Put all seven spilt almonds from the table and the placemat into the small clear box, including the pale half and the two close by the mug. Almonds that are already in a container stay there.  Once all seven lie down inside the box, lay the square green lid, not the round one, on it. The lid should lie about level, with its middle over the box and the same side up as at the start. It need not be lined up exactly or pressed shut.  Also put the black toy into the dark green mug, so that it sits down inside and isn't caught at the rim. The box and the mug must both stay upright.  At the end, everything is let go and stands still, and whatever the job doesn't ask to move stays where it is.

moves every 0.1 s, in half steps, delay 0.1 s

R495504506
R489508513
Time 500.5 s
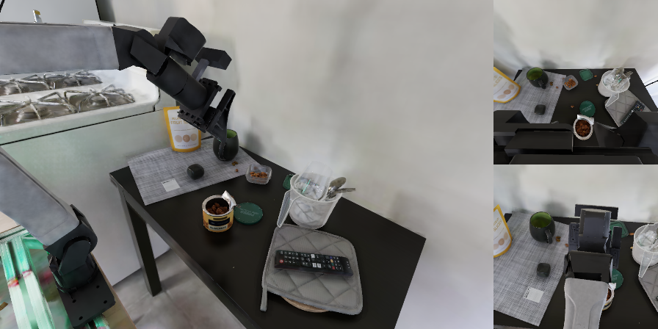C532 R485562385555566551569498428073

R477518526
R466532531
R458552534497504506500
R450576533495506510500
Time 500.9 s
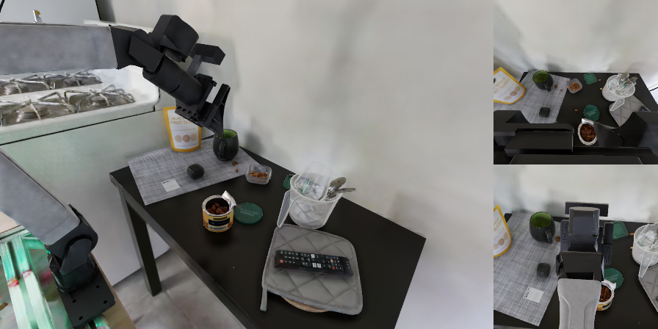C532 R480563393555563555572499430073

R464570518493508509500
R464574516493508509500
R466580520495510508500
R457590523493506509500
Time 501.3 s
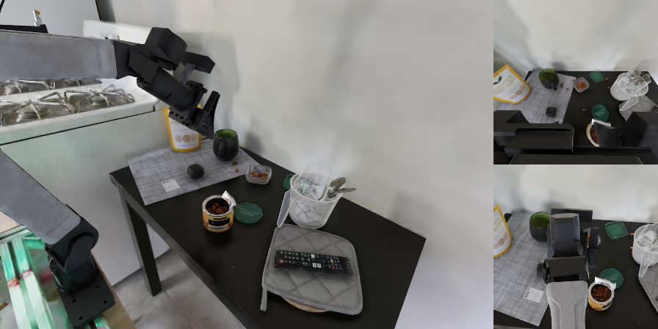C532 R475568398554563556572501430073

R455598523491508511500
R459602526489508511500
R459604524489508511500
R459606522489508509500
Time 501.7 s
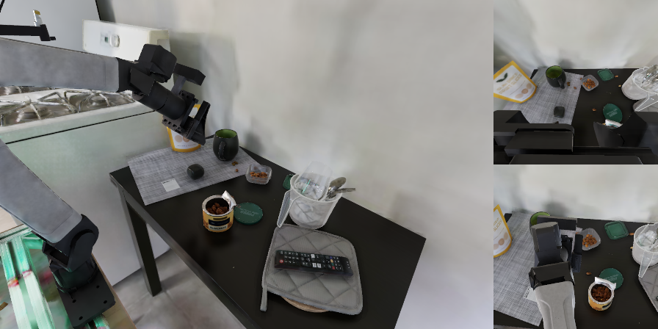C532 R467577405552563557572503431073

R459606522489508509500
R462602518487508509500
R464602514487508509500
R471594511489508507500
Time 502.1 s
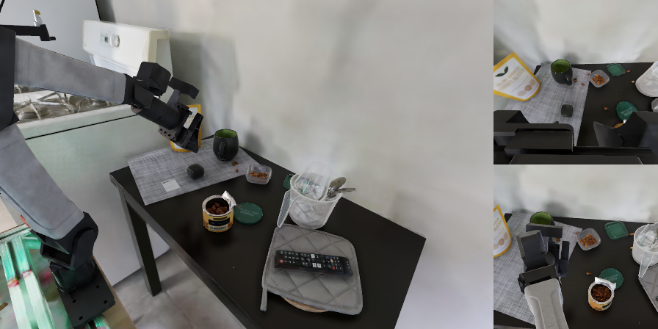C532 R462587413551564558572505430073

R473588507489506507500
R480574496487506505500
R483568492487506505500
R485564494487506505500
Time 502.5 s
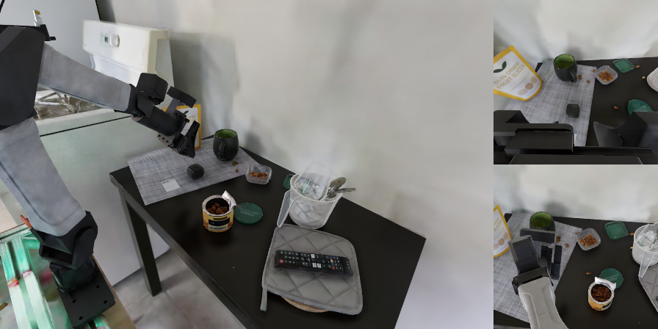C532 R459592417551564558571507430073

R487564494487504505500
R487562493488504503500
R489556493490504503500
R489554493488502503500
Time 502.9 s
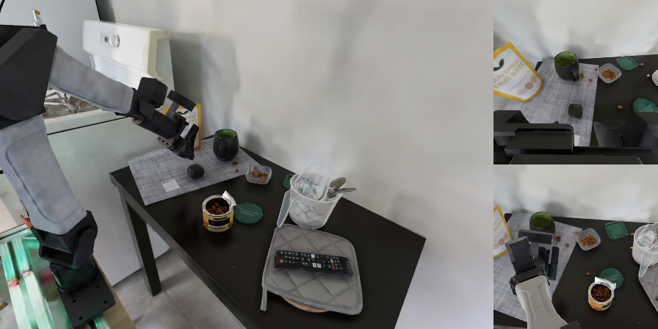C532 R457596419551564557570508429073

R489556491488502503500
R489554493488502503500
R491546491490502503500
R493542487488504503500
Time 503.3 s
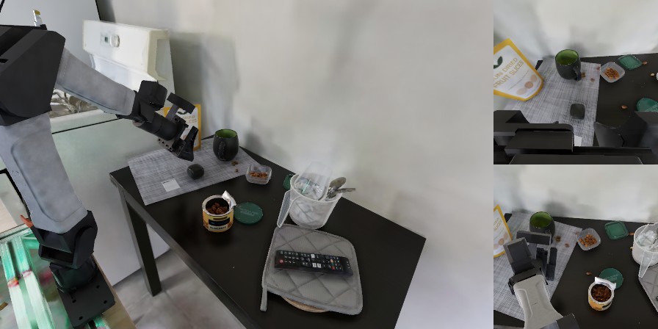C532 R457598420550565557571507430073

R495536487490504501500
R495534487490502501500
R495532487492502501500
R495532487492502501500
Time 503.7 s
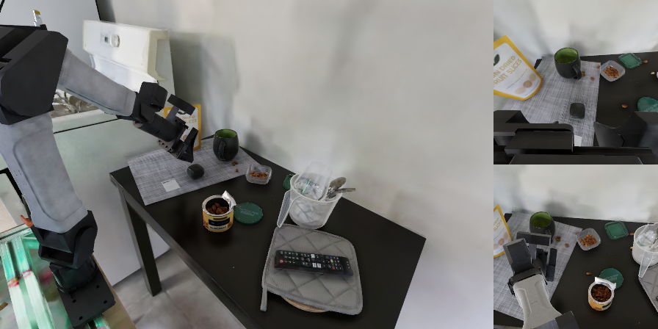C532 R457599420550566556570506429073

R495530487492502501500
R495524487494502501500
R497518490
R499510492
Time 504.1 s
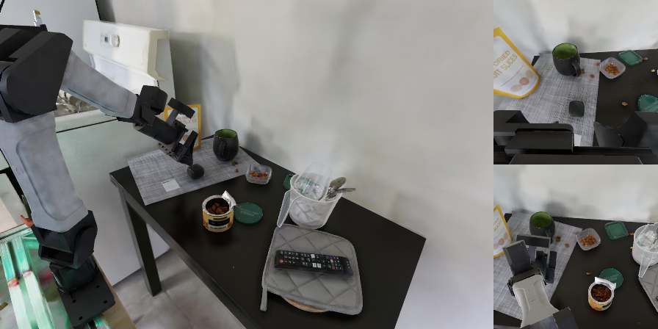C532 R456602419551568554569505428073

R498504496
hold
hold
hold
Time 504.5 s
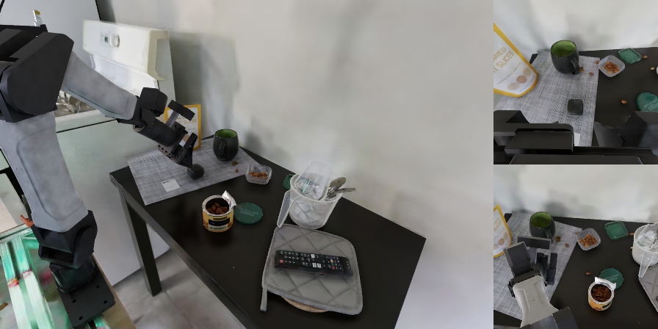C532 R456603418551568553569504428073

hold
R508496515
R515494530
R522496541500502502500
R529488551502502502500
R531492550502502502500
R531504544500502504500
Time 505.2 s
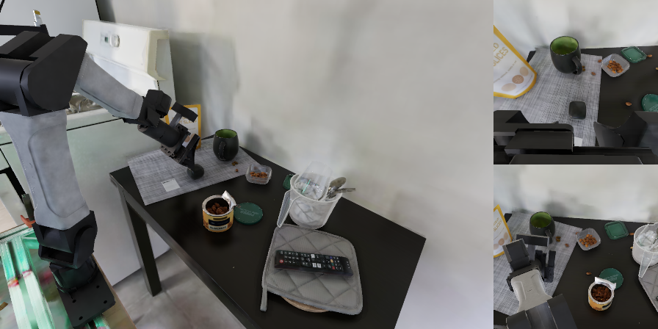C532 R458607424550570550569503428073

R532512536495504506500
R531514534495502506500
R529506533499502506500
R529502531502502504500
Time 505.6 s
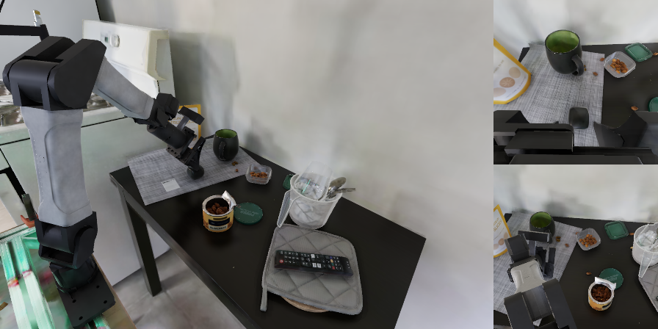C532 R460612427549574546568500427073

R522502521502502504500
R517504514500500504500
R513502509
R513502507502500504500
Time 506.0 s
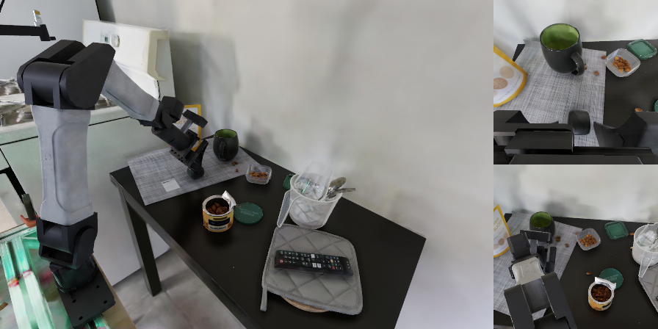C532 R461615427548576544568500426073

R513502506500502502500
R514506504
R512510501500502502500
R512506501
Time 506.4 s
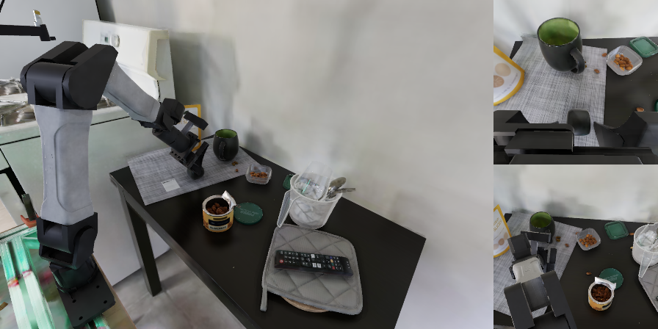C532 R461616427548576543568499426073

R512502501
R512504499
R510504499
R510504499
R510504499
R510502499
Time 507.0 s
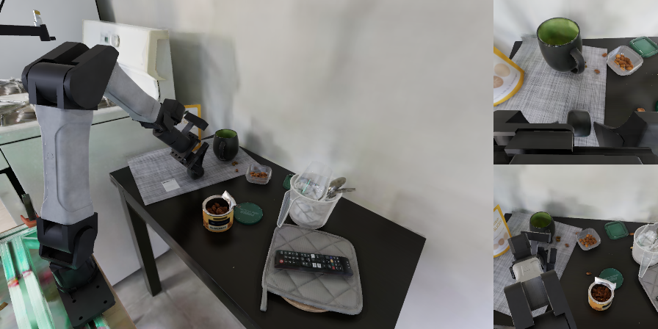C532 R462616427548576543567499426073

R506498501
R502496504
R499496506
R500496504
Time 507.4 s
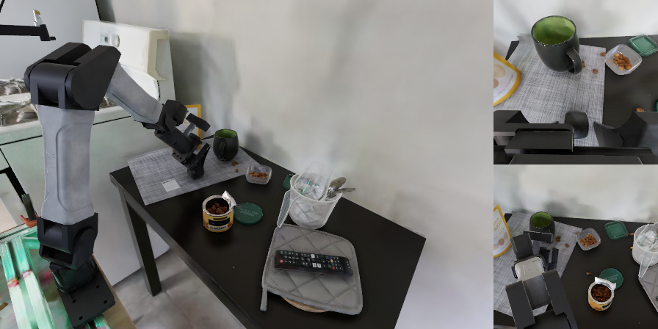C532 R462617427548577543567500426073

R502496504
R502496504
R502496504
R502496504
R502496504
R502496504
R502496504
R502496504
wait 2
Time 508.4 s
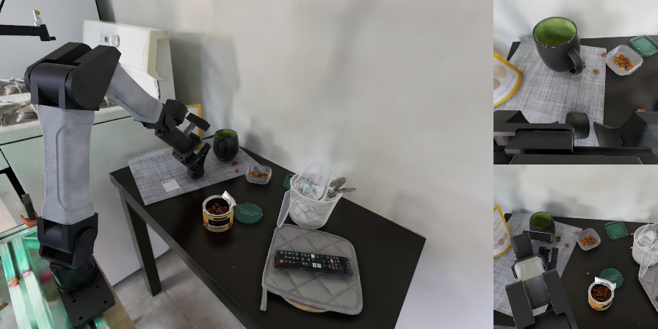C532 R463616427548576543567500426073

hold
hold
R500500498498500500460
R500500500498500500460
R500478500502498498460
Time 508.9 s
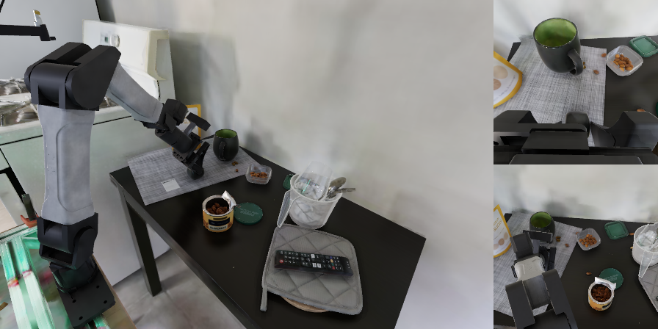C532 R463616427548577543567500426049

R500458500506498497460
R502430500508498497460
R504404502513496495460
R514374522517494492490
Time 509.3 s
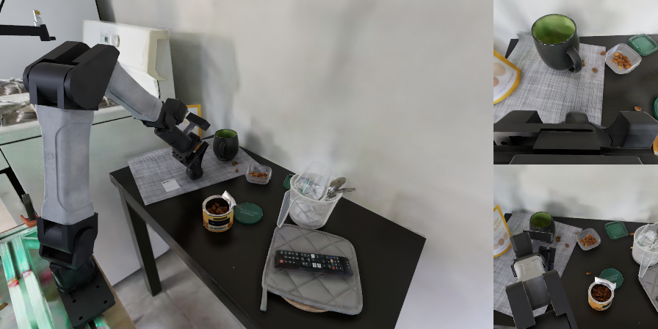C532 R462612426547578542567499426049

R520360534519492492490
R529366545513490493490
R533380548509490495490
R538394560505488494490
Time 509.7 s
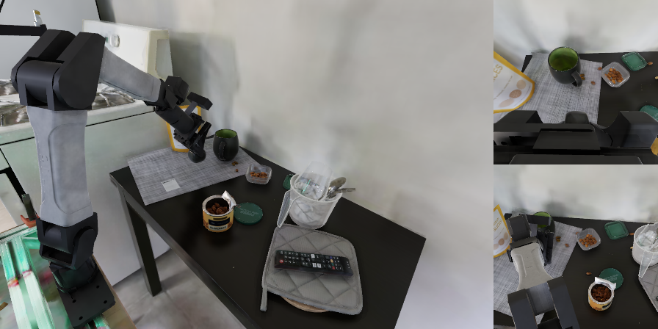C532 R467592433547574547570501428049

R541416567500488498490
R543438569496486500490
R546442574498486500490
R546448574500486498490
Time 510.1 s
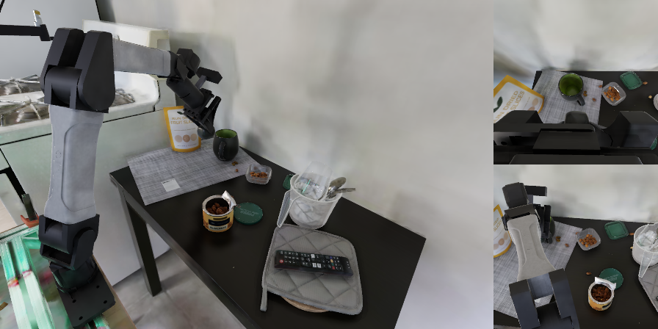C532 R475580445545576548573500432049

R544458573502486498490
R527478547502488498490
R522502539500488500490
R519516532498490502490
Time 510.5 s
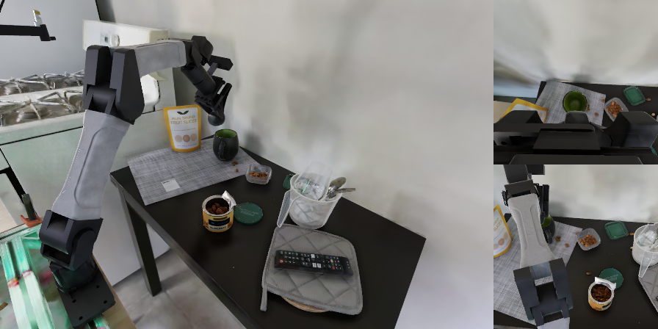C532 R480576453543575550576500435049

R519516530500492502490
R514524520498492502490
R511522513498494500490
R509520513498494500490
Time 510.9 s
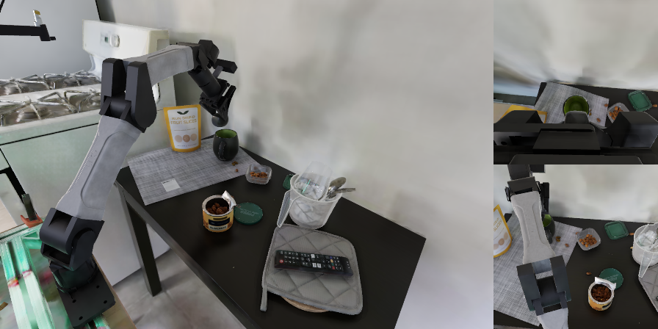C532 R483580457541575551577500437049

R507518511
R507516509
R507516507
R507516509500496500490
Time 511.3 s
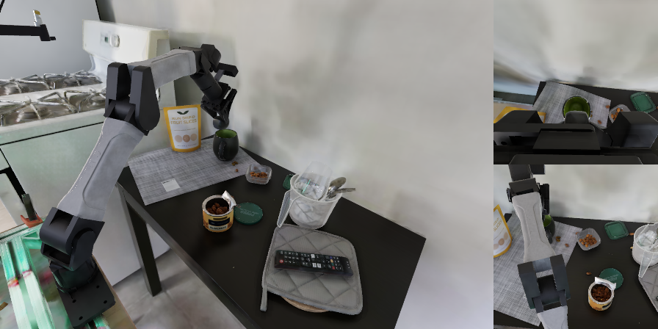C532 R483583459540576551578500438049

R507518509
R505514507
R504510502
R502508500
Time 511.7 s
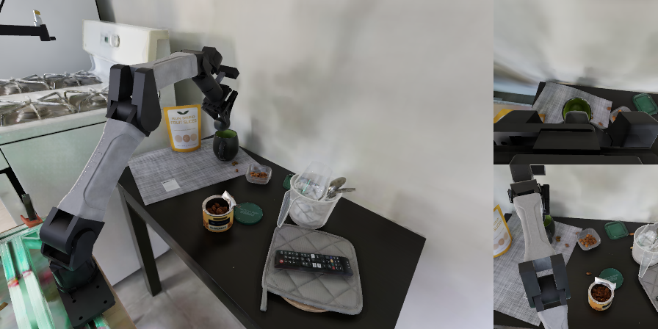C532 R484584460540575552579500438049

R502510498
R500510498
R500510498
R500510498
R500510496
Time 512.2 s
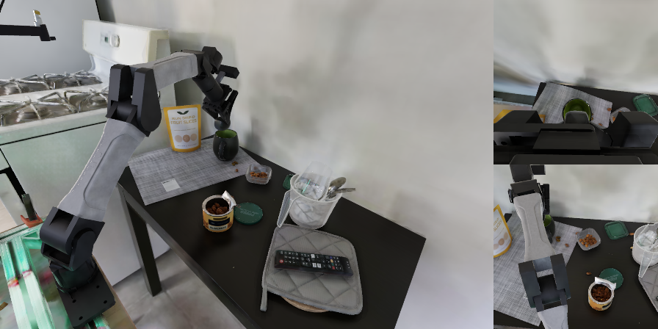C532 R484584460540575553579501439049

R500512496
R498510496
R498506498
hold
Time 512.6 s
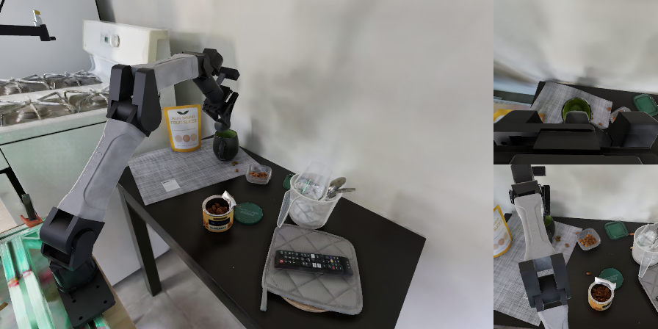C532 R484585460540576552579500439049

hold
R504500504502500498490
R507504509
R511510511504500496490
R515516514
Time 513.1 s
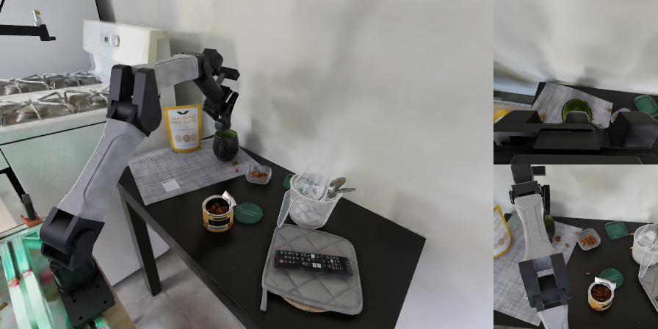C532 R485585461540574554579501439049

R513526509
R511528505500500498490
R509536507
R506542501
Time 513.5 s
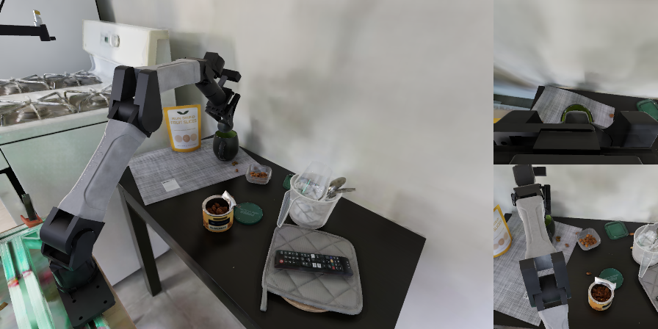C532 R487591463541573555579500439049

R504534500
R504530500498500502490
R502522496
R502520498
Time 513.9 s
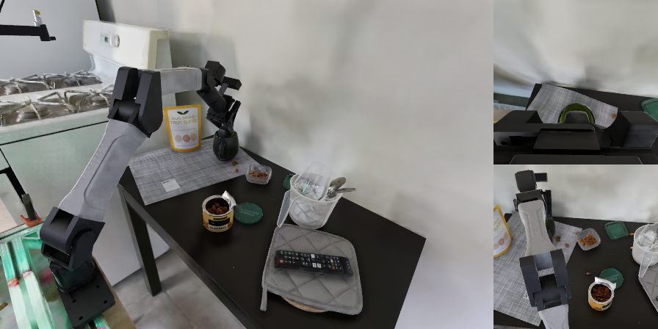C532 R487594463541573554580500439049

R502526498
R500530498
R500524498
R500518500498500502490
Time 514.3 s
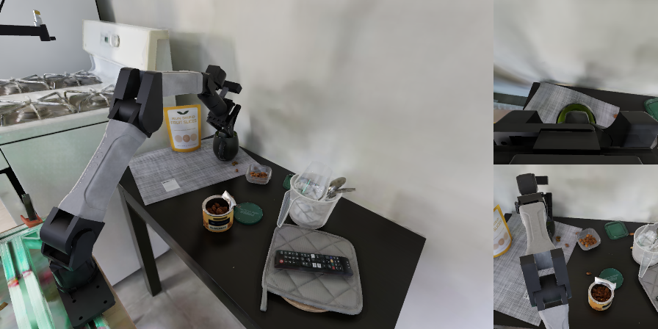C532 R487598463541574554580500439049

R500518500
R502520500
R502518500
R500518498
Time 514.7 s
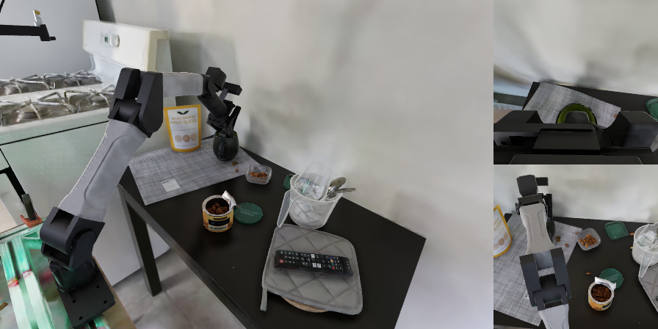C532 R487599464541574554580501440049

R500514498
R500514498
R502512498
R502512498
R500510498
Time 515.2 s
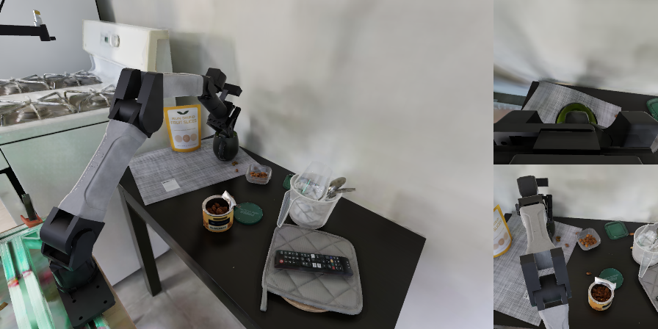C532 R487600463540574554580501440049

R500508498
hold
hold
hold
R500502500498500500514
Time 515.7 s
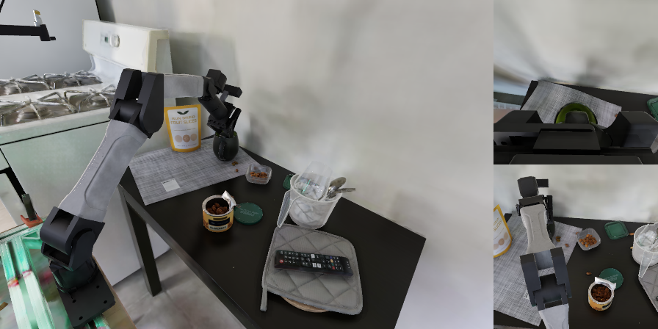C532 R487600463540574553580500439049

R500502500498500500507
R500502500498500500506
hold
hold
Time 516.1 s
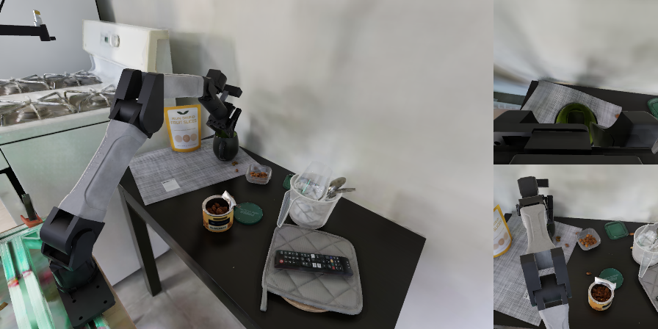C532 R487600463540574554580501440056

hold
hold
hold
R500478500502502498500
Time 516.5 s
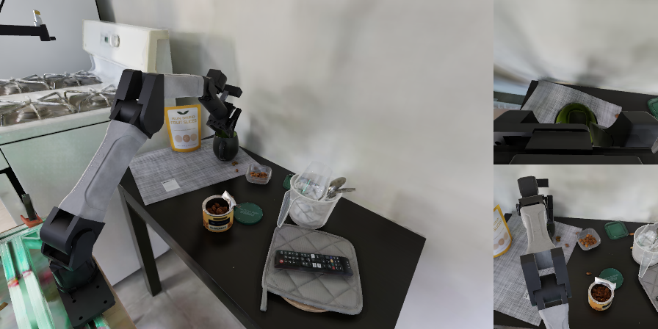C532 R487600463540575553580500440056

R500456500504502496500
R498422498509500495500
R500388500513500493500
R500382502515500492500
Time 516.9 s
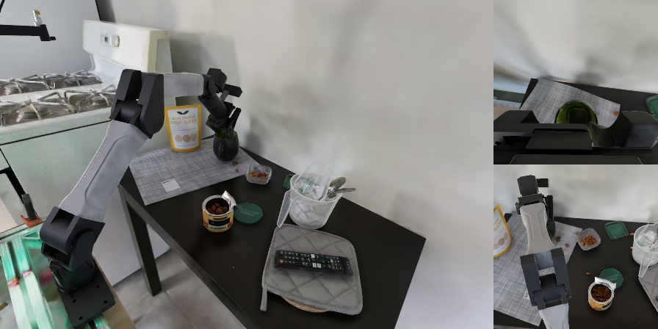C532 R487597461539577551580500440056

R501382508517502492500
R500388500517508492500
R500386498521516490500
R498408484521526492494
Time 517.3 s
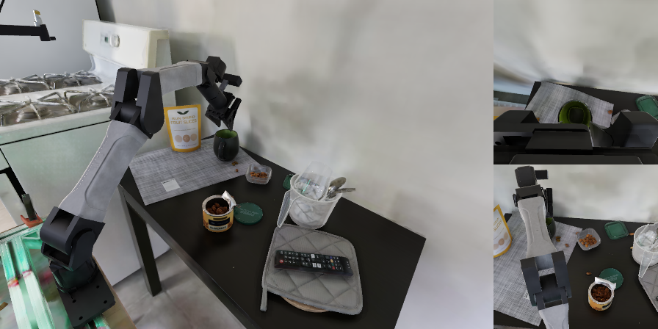C532 R487590461542575551578499438056

R497412470521534492494
R497418451521544492500
R496424445523548490500
R493438439523552490495
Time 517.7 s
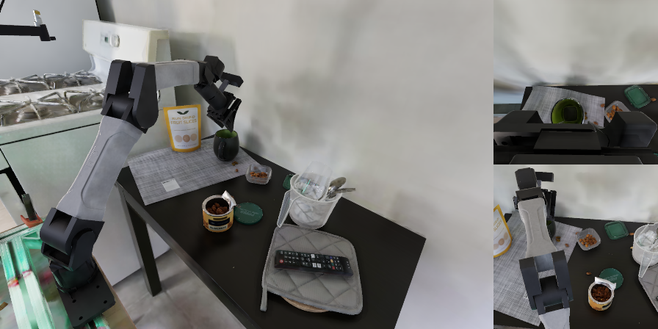C532 R489589454553573543565498424049

R491452435521554490495
R491462433521554490494
R494466431521556490500
R496470431523556488500
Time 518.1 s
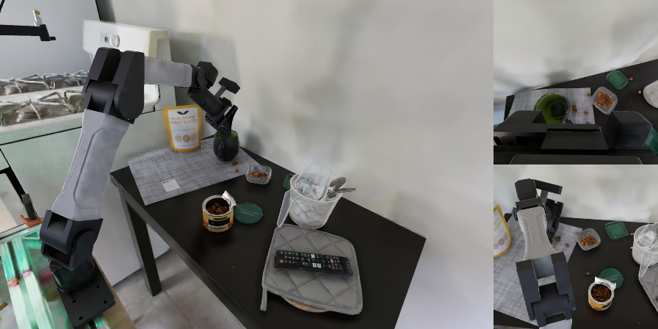C532 R489593442564571528543497410042

R497470433526556487500
R497472433524554487500
R497476435524554487500
R497484435524554487494
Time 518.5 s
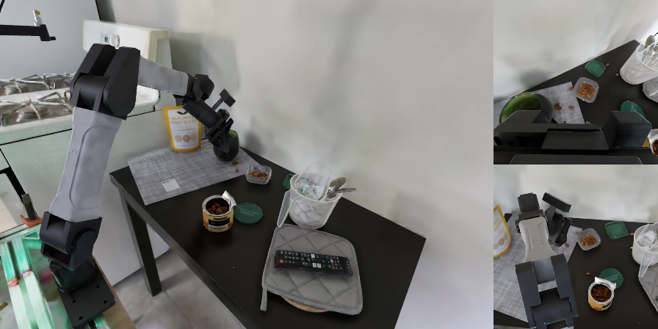C532 R489600428573568507513496401039

R497492435522556486494
R498478460522540486500
R502484466522538486500
R500500460517538488500
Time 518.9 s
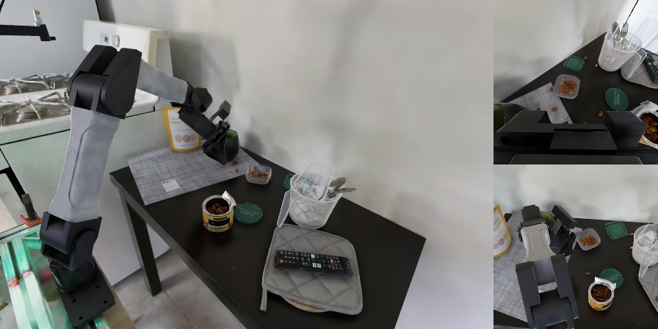C532 R489604421576565494494498400035

R498508460513534491500
R499522458511538491500
R499532458509538491500
R500536462509536491500
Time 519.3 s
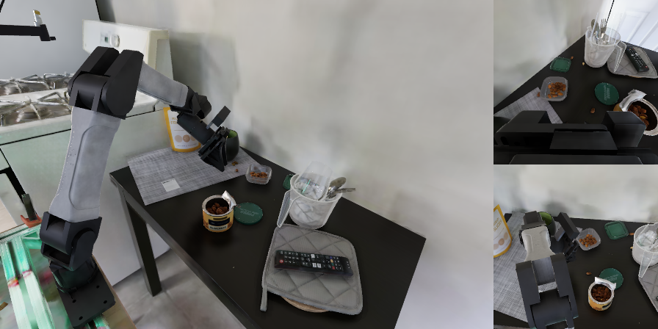C532 R488609413575563478475497403035

R502530466511534491500
R505520470513532491500
R507514473513530491500
R508508481511524491500
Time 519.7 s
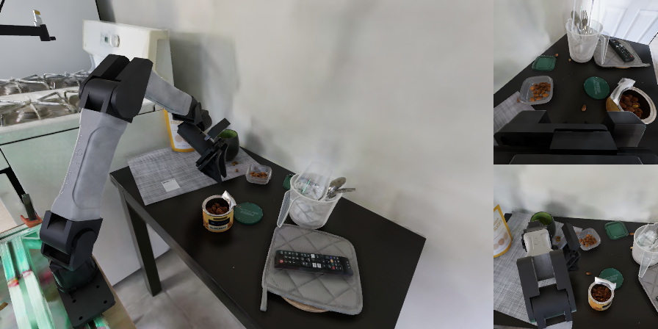C532 R488614408572562469463497407035

R507504489511520491500
R509500495511518491500
R510498497513516491500
R512494501515516492500
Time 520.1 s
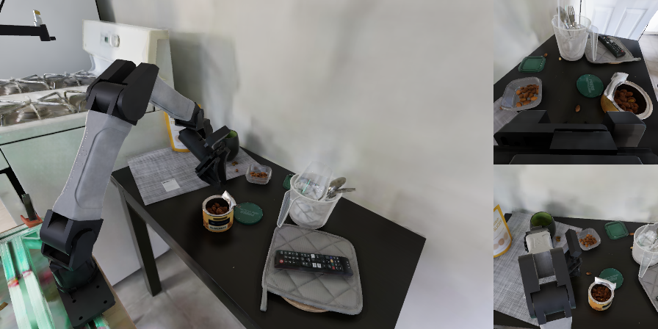C532 R488619405570560462455496411035

R511486505515512492500
R511488507513512493500
R511492507511514493500
R511490509511512493500
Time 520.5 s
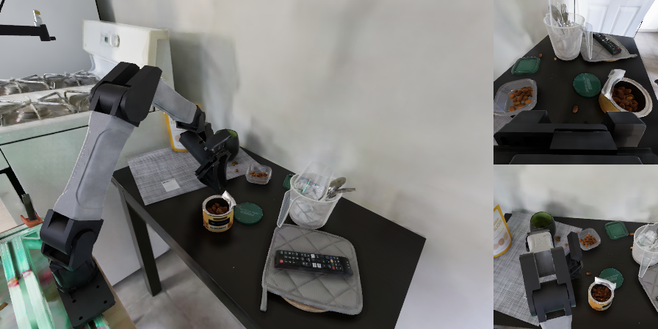C532 R488620403569560459451497413035

R511486513513508491500
R512480515515506492500
R510476515513504493500
R510476515513504493500
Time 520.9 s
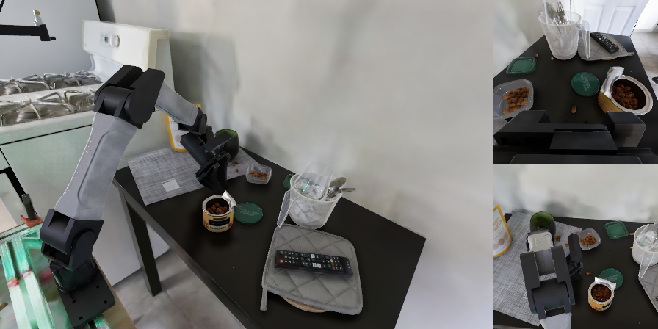C532 R488621403568559457449498414035

R510476515513502493500
R509478511511502495500
R507480507508502497500
R505480507508502497500
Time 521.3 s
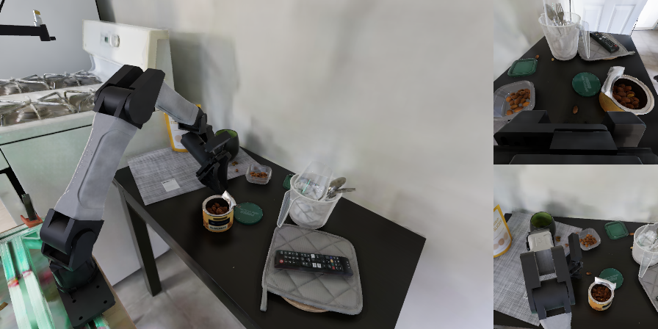C532 R489621403568559458448499415035

R503480508506500497500
R501482508506500497500
R501484508
R500492504
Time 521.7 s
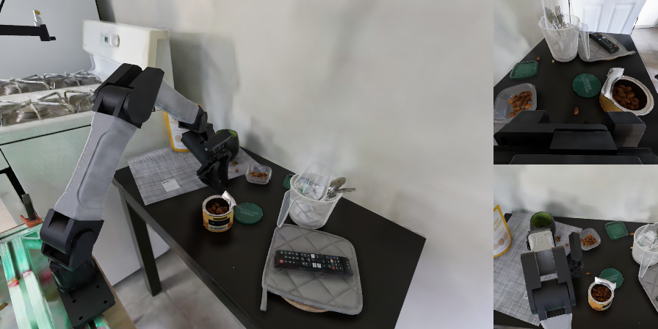C532 R489619404569560459447502415035

hold
hold
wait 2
R507502495
R515502490496498502500
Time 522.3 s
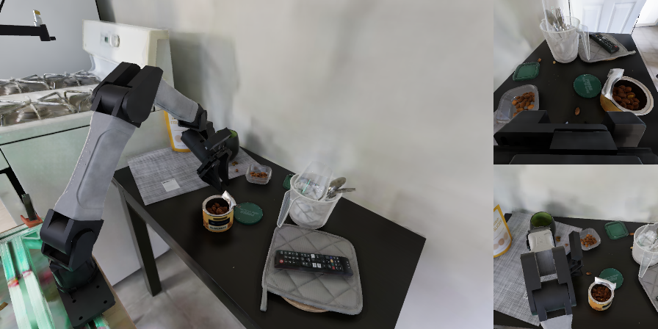C532 R490618405569560460447504415035

R522506480494498503500
R525510471491498505500
R519510472489498505500
R509514469487496505500
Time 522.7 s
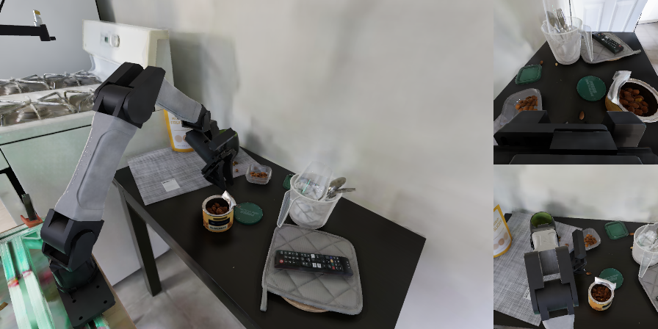C532 R494618405570560460447506415035

R505518470487496505500
R505520468487496507500
R505518468487498507500
R503520470487498507500
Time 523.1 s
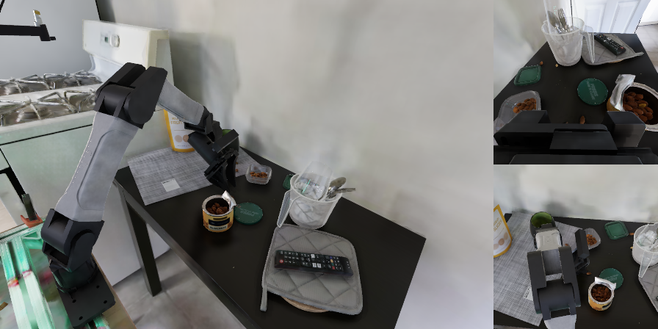C532 R496619404570559461448505415035

R501524474489498505500
R499530474489498505500
R495528471487498507500
R495524471487500507500
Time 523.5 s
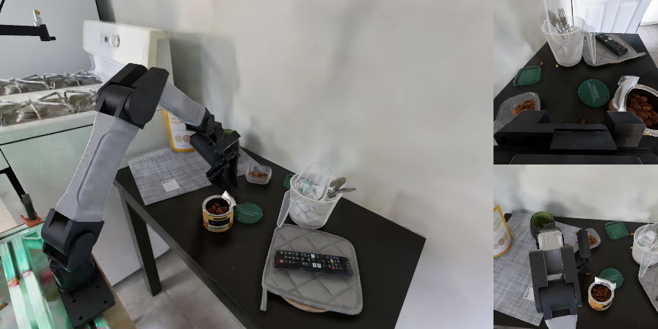C532 R497620403571559461449505414035

R495522473489500507500
R495522475489500507500
R495522475489500507500
R493522475489500507500
R492522477489500505500
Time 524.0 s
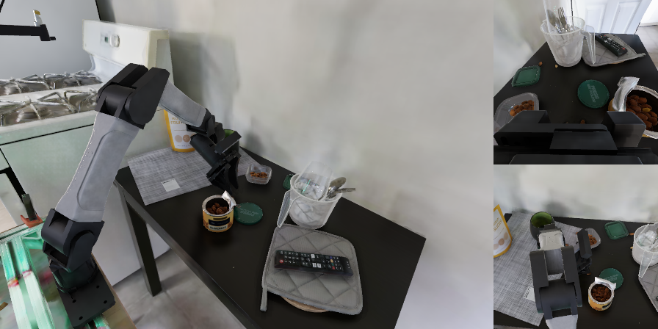C532 R497621402570559460448503414035

R494518483491500505500
R495512491494498503500
R497512494
R497512494
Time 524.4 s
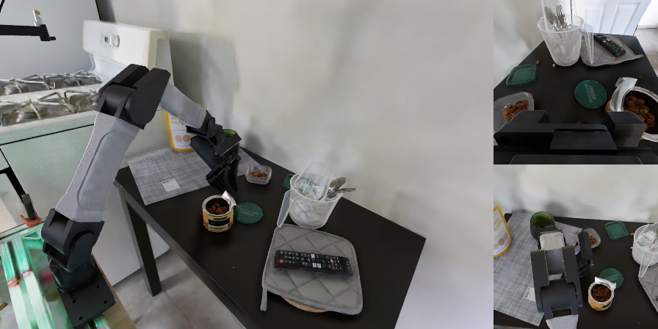C532 R497622401569559459449501414035

R498508498
R500506500
R500506500
R500504500
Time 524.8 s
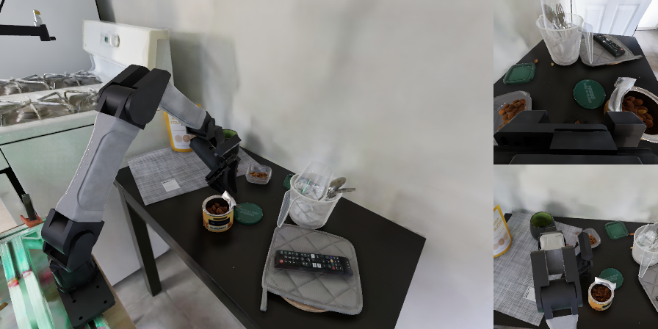C532 R496622400569559459449499414035

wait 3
R500506500
R500512498498500502500
R500512498
R500508500
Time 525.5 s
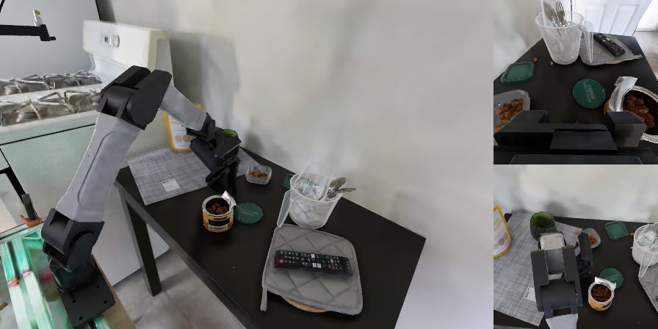C532 R496624400569559458449498414035

hold
hold
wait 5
R500502500500502500465
R500502500500502500465
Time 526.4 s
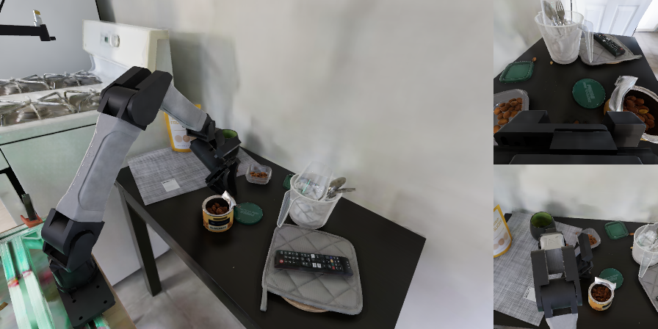C532 R496624400569559458449498414021

R500502502502500500479
R498502500502500502492
R496502498500500502492
R496502498500500502492
R498482504504498502492
R501462508508498501492
R504436515510494501492
R510412523512490501492
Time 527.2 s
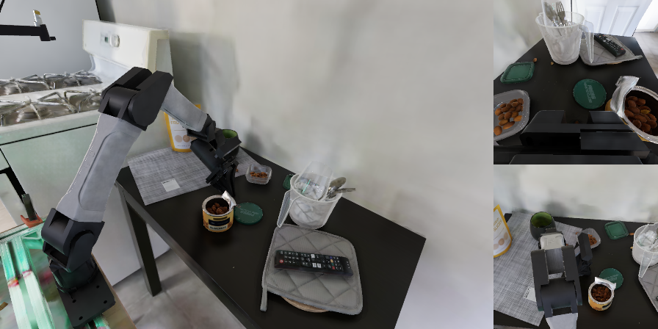C532 R496624400569559458449497414008

R524386537514486500492
R538364555519484496492
R557370571517482494492
R562386573513482495492
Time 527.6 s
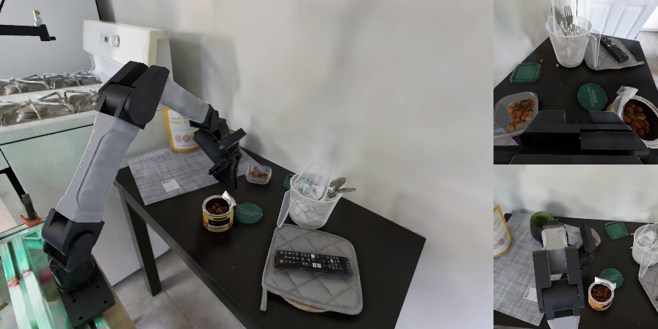C532 R502611406569563465456499410008

R550414556506484497492
R551452552500484500492
R553486552494484503492
R547494549496486504492
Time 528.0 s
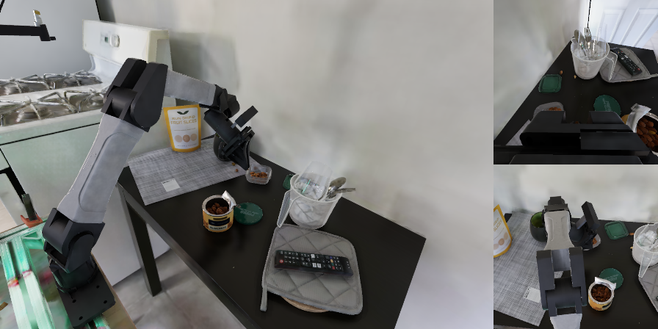C532 R510605414571564470461500408008

R547492549498486500492
R550486554500486496492
R537480544503490494492
R529498533500490496492
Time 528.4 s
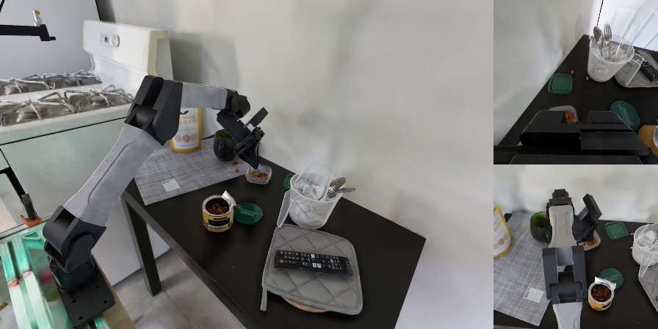C532 R517608422571565473466499406008

R523508529501490494492
R523508529503492494492
R514510520501494494492
R512504517503496494492
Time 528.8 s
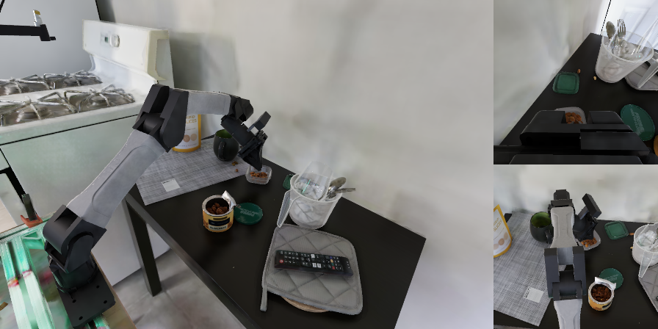C532 R519613424572565476470497405008

R508500515503496492492
R505504509501496494492
R500510502
R496510498
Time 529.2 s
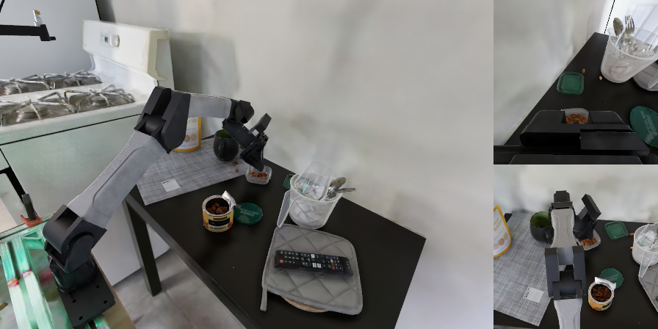C532 R521616426574564478472500404008

R498508502
R496508502
R496504502
R496502500
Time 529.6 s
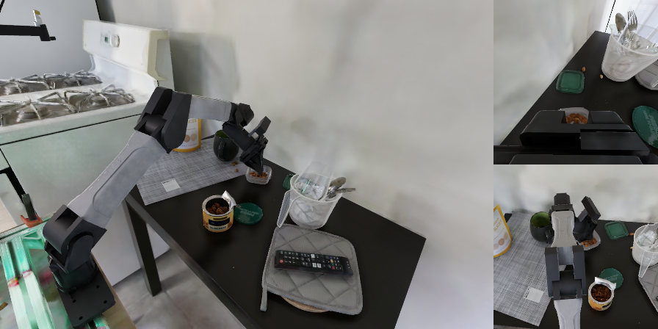C532 R521617426574564478472500404008

R498498502
R498496502
R498496502
R496496502
R498496502
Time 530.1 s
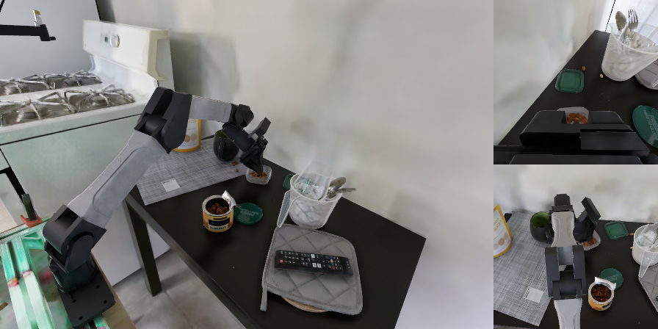C532 R521618426574564478472500404008

R498494502
R500490502
R500492502
R500492502
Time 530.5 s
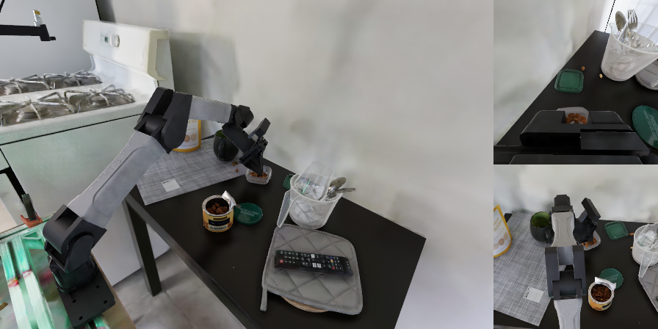C532 R521618426574563478472499404008

R500492502
R500494502
R500494502
R500494502
R500494502
R500494502
R500494502
R500494502
R500494502
R500494502
R500496502
R500496502
R500496502
R500496502
R500496502
R500496502500498500514
R500496502500498500512
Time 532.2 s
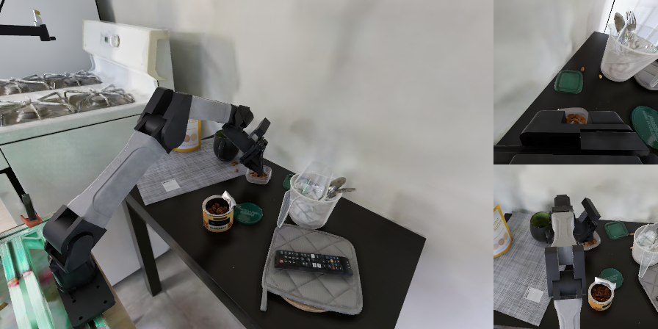C532 R521618426575562477472499404016

R500496502500498500512
R500496500
R500496500
R498496500
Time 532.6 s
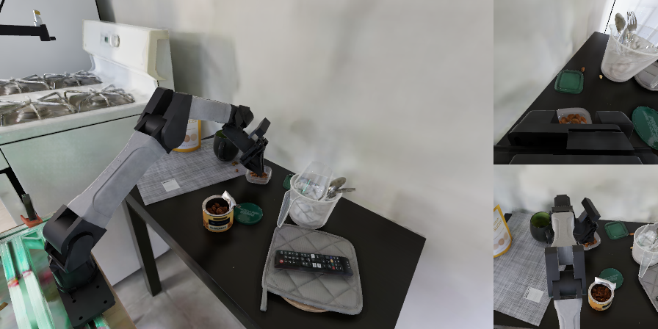C532 R521618426575562477472499404020

R500494502
R502472504504500498500
R501452506506500497500
R506440503506500501500
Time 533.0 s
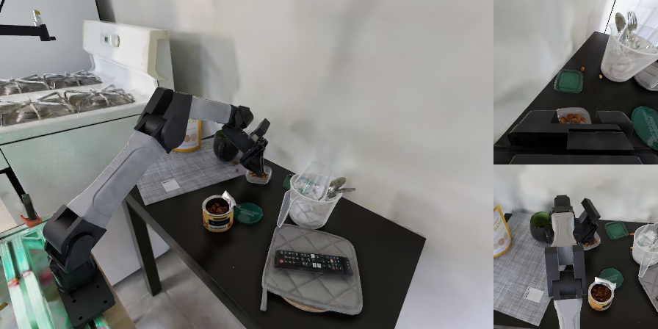C532 R521616425574563477472498404020

R510436501506498503500
R530442497508498505500
R547450489507496507500
R571462474508496505500
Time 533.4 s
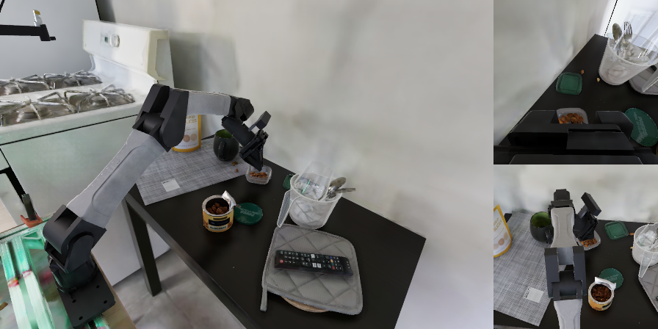C532 R523608425573565480475499403020

R587482455504496504500
R579494454500496504500
R577500460498494502505
R576506468498492500505
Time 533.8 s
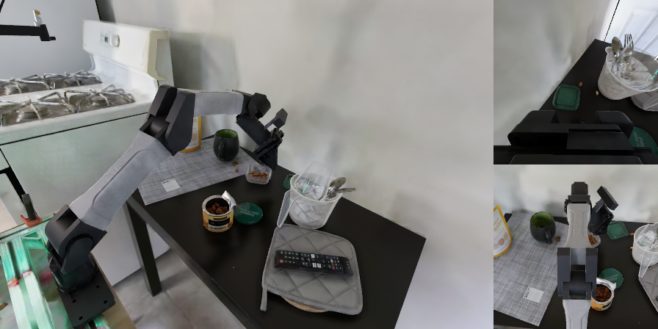C532 R534606418573566481475499403022

R578516468498490500500
R579538462496490500500
R573554460492492499500
R555570458488494503500
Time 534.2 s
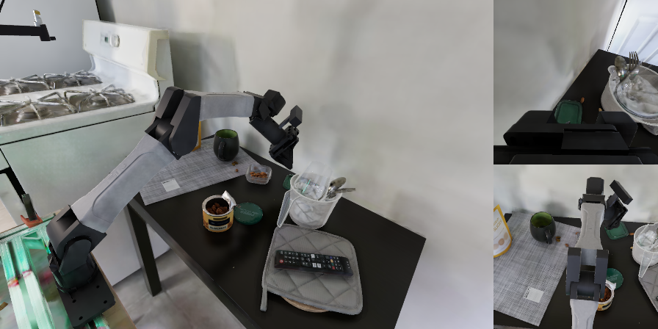C532 R549602415579560487479506402025

R528582463485494510500
R519590472485496510500
R517592478487496507500
R517596478487498507500
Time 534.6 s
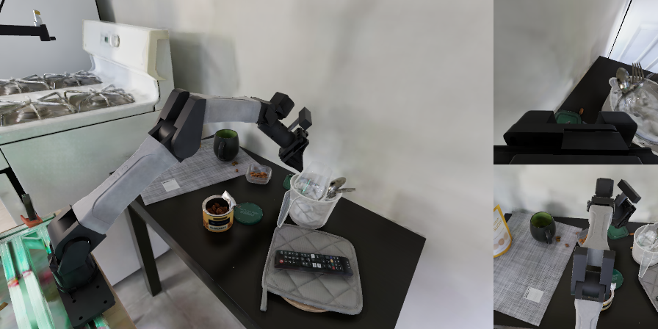C532 R553605414581557488483505402025

R511598469485500510500
R515586470489502509500
R513578471489502509500
R509584473489502509500
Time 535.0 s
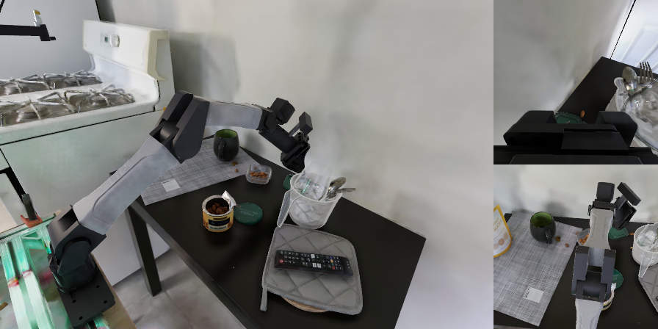C532 R554607413582556488483504401025

R507588477489502507500
R502594478489502507500
R501590474489502509500
R501580474489504509500
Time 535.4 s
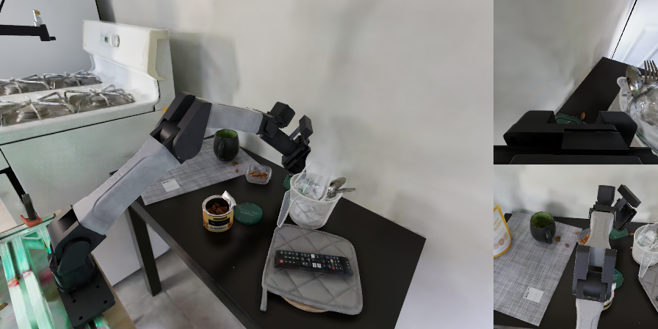C532 R555610413583555489485504401025

R501570476489504509500
R502564478491504509500
R502564478491504509500
R502564478491504509500
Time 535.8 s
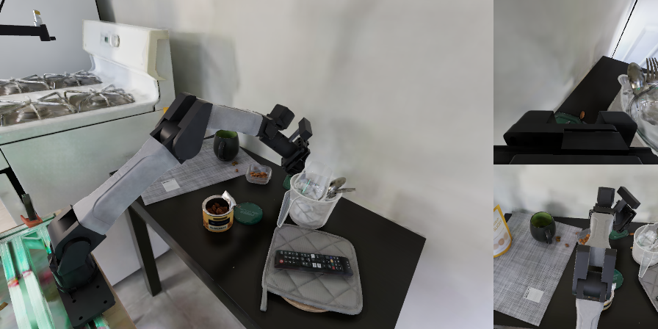C532 R555613412582556488484502401025

R502556478491504507500
R504536484494504503500
R505508492
R504492498
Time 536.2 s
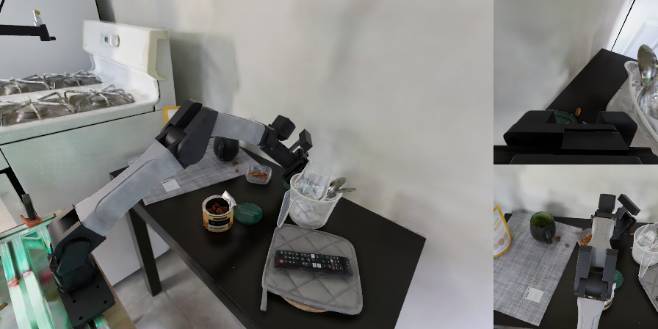C532 R555620410580558485483498402025

R504490502
R504490504
R502490504
R502490504
R502490504
R502492504
R502492504
R502492504
R502492504
R502494504
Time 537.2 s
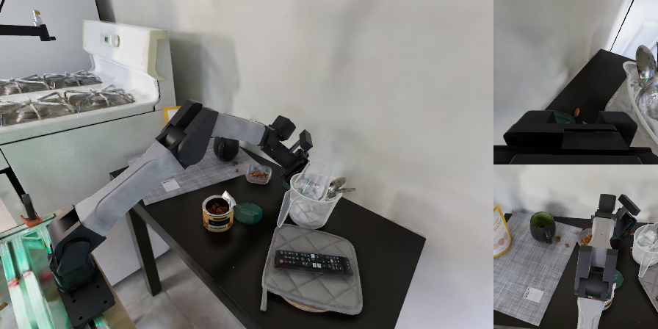C532 R555620410580558484482498402025

R500496504
hold
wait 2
R502484504500500496507
R505470509503500492507
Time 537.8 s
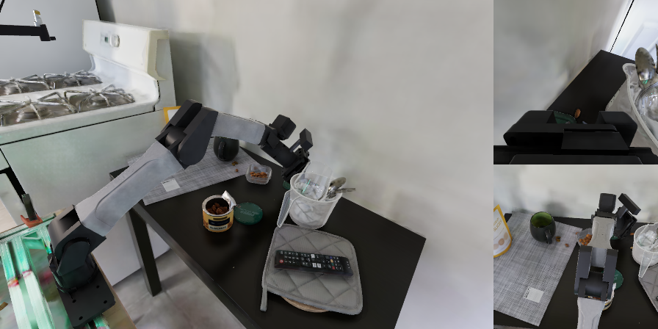C532 R555619410581557485482498402028

R513462511500502486500
R521454514498502482500
R535446514499504476500
R543450513499504476500
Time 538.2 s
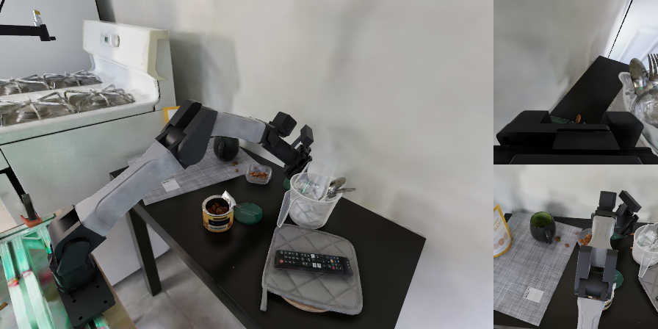C532 R561610411586548484480503402032

R540482504496504483500
R535516496493502491500
R519540492492502499500
R507552491491500505500
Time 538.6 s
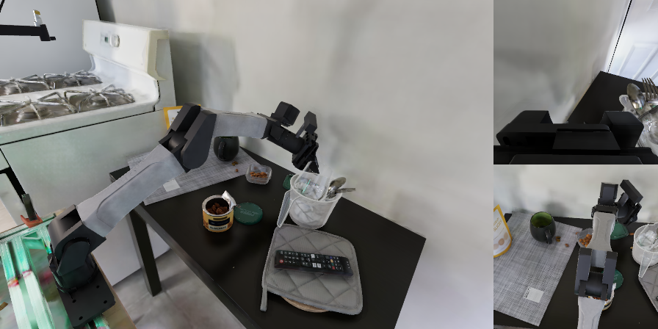C532 R565607413590541483480504402032

R505548489495502508500
R505542489497502506500
R507538489
R505536489
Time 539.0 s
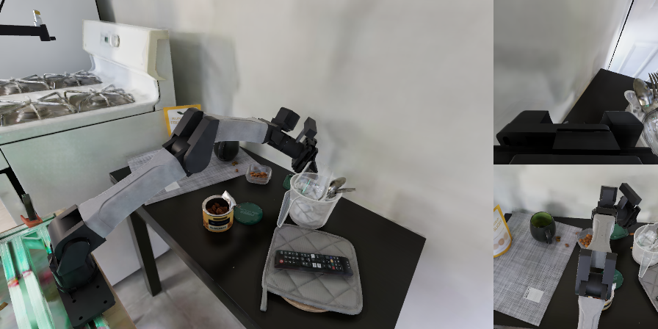C532 R565610413589542483480502402032

R503540488499502506500
R499546488499502508500
R497552488499502510500
R499548490501500510500
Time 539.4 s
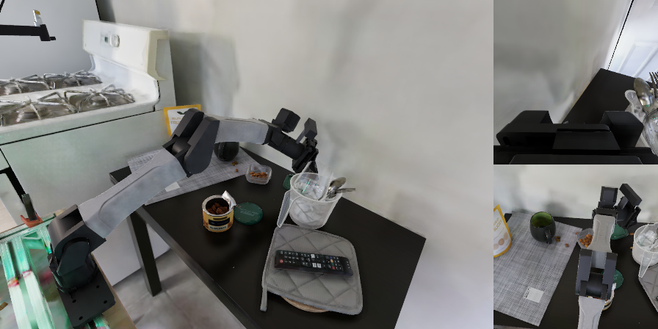C532 R565611413589543482480501402032

R501542490501500508500
R503534492501500506500
R501530492
R501532494
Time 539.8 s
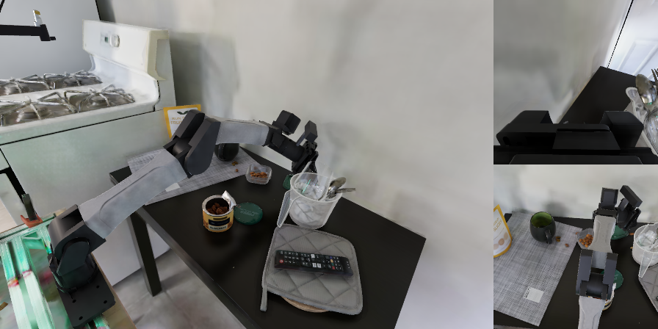C532 R565612412588544482480501402032

R501532494
R501530494
R501524494
R498512498
hold
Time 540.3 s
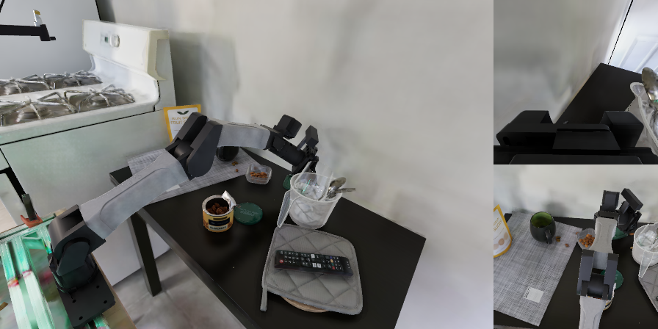C532 R566616411587546482479501402032

hold
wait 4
R496504498502500504495
R494508495501500508495
R495512493503500510500
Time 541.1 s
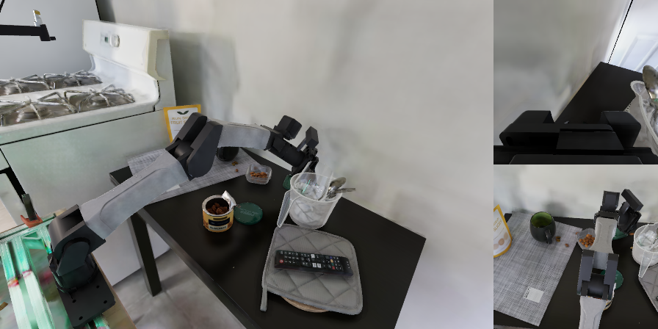C532 R564619410585550482480498402026

R500508496507500509500
R508504497510500503500
R510508497508502501500
R508506497
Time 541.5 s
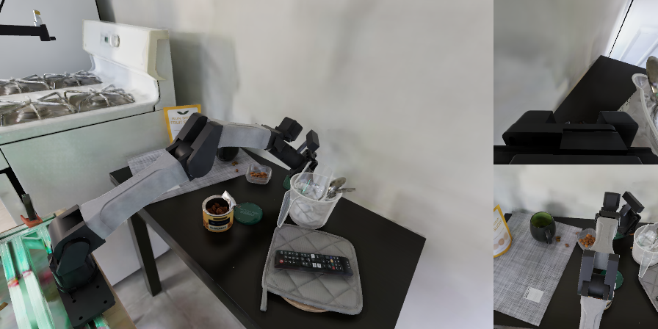C532 R563620409583553483480500402026

R506506499
R506506499
R506506499
R506504499
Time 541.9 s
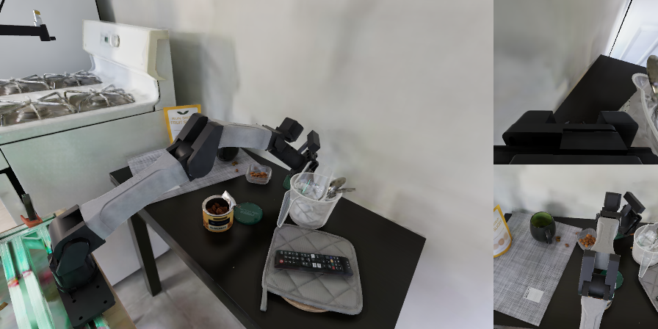C532 R563620410583553483479501402026

R506504499
R504506496502500502500
R503506494504500504500
R504502496
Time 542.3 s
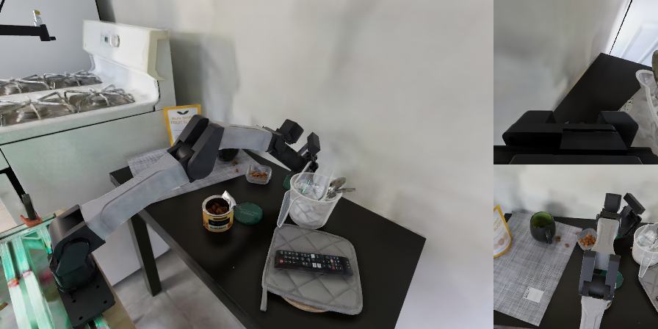C532 R563622409582555483479500402026

R502504496
R500506498504500502500
R496510498
R494514495
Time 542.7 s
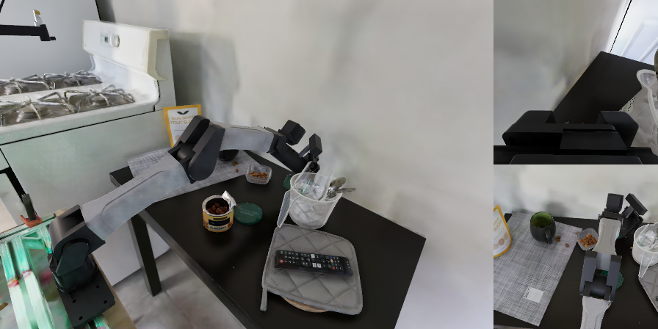C532 R564622409581556484479502402026

R495512493
R495512493
R497508494
R497504494
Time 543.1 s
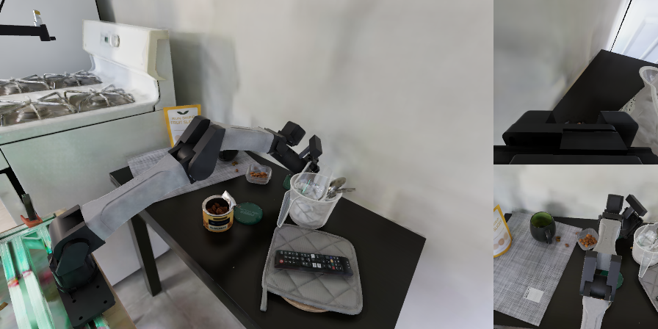C532 R563623409581556484479502402026

R497506494
R496506496
R496502496
R496502496
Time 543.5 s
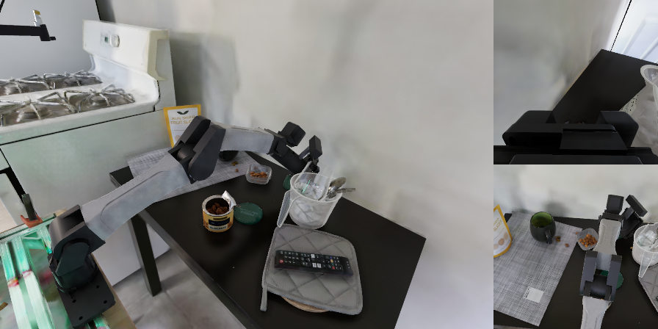C532 R564624409581556484479502402026

R496502496
R496502496498500500473
R496502496498500502473
R498500502500498502487
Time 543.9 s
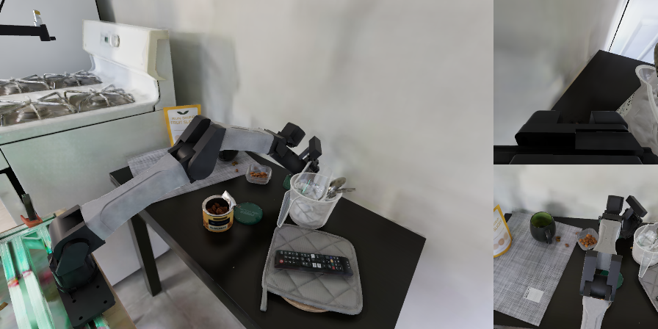C532 R563624407581555482478501403008

R497500506502496502492
R497500506502496502492
R497500506502496502492
R495474510502498498492
R494448515504498496492
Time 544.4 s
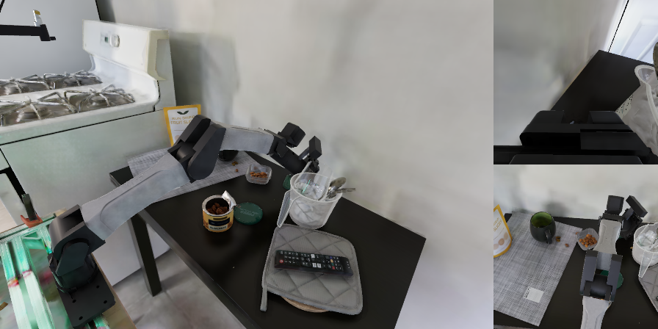C532 R563624407581556482478501402008

R485420523507498495492
R480394532507498491492
R476380538509498489492
R469370547509496487492
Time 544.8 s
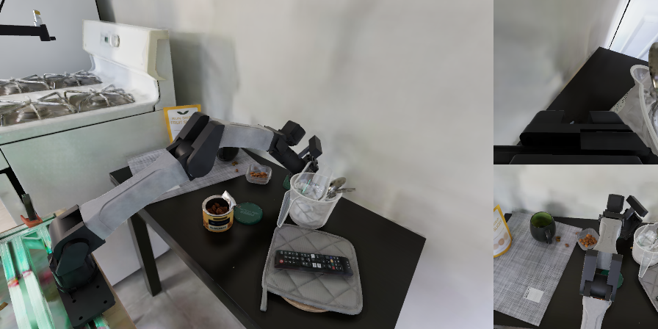C532 R559619407578560483480499402008

R451376557511492487492
R437390559509492489492
R444410552507494491492
R442422550507494493492
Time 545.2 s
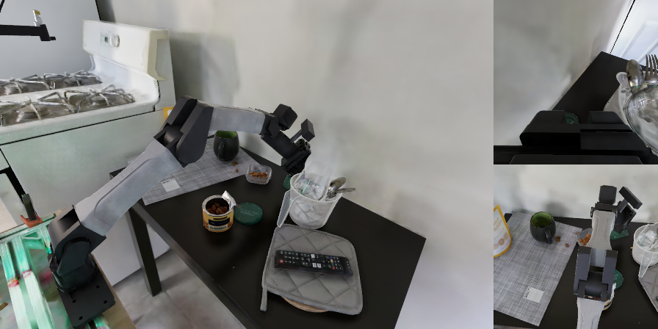C532 R550610414579561489485501401008

R437430545507494493492
R431428545507494493492
R426430552507494491492
R423432558509494489492
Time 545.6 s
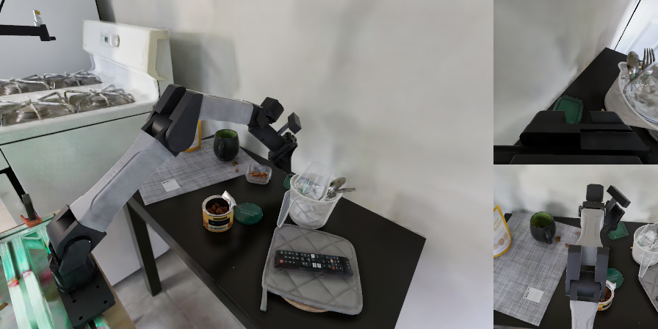C532 R540608419577563492489500401008

R432438553509494489492
R438456548507496489492
R445470544507496489492
R466468532507500487492
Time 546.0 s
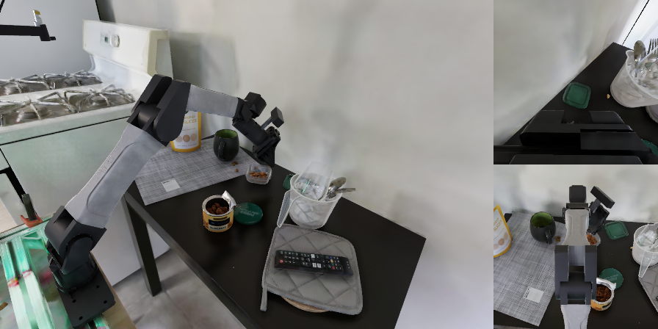C532 R528609426576565497496501400008

R477478526505500489492
R492480521506502487492
R494486517504502486492
R494490517501502488492
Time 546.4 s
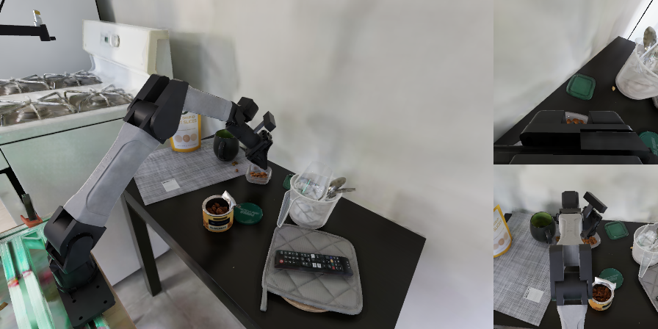C532 R524613427576565499497501400008

R494486517501502488492
R496488516501502488492
R499496512499502490492
R499498510499502492492
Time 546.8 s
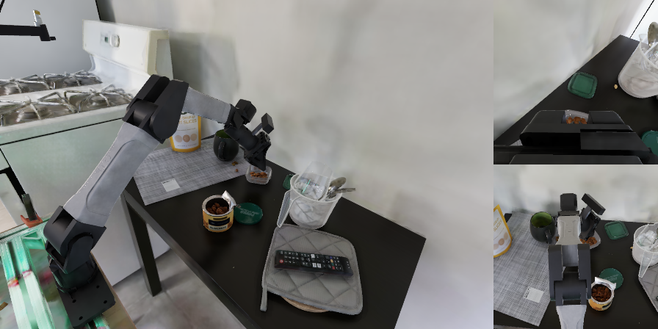C532 R523615428576565499498501400008

R501500512499502490492
R499506512497502492492
R497512510497502494492
R497512510495502493492
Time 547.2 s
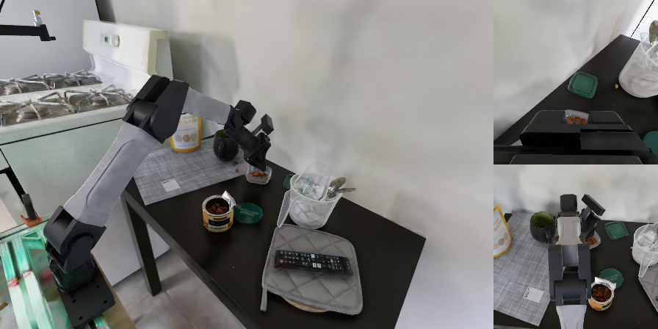C532 R523615428576565500498502400008

R497512510495502493492
R497512508495502493492
R497508510497502492492
R497506510497502492492
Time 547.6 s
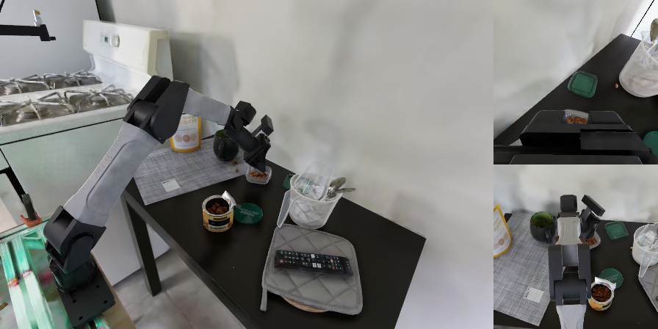C532 R523616429577564499498502400008

R497506506497502494492
R498506502
R504502498
R506496499
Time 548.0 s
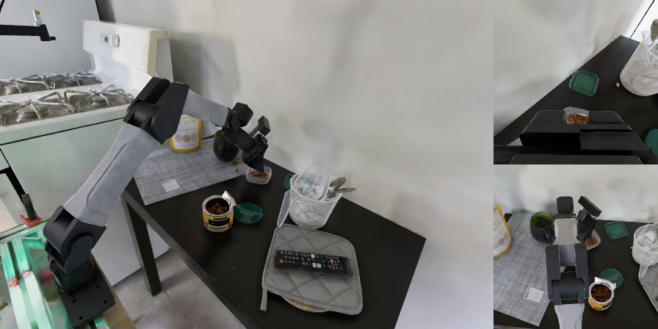C532 R522617429578563498498500400008

R504494500
R502496500
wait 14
R500498502500500500514
R500498502500500500512
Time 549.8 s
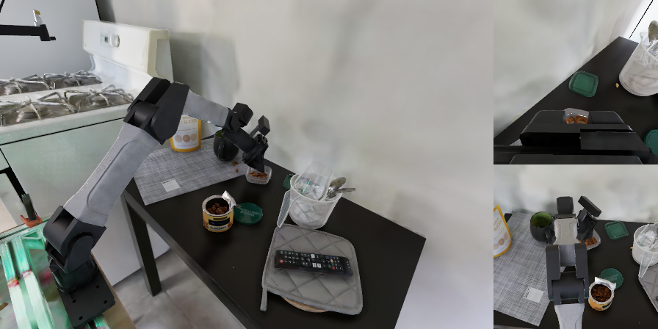C532 R523617429578562498497500400008

R502498502500500500511
hold
hold
hold
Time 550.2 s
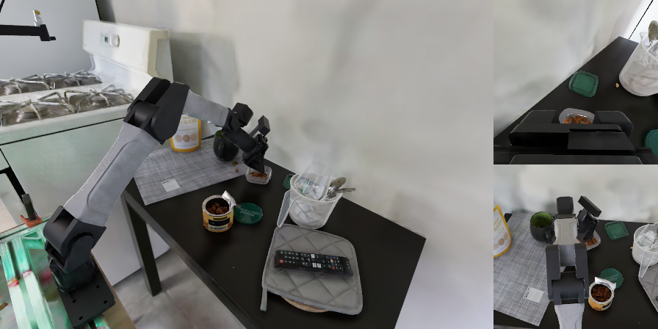C532 R523617429578562498497500400019

R502496502
R504472504504500498500
R504450504506500497500
R503436506507502495500
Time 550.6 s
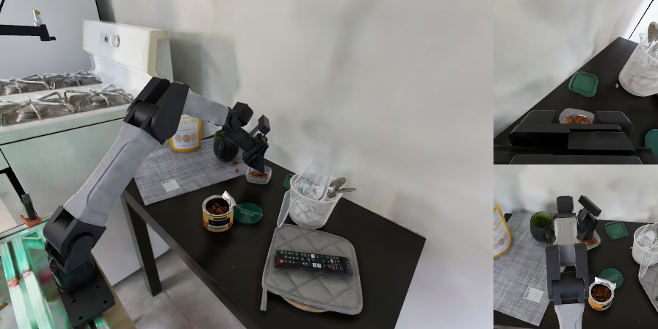C532 R523616429578562497497499400019

R503426506509504493500
R510432501507512489500
R511446493504518486500
R522448480502526480500
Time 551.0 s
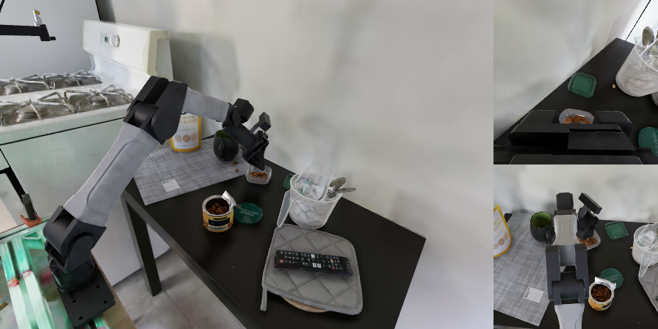C532 R523611428579561493492499400019

R528458467498532478500
R540470446497536475500
R552480431495538473500
R543494438494530479500
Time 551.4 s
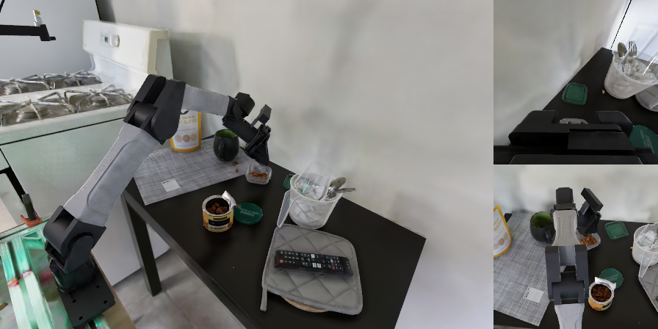C532 R526606425583554483480500402019

R552508425492530483500
R555520418490530483500
R552532413488530485500
R544548412485528488500
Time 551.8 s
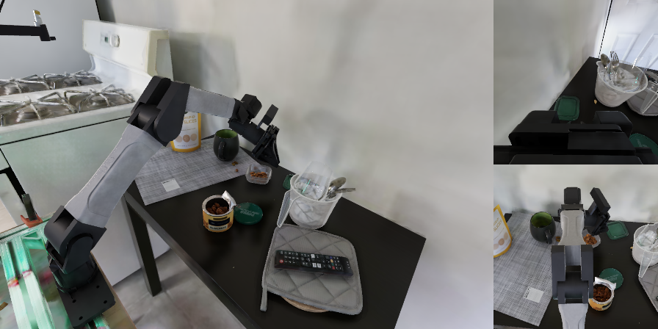C532 R536603416585545472467504406019

R535558419483526490500
R526562428483522492500
R514552443484516496500
R507546451486514498505
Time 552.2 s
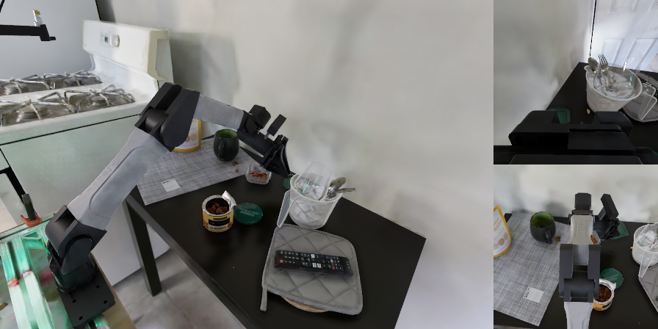C532 R541609408583539461457502410020

R507542458488512497505
R506542460490512497500
R504546460488510499500
R502546460488510499500
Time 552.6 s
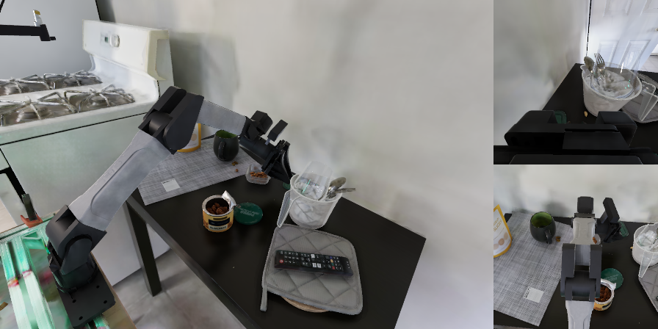C532 R543612406583536458454503411024

R502546462488510501500
R500544464488510501500
R500542468490508501500
R501532472492508499500
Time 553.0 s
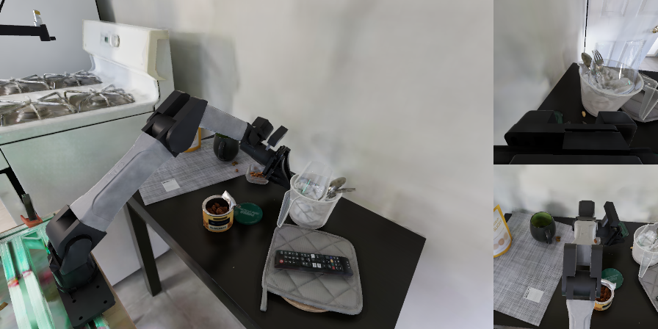C532 R543616404582535455452501412024

R501524474494506499500
R501520474494506499500
R499522474492506501500
R497522473492506501500
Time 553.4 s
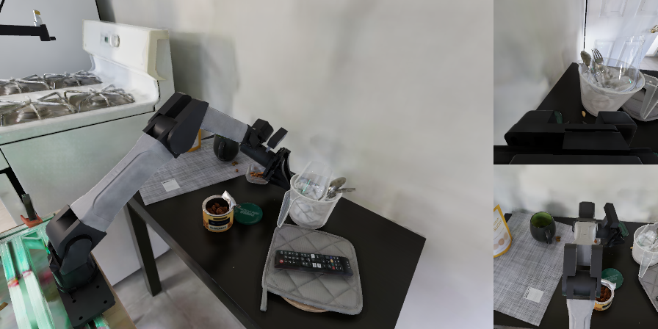C532 R544616404582534455451502413024

R497522475492506501500
R496522477494504503500
R496518483494502503500
R497510492
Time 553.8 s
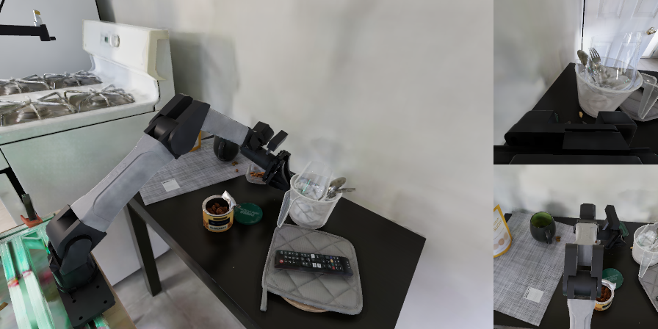C532 R543619401581534452449499414024

hold
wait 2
R506500497500500500500
R513500491500502500500
R518504486500504500500
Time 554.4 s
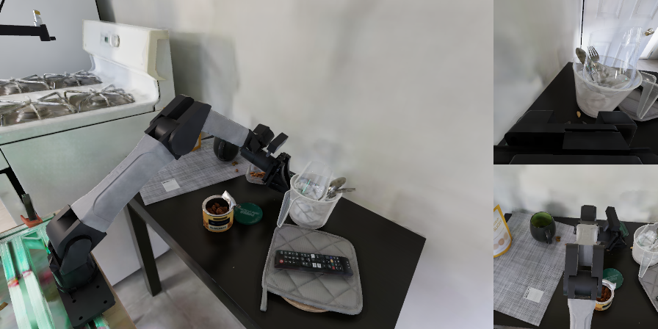C532 R544619401581533452449498414024

R522508482
R521502490502504500500
R521496496
R522492502504502496500
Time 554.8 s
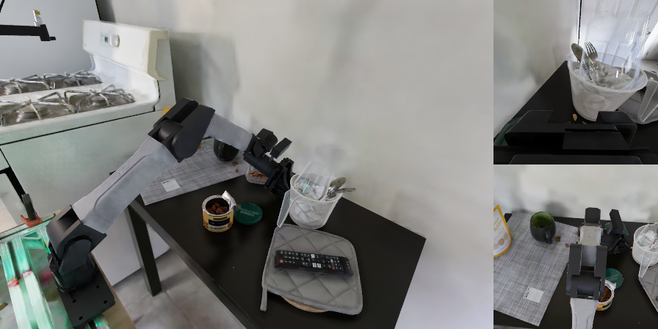C532 R545623396579534449447495415024

R521488506507502495500
R521490506507502495500
R521492506507502495500
R521496506507502495500
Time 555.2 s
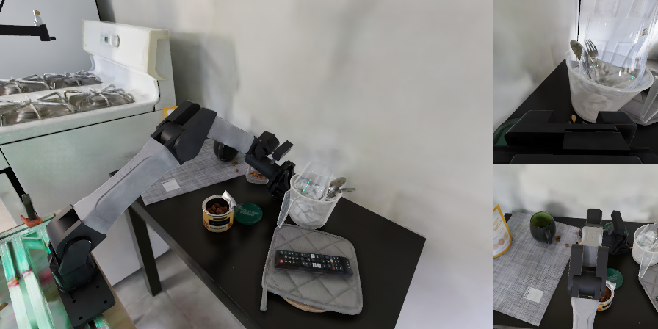C532 R546624396578533448446495416024

R517496506506502497500
R515496506506500497500
R513496506506500497500
R513496506
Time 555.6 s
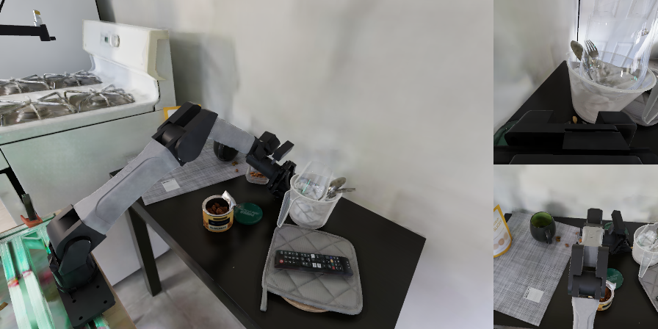C532 R547623396579533447445497416024

R510496505
R509496507
R509496507
R507496507
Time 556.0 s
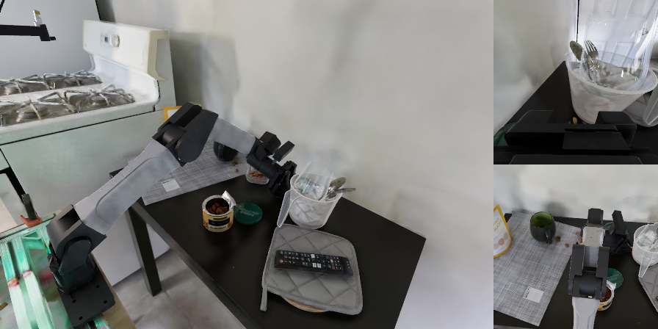C532 R548624396579533448445497416024

R505496507
R503496506
R502496504
R502496502
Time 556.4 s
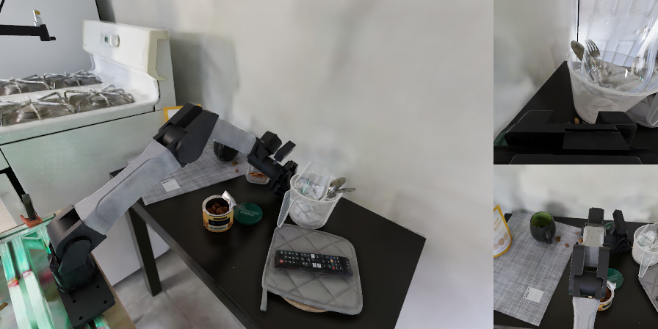C532 R548624396579534448446498416024

R500496500
R500496500
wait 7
R502498500
R506498501
R510498499500502498500
R512498499
R512504499
R508512497500502500500
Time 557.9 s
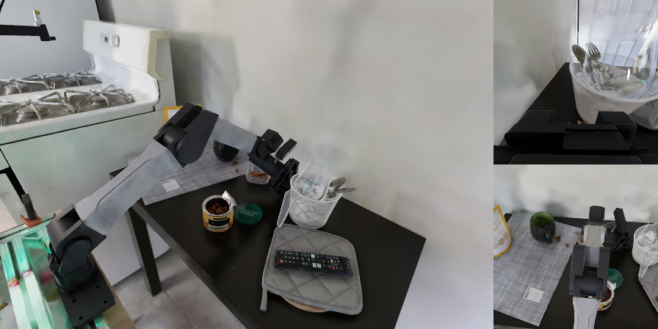C532 R551622397579533449445502416024

R505518494
R502520496
R502516498
R502514500
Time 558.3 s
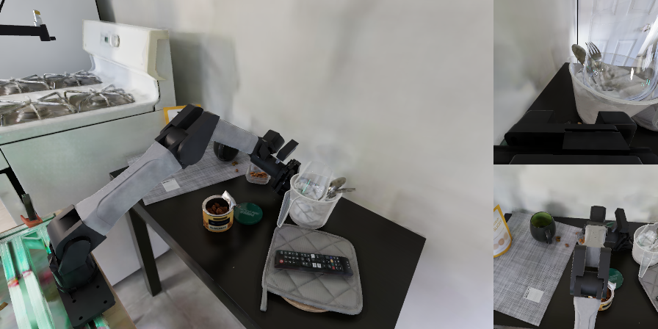C532 R551623397579533448445501417024

R502510500
R502510498
R500510498
R500512498
R500510498
R500510498
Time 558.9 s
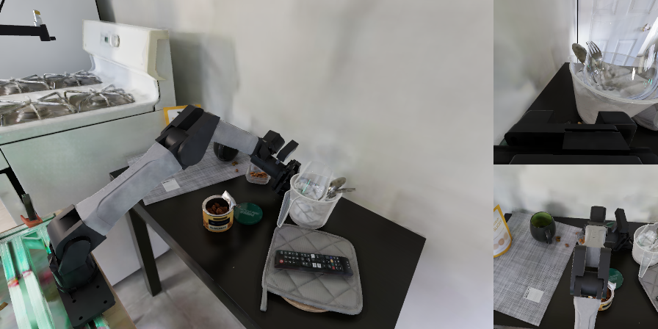C532 R551623397579533448445501417024

R500510498
R498508500
hold
hold
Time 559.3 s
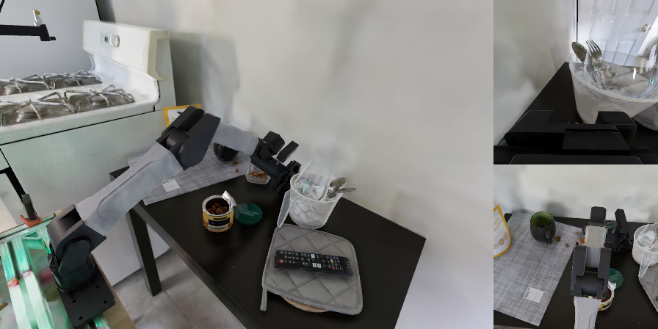C532 R551624397579533448444501417024

hold
hold
hold
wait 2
R500502500500500502475
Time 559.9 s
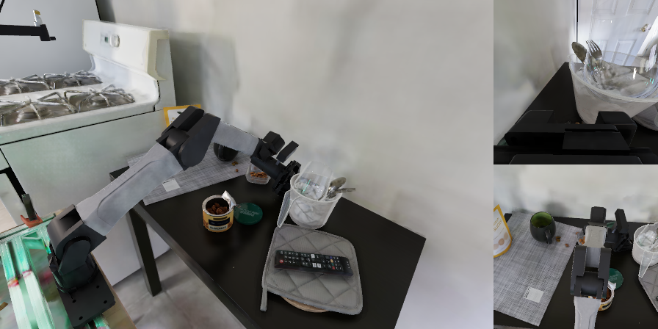C532 R551624397579533448444501417024

R500504500500500502475
R500502502500500500490
R500502502500500500493
R500502502500500500493
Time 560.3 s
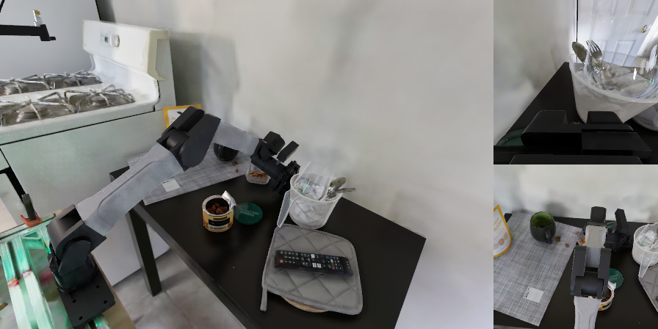C532 R551624396578533447444500417007

R500502502500500500493
R497496508
R494488515
R491476527
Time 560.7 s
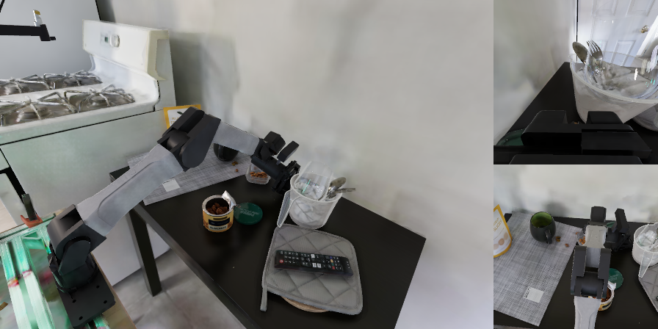C532 R551624396577533446444498417007

R490464539
R493450544507498495493
R495436550511494489493
R488420551515488492493
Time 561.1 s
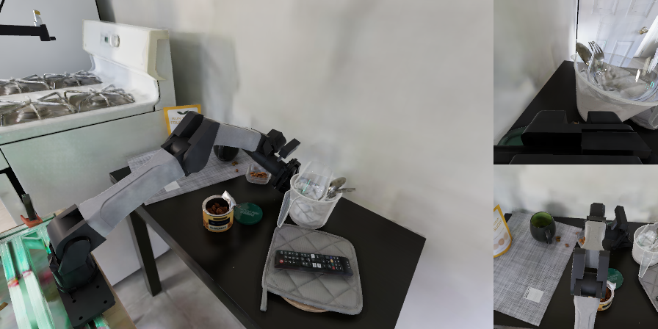C532 R550622399577535447444497417007

R483406548515482494493
R462394552514478500493
R447380561512474503493
R453386557512478501493
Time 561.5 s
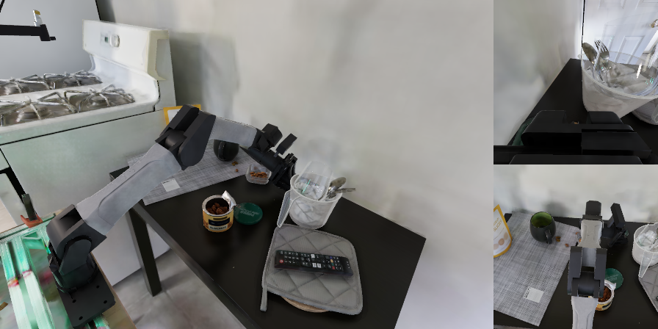C532 R546616407580541457452502412007

R443400558510478503493
R434416553507478507493
R428424550507478507493
R425426558509476507493
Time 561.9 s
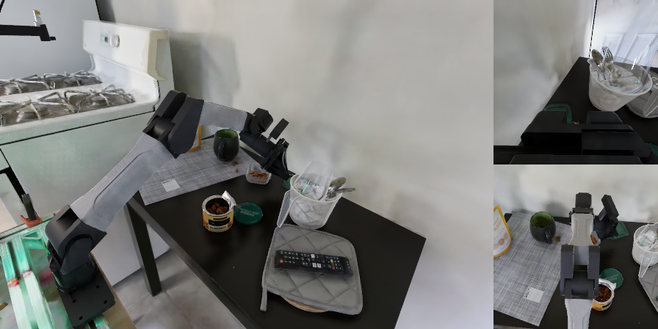C532 R538612413581547465460501408007

R421424564511476507493
R427426558511478507493
R429442559511478507493
R433456557513478507493
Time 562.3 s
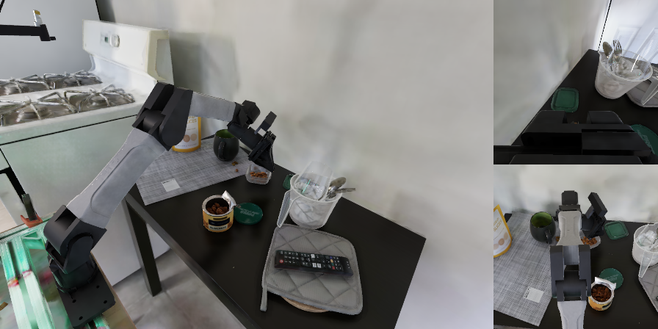C532 R528610422581554476471500404007

R449456539511484505493
R461470528508488503493
R472476521506490503493
R476484515504492500493
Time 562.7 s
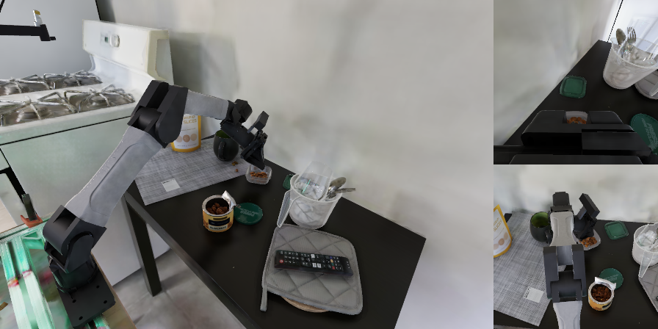C532 R522613427578560483478500402007

R476488517504492500493
R478486514502492500493
R481488512500494500493
R483492508
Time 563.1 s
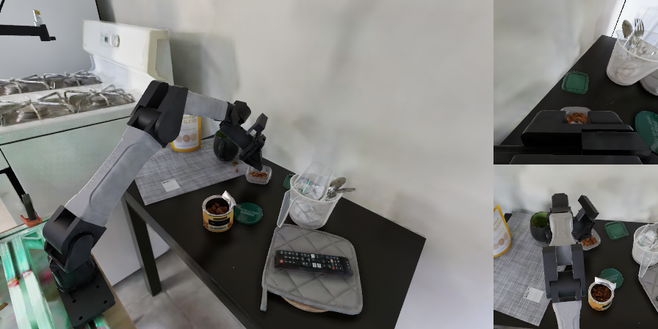C532 R520615429577562485480502402007

R483496506498494498493
R483502504498494500493
R482506502496494502493
R482504502494494501493
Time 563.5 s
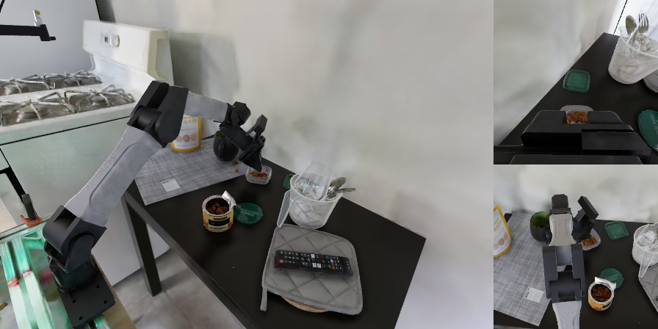C532 R520617429577563487481503402007

R484502502494494499493
R486502502494496499493
R486502500494496499493
R486500500494496497493
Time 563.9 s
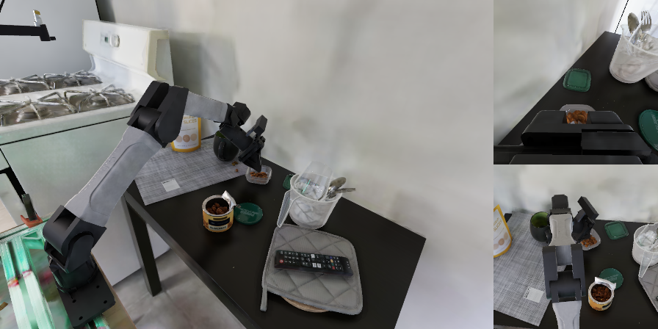C532 R520617429576563487481502402007

R486496500494496497493
R486496500494496497493
R488492501
R494488499
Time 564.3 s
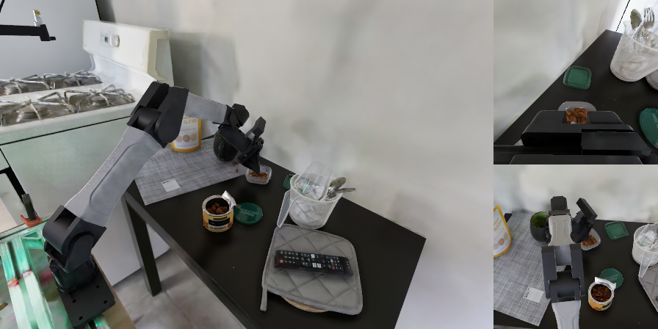C532 R517619430576563487483500401007

R502484498
R506484497
R506484499
R504484498
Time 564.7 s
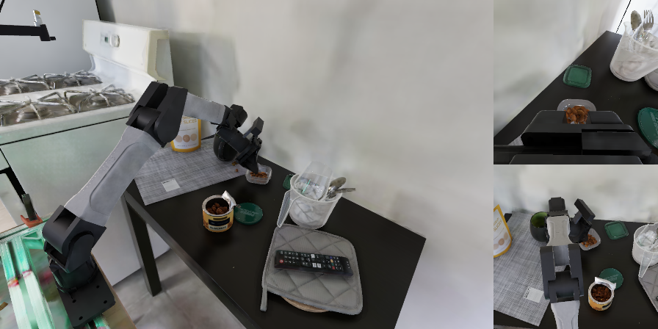C532 R517619429577562486483498401007

R504486500
R504486500
R504484502
R504484502
R504484502
R502486502
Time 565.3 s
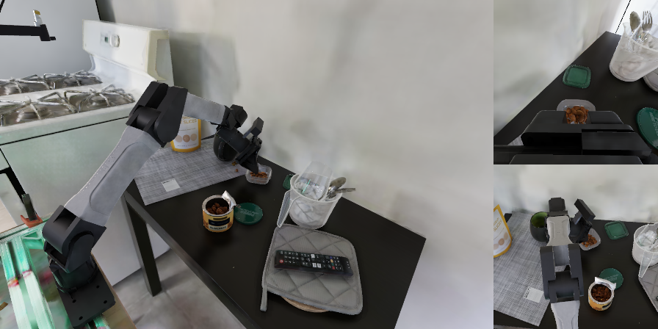C532 R517618429577562486483499401007

R502492502
hold
hold
R498504500
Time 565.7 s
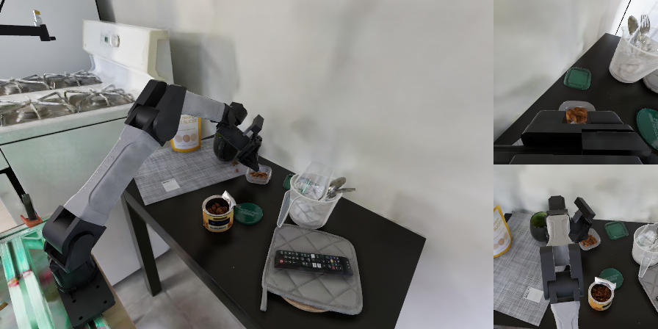C532 R518617430578562487483500401007

R498504500
R500504500
hold
hold
R498504500500500500514
R498504500500500500512
R498504500500500500511
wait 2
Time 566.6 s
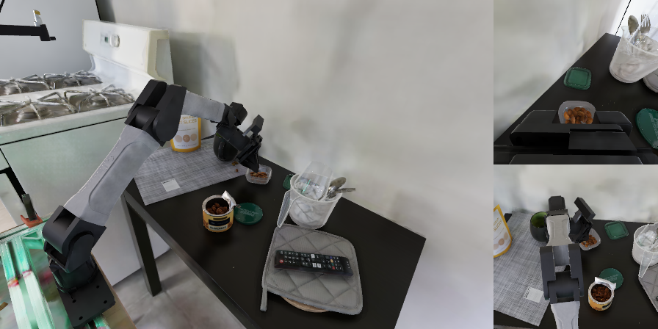C532 R518617430578562487483500401019

hold
hold
R502474502504500498500
R504448504506500497500
R504432504506498497500
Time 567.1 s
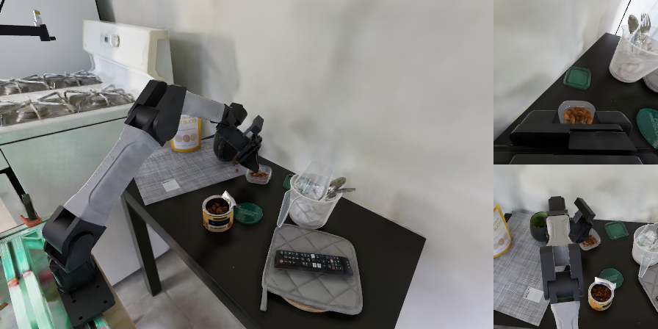C532 R517616429578562487483500401019

R503424506509494495500
R503434510509486495500
R497450508504478496500
R486472500496468500500
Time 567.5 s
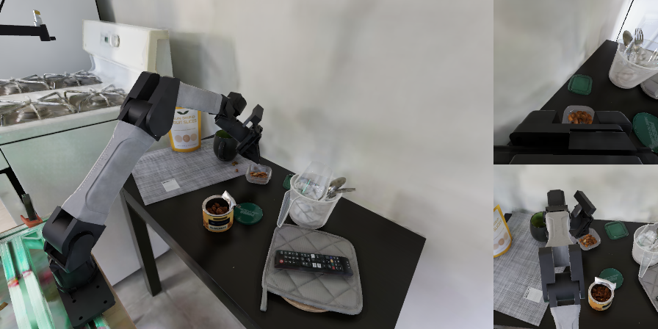C532 R518605431581558496490508401019

R479486494492460503500
R471492489488452503507
R469488491488448501507
R467486488488444499506
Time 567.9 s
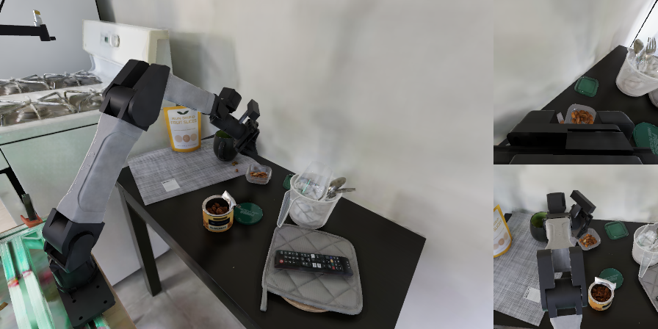C532 R514602431582556514512507401026

R465488490488442499500
R463496488488442499500
R463502490488442497500
R461508492490442495505
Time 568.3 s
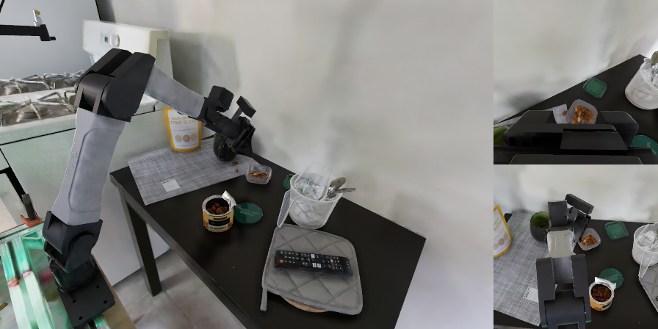C532 R509600429578554532535506406026

R460510496490442495505
R460514498492440495500
R462516502495440493500
R463522504495440493500
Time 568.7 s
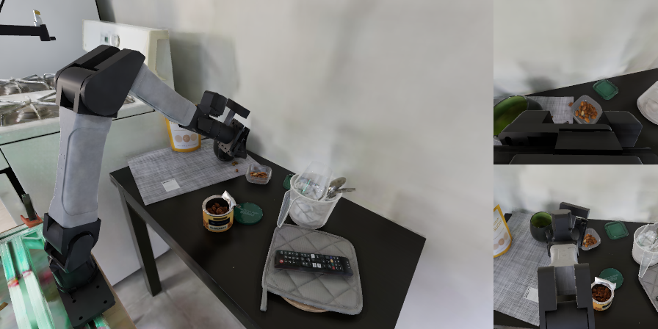C532 R503601429568551552559503420030

R463528508495442493500
R467544510494446495500
R473552511496452498500
R479552508494462499500
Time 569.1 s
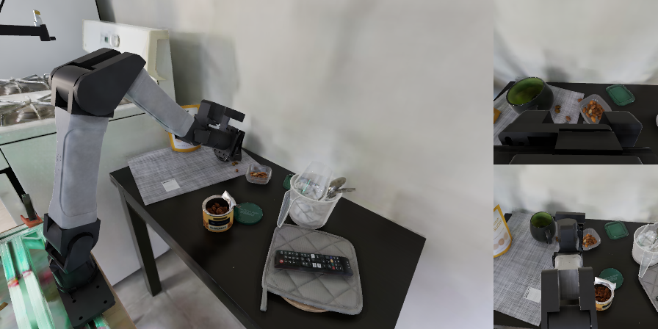C532 R498604430554547570579501439030

R485562506492470503500
R488572503489476505500
R490578499489480507500
R492572497489484507500
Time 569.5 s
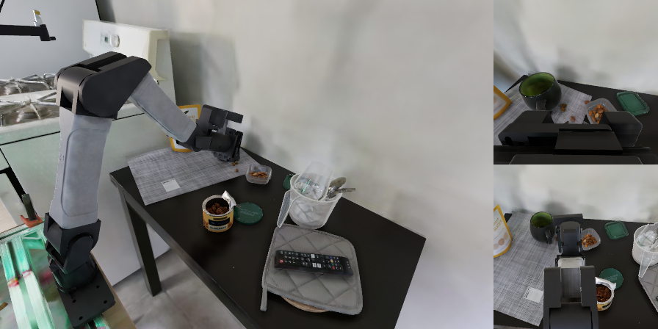C532 R497607432547547575585500447030

R494566495491488507500
R496558496493490505500
R498558496493490505500
R498560498491490505500
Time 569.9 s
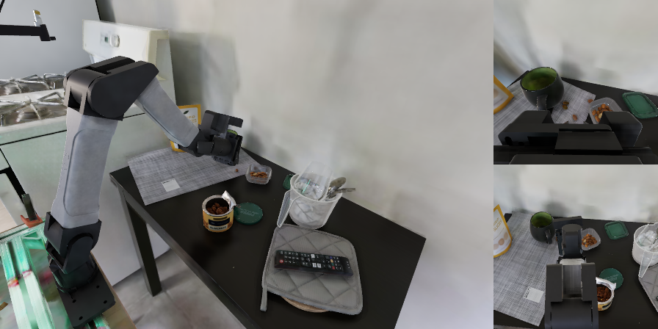C532 R496610433543547577587500452030

R498560498491490505500
R500552496493492505500
R502544496493496505500
R503540494493498505500
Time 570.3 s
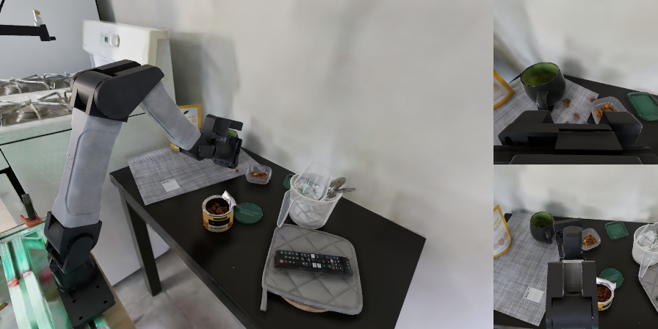C532 R496613433540547578589500454030

R503540494493498505500
R503540494493498505500
R503540494493498505500
R502530496496498504500
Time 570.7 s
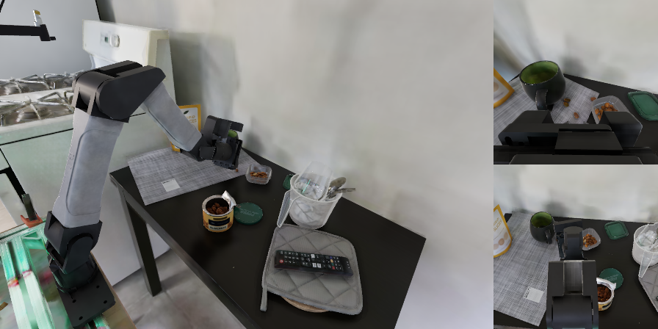C532 R496616432539549578589501455030

R504512500
R504498504
R504494504
R504494504
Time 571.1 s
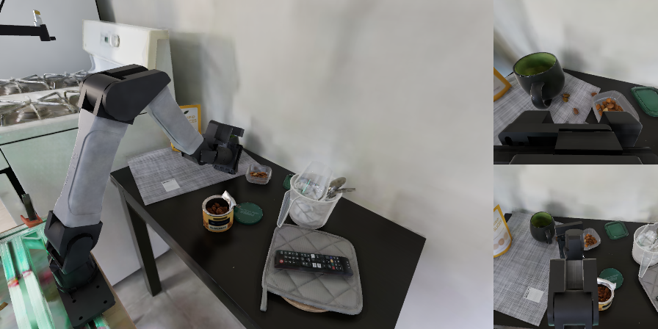C532 R495618432538551577590501456030

R504494504
R504496504
R504496504
R504496504
R504496502
R502496502
hold
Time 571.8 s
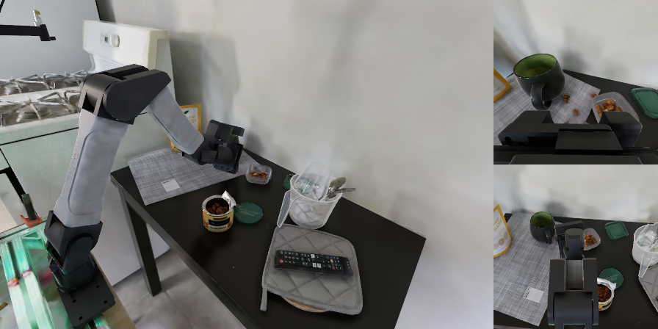C532 R496618432538550578590501456030

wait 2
R505502509500500500506
R508504519498500500506
R511508525
R509514525
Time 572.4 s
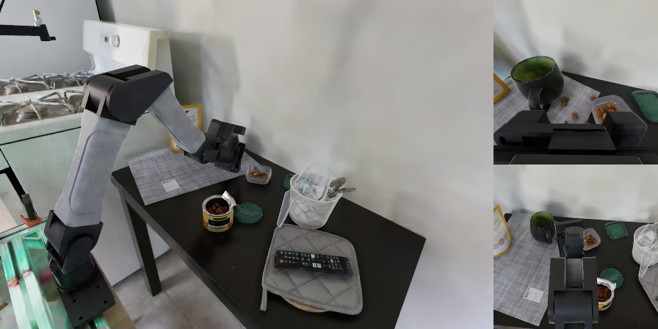C532 R498617435538549578590501456036

R502516518
R496518516
R496518514
R498516516
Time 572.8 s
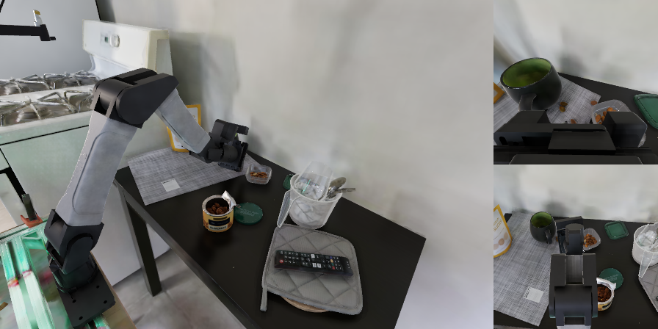C532 R500619438538549578590501456036

R495514511
R493516509
R493518507
R493522509
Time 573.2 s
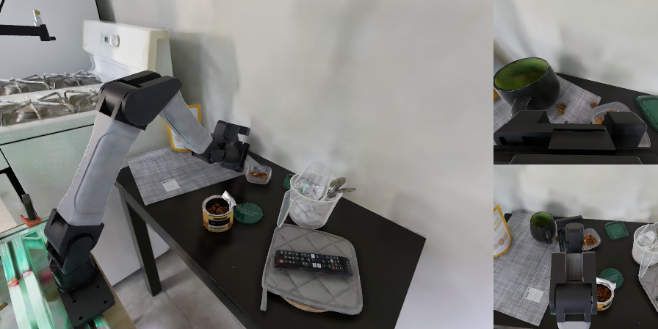C532 R501621439538550578590501456036

R491518507
R489512507
R491504507
R491502507
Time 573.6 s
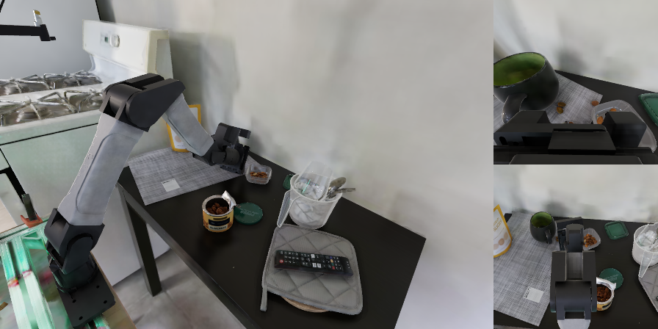C532 R501623439538551578590501456036

R491502507
R491502507
R491502507
R491502505
R496502502
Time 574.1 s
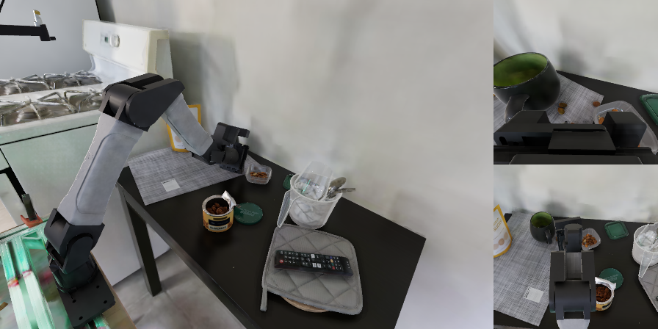C532 R500623440538551577590500456036

hold
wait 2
R500504498
R498508498
R498508498
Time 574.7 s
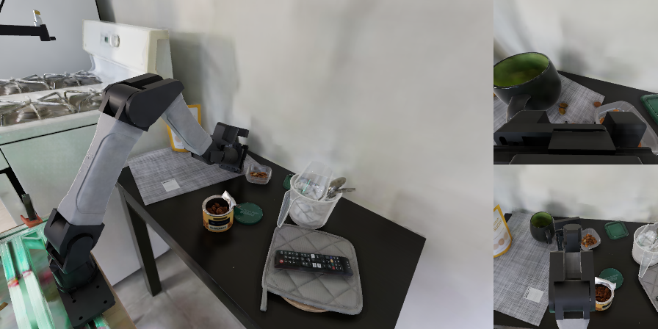C532 R500623440538550578590500456036

R498508496
R498506496498498502463
R498504496498498502463
R498504496498498502478
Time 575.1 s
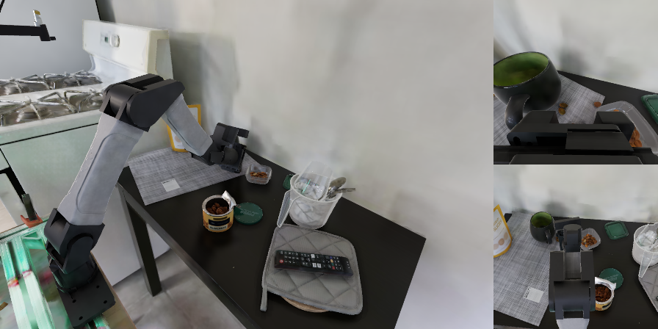C532 R500623440538550578590500456008

R498504496498498502492
R498504496498500502492
R498504496500500502492
R498478498500496500492
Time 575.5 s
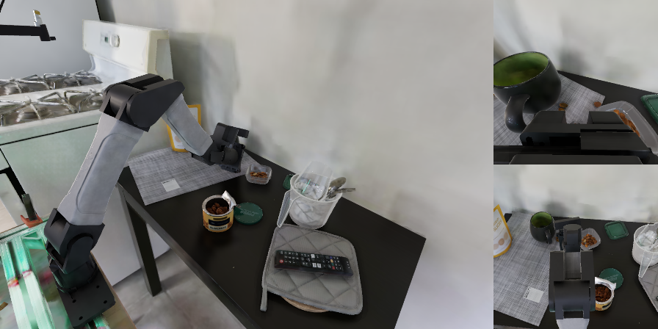C532 R500623440538551577590500456008

R498456498502494498492
R496428496502486496492
R495400493503480494492
R509376491505472492492
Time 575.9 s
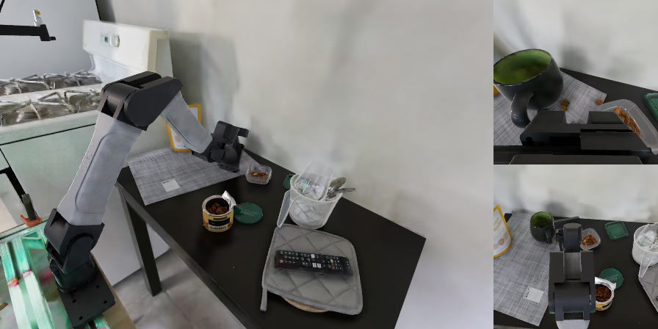C532 R497622437530558576592502461008

R529354493507468489492
R551358492507462487492
R560376488505456489492
R568410489503454488492
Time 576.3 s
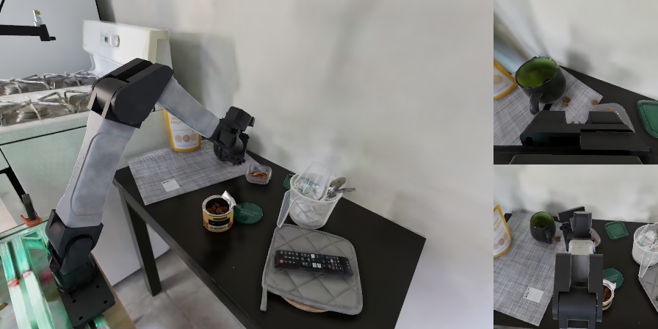C532 R503608433516563576597504476008

R571440492503454488492
R564482499503458490492
R555516496501462494492
R540538500503468494492
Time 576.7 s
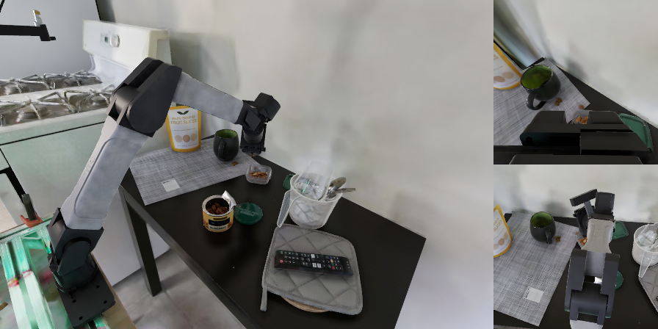C532 R513604431503564577600504492008

R531536507505474490492
R521522508507482491492
R511516507507488493492
R509512507507492495492
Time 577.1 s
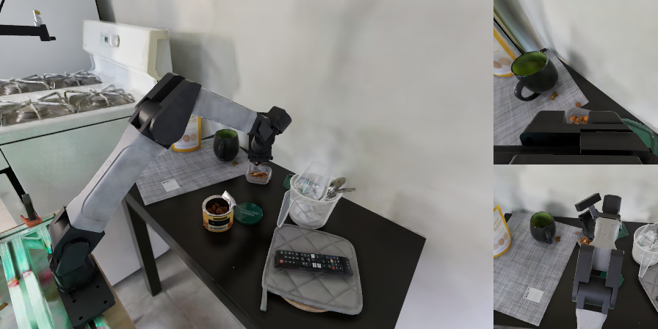C532 R515611432496564577600503502008

R509514507505494494492
R508518503
R508518503
R506516505
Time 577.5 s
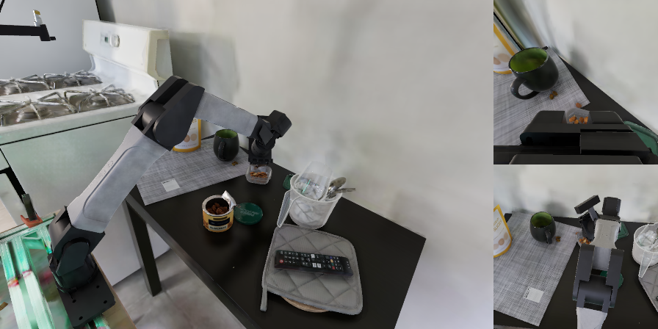C532 R516614432496563577600502504008

R502516504
R498522502
R494524499
R490526495
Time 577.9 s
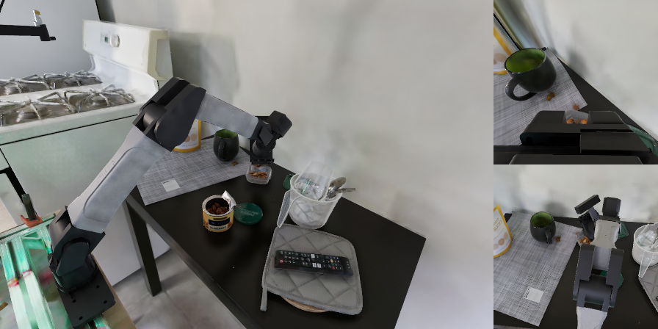C532 R518614434497562579600499504008

R490524495
R491522493
R491522493
R491522493
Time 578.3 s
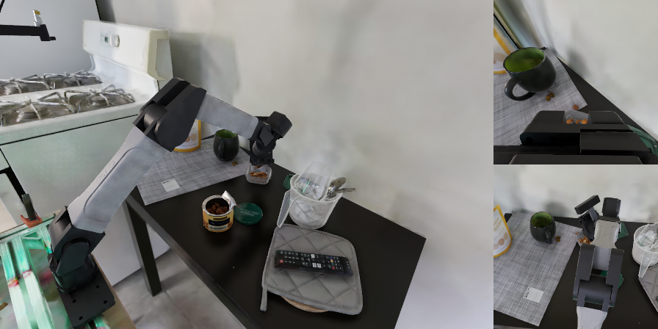C532 R517614434497562579600499504008

R490518495
R494510497
R498504500
hold
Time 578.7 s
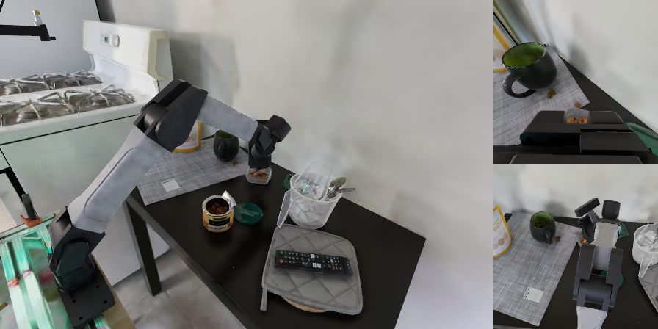C532 R516617433496563578600501504008

hold
R498500500502500500514
R500500500502500500512
R498500500500500502512
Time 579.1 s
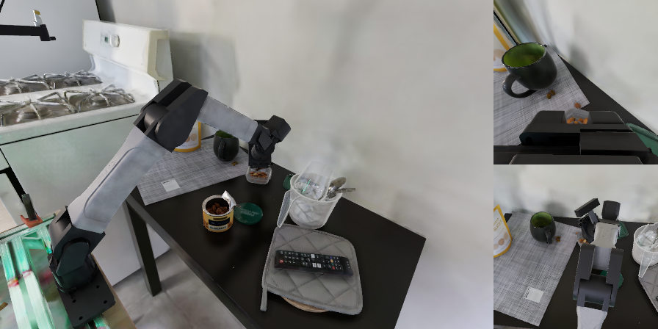C532 R516617433496562578600500505023

R500494500
R502494500
R502494502
R504494502
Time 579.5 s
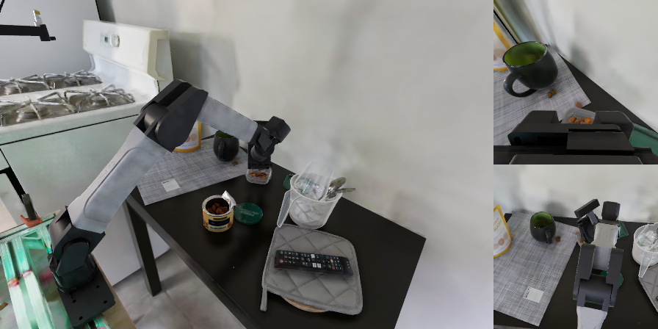C532 R516618433495562578600501505020

R506468505502500496500
R508442505505500492500
R511424509507498491500
R515408512511496487500
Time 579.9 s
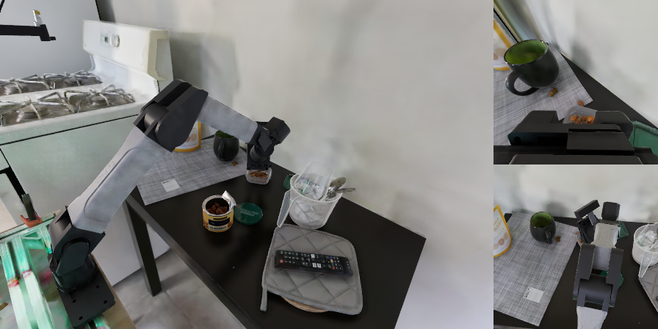C532 R514618432493564577600504505020

R512412517512488485500
R504424519509482487500
R489430529512472485505
R476442540512466485505
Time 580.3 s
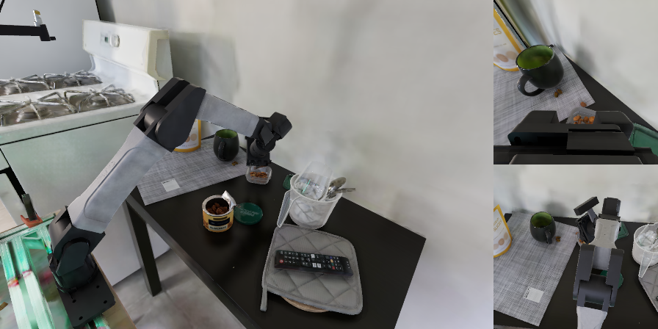C532 R513611432487563576599504513023

R461462544511464487506
R452476553509466487500
R448490551507470491500
R457500542505478492500
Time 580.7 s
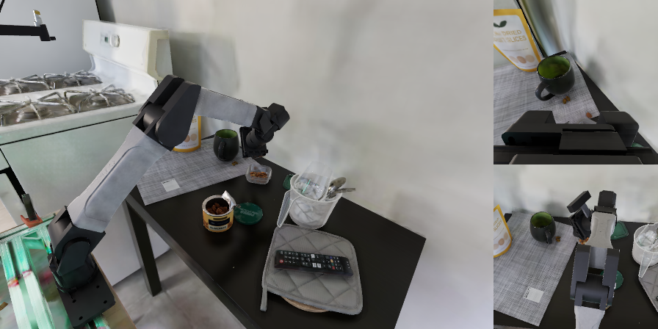C532 R506608438478562575596501528027

R470500533505484492500
R481500524505490492500
R486500521505492494500
R484504518502494496500
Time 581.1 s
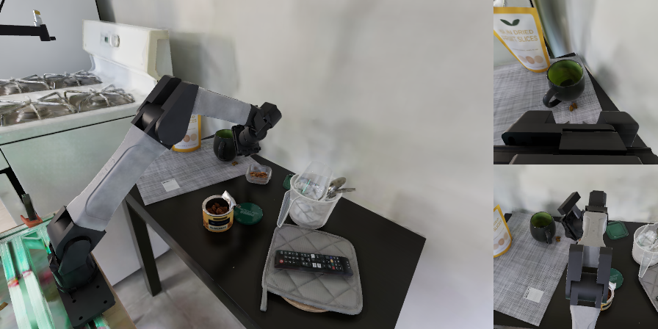C532 R502609441475561575594498533027

R485506512500494496500
R485510512
R485512512
R481516510
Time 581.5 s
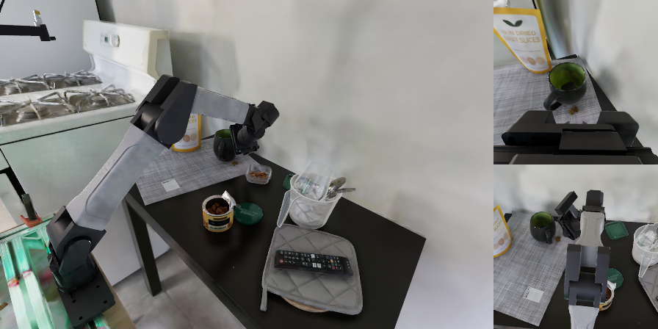C532 R501608443474560575594496535027

R481520506
R484516502
R492508503
R494506501
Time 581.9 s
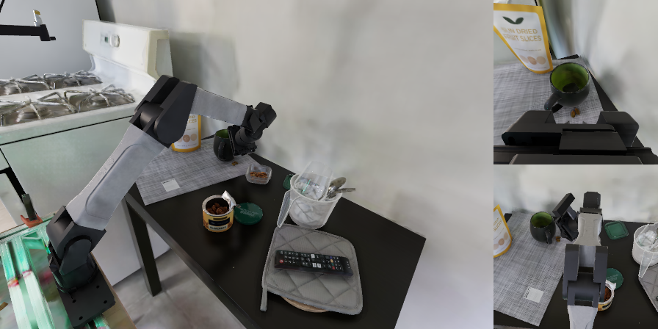C532 R499610444473560575593496536027

R494506501
R494506501
R494506501
R494504499
hold
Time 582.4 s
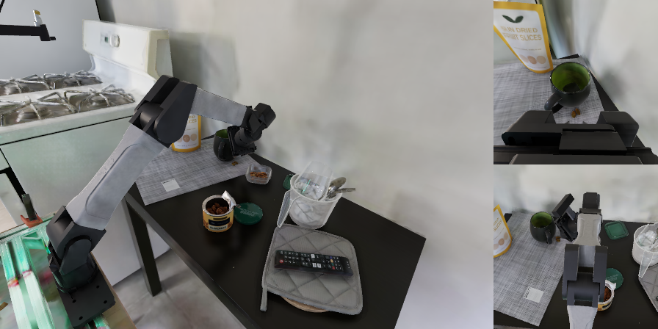C532 R498611444473561574593497537027

hold
R504494500
R504492500
R502492500
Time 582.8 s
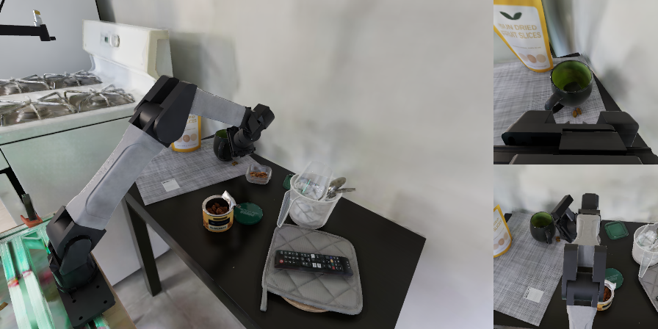C532 R498612444473562574593497536027

R502492500
R502492500
R502492500
R502492500
R502492500
R502492500
R502492500
R502494500
R502494502
R502494500
R502492500
R502494500
R502494502
R499502506500496500496
R495512511500496502500
R494520519500494502500
R491532525498492502500
R487548525495492506500
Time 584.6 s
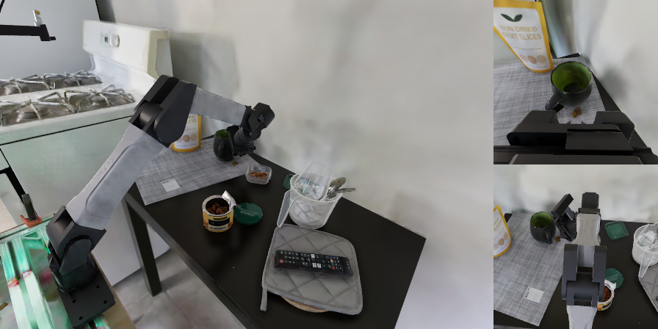C532 R499610445473561574593496537021

R481566522493490507500
R482574516493492507500
R485568512493492507500
R489550511495494506500
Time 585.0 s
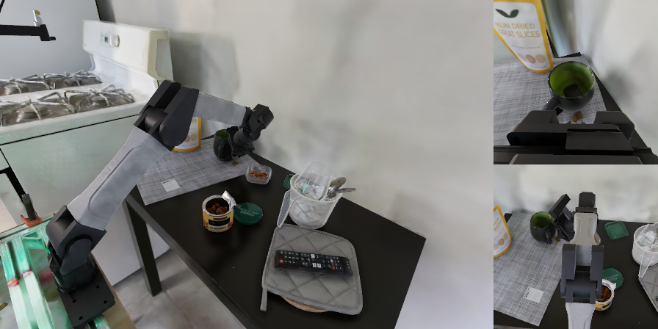C532 R497615447470563572592499539021

R493538509498494504500
R493534509
R491534509
R489538507498496504500
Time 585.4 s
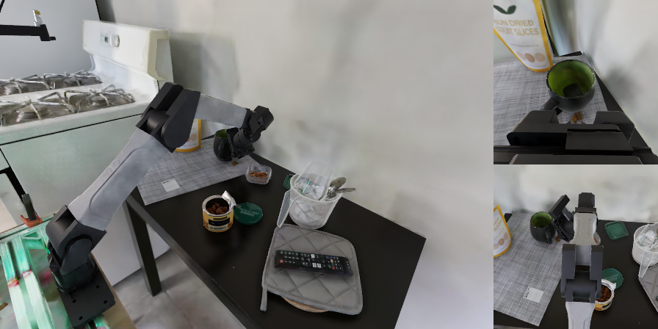C532 R497615447470563572592499539021

R489540507498496504500
R489540507
R491534509
R495520510
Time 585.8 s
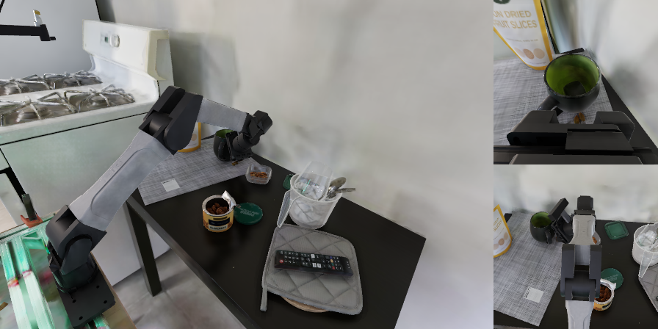C532 R495621448468563570591501541021

R497512510
R497510506
R496514504
R496516502
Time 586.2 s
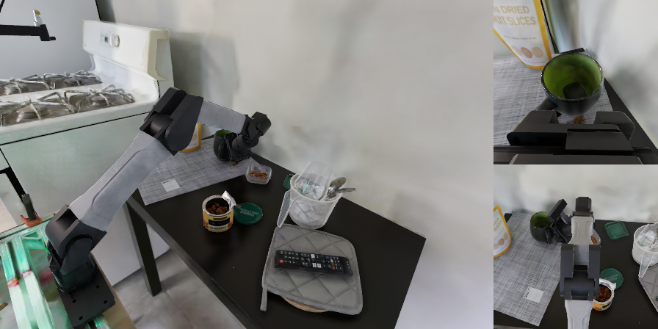C532 R495621450468563571591499541021

R496516502
R498512500
R498508500
R498508500
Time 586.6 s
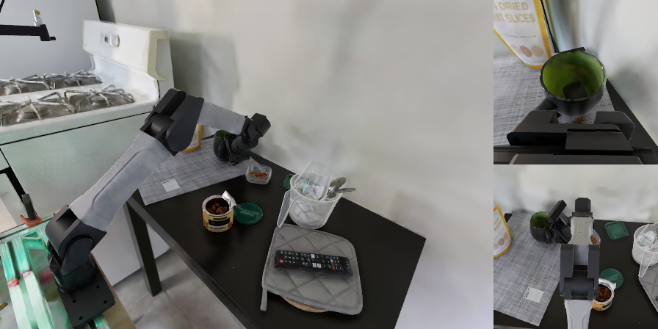C532 R495622450468563571591499541021

R498508500
R498508498
R496508496
R498508496
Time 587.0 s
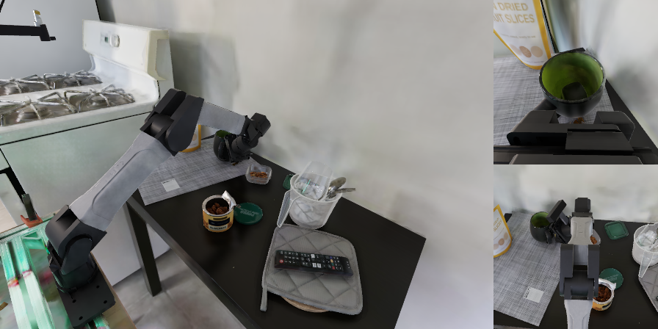C532 R495622450468563571591499541021

R498506496
R498506496
R498506496
R498506496
R498506496
R498506496
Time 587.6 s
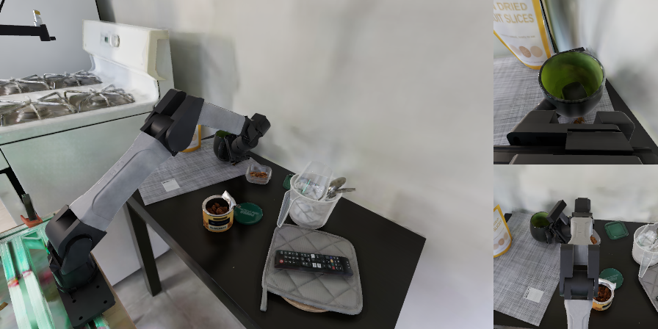C532 R495622450468563571591500541021

R498504498
hold
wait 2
R500502500
R500504500
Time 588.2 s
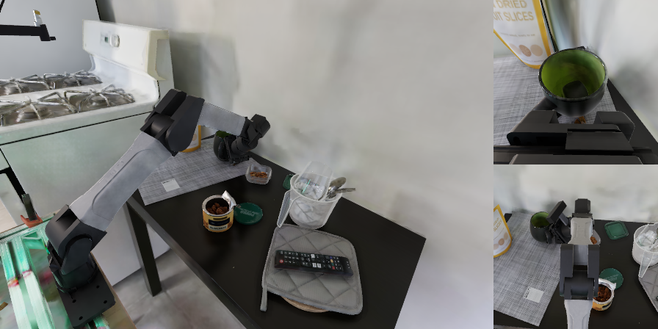C532 R495623450468563571591500541021

R500502498500500502478
R500502500500500502478
R500502500500500500490
R500502500500500500490
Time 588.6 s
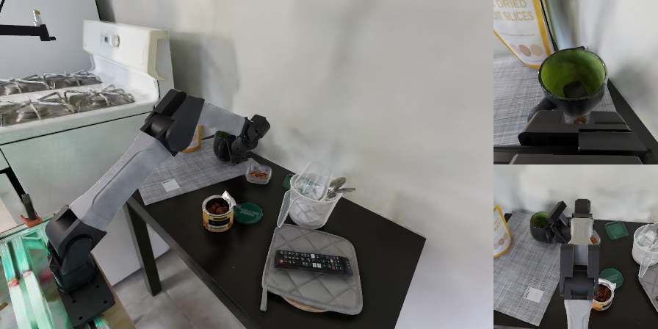C532 R494623450467563571591501541010

R500502498500500500490
R506480497
R515458494504500496490
R528430485507500495490
R537404478509500491490
R554384464507508489490
R573366456510518483490
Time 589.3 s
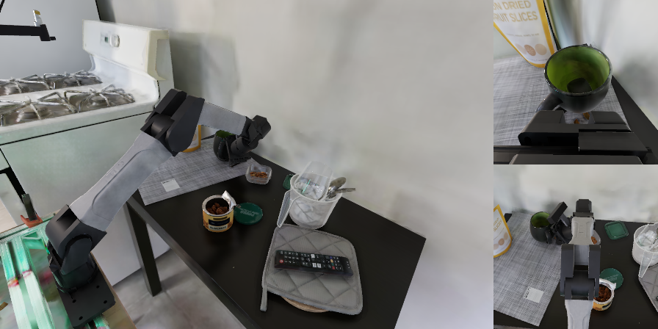C532 R493623445464565567591508541010

R569368475514516479490
R566368467514518479490
R555386454510520485490
R550406447505520489490
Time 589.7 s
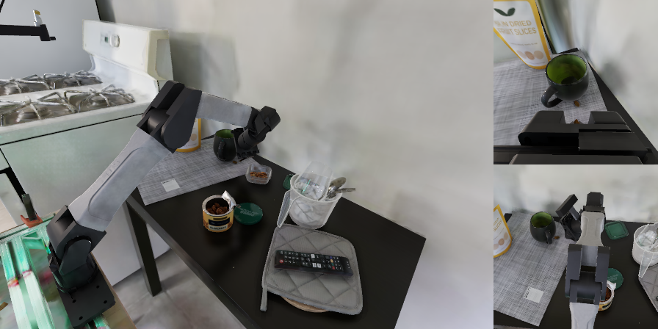C532 R502611440473564572594502534010

R559420440505524490490
R563426437507526491490
R558444444509526491490
R553458454511526491490
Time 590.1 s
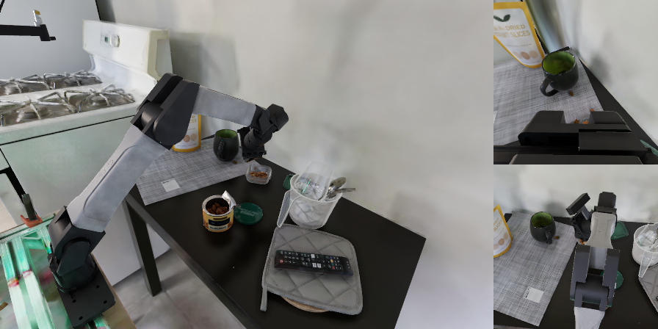C532 R509609431482564575597501522010

R538480470509520493490
R522492480504516496490
R517492488504512496490
R519488492504510496490
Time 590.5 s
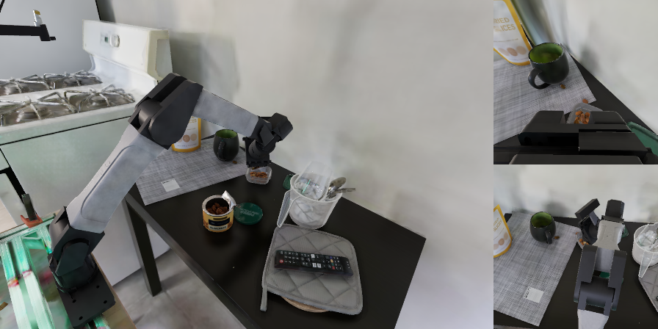C532 R512614428488563577599501514010

R519484492502508496490
R517486492502506496490
R517492492502506496490
R515498492500506498490
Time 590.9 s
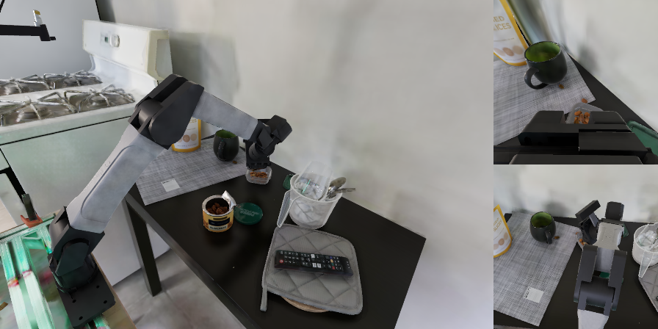C532 R513615428490562578599500513010

R513502489
R513506489
R513512489
R511512489500504502490
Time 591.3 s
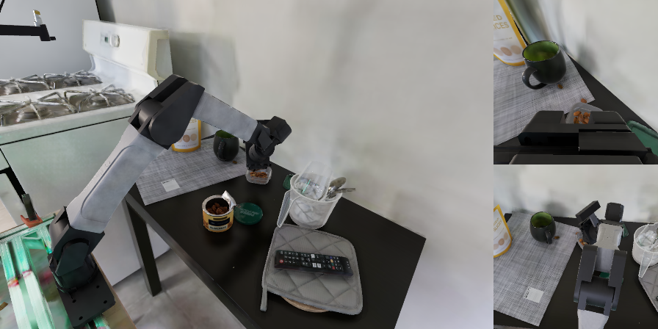C532 R513616428490562578599500512010

R511508489
R511502489
R513496491
R513494491
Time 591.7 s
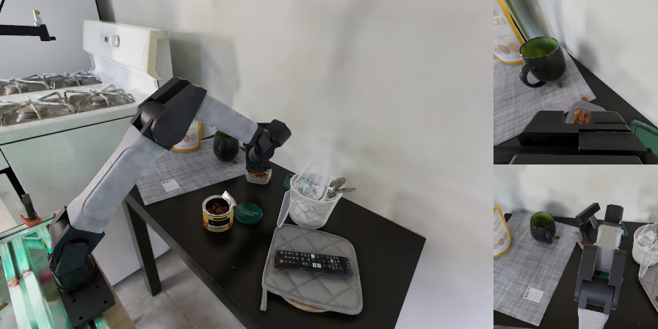C532 R513617428490562578599501512010

R513494491
R509494495
R504494498
R500494502
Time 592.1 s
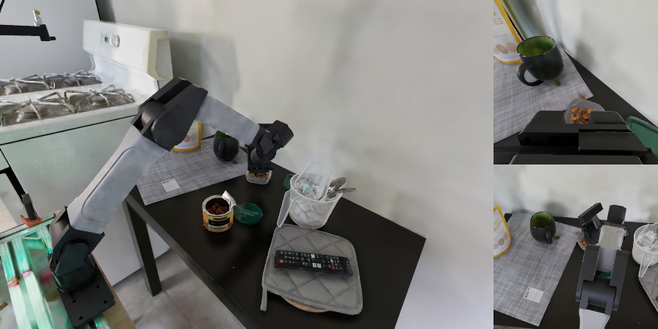C532 R515617427491562578599501510010

R500494502
R500494502
R500494502
R500494502
R500494502
R500494502
R500496502
R500496502
R500496502
R500496502
R500496502
R500496502
R500496502
R500496502
R500496502
R500496502
R500496502
R500496502500500498514
R500496502500500498513
R500496500500500498512
hold
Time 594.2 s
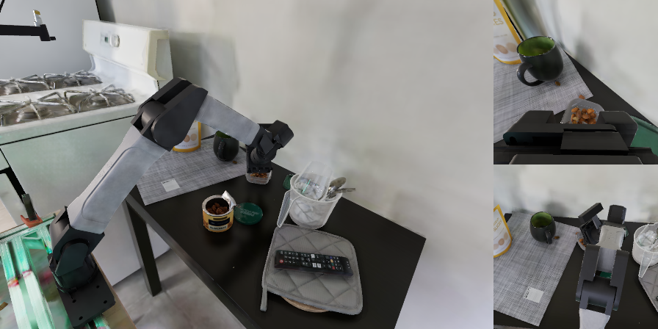C532 R515617427491562578599501510023

hold
hold
hold
R502474500500502496500
R504448502503502494500
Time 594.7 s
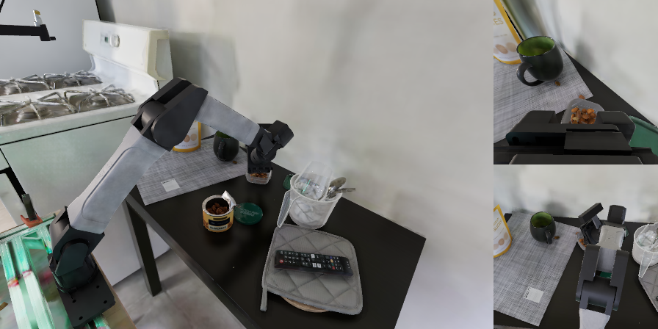C532 R515617427491562578599501510022

R506426505505498492500
R503414506507496493500
R498434520507490493500
R490452533509482495500
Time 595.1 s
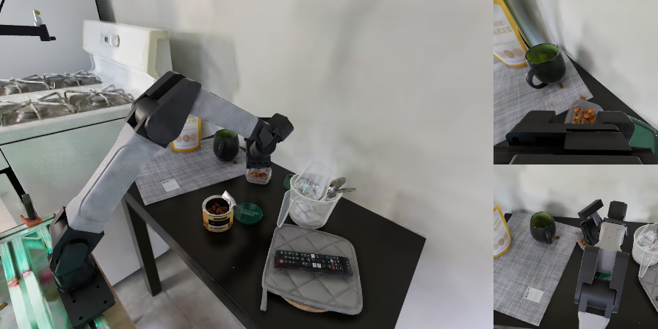C532 R514610426491562578599501511022

R474470551510472497505
R460484570512464497505
R453504579512462499505
R452528571508464501500
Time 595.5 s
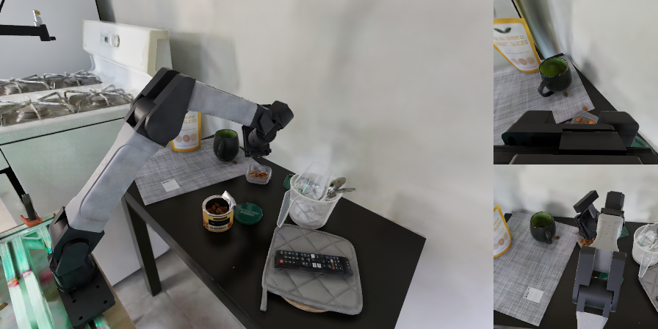C532 R509602434481558579597498524027

R460538556504470502500
R478532536502480502500
R488526533504484500500
R491524531504486500500
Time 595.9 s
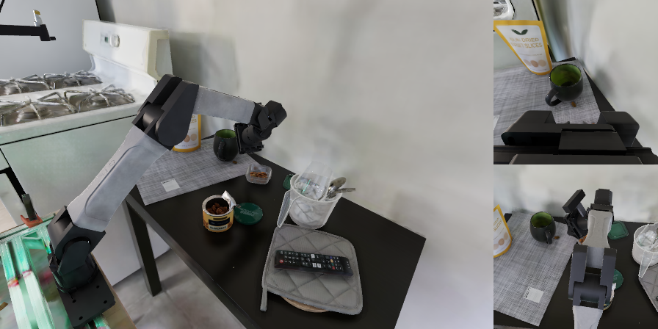C532 R504605440472557577594499535027

R486530533504486500500
R483534530502488502500
R483536528502488504500
R487534525500490504500
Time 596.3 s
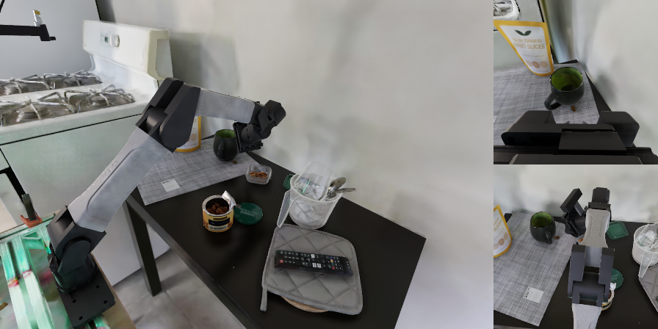C532 R502605443468556577592497540027

R489536523500490502500
R491536523500490502500
R492534519500492502500
R492532515500494502500
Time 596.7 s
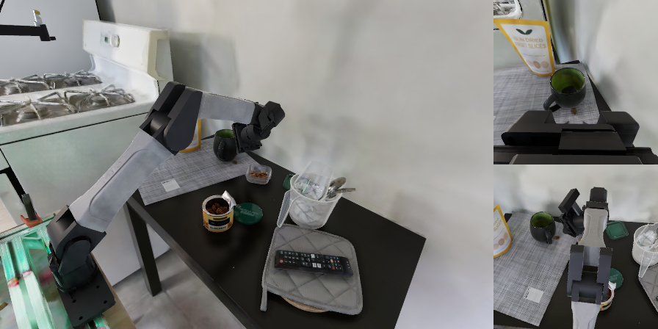C532 R502607445466555576591497542027

R493530511
R495528511
R495528511
R495528511
R493526507
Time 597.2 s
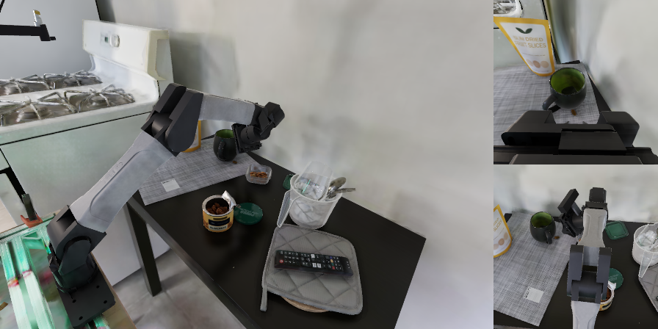C532 R501609446465555576590498543027

R495516506
R500504504
R504496502
R502494500
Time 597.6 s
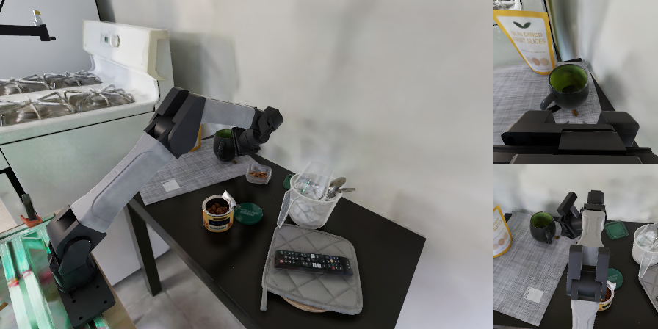C532 R501611447464555575590498544027

hold
hold
hold
R498508504500498502500
R493516507
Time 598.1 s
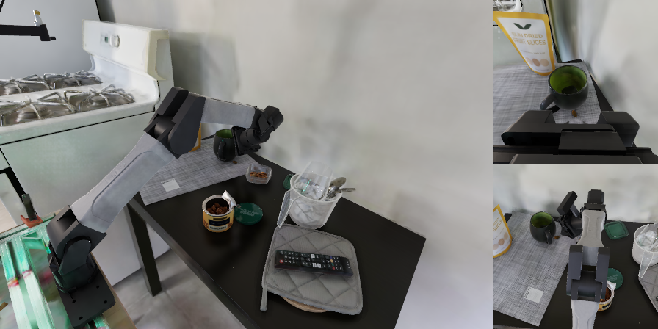C532 R501610447464555575590498544027

R491524513498496502500
R486530517498494502500
R486534521498494502500
R486532519498494502500
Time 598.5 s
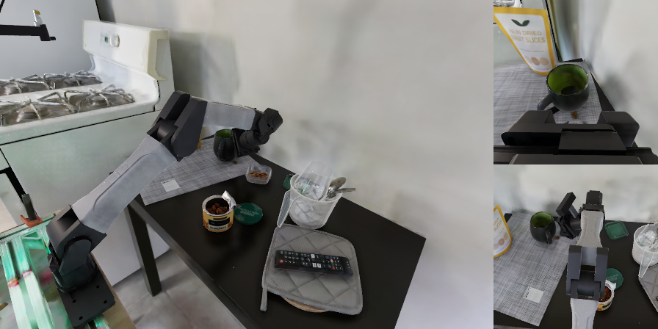C532 R500614449462555574589499546027

R488528515498494502500
R491524513
R493520511
R493518509500498502500
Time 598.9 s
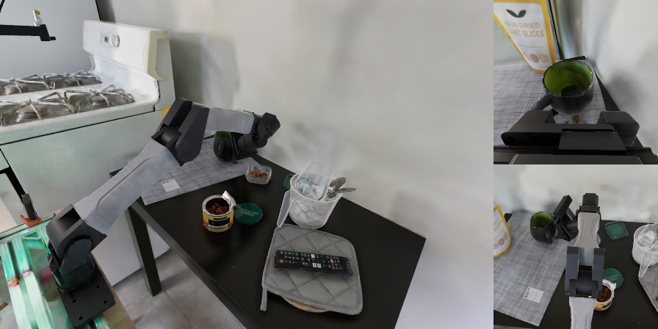C532 R498618451459556573587500549027

R497512508
R498510504
R498506502
R498504500
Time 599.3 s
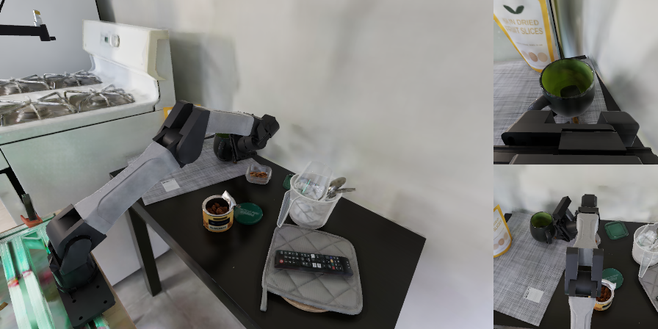C532 R498619452459555573587500549027

R498504500
R498504500
R496508504
R493514505
R493512505
R493512507
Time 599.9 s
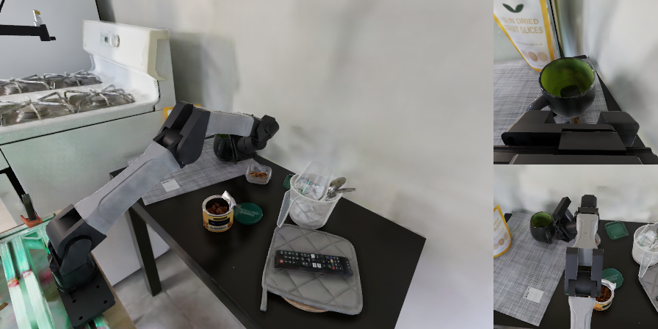C532 R497620453459555573587500550027

R493518507
R495520506
R494520503
R496514502
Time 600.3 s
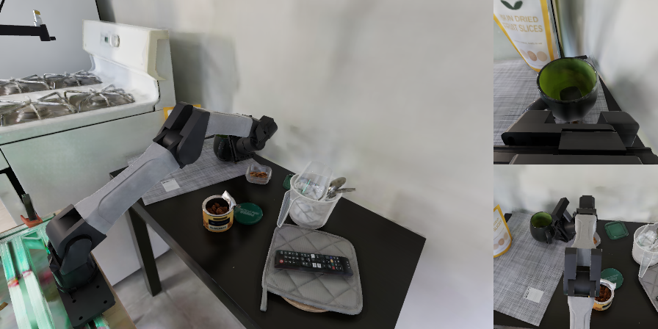C532 R496622454458555572587500550027

R498508500
R498508498
R498508498
R498508498
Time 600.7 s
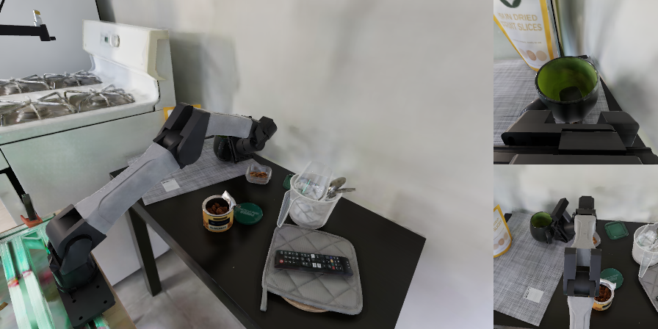C532 R497622454458555573587499550027

R498508496
R498508496
R498508496
R498508496
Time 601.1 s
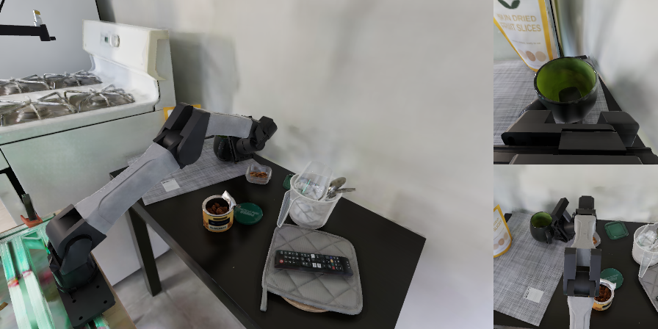C532 R496622454459555573587500549027

R498508496
R498506498
hold
hold
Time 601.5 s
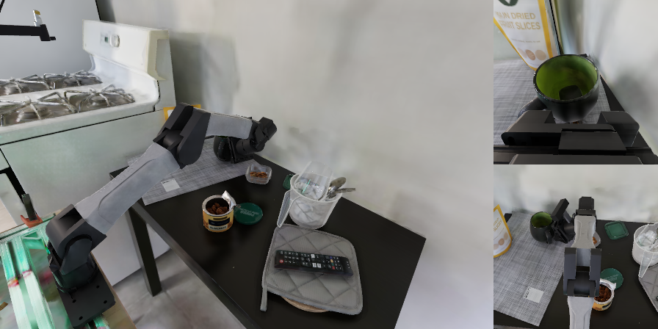C532 R496623454458555572587501549027

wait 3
R500500498
R500502498
R500502498498500500472
R500502498498500500472
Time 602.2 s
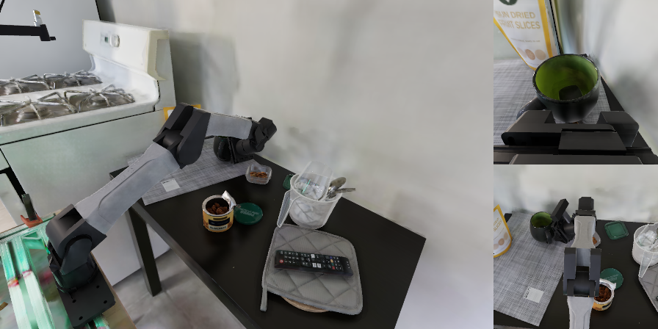C532 R496623454459555573587500549014

R500502498498500500486
R500502498498500500492
R500500498498500500492
R500500498498500500492
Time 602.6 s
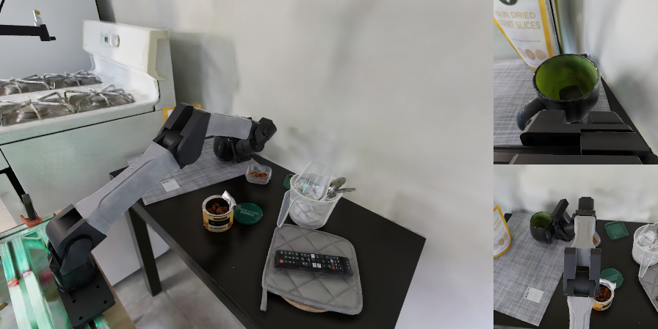C532 R496623454458555572587501549008

R507478495500500496492
R513456491505500494492
R522432480505500492492
R530408469507500493492
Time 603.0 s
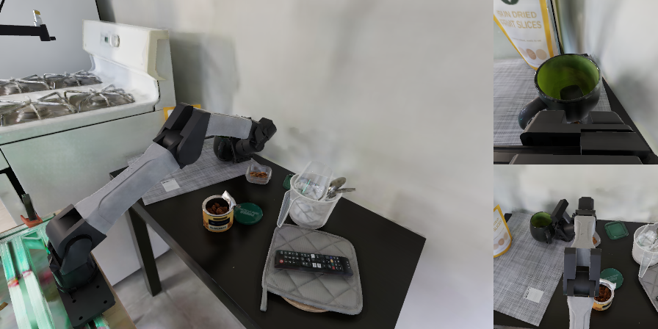C532 R494623451456557570586505550008

R542392466509506489492
R562376467514514481492
R566368465512524481492
R562376467510532483492
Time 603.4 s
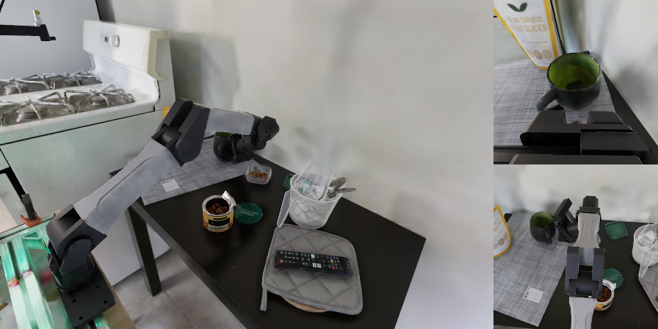C532 R500614446463558572589501545008

R552396467503540488492
R544416465499546494492
R542432464494552497492
R542436464494556499492
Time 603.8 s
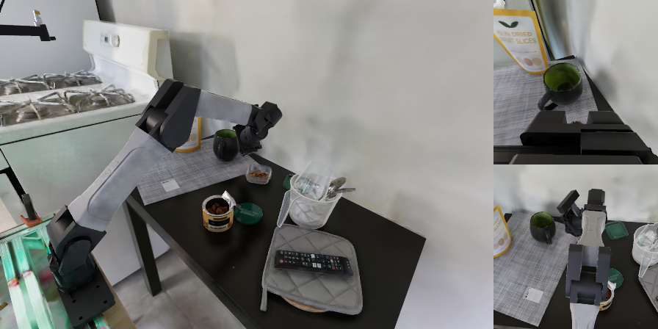C532 R504608443478561576596498529008

R546438465494558499492
R546438467496558500492
R545442471498558500492
R543446473498558500492
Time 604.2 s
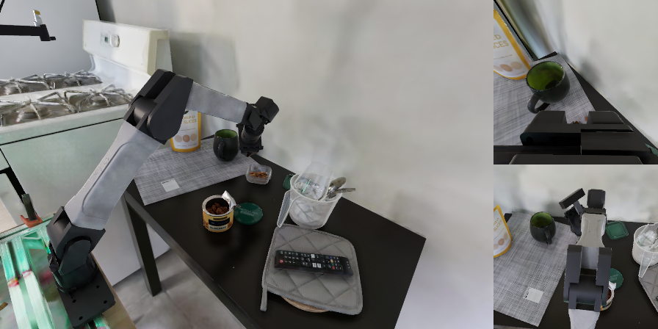C532 R510607439501566575600499500008

R541454474498558500492
R539456476500558498492
R537474478500558500492
R532490479498556502492
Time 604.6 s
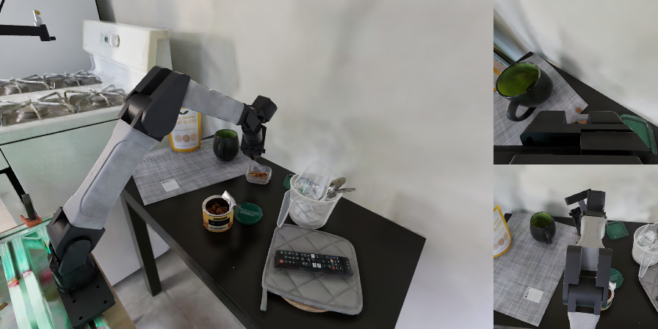C532 R515609435518570569597499475008

R522482486500540500492
R515488492502532500492
R513498495502528500492
R511506495500524502492
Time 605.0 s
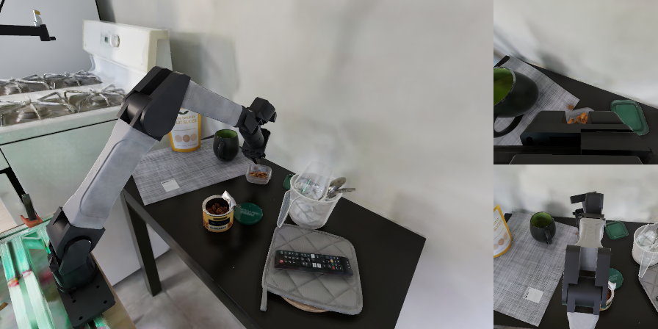C532 R517611433530572562590500457008

R509510495500522502492
R506510497502514502492
R506514497502514502492
R504520496500512504492
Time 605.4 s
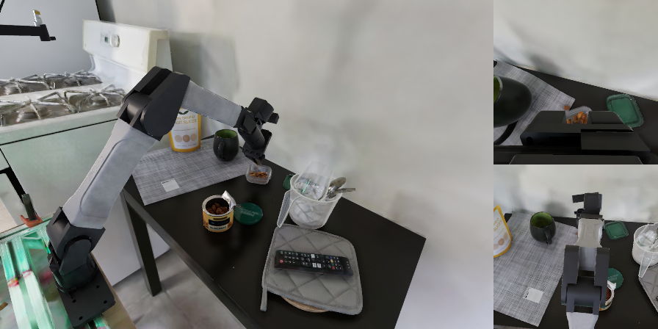C532 R519612433536573558586499449008

R504524496500514504492
R502522498500512502492
R502518500502512502492
R502516500502512502492
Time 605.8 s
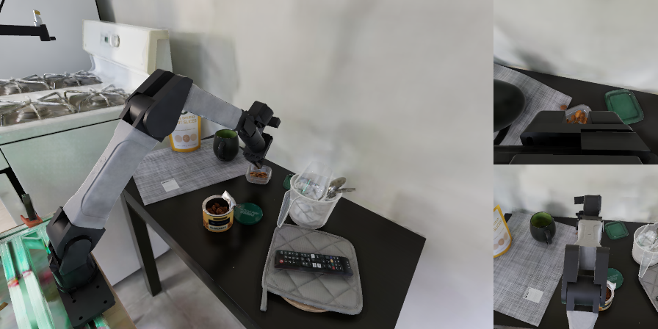C532 R520615432539574555583499444008

R502514498502508502492
R500512498502506502492
R500508500
R498504502
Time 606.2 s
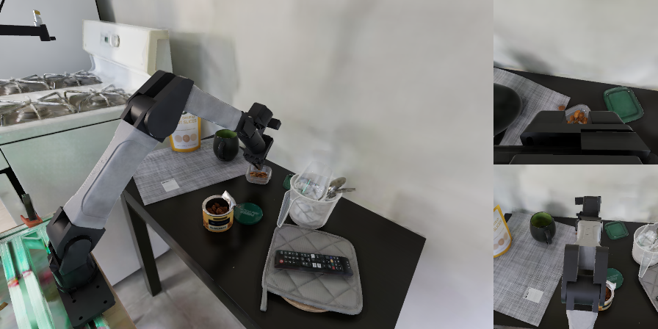C532 R520616432540574554581499441008

R498504502
R498506502
R498504502
hold
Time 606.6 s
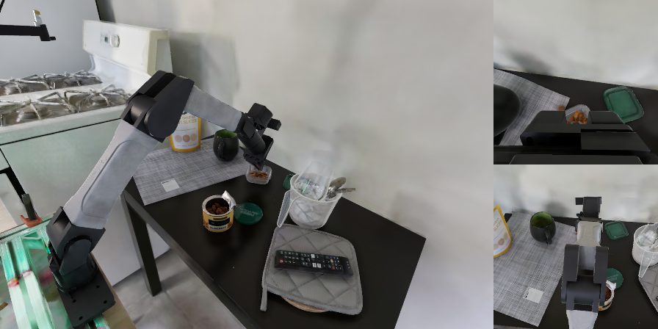C532 R520617432540574554580500441008

hold
hold
R498502500500498500514
R498500500500498500512
R500500500500500500512
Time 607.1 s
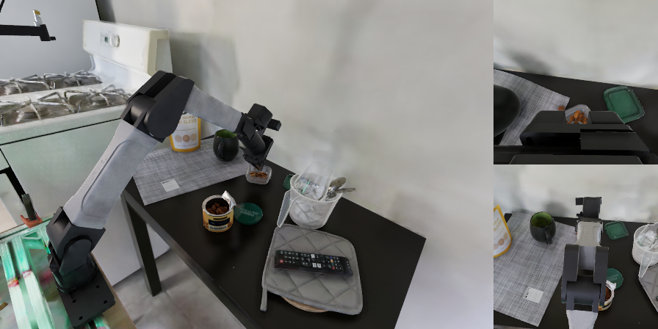C532 R520617432540574554580500440023

hold
hold
hold
hold
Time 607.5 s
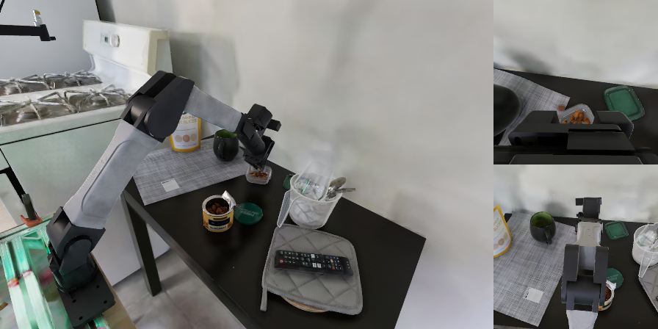C532 R520617431540575553580500440020

R502472502502500498500
R504444504505500494500
R506424505507502495500
R509402507511506491500
R515390510513514489500
R521382510513522489500
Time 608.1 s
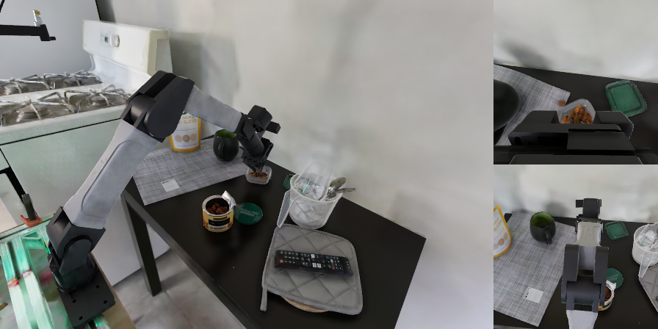C532 R518618430538577551579501439020

R523382509513532489500
R526388505511540489500
R524406501511540491505
R526418501509538491505
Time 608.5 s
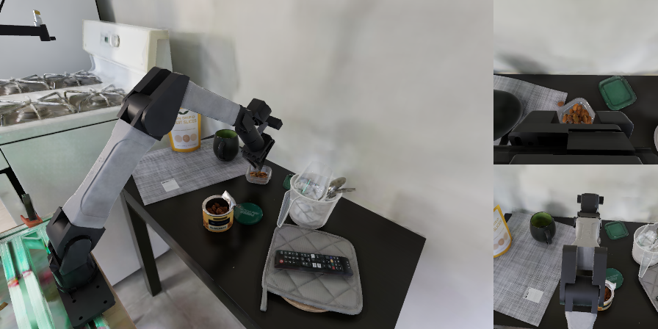C532 R518614428544579542568501426023

R524426501509536493500
R524432501509534493500
R522446498506540497500
R521460492504548500500
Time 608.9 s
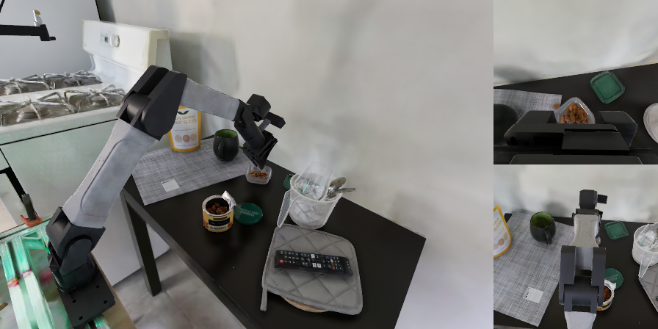C532 R519611426548581534557501418024

R523464492504554500500
R521474492504558500500
R519482488504560502500
R519482490506560501500
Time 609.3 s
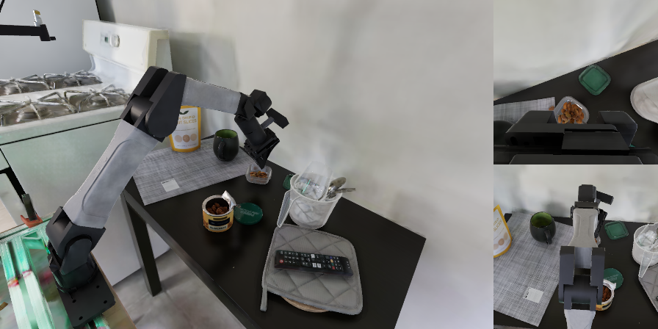C532 R519610423551584517530501405024

R519482490508560499500
R519482492508560499500
R517486494510556499505
R516490498510552497505
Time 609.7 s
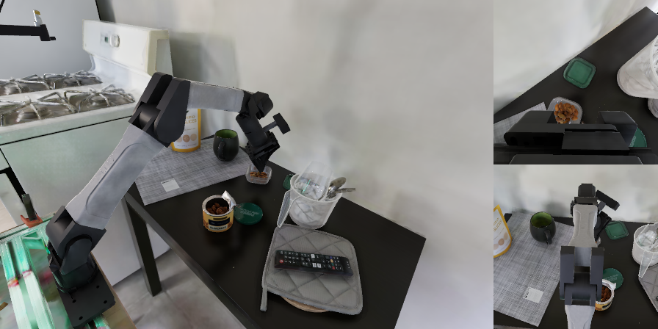C532 R519610420551586503506500400026

R514488500509538495500
R516488502509532495500
R512488501509528495500
R512488501507524495500
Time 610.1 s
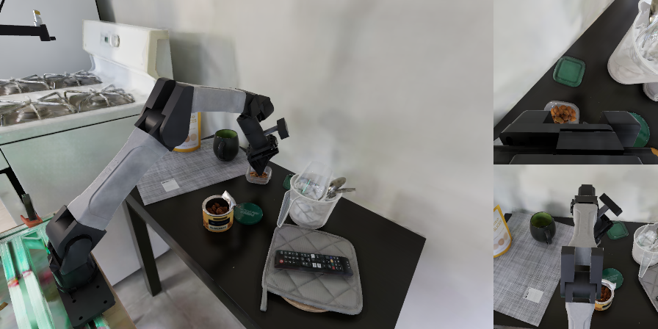C532 R519612419549587496489502401029

R510492501507520495500
R510494501506518497500
R510490501504512496500
R510490501502508496500
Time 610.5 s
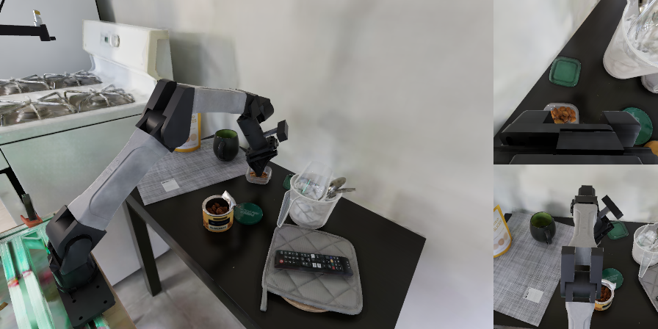C532 R519613419548587493481503402029

R512488501503506494500
R512484501503504494500
R512482501503504494500
R512482501503504494500
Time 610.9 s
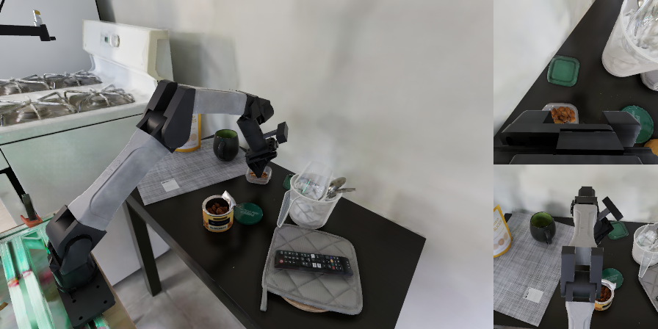C532 R519614419548587493480503402029

R512482501503502494500
R510484503
R508488501
R506488503
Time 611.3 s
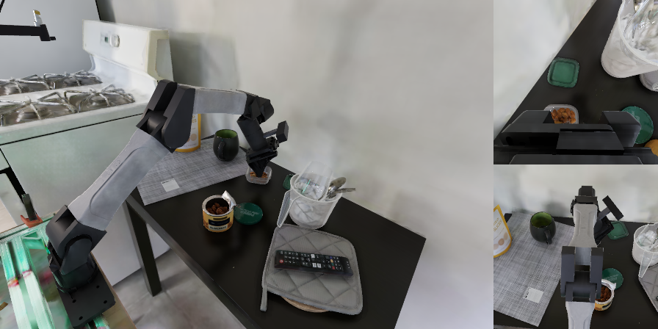C532 R520613419549587493479504402029

R504492502
R502492502
R502494500
hold
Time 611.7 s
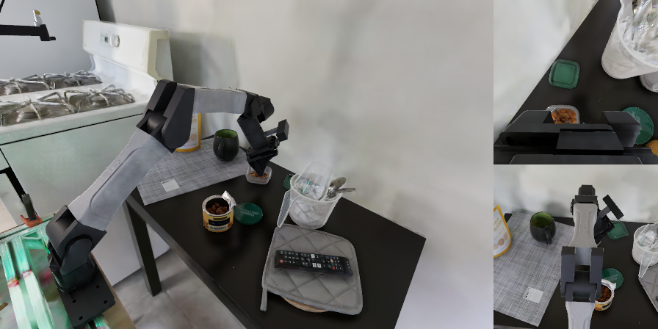C532 R520612419550586493479505402029

R500496500
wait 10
R496506500498500502500
R496514498
R496522496496500504500
R495528493493500505500
R493532491493500507500
R493538491493500507500
R493542493491500507500
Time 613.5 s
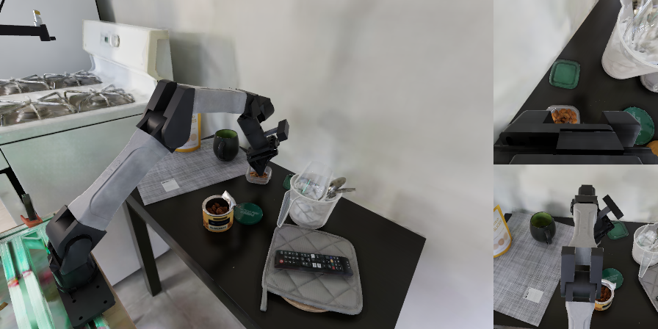C532 R520612419550586493479505402029

R491544493491500507500
R491546491491500507500
R493550491491500507500
R493550491491500509500
R493550491491500509500
R493548491491500507500
R493546493491500507500
R493544493491500507500
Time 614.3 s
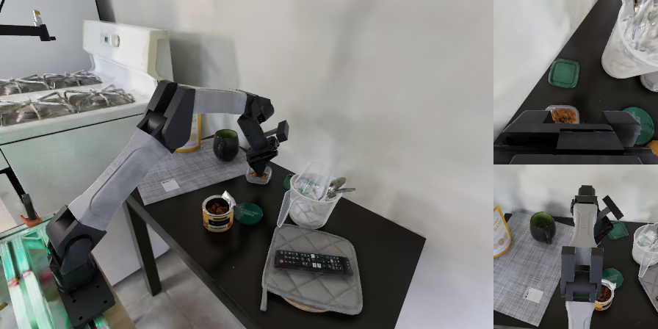C532 R519614419549587492479503402029

R495540493493500507500
R498522496
hold
R504488504
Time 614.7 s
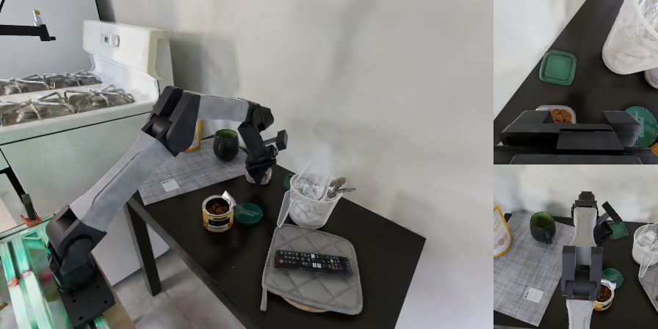C532 R518620417546588489479498402029

R504488504
R502490504
R500492502
R500494502
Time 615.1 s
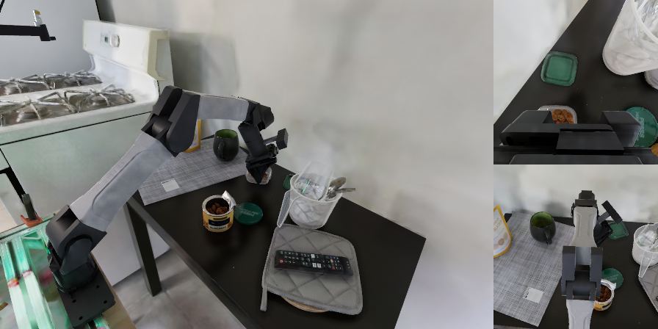C532 R519619418547588489479499402029

R500496502
R500496502
R500496502
R500496502
R500496502
R500496500
hold
R500496500
R500496500
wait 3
R500496500500500498495
R500496500500500498495
R500498498500500498495
R498498496498502500495
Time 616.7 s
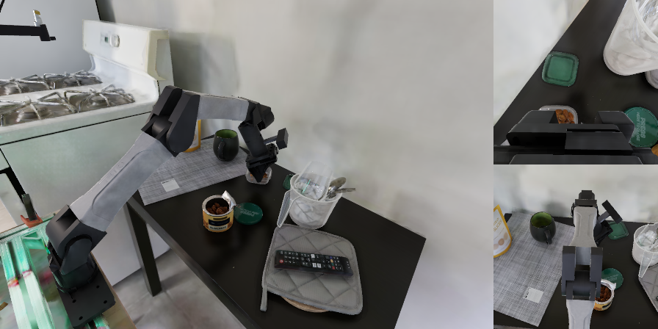C532 R519619419547588490479500402023

R498496496498502500495
R498496496498502500495
R502494500500502498495
R502494500500502498495
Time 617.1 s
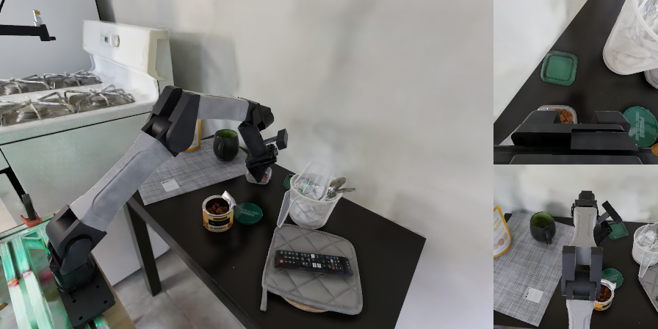C532 R519619418546588490479499402010

R502496498500500498495
R502494500500500498495
R502496500500500500495
hold
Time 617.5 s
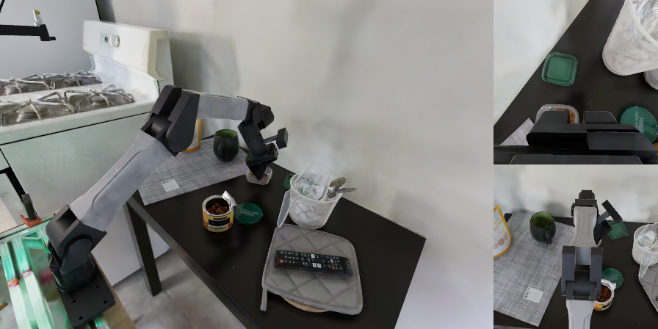C532 R519618418547588489479499402001

hold
hold
R502486500502500498507
R504470498505500494500
R503472494504500496500
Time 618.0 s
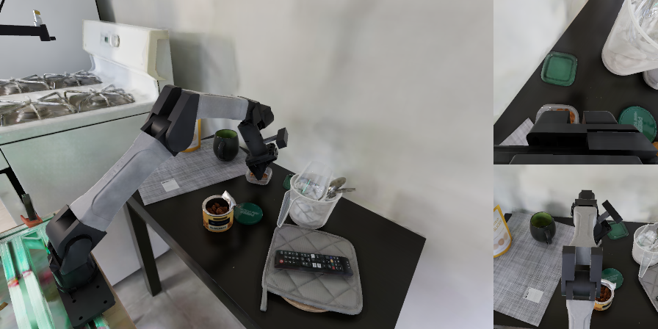C532 R519618418547588490479500402001

R499474490
R496486485
R494500481
R494512481
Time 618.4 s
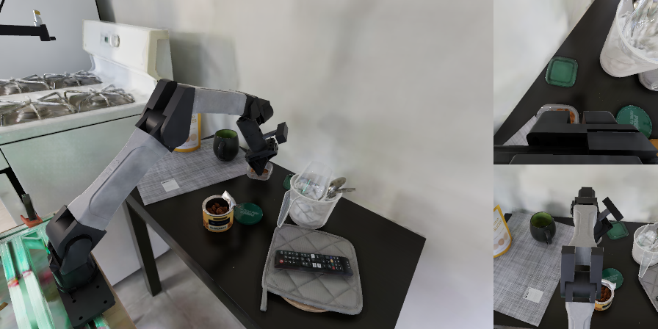C532 R518614417549587492479502402001

R496518483
R498518484498500504500
R498516484
R498516484496500504500
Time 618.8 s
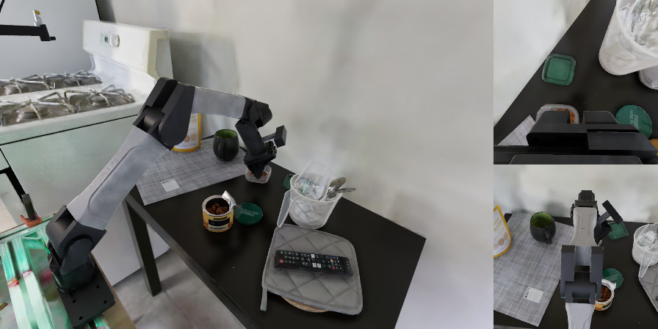C532 R518616417548587491479502402001

R498518484
R500514484
R500514486
R500512484
R500512486
R500512486
R502512486
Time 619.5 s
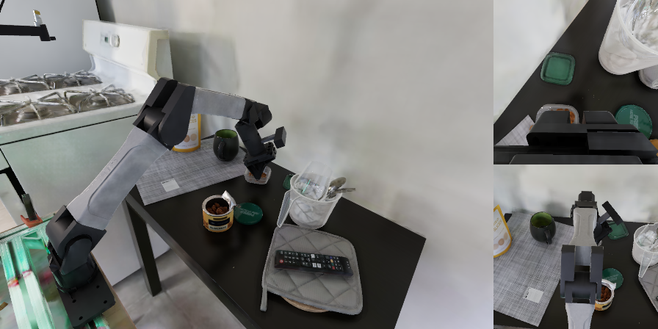C532 R517617416548587490479501402001

R501508488
R503504492
hold
hold
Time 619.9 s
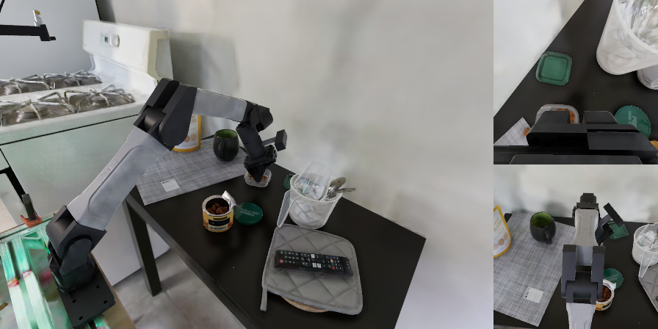C532 R517619414547588489479499402001

hold
hold
R498500500500500500529
R498500500500500500529
R500498502502500500517
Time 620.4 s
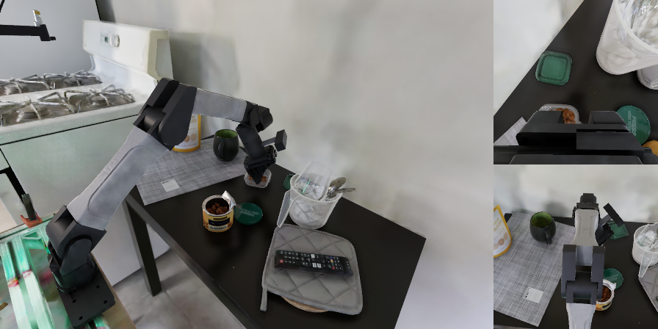C532 R517619414547588489479499402031

R502496504
R502496502
hold
hold
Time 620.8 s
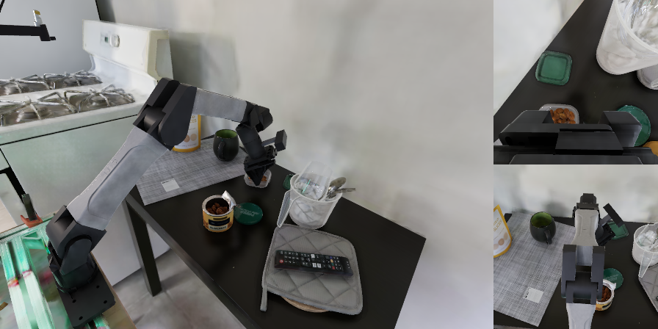C532 R517618414547588490479500402030

R500490502
R502482504
R503468506
R512452515
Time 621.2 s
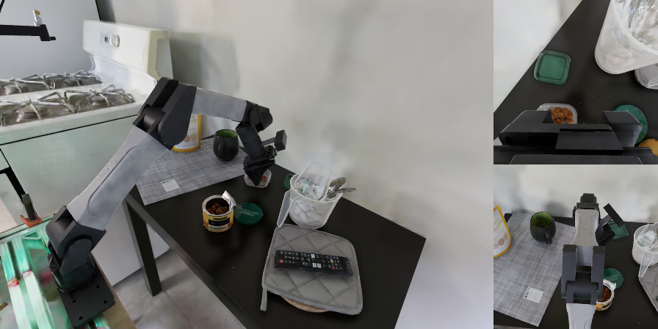C532 R516616413546588488479497402030

R518440522507494493500
R516442522509490491500
R504448517505482492500
R500442518505474490500
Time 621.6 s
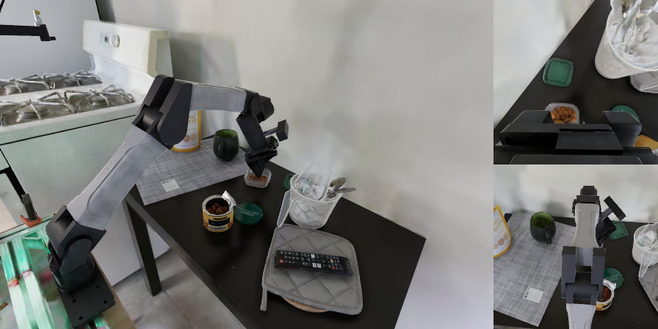C532 R518609415548587492483500402030

R490448521505466490504
R476464517499458494500
R462486516494452497505
R458502517492448499500
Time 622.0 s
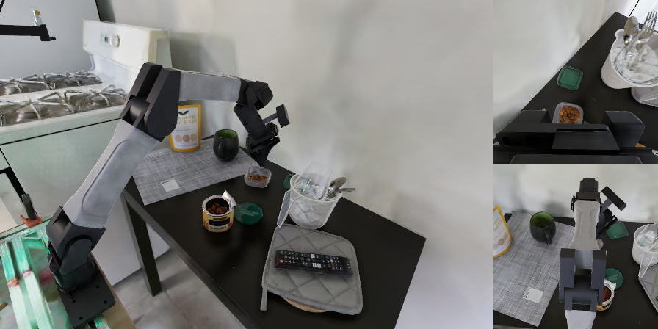C532 R519600417556583504499506400033

R449506523490446499500
R445504528492444499500
R444502530494442497500
R447500528494442497500
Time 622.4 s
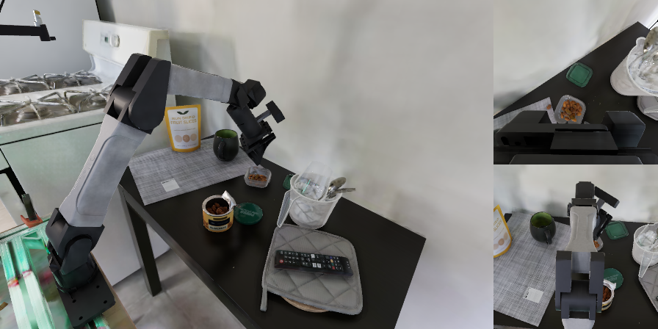C532 R513600419555581519527504404034

R449506527494442497505
R451510527494442497505
R451516527494442497500
R453520527494442497500
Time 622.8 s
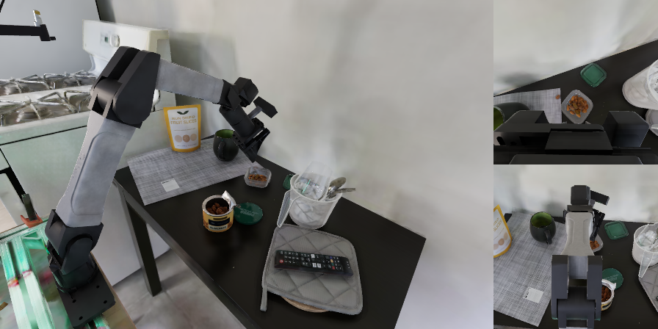C532 R508600422551580532551502414039

R457522527496446500500
R461524526496448500500
R465530522496456500500
R470534519494462501500
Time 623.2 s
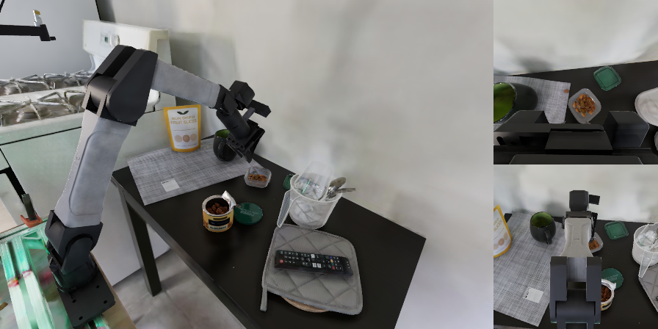C532 R506602424545579542567501426039

R474530515496472504500
R478530516496480504500
R481534512495486506500
R483540508493488505500
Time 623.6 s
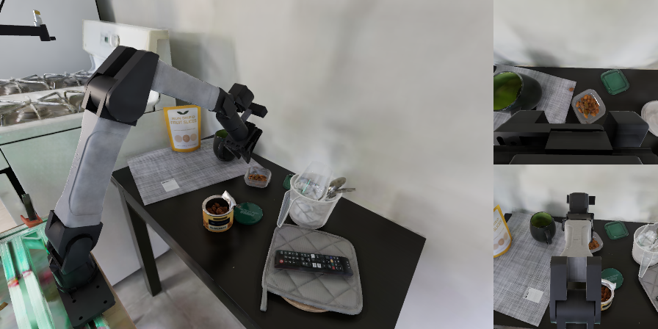C532 R504603424541579545574500433039

R483546508493490505500
R483552506491490507500
R481558504491492509500
R483556504491494509500
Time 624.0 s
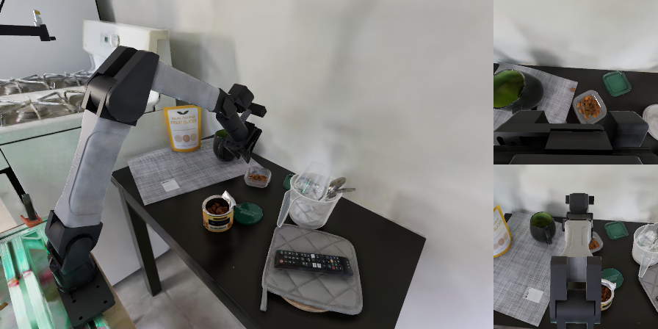C532 R504603425540579547576500435039

R484556502491494509500
R484556502491496509500
R484556502491496509500
R486554502491496509500
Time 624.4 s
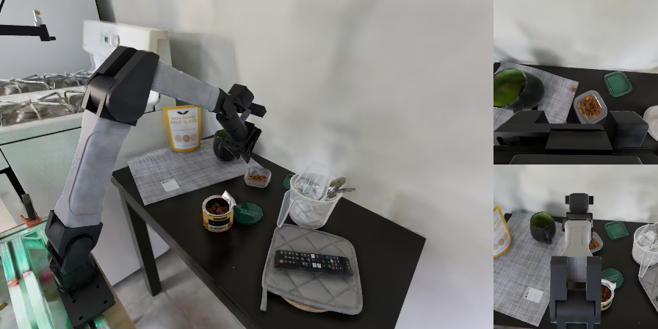C532 R504604425540579547577500436039

R486554502491496509500
R486548502491496507500
R488530503493498505500
R491510505
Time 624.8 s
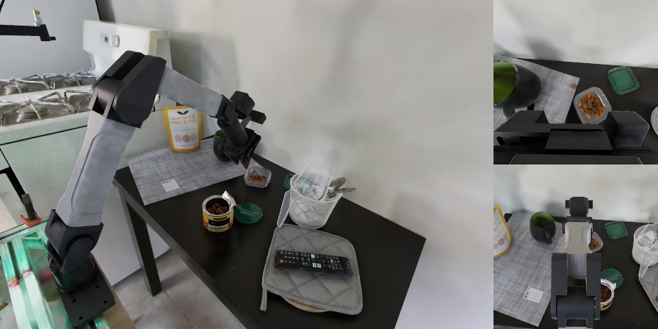C532 R503610425536582544577500436039

R496500504
hold
hold
hold
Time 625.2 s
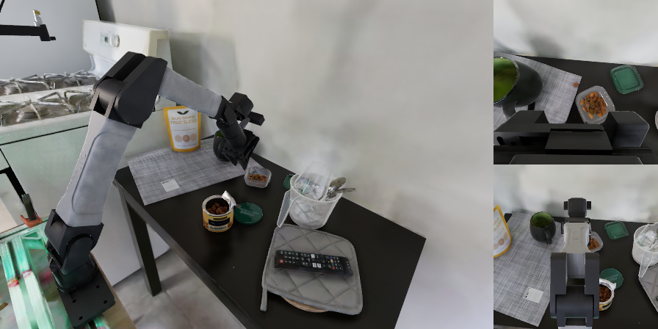C532 R502611425536583544578500437039

R502496502
R504496502
R504496504
R504494504
R504494504
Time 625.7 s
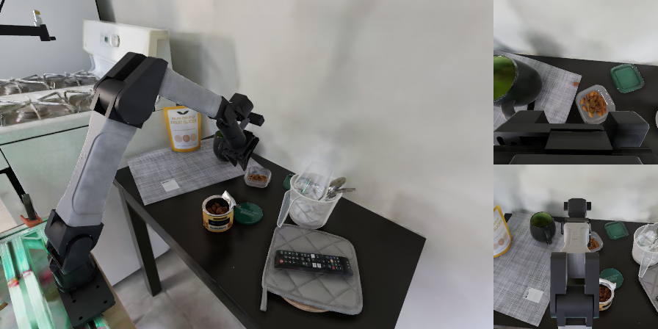C532 R502611425535583543578500437039

R504492504
R504492504
R504494504
R502496502
hold
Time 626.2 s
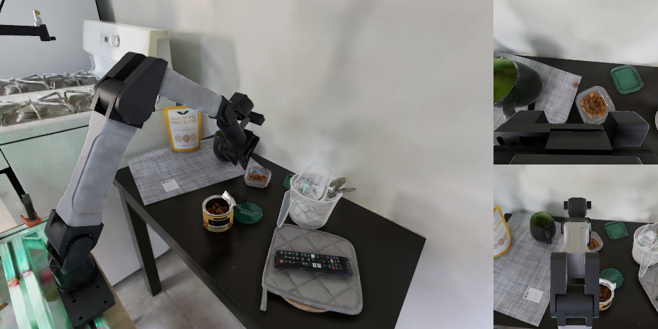C532 R502610425536582544578500437039

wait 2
R502480500504496496500
R504460500507494493500
R510462505503486492500
R515466510501480492500
R533458532503472490500
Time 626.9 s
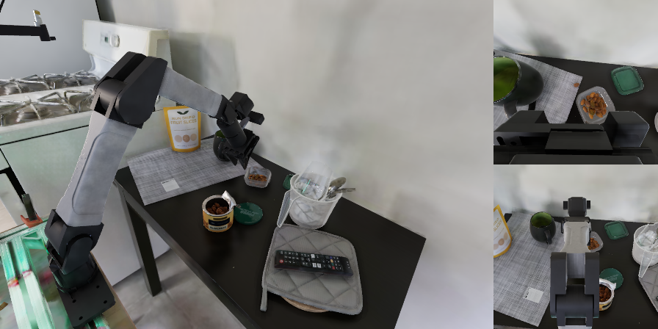C532 R502609426534583545580499441039

R545464549503468488500
R552486560501464490500
R554506558497464492500
R549512548497470492500
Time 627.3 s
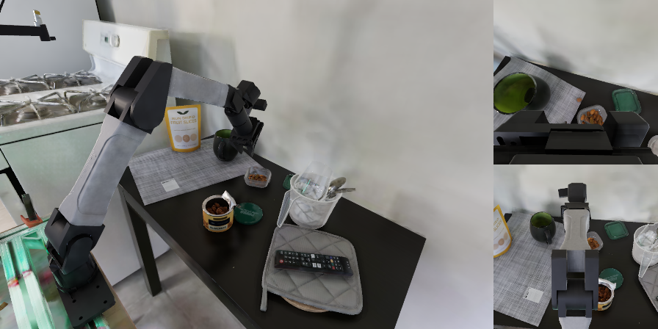C532 R510604438529580552590495457039

R546518541499474492500
R542518535501478492500
R541520531501482494500
R529516513500488496500
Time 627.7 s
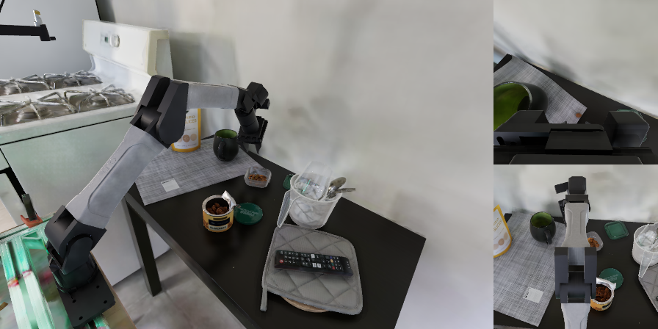C532 R514606445526579555594493466039

R526522505500490498500
R522522498500492498500
R522524498500494498500
R521526496
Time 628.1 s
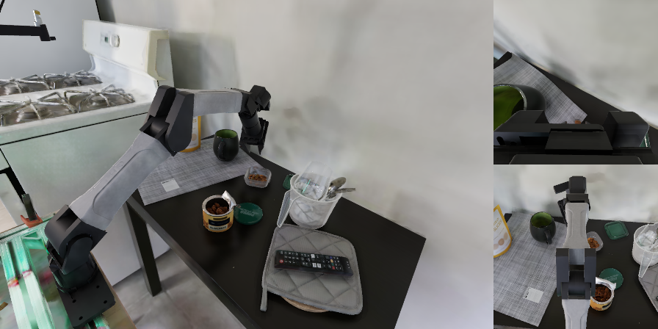C532 R515610447523579556595492471039

R523522496498498498500
R521518496
R517518492500498498500
R515520490
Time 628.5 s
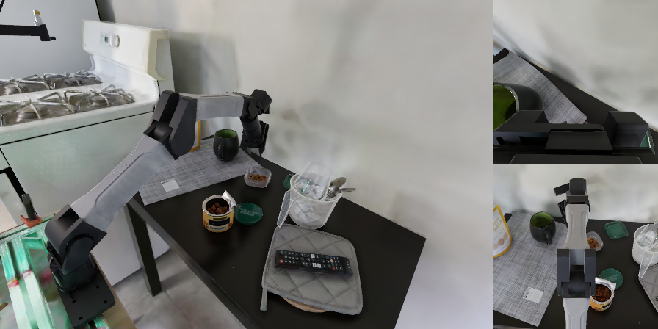C532 R516612448523579556596491473039

R511522487
R506526479494500503500
R506524479494500503500
R508518481
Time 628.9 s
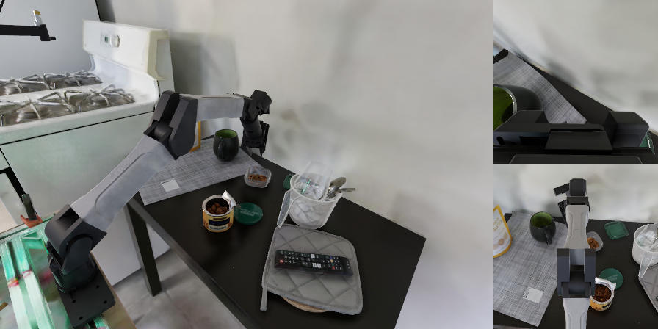C532 R517613449524579557596491473039

R510516483
R510516483
R508516485
R506516487
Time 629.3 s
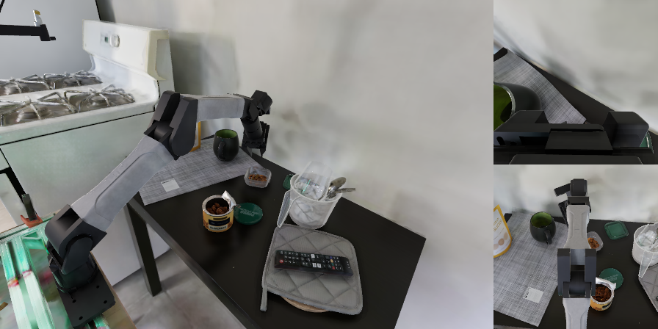C532 R518613448524579557596490473039

R501514492
R496510498
R496506502
R498502502
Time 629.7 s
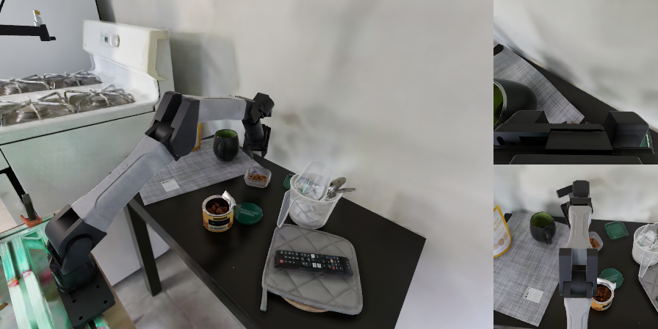C532 R518615446523580556596491473039

hold
hold
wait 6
R500498502
R500496502
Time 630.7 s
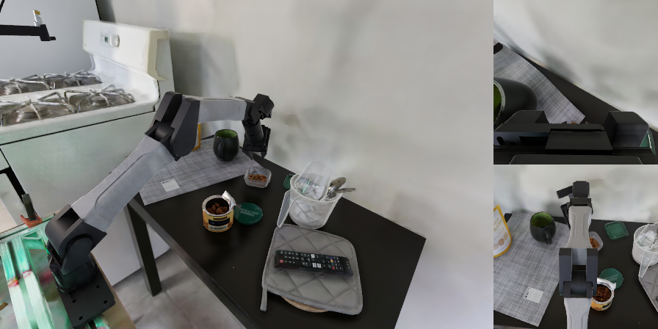C532 R518615446523580556596491473039

R500496502
R500496502
R500496502
hold
R500502500500500502500
R498508498498500504500
R498514498496500504500
R496518498495500506500
R498518498
R498514500498500504500
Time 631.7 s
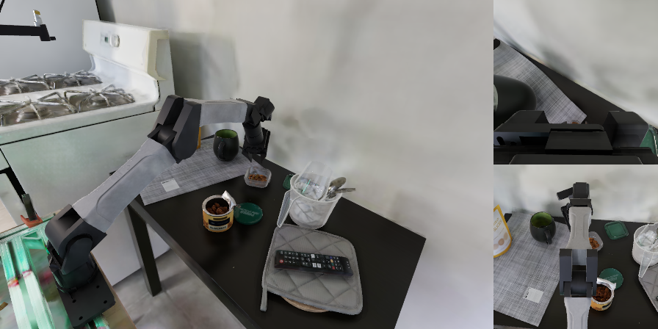C532 R517619446521582553596493474039

R500506500
hold
hold
R502494500
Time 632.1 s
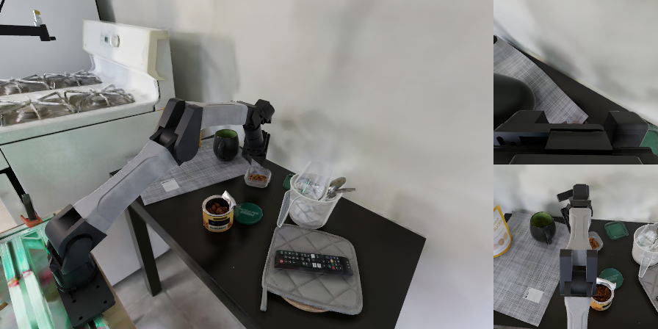C532 R517620446520583553596494474039

R500492500
R500494500
R500502498
R498508498498500500500
R498508498
R498514496
R498520496
R497522494
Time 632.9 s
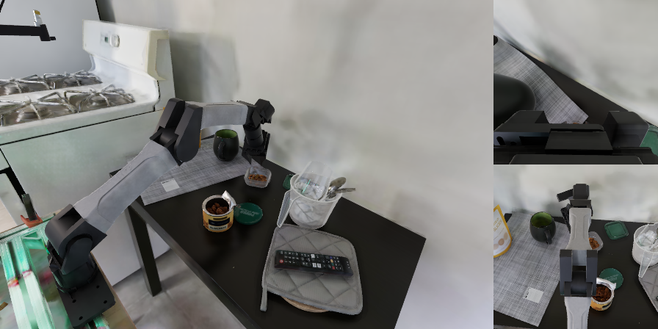C532 R518619447521582554596493474039

R491528489
R491524487
R495512491
R495506493
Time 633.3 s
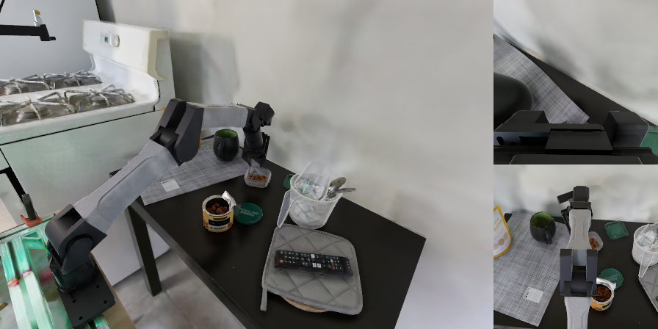C532 R517622446520582553596494474039

R497506494
R497506494
R495506493
R497504494
R497498494
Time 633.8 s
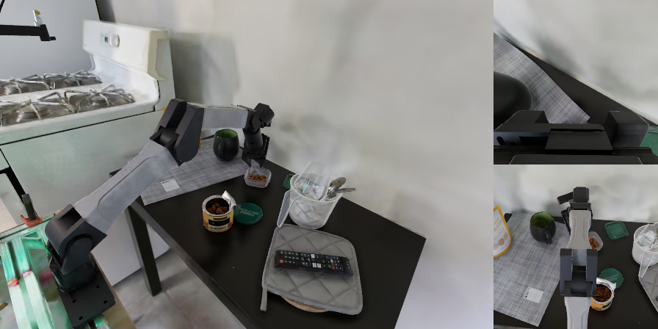C532 R517623446520583553596494474039

R499498494
R496498496
R496498496
R498498496
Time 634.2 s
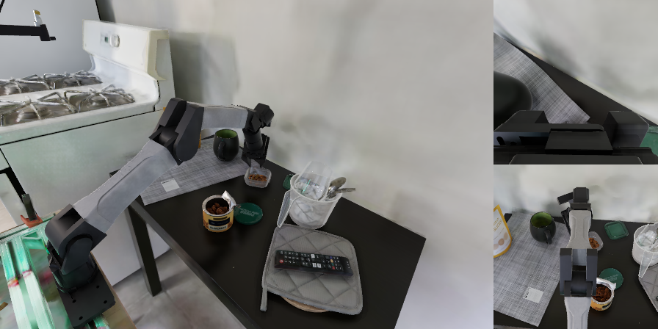C532 R517623445520583553596494474039

R498498496
hold
R498496498
R500494498
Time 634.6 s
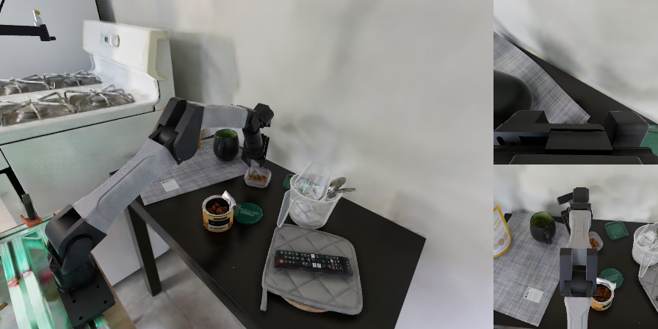C532 R517623445519583553596494474039

R500494498
R500496500
R500496500
R500496500
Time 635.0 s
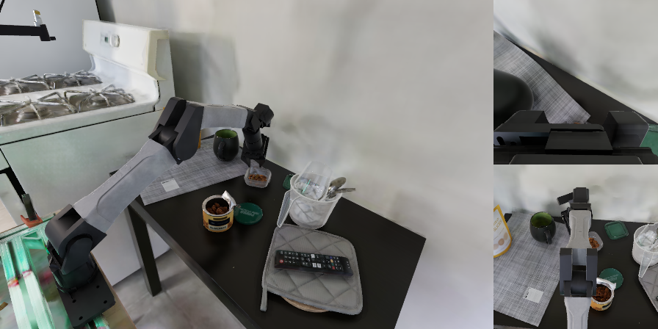C532 R516623445519583552596494474039

R502496500
R502496502
R502496502
R502496502
R502496502
R502496502
R502496502
R502496502
R502496502
R502496502
R502496502
R502496502
hold
R502496502
R502496502
R502496502
R502496502
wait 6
R502500502
R502502500
R500502500500500500461
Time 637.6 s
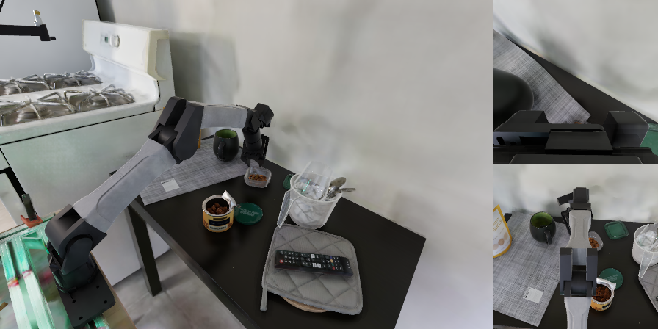C532 R516623445519583552596494474039

R500502500500500500461
R500502500500500500475
R500500500500502500486
R500502500500502500486
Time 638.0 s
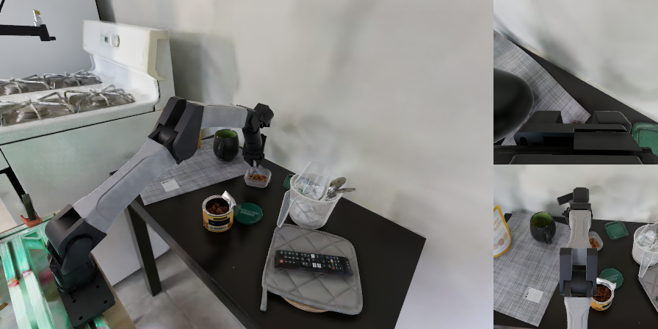C532 R516623445519583552596494474014

R500502500500500500486
R506476505504500496490
R507450509509500495490
R509424513513500493490
R512398515519500490490
R515392514519502490490
R513400509517504494490
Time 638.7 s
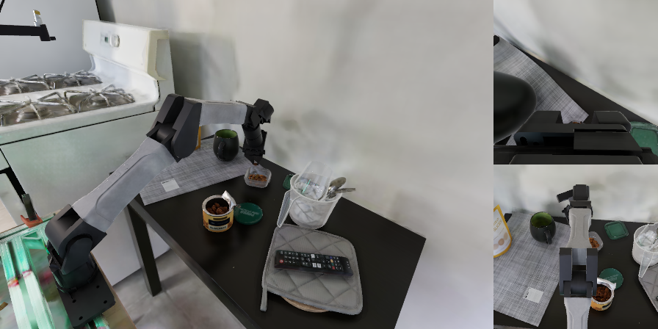C532 R517615446522580556596492474014

R509424489512510499490
R507442473510516503490
R504452442507522507490
R507458420507526507490
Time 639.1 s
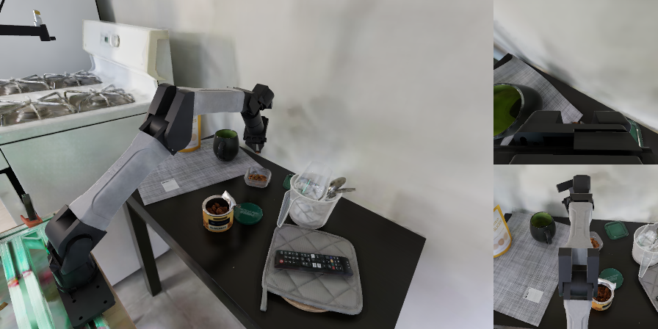C532 R518604444526577559595492469014

R507472436505522507490
R505488434503522508490
R500504430503522508490
R494528427501522510490
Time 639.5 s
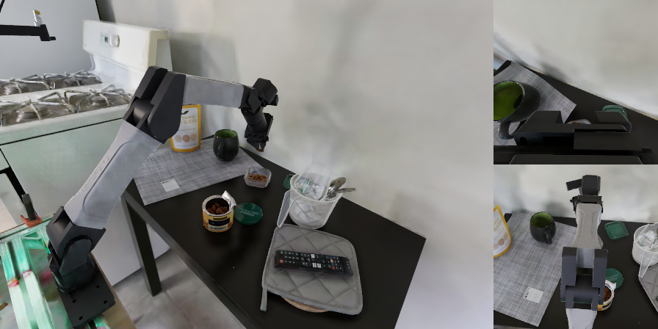C532 R518600434530575559591495459014

R499536432501522508490
R502548450499520508490
R496552463497516510490
R495550475497512508490
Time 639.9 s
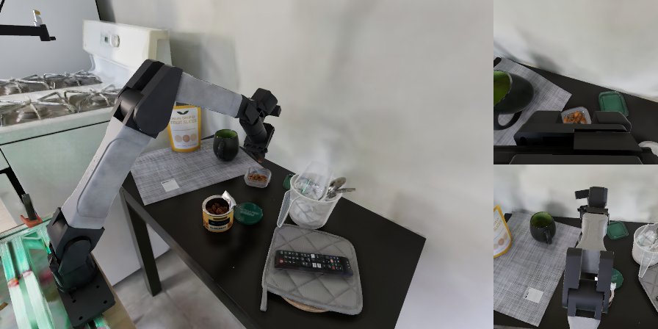C532 R519606427533576556587497452014

R496544481497510508490
R496544481497508508490
R498542484497506508490
R496548481495506510490
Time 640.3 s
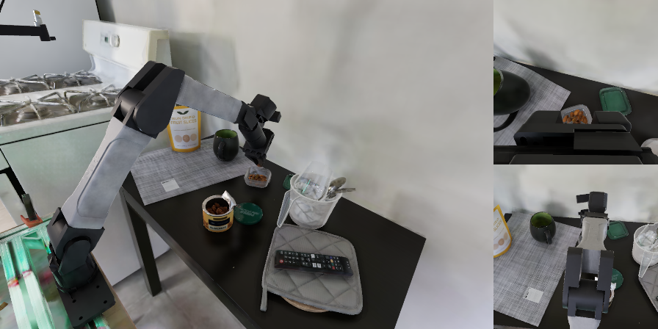C532 R518609426534576556586498450014

R496550481493506509490
R496556481493506509490
R494560481493506509490
R494564481493506511490
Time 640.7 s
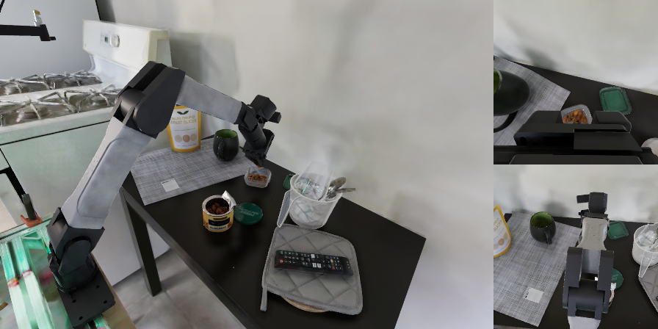C532 R519609426535575556586498449014

R492564479491504511490
R494560481491504511490
R494560481491504511490
R494560481491504511490
R494558481493504511490
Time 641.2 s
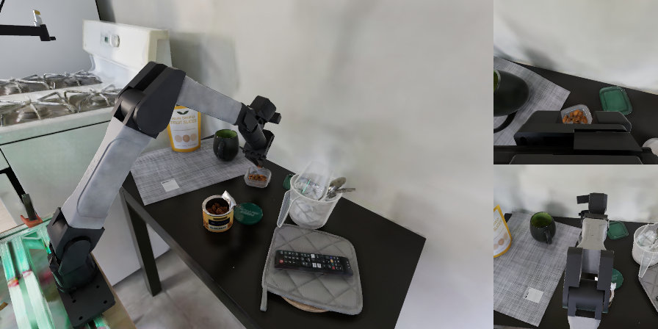C532 R519610426534576556586498449014

R494558481493504511490
R494550481493504509490
R493534487495502506490
R496512496
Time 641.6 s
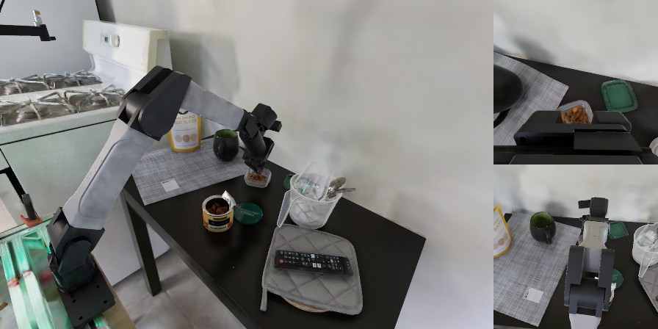C532 R518617423532580552585500448014

hold
R502494502
R502496502
R500496502
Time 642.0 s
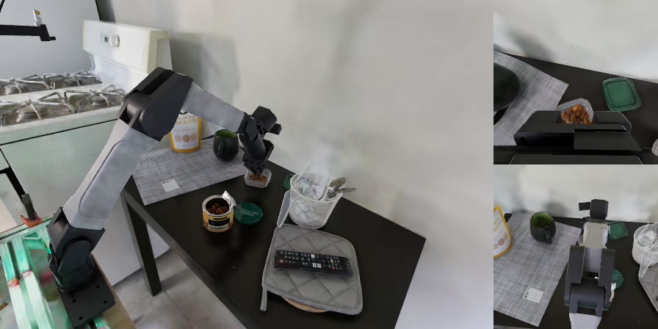C532 R518617424532579552585500447014

R500496502
R500496502
R500496500
R500496500
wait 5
R500496502
R500496502
hold
R500496502500500500514
R500496502500500500512
R500496502500500500512
R500496502
R500496502
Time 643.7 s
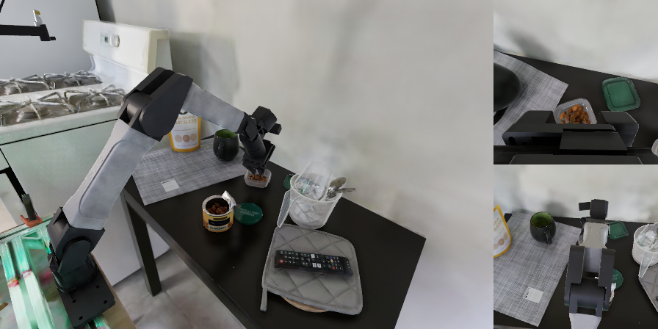C532 R518617423532579552585500447026

R500496502
R502496502
R504470504504500496500
R505444507507500495500
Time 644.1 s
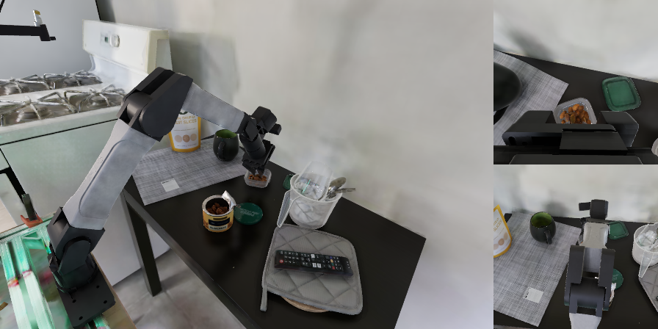C532 R517618423531580551585501447026

R507426507509504493500
R513408511513506489500
R521404514516514486500
R523410513516522486500
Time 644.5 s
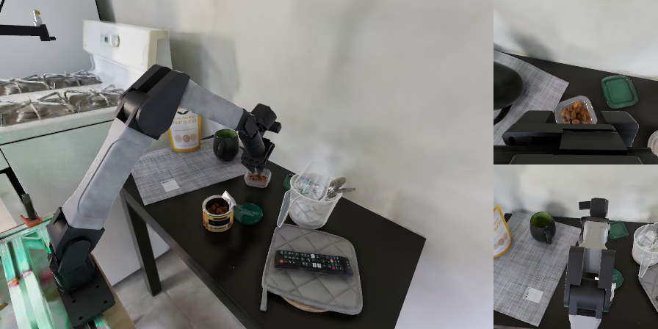C532 R517612422534579551583501444026

R529422507516532486500
R538428502517540488500
R547446493515546490500
R558460488513550491500
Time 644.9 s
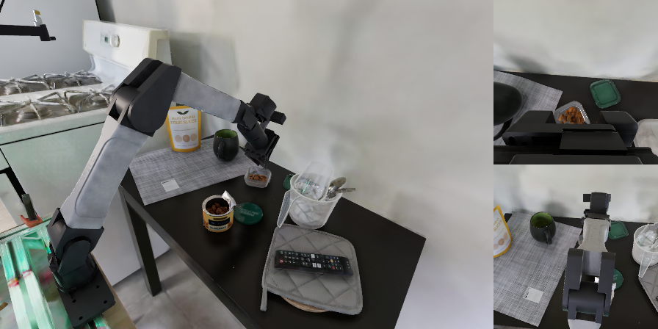C532 R521607422545575548573500432026

R572470486511554489500
R588478486509556489500
R601492477507556489500
R604514467505554492500
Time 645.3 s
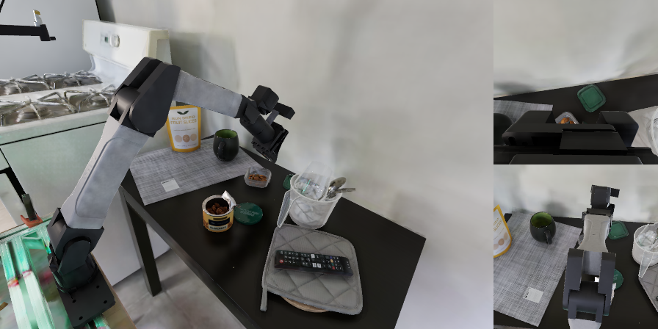C532 R532600422561569539554500416026

R582526465502544496500
R580530469502540496500
R582530471502538496500
R579526477503534494500
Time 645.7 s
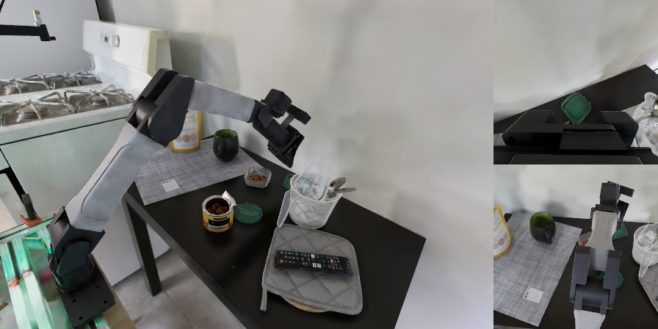C532 R546603417571566524533500406026

R572542472502532496500
R563550473500528496500
R553552476500524498500
R536554480500518500500
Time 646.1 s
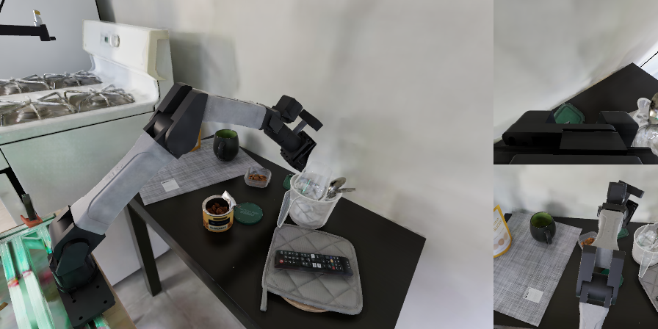C532 R554607415575565516521500402026

R524550485500512500500
R519544488500510500500
R517540490500508500500
R515544490500506502500
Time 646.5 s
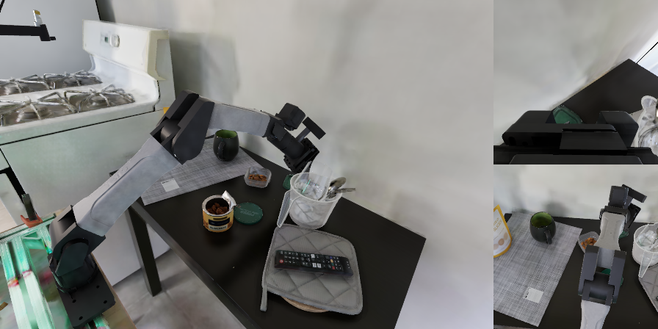C532 R556611413575565512517499401026

R513538491
R513536491
R511534491
R507540491
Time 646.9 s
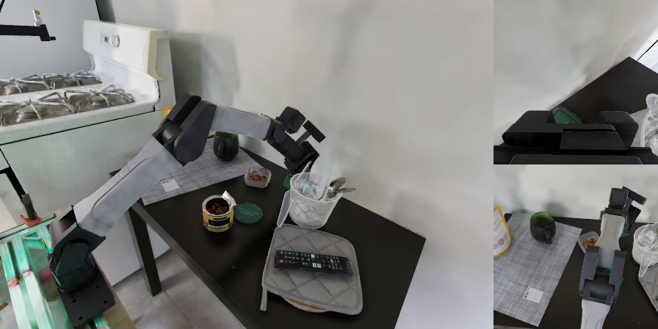C532 R557613413576564512516500401026

R503548488
R500552486497504506500
R498552484495504508500
R498548486495504506500
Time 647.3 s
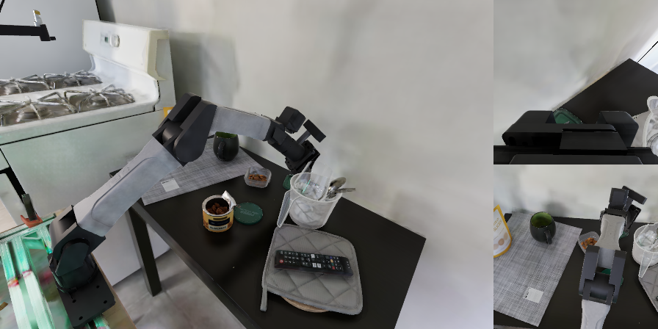C532 R558613414577563513515501401026

R498548486495502506500
R498548486495502508500
R498548486495502508500
R497542488495502506500
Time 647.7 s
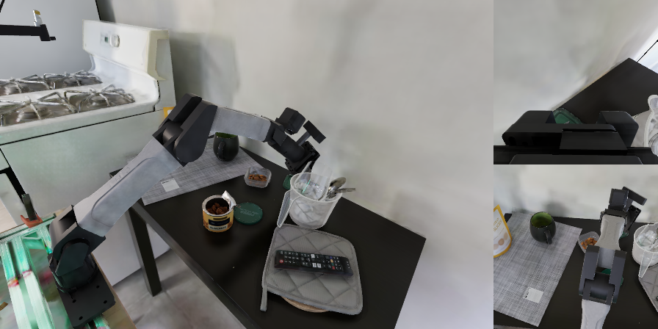C532 R557615413577563512515501401026

R499528490
R501512494
hold
R502494502
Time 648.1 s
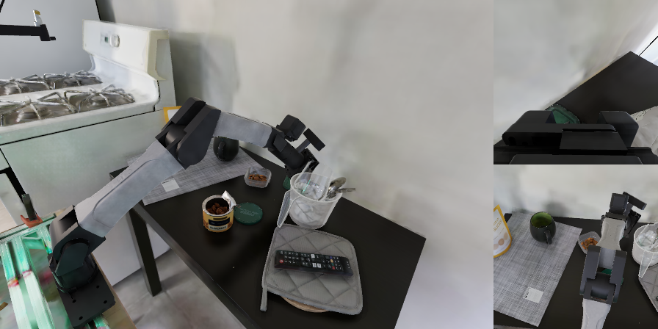C532 R557619412575565510514499401026

R500496500
R500496500
R500496500
R500494502
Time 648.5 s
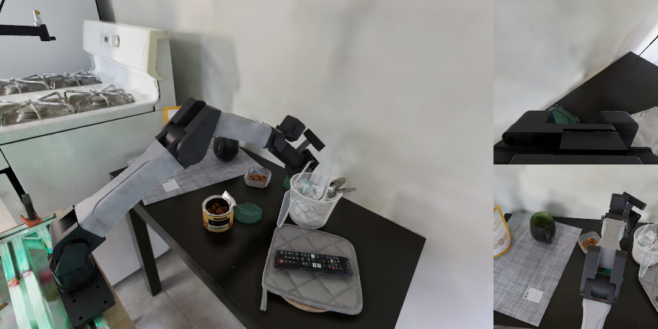C532 R557620412575565510514499401026

R502492502
R502492502
R502492502
R502494502
R502494502
R502494502
R502494502
R500494502
R502494502
R502494502
R502466504502500496500
R501440508505500492500
R495410510507500491500
R491380513509500489500
R478354516509500487500
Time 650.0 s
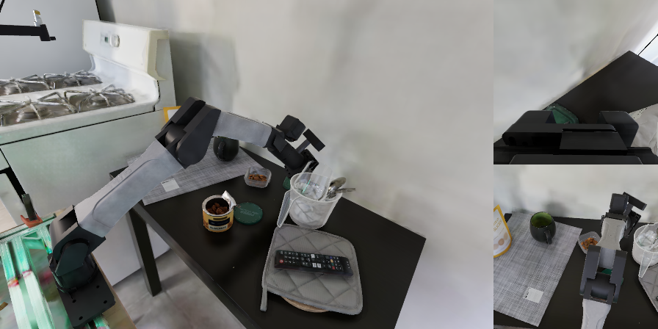C532 R556617411575566509513498401026

R472346517509500487500
R460364514509498489500
R450390515507498493500
R445432506
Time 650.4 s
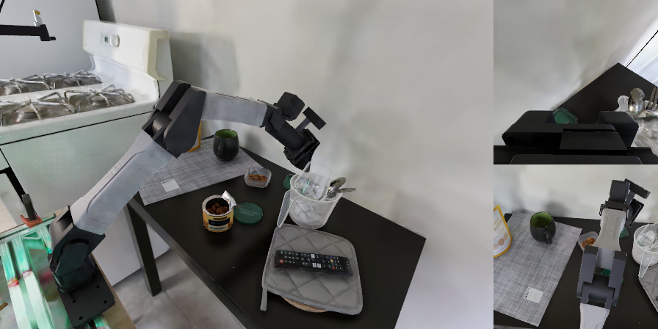C532 R552597411578562511513501401026

R446466498
R458498495500498502500
R470508499500498504500
R479506504
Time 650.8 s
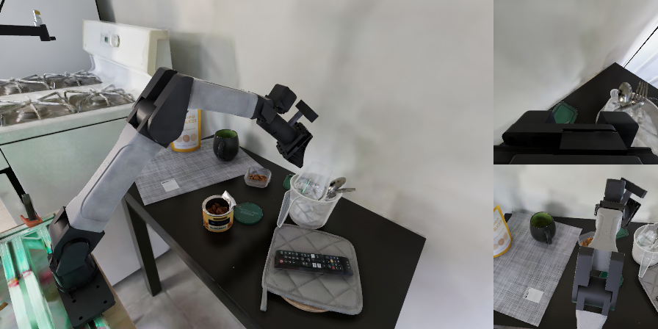C532 R547599409577564509512500401026

R483500506502498500500
R483498506
R483498506502498500500
R483498506
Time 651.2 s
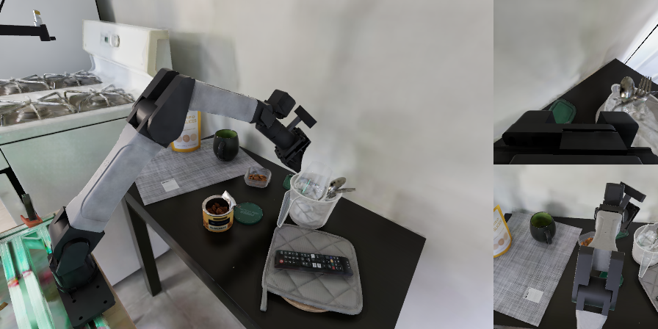C532 R547601408576565509512499401026

R485498506502498500500
R485496506
R487492509
R487490509
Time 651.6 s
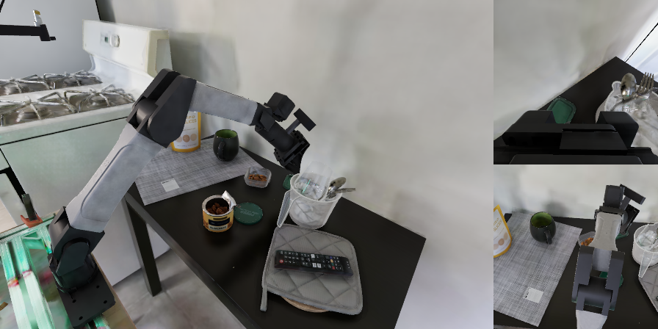C532 R546603408575565508512499401026

R487488509
R487488509
R487488509
R489482509
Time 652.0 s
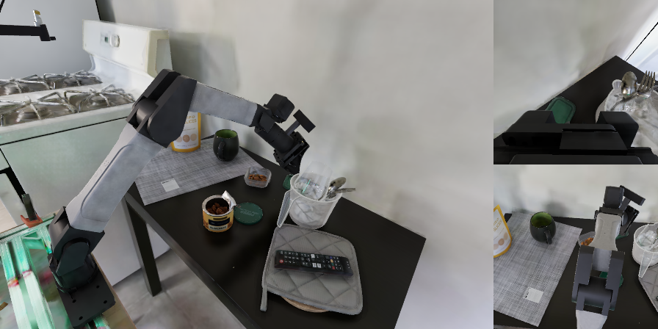C532 R545604408575566508512499401026

R493476511
R497478508
R500486504
hold
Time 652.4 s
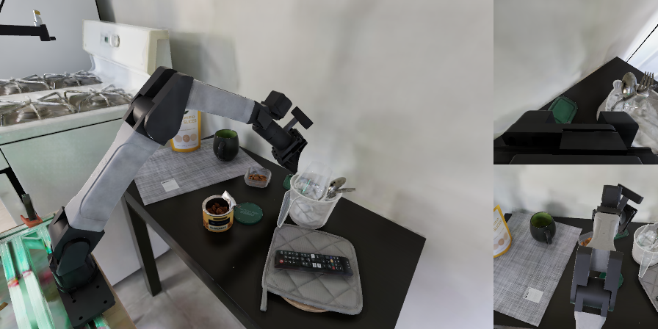C532 R545601409576564510513500401026

R500508498
R500508498
R500508498
R500508500
R500508500
R500508500
R500508498
R500506500
R500508500
R500506498
R500506498
R500506498
R500506498
R500506498
R500506498
R502498502
R501490506
R517490512498500498500
R534486520501500494500
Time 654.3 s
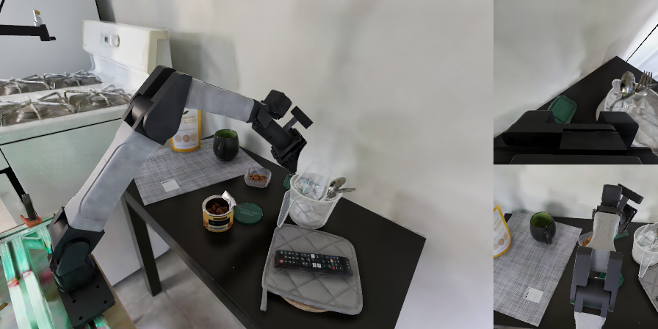C532 R544601409575566509513499401026

R554502522503500492500
R561530517
R557558510
R552566500
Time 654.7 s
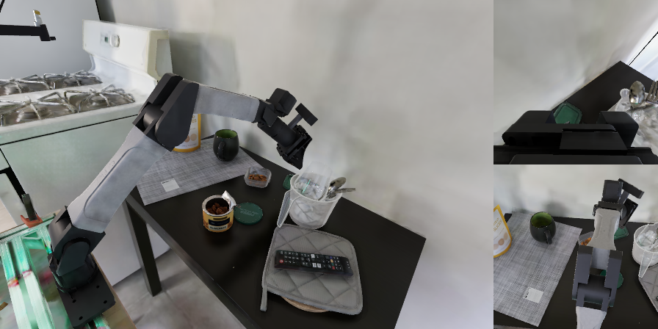C532 R551605414576564511514501401026

R549558493
R541530496498500498500
R532516500
R526510501
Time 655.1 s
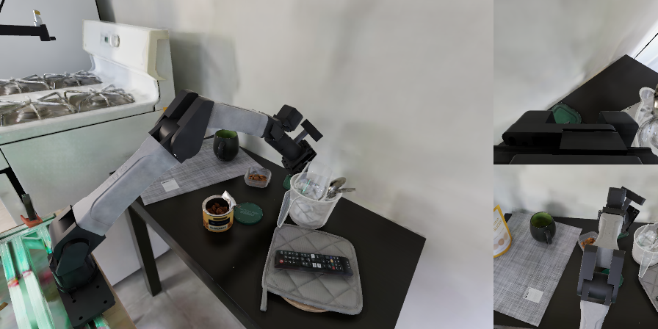C532 R555612413575565510514500401026

R522516498502498498500
R519526494
R519530492
R517524492
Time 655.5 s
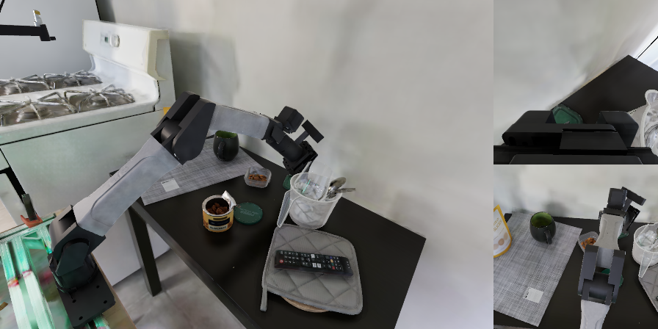C532 R556614413575565511514501401026

R515522492
R513524491
R509532489
R506536487496502504500
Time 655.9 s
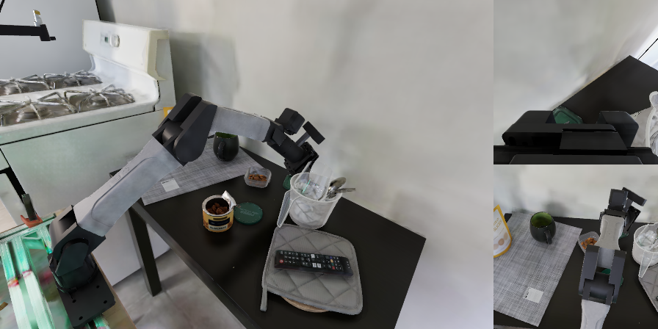C532 R557614414577563513515503401026

R502538484493502505500
R502536484493502505500
R504532484494502503500
R504530484494502503500
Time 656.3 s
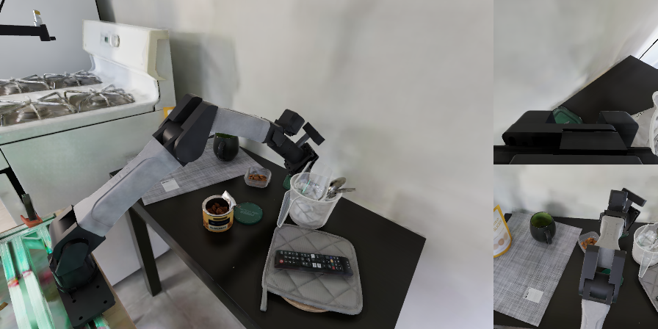C532 R557615414576563513515502401026

R504530484494502503500
R504526484496502504500
R503514488
R503502492
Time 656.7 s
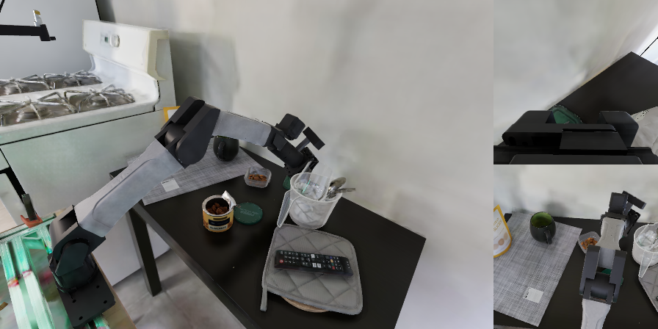C532 R557619412575565511514501401026

R502496498
R500496502
R500496502
R500496502
R500496502
R500496502
R500496502
R500496502
R500496502
R500496502
R500496502
R500496502
R500496502
R500496502
R500496502
R500496502
hold
R500470504502500496500
R499442508505500492500
R495412510505500490500
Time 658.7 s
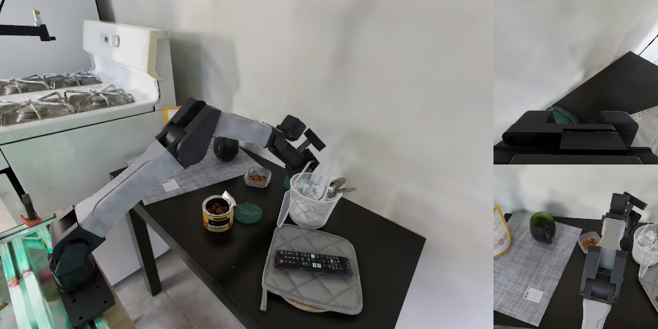C532 R557619411575566510513499401026

R491384509507500489500
R483356512509500487500
R472342517512500485500
R462358516509498487500
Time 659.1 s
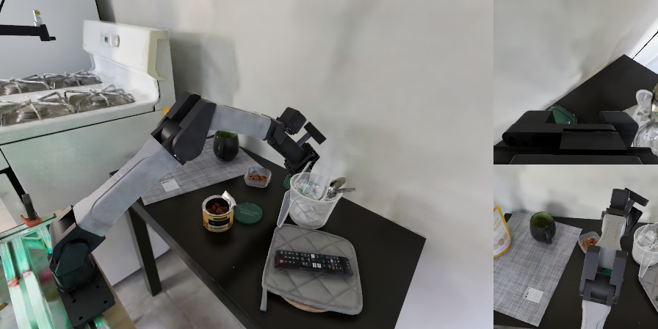C532 R555608410576565509513499401026

R453386511509498491500
R452430499506500497500
R453462491
R465490490502502502500
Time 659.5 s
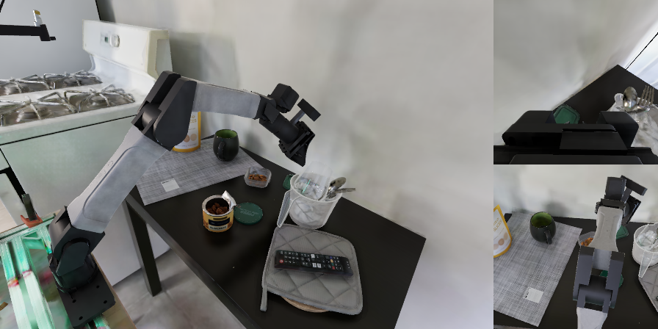C532 R548597410577563511514500401026

R478498496
R486494502504500498500
R487488505
R491482507504500496500
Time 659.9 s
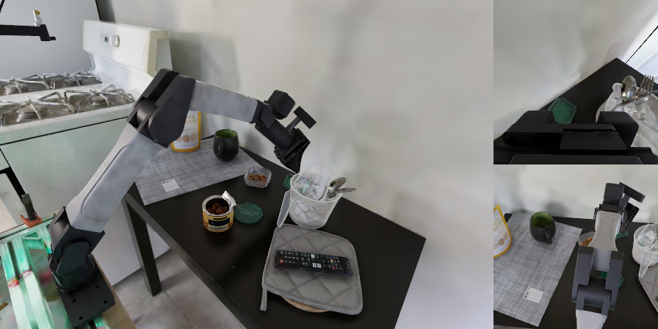C532 R546602409575565509513498401026

R491480507
R491482507504500498500
R491488507
R491488507
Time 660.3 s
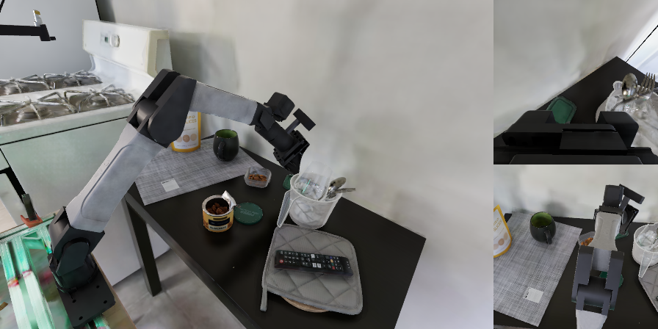C532 R546603408575566509513498401026

R491488507
R491486507
R493482509
R493480509
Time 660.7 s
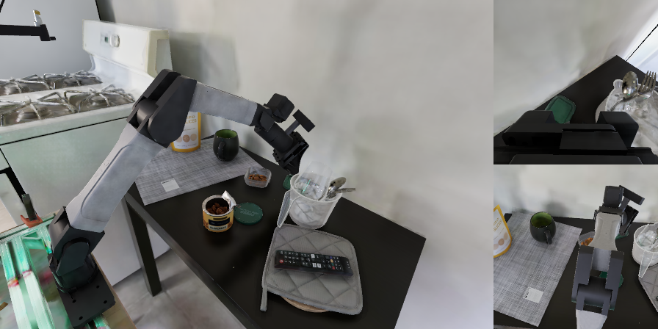C532 R545604408575566508513498401026

R495478508
R497476508
R500476504
R502482502
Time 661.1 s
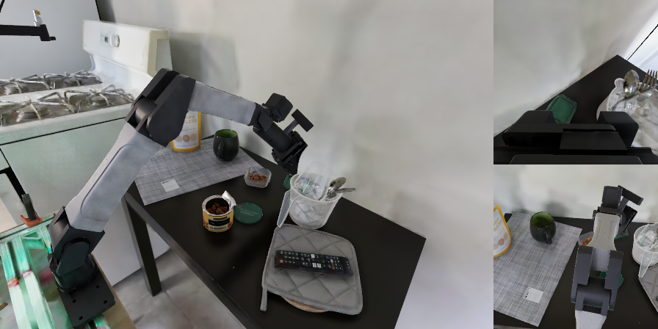C532 R545602409575565510513499401026

R500494500
R500504500
R500508500
R500508500
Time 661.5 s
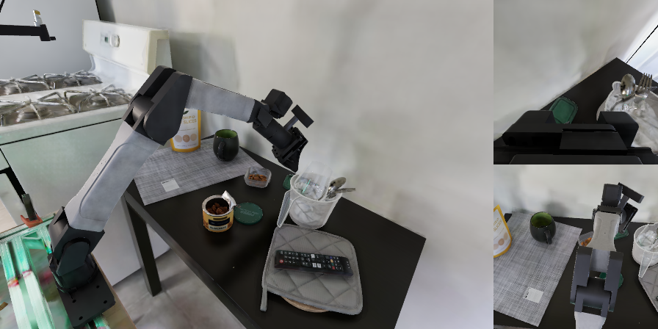C532 R545601409576565510513500401026

R500508500
R500508500
R500508500
R500508500
R500506500
R500508500
R500506500
R500506500
R500506500
R500506500
R500506500
R500506500
R500506500
R502498502
R501490506
R517488512500500496500
R536486520503500492500
R550508522503500494500
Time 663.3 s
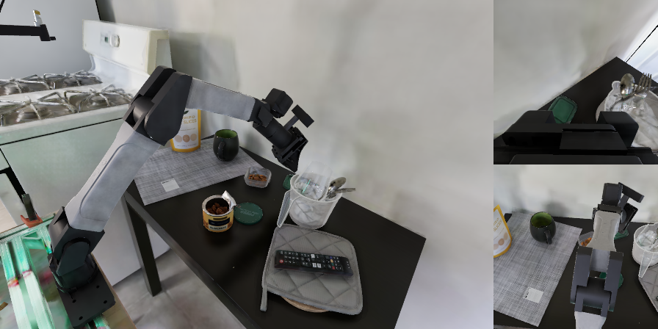C532 R546599410576564510513500401026

R559534517
R556558506
R551566498
R547556489
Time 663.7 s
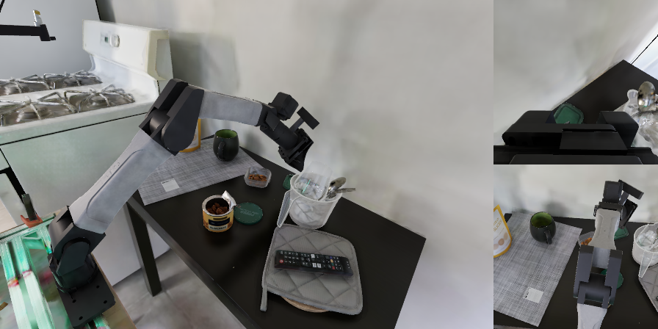C532 R552609414575565511514500401026

R542528488
R533516492
R527510495500500496500
R523516494
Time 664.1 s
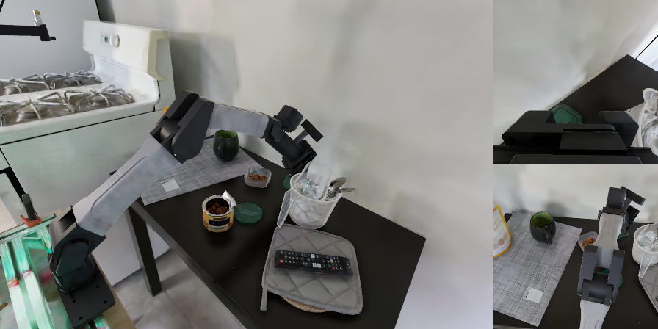C532 R555613414575565511514500401026

R521524490
R521526488
R519518488
R518516486
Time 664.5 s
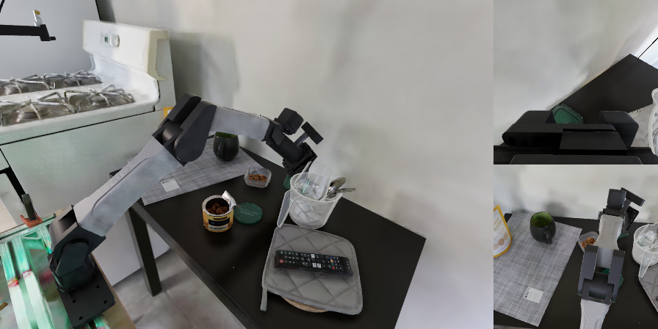C532 R556615414575565511515500401026

R516518486
R512526483
R508532481
R504534478495502506500
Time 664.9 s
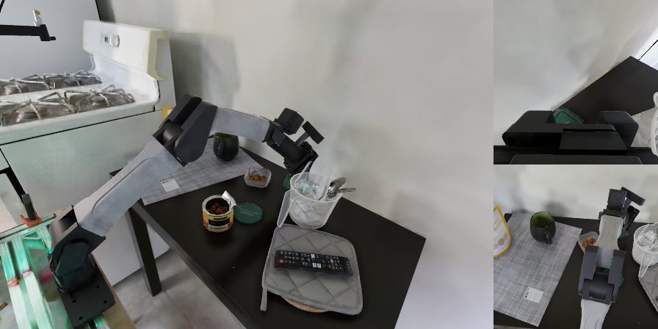C532 R557615415577563512515502401026

R504530478495502506500
R504530478496502504500
R504528478496502504500
R504528478496502504500
R504524480496502504500
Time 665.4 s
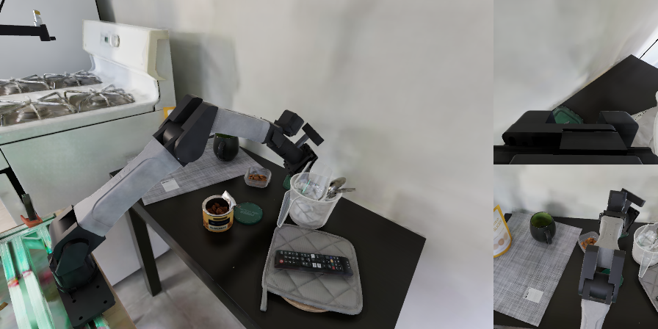C532 R557616414576564512514501401026

R503518488
R500512496
R498504502
R498498504
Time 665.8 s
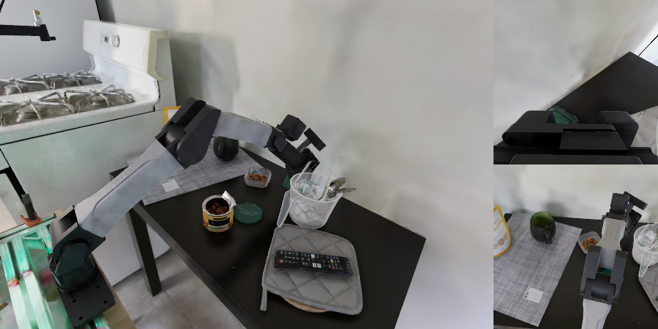C532 R557619411575565510514500401026

R500496504
R498496504
R500496504
R500496504
R500496504
R500496502
R500496502
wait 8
R502470502502500496500
R501442506505500492500
R495414508505500490500
R489384507507500489500
R479356510507500489500
R470340515509500487500
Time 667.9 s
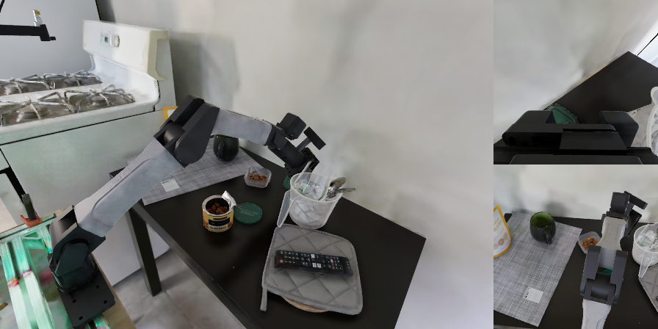C532 R555614410574566509514499401026

R464352514509500487500
R459372510509502489500
R456414497507502493500
R457448489505504494500
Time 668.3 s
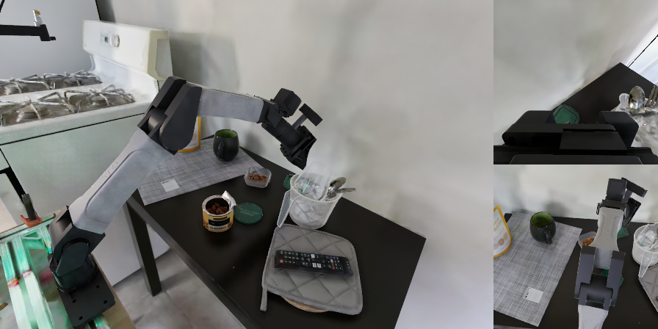C532 R549598411576563512515500401026

R469478489502504498500
R481488494
R488486499504502496500
R492480501504502496500
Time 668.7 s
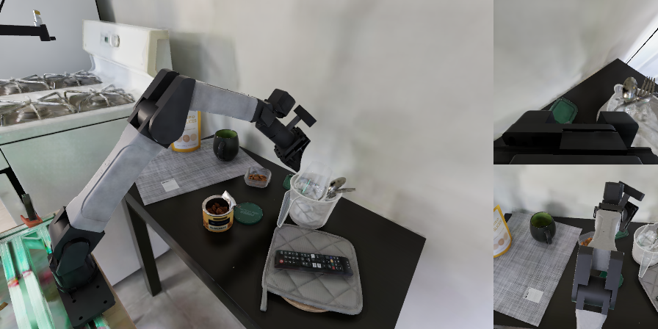C532 R546602409575566510514498401026

R492476501504502496500
R494474503507502495500
R494480503504502496500
R494480501
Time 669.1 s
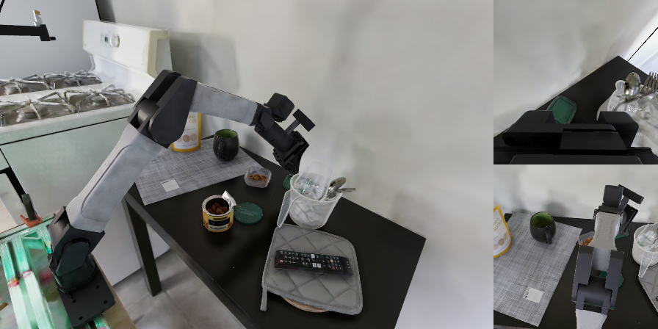C532 R545604409574566509514498401026

R496476504504502496500
R496476504504502496500
R496472504504502496500
R496472504504502496500
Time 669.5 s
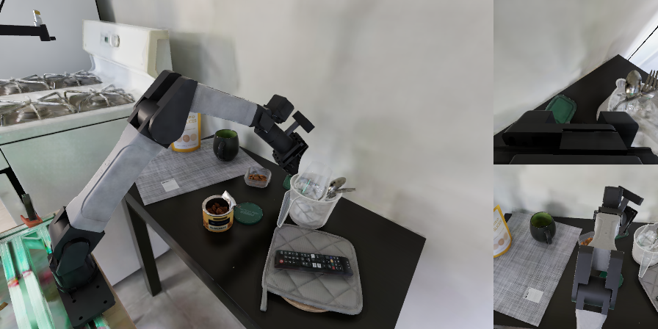C532 R545605409574567509514498401026

R495472506505502494500
R496472504505502494500
R496472504504500496500
R499470506505500494500
R502470504505500494500
R502480504
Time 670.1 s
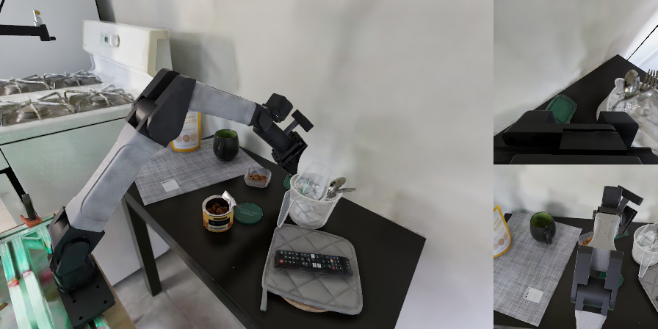C532 R545601409575565510513500401026

R500496502
R500508500
R500510498
R500510498
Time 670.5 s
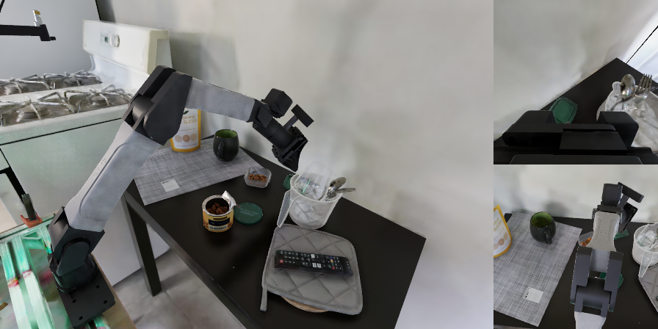C532 R544600409575565510513500401026

R500510500
R500510500
R500508498
R500508500
R500508500
R500508500
R500508500
R500508500
R500508500
R500508500
R500508500
R500508500
R502500502
R501492506
R515492510500500498500
R532490518
R550504520503500494500
R561522517
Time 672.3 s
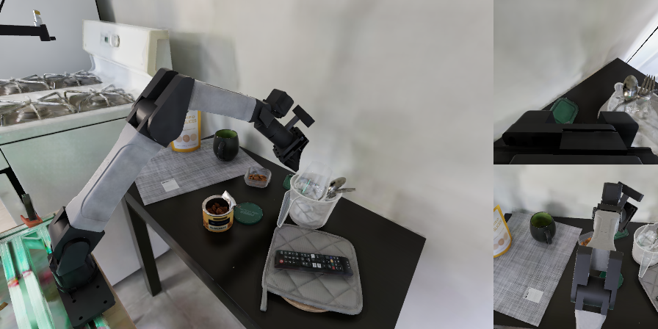C532 R547601412576564510513500401026

R559544509
R552552500
R547548491
R539522490
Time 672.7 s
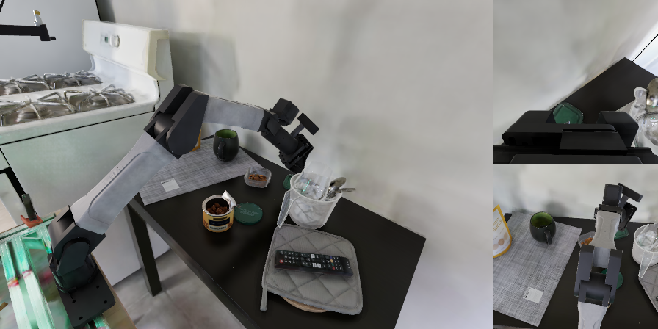C532 R553612413575565509513498401026

R533508492
R528502497504498496500
R525508497
R523516494
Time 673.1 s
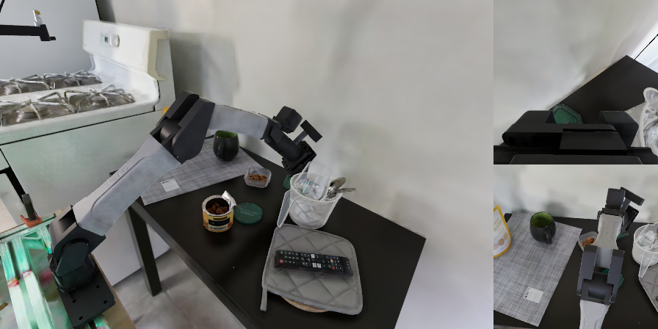C532 R555614414576564510514499401026

R521518490
R519514490
R515512490502500502500
R513516487
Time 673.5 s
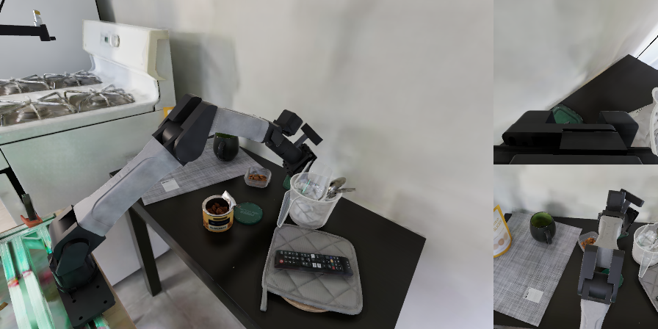C532 R556616413576564510514499401026

R511520487
R511518487
R510520485
R506522485
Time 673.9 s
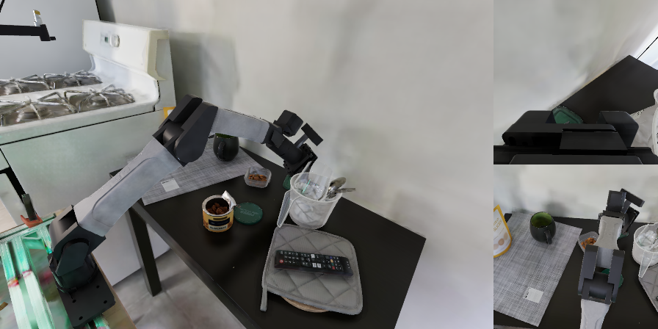C532 R556616414577563511514500401026

R506522485
R506522485
R506522485
R506520487
R503514490
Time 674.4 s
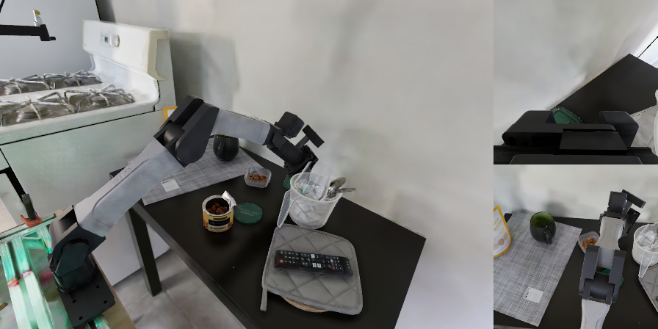C532 R557618412576564510513500401026

R500506498
hold
R498498504
R498498502
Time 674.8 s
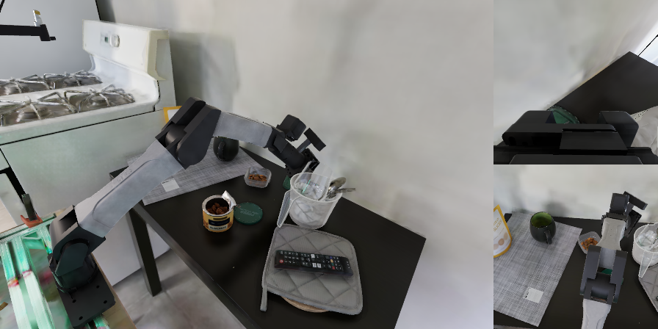C532 R557619411575565510513500401026

R498498502
R498498502
R498496502
R498496502
R500496502
R500494504
R502492504
R502492502
R502492500
R502494502
R502494502
R502492500
R502492500
R502494500
R502466504502500496500
R501440506505500492500
R497410508505500490500
R491380509507500489500
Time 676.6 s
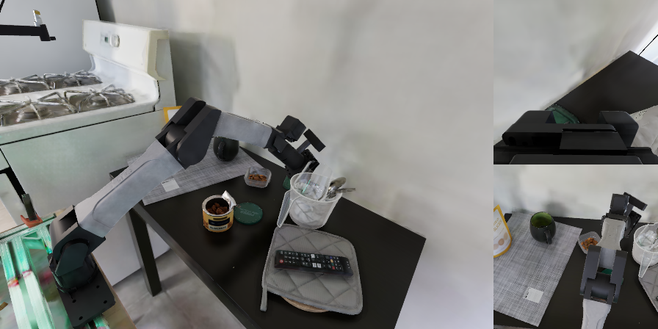C532 R557619411575566510513499401026

R481356510507500487500
R472346513509500487500
R459366510507500491500
R453394505505502494500
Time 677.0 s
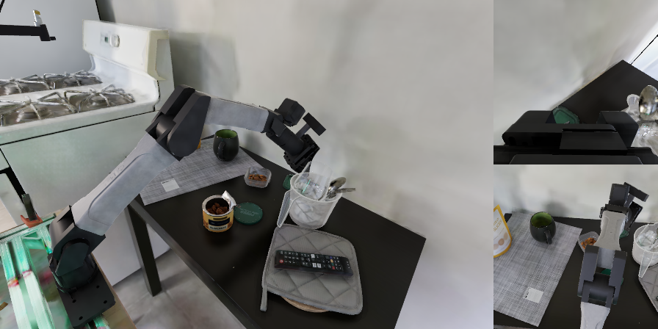C532 R554601412577562512515501401026

R451438493
R453468485
R466492484500504500500
R479500490500504500500
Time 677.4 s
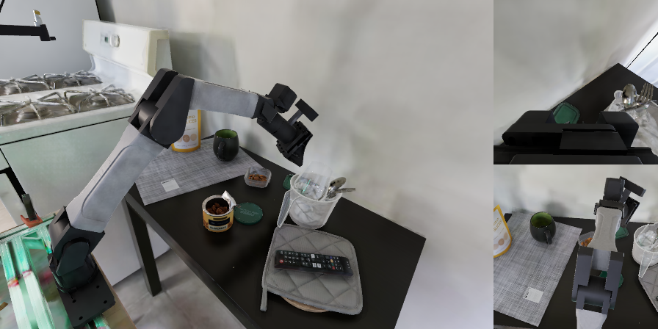C532 R547598410576564511515500401026

R488498497502502500500
R490492499
R492490501502502498500
R490492499
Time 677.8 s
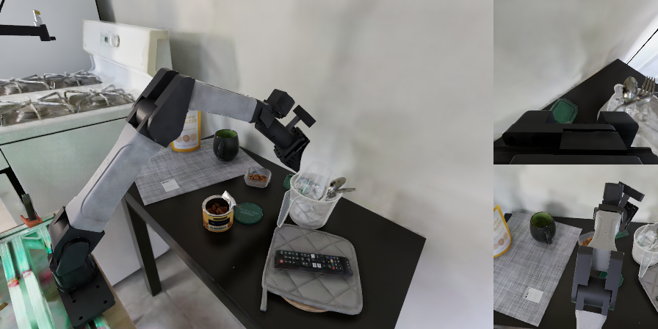C532 R546601410575565510514499401026

R490492499
R490498499502502500500
R490494499
R494484501
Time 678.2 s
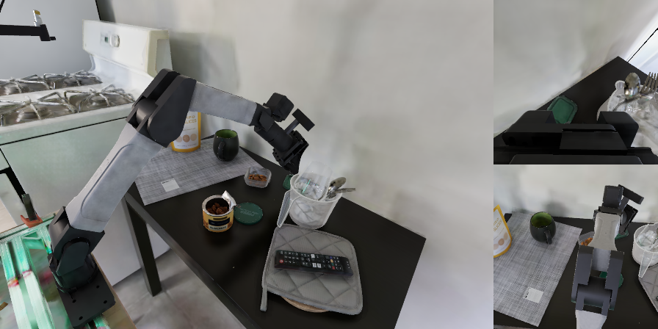C532 R545603409575566510514499401026

R494486501
R494484501
R494482501
R494482503
R496480504
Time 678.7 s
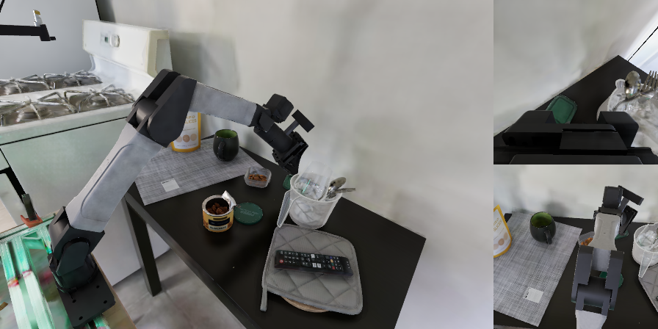C532 R545604409574566510514499401026

R498478504
R498480502
R500486500
R500494500
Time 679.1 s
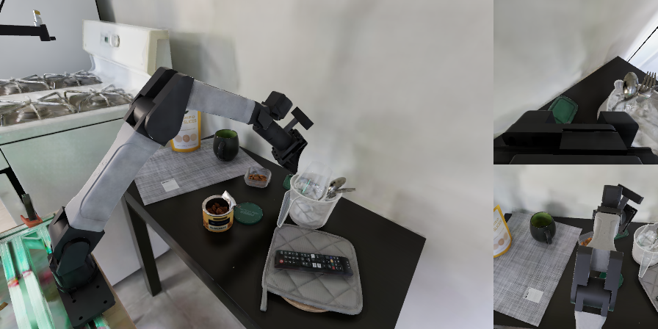C532 R544601409576565511514500401026

hold
R500506500
R500506500
R500506500
R500506500
R500506500
R500506500
R500506500
R500506500
R500504500
R500504500
R500504500
R500504500
R500504500
R500504500
R502496502
R503488506
R517488512500500498500
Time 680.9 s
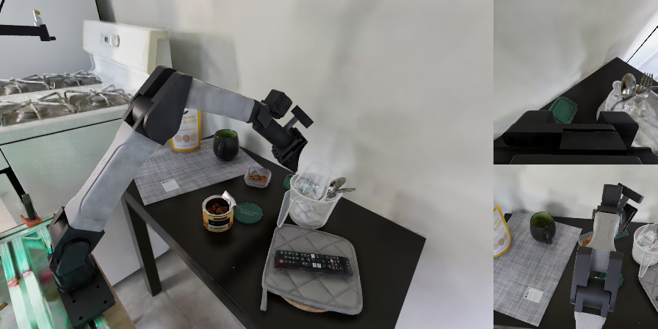C532 R544601409575566509513499401026

R536484520503500492500
R552510522503500494500
R561544515
R558574504
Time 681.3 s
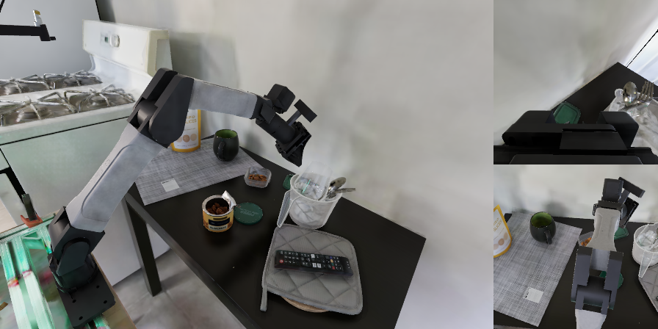C532 R550598414578562512514502401026

R549582497495500506500
R545570489
R540540488
R533528490
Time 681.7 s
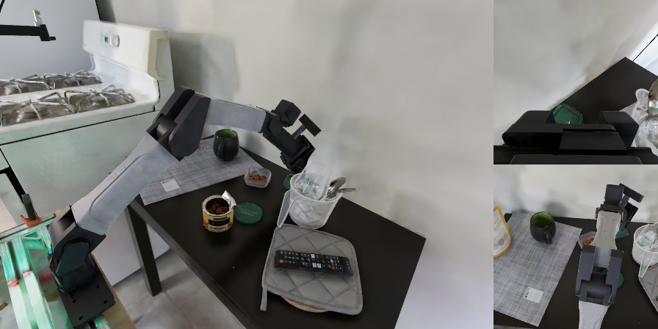C532 R554611413575565509513499401026

R529522493
R525530495
R519540490
R516546486497498506500
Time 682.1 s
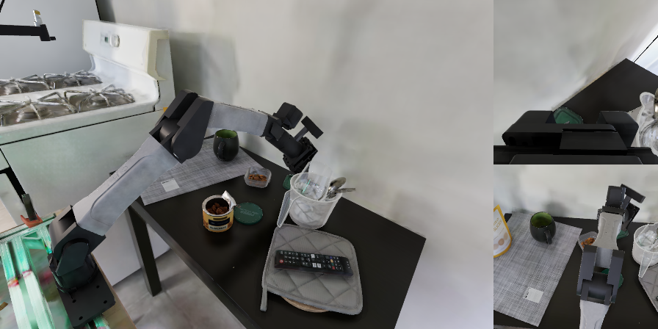C532 R556611415577562511513501401026

R514544483497498506500
R512542483497498506500
R512540483
R510544483
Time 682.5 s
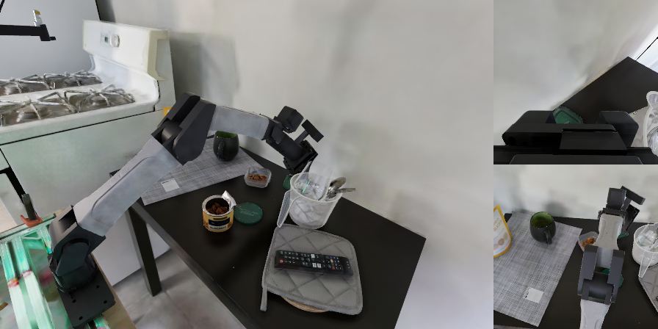C532 R557613415577562512514501401026

R506548481497500506500
R502552478495500508500
R502548478495500510500
R504542480495500508500
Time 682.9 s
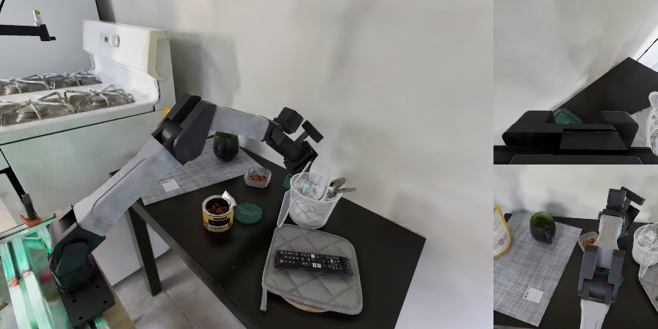C532 R557614414577562512514501401026

R506540481495500508500
R506540481495500508500
R506534485497500506500
R503518490
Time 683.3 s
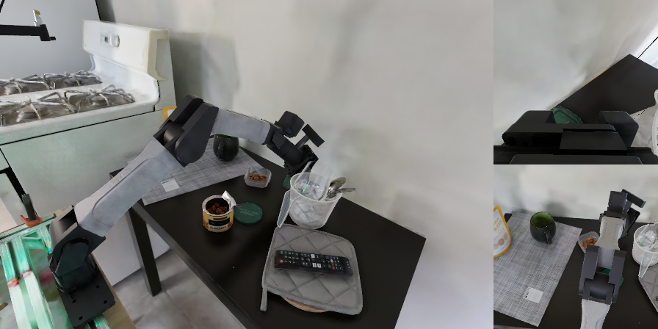C532 R557619412575565510513500401026

hold
R500492504
R499492506
R500492504
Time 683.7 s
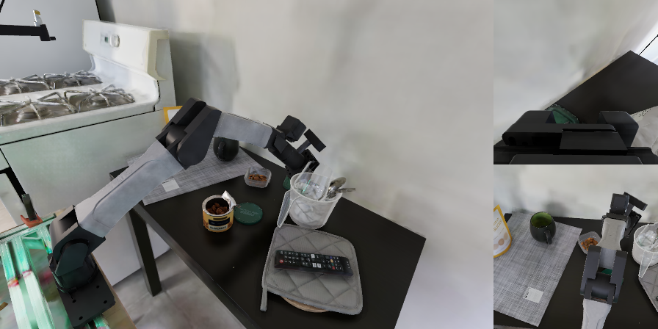C532 R557620411575566510514500401026

R500492504
R500492504
R500494502
R500494502
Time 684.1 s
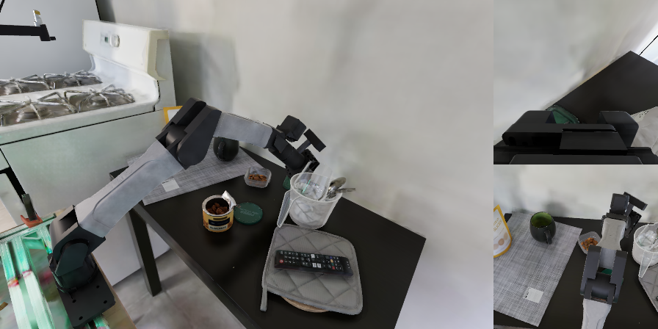C532 R557620412575565510514500401026

R498494502
R498494502
R498494502
R500492500
R502492500
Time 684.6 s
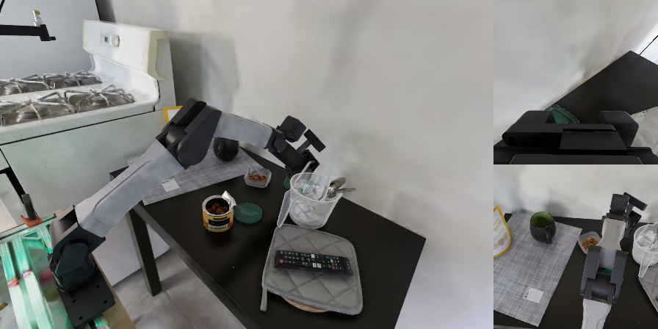C532 R557620411575566510514500401026

R500492500
R500492500
R500492500
R502492500
R502492500
R502464504502500496500
R501438506505500492500
R495408508505500490500
R493384509507500489500
R479380510505502490500
R469390511505502492500
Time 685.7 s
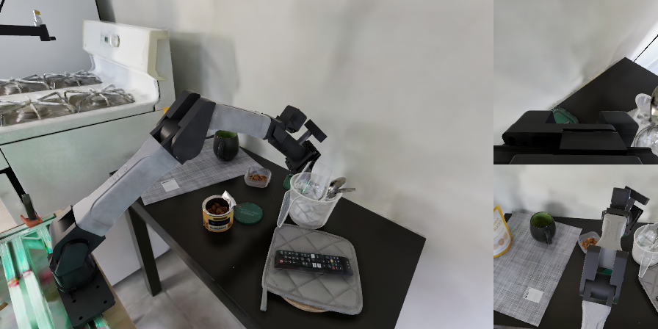C532 R556604411577563512514501401026

R459412510503500494500
R455430505
R454462495
R459486487500504502500
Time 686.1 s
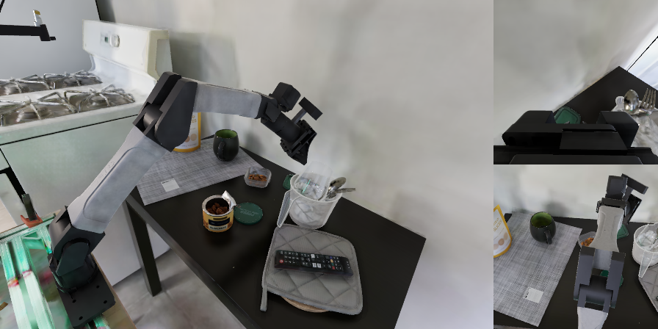C532 R550594412578561513516502401026

R471512489500504504500
R483522494500504504500
R490524499
R494518501500504502500
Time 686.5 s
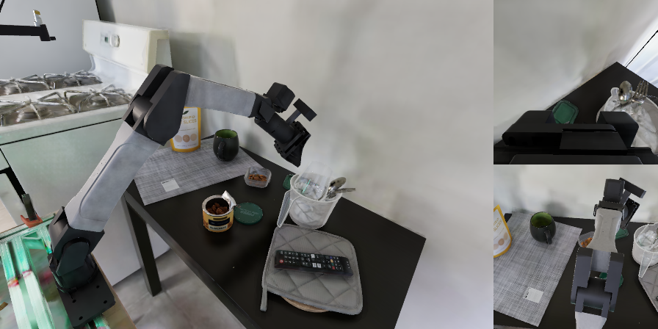C532 R546597409576564512515501401026

R494514501
R496514502
R494520501498502502500
R494518501
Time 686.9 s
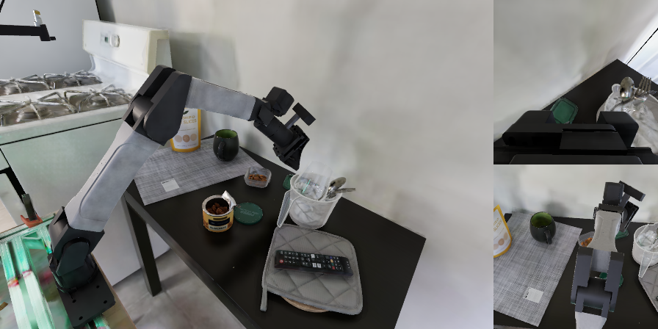C532 R545599409575565511514500401026

R496516502
R496514502
R496510504
R500504504
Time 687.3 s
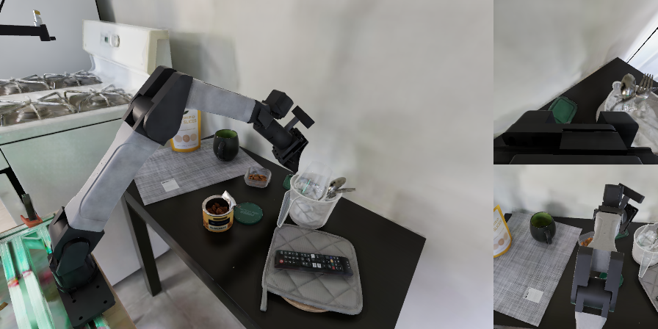C532 R545601409575565511514500401026

R500504504
R500504504
R500504504
R498504504
R498506504
R498506504
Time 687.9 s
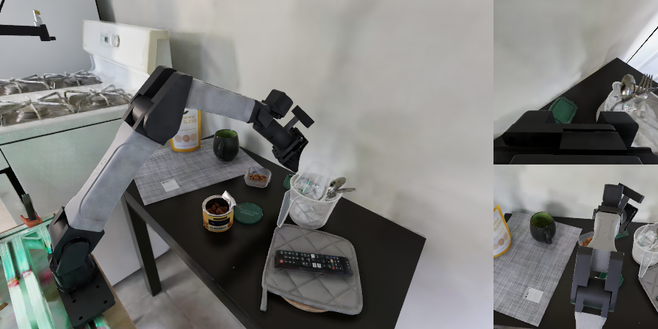C532 R545600409576564511514500401026

R500506500
R500506498
R500506498
R500506498
R500506500
R500506498
R500506498
R500506500
R500506500
R500506498
R500506500
R500506500
R500504500
R500504500
R500504500
R500504500
R504506502498500504500
R506508505
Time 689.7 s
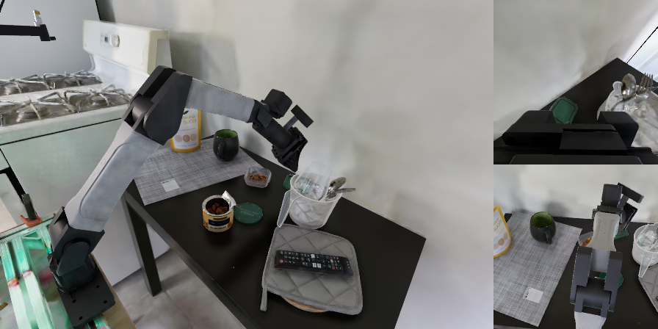C532 R544602409575566510514499401026

R520510516500500504500
R533504526
R549506532506500497500
R555514530506500497500
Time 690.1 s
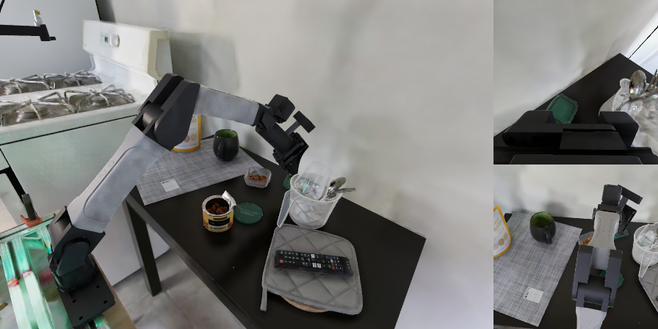C532 R548607412573567508514498401026

R550526520506500497500
R543532511504498496500
R540526502504498496500
R536506500505498494500
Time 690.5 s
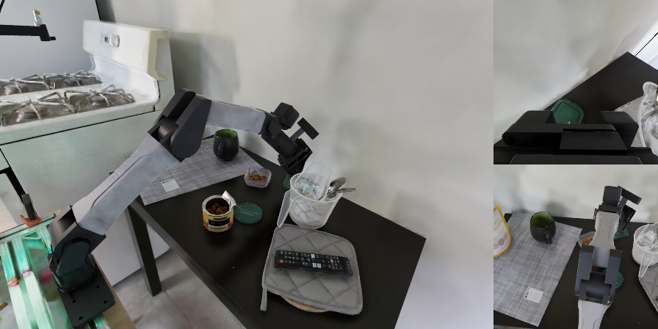C532 R551615414573568508513498401026

R533496496507498493500
R531490495507498493500
R523500490
R518510486
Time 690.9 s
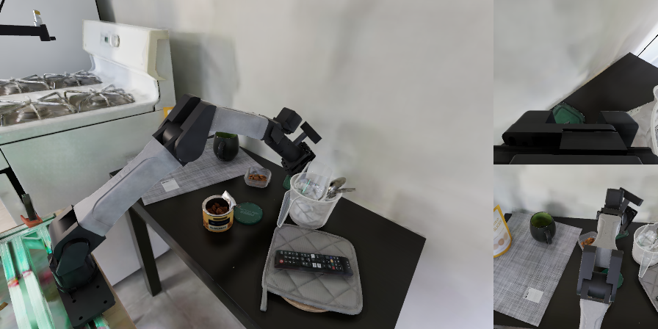C532 R555615415575565510513500401026

R516516486
R512522485
R510528483
R508530483498498502500
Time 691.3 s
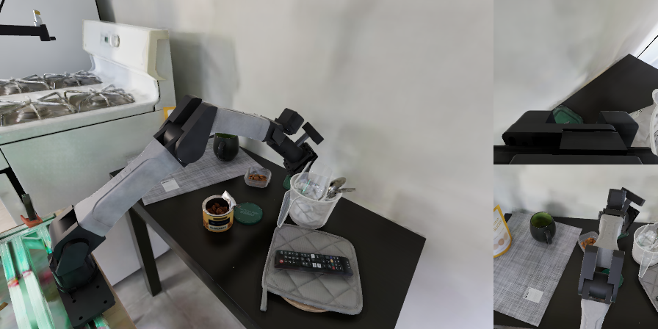C532 R556615414576564511513501401026

R506526483
R506520487
R505514489
R507512489
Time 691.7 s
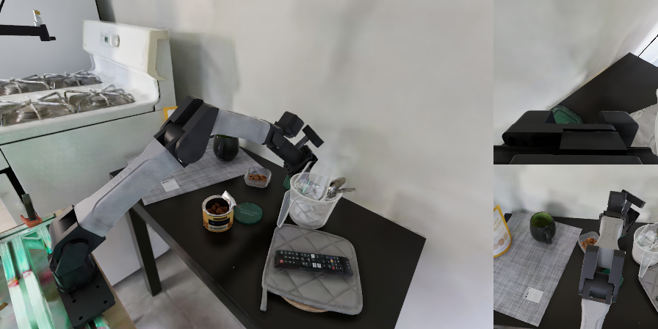C532 R556617413576564510513501401026

R505512489
R505512489
R505512490
R503510492
R500508498
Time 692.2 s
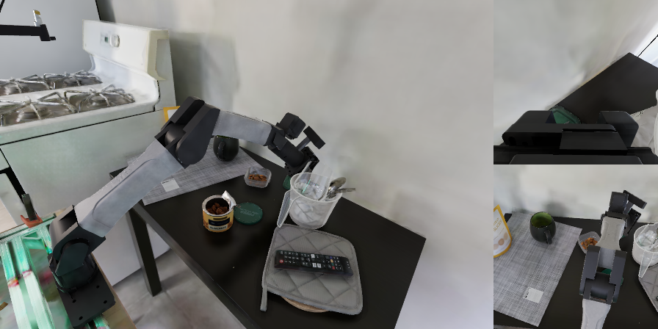C532 R557619412575565510513500401026

hold
hold
hold
hold
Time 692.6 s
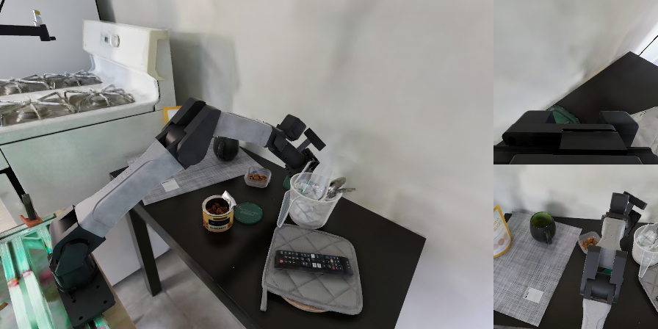C532 R557619412575565510514500401026

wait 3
R498500500
R498500498
R495506493
R497504494
R497502494
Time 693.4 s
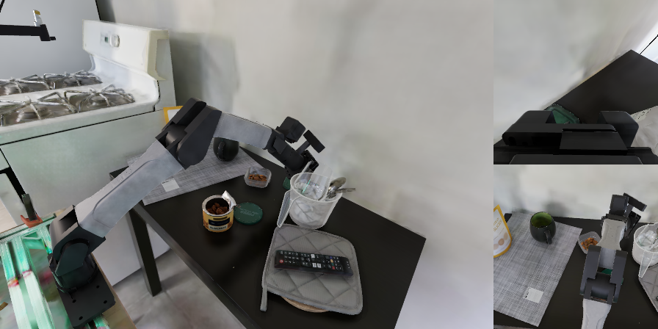C532 R556622411575566510514499401026

R500498496
R502492496
R500494496
R501498494
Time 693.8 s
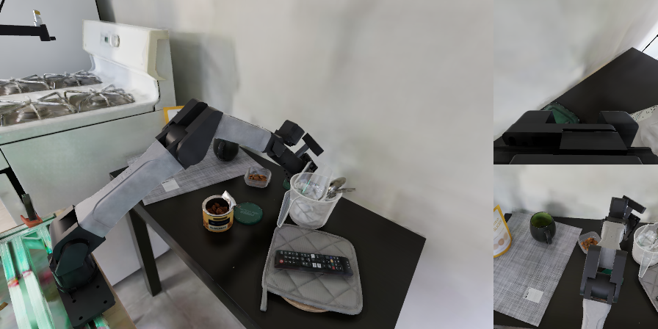C532 R557623411575565511514500401026

R501498494
R499498494
R499498494
R499498494
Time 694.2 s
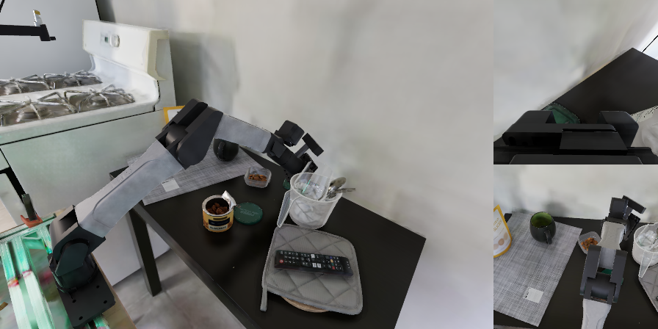C532 R557623411576565511514500401026

R499498494
R499498494
R499498494
R499498494
R499498494
R499500494
R497502494
R499502494
R498502496
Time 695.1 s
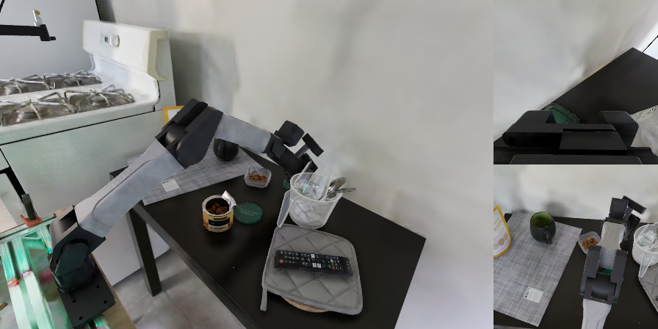C532 R557623411576565511514501401026

R498502496498500502495
R498502496498500500495
R498502496498500500493
R498502496498500500493
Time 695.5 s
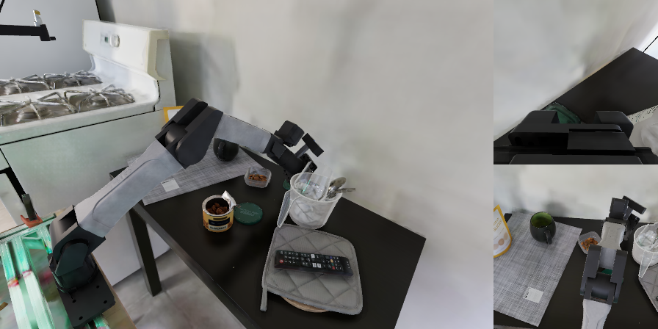C532 R557623411576565512514501401020

R498502496498500502495
R498502496498500502494
R498502500498500502495
R498502502498500500495
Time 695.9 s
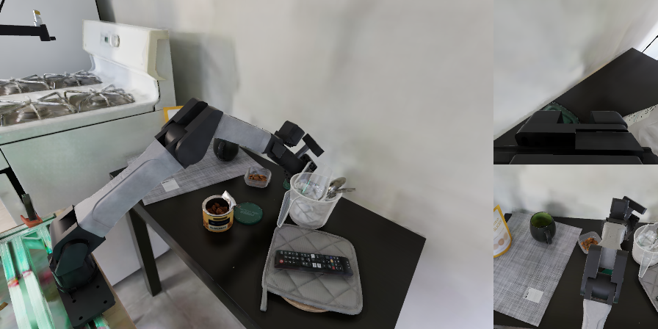C532 R557623411575565511514500401009

R500502502500500500495
R500502502500500500495
R500502502500500500495
R500496502500500500507
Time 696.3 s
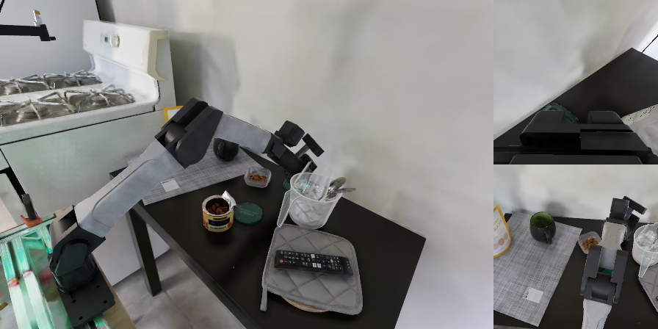C532 R557623410575565511514500401008

R502490504
R504480504502500496500
R505470507503500494500
R507456509505500492500
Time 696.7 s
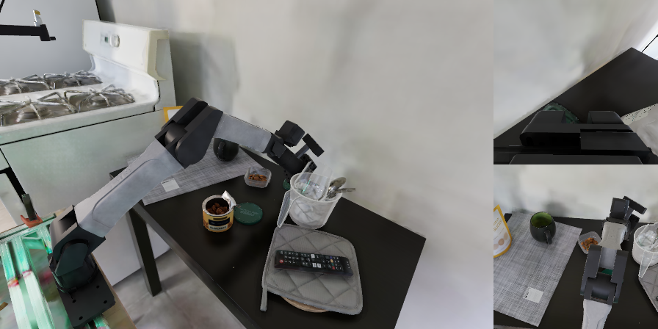C532 R556623410575565511514500401008

R511442509507500491500
R511428511509500489500
R515416512510500485500
R517406514512500483500
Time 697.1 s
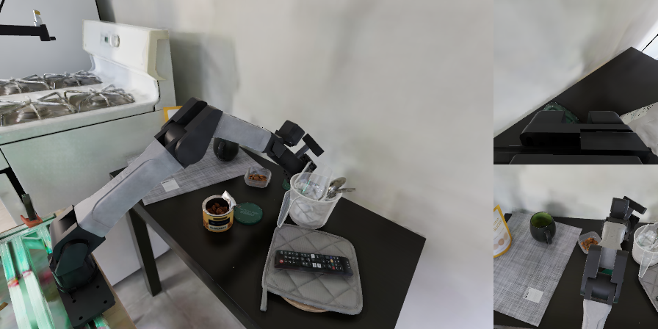C532 R556623410574566510514499401008

R518396516514500481500
R520398518514502481500
R520406518514502483500
R518416516512502483500
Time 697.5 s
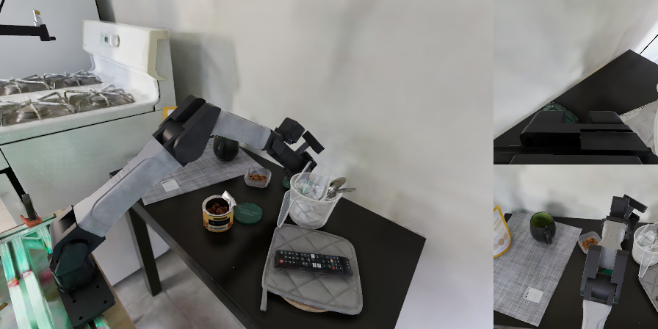C532 R556620410575565511514500401008

R520418516512502483500
R520418518512502483500
R520418518512502483500
R520422516512502483500
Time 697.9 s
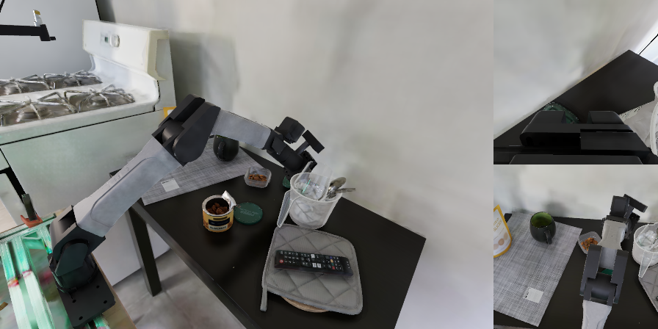C532 R556618410576565511514500401008

R516434516511500487500
R509460511507500493500
R505486509
R502504504
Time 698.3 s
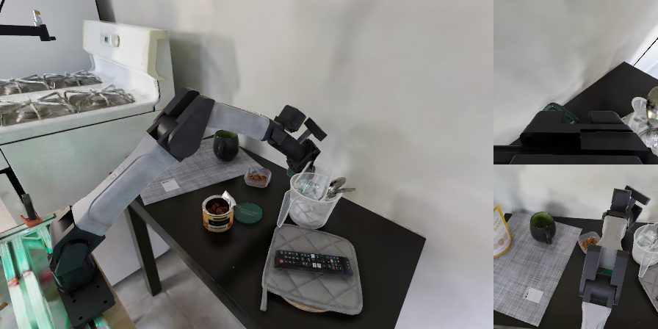C532 R559609412580559514514504401008

R500510502
R498514502
R498514502
R498514500
R498514500
R498514500
R498514500
R498514500
R498514498
R498514498
R498514500
R498514500
R498512500
R500512500
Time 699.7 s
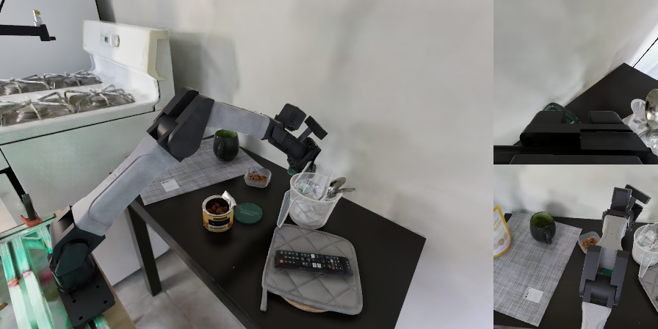C532 R559609412580559514514504401008

R500508500
R500504500
hold
hold
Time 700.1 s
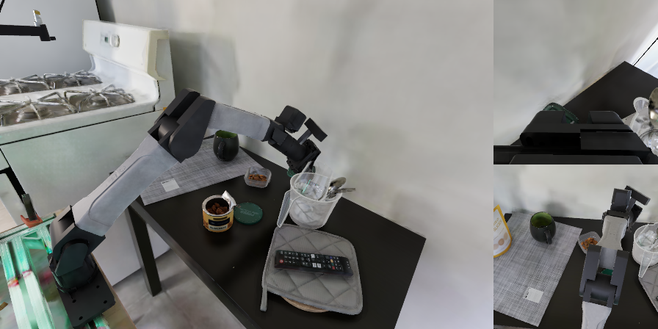C532 R559610412579559513514503401008

hold
R498474504503500494500
R493450507505500490500
R483430506506500487500
R471414505506502485500
R453408505504504484500
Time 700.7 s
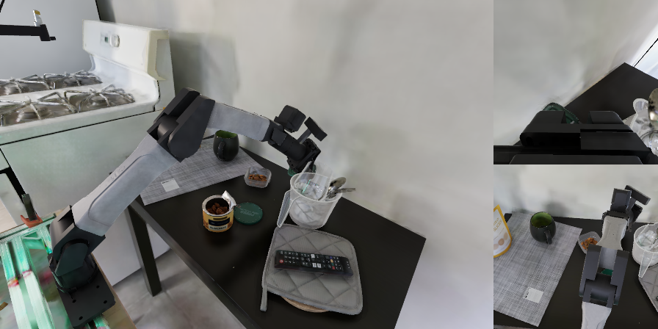C532 R558609412581558514514504401008

R447404508506504485500
R437416505504504486500
R436432499503506490500
R432450493501508494500
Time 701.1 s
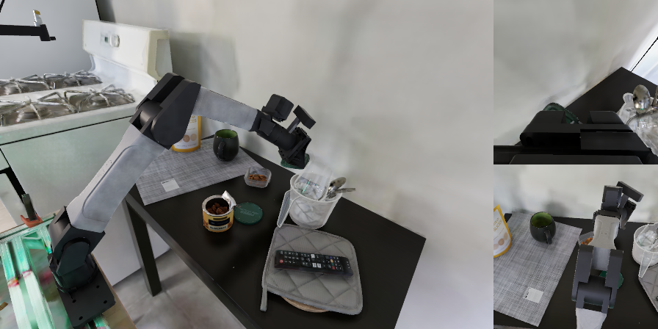C532 R549599414583553514514505401008

R433458491501508494500
R431464490500508496500
R431464490500508496500
R431468488502508498500
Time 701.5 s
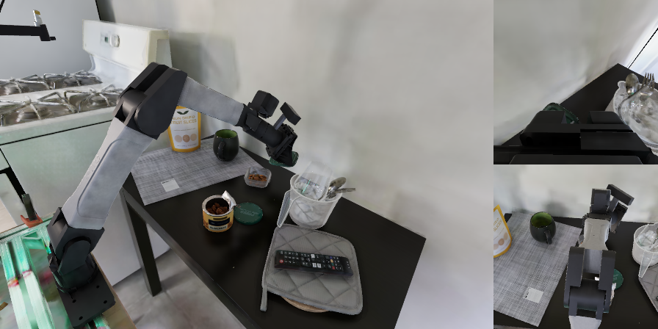C532 R538599415583554512512503401008

R431474488502508500500
R433486487502508502500
R437492487502508502500
R443504486499508506500
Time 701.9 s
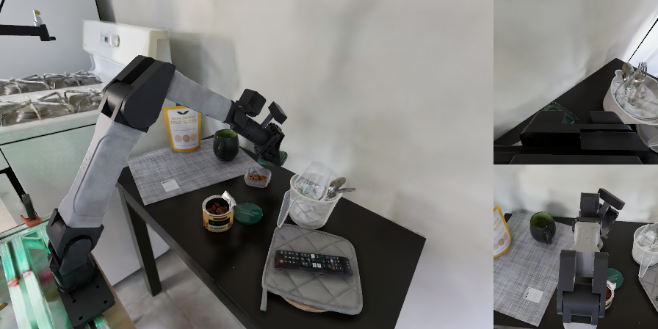C532 R530601415582557510511503401008

R447510486499508506500
R459512487499506506500
R467516486499506506500
R475514487500504504500
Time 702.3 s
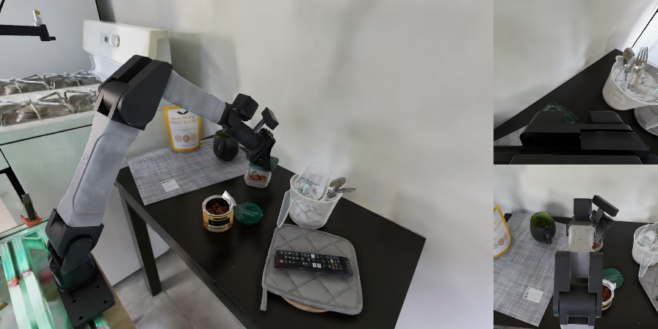C532 R525605415579561508508502400008

R477520485498504504500
R477520485495502506500
R479522488495502506500
R479526488495502506500
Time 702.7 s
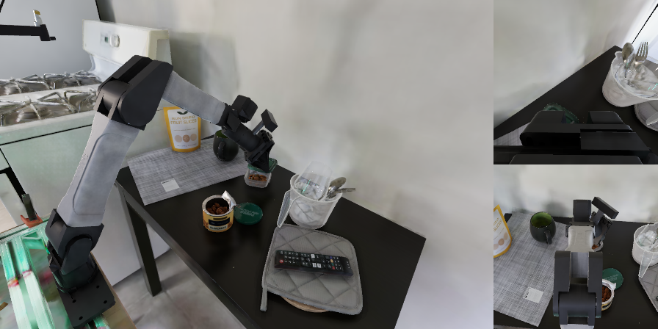C532 R524606414578562507507502400008

R481530490495500506500
R479536490493500507500
R479542490491500507500
R479538490493500507500
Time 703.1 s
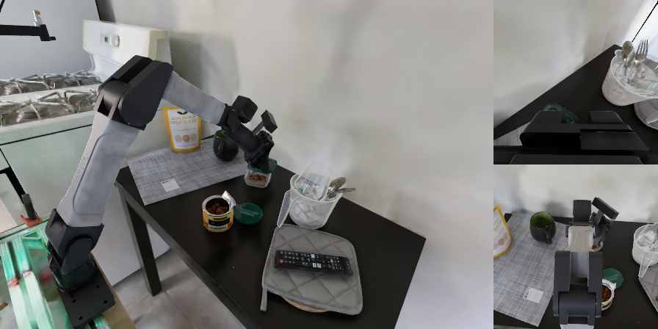C532 R523608414577563506506502400008

R481530490493500505500
R481522492496498504500
R483520492496498504500
R481520490496498504500
R481520490496498504500
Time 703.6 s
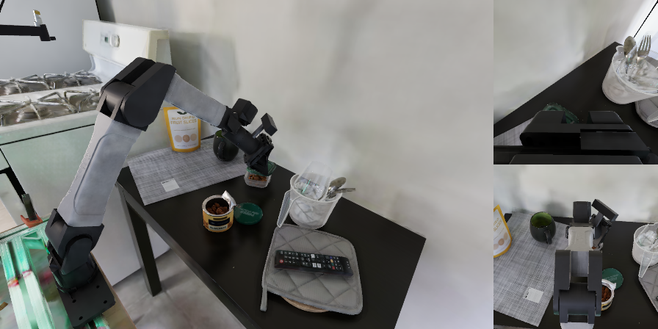C532 R523610414577564505506501400008

R485516492
R492502499
R498494502
R500494500
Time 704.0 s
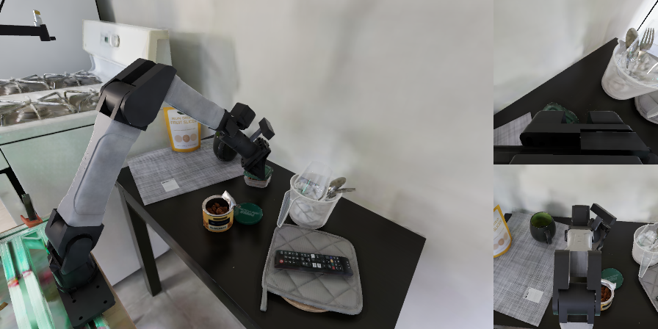C532 R521612413576565505507499400008

R500494500
R500494500
R502492500
R502492500
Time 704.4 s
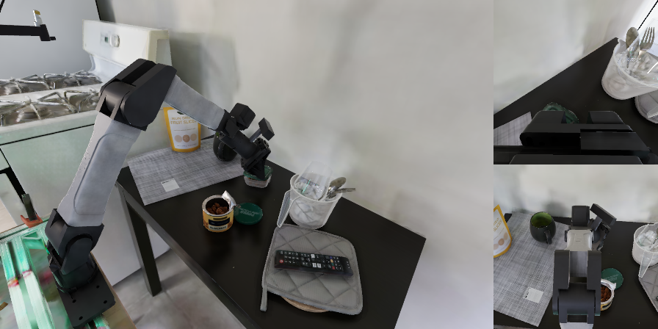C532 R521613413576565505507499400008

R502492500
R502492500
R502492500
R502492500
R502492500
R502492500
R502492500
R502492500
R502492500
R502494500
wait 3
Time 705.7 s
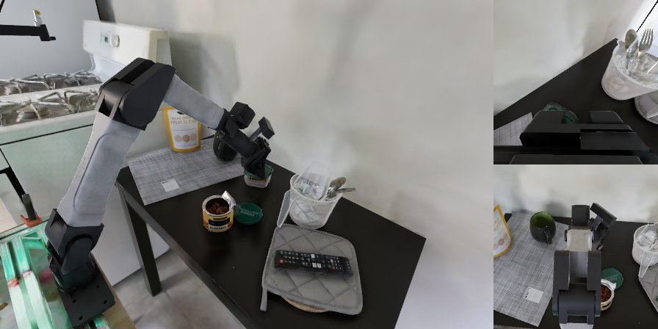C532 R521612413576565505507500400008

hold
R500500500500502500526
R500500500500500500526
R500500500500500500515
hold
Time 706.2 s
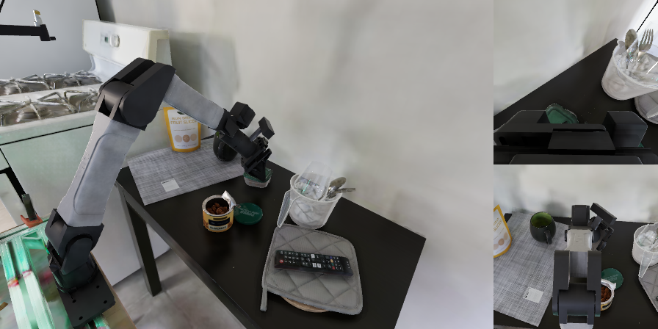C532 R521612413576565505507500400035

hold
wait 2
R504478500
R508456503502500496500
R515426508507500493500
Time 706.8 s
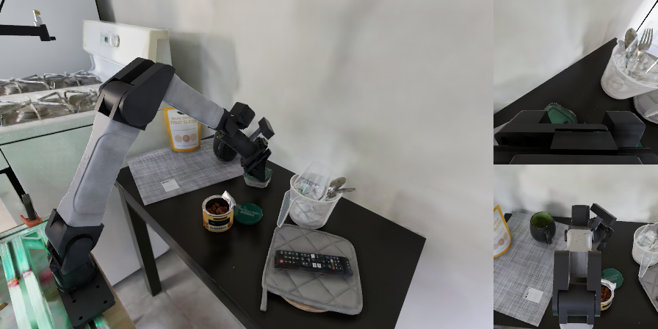C532 R520612412575566504507498400034

R523400515511500489500
R516398516511500491500
R509410513509500493500
R485424508507500495500
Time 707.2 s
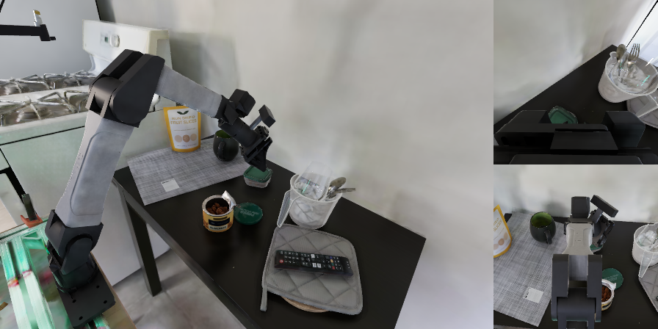C532 R521599413577564506507501400034

R465432504
R447432502
R431432504504500496500
R436452501
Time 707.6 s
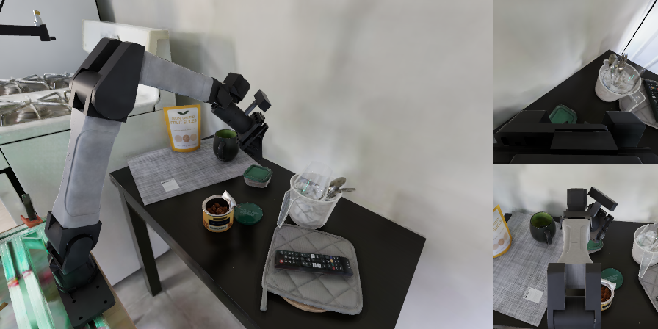C532 R513587412577563508508503400034

R452476497
R467498492498506500500
R477510489496506502500
R483518492494506501500
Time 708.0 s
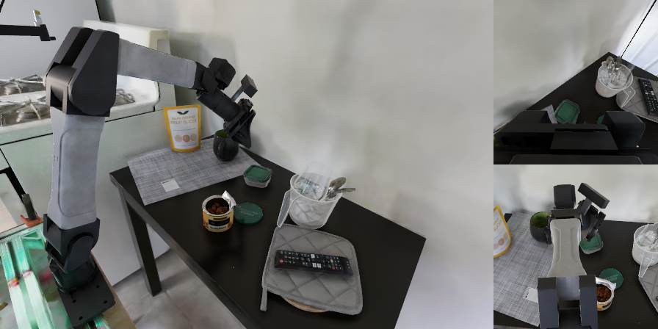C532 R506582412577563509508504400034

R487520494494504501500
R488524497494504503500
R486528496492502503500
R488532499492502503500
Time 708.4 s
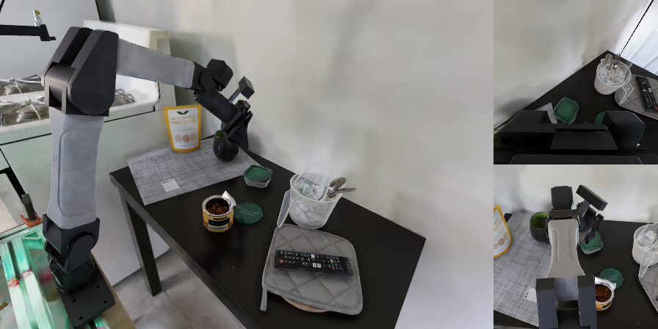C532 R505583412577564508507503400034

R490532499492502503500
R492532497492502503500
R494530495492502503500
R494530495492502503500
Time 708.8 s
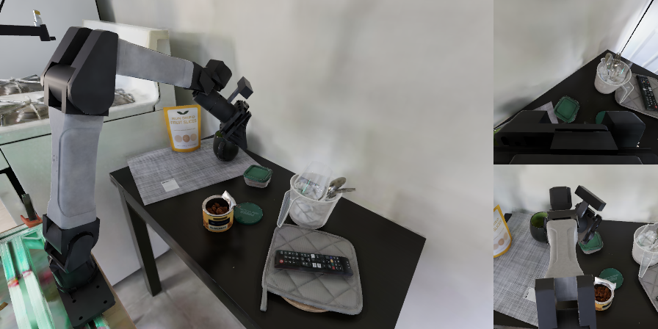C532 R504583412577564508507503400034

R494530495492502503500
R494530495492502503500
R496528498492502503500
R498526498494502503500
R500522500
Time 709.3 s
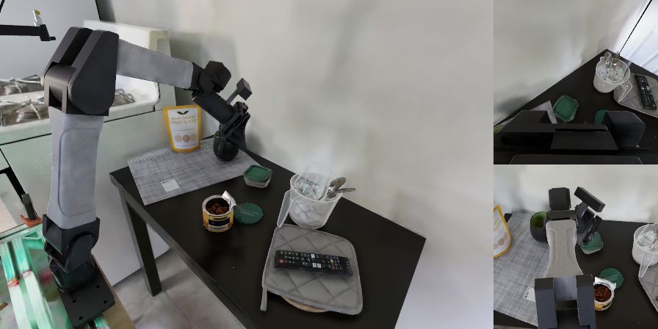C532 R504586412576565505507501400034

R500514500
R500506500
hold
hold
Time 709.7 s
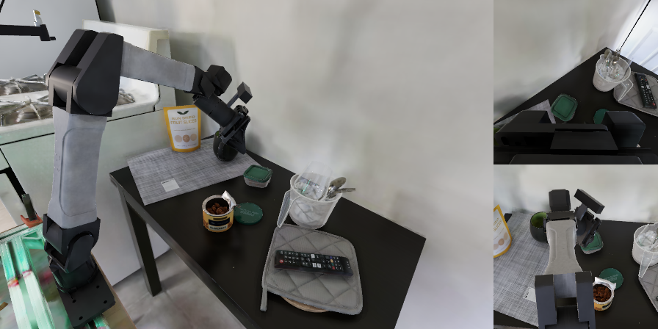C532 R504587412576565505506500400034

hold
hold
hold
hold
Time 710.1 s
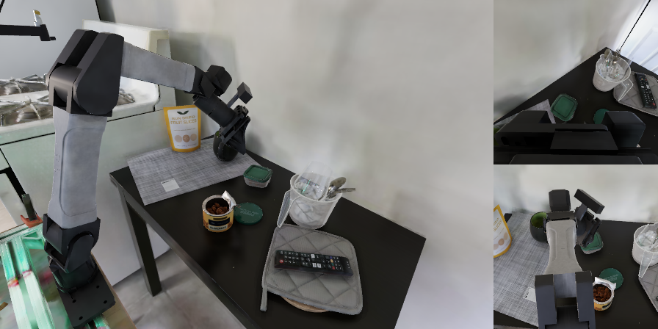C532 R504587412576565505506500400034

hold
hold
hold
hold
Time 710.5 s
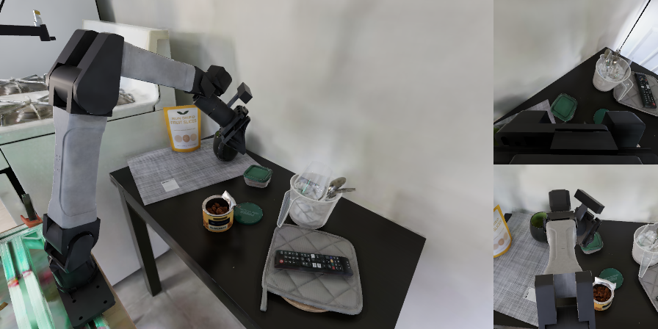C532 R504587412576565505506500400034

hold
hold
hold
hold
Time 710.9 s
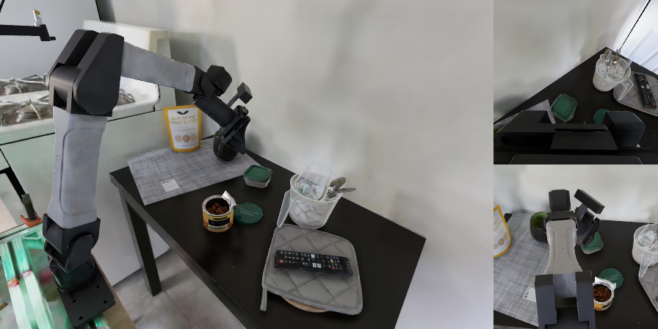C532 R504587412576565505506500400034

done
